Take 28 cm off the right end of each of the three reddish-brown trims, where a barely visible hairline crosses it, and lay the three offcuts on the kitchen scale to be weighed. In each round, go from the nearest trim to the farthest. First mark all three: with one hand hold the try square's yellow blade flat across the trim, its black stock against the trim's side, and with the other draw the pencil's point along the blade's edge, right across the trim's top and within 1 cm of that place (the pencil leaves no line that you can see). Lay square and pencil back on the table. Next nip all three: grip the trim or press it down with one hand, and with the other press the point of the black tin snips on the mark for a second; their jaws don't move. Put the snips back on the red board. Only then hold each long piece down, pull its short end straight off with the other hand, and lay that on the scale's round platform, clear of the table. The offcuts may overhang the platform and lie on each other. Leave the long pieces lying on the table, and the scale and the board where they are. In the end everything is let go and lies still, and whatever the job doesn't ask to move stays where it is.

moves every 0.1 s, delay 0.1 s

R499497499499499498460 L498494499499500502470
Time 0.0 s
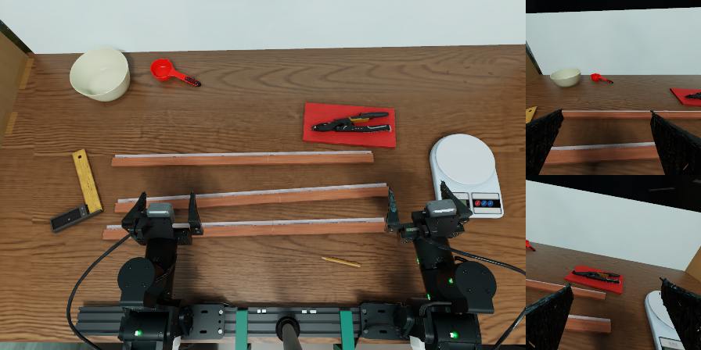C570 R570649291495503600597477506092 L446655294499512599600507501092

R498495499498498497460 L497488499498499504470
R495501499495496493463 L493486500493500509486
R492506500492493490481 L489481501491500514500
R490508500491491488492 L487483503488501517500
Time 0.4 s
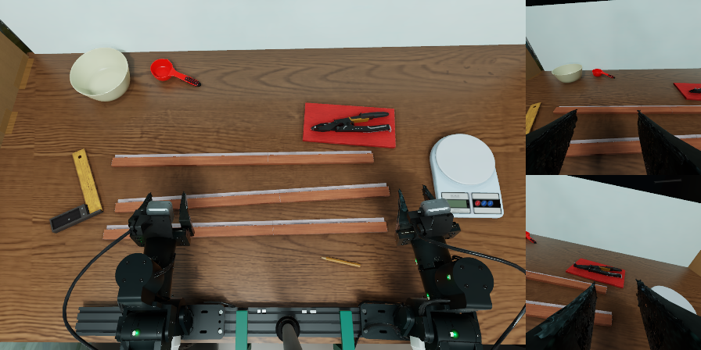C570 R569655291492513599596474511035 L443656294495522597599512502062

R489506499491489487500 L489485504486503518500
R488506497491488486500 L488486505485504518500
R487505497492487486500 L486485506485505518500
R487505496493485487500 L484485508485507517500
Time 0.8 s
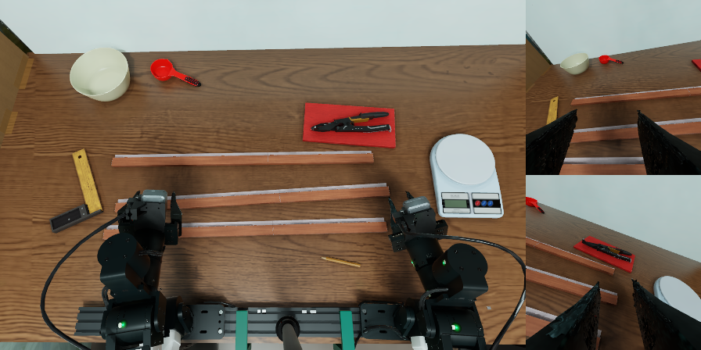C570 R566664290485531594591466526035 L438656294490541591596527498062

R486505495492484488500 L483486509484508516500
R486505494492483489500 L482487511483510514500
R485503494493482490500 L480488512483511513500
R485503493494482492500 L477489513484513512500
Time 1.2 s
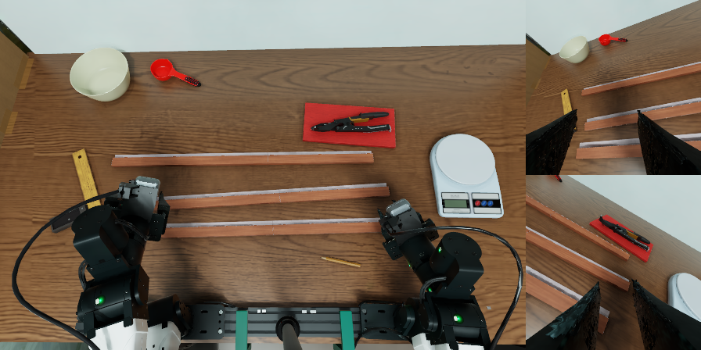C570 R563673287475548584581463545035 L430656296487561578592536487062

R485503492494481493500 L474491513484515510500
R484502490494480494500 L470493514484516507500
R484500490494479495500 L467494515484518505500
R484497490496480497500 L465497515487519503500
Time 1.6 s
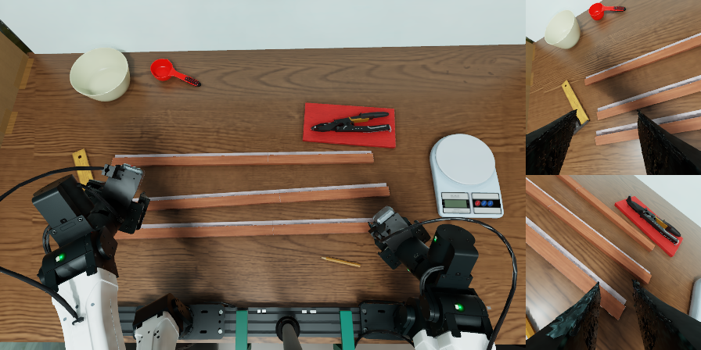C570 R558680282464562570570468564035 L419659298492579560589533469062

R485495491497480498500 L464499514489519501500
R487492495500484499500 L471497512494517501500
R488490497500485500500 L471499510497517499500
R488490496500485502500 L468502507497516496500
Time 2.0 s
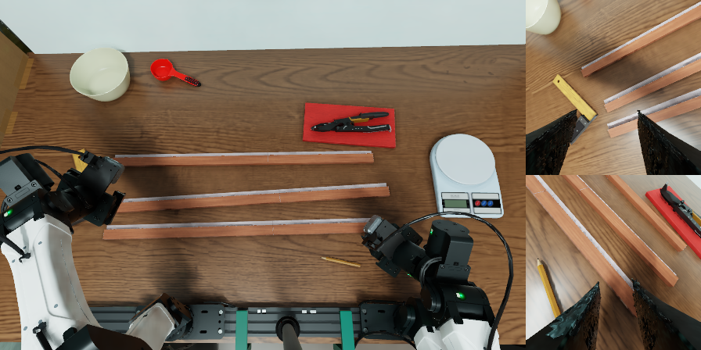C570 R555684277456569557558473577035 L409663299502588548585524453062

R488491494499485502500 L463506508497516495500
R488490494500485503500 L463509506499516494500
R487488495500485504500 L464510504502515493500
R487487496500485505500 L463511502503514493500
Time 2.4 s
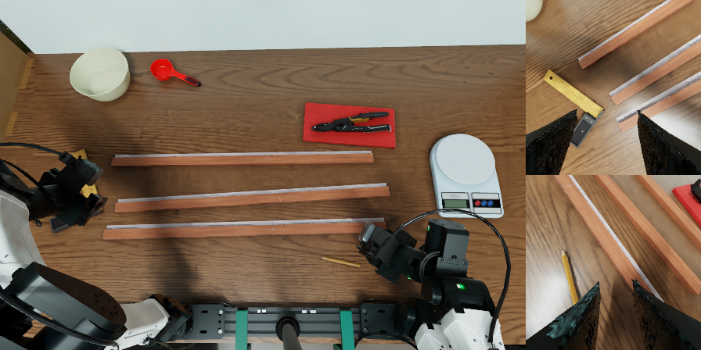C570 R552687272447572545548482586035 L396669298515591539582511444062

R490486500502489505500 L474506505505512495500
R491486500503489506500 L474508503506511495500
R490485499502489507500 L473509500507510493500
R488486497501487507500 L465515497508510492500
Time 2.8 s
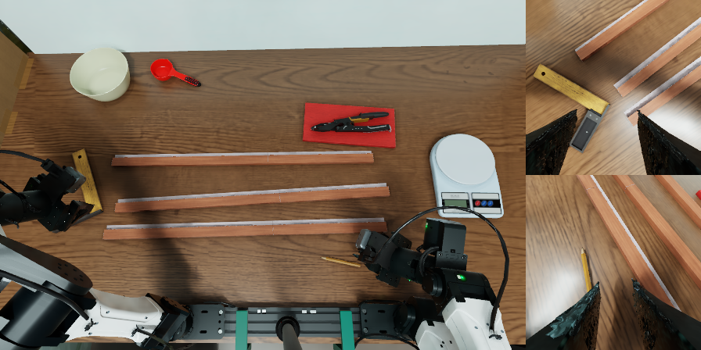C570 R549687268440572535539489591035 L387674296526589537578504437062

R490485501503490506500 L474513499507508494500
R491485502503490507500 L476514498509508495500
R490486501502490508500 L477513497510507494500
R490487500502490509500 L474516495510506494500
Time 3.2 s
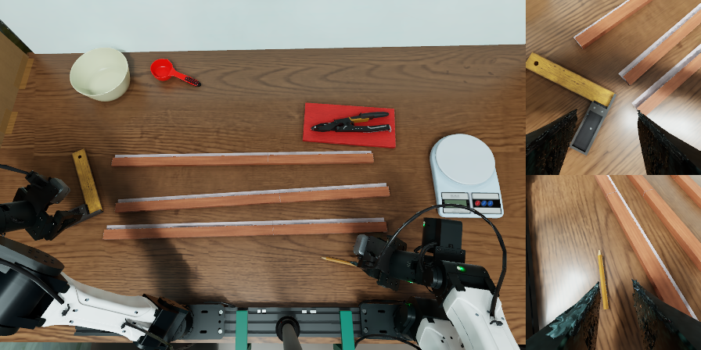C570 R546687265434571525531495595035 L379680293536585538574499433062

R492486503504492507500 L479514496509505495500
R494492504504494506500 L485512501509505498500
R495497505504496506500 L487510504508504500500
R495501503503497505500 L489511505507502500500
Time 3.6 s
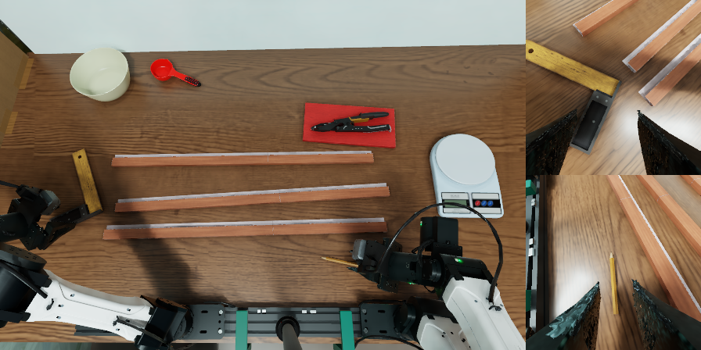C570 R545688263429568520524498597035 L375686290541582540572498431062

R495502501502498505500 L488511504507501500500
R495503497500498505500 L489508504506501500500
R496502498500498504500 L493506504505501499500
R497500500501499504500 L496505504505501499500
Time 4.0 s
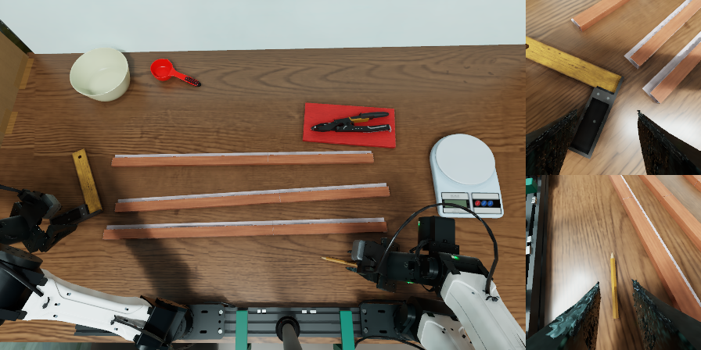C570 R544690263428567518523498597035 L373689290543581541571498430062

R497499502502500503500 L498505504504500499500
R497499502501500503500 L500506503503500498500
R497498502501500503500 L502508502503500497500
R497497501501500503500 L502507502503500497500
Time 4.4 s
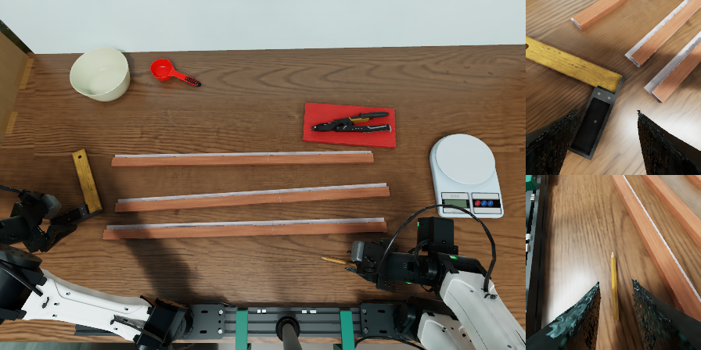C570 R544690263428567519523496597035 L373689290543581541571499430062

R497497501500500503500 L502507502503499497500
R497497501500500503500 L502507502503499497500
R497497501501500503500 L502506502503499497500
R498497501500500503500 L501505502503499497500
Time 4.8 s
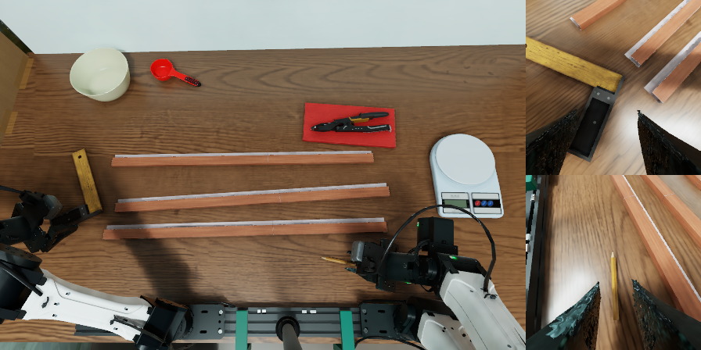C570 R544690263427566519522496597035 L373690290543580541571499429062

R498498500 L501505502503499497500
L501505501
L501503501
hold
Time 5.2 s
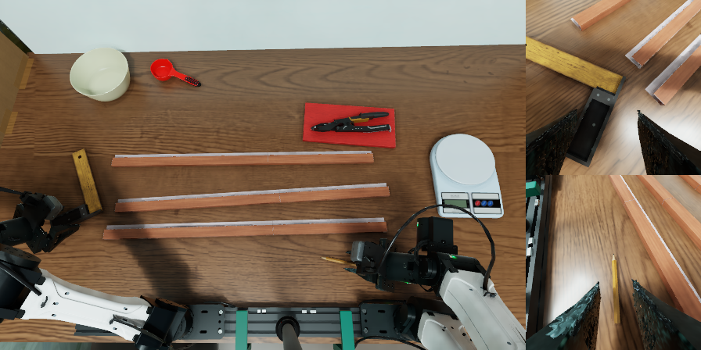C570 R543690263426565519522498597035 L374691290544578543572498430062

hold
hold
hold
hold
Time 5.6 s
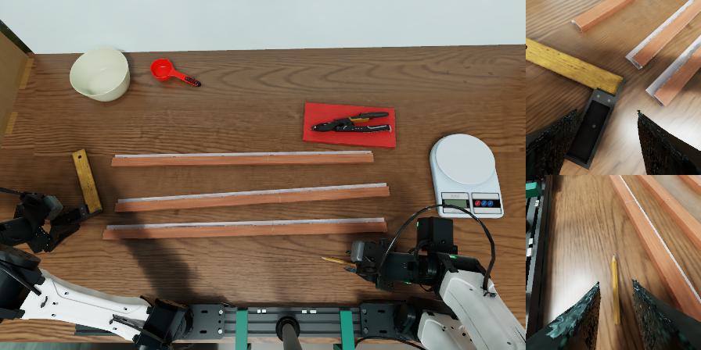C570 R543690263426564519522498597035 L374691291544578544572499430062

R500505501 L499505498499500501530
R498510501 L499509496499500501530
R497514498 L499511495499500500514
R497514493497500501500 L500511495
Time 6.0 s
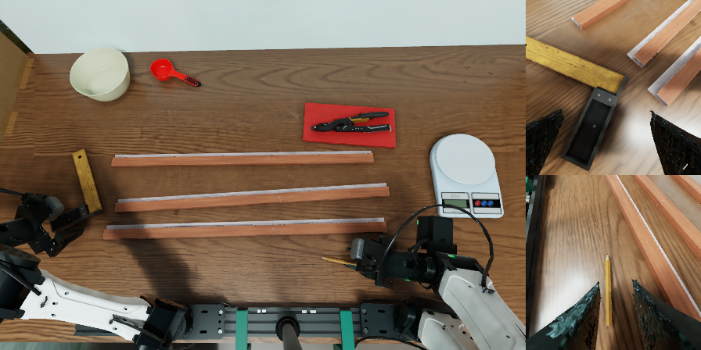C570 R544692265426564522523493597035 L373693290544578544572499430092

R497513492496499501500 L499510497499499501500
R497509493497499501500 L500507498
R497508494 L500506498
R497509495 L500506498
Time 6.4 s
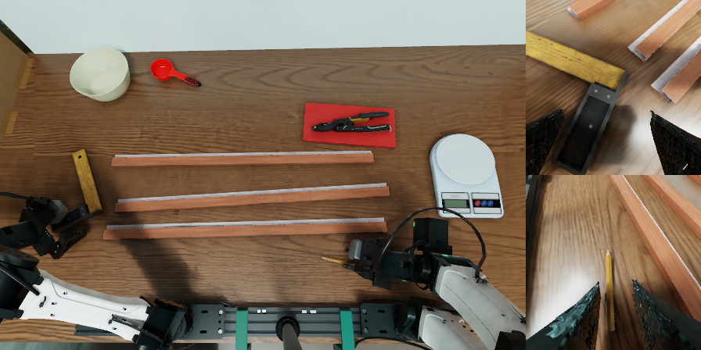C570 R544695264426564521524495597035 L373696290543578545572500430092

R497509495 L500508498
R497508493497499500500 L501507498
R497505493497499500500 L501505498
R497503494 L500502499
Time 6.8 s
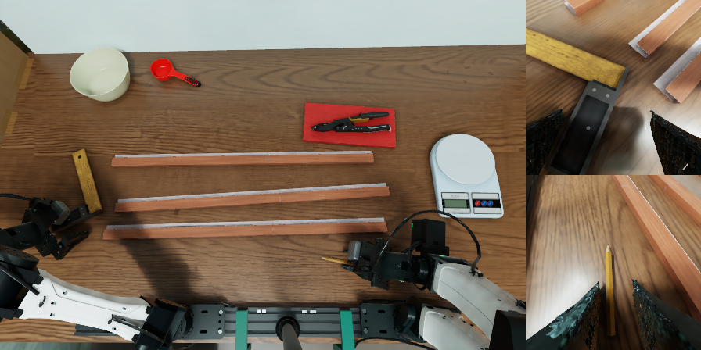C570 R543697264426564521524496597035 L374698290543578545572500430092

R498502495
R498502495
R498502495
R498502495
R498502495
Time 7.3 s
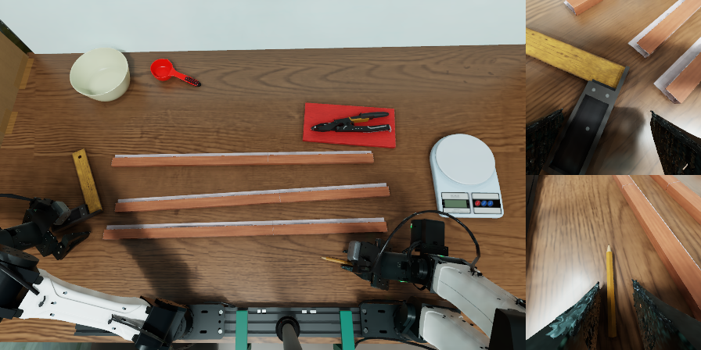C570 R543698264426564520523497597035 L374698290543578545572500430092

R499501497
hold
hold
hold
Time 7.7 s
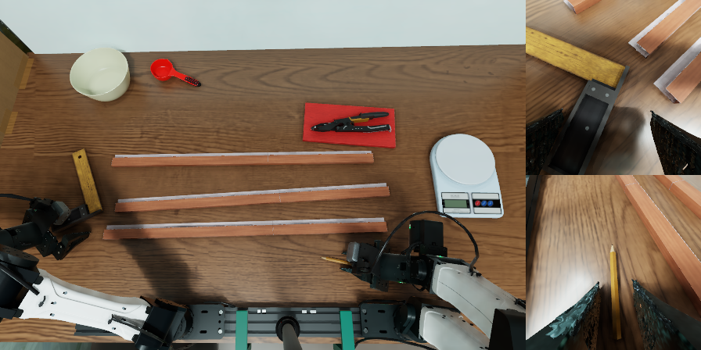C570 R543698263426564519523498597035 L373698289543579544572500431092

hold
hold
R500501499500500500466 L499500500499500500460
R501501500500500500466 L499500500500500500460
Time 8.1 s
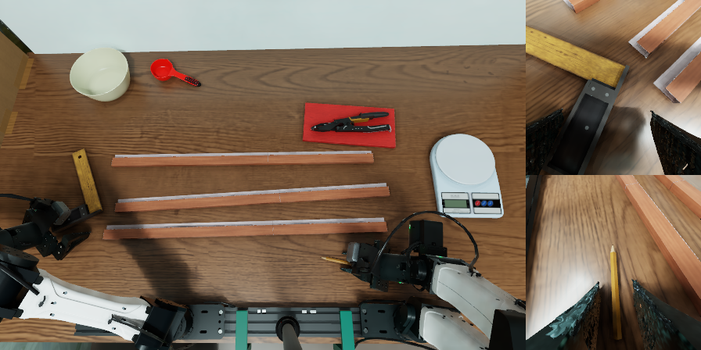C570 R543698263425564519523498597012 L373698289543579545572500431070

R501501500500500500489 L500500499499500500476
L500499500500500500493
hold
L500498501
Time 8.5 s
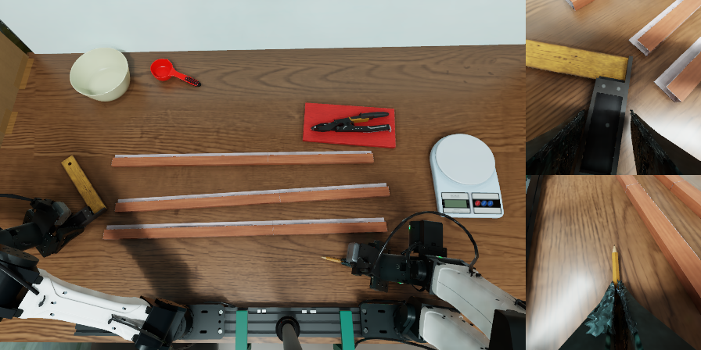C570 R543698263425564519523498597006 L373699289543579544572499431046

L500498501
L500498501
L500498501
hold
hold
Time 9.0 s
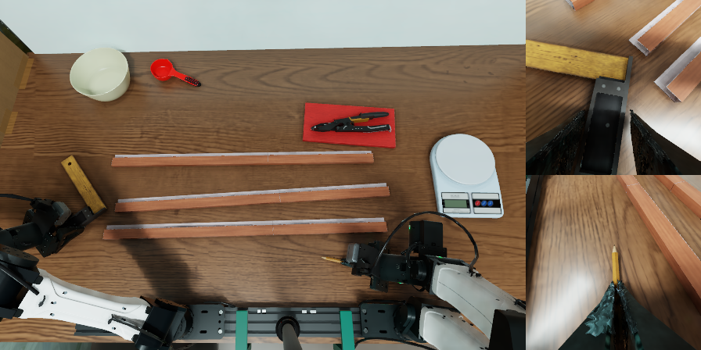C570 R543698263425564519522497598006 L373699289543579544572499431046

hold
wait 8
L497496500
L494493499
L495494498
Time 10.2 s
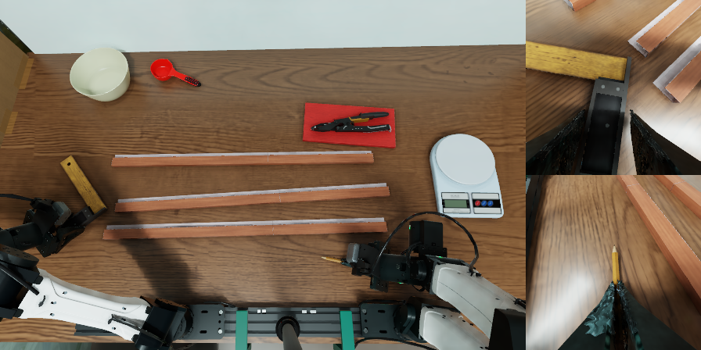C570 R543698263425564519522497597006 L374698289544579543572498431046

L497496497502500503500
L501498495
L502498495
L502498495501501502500
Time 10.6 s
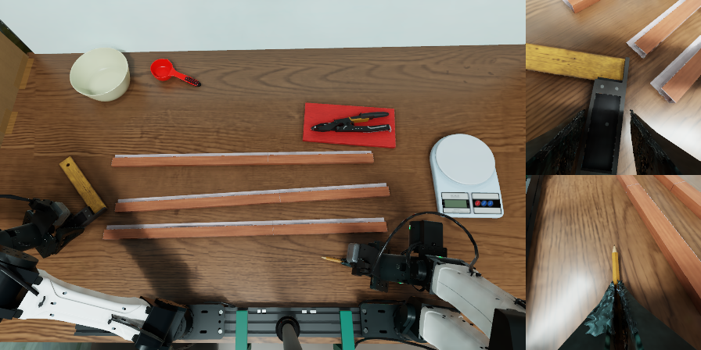C570 R543698263425564519522497597006 L374698288545578544573497432046

L501499496
L501499496501501502500
L500498496
L499497497501501503500
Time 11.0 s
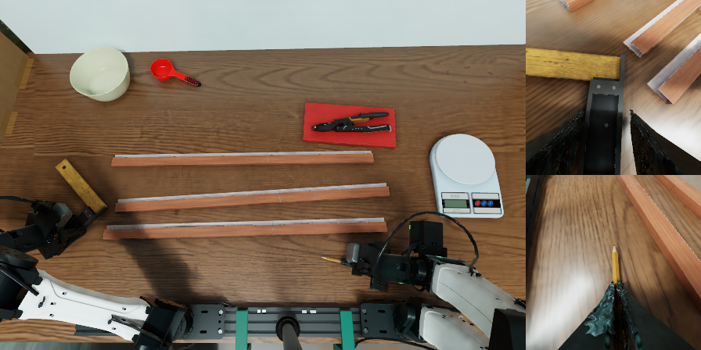C570 R543698263425564519522497597006 L375699288545578544573497432046

L499497497501501503500
L499497497
L498497498
L498497498
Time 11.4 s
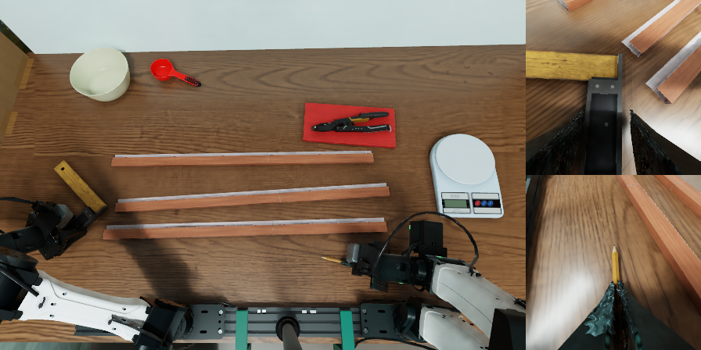C570 R543698263425564519522497597006 L375699287545578544573497431046

L498498499
hold
hold
hold
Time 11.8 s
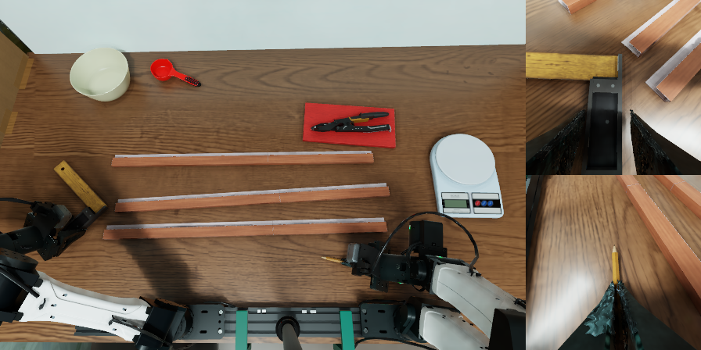C570 R543698263425564519522497597006 L375698287544578545572499431046

L500501500500498500500
L500501500500496500500
L501500499499496499460
L500499500499496499460
L500499500499497498463
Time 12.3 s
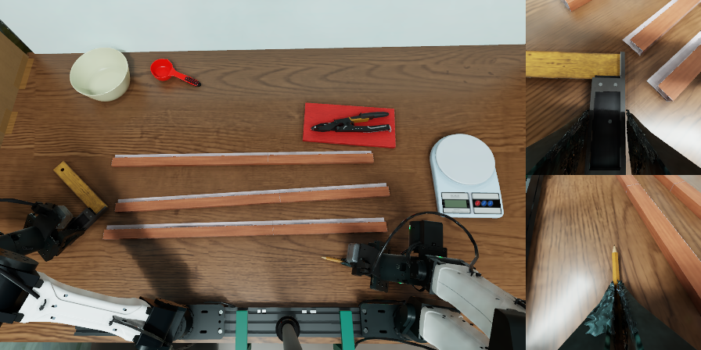C570 R543698263425564519522497597006 L375699287542579545573500432038

L500499501500497498463
L500499501500498499463
hold
hold
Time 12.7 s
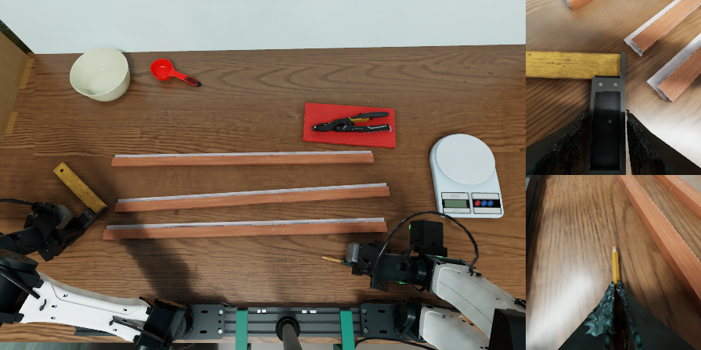C570 R543698263425564519522497597006 L375699287542579545574499433038

hold
hold
R501489507503500499495 L495484503501500502490
R502477514506500499495 L490469505503500505490
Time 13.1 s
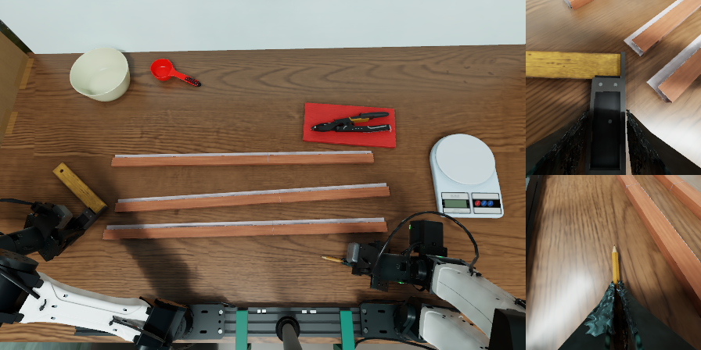C570 R543698263426565519522497597006 L375698287542579545575499433038

R499467513506500499495 L499464502502500504490
R495462508504501501495 L506463501502500503490
R489466504499503500495 L522475499
R485471503496505498495 L536489498501500501490
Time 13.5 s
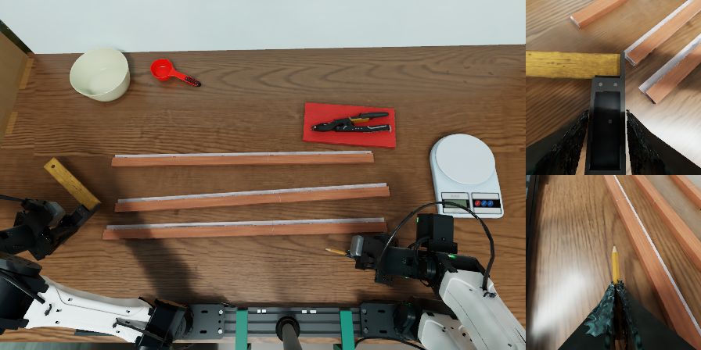C570 R543687267429566524523489597006 L377688286539579547575502434038

R486480501494507499495 L534498499
R488484500491509498495 L536498501
R488486500490510498495 L539498502
R487484502491510497495 L541498501
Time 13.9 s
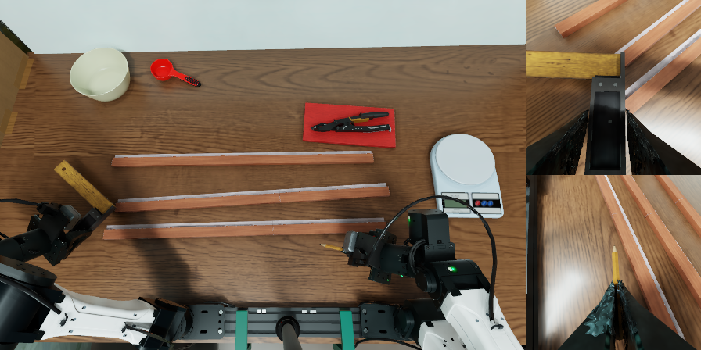C570 R539681268434570526527490596006 L389688284538580547576502435038

R488485502491510497495 L542498502
R488487502490511495495 L542499502
R489488502490510495495 L542499502502501498490
R489489503490511495495 L542498501502503498490
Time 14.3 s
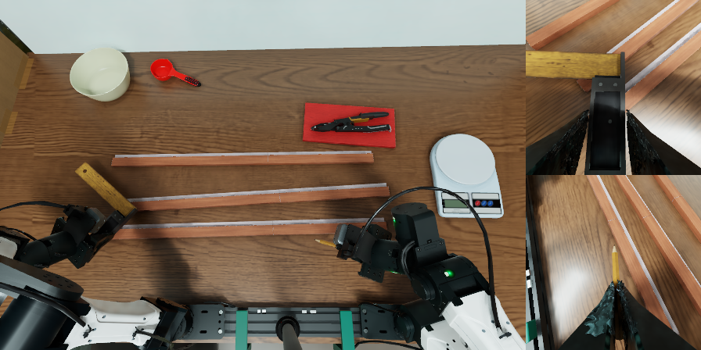C570 R536676269440576526533494594006 L403688282538581546575502434038

R489491503491511494495 L543499501502505497490
R488491503492510495495 L542499502502506498490
R487492505493510495495 L542499501503509497490
R485494507494509496495 L543498500502512497490
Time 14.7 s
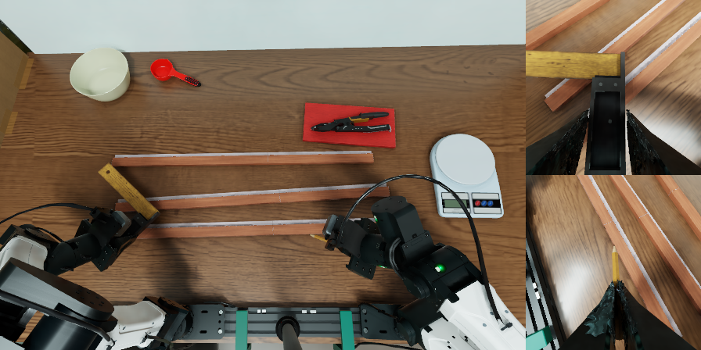C570 R532674272448582526541497591006 L417688280540581544572502430038

R482496508495509496495 L545499499502515497490
R487496506497507498495 L532499500502511497490
R487497505496507497495 L534499499503513497490
R486498504495507495495 L539499498503515498490
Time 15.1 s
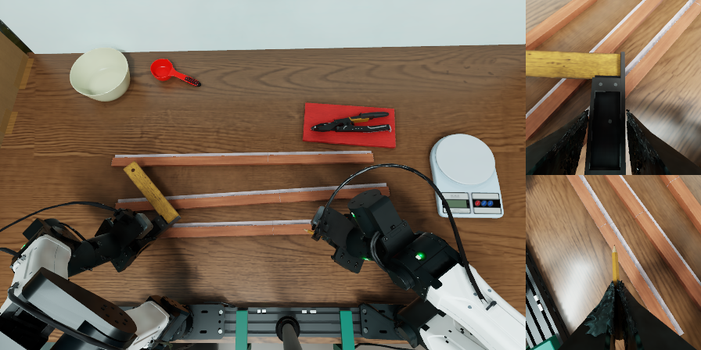C570 R529675274456586525548499588006 L427688279545580539564502423038

R483497504494506495495 L544499497503518498490
R483498504494508494495 L545498498504518499490
R482498505494508494495 L546499499504519499490
R483497505495508495495 L543499499504517498490
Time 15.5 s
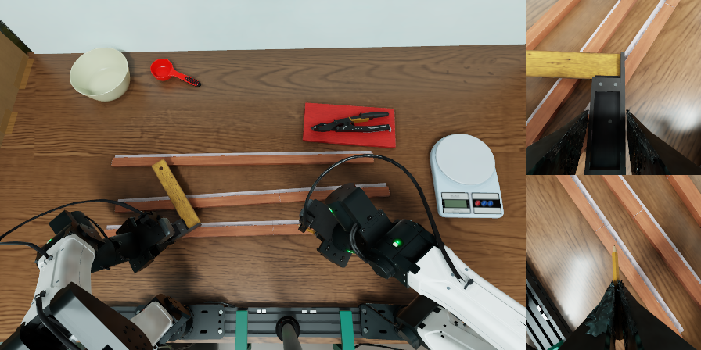C570 R523675277464591522553500585006 L442688278551580531547505412038

R484498505495508495495 L542499499503516497490
R483498504495508495495 L544498498502515497490
R482498504496507495495 L544498497501515497490
R482499504496507495495 L545498497500514496490
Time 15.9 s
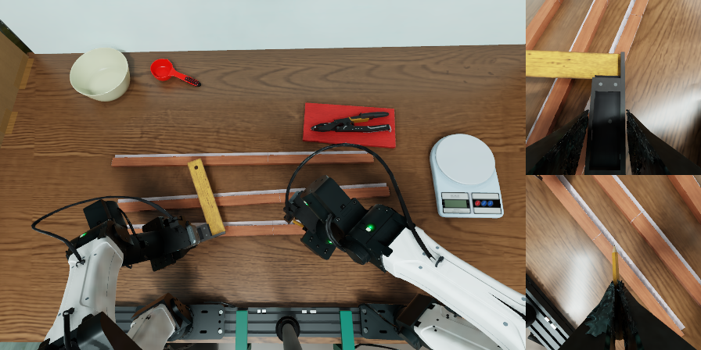C570 R519675280473594521559500581006 L455688276555580524528509404038

R483501504495507494495 L545498496499514496490
R483502504495507494495 L545498495498513496490
R483505503495507495495 L542503494497512496490
R485506502496506496495 L537507493495510497490
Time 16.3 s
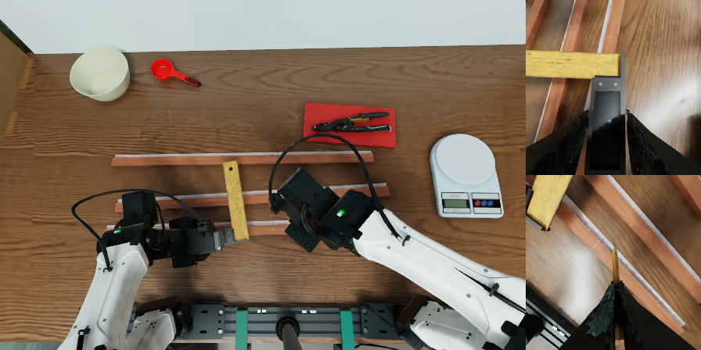C570 R514676283481597518565498576006 L469687276559579516510513401038

R487506500496505496495 L532509492493508497490
R489505498497504497495 L525509492492506498490
R491507496498503498495 L516510494492504499490
R494510494498502499495 L510510496493502500490
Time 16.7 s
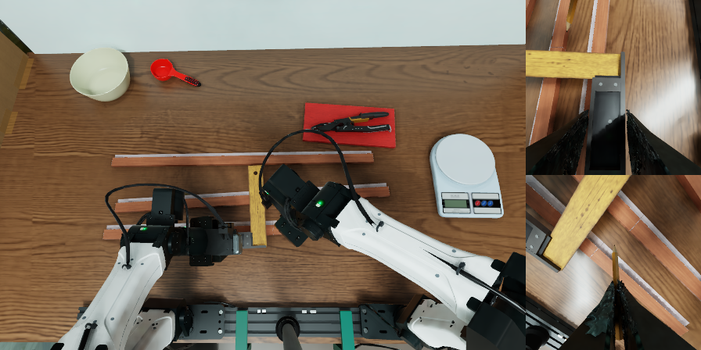C570 R511678284487598516568497573006 L478689274561579508502509400038

R495511493 L506510497494502500490
R496512493498500499495 L505510497495502500490
R498514490497499498495 L505510497495502500490
R499516489496499497495 L505509497496502500490
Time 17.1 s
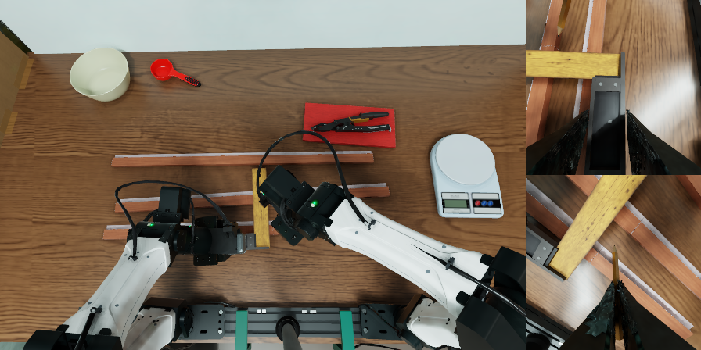C570 R510680285487598517570497572006 L479692274561579506502506400038

R500513489496499498495 L504507497496502500490
R501513488496499498495 L503507496496502500490
R502512488497499498495 L503508495496502500490
R503512487496499498495 L503507495496503500490
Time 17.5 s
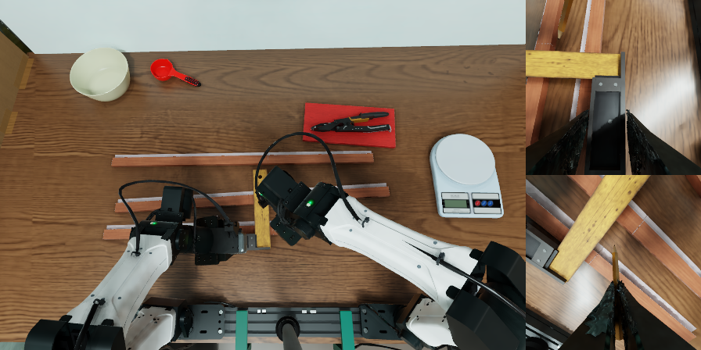C570 R510682285487598517570497572006 L479693274561579505502504400038

R503512486496499498495 L503506495497503500490
R503511487496499498495 L503505497497503500490
R503511487496499498496 L503504497498502500490
R503511487496499498495 L503504497498502500490
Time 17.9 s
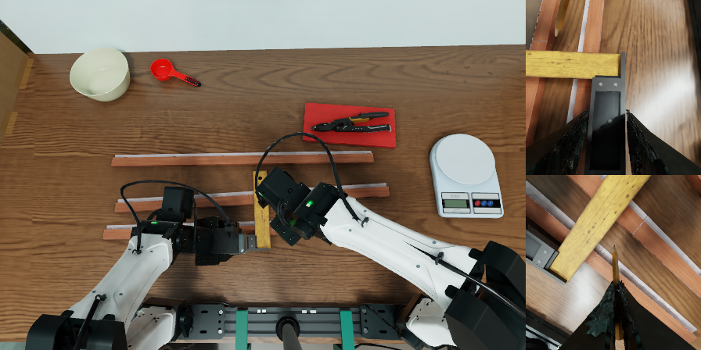C570 R510682285487598517570497572006 L479693273561579504502503400038

R503511487496499498495 L503503497498503500490
R502508489497499498496 L502503497
R500504493 L502501499
R500502496
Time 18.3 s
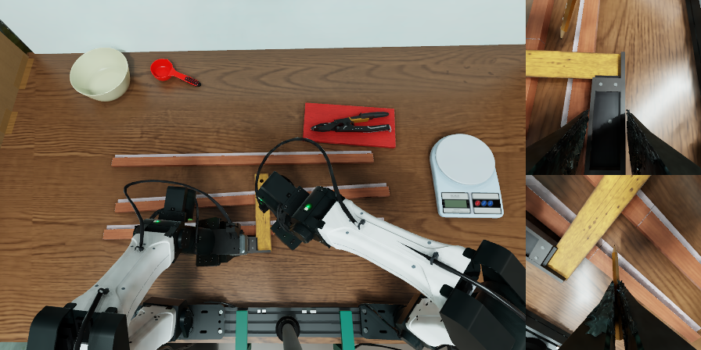C570 R510684282489598515569497572006 L479695272561579501501500400038

R501501498 L501499502
L500499502
L500498502
L500498503
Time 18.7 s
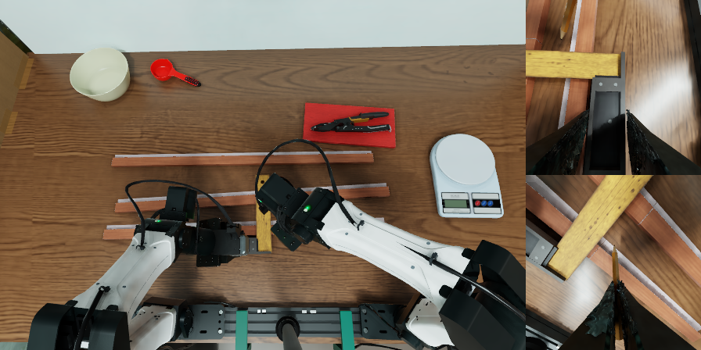C570 R511684282490598514569497572006 L479695272561580500500500400038

L500498503
L500498503
L500498503
L500498502
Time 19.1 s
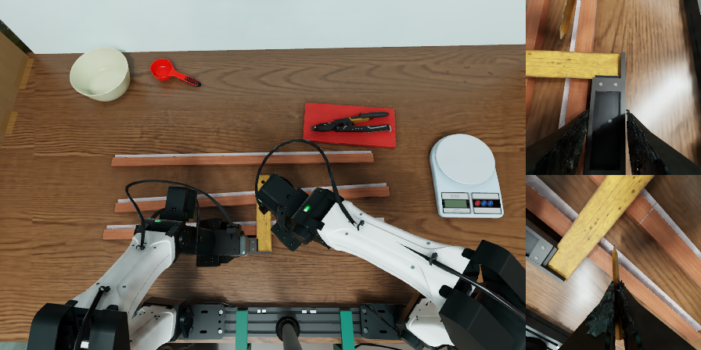C570 R511684282490598514569497572006 L479695272561580500499501400038

L500498502
hold
hold
hold
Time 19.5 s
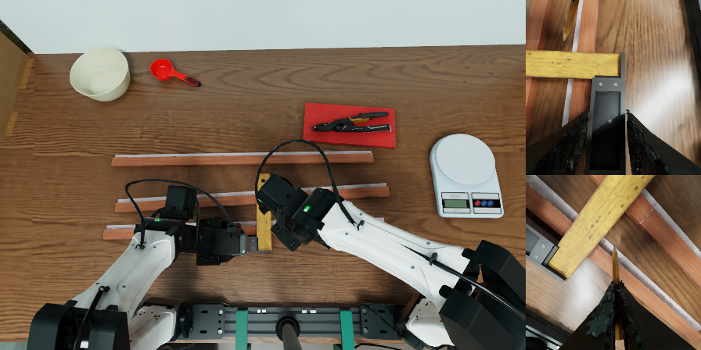C570 R511684282490598514569497572006 L480694273561579501499501400038

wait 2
L501503499499499500490
L501506499498499500490
L500507499497499500490
L500507499497499500490
L500505500
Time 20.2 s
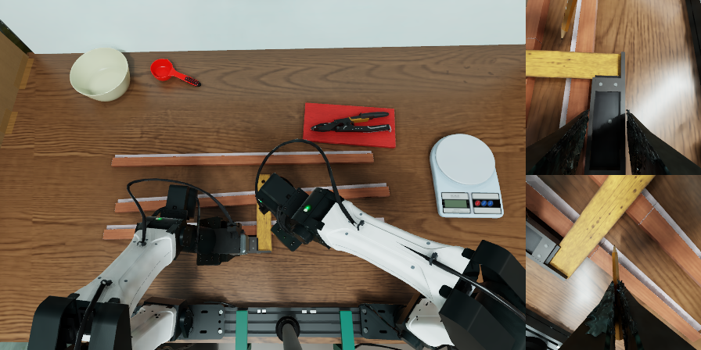C570 R511685282490598514569497572006 L479696272560580499499499400038

L500503501
hold
hold
hold
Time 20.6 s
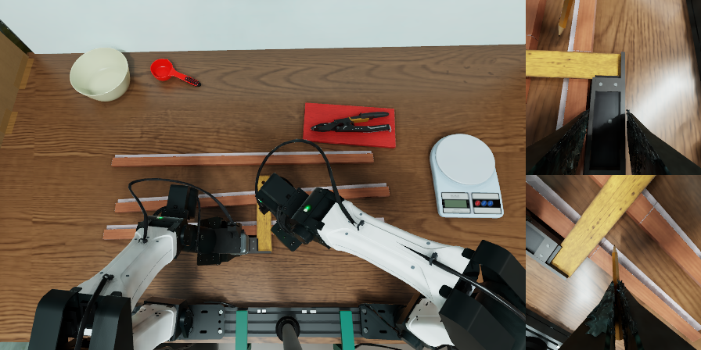C570 R511685282490598514569497572006 L479696273560580498499499400038

R497502499 L501501503501499500490
R495504498500500501496 L501501505502499500490
R493506498 L501501505
R491508498500500502496 L500502503501499500490
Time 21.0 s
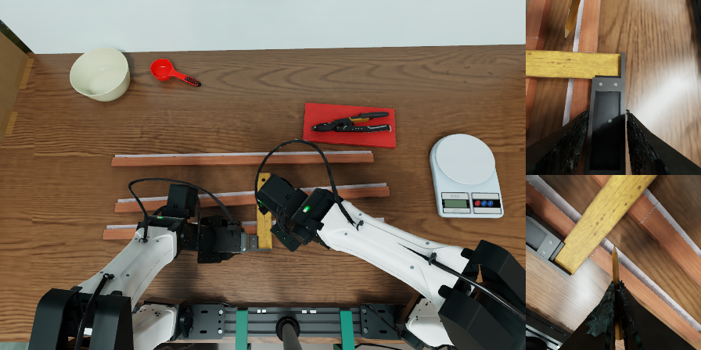C570 R510685282489598514569497573006 L480696274561579501499502400038

R493503498501500502496 L500503502
R495498499502500503495 L500504501
R496496497502500503496 L500504499
R496495495502501503496 L500503498
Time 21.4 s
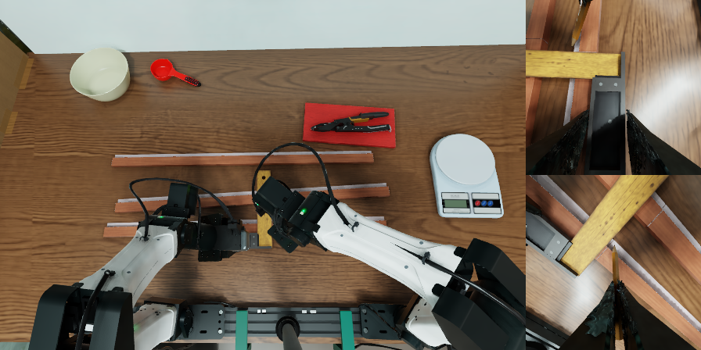C570 R509686281488598514568498573006 L480697276561579502500503400038

R495493493502501503496 L500502497
R495492493502501503495 L500502497
R496492495502501503496 L500502497
R498496497501501502495 L500502497
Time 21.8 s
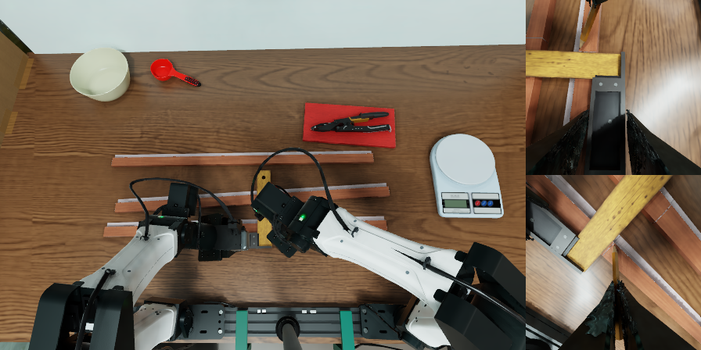C570 R508686279488598514568498573006 L480697276561579502500503400038

R499500497501501501496 L500502497
R499500498 L500502497
R499500499501501500495 L500502497
R498499501 L499502497
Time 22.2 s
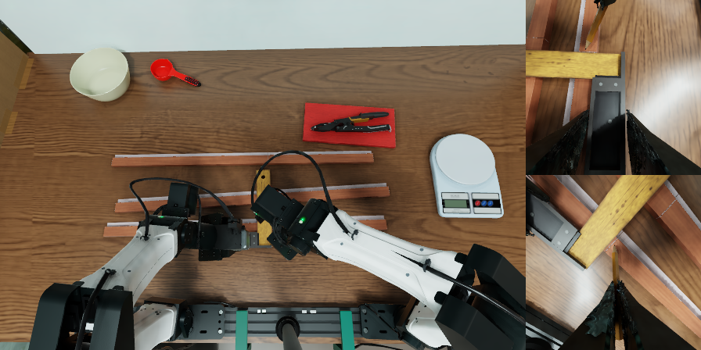C570 R508687278489598513568498573006 L480697276561579502501503400038

R498499501 L499502497
R498499500 L499502497
R498499500 L499501498
R498499500 L499501498
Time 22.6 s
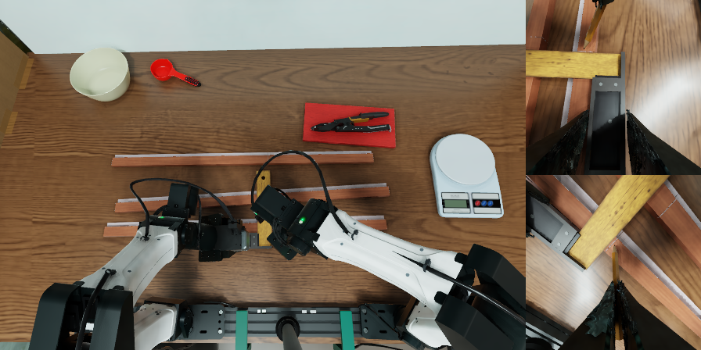C570 R508687278489598513568498573006 L480697275561579502501502400038

R498499500
R499499501
hold
hold
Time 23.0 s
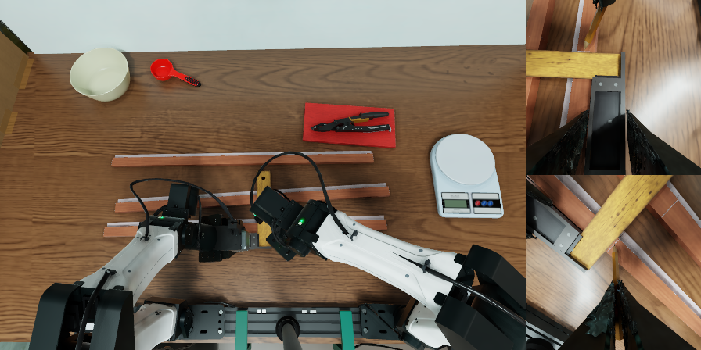C570 R508687277488598513568498573006 L480697275561579502500502400038

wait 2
R500496501 L500500503
R500493502 L500499505502500500490
R501493505 L500499507503500500490
R501492508 L500498508504500500490
R501491510 L500498508504501500490
R499494510 L500501506502501500490
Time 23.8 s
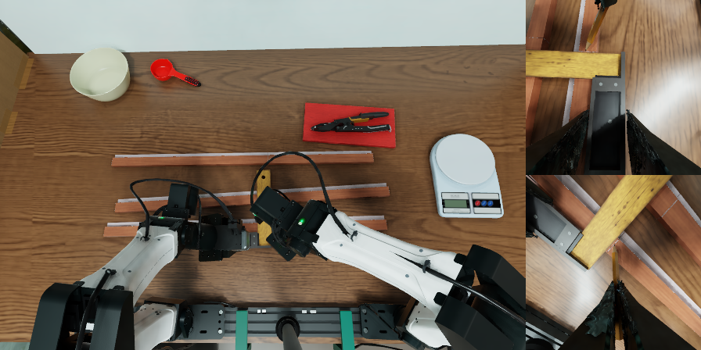C570 R508687277488598513568498573006 L480697276561579503500503400038

R499496511501501501495 L501503504501501500490
R499496510 L501503504
R499497509 L499502504
R499497508 L498502504
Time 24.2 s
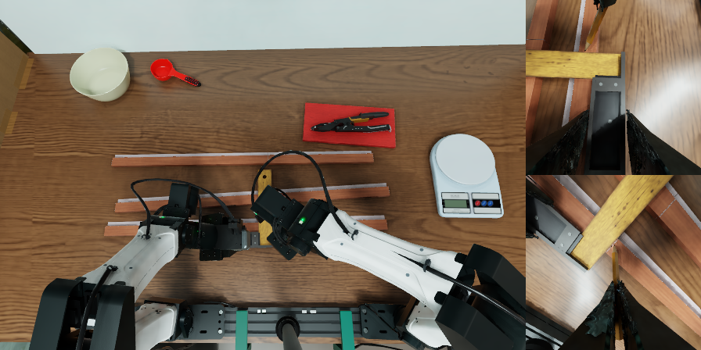C570 R508687278488598513569498573006 L481697276562578503500503400038

R499496508 L498502503
R499496508 L498502503
R499496508 L498502503
R498497507 L498501503
R497497505 L498501503
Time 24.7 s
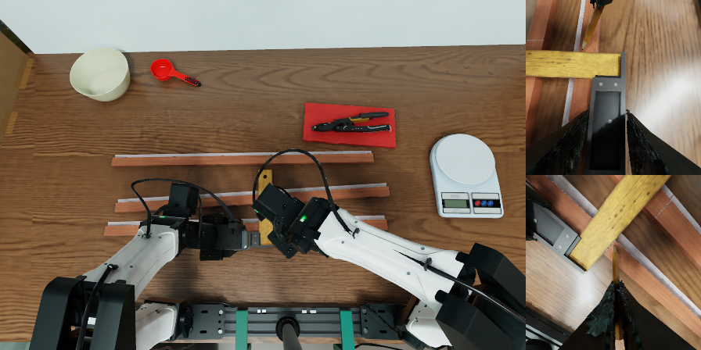C570 R508686279488598514570498572006 L481697276563578502500504400038

R498499503 L498501503
L498501503
L498501503
L498501503
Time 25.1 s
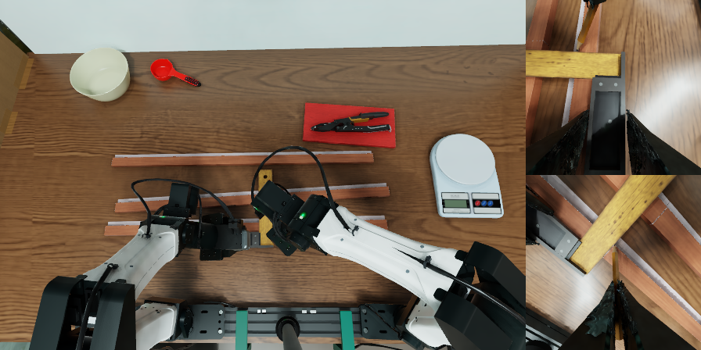C570 R508686280488598514569498572006 L481697276563578502499504400038

L498501503
R501497499 L498501503
R502495498 L497501503
R502498499 L497501503
R501500499 L498501503
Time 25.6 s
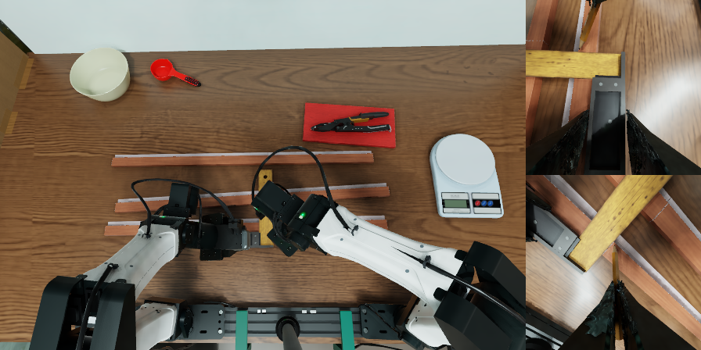C570 R509686279489599513569498572006 L481697276563578502499504400038

L498501503
L498501503
L498501503
L497501503
R502500498 L497501503
R503500498 L498501503
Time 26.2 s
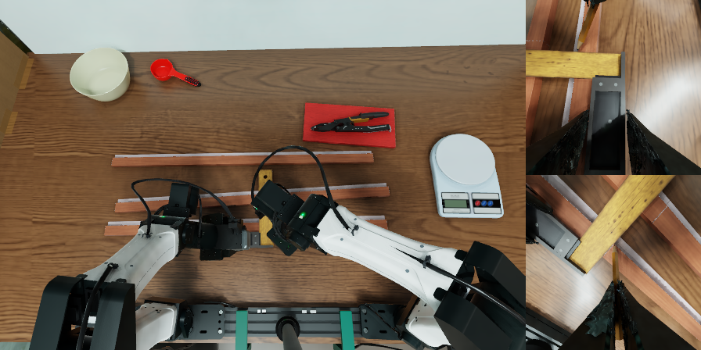C570 R508686280488598514569498572006 L481698276563578502499503400038

R503501498 L498501503
R502501498 L498501503
R501501499 L497501503
L497501503
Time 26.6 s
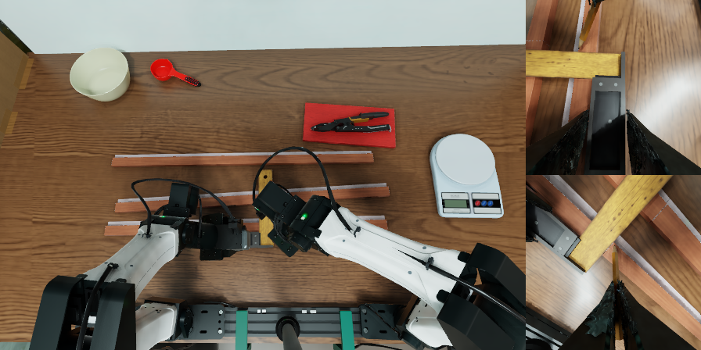C570 R509686279488598514569498572006 L481698276563578502499503400038

L498501503
R500502499 L498501503
R499504500 L498501503
R499504498 L497501503
R500504496 L497501503
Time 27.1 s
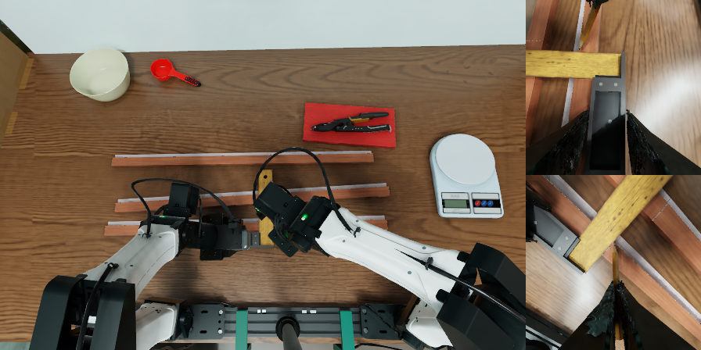C570 R509686279488598514569498572006 L481698276563578502499503400038

R501505491 L498501503
R500504487 L498501503
R501504482 L498501503
R500504479 L497501503
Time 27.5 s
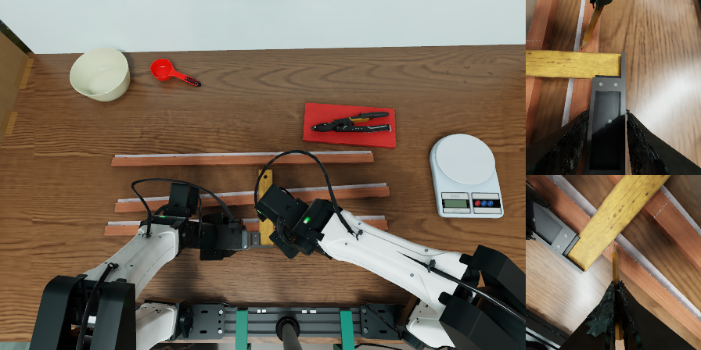C570 R509687277487598515569498572006 L481698276563578502499503400038

R500504478 L497501503
R500503478 L498501503
R502500479 L498500503
R504496480 L497500503
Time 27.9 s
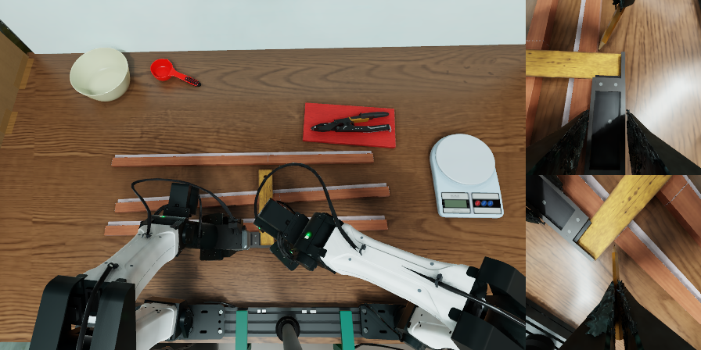C570 R509687271487598514568498573006 L481698276563578502499503400038

R503476490501502501496 L498486506506499502490
R501460498503502502496 L498472508510499501490
R499465518503501502496 L500467512512499501490
R494474537503500502496 L505467515510500497490
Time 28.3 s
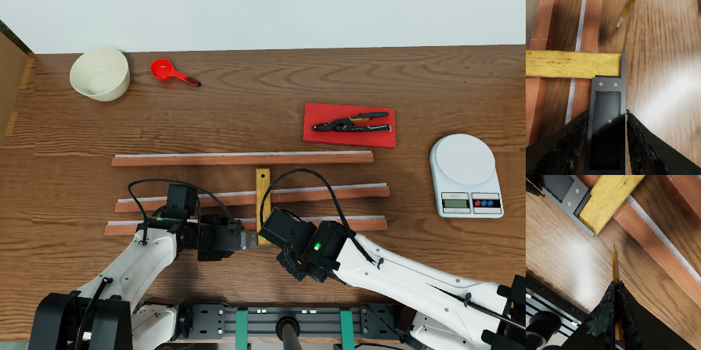C570 R512679269488598514569498572006 L479694276559580507500509400038

R496487533 L507475514507500496490
R498495533500497499496 L510481519504499496490
R498497535499495499495 L512485524501499496490
R498496544500496500496 L514486529499498496490
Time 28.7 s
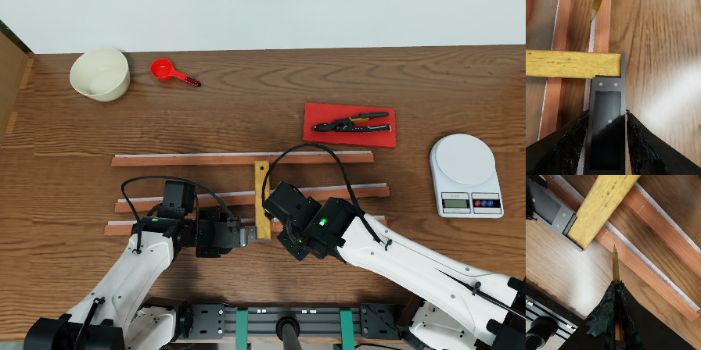C570 R514677281488598516571497570006 L479691280558581509500512401038

R496496532500495500496 L512488524500498495490
R495498531499494500495 L512487524501498495490
R495498535499494500495 L513486526500498495490
R496500540499495500496 L514485530500498495490
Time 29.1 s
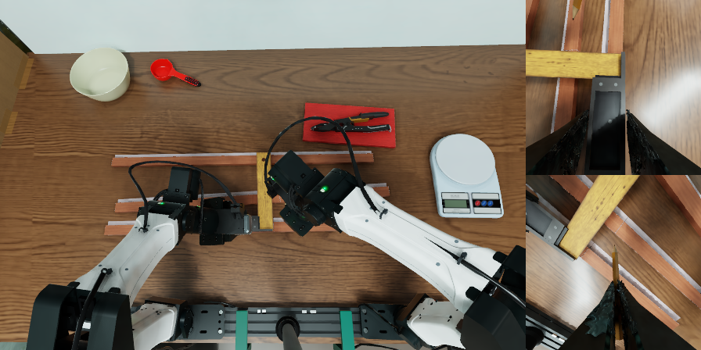C570 R515676292488598516570496572006 L481691287558581508501509400038

R496500530499496500496 L513485525501498495490
R492504523500496501496 L512490519500498495490
R490507520500496502496 L511493516499499496490
R489510520501497502496 L511495515499499496490
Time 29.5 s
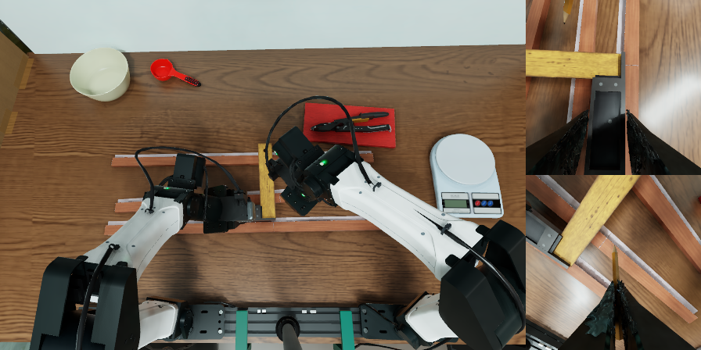C570 R515678300489598516568496573006 L482692292557582507503506400038

R490508518501498502496 L510493515500499496490
R492507511500498501496 L509493510500499495490
R493506507 L509494507500499495490
R494507504498499501496 L508494504499499495490
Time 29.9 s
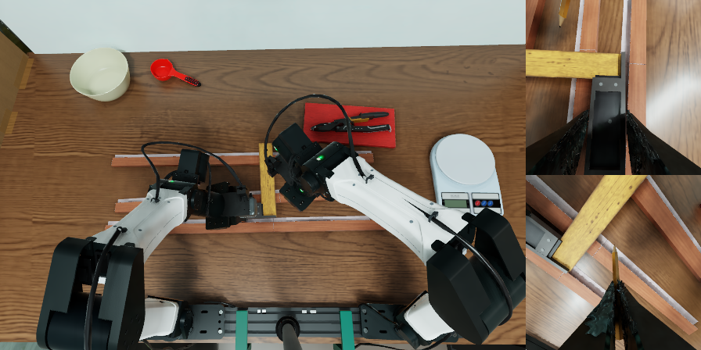C570 R515681303488598517567495574006 L483694294557582505503504400038

R496509501497499500495 L508495502499499495490
R497511499497499499496 L508496501498500495490
R498512498497499499496 L508497500498500496490
R498511498497499499496 L508496500499500496490
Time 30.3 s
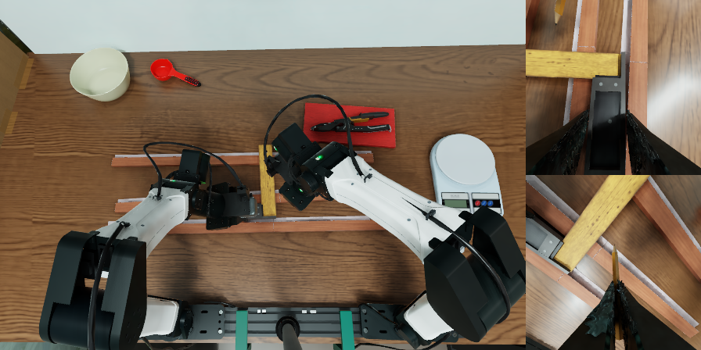C570 R514681303488598517567496574006 L482696293556583503503502400038

R499511497496499499496 L508493502500500495490
R499511497496499499495 L508492502500500495490
R499511497497499499495 L508492502500500495490
R499510497497499499496 L508492502500500495490
R499510497497499499495 L508492502500499495490
R499509497497499499496 L507492502500500495490
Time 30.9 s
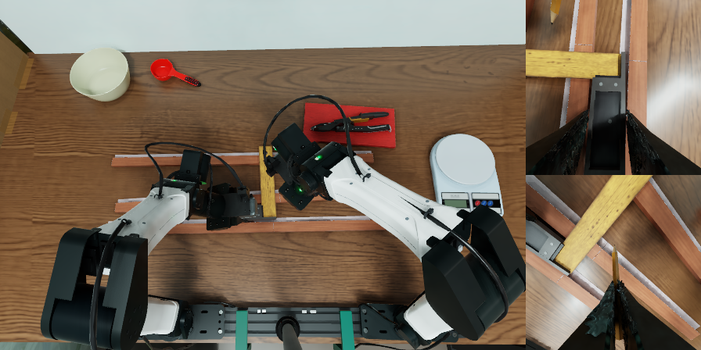C570 R514683303488598516567496574006 L483696293557582503503501400038

R499506498 L507493502500500496490
R499502499 L505494503501500497490
L503495503
L501496503
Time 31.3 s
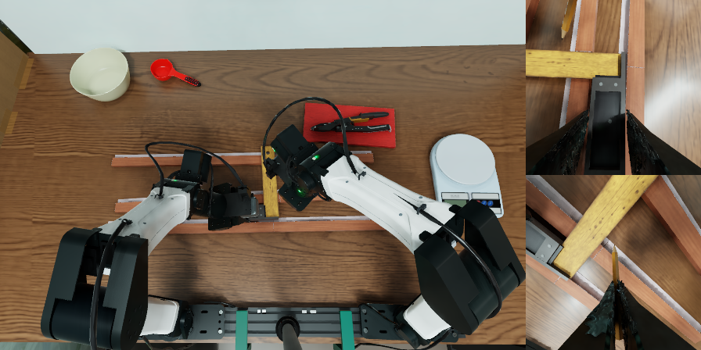C570 R514684302488598514567497575006 L484695293559580502504500400038

L501497503
L500498502
L500498502
L500498501
L500498501
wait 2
L499502500
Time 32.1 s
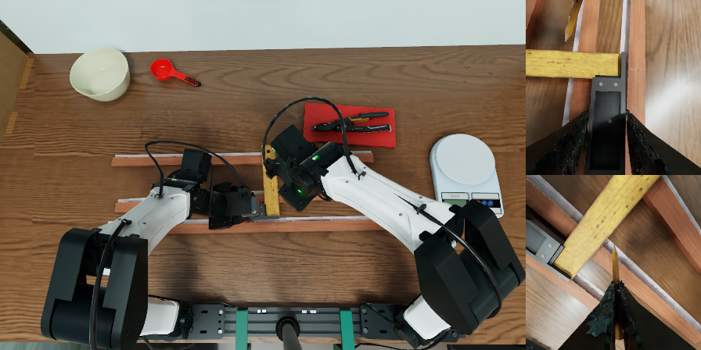C570 R514684302488598514567497575006 L485694293560580503504501400038

L499506500499500501490
L499506498
L499507497
L499508498
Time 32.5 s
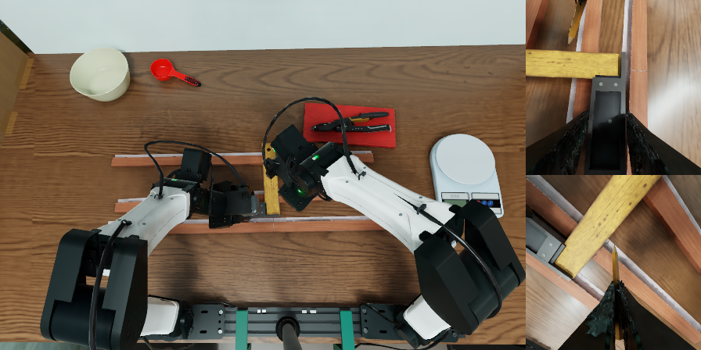C570 R514684302488598514567497575006 L485694294560580504504502400038

L498508498
L498508497497500501490
L498508497497500501490
L498508497497500501490
L498508497497500501490
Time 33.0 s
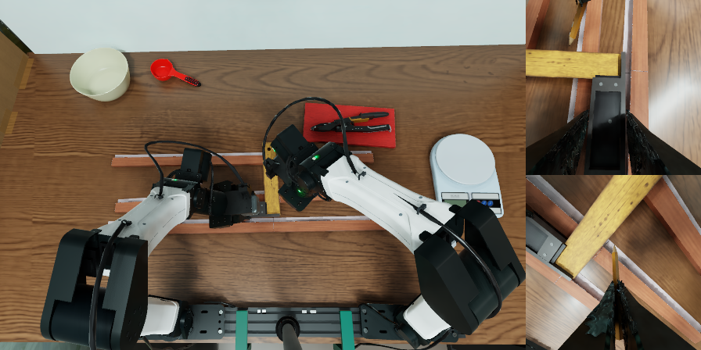C570 R514684302488598514567497575006 L485695294560580504503502400038

L498507497
L499504499
L499502499
L499501499
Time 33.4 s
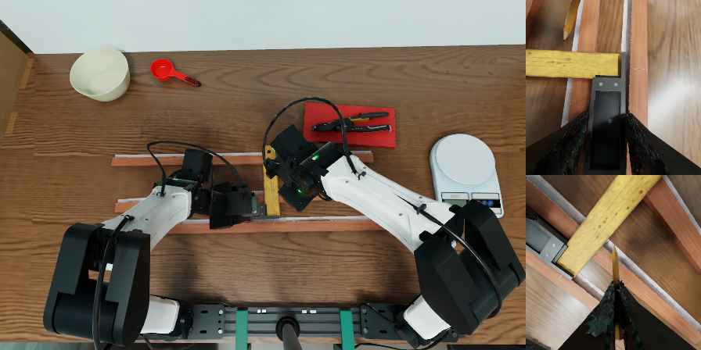C570 R514684302488598514567497575006 L485696294560580502503500400038

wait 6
L499503500
L499504500
L499504499
L500503498
L500502497
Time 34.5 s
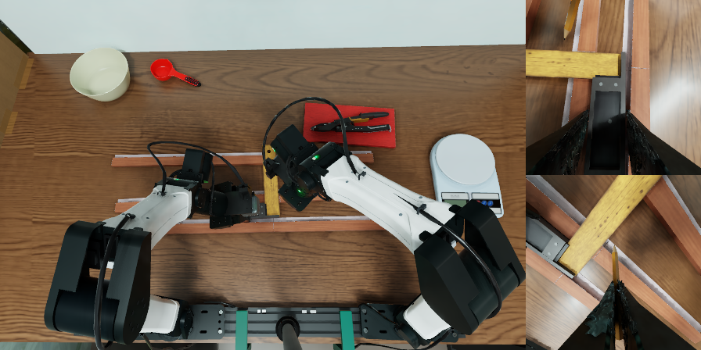C570 R514684302488598514567497575006 L485696294560580503504501400038

L500502497
L499502498
L499502497
L500502497
L500502497
L499502498
L499502497
L500502497
L500501498
hold
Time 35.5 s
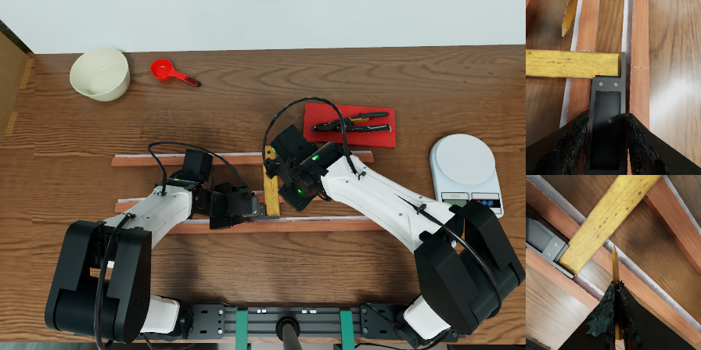C570 R514684302488598514567497575006 L485697294560580502504500400038

hold
R499502501 L500499502
R498504501 L501498505502500500490
R497506501 L501498507
R496507501 L501498508503500499490
R496502502502501501495 L501500506
R496497502502501502496 L501503504501500500490
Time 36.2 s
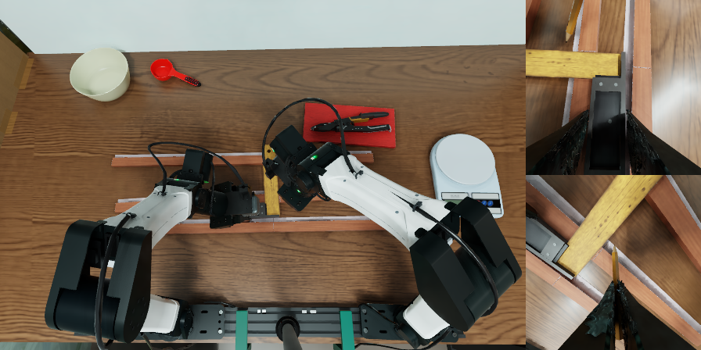C570 R514686303488598514567497575006 L485697295560580504504502400038

R497496498 L501502502
R497495495
R497495492
R497495489
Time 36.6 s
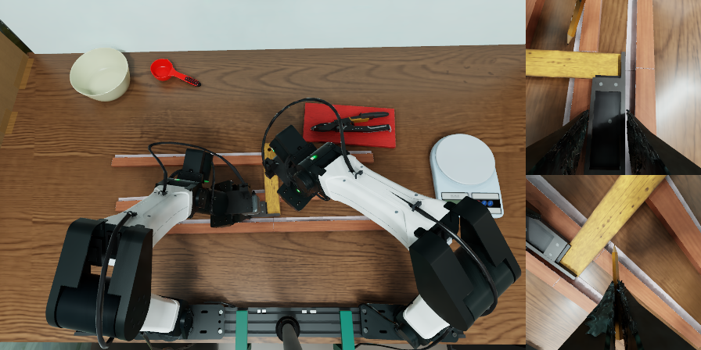C570 R513686303488598514566497575006 L485697295560580504503503400038

R498495489
R500499490
R503504490500501500495
R504506489 L499501501
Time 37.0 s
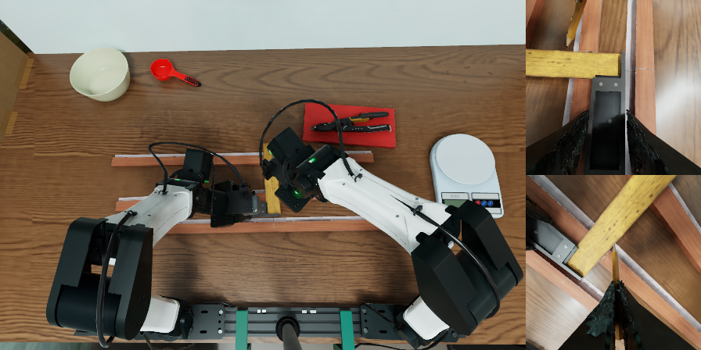C570 R512685302487598515566497575006 L485697295561579504503503400038

R503505490 L499501501
R502504491499501499496 L498501502
R502503491 L498501501
R502503491 L499501501
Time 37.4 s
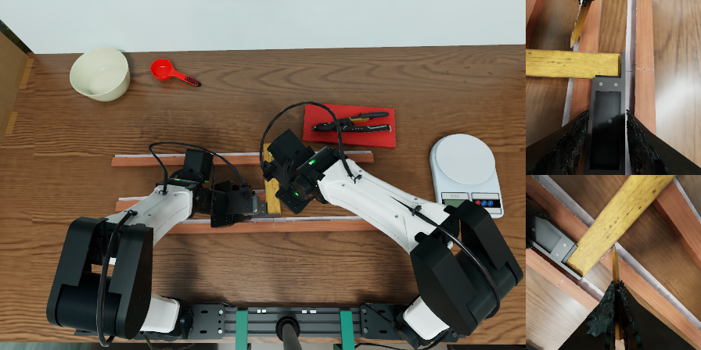C570 R512686301487598515566497575006 L485697295561579504503502400038

R503503492
R503503492 L498501501
R503502493 L498501501
R502500496 L499501501
R501499498
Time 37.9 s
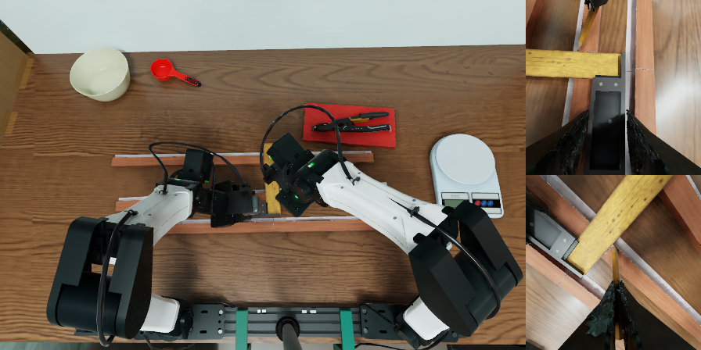C570 R513687300488598513567498574006 L485697295561579504503502400038

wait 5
R499499501
R499500499
R499501497
R500502492
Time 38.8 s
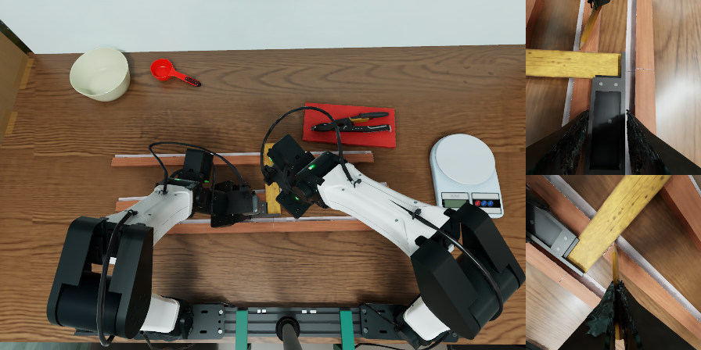C570 R513687299488598514567497574006 L485697295561579504503502400038

R500503488
R501503485
R501502483
R502502482
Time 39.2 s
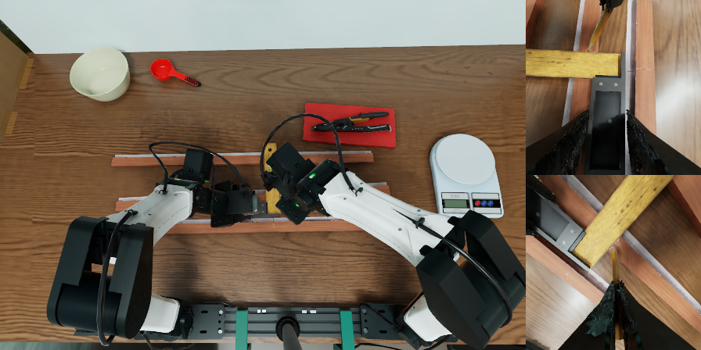C570 R513687295488598515566497575006 L485697295561579504503502400038

R502502482
R504500483
R505496486 L499500501
R503476495501501502496 L500486502503500499490
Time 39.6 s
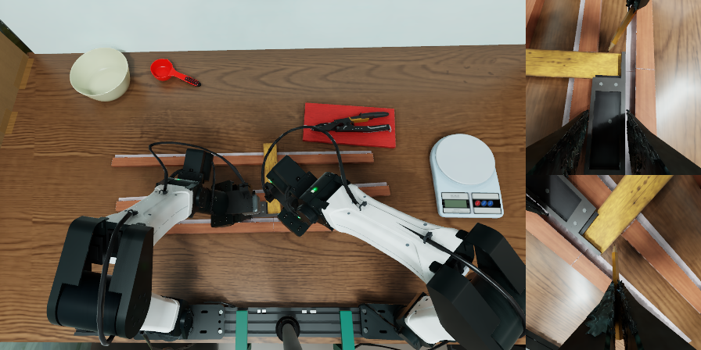C570 R514686289488598514566497575006 L485697295561579504503502400038

R502459502503501503496 L500471504507500499490
R498464519502501502495 L499465508508500499490
R491472539502502503495 L501461511509501496490
R490486549 L503469519506502493490
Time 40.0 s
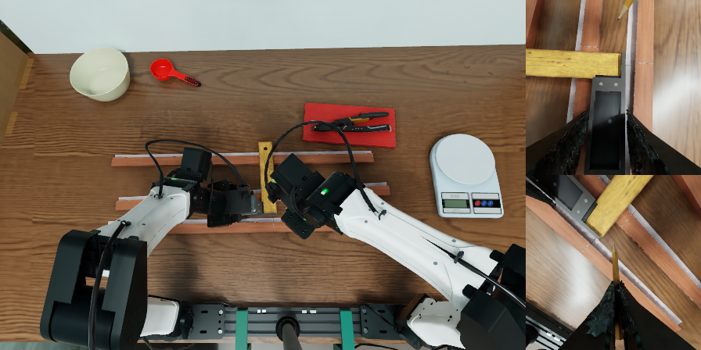C570 R514676291486598517567497574006 L482693296554584507504505400038

R492499549 L502477524503503492490
R491502548499500499496 L500484529502504492490
R493500534 L503489519501505492490
R493499535 L503488519502505491490
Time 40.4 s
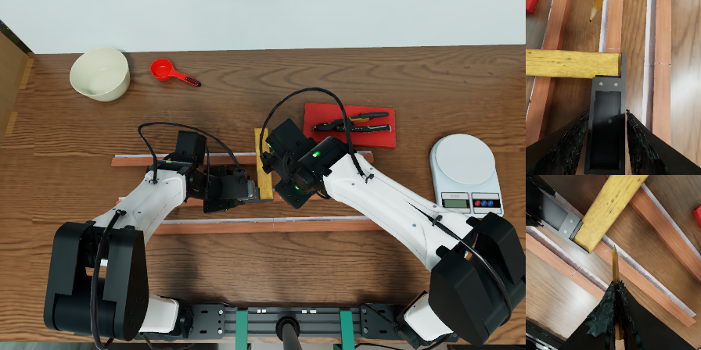C570 R512675305488598517570496572006 L480691305553584507505506400038

R493499540 L502485523502505491490
R491500549499500500496 L500484531502505491490
R495502535 L504483524503505490490
R494505535 L504485523503505490490
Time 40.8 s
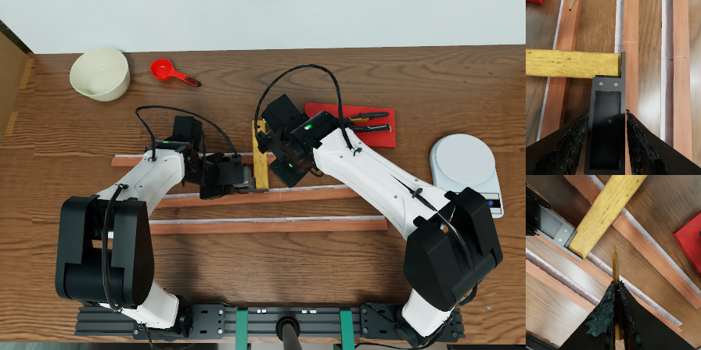C570 R510675316489598517570495571006 L477691313552585505503504400038

R493506536499499501496 L504486522502505490490
R492508541 L503486526502505490490
R497509529 L504485519503504490490
R496512522499500501495 L507491514503503490490
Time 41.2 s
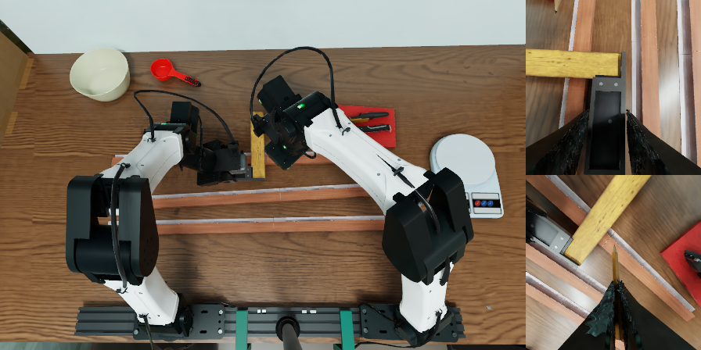C570 R507676326489598518571495571006 L475692320552585503501503400038

R495513517 L508496511502503490490
R494514517499499502496 L508500510501503490490
R495512515 L508496507502502490490
R498512511 L508493504502502490490
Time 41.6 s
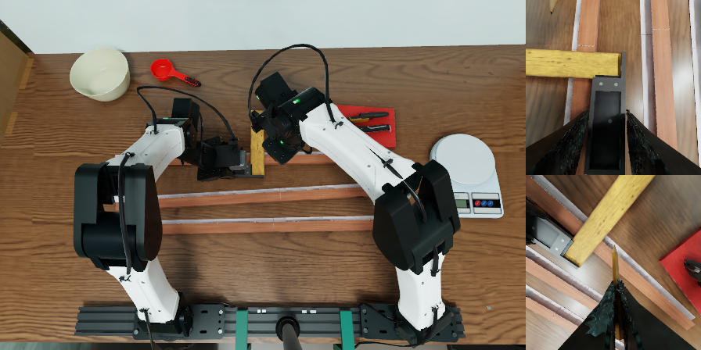C570 R506679328489598518571495571006 L475695321552585501500501400038

R499511508499500501495 L508494502501502490490
R501513506 L508497501500502490490
R503516503496500500496 L508499499499501491490
R504518501495500499495 L507501497499501492490
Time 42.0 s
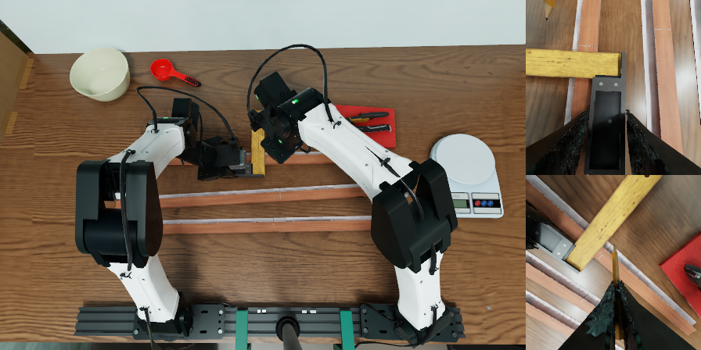C570 R505679329488597519571495571006 L476696322554584501499501400038

R505521499495500499496 L506503496498501492490
R505520499495500499495 L506503496498501493490
R505518499495500499496 L505502496498501494490
R505517500495500499496 L505501496499501495490
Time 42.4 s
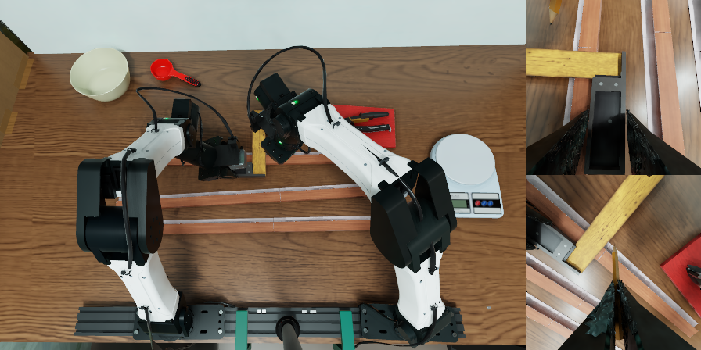C570 R505680329488597519571495571006 L476696322556583500500501400038

R505516500495500499495 L504501496499501495490
R505516500495500499496 L504501496499501495490
R504516500495500499495 L504501496499501495490
R504513500496499499496 L504501496499501495490
R502506501 L503500496499501496490
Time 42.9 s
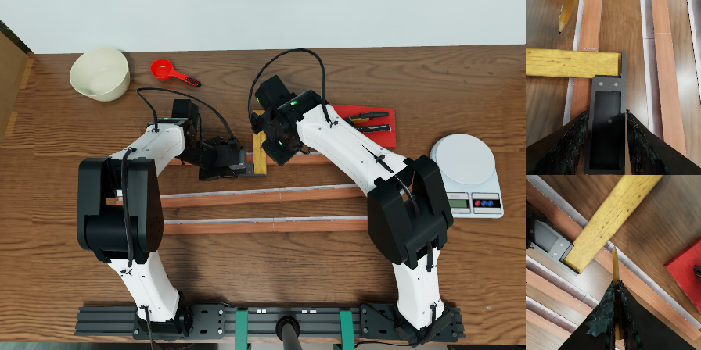C570 R506684328490598515571497570006 L477697322557582500499500400038

L503499496499501497490
R499497502 L502499496
R499497502 L502499496
R499497502 L502499497
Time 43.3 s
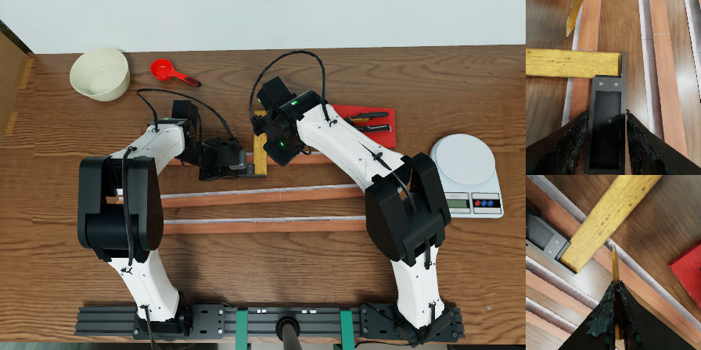C570 R507684328489598514570498571006 L477697322559581499499500400038

R499497502 L501499498
R499497502 L501498499
R499497502
R499498502
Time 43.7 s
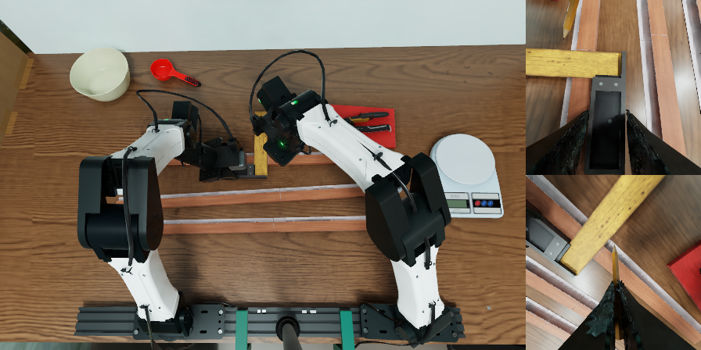C570 R507684329489598514570497571006 L477697321559581499498500400038

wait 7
R499502500 L500497503502500500490
R499505500 L501495506504500500490
R497507499500501500495 L501495507504500500490
R496509499 L500496507504500500490
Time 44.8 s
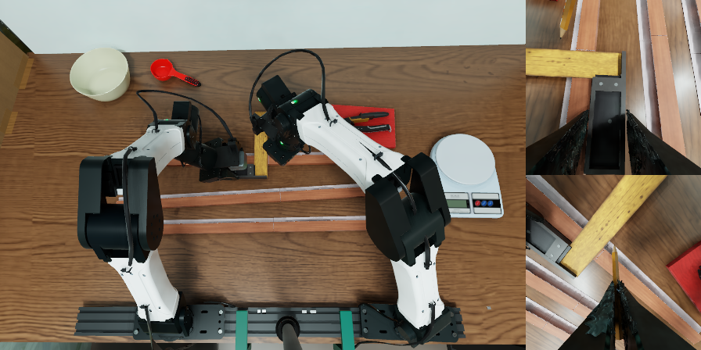C570 R506684329489598514570497571006 L477697321559581499498500400038

R496505500501501501496 L500498507503500500490
R496500499502501501495 L500501505
R497498495 L500500505
R498498491 L500500504
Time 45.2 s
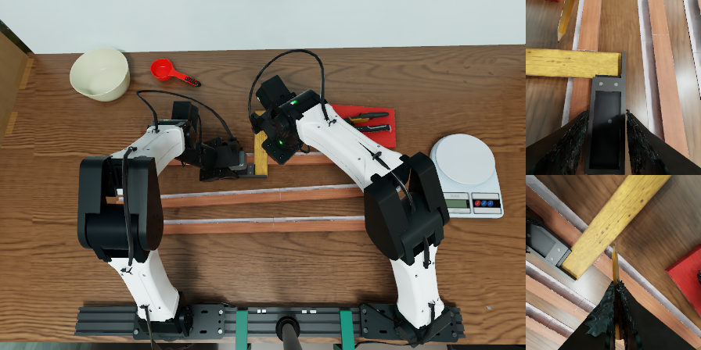C570 R506684330488598516570497571006 L477697322559581500498501400038

R499498488 L500500504
R499497485 L500500504
R498495486 L500500504
R497494488 L500500504
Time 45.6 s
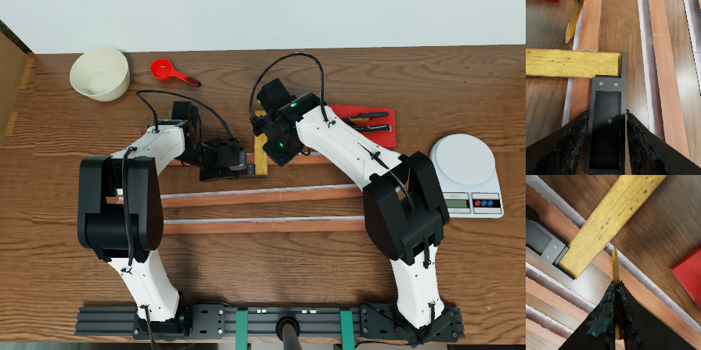C570 R506687328489598514571498571006 L477697322559580500498502400038

R496494490502501501495 L500500503
R498497490501501500496 L500500502
R498497490
R497498491500500500496
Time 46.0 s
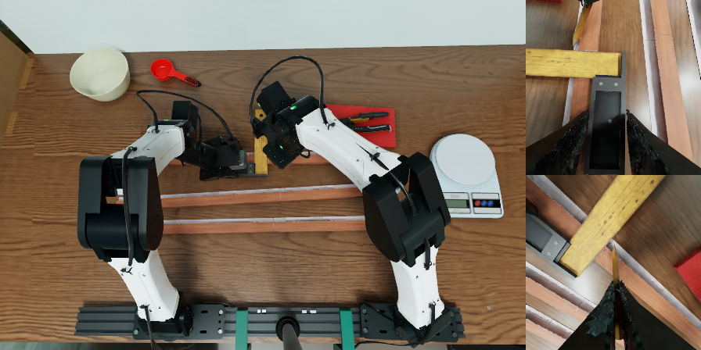C570 R506687328489598514571498570006 L477697323559580501498502400038

R497497491
R497496491
R497496491
R497496491
R497496492
R497496491
R497496492
R498496495
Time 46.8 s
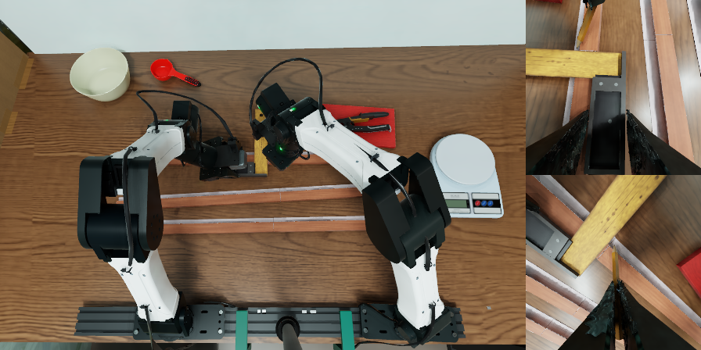C570 R506687326489598514571498570006 L477697323559580501498503400038

R499498497
hold
hold
hold
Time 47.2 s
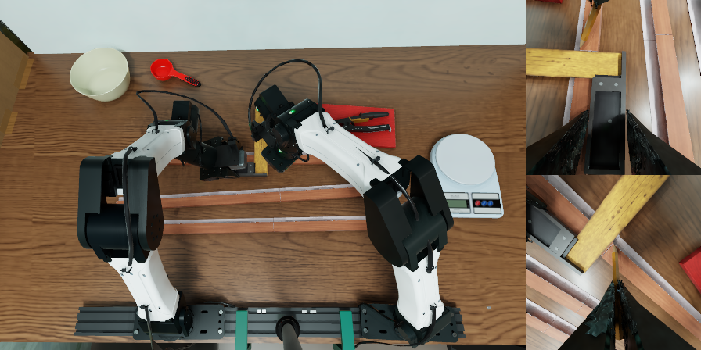C570 R506687325489598514571498570006 L477697323559580501498503400038

hold
R499500501 L500501500
R498500500 L500502501
R498501499
R498502497
R499503493
R499504489
R500503485
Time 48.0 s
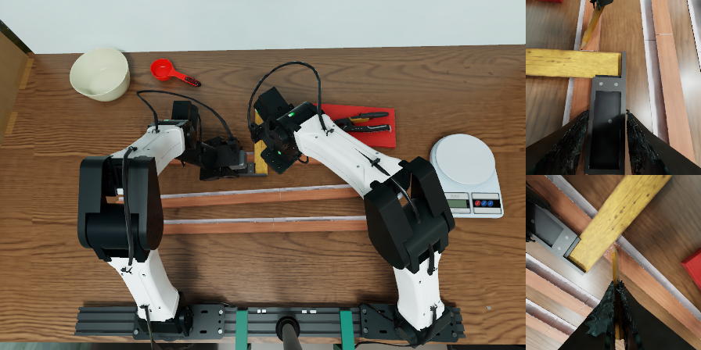C570 R505687324489598516571497570006 L477697323560580501498503400038

R500503482
R500503481
R500503481
R502501482
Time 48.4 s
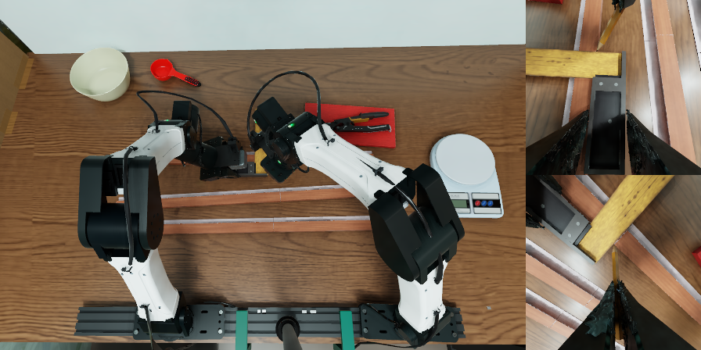C570 R505687318489598515571497571006 L478697323560580501498503400038

R503497485
R503475494503501502495 L499490499
R502456501505501504495 L499480497502500500490
R508461495505499505496 L495472496503499500490
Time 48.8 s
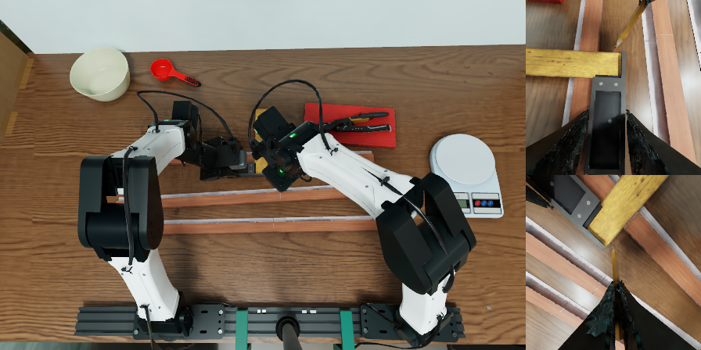C570 R507683313489598515571497571006 L478697323560580501498502400038

R512474491505497506495 L491465495505498500490
R518491483504494506496 L478466495507494500490
R521503477502491506496 L466473492507491499490
R518505480501491505495 L467482489504491499490
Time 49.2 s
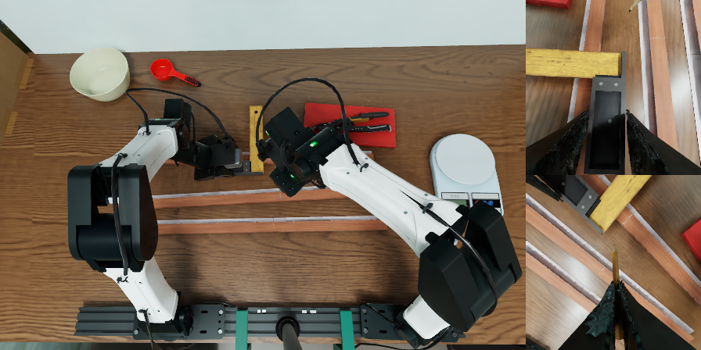C570 R511676307481596521568497573006 L471691321558581506504505400038

R516503483502491506495 L467488485502491499490
R514503484503491507496 L468488483501492498490
R516504482503491507496 L464487481502491498490
R512503488502492505495 L474486486503494498490
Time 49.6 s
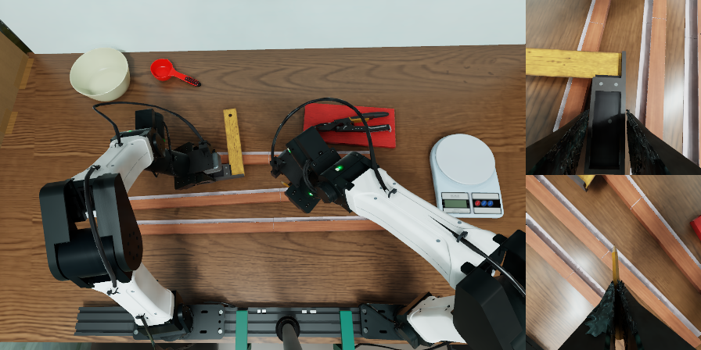C570 R516677300473593524563499578006 L458692318557581512517503401038

R512503487501492505495 L475486485503494498490
R512503486502492506495 L472487485503493498490
R515504481503491507495 L465487483503491498490
R510502488502492506495 L476487488503494498490
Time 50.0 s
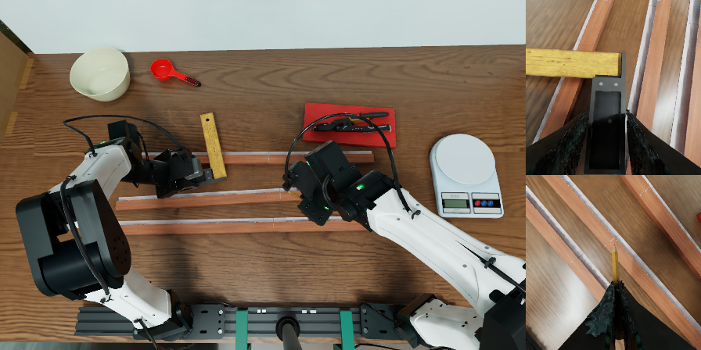C570 R520678295466591525558499581006 L447692314555581517527502404038

R510503487502492505495 L478489487503494498490
R511504486502491506495 L475492485502493497490
R515505481502491507495 L467494481501490497490
R509502488502492506495 L477493486502493497490
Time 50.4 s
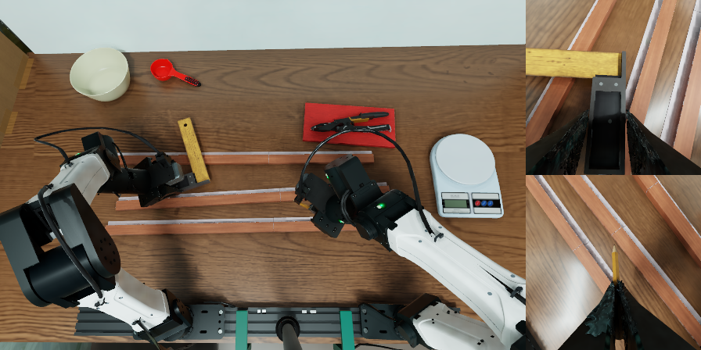C570 R525678289459588526553500585006 L436692310554581522537501407038

R508502487502492506496 L479491489502494498490
R509503485503491506495 L475490489502494498490
R513504481503491507495 L466489490503492499490
R509503486502492506495 L470489496505494500490
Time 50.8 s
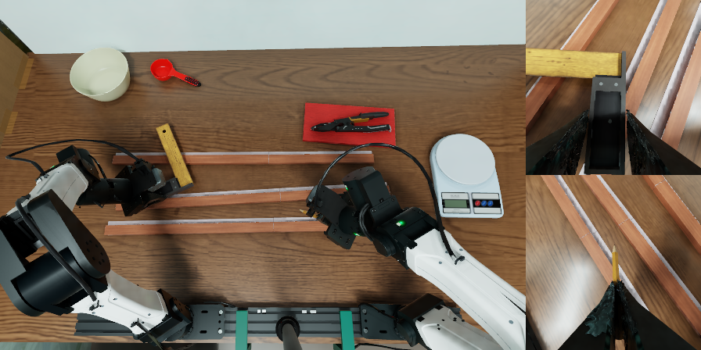C570 R529679284452584526548500588006 L426692306552581526545500411038

R508503485502491506495 L468489497505494500490
R510504482501490506495 L467491494503493500490
R513505477502490507495 L460491492503491500490
R509504482501491506495 L470491495503493500490
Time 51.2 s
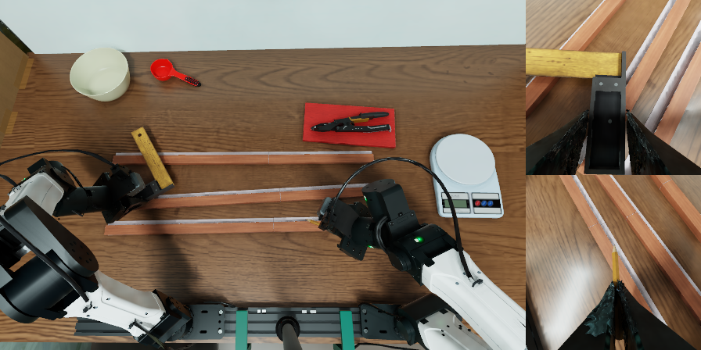C570 R533680278446580526543499590006 L414691303549581532554501416038

R508504481501490506495 L470492493503493500490
R509504481502490507495 L468493491502492499490
R511505478503489508495 L461493489502491499490
R505502483502490507495 L471493493502493500490
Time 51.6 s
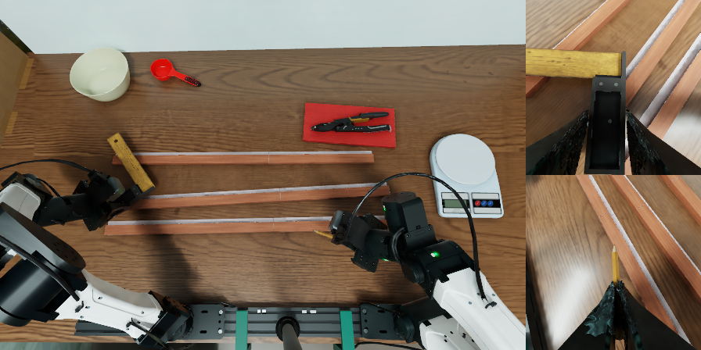C570 R538682273441577525538499592006 L402691300545581537563501422038

R503506484502489508495 L471493493503494500490
R504511484502489509495 L469492491502492500490
R506517480501489509495 L461493489502490500490
R502511484501490508495 L471492492502493500490
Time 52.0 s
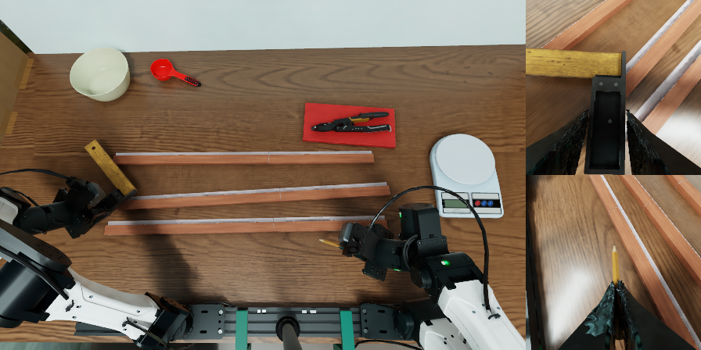C570 R541685268435572523532499595006 L391691296541581541570501428038

R501511487502490507495 L471495492502494499490
R502513490504491507495 L470496491502495499490
R502516490504492507495 L466498490502495500490
R501511492504493506496 L473496491503496500490
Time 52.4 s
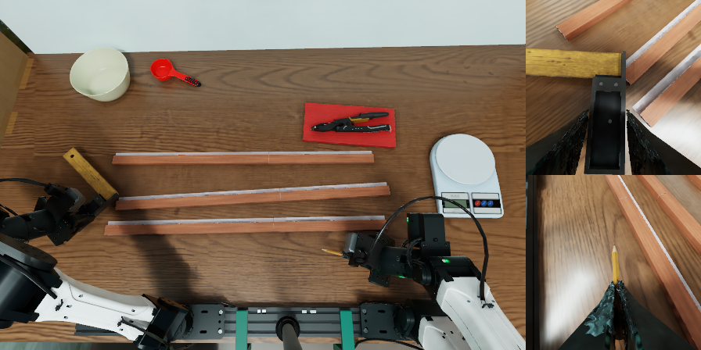C570 R542691265431569520526498596006 L381692293539581543575500434038

R499509494503495506495 L480499495503498500490
R499509497503496505495 L485501497
R499510495500497504496 L488503497
R499508495499498504496 L490502497
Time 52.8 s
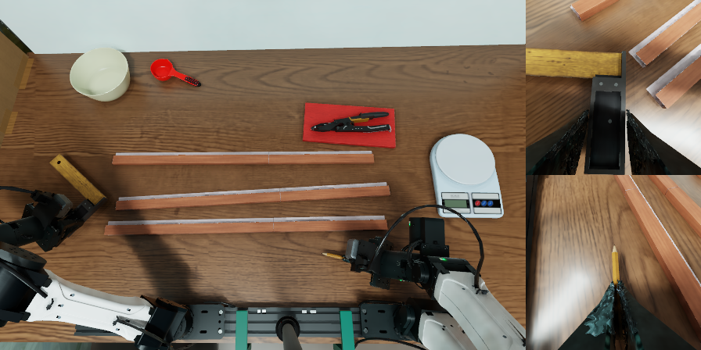C570 R543695264429568519523496597006 L375695291538581544576500435038

R499506496500499504496 L491499498
R499503498500499504495 L495499499
R498501498499499504495 L499499499
R498500499499499503495 L502500498
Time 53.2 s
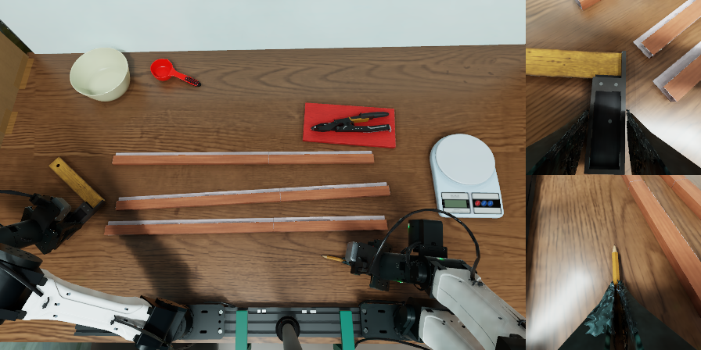C570 R543697263428567519522496598006 L373697290538581544576500435038

R498500499500500503495 L503502498501500499490
R498500499500500503495 L505503497
R498500498498500503495 L505502497
R498499498498500503495 L505500497
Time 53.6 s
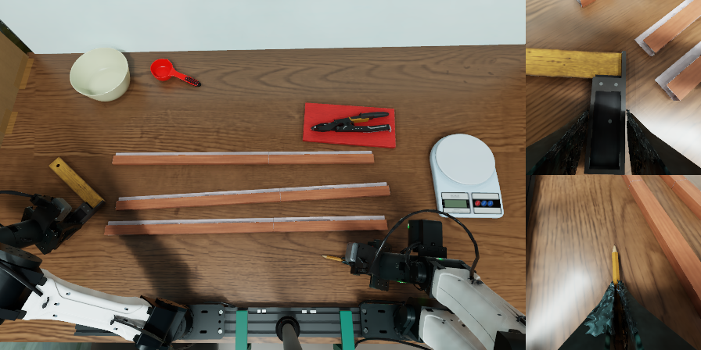C570 R543697263428567520522495597006 L373698290537582544576500435038

R498499498498500503495 L505499498
R498499498498500503495 L505499498
R499499499499500503496 L505499498
L504499498
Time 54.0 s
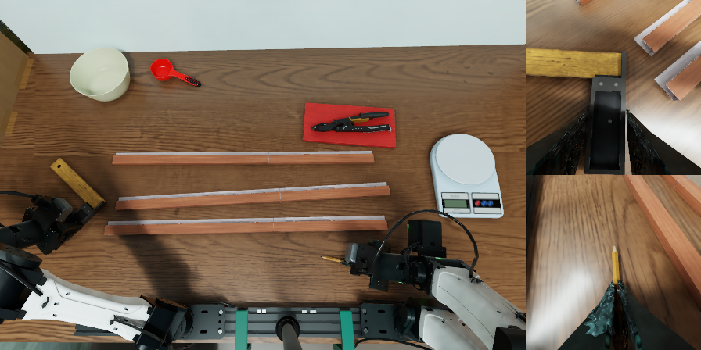C570 R543697263427566518522497598006 L373698290538581544576500435038

L503498499
R499498501 L502498500
L501498500
L500498500
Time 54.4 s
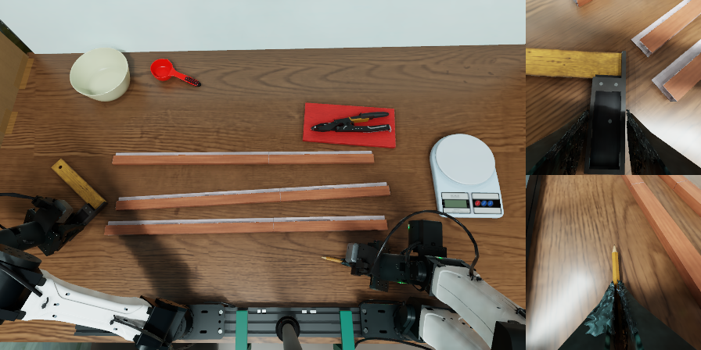C570 R543697263426565518522497598006 L374699290539580545576500435038

L500498500
L500497500
L500498500
L499498500
L499498500
L499498500
L499498500
L499498500
L499498500
L499498500
L499498500
L499498500
L499498500
L499498501
hold
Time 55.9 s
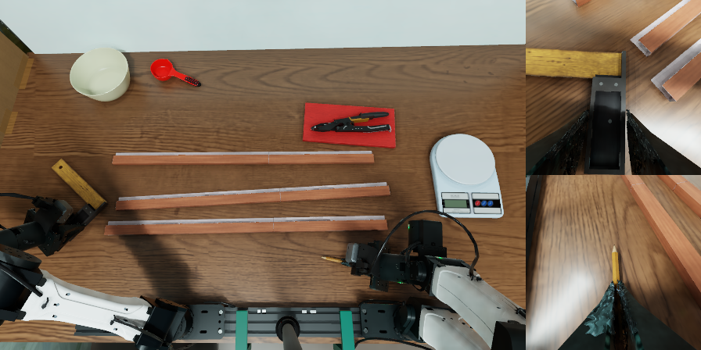C570 R543697263426565518522497598006 L374699289539581545576500435038

L500498501
R501500501499500500520 L500498501501500500519
R501500500499500500520 L500498501501500500519
R500500502501500500513 L500499501501500500516
R501499503
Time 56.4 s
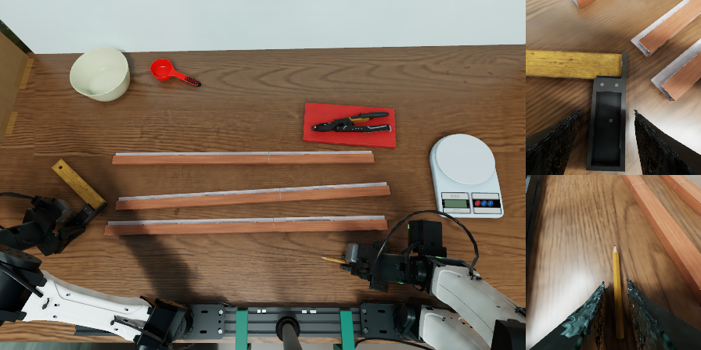C570 R542697263426565518522498598024 L374697290538581545576501435056

L501503500
L501503500
R501490507502500499500 L497490502501500501500
R501480513505500499500 L492477504501500503500
R503471519506500499500 L502473501501500502500
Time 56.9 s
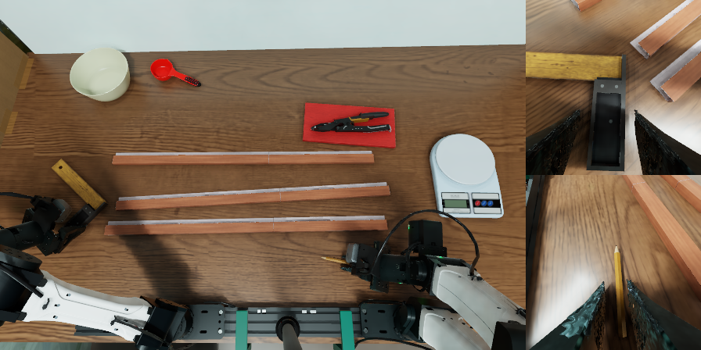C570 R543695263426565518522498598024 L375696289540580545576499435056

R504466521506499499500 L510472500501500502500
R507471528503498498500 L526479500501500502500
R510475537502497498500 L540491499
R509484532502498498500 L534499501
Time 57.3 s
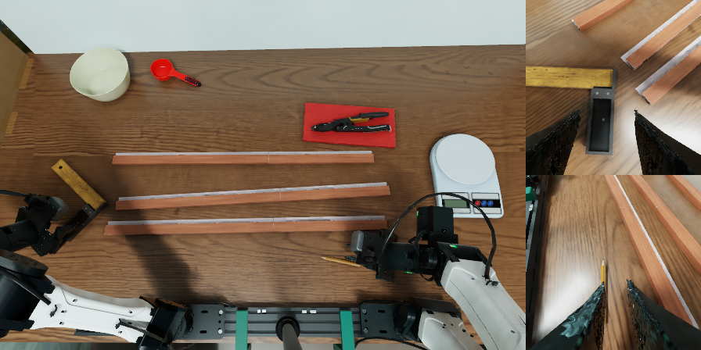C570 R544685271426565518521497598024 L381688288537580547576503435056

R509490531502497498540 L535500503
R510492533502497497540 L537501502
R511493537503497497540 L540501501
R512495538503497496529 L540500502
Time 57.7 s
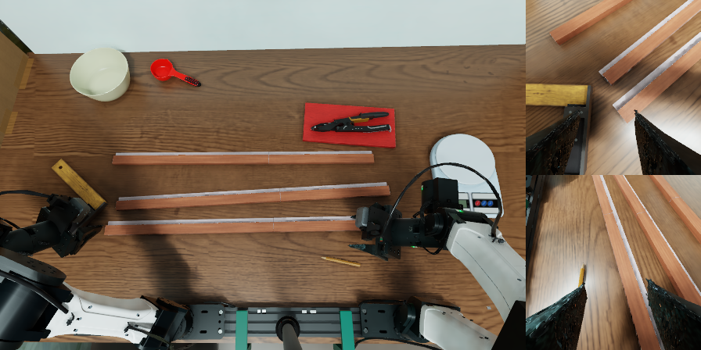C570 R547682282426565516519498598076 L393688288537581546575503434056

R513497538502497496517 L542501501
R513498538502497496500 L541501500
R513498538502497496500 L541501500499500498460
R513498539502497496500 L542501501499502498460
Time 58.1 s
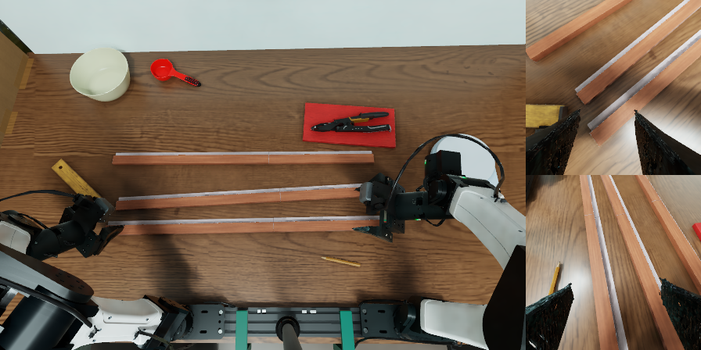C570 R550681294427567514516498599092 L406687288537581546574504433034

R513499537502497497500 L540502500499503498466
R513499537502497497500 L541502499498506497483
R513499536502497496500 L542502498497509497500
R513499537503497496500 L543502497497512497500
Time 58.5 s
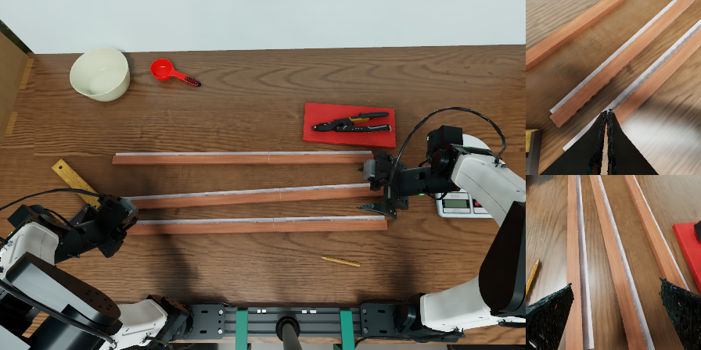C570 R553680306427567512514497599092 L420687288541581543568504427000

R513499538502497496500 L544502496498513498500
R514500539501496496500 L545503495498515498500
R513500537501497496500 L543503496497514498500
R514500538502497496500 L542502497498515499500
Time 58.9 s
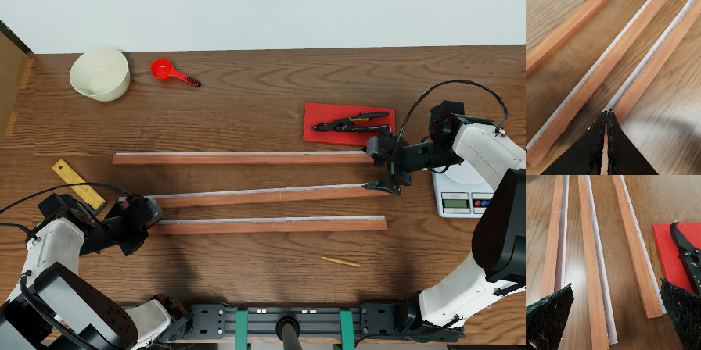C570 R556679319428569510511497599092 L434686287548581535555504416000

R514500539502497496500 L544502497498515499500
R513501537502497496500 L539503497498513499500
R513502536502497496500 L539503497498513499500
R514502536501497496500 L541503496497513499500
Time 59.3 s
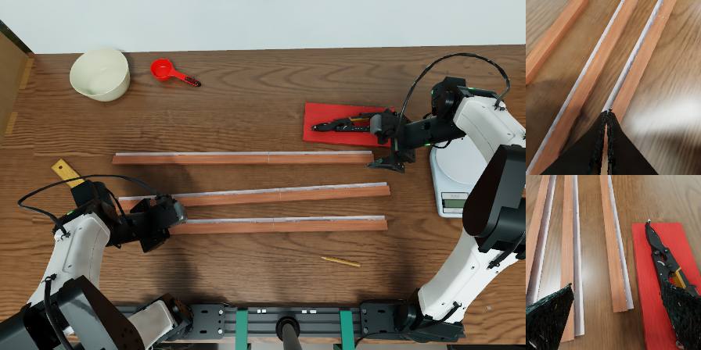C570 R560678331429570509509496600092 L448686286553581525538504408000

R514502536501497497500 L540502497497512499500
R514505536501497497500 L539506496496512499500
R513507535502497497500 L539510495495512499500
R512509533502497496500 L537512494494511499500
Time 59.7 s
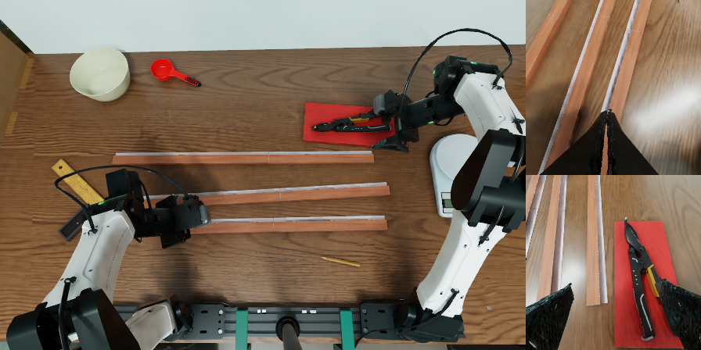C570 R563678344429570507506497600092 L462686286557581516520505402000

R509508522501498497500 L525511494493506499500
R508512517501498497500 L518515494493505499500
R508514514 L516518495494506500500
R508516514 L516519494495507500500
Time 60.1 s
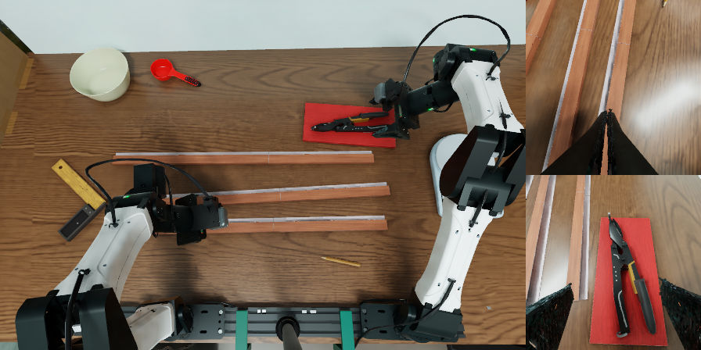C570 R565679351430571507504495600092 L470688286559580509510503401000

R507517511 L514518494495506500500
R506514508 L510515494495505500500
R505513504 L506513495495503500500
R504513501 L504512496496502500500
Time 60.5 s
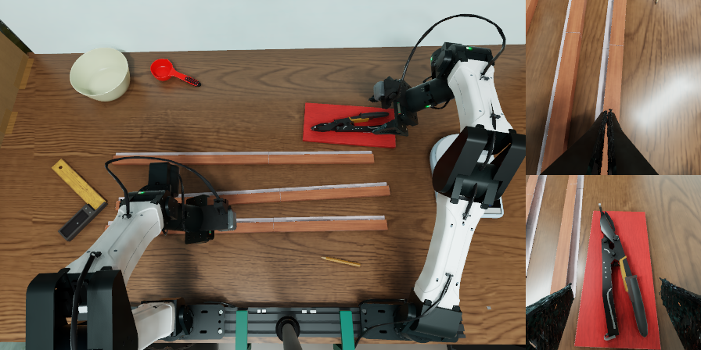C570 R566683353430571506504495600092 L473691285559580503504501400000

R504514500499500498500 L503511497497502500500
R503516498 L503511496497503500500
R503519496496500499500 L503511496497503500500
R503518494495500499500 L503509496498503500500
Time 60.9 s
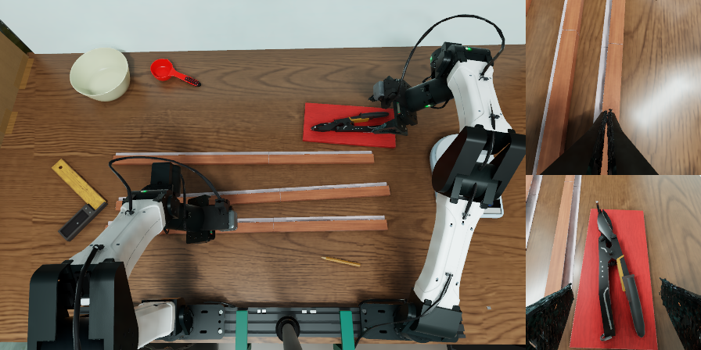C570 R566684354430571507504494600092 L473693285559580502503501400000

R503516495496500499500 L503508496498502500500
R503513496497500499500 L503507496
R502512496497500499500 L503507496497502500500
R502512496497500499500 L502507496497501500500
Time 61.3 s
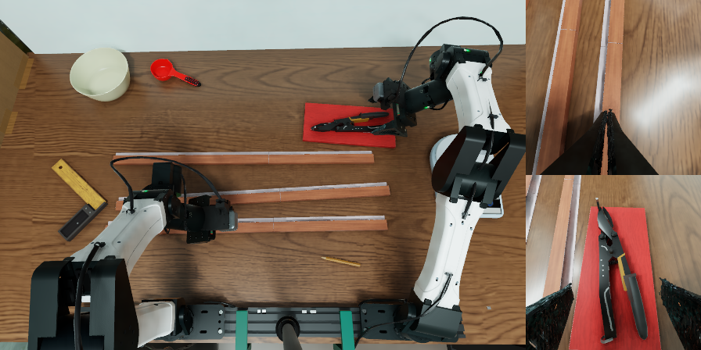C570 R566684354430571507504495600092 L473693285559580502502501400000

R502512496497500499500 L502506497
R502511496497500499500 L501503498
R502509497 L500502498
R501506498
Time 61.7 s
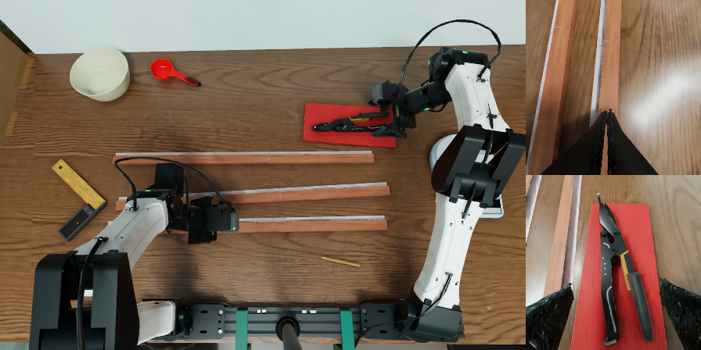C570 R566687353430572505504498600092 L474694284559580500501499400000

R501502500
hold
hold
hold
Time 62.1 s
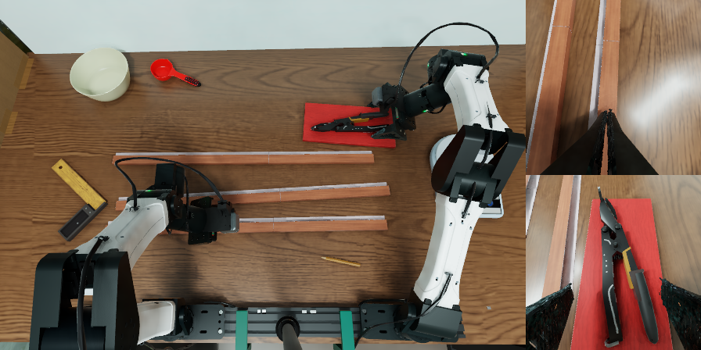C570 R566688353431572504504498600092 L474695284559580500501499400000

hold
hold
R500498501
R500498501
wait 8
R500503500500499500500
R500508500
R500508501
R500512500500499500500
R500514499
R499517498498498500500
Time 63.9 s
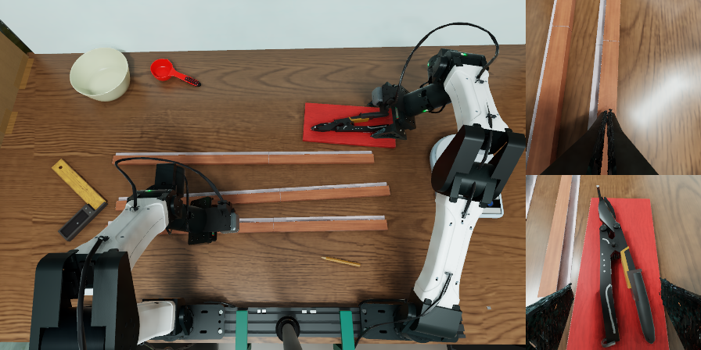C570 R567688354431572506503495600092 L474695284559580500501499400000

R499519496497498500500
R499519497
R500516498
R499511498
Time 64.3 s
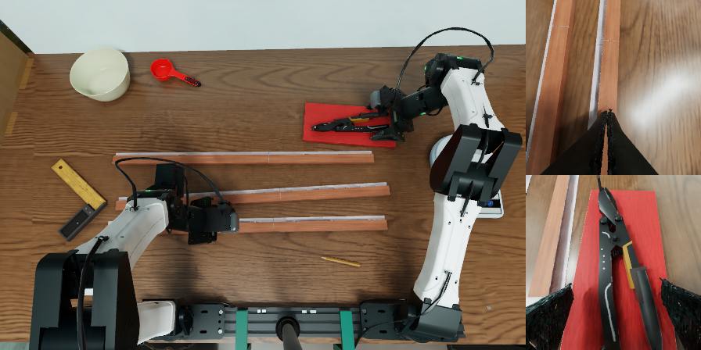C570 R567692354431572505502495600092 L474695284559580500501499400000

R499511496
R499510496497500500500
R499510496497500500500
R499510496497500500500
R499510496497500500500
R499509496497500500500
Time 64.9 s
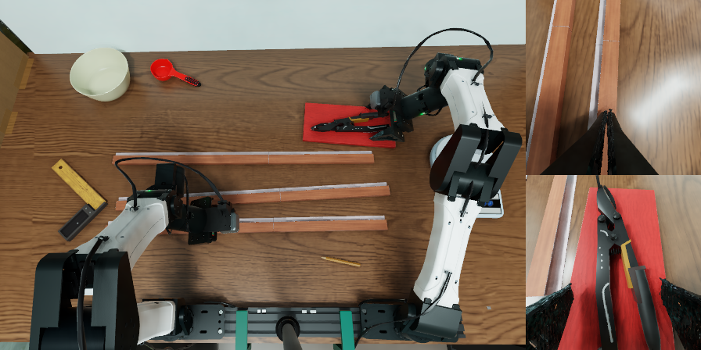C570 R567693354431572505502495600092 L474695284559580500501499400000

R499507497
R499503498
hold
hold
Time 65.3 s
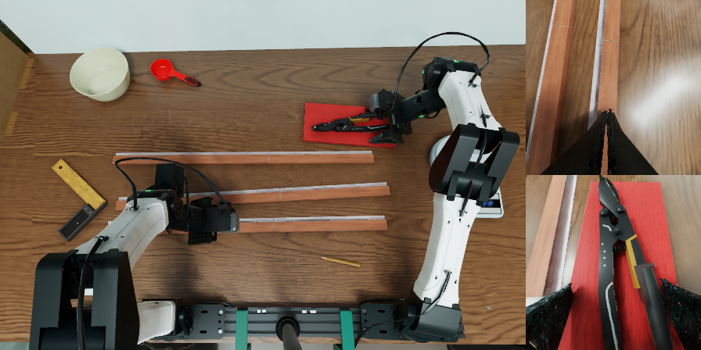C570 R567695353431572503502498600092 L474695284559580500501499400000

hold
hold
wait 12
R500499501500500500460
R500499501500500500460
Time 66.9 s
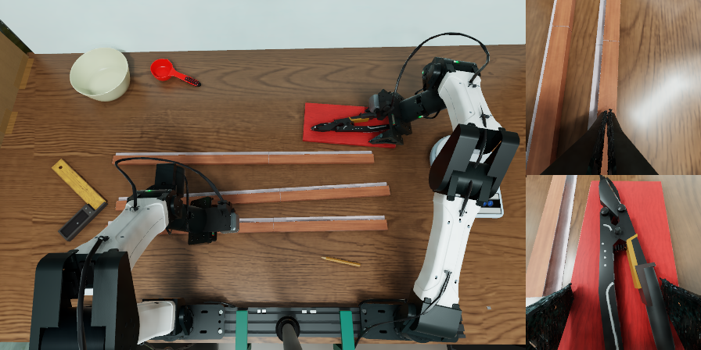C570 R567695353431572503502497600071 L474695284559580500501499400000

R500499500500500500460
R500499500500500500460
R500499500500500500460
R500499500500500500460
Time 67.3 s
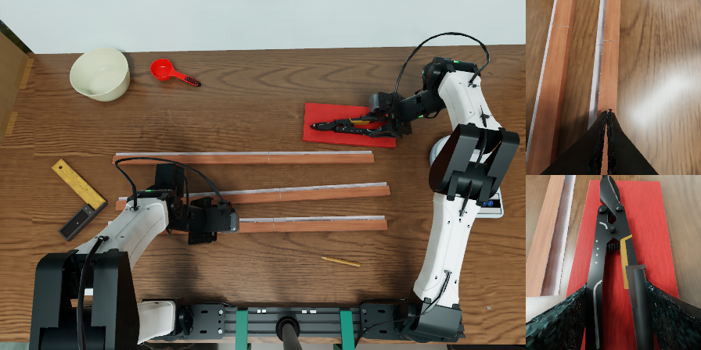C570 R567695353431572503502497600057 L474695284559580500501499400000

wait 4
R501479505504500499490
R502459509507500499490
R500449503505502497490
R495442500506503497490
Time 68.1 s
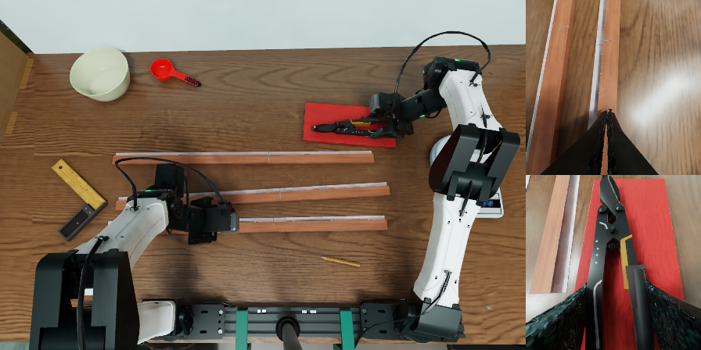C570 R568693352434575501501500600057 L474695284559580500501499400000

R490429492505507494490
R484419486505509491490
R477417480504510488490
R473421474502512488490
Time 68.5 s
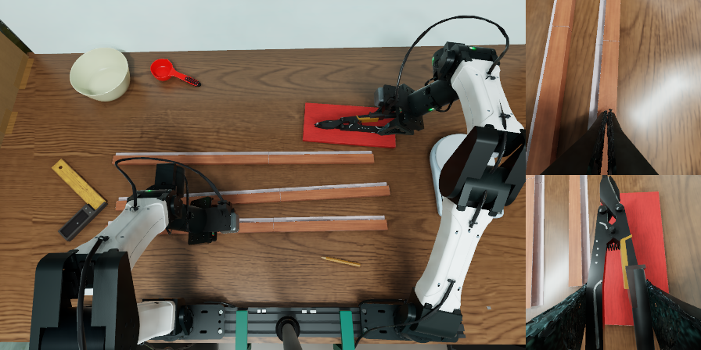C570 R567675346444583505508500600057 L474695284559580500501499400000

R472442469501512489490
R475461467500512490490
R478474466499511491490
R478480465498511491490
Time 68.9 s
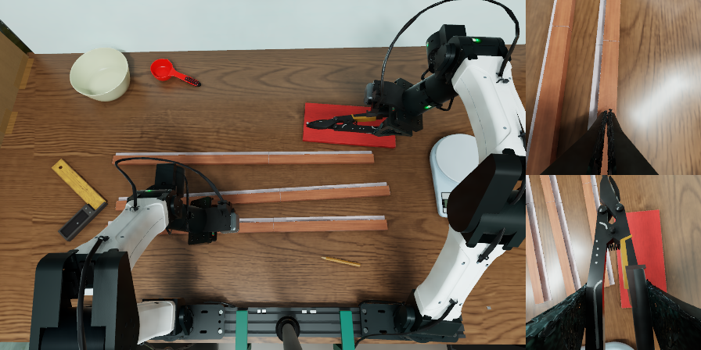C570 R559663335457590507517500599057 L474695284559580500501499400000

R477480465500510491490
R476479464501510492490
R483480477502508495490
R484481477502508495490
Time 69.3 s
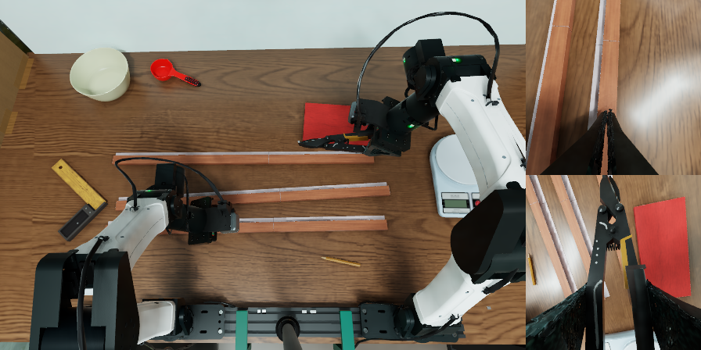C570 R552660323469595506524502597057 L474695284559580500501499400000

R484484472501509494490
R480485463499509492490
R482483472501507495490
R483483472502508494490
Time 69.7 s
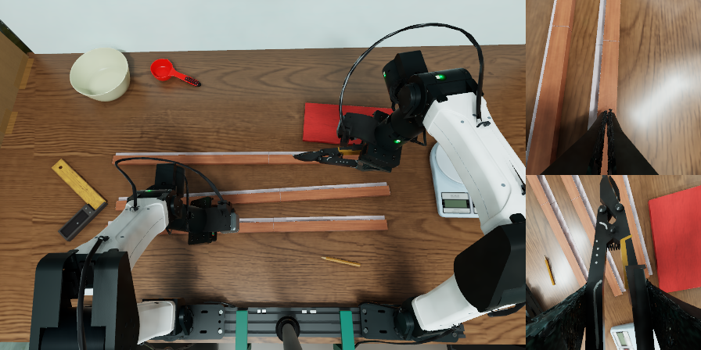C570 R547658313478597504530503595057 L474695284559580500501499400000

R484486469501509493490
R480486463500509491490
R485487474501508495490
R487487475502509494490
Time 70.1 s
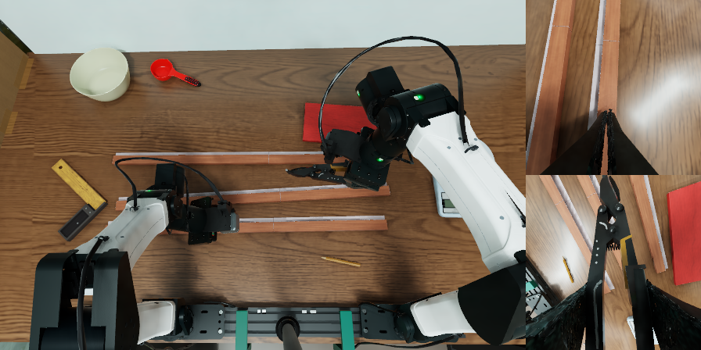C570 R541656302487599501534503594057 L474695284559580500501499400000

R487488472502510493490
R482488464501510491490
R487488474502508494490
R486487478503509495490
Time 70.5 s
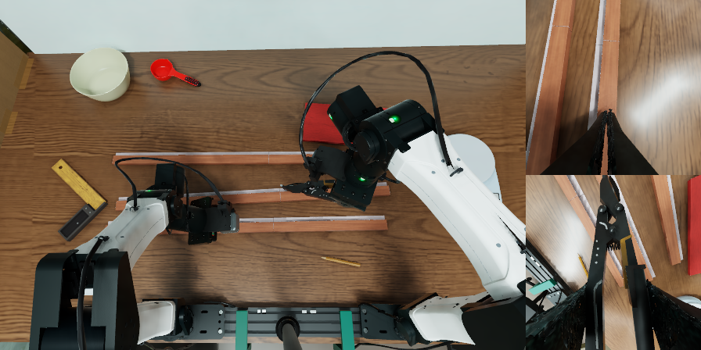C570 R535655292496600498540503592057 L474695284559580500501499400000

R485485476504510494490
R479481470504510494490
R478487469504509496490
R480493475506509498490
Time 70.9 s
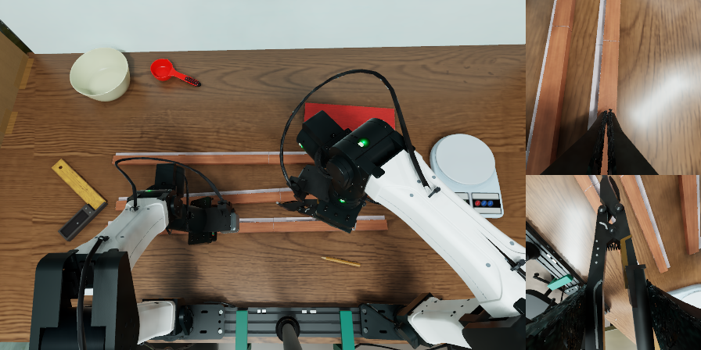C570 R530654281506600495545502589057 L474695284559580500501499400000

R484498480506508499490
R491502481504507499490
R496501488503505499490
R497503494503504500490
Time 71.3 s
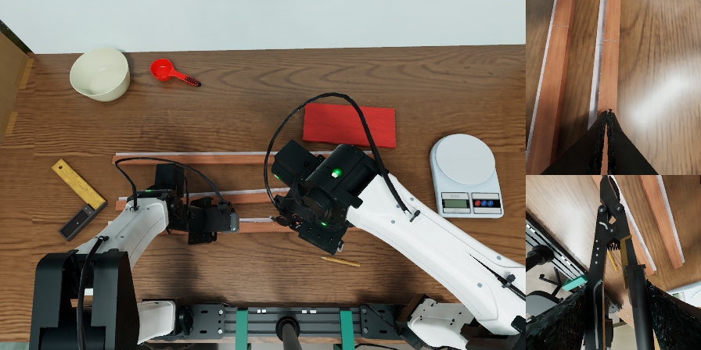C570 R526655273510599494550500587057 L474695284559580500501499400000

R497505497504502500490
R497507497503501500490
R497506497
R498506498503500500490
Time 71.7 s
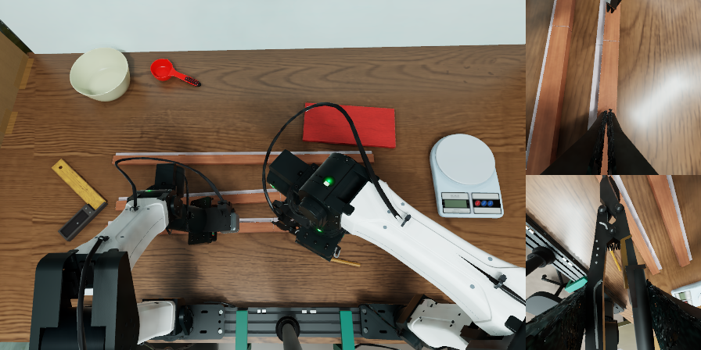C570 R525658272511599494552499586057 L474695284559580500501499400000

R498506498
R498505498502499500490
R497505498
R497503499
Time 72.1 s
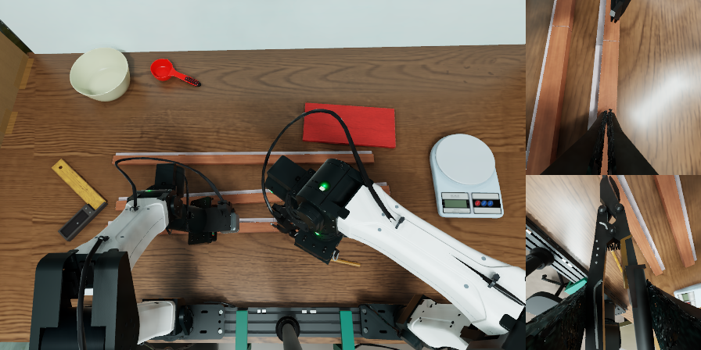C570 R525660271512599493552499586057 L474695284559580500501499400000

R497502500
R498500501
R498500501
R498500501
R498500501
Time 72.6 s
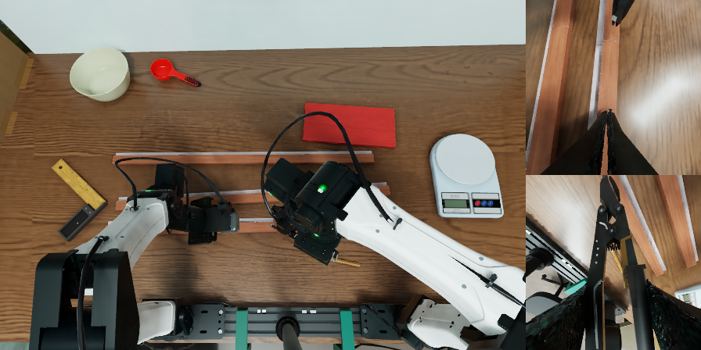C570 R525661271512599494552499586057 L474695284559580500501499400000

hold
hold
R500498501
R500497501
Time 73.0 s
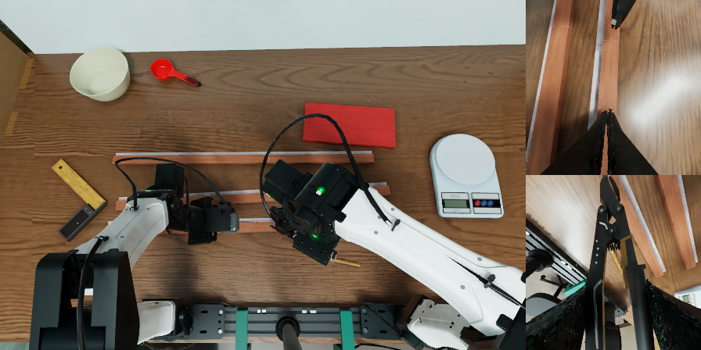C570 R524662271512599495551498586057 L474695284559580500501499400000

R500498500
R500498500
hold
hold
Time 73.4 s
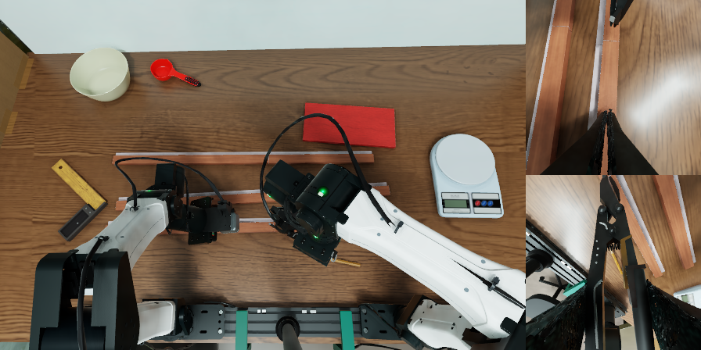C570 R524661271511599496551498586057 L474695284559580500501499400000

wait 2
R500505500499500499490 L501504501
R499508500 L501508501501501501500
R499510500 L500509500
R500511500 L500508498
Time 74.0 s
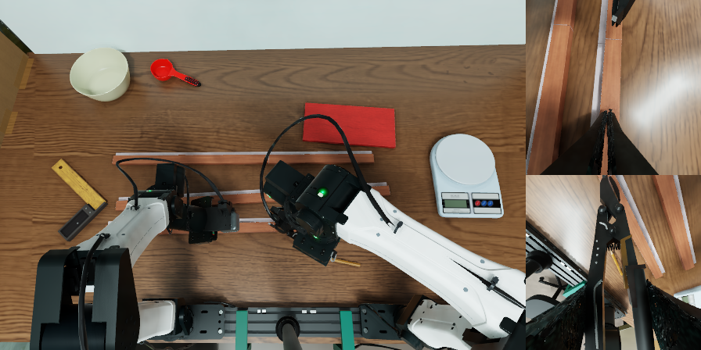C570 R524662271511599496551498586057 L474696284559580501501500400000

R500512500 L501506498
R500512499 L501505499
R501512499 L501505499
R501510499 L501504499
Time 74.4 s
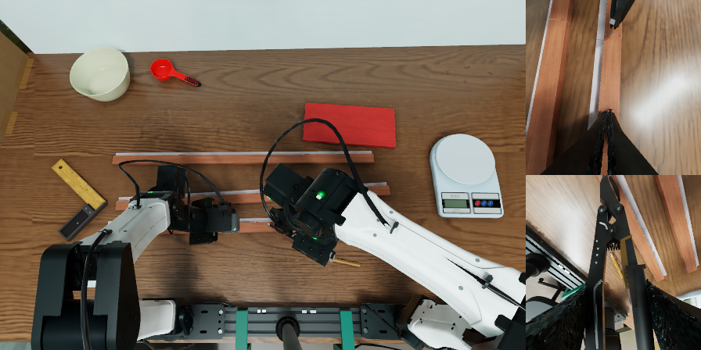C570 R524665271511599496551498586057 L474697285559581501501500400000

R500507499 L501503498
R500505500 L501502498
R500504500 L501502499
R500504500 L500502499
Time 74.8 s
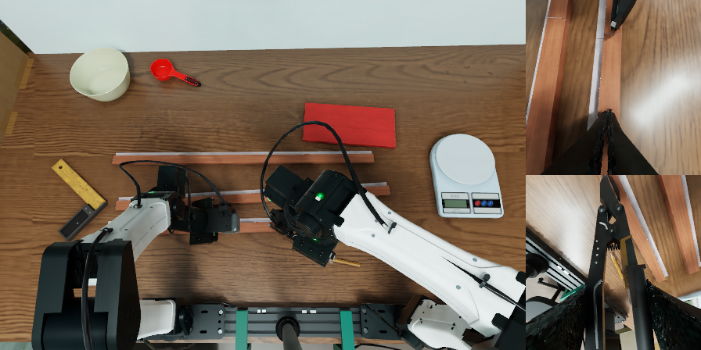C570 R524666271511599496551498586057 L474698284559581500501500400000

R500504500 L500502499
R500504500 L500502499
R500504500 L500502498
R500503500 L499502498
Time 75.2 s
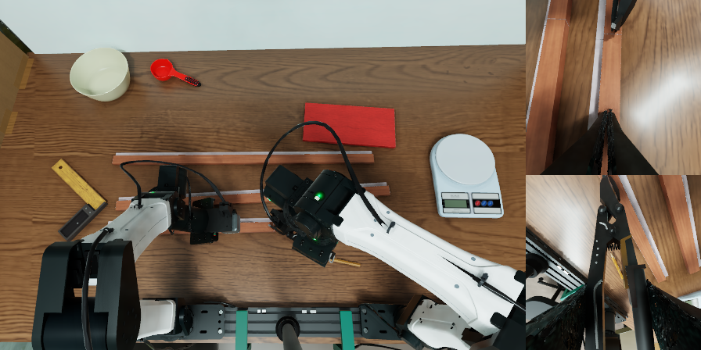C570 R524666271511599496551498586057 L474698284559581500500500400000

R500503500 L499501498
R500503500 L499501498
R500503500 L499501498
R500503500 L499501498
R500502500 L499501498
R500502500 L499501498
R500502500 L499501499
R500502500 L499501499
R500502500 L499501499
R500502500 L499501499
R500502500
R500502500
R500502500
R500502500
R500502500
R497489502502500502490 L500499499
R495478504504500505490 L500498499
R493470506506500507490 L500496500
R490465508507500509490 L500495500
R489463509508500510490 L500495500
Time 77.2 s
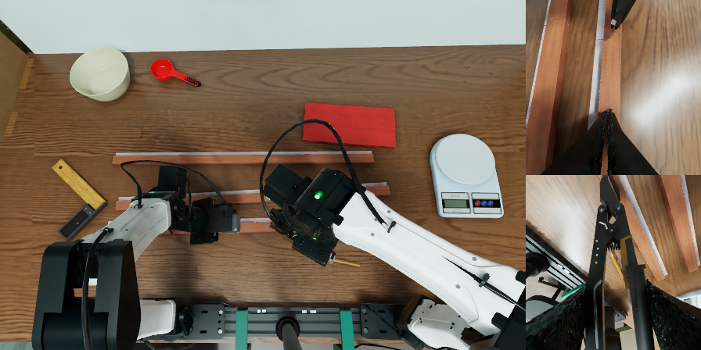C570 R523663271511599497551498586057 L474698284559581500500500400000

R492467507508500509490 L500494501
R496475503505500506490 L500491502
R499482501503500503490 L500488502
R500487500501500501490 L500486505
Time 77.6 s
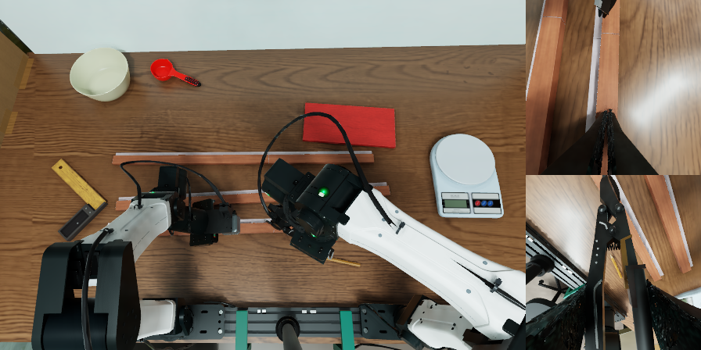C570 R523660272509600497551497586057 L474698282558581497500497400000

R499489501501500501490 L501483509504500499500
R499492501500500500490 L502481512505500498500
R499494501500500500490 L503478514507500498500
R499493501500500500490 L503478517508500497500
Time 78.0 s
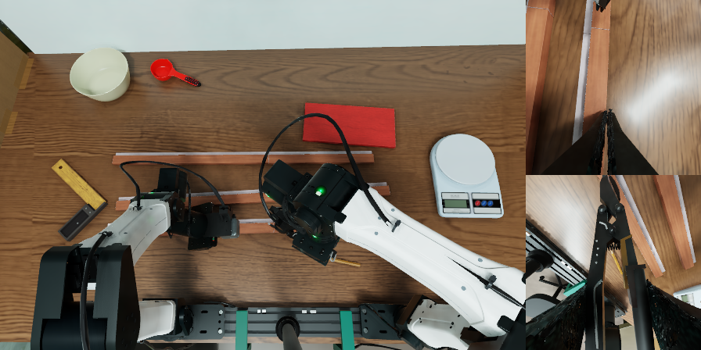C570 R524662271513599494551498586057 L473697280557582494500493400000

R498490502 L504479519508500497500
R498489502502500502490 L504482519508500497500
R496488503503500503490 L504483519508500497500
R496488503503500503490 L504483518508500497500
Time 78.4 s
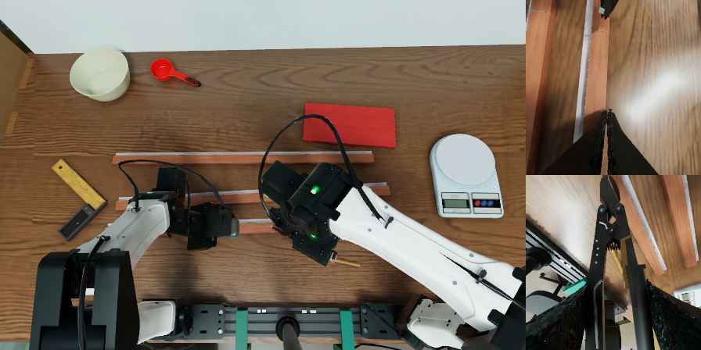C570 R525662271515599493551498586057 L473696280557582495500493400000

R496488503503500503490 L504483518508500497500
R496489503503500503490 L504485514506500497500
R498492502502500503490 L504491508503500497500
R499494501 L503495503
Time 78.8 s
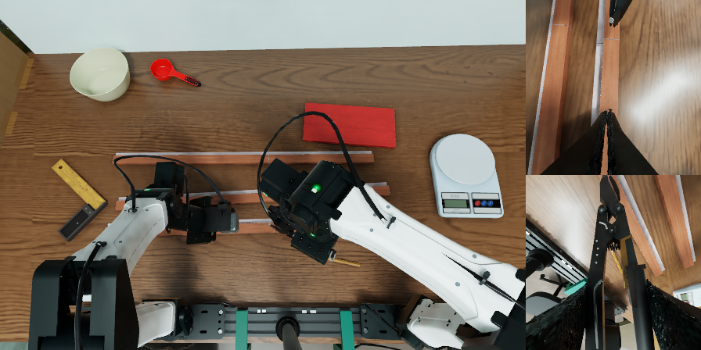C570 R524661271513599494551498586057 L473693284557582500500500400000

R500495500 L502497501
R500496500 L501498501
R500497500
hold
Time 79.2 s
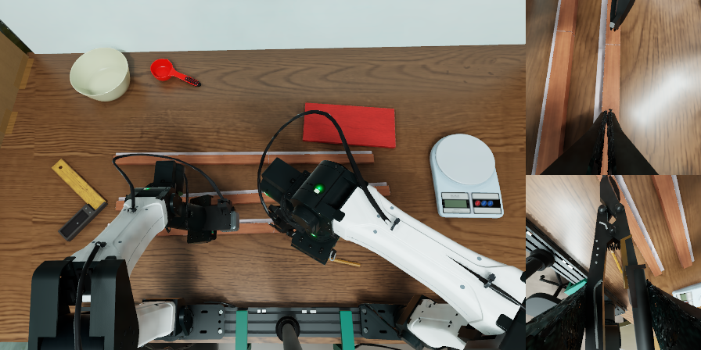C570 R524659271512599495551498586057 L474692284559581500500500400000

hold
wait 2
R503500511500498500490 L502500511
R506501523500497500490 L505499522500499500500
R509501535500494500490 L508500533
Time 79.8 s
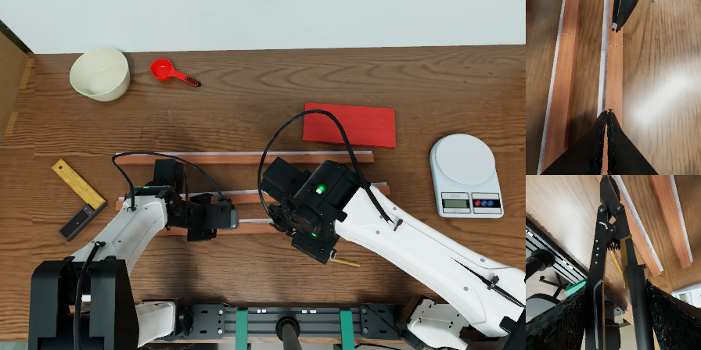C570 R524658273510599497551498586057 L474691288559581502500502400000

R513506542499492498490 L510504535497497500500
R512509535499491497490 L509505529497497500500
R511511532499491497490 L507509522497497500500
R509511528498491497490 L506512516497497500500
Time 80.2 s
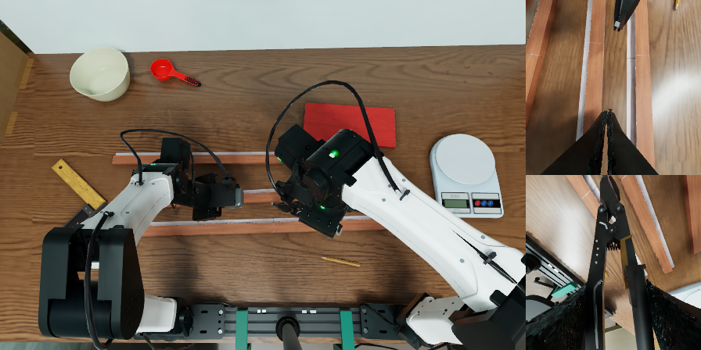C570 R527658284510599497547497588057 L477690299559581502502501400000

R507511528498492498490 L505514514497498500500
R507512525499493498490 L504513511497498500500
R505514518499494498490 L503515507
R503516513499495498490 L503516502
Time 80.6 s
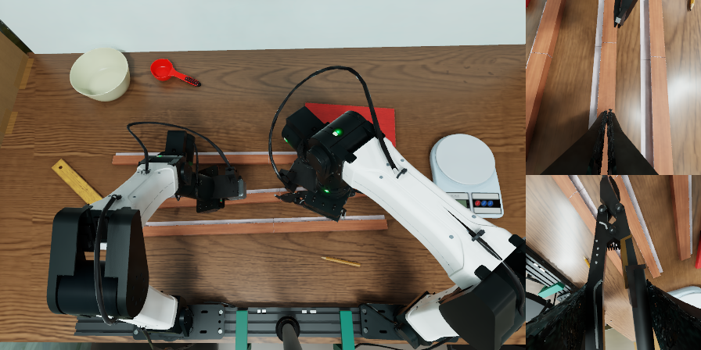C570 R529660291511599498542497590057 L478693303559581503503501400000

R503517509498496498490 L502516499
R503518507498497498490 L502516497
R505520504498498498490 L502516495497499500500
R505522502497498497490 L502515494497499500500
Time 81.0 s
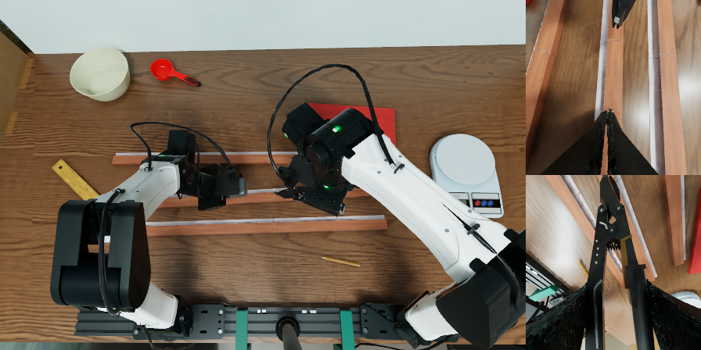C570 R528661294509600501540495592057 L478695305559580504504503400000

R508524498495499496490 L502514491496500500500
R509523496495499496490 L501514488494500500500
R508521496495499496490 L501514488494500500500
R508519496495499496490 L501514489495500500500
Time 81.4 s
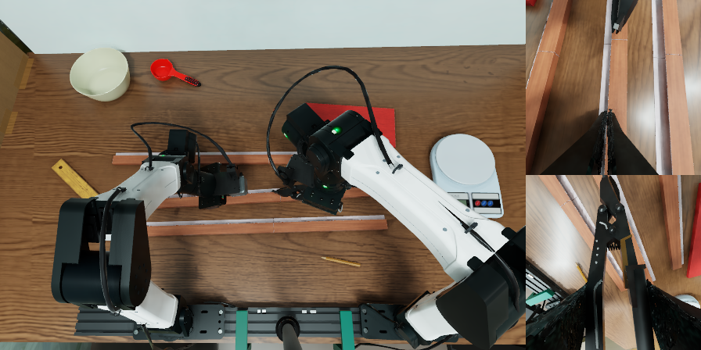C570 R528662295509600501539495592057 L478695306559580505504503400000

R508517497495500496490 L501513489495500500500
R508517497495500496490 L501511490496500501500
R508517497495500496490 L501506494
R506515497496500497490 L501503498
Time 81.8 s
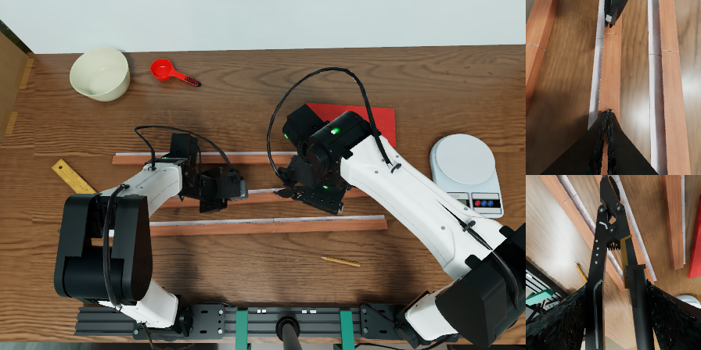C570 R529665294510599499539497592057 L478698303559580502504499400000

R504509498498499498490
R502503499
R502503499 L499502499
R501503499 L499502499
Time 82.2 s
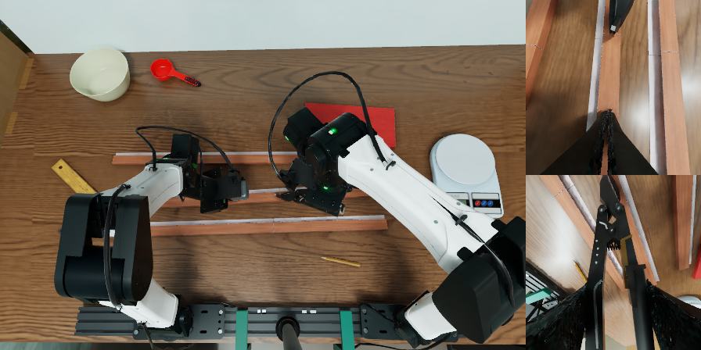C570 R530666294511599498538498592057 L478698303559580502504499400000

R501503499
R501502499
R501502499
R501502499
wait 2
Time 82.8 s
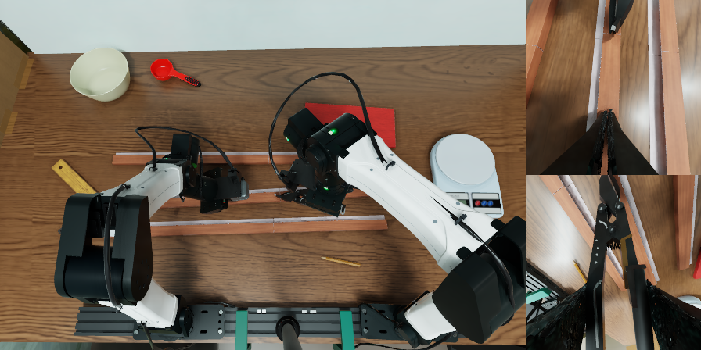C570 R530667294512599498538497592057 L478698303559580502504499400000

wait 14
R498486502502500502490 L499499499
R496476504505500503490 L499498499
R494468507507500505490 L499496499
R494463509509501506490 L499495499
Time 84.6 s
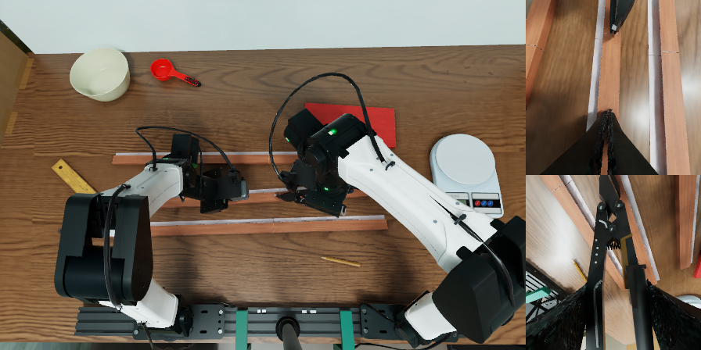C570 R531666293513599497538498592057 L478698303559580502504499400000

R492460512511501508490 L499495500
R493462510510501507490 L499494501
R495469506507500505490 L499491501
R496477504505500504490 L499488501
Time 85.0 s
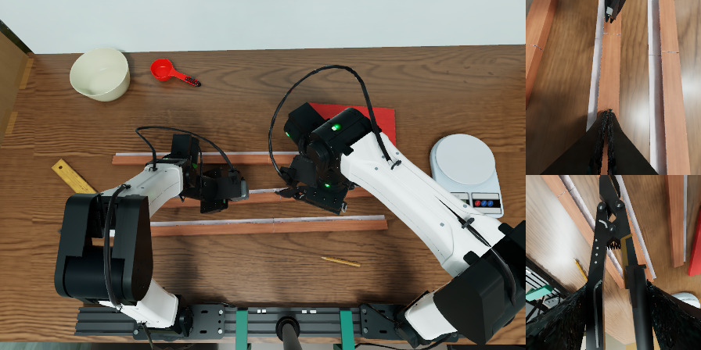C570 R530662295511599499538496592057 L478698303559580502504499400000

R498482503503501502490 L499485501
R498485502502501502490 L499483504
R498488503501500501490 L499480508504500500500
R497490503501500500490 L500477510505500500500
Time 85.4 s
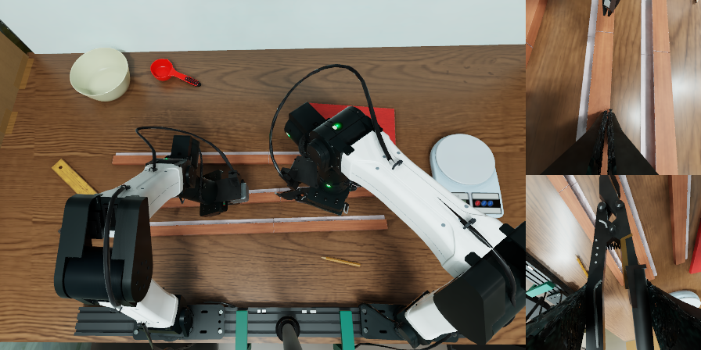C570 R531662293513599497538498592057 L478698300559581498504494400000

R497490504 L500477512506500499500
R496488506503501502490 L501478515507500499500
R495486507504501503490 L501480516507500499500
R495485507504501503490 L501481515507500499500
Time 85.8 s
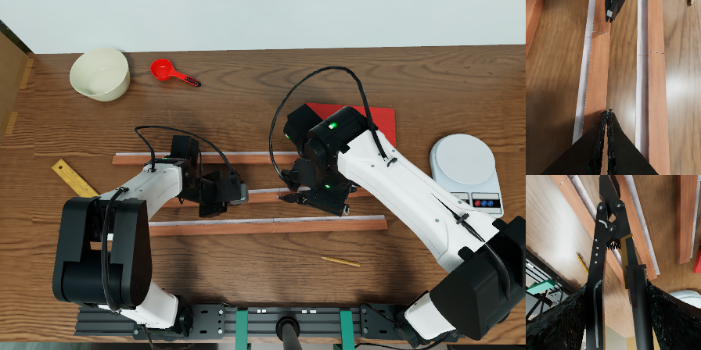C570 R531663293515599494538500592057 L478697299558581497504494400000

R495485507504500503490 L501481514507500499500
R495485507504500503490 L501481514507500499500
R496488505504500503490 L501484512506500499500
R498492502 L500491507503500499500
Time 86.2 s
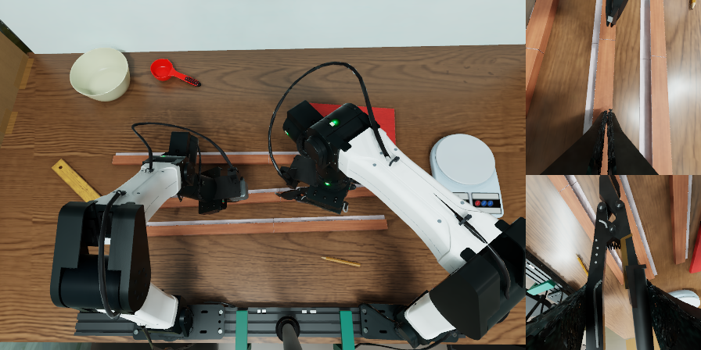C570 R530661294513599497538498592057 L478693303559581502504499400000

R499495501 L500497502
R499495501
R500495500
R500496500
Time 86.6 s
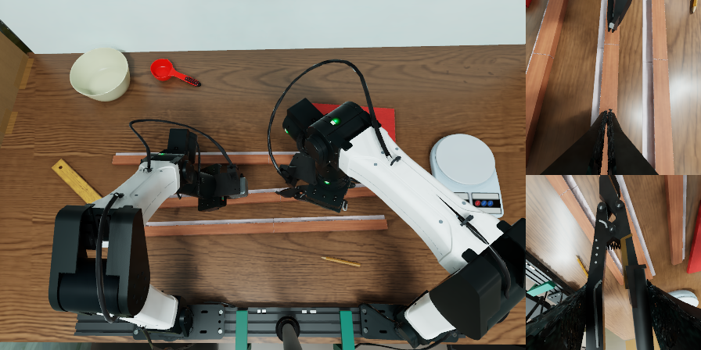C570 R530660294513599497538498592057 L478692303559581502504499400000

R500497500
R500497500
R500497500
hold
hold
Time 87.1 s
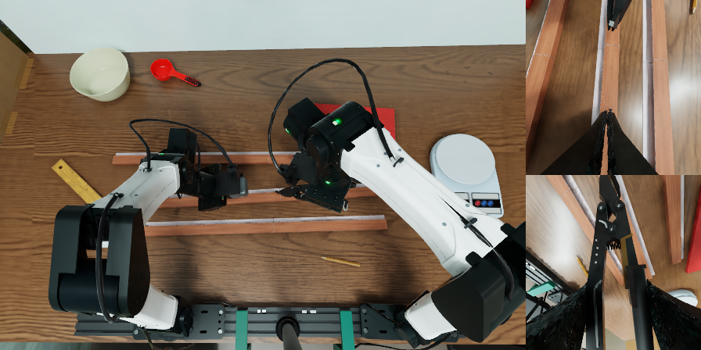C570 R530659294512599498538497592057 L478692303559581502504499400000

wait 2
R498502508500502500490 L497500511
R495504516501504501490 L494500522500501500500
R493508525501505502490 L490501534500502500500
R493517530499507502490 L487505537499503501500
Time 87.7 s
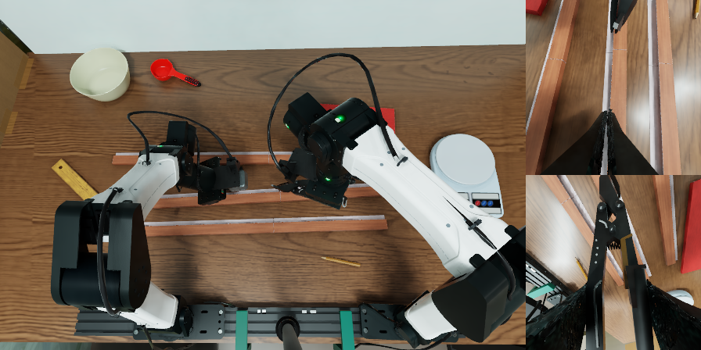C570 R529657298510600501539495592057 L478690310559580502504499400000

R494520525498507501490 L489507530500503501500
R492520526498507502490 L489507531501504501500
R491518525498507503490 L488507530500504501500
R491517525498506503490 L488508530500503500500
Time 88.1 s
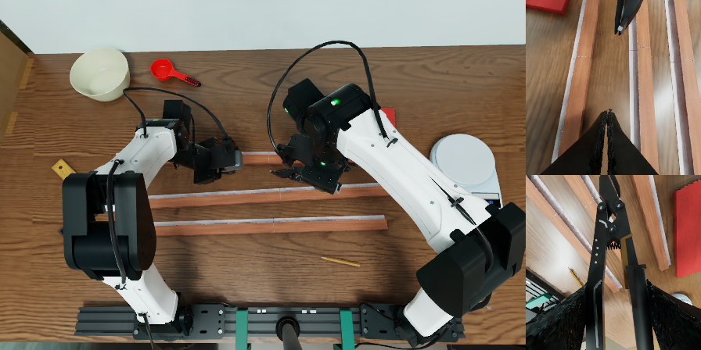C570 R527660306508600502545495589057 L475689321559581500501499400000

R492519521498507503490 L489513525
R493520518498506503490 L491516519499503500500
R493519515498506503490 L493518515499503500500
R495517512498505502490 L494516510
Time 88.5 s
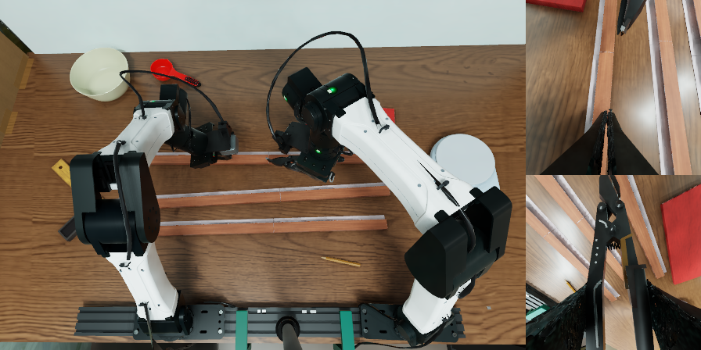C570 R525663312505600503549495587057 L473691330559580500499500400000

R496518507498505502490 L495517504
R497519505498504501490 L496518500
R498521502497503501490 L497519499
R500523499495503500490 L497520498
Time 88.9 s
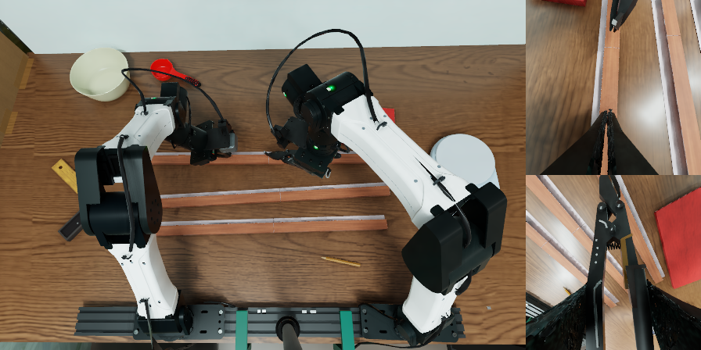C570 R524663315503600506551494586057 L472693331559580499498500400000

R502526497495503499490 L497519498
R503529495494502499490 L497519497
R504529494493502498490 L497518496
R504525494493502498490 L497517495
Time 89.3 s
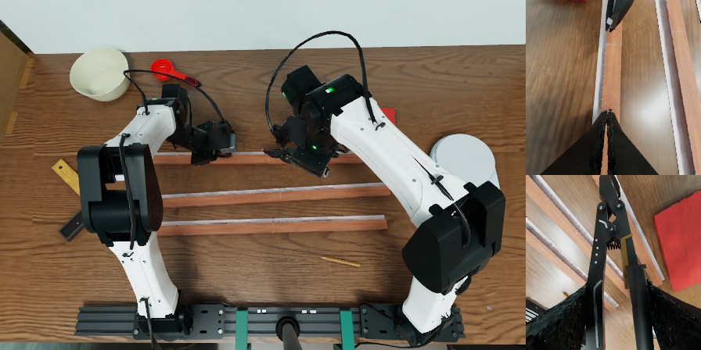C570 R524665315502600506551493586057 L472694332559580500498501400000

R503523495494502498490 L497516495
R503523495494502498490 L497515495
R503523495494502498490 L497515494
R504523495494502498490 L497513494
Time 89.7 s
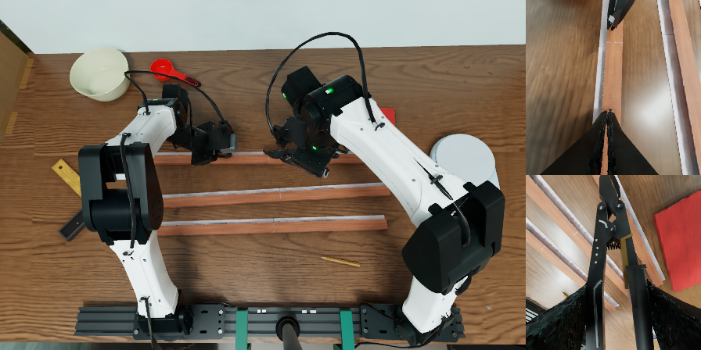C570 R524666315502600506552494585057 L472696332559580499498501400000

R504519495494502499490 L498509494
R502511497496501500490 L499505496
R500504499 L500502498
R499503498
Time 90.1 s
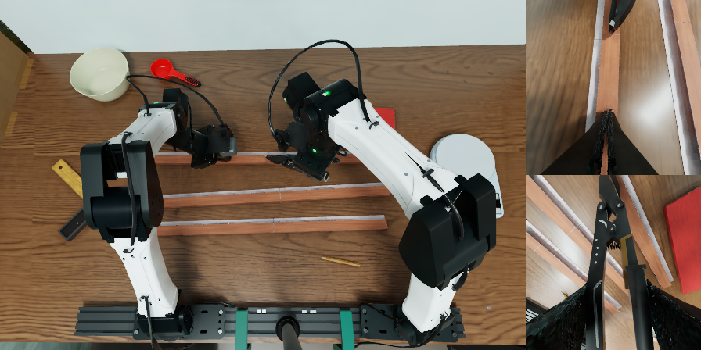C570 R524670314503600502553497585057 L471698331560580498498499400000

R500503498
R500503498
R500503498
R500503498
R500502498
R500502498
R501502499
R500502499
R500502499
R500502499
R500502499
R501502499
R500502499
R500502499
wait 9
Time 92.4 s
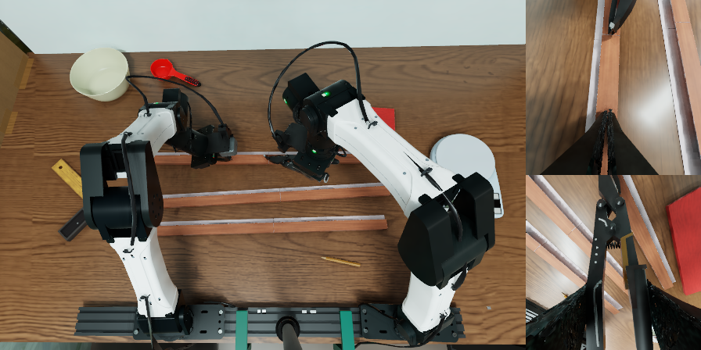C570 R525671314503600501553498585057 L471698331560580498498499400000

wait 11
R498484504504500501490 L500499499
R496470507507500503490 L500497499
R495461511509501505490 L500496500
R498450515511500507490 L500478500503500501500
R500441519515498510490 L500460500505500501500
R509454526515494513490 L501458492506500501500
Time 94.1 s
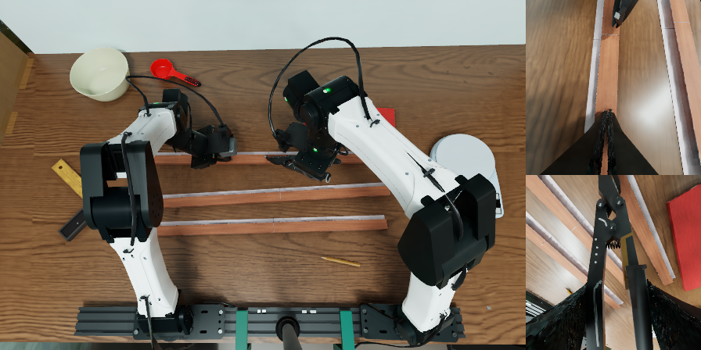C570 R525667314502600500553499585057 L471697328559581495498496400000

R521468531515492514490 L503459492510499500500
R520475529514491513490 L504467492509499499500
R522486524511489511490 L505475489507499499540
R520493522509487512490 L506479486506499499540
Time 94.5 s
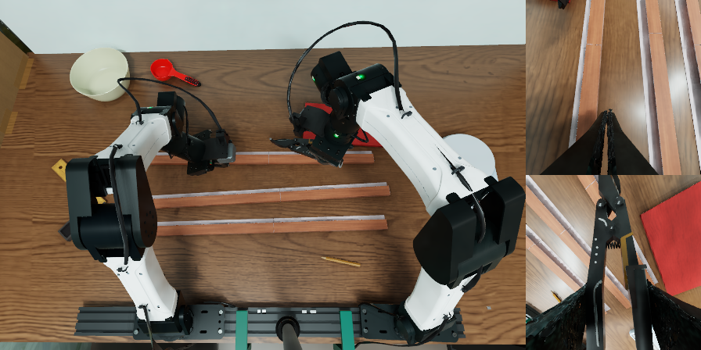C570 R533666322492599506549498587057 L471691322558581498498499400017

R517494525509486514490 L507479482506499499528
R521494529510486515490 L508477482507499498507
R522496530511485515490 L509477480507499498500
R518500527509485514490 L508478483506499498500
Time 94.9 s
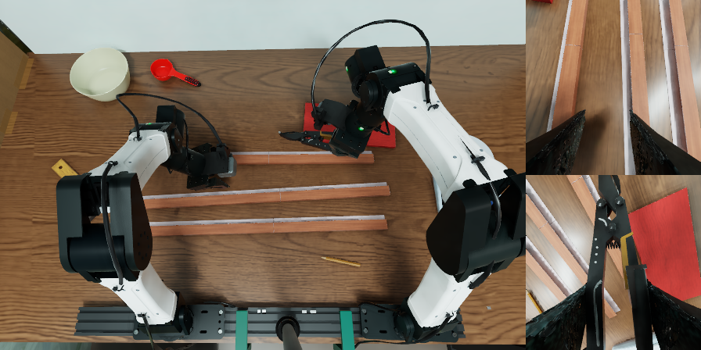C570 R542669330479597511541498591057 L472690312558582499499499400045

R517498528510484514490 L509478483506499498500
R516494533512483515490 L508479483506499498500
R515487538515484516490 L509480482506499498500
R517484541516484517490 L509481481506499498500
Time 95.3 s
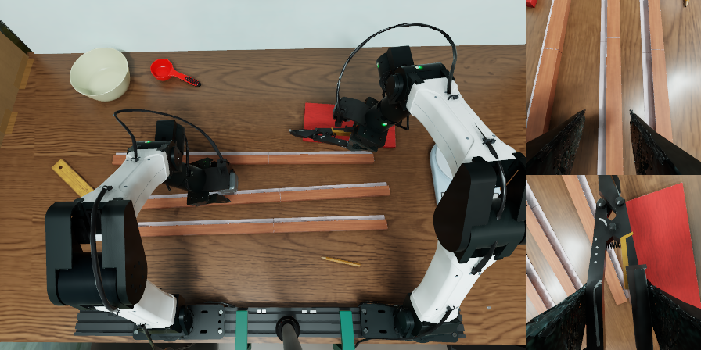C570 R551677336467594508531502595057 L473689303558582499499500400045

R518484541516484518490 L509482479506499498500
R515483536514485517490 L508483483505499498500
R515488533514485516490 L508486484506498498500
R515490535515485517490 L508490482505498498500
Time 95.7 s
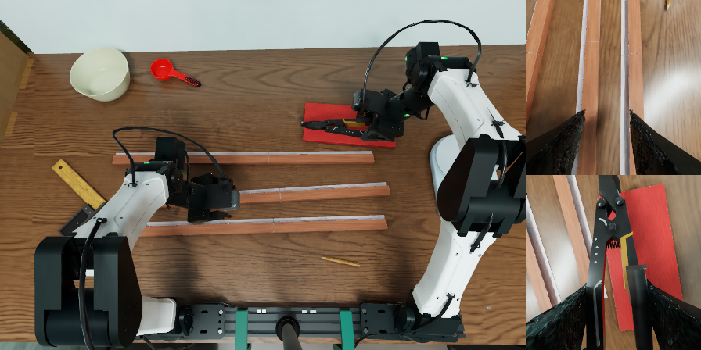C570 R560681344454589508520502598057 L475688293558582501500501400045

R513489535515486516490 L507491482504499498500
R513492533515489514490 L507496487505499498500
R512494532515491512490 L507501491505499498500
R505481525513493510490 L506498493503499498500
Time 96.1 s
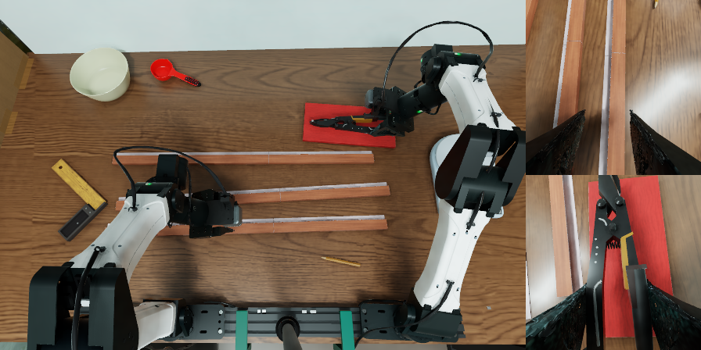C570 R567688351444583506510500600057 L476690285558581501500501400045

R500468519512495508490 L505492497
R496475515511497507490 L504493506503499498500
R494485515511499506490 L504497509504499498500
R495493512508500506490 L504499509503500498500
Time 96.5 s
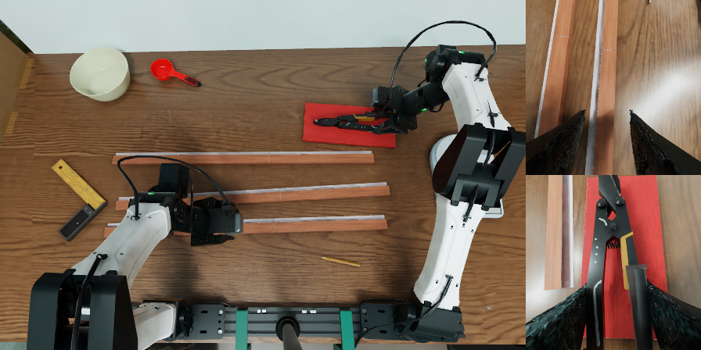C570 R568689353442581506506496600057 L476692284558581502501501400045

R494498504504500506490 L504500505
R494498502502500506490 L504499504501500498500
R494499502502500506490 L504498504
R494498503502500506490 L504497504501500498500
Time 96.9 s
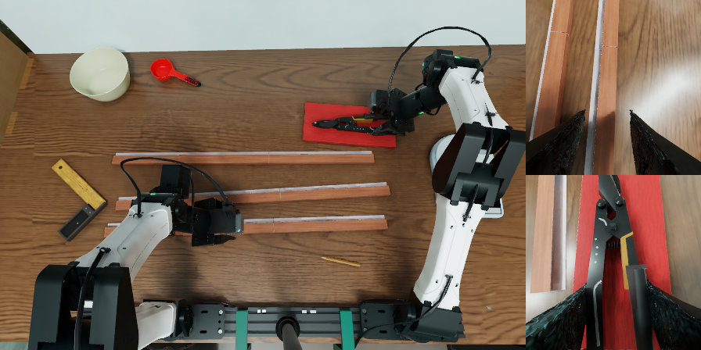C570 R568693352441581505506498600057 L476694283558582500501499400045

R495496504502500506490 L504496505
R495497504502500505490 L504496505
R496498504502500504490 L504496505501500498500
R497500503502500503490 L504496505
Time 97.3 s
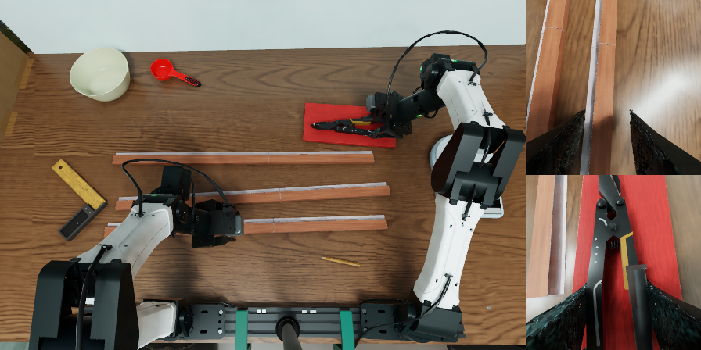C570 R567695352439579504506499600057 L476695282558582499501498400045

R498501502502500503490 L504495506
R498501502 L504494507502500498500
R499500502 L504493507503500498500
R499499502 L504493507503500498500
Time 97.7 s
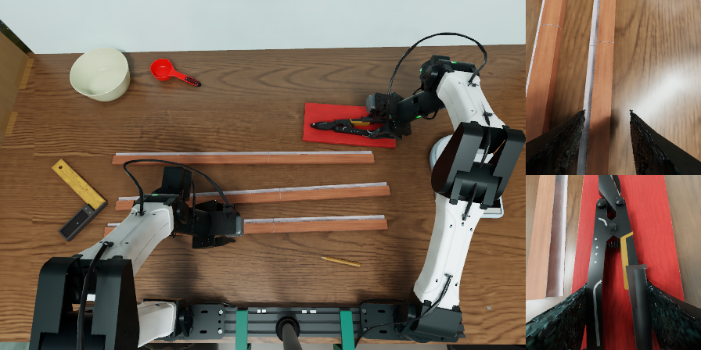C570 R567695352437578505506499600057 L476696281558582498501496400045

R499499502 L504493508503500498500
R499499502 L504492508503500498500
R499499502 L504493508503500498500
R499499502 L503493508503500498500
R499499502 L503493508503500498500
L503493507503500498500
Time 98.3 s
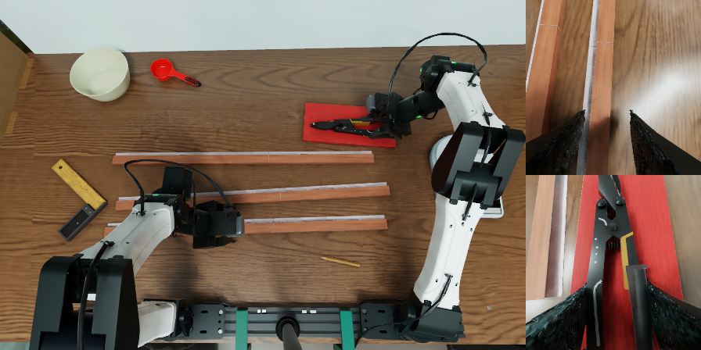C570 R567695352437578505506498600057 L476695282558581498501497400045

L502494506
L501496504
L500497503
L500499502
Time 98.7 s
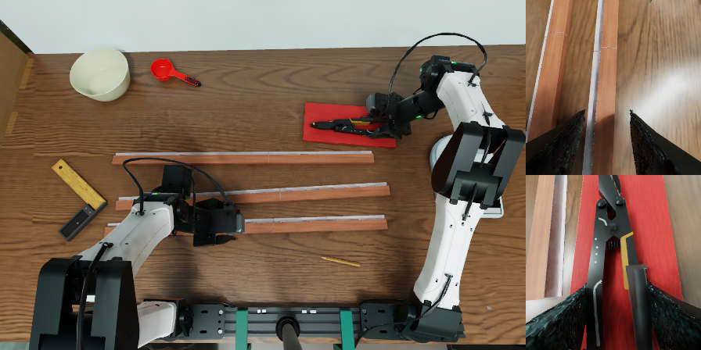C570 R567695352437578505506498600057 L477694283559580499501498400045

hold
hold
hold
R500499501500500500522
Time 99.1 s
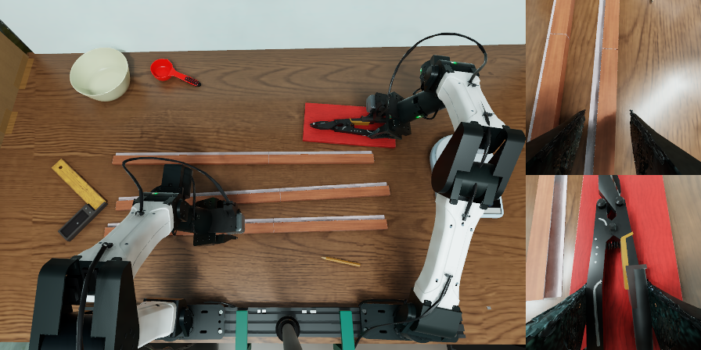C570 R567695352437577505506498600057 L477694283559580500501499400045

R500499501500500500522
R501499501500500499518
R503500501
R503500501
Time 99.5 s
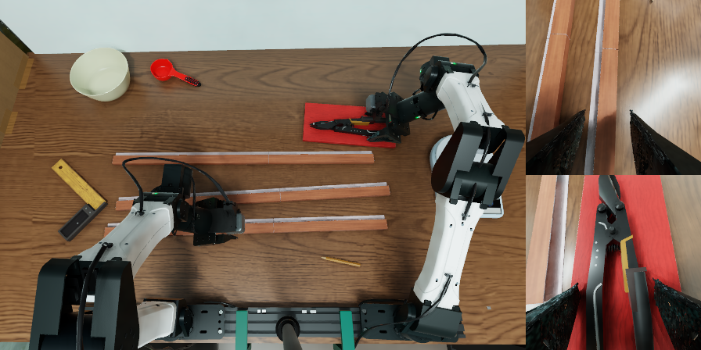C570 R566695352435576505506498600078 L477694283559580500501499400045

R504500501
R504484504503500497500
R504468508506500497500
R499463497503500498500
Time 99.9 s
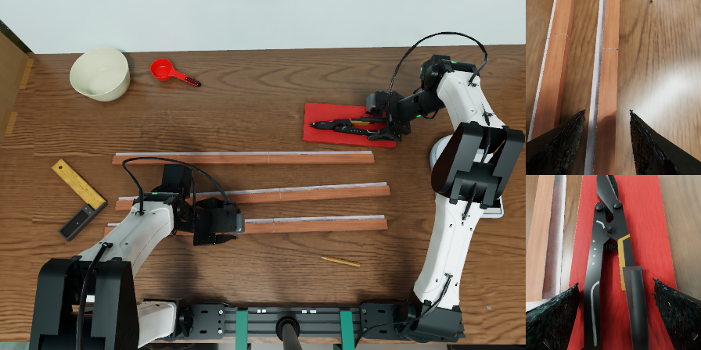C570 R567693353436577506506497600078 L477694283559580500501499400045

R495461485501500499500
R490462473
R484464464502499499500
R483471466503499498500
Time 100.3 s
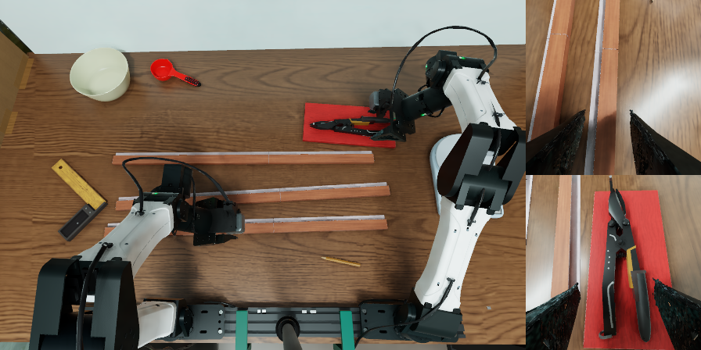C570 R565685347437577507506497600078 L477694283559580500501499400045

R479479463
R478486459500498499500
R477489454
R484490467
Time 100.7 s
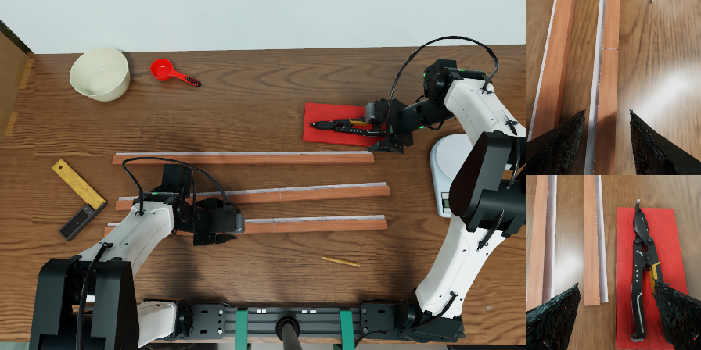C570 R559682336437577507504495600078 L477694283559580500501499400045

R484490467500499499469
R482492463500499499469
R478493454499499499485
R483492466
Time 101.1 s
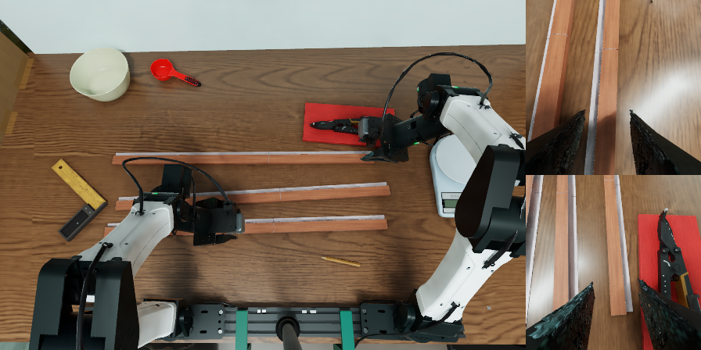C570 R554682326437578506503495600047 L477694283559580500501499400045

R484493466
R483496463500500499500
R479497453
R484495465
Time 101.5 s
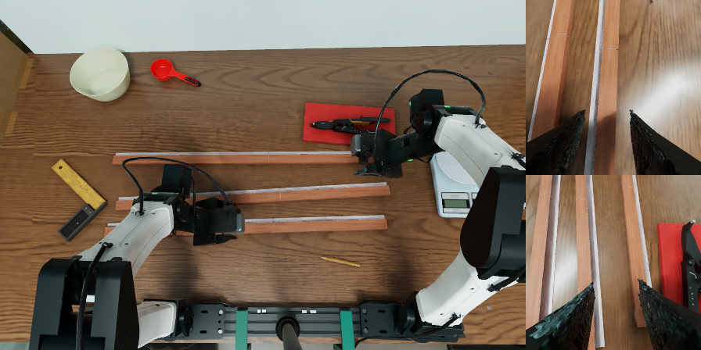C570 R549681316437578506502494600047 L477694283559580500501499400045

R485495465499499499500
R484498462
R480499453
R485498464
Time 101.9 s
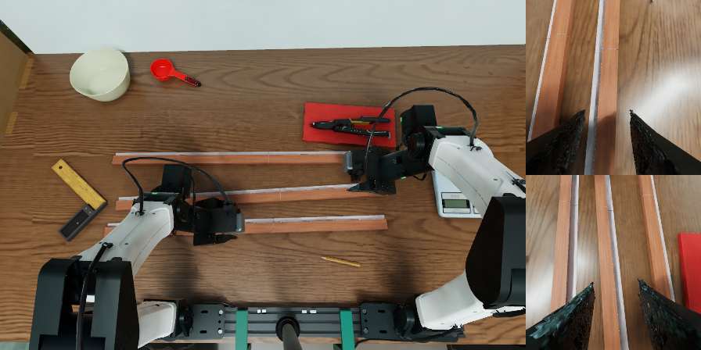C570 R544680305438578505500494600047 L477694283559580500501499400045

R486502465498500499500
R485507462
R484509456
R488506466
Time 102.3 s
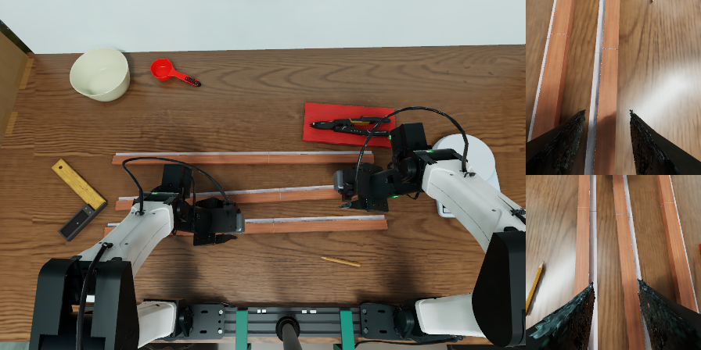C570 R539682296438578504498494600047 L477694283559580500501499400045

R492510474
R494514477498501499500
R494516476
R495513478
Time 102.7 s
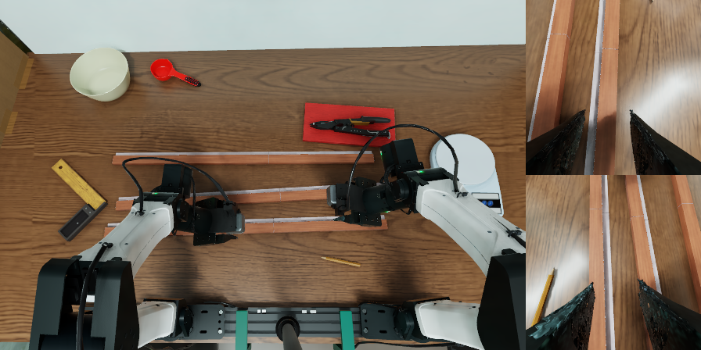C570 R536685291438578504499494600047 L477694283559580500501499400045

R496511481
R498507484
R499507486
R500508487498500500500
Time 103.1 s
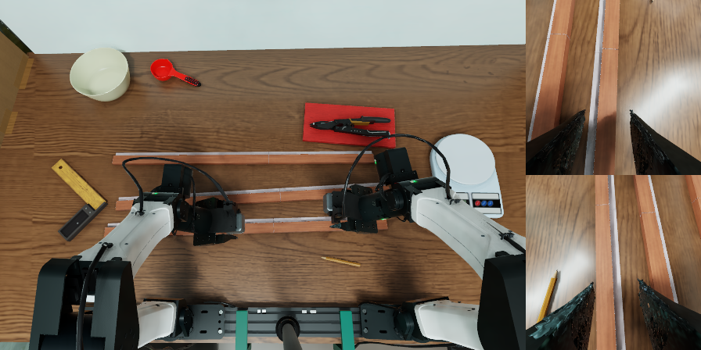C570 R535688288438578504499495600047 L477694283559580500501499400045

R500510486
R500511486496500499500
R500511485495500499500
R500510486496500499500
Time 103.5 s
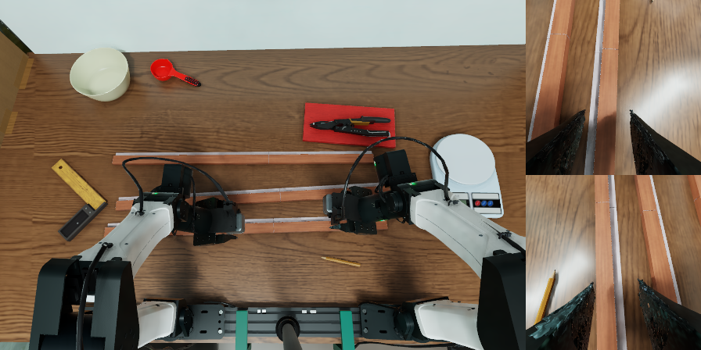C570 R535689288438579503500495600047 L477694283559580500501499400045

R500508487497499499500
R500507487497499499500
R500506487497499499500
R500505488
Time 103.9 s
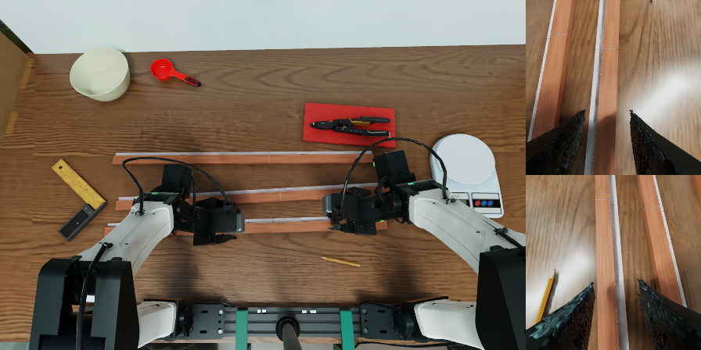C570 R535690288438579503500496600047 L477694283559580500501499400045

R500505488
R500504490
R500502494
R500500498
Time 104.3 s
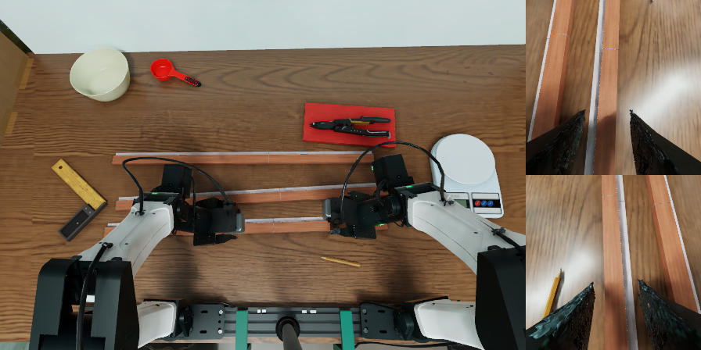C570 R535691285439579500499499600047 L477694283559580500501499400045

hold
hold
hold
hold
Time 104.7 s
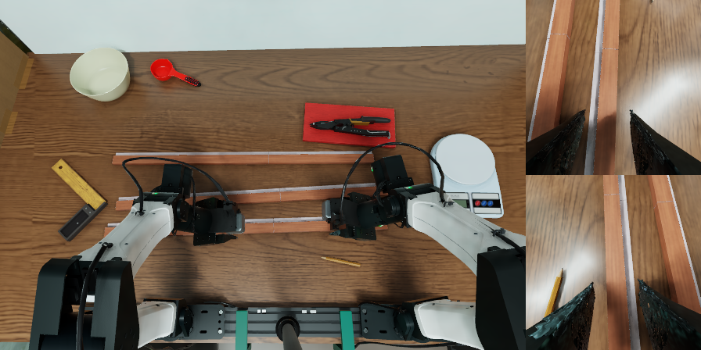C570 R535691285439579501499498600047 L477694283559580500501499400045

hold
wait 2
R500504500 L500504500
R500508500 L500508500
R500509499 L500509498
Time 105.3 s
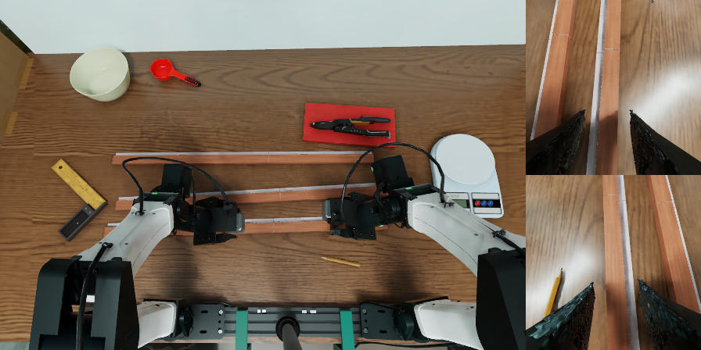C570 R535692285439579502499497600047 L477694285560580502501502400045

R500511498 L500512494497500501500
R500513498498500500500 L499514492496500501500
R500514498 L499515490496500501500
R500513497 L499517488495500501500
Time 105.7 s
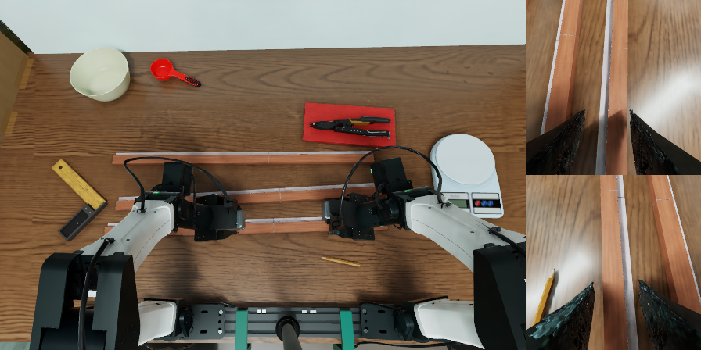C570 R535694285439579503499495600047 L477695287559580504501504400045

R500510497 L499515487495500501500
R500508497 L500513486494500501500
R500507498 L500511486494500501500
R500506498 L500510487495500501500
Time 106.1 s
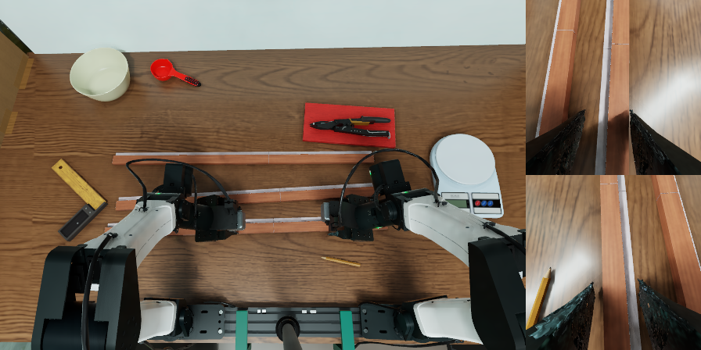C570 R535696285439579503499496600047 L477697287559580504501504400045

R500505498 L500510487495500500500
R500505498 L500510487495500500500
R500505498 L500507490496500500500
R500504498 L500503495
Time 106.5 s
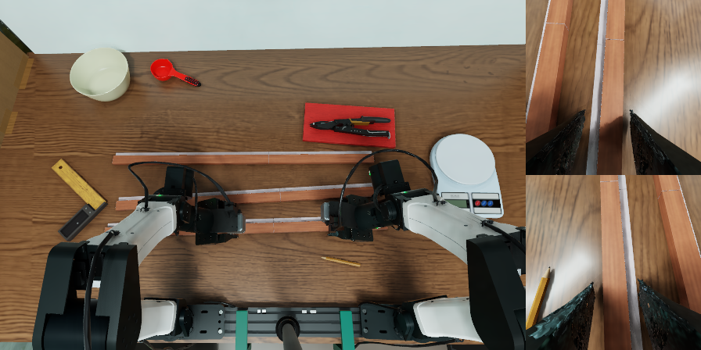C570 R535697285439579502499497600047 L477699284559581501501500400045

L500501498
hold
hold
hold
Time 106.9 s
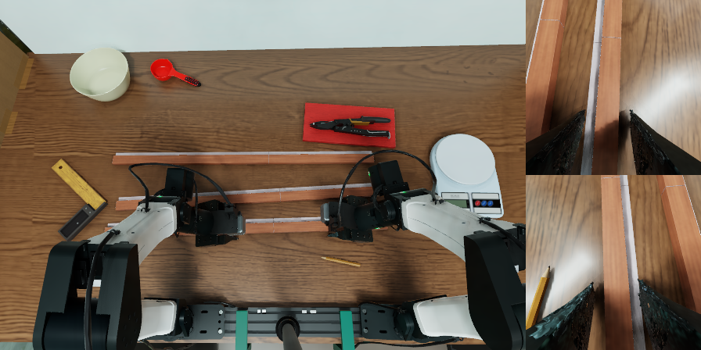C570 R535697285439579501499498600047 L477699283559581501501500400045

hold
R500499500500500501460 L500500500500500500460
R500499500500500501460 L500500500500500500460
R500499500500500501477 L500500500500500500478
R500499500500500501478 L500500500500500500477
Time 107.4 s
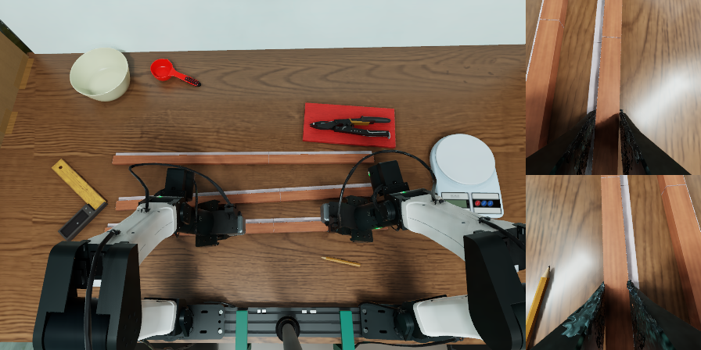C570 R535697285439579501499498600024 L477699283559581501501500400024

R500499500501500501478 L500500500500500500477
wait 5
R503499500 L501502500
R506499500 L501504500
R513499500 L500505499
R519499500 L500506499
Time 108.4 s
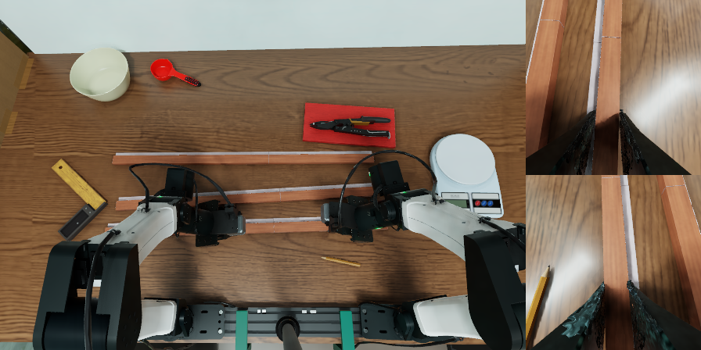C570 R536697285438579502499497600024 L477699284560580501501500400024

R523500500 L498506498
R526500502 L495507498499500503490
R530496504501500497490 L493507499499499504490
R533491506501500495490 L490508500500499506490
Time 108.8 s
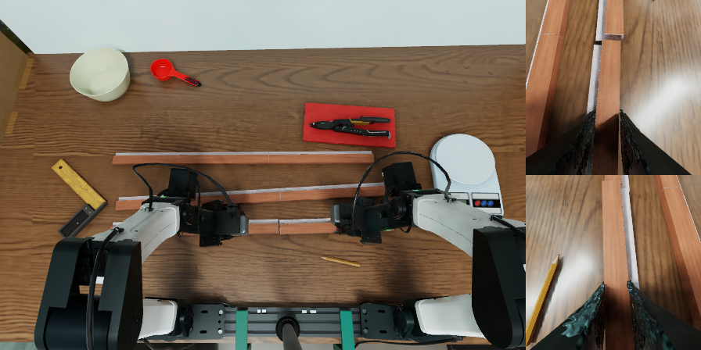C570 R542696282435576499500501600024 L479699283562578499500499400024

R528477516506499496490 L491506501500499505490
R525465525511498497490 L492505501500499504490
R525458528514498497490 L492505501500499504490
R519467526514498496490 L493505500500499504490
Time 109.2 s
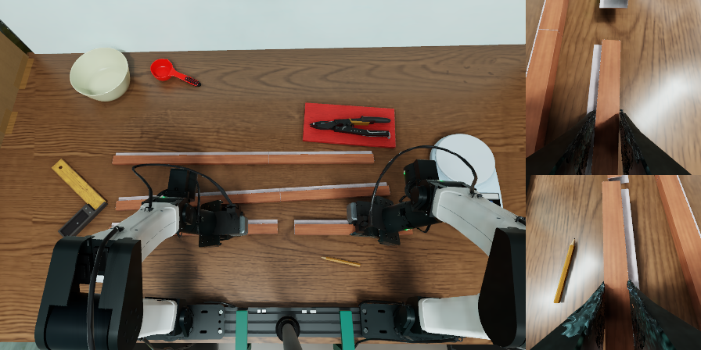C570 R549689283436577499502503600024 L479699283563578500500499400024

R524474527511501496490 L494505500500499504490
R531478528508504496490 L494504500500499504490
R538477533507506496490 L494504500500499504490
R530483527507503496490 L494504500500499504490
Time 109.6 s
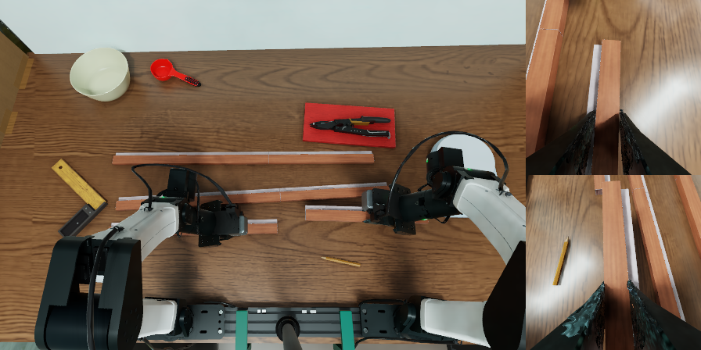C570 R557682290437577507507497600024 L479699283563578500501499400024

R531490525505503496490 L494503500500499504490
R536494525503505496490 L494501500500499504490
R543495530503507496490 L494500500500499504490
R534495523504505496490 L494500500500499504490
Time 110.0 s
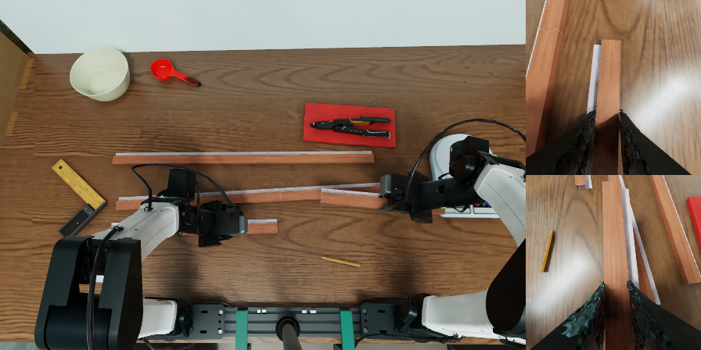C570 R567680297438578512514496599024 L479699283563578500501499400024

R533495523504504496490 L494500501500499504490
R537494524503505497490 L494499501500499504490
R544495529503507496490 L494499501500499504490
R534495521503505496490 L494499501501500504490
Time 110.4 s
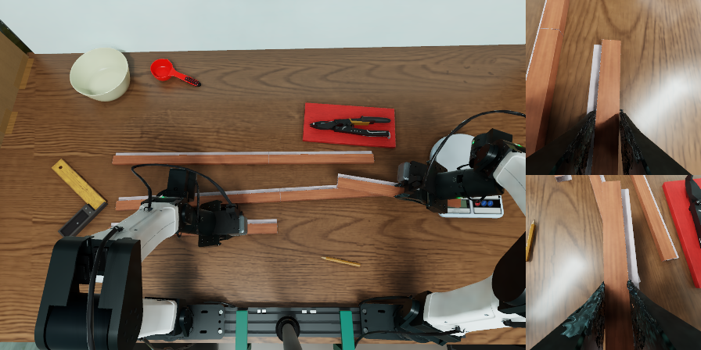C570 R577680303439578517522495597024 L479699283563578500501499400024

R533495520502505496490 L495499502501500504490
R537494522501506497490 L495499502501500504490
R545495527502508497490 L496499502501500504490
R534495520502506496490 L497500502501500503490
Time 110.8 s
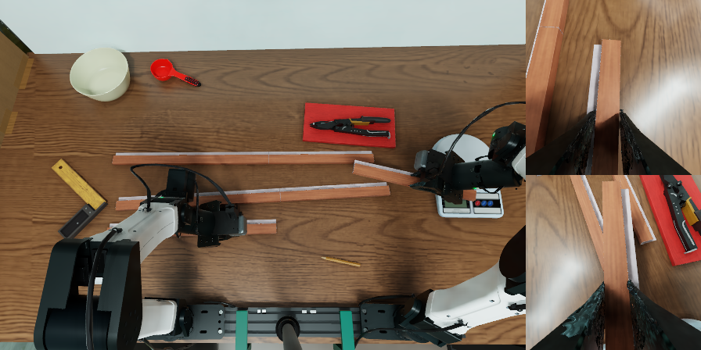C570 R587680309441578522530495595024 L478699283561579500501499400024

R533495520501506497490 L497500503
R537494522501507497490 L498500503
R545495527501510497490 L498500503
R534495518500508497490 L499500502
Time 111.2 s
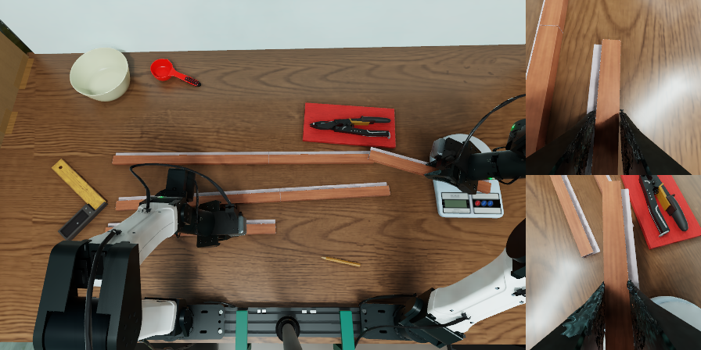C570 R597680316444578527536494593024 L478699283561579500501499400024

R534494519500508498490 L499500502
R537494521500509498490 L499501502
R545495526500511497490 L499501502
R534495517500508498490 L499501502
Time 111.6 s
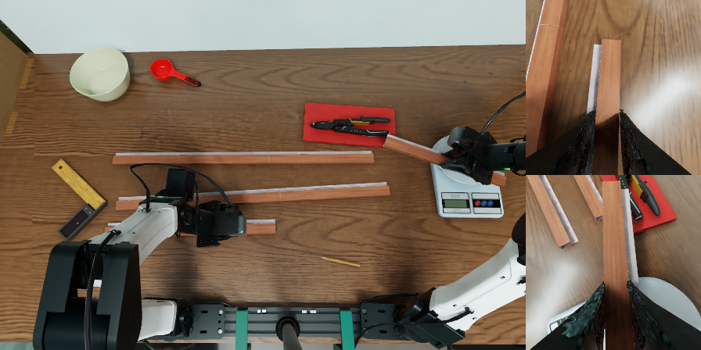C570 R607680322446578532543493590024 L478699283561580500501499400024

R533494517500508498490 L499501502
R537494520499509499490 L499501502
R544494525500511498490 L499501502
R534496517500509498490 L499500502
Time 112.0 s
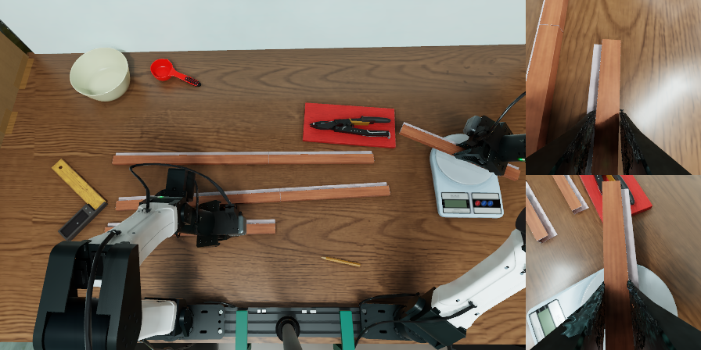C570 R616680328449578535550494586024 L478699283561580500501499400024

R533497516500508499490 L499501502
R534497517499507499490 L499500502
R536498519500507498490 L499500502
R530504514501506498490 L499501502
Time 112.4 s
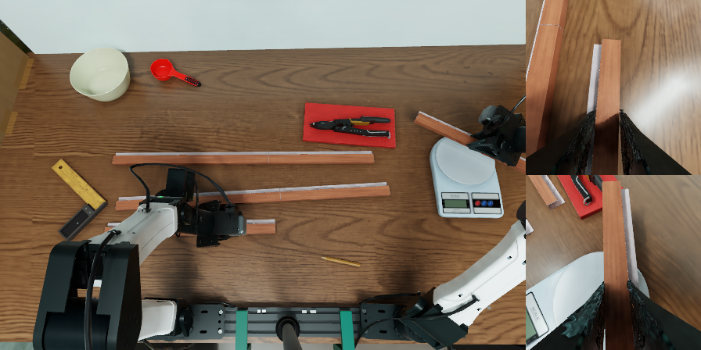C570 R625680333451579538555494583024 L478699283560580500501499400024

R524506511502504497490 L499501502
R517505508501503497490
R512505503500502499490 L499500502
R509504501
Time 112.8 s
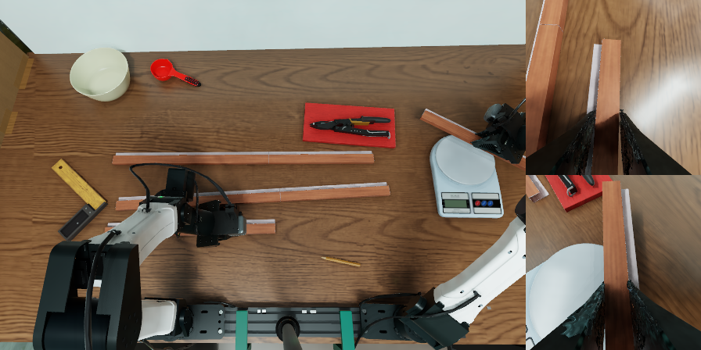C570 R628684335452579538557495582024 L478699283560580500501499400024

R508504500499502499490
R506504498498502500490
R504507496497502501490
R504509495497501501490
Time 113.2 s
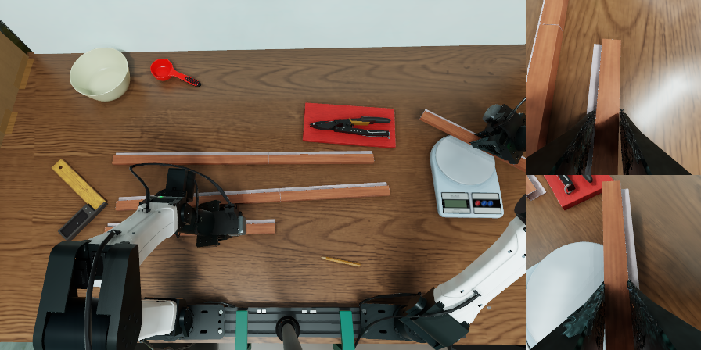C570 R628685335452579538557495582024 L478699283560580500501499400024

R503509495497501501490
R504508495
R504506495
R504505495
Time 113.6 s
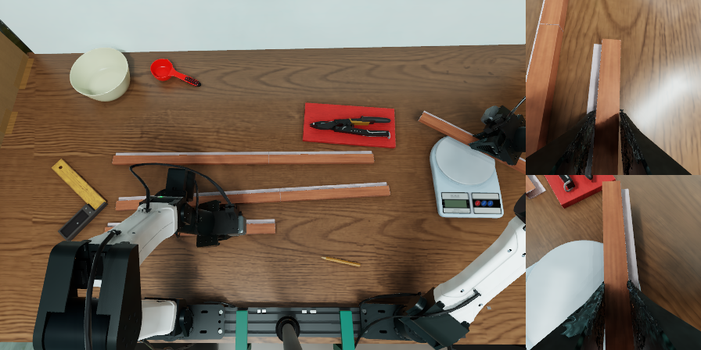C570 R628686335451579538557497582024 L478699283560580500501499400024

R504505495
R504505495
R504505496
R504505496
R503504497
R502502498
hold
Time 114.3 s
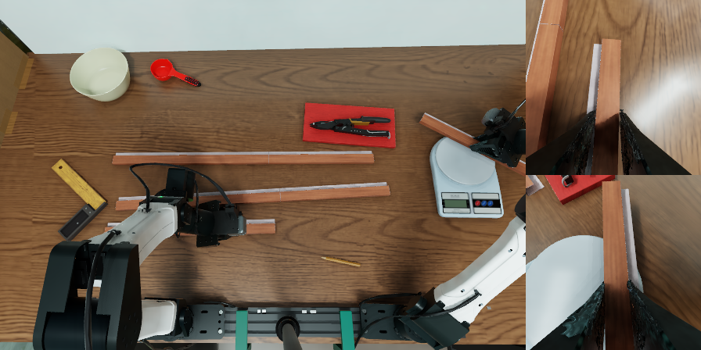C570 R629688334451579537558498581024 L478699283560580500501499400024

hold
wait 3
L500498505502500500490
L500495509504500500490
R500498501500500500514 L500495508503500500524
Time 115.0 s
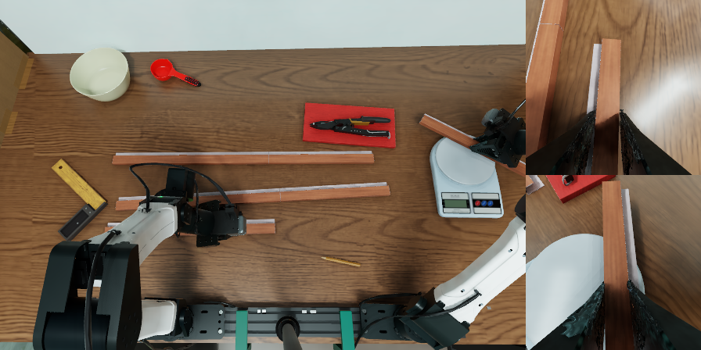C570 R629688334451579537558498581024 L477699284560580500501500400024

R500498501500500500513 L501495506503500500524
R501499502501500500511 L503495505502500498519
R501499502 L511490503502501492500
R501499502 L513490503501501491500
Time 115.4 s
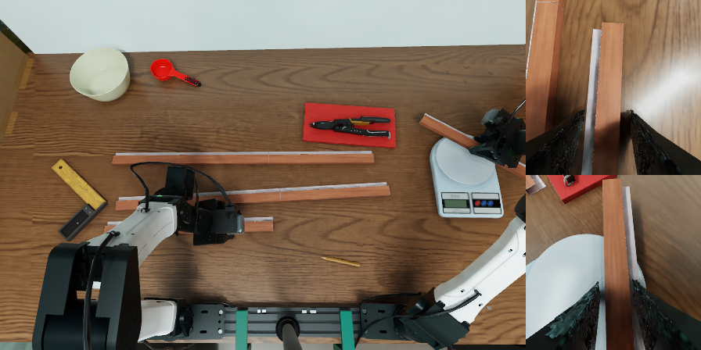C570 R629688333451579536558499581036 L474701285552585502502502400047

R501498502 L514490502501501490500
R503484504503500498500 L513483501501501490500
R505469506504500496500 L513475500501501490500
R496466500503499498500 L513465502502501490500
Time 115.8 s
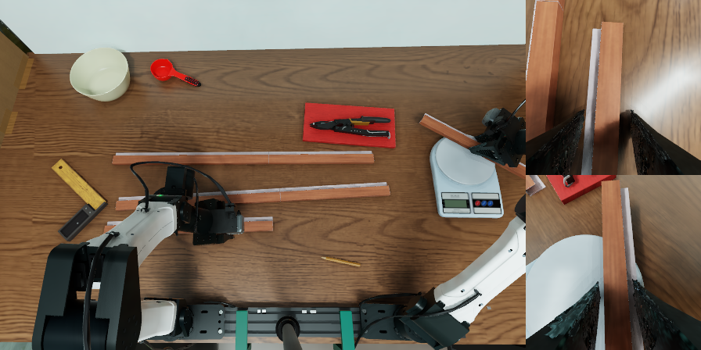C570 R629685334451579536558498581036 L474699284552585501502500400047

R487468495501498499500 L514460505503501490500
R473473491502494499500 L515465513504501490500
R462475489503491498500 L516472520504501490500
R461480491504490497500 L516480517502501490500
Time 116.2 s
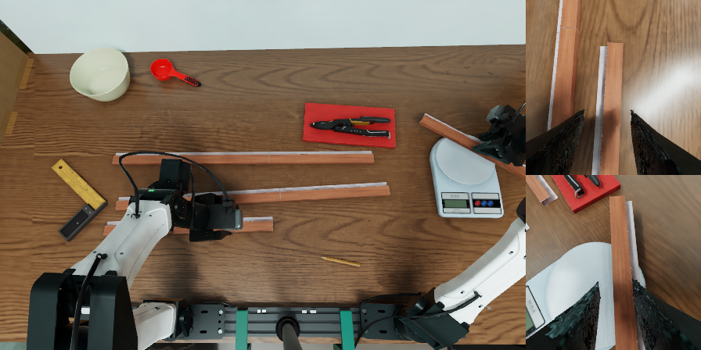C570 R625681331449579534557501582036 L474690288552585505502505400047

R456486492504489497500 L515486512499500490500
R454490489503488498500 L516491507497500490500
R451491486502488499500 L516492507497500490500
R464490490503491498500 L516492504497501491500
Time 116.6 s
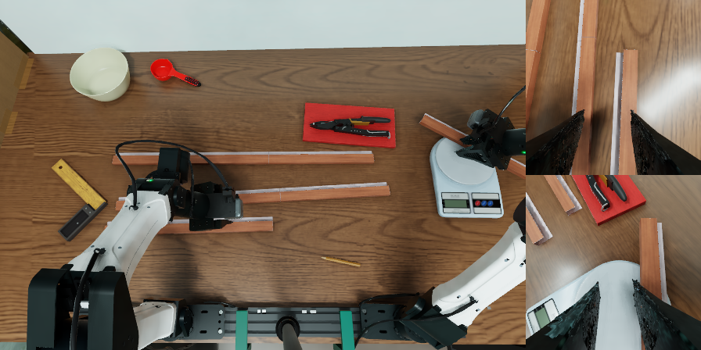C570 R612680328446579530548500588036 L474688293552585507503507400047

R464491490503491498511 L517492504497501491500
R461492488503490498511 L517492505497501490500
R453493485503488498505 L517492507497501491500
R463492489503490498500 L516492504497501491500
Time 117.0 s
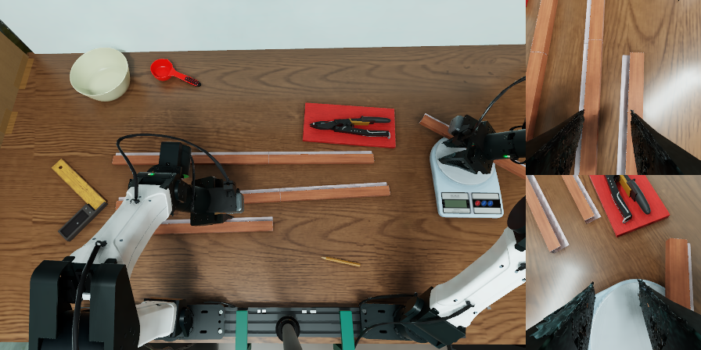C570 R601680325444579525541499591046 L475687296552585507503507400047

R464492488503490498500 L517492504497501491500
R462493487503490498500 L517492504497501491500
R454494483503488499500 L517492506497501491500
R464493487503490499500 L516493504497501491500
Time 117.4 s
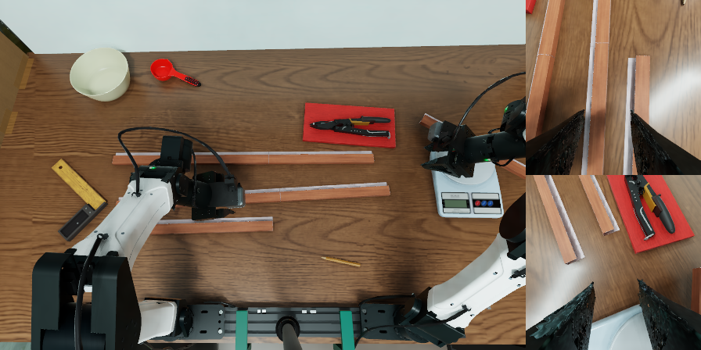C570 R590680322442579521532499595046 L476686298553585508503507400047

R464494487503491499500 L516494504497501491500
R461495486503491499500 L517494505497501491500
R453495482502489499500 L517493506497501491500
R463494486502491499500 L517494504497501491500
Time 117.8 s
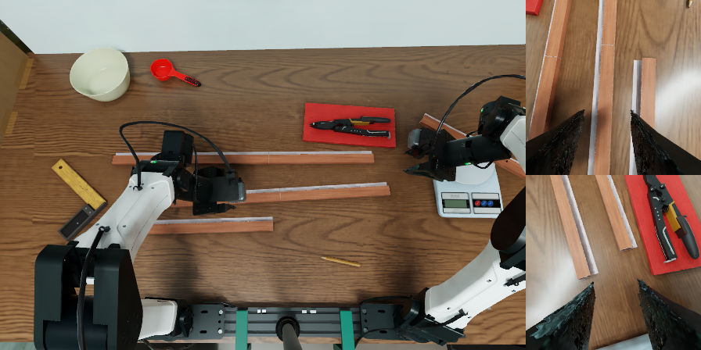C570 R578681319441579516522497598046 L476685301553585508504507400047

R465495486501493500500 L517495505498501491500
R463497485501493500500 L517497507498502491500
R454497481500491500500 L517497509498502491500
R464495485501493500500 L517496507499501491500
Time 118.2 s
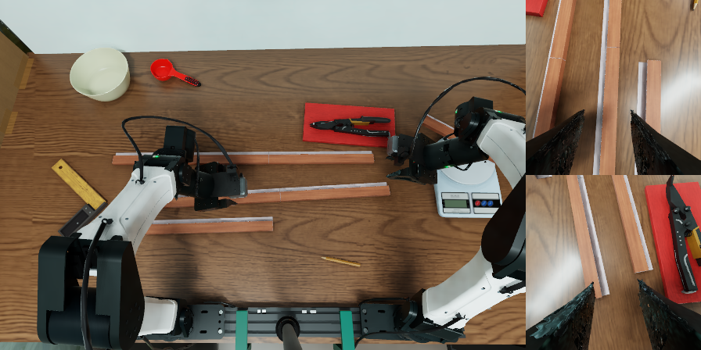C570 R567681316440579510512496599046 L477686304553585507504506400047

R465495484501494500500 L517497506499501491500
R463497483501493501500 L517498507499501491500
R455498480500491501500 L517500508498502491500
R466497483500494501500 L516499505498502491500
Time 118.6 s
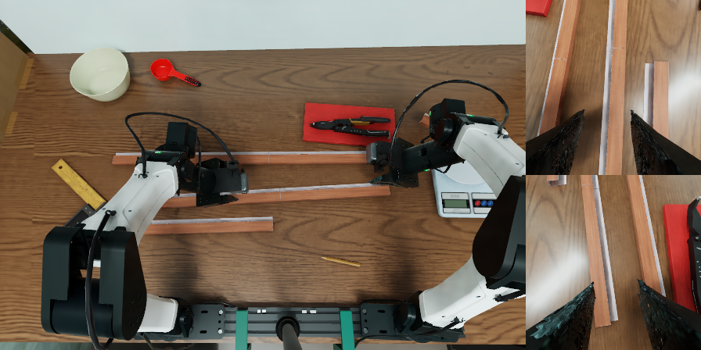C570 R556682313439579505503495600046 L477687306553585508505506400047

R469501484500496501500 L516503499497502491500
R470505485500497501500 L515506495497502491500
R468507483499497501500 L515509492496501491500
R471506483498498501500 L515511488494501491500
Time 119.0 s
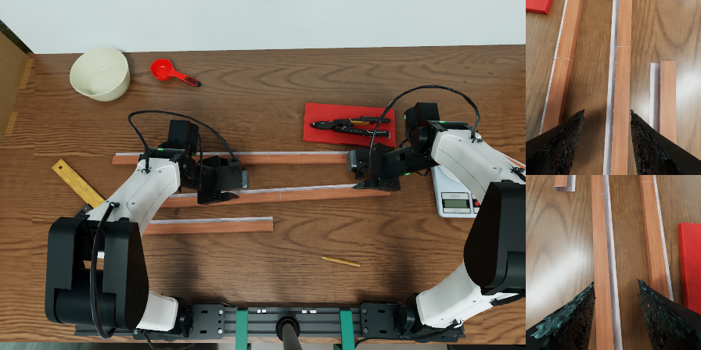C570 R547684310439579503497495600046 L478688308553584509505508400047

R481501486 L514510486493502491500
R487502488 L514510485493502491500
R490504489 L515509486494502491500
R490506488499499501500 L514509485494502491500
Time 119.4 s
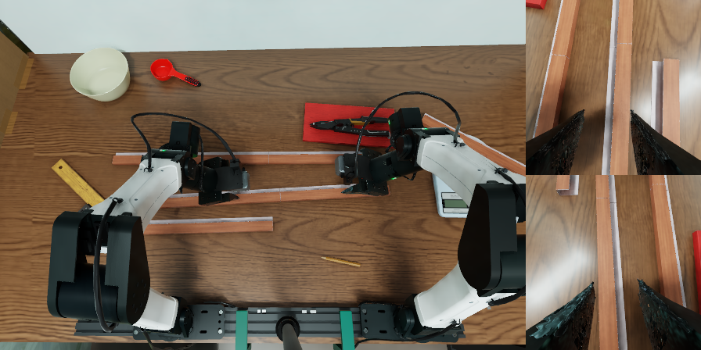C570 R543687309439580502498495600046 L478690307553585508505506400047

R490506488 L514509485494502491500
R491506489 L514508485494502491500
R491508488497499501500 L514507486494502491500
R491510487496499501500 L514507486494502491500
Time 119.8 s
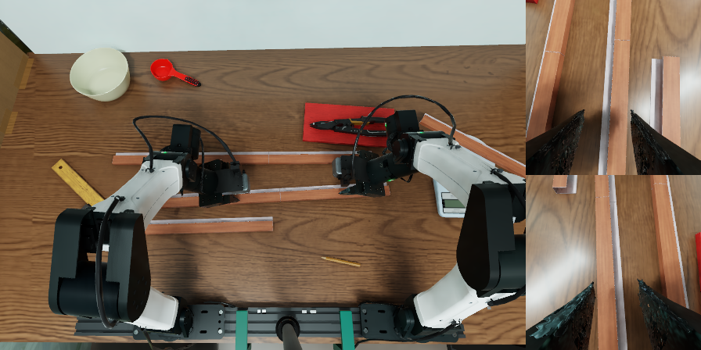C570 R542688309439579503497494600046 L477692306553585506505504400047

R491511487496499501500 L515507487494502491500
R492509486496499501500 L515506487495502491500
R493506487497500501500 L515504488495502491500
R494504488 L514503487495502491500
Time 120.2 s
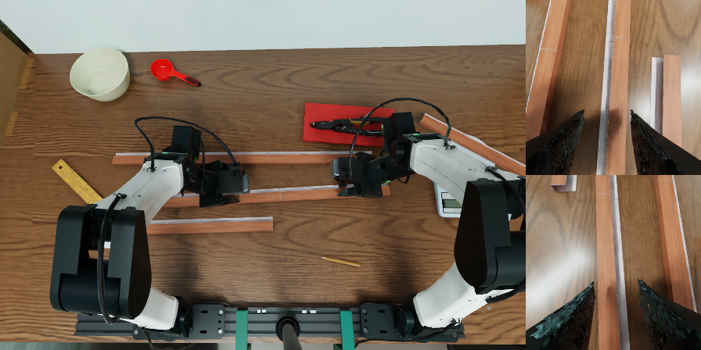C570 R541690309439579502497495600046 L478693306553585506505504400047

R494503488497499501500 L514503487495502491500
R494503489 L515503487495502491500
R494502489 L513501490496501492500
R495502490 L511498494497501493500
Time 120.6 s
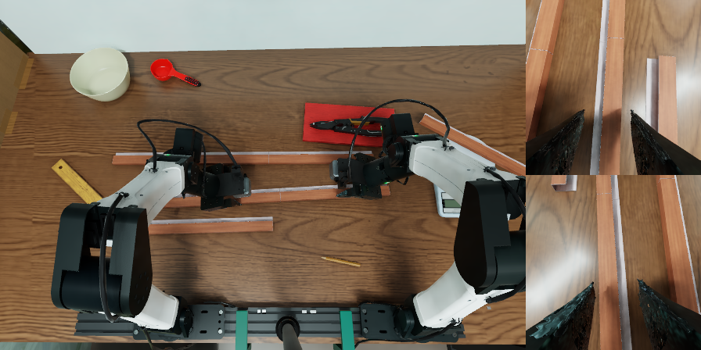C570 R540691307439579500497497600046 L479695303555583502504500400047

R497500494 L507497498499500495500
R498498499 L505498499499500497500
R499498500 L502499499
R500498501
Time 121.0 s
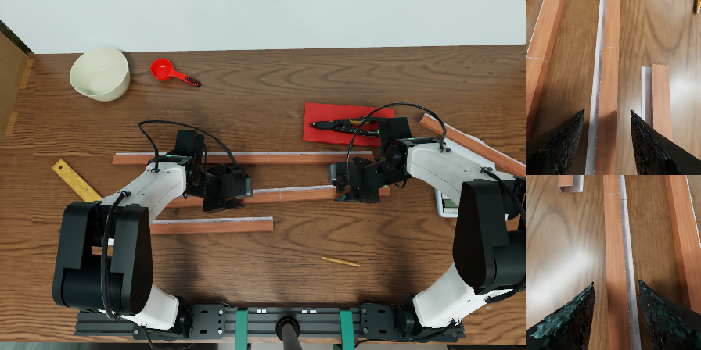C570 R540691306439579499496499600046 L481694303559581501504499400047

hold
hold
hold
hold
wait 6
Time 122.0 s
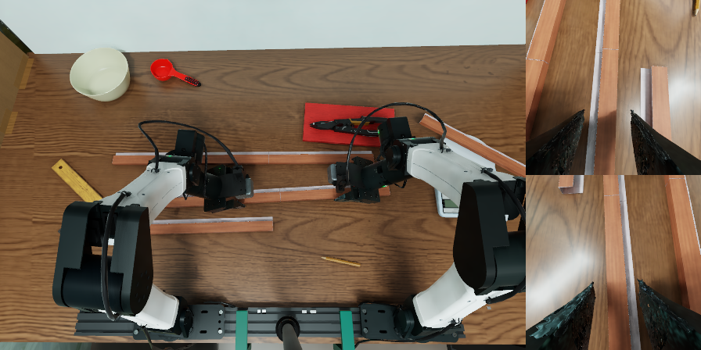C570 R540691306439579499496498600046 L481694303559581501504499400047

hold
R500504500 L500505500
R499508501 L500509501
R499510500 L500510501
R499513497 L500509501
R500515495 L500508501
R500517495 L500508502
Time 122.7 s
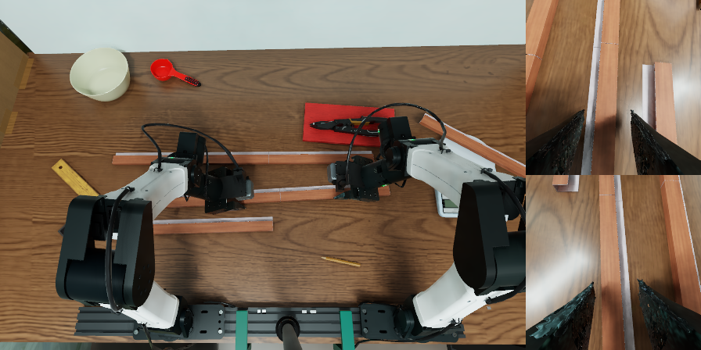C570 R539692307438579502496494600046 L481697303559581501504498400047

R500519494497500500500 L500508501
R500518494497500500500 L500506502
R500515493496500500500 L500504501
R500513494496500500500 L501502502
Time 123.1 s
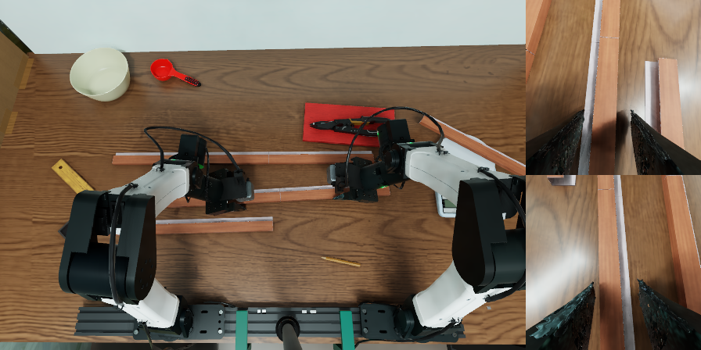C570 R539694307438579503496493600046 L481699302559581500504498400047

R500513494496500500500 L501501502
R500512494496500499500 L501501502
R500512494496500499500 L500501502
R500512494496500500500 L500501502
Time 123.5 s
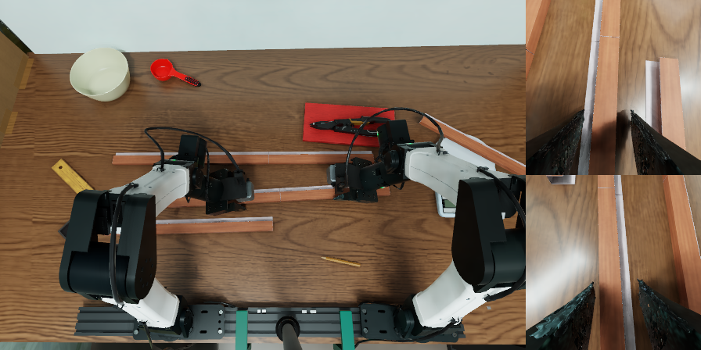C570 R539694307438579503496493600046 L481700303559581501504498400047

R500512494496500500500
R500509495496500500500
R499504498
hold
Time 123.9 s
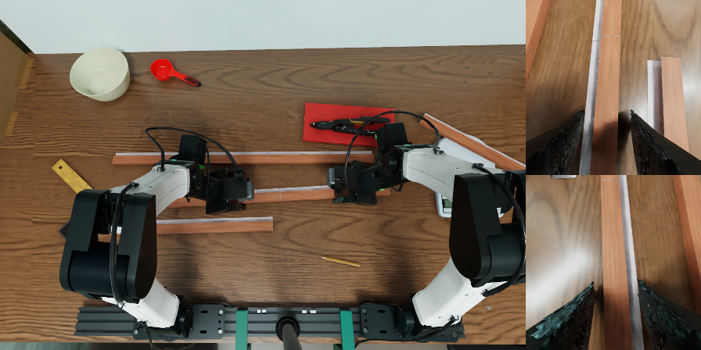C570 R539697306439579500496497600046 L481700303559581501504499400047

hold
hold
R500500500500500500460 L500500500501500500460
R500500501500500500460 L500500500501500500460
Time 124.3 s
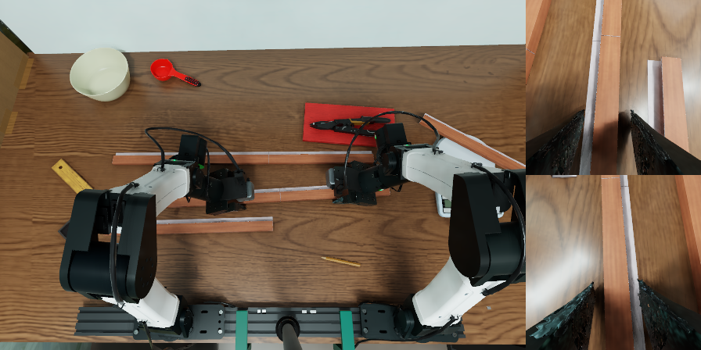C570 R539697306439579500496497600024 L481700303559581502504499400024

R500499501500500500477 L500499499500500500476
R500499501500500500478 L500499499500500500476
R500499501500500500478 L500499499500500500476
hold
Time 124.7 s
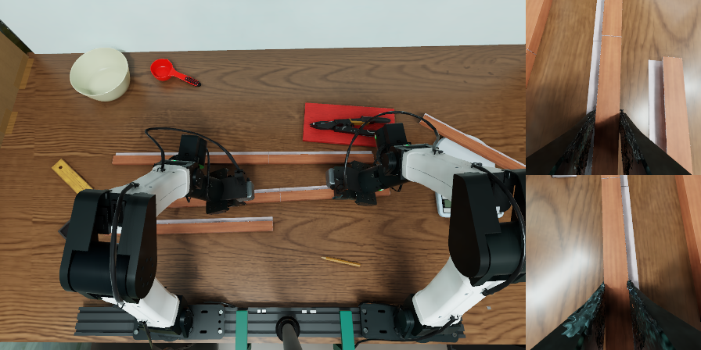C570 R539697306438579500496497600024 L481700303559581502504499400024

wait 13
R503500501 L500502501
R507500501 L501503501
R514500502 L500504500
R520500502 L500506500
R526500502 L500506500
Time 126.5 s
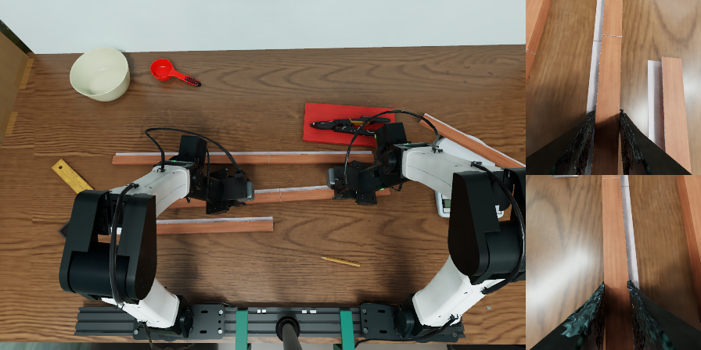C570 R540697306438578499494497600024 L482700303559581502504499400024

R530500503 L498506500
R534495504501502498490 L496507500
R537490505502502496490 L493508501
R538479510504503495490 L490509501500500504490
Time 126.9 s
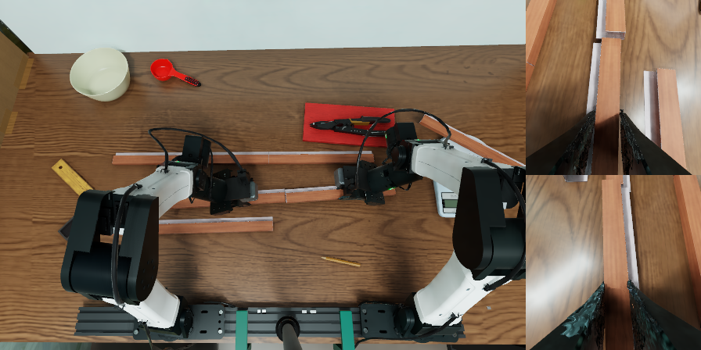C570 R545695305435576496494500600024 L484699302562579501503498400024

R533469513506503495490 L489509503501500505490
R523459512509500496490 L493506504
R517464511510499497490 L495505503
R525468512509502497490 L495505503
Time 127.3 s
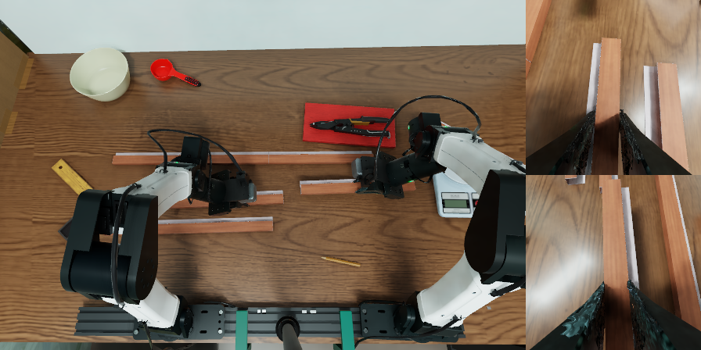C570 R553685308437578500498498600024 L483700302561579501503499400024

R533472509506505497490 L495504503500499503490
R538472509506507497490 L495503503500499503490
R543480511506508497490 L495502503500499503490
R545490511504509497490 L495501503500499503490
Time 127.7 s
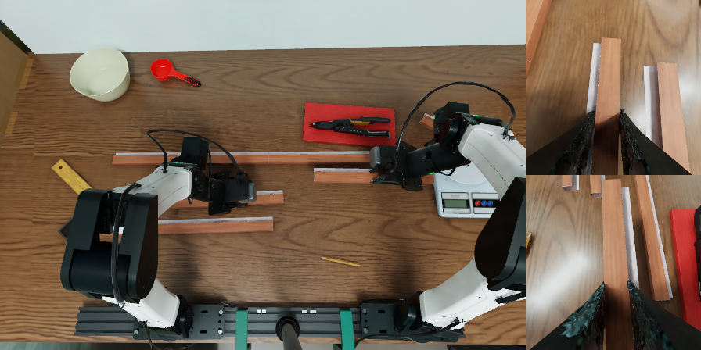C570 R563678311437578506506496600024 L483700302561579501503499400024

R548498510502510497490 L495500503500499503490
R534503505500507498490 L496500503500499503490
R534505504499507498490 L496499504500499503490
R538503505500508498490 L496499504500499503490
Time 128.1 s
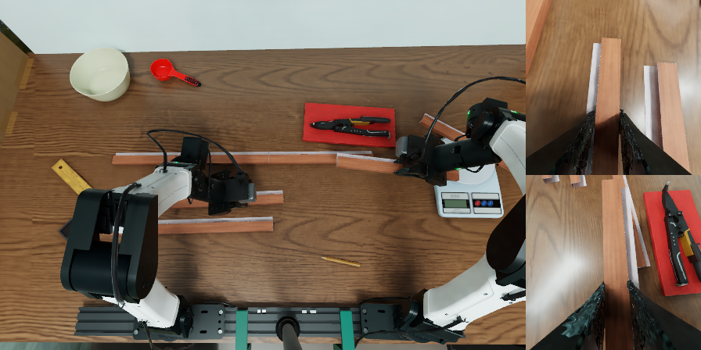C570 R575677315439578514516495599024 L483700302561579501503499400024

R546501508501511498490 L496498504501499503490
R536501504500508498490 L496498504501499503490
R534502503499508498490 L496498504500499503490
R537502504499509499490 L496498504500499503490
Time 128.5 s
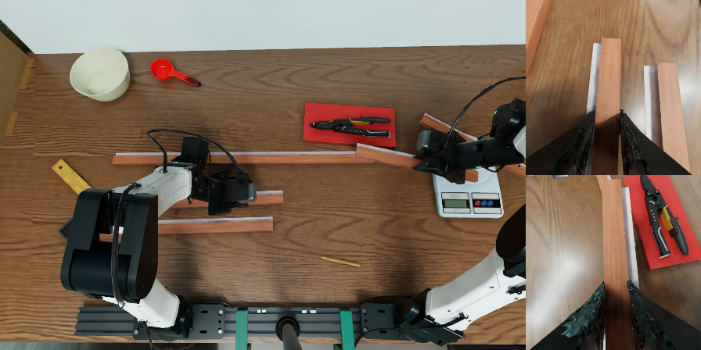C570 R586677318441578521527494596024 L483700302561579501503499400024

R545502506499511499490 L496498504501499503490
R536502503499509499490 L496499504
R534502503499508499490 L496499504
R537501504499510499490 L497499504
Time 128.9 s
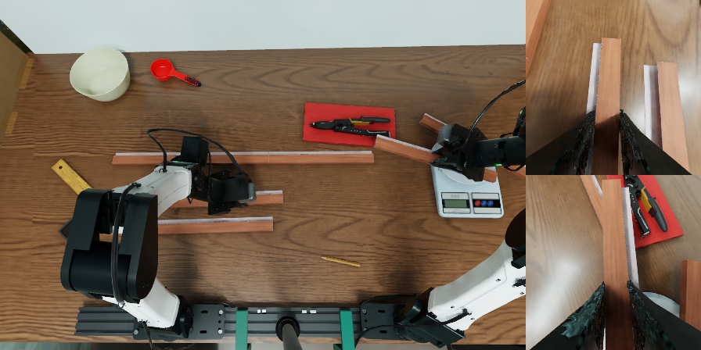C570 R598677321444578527536494593024 L483700302561579501502499400024

R545502507499512499490 L497499503
R535502502498510500490 L497499503
R534503502498510500490 L497499503
R536504504498511500490 L498499503
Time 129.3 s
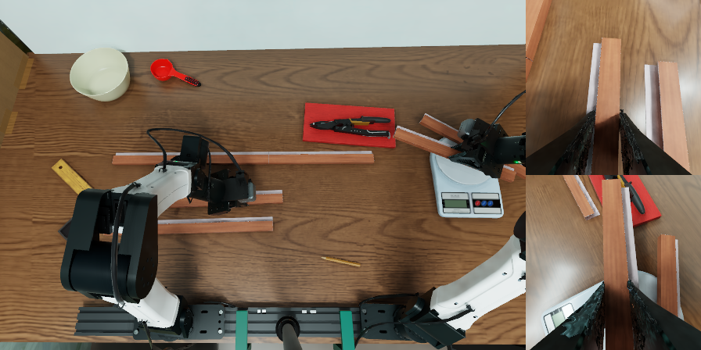C570 R609677324447578533545493589024 L483700302560580501503499400024

R541505505498513500490 L498500502
R530505500498510501490 L499500502
R522510499498508500490
R517513501499506500490
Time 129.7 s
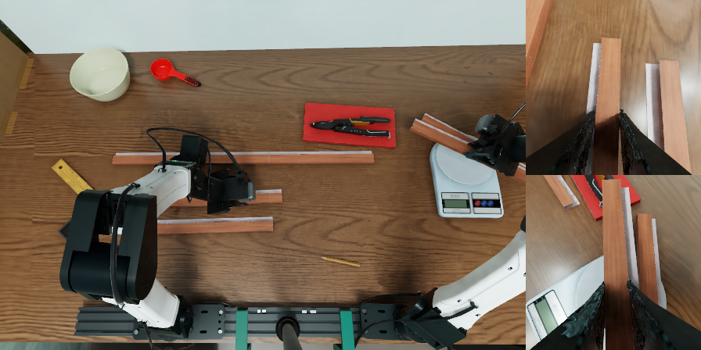C570 R619678326451579537554493584024 L482699303560580501503500400024

R517515501499506500490
R517514500500505499490
R512512497499504500490
R507510494498503501490
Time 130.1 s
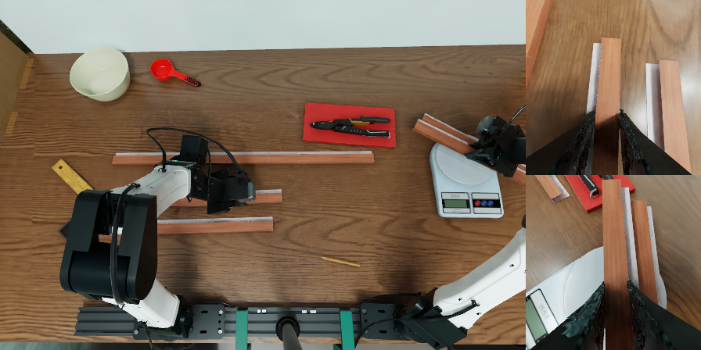C570 R622682327452579539556493582024 L482699303560580501503500400024

R504511493497502502490
R503512492497502502490
R502512491497502502490
R501512490497502502490
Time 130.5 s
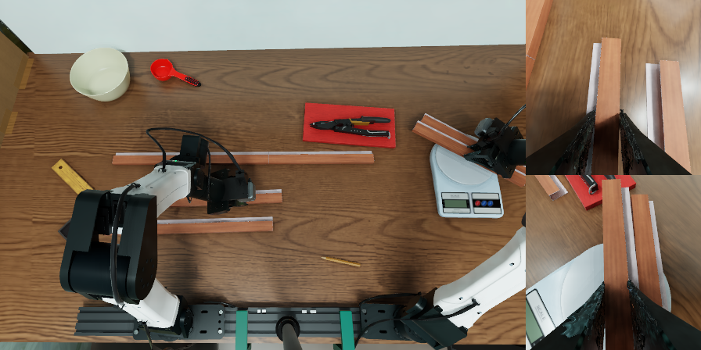C570 R622684327451579538556495582024 L482699303560580501503500400024

R501511490497502502490
R501511489497502502490
R501511489497502502490
R501511489497502502490
R500511489497502502490
R500511489497502502490
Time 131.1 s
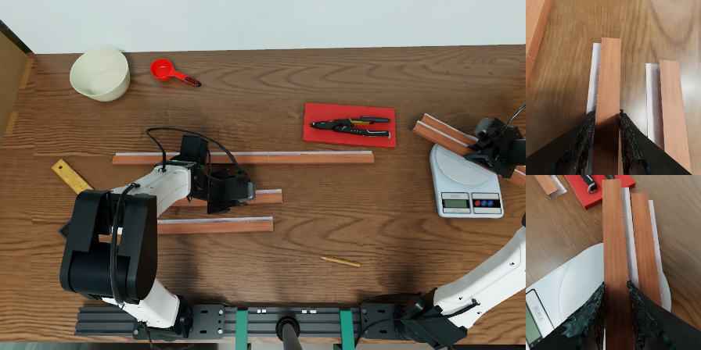C570 R622685326451579538557495582024 L482699303560580501503500400024

R501508491497502502490
R501504496
R500502498
R499502499
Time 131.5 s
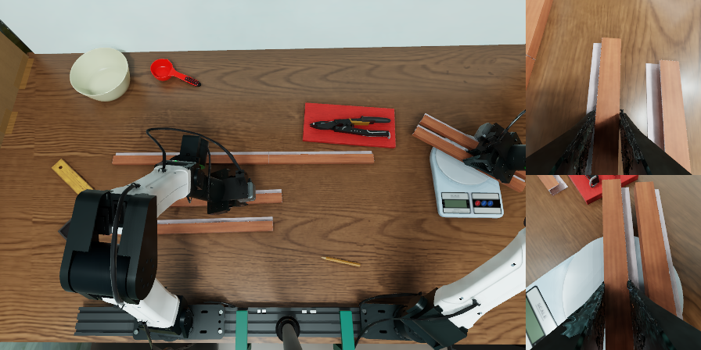C570 R622687324451579538558497581024 L482699303560580501503500400024

R499502499
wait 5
R500501500
R500502500
hold
hold
L500496504502500500490
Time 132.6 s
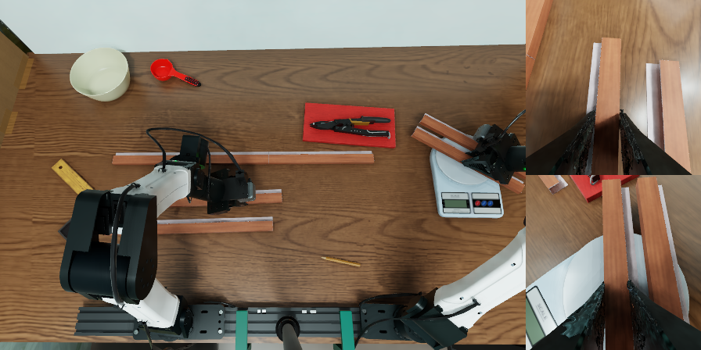C570 R622688324451579537558498581024 L482699303560580501503499400024

L500491508503500500490
R500500500500500499514 L501492508503500500524
R500500500500500499513 L502493506503500498524
R500499500500500500511 L506493501501500495519
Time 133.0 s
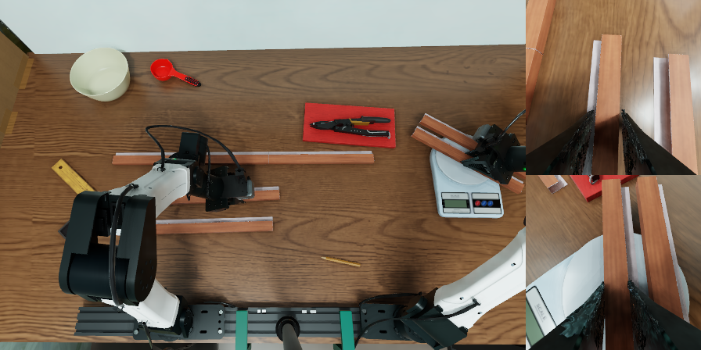C570 R622688324451579537558498581036 L478700305552585505505503400047

L514489498500502490500
R500498501 L518488498500503489500
R501498501 L517488498500503489500
R503484504502500498500 L517479497501503489500
R506470507504500496500 L517471497501503489500
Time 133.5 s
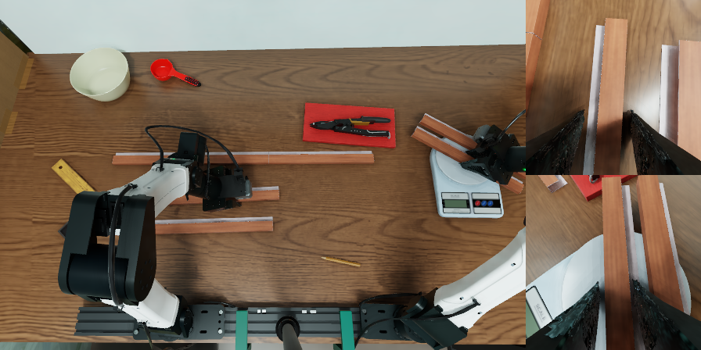C570 R622688324451579537558498581036 L478700305551586505505502400047

R500461507504499496500 L516462500502502489500
R496454509506498495500 L515458504502502489500
R483462508506495495500 L514465511502503490500
R470472509505492496500 L513473518503503490500
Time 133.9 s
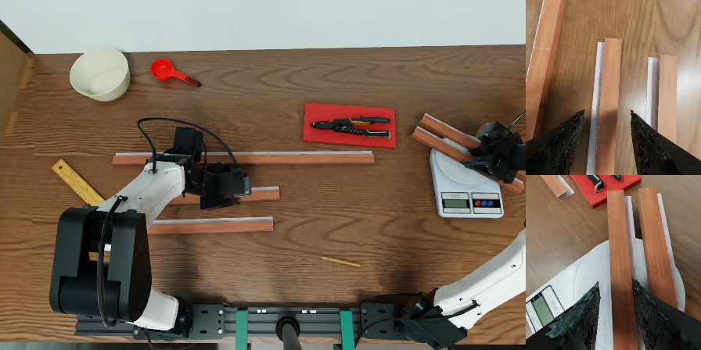C570 R621682323451579537558498582036 L478691306552585505505503400047

R459483506503491498500 L511480521502503490500
R453492503502491499500 L509487516500504490500
R454493503502491499500 L508494513499504491500
R454489504502491499500 L508496511498504491500
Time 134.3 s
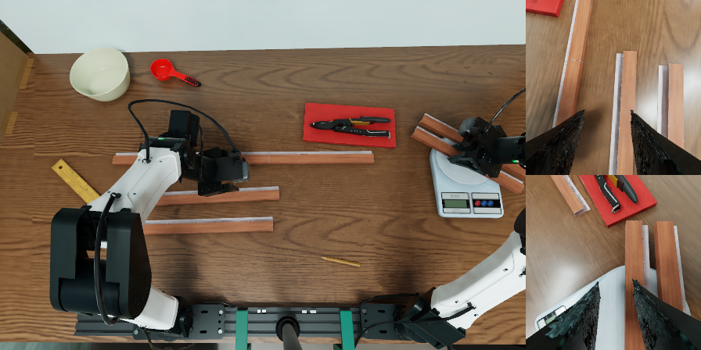C570 R607681325447579531549498587036 L477686313552585508505506400047

R468487504503493499500 L510496508498504491500
R468488504503493499511 L509496509499504491500
R465489503503493499511 L509495509499504491500
R455490504503491499505 L508495512499504491500
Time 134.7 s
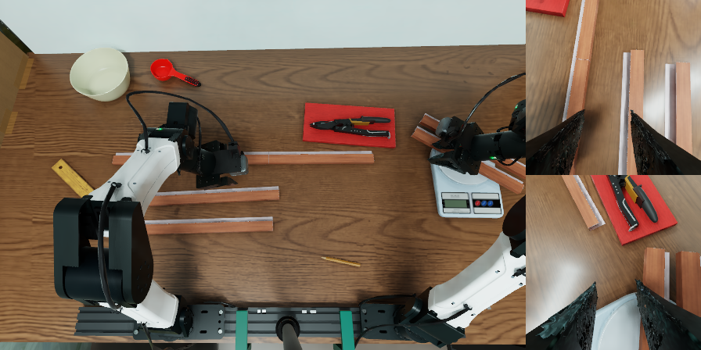C570 R596681326445579526541498591046 L476685316552585507504506400047

R465488503503493499500 L509496508499504490500
R466488503503494499500 L509496508498504490500
R464490503503494500500 L509496509498504490500
R456490503503492500500 L509495513499504491500
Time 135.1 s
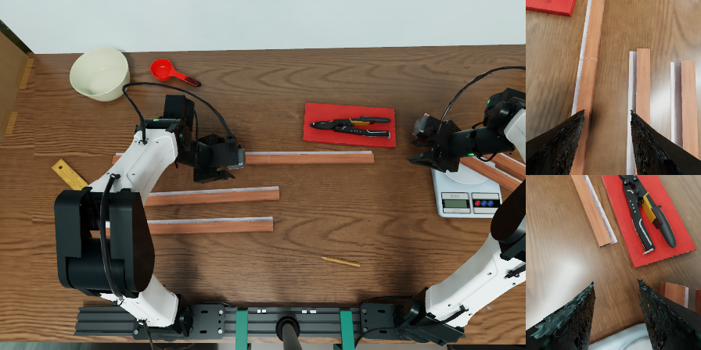C570 R584681327443579522534498594046 L475684320552585506503506400047

R466490502503493500500 L510496509499504491500
R466489503503494500500 L510496508499504491500
R464489504503493500500 L509497510498504490500
R455489503503491500500 L508498513498503490500
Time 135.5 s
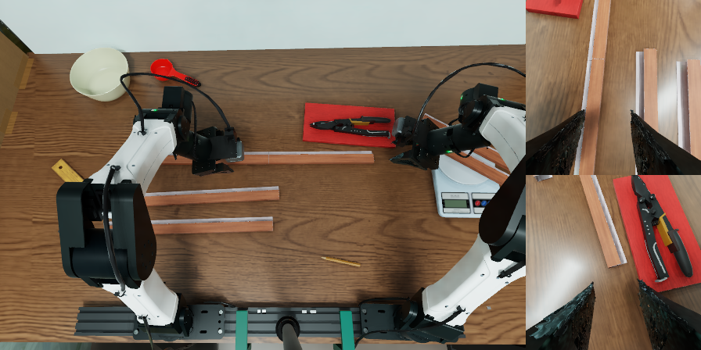C570 R573682328442579517526498597046 L474683324552585506502506400047

R465489502503493500500 L509499509499503490500
R467489504503494501500 L509500508499503491500
R465490508503494501500 L509501509498504491500
R457490511504492501500 L508502513498504491500
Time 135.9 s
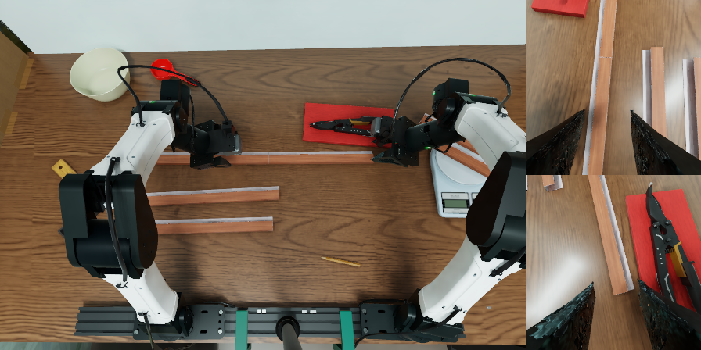C570 R561682329441579512518498598046 L473683327552585505501506400047

R465490510504494501500 L509503509499503490500
R466492511504494501500 L509504509499503490500
R464494512503494501500 L509504509499503490500
R455496512503492501500 L509506512499503490500
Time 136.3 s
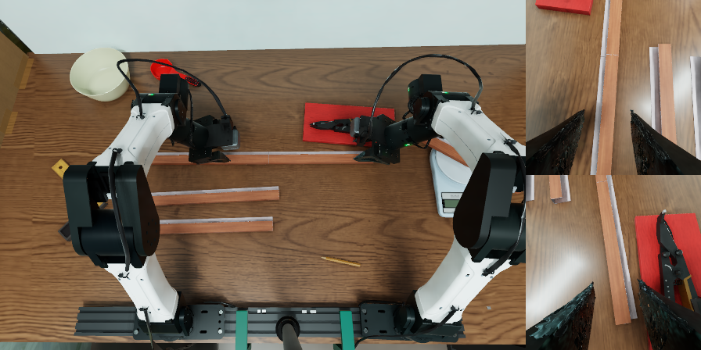C570 R550682330440579509510496599046 L472684331552585505500506400047

R465496510502494501500 L510505507498503491500
R471505505501496501500 L511507506499503491500
R475510504500498501500 L511508505500503490500
R474515500 L511510505500503490500
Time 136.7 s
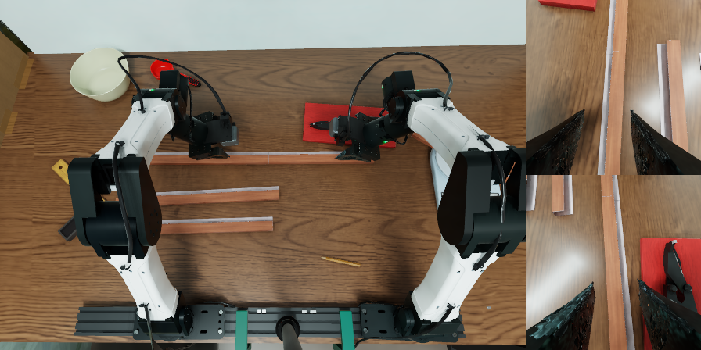C570 R540684331439579507504495600046 L472686333552585504500505400047

R475516495497498501500 L511509505500503491500
R483514493496499500500 L512511501499502491500
R490512494496499500500 L512511498498502490500
R494509496 L512513494496502490500
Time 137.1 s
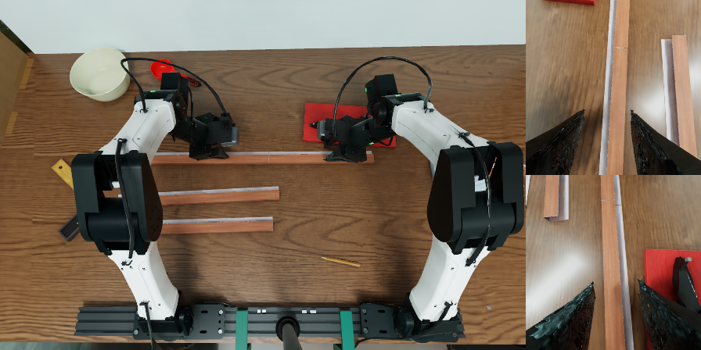C570 R534688331439579504503497600046 L471688335552585505499506400047

R495507497 L512515491494502490500
R494506498 L512516489494502490500
R494506497 L512515488494502490500
R493507497 L512515487494502490500
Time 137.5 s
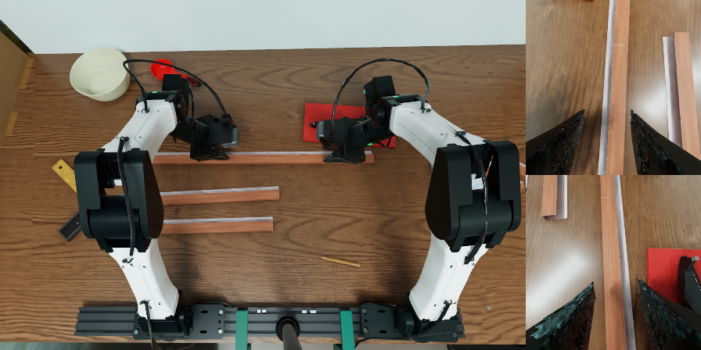C570 R534689331439579504503497600046 L471690334552585503499504400047

R493507496 L512516487494502490500
R494507496 L512515488494502490500
R495505496 L512512490495502490500
R495504496 L512510491496501490500
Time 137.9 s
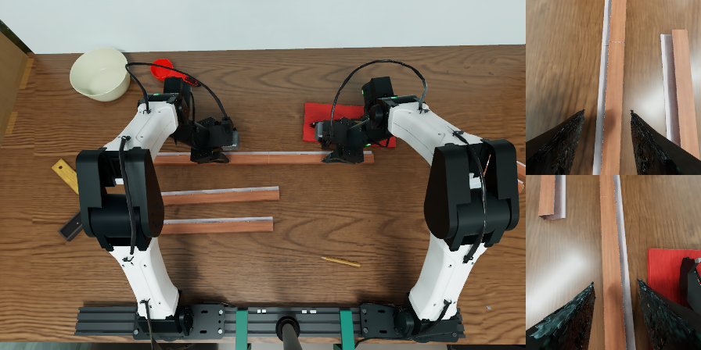C570 R534690331439579504503497600046 L471692333552585501499502400047

R495504496 L512509492496501490500
R495504496 L512509491496501490500
R496503497 L512508492496501490500
R498502498 L511506493497501491500
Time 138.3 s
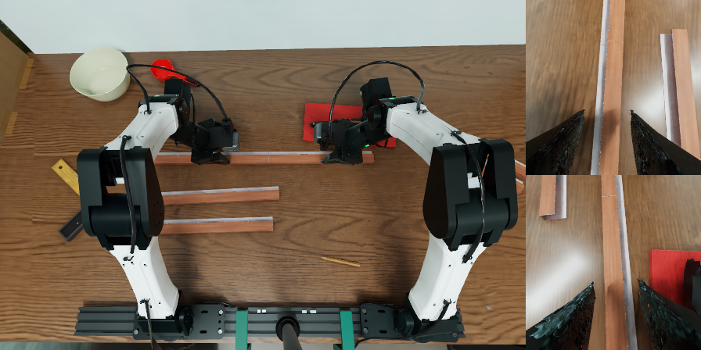C570 R533691331439579503502498600046 L472693331554584499499500400047

L510502496498501493500
L507498499500501495500
L505497500500501497500
L503498500
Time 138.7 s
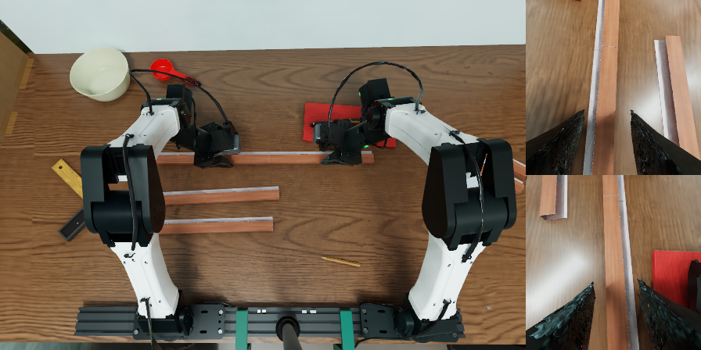C570 R532691330439579503502498600046 L474694330559581498498499400047

hold
hold
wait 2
R499505500 L499504502
R499509500 L499507503501500501500
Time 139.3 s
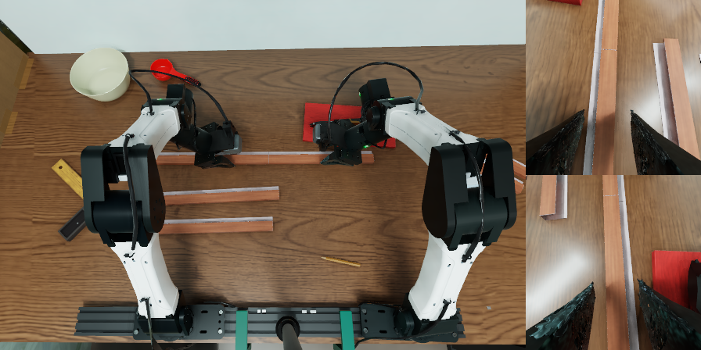C570 R532691331439579503502498600046 L474694330559580497498498400047

R499510499500500501500 L498508502
R500509498 L498508502
R500507499 L498509501
R500507500 L498510500
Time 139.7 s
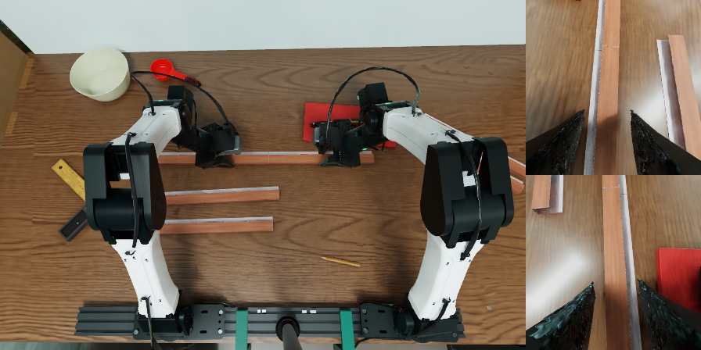C570 R532694330439579503502497600046 L474696331559580498498499400047

R499508500 L498511498
R499506499 L498509498
R500504499 L498507496
L498506497
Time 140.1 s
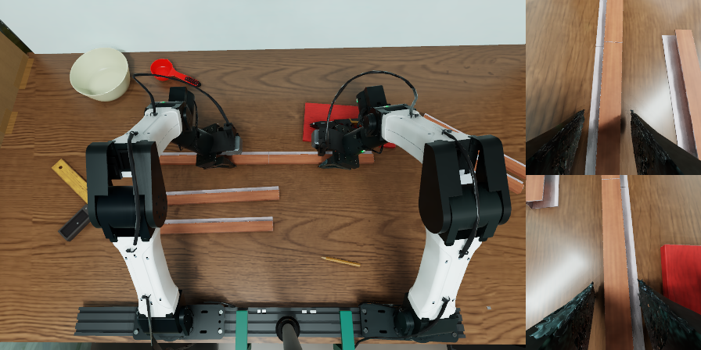C570 R532697330439579503502498600046 L474698332559580498498499400047

L498505497
L498505497
L498504497
L498504497
L498503497
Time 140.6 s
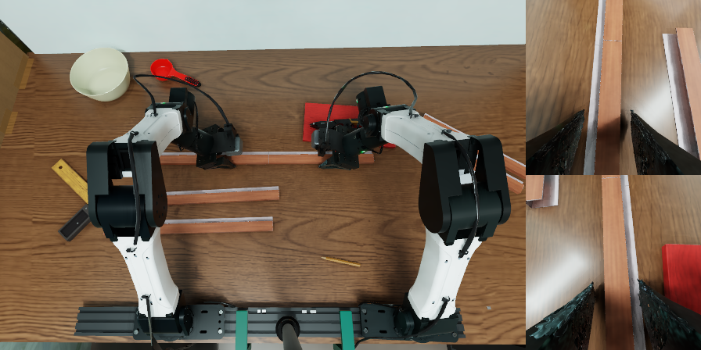C570 R532697330439579503502498600046 L474699331559580498498499400047

L498502499
L498502499
hold
hold
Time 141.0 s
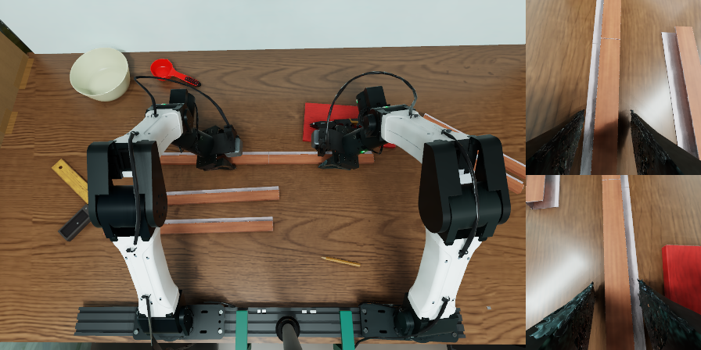C570 R532697330438579503502498600046 L474700331559581498498499400047

hold
hold
R500500501501500500460 L500500501501500500460
R500500501501500500460 L500499501501500500460
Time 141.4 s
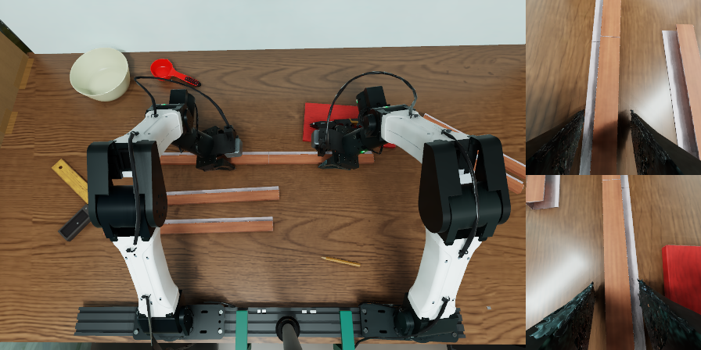C570 R532697330438579503502497600024 L474700331559581498498499400024

R501500500500500500477 L500499500500500500476
R500500499500500500478 L500499499500500500477
R500500499500500500478 L500499500500500500477
hold
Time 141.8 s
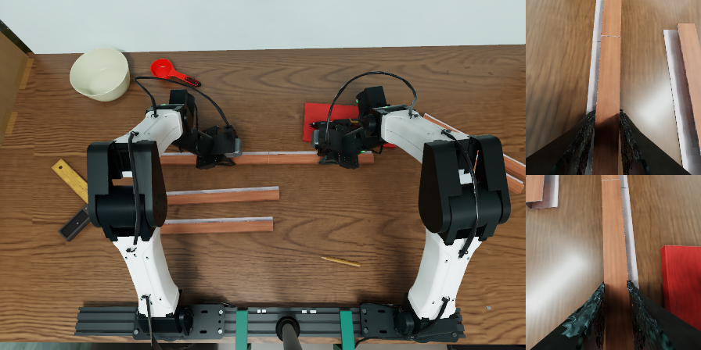C570 R532697330438578503502497600024 L474700331559581498498499400024

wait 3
R504500499 L500501500
R507500499 L500503500
R513500499 L500504499
R520500499 L500505499
R526500500 L500505499
R532500501 L500505500
R536495502 L498506500
R539490504501502496490 L494506500
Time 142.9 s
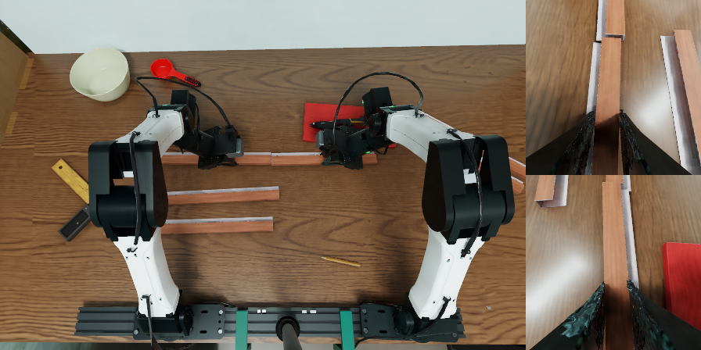C570 R535696329435576501498497600024 L477699330561579497497499400024

R540477507502503495490 L491507501500498504490
R539464512504504494490 L488507503501498504490
R527450521511501496490 L492505502500498503490
R524442521515501497490 L496505500499499503490
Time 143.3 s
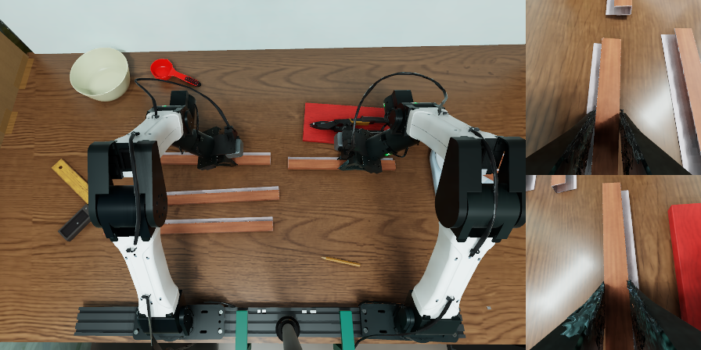C570 R546693326437578498504506600024 L475700331561579498497500400024

R528441516515503498490 L497504500
R535445512514505498490 L497504500
R529456511512505498490 L497503500
R531467508510505497490 L497502500
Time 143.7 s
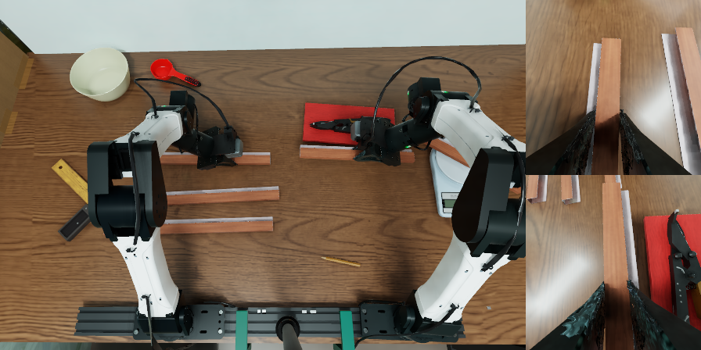C570 R555681327437578507510499600024 L475700331561579498497500400024

R537476503508507497490 L498501500
R545480500507509497490 L498499500
R535483498506507497490 L498499500
R533486495505506497490 L498499500
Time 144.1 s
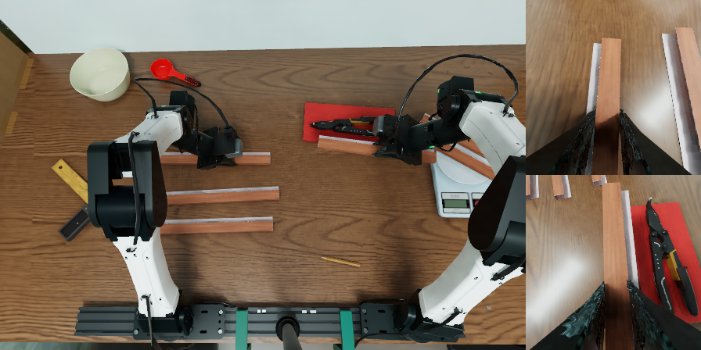C570 R567678327439578516520496598024 L475700331561579498498500400024

R536488493504507497490 L498498501
R543488492504508497490 L498498501
R534487494504506497490 L498498501
R534487497505506496490 L498498502
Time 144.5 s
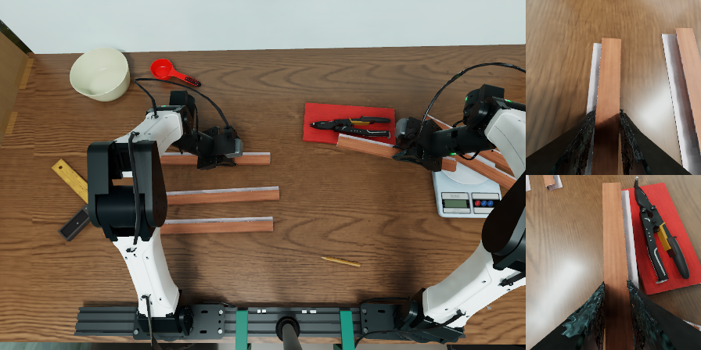C570 R578678325441578522530496595024 L475700331561579498498500400024

R537487498505506496490 L498498502
R543487498505508496490 L498498502
R538487499505507496490 L498499502
R538487498504506496490 L499499501
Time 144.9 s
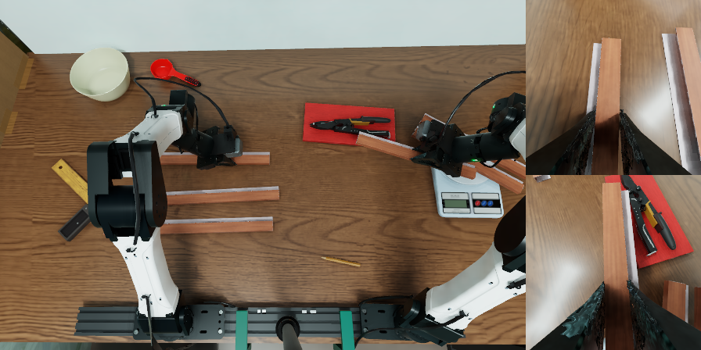C570 R589678323444578528539496592024 L475700331560580498498499400024

R540486497504507496490
R548486497504508496490
R540487501505506495490
R540491501504506495490
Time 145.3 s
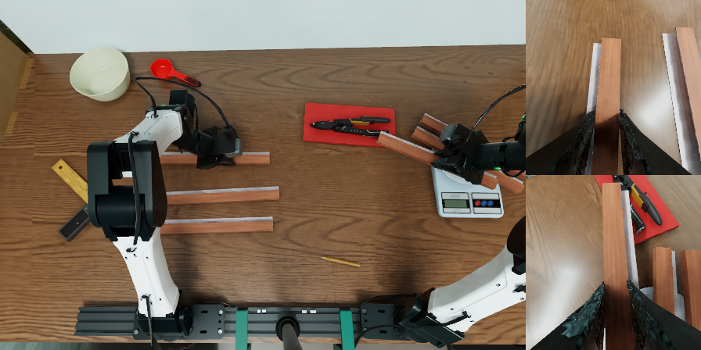C570 R601677319447578533548496588024 L475700331560580498498499400024

R541495499503507496490
R546495498503509496490
R535494499503506496490
R524501500502503496490
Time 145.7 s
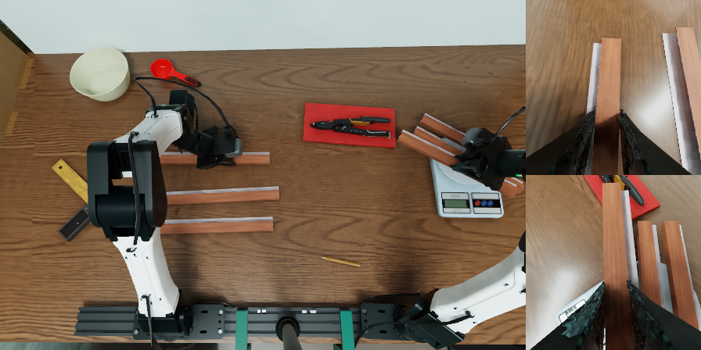C570 R612678317450578539557495582024 L475700331560580498498499400024

R518507501502501496490
R516512500501501497490
R515512498500501497490
R510512496499501499490
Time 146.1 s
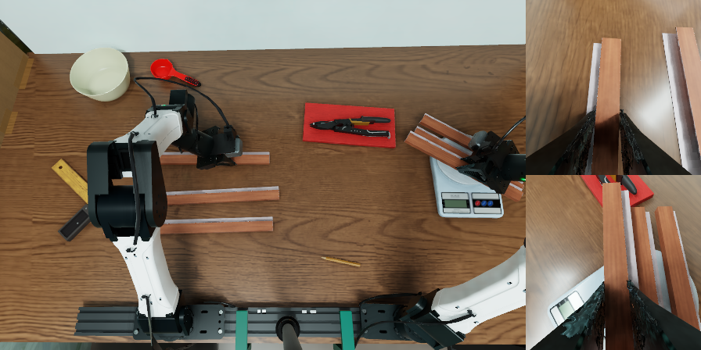C570 R615681317452578540558494581024 L475700331560580498498499400024

R505511495
R503510495498500500490
R503508496
R503508496498499500490
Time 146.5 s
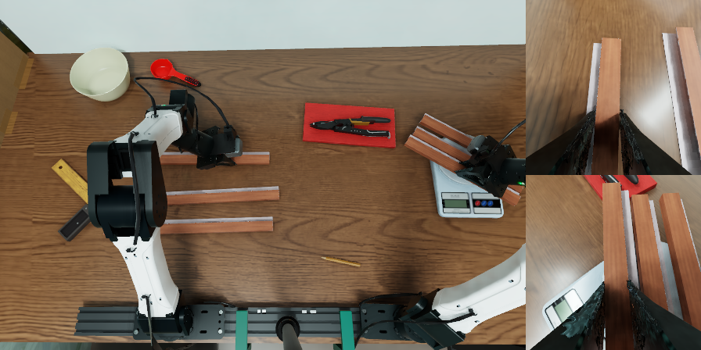C570 R615685316451578539559497581024 L475700331560580498498499400024

R503508496
R503508496
R504504497
R505502498
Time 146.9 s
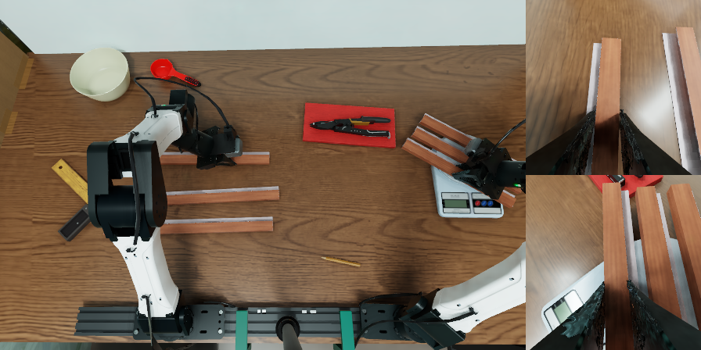C570 R614687315449578538559499581024 L475700331560580498498499400024

R505501499
R505501499
R505501498
R505501498
R505501499
R504500499
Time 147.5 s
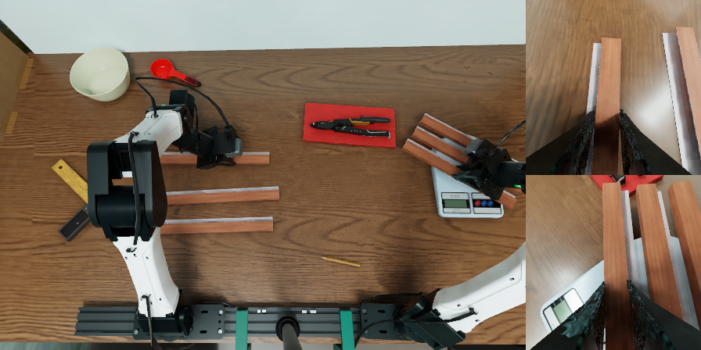C570 R615687315450578538558498581024 L475700331560580498498499400024

R502500500
R502499501
R501498501
R501498501
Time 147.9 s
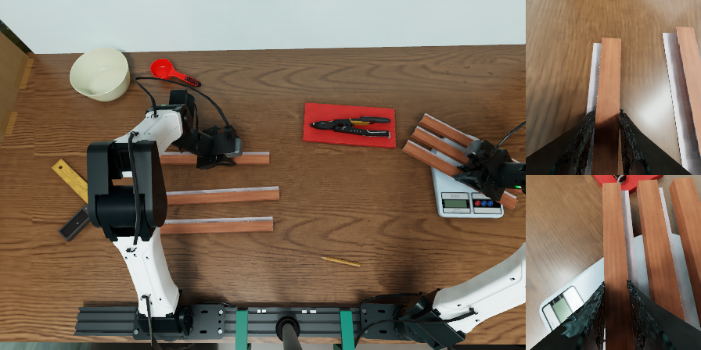C570 R615687314450578537558498581024 L475700331560580498498499400024

R501498501
R502498501
R502499501
R502498502
R502498502
R502499501
R502499502
R501499502
R501499501
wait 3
L500492505504500501490
L500485509506500501490
R500499501500500501514 L500486507505500500524
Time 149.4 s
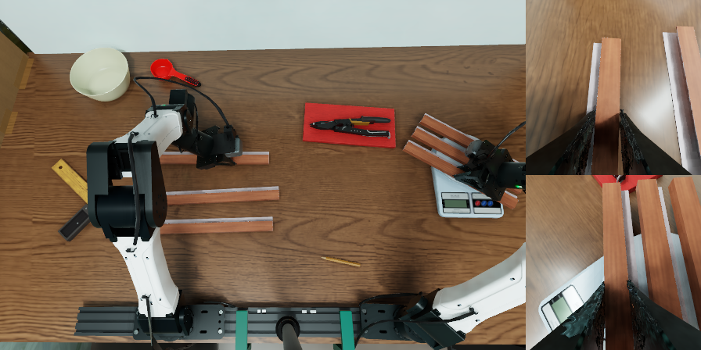C570 R615687315451579537558498581024 L474699331558581499498500400024

R500499501500500501513 L502488506504500498524
R500500501500500500511 L506489505503500495519
R498501499 L513485505503501490500
R498502499 L516483505503501488500
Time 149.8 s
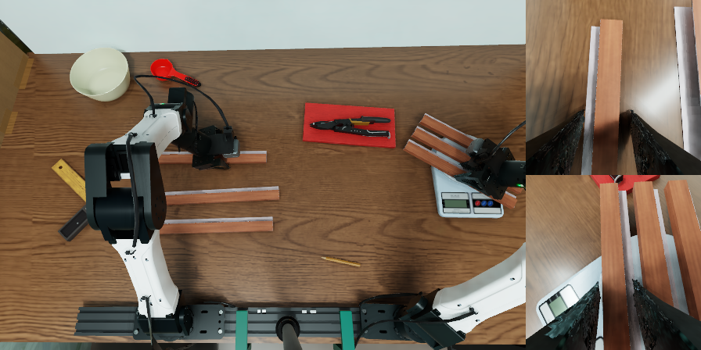C570 R616687315451579538558496581036 L470701332550587500498501400047

R498502499 L516483505503501488500
R501487502501500499500 L516472503503501488500
R504472504503500498500 L515463501503501489500
R503459502503500497500 L512452498503500491500
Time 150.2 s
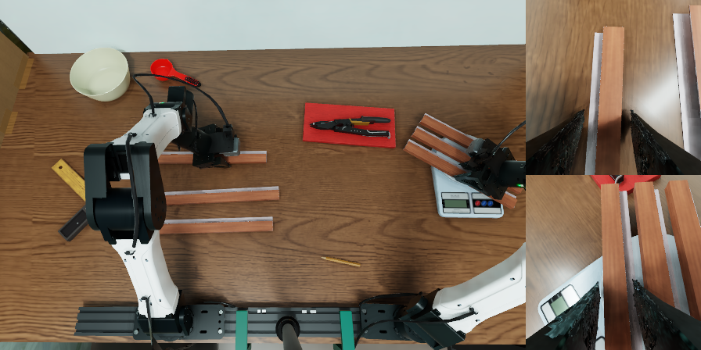C570 R615685315450579537558498582036 L471697332552585501498502400047

R501451499504500496500 L511448496503500491500
R493449487503500497500 L508448486502501492500
R487452477503500498500 L505451478501501492500
R490466480502500498500 L504468480500500492500
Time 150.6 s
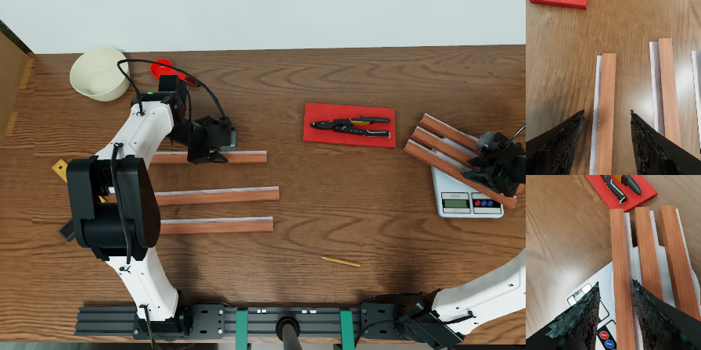C570 R614672312450578537558499581036 L471682329553585502498504400047

R492482486 L505486485499501492500
R493495490 L507503483495501492500
R493498490 L508509480492502492500
R494496490 L508509481492501492500
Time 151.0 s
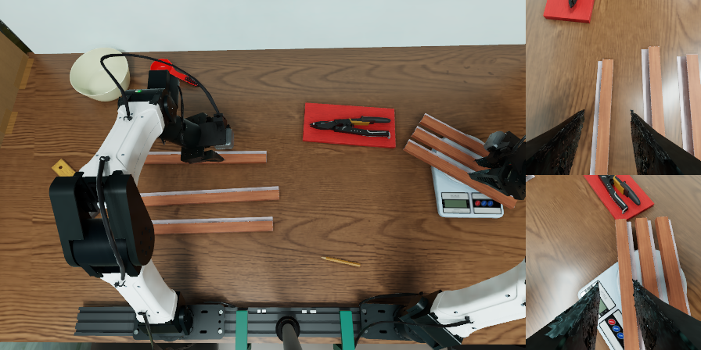C570 R613668310451579538559497581036 L470678327553585504499506400047

R494496491 L508507484494501492500
R494496492 L508506486494501492500
R494495493 L508504489495501492500
R495495493 L508502490496501492500
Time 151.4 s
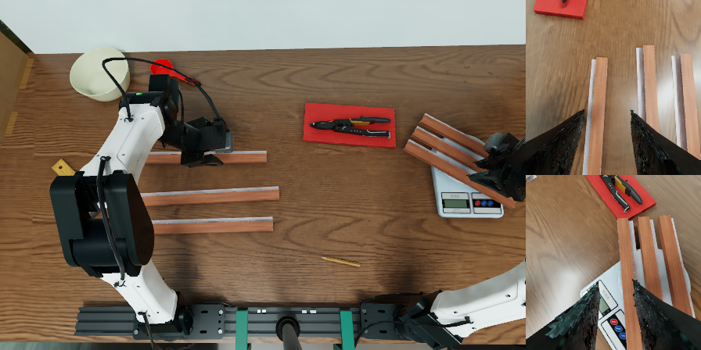C570 R613669309451578538559498581036 L470679325553585502499504400047

R495495493 L508502490496501492500
R496495495 L508503490496501492500
R498498497 L508502492497501493500
R499500498 L507502495498501495500
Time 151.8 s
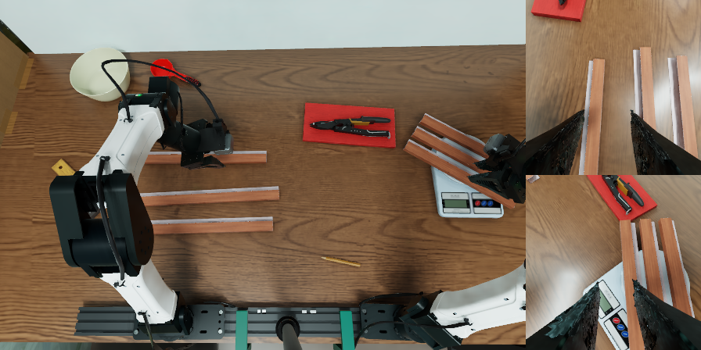C570 R612667308451579538558497581036 L471679324556583501498502400047

L505501497498500496500
L502502498
L501503499
L500503499
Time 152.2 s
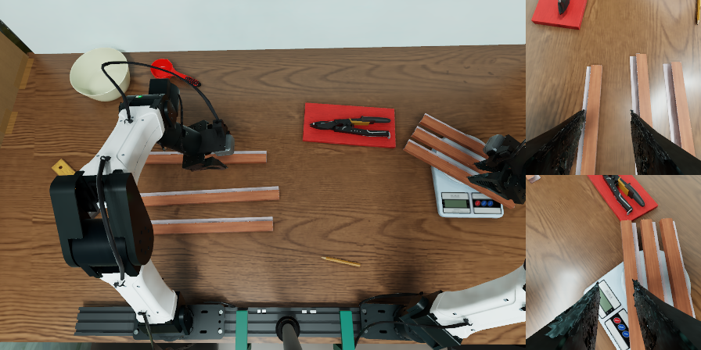C570 R611667307451578538558497581036 L472678323559581500498501400047

L499504499
L499503500
L499503500
L499502500
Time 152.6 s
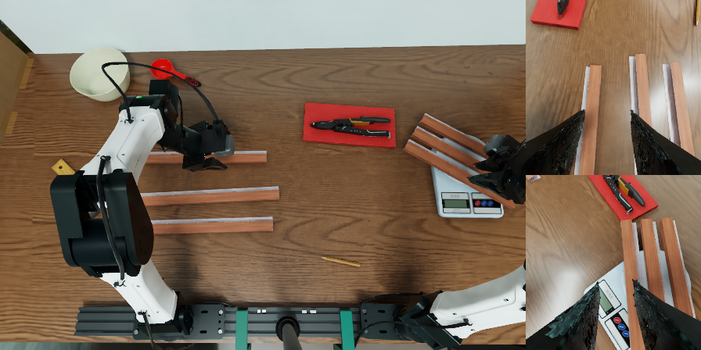C570 R611667307451579538558497581036 L472679323559581499498500400047

hold
hold
hold
hold
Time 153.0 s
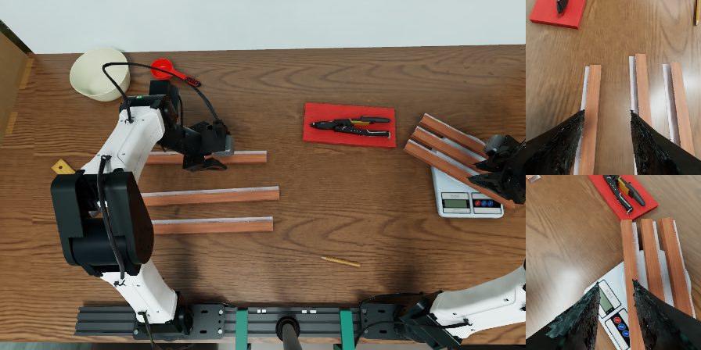C570 R611667307451579538558497581036 L472679323559581499498500400047

hold
hold
hold
hold
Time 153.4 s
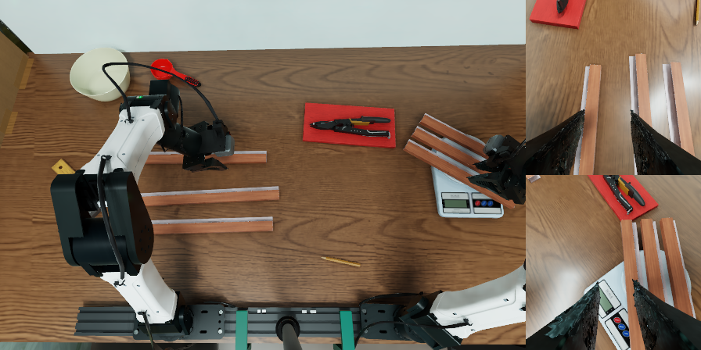C570 R611667307451579538558497581036 L472679323559581499498500400047

hold
hold
hold
hold
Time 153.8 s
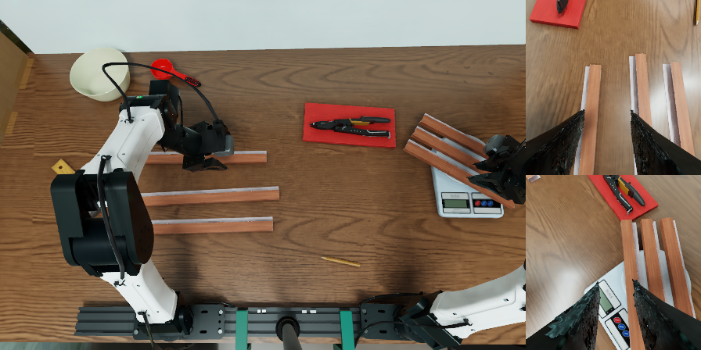C570 R611667307451579538558497581036 L472679323559581499498500400047

done
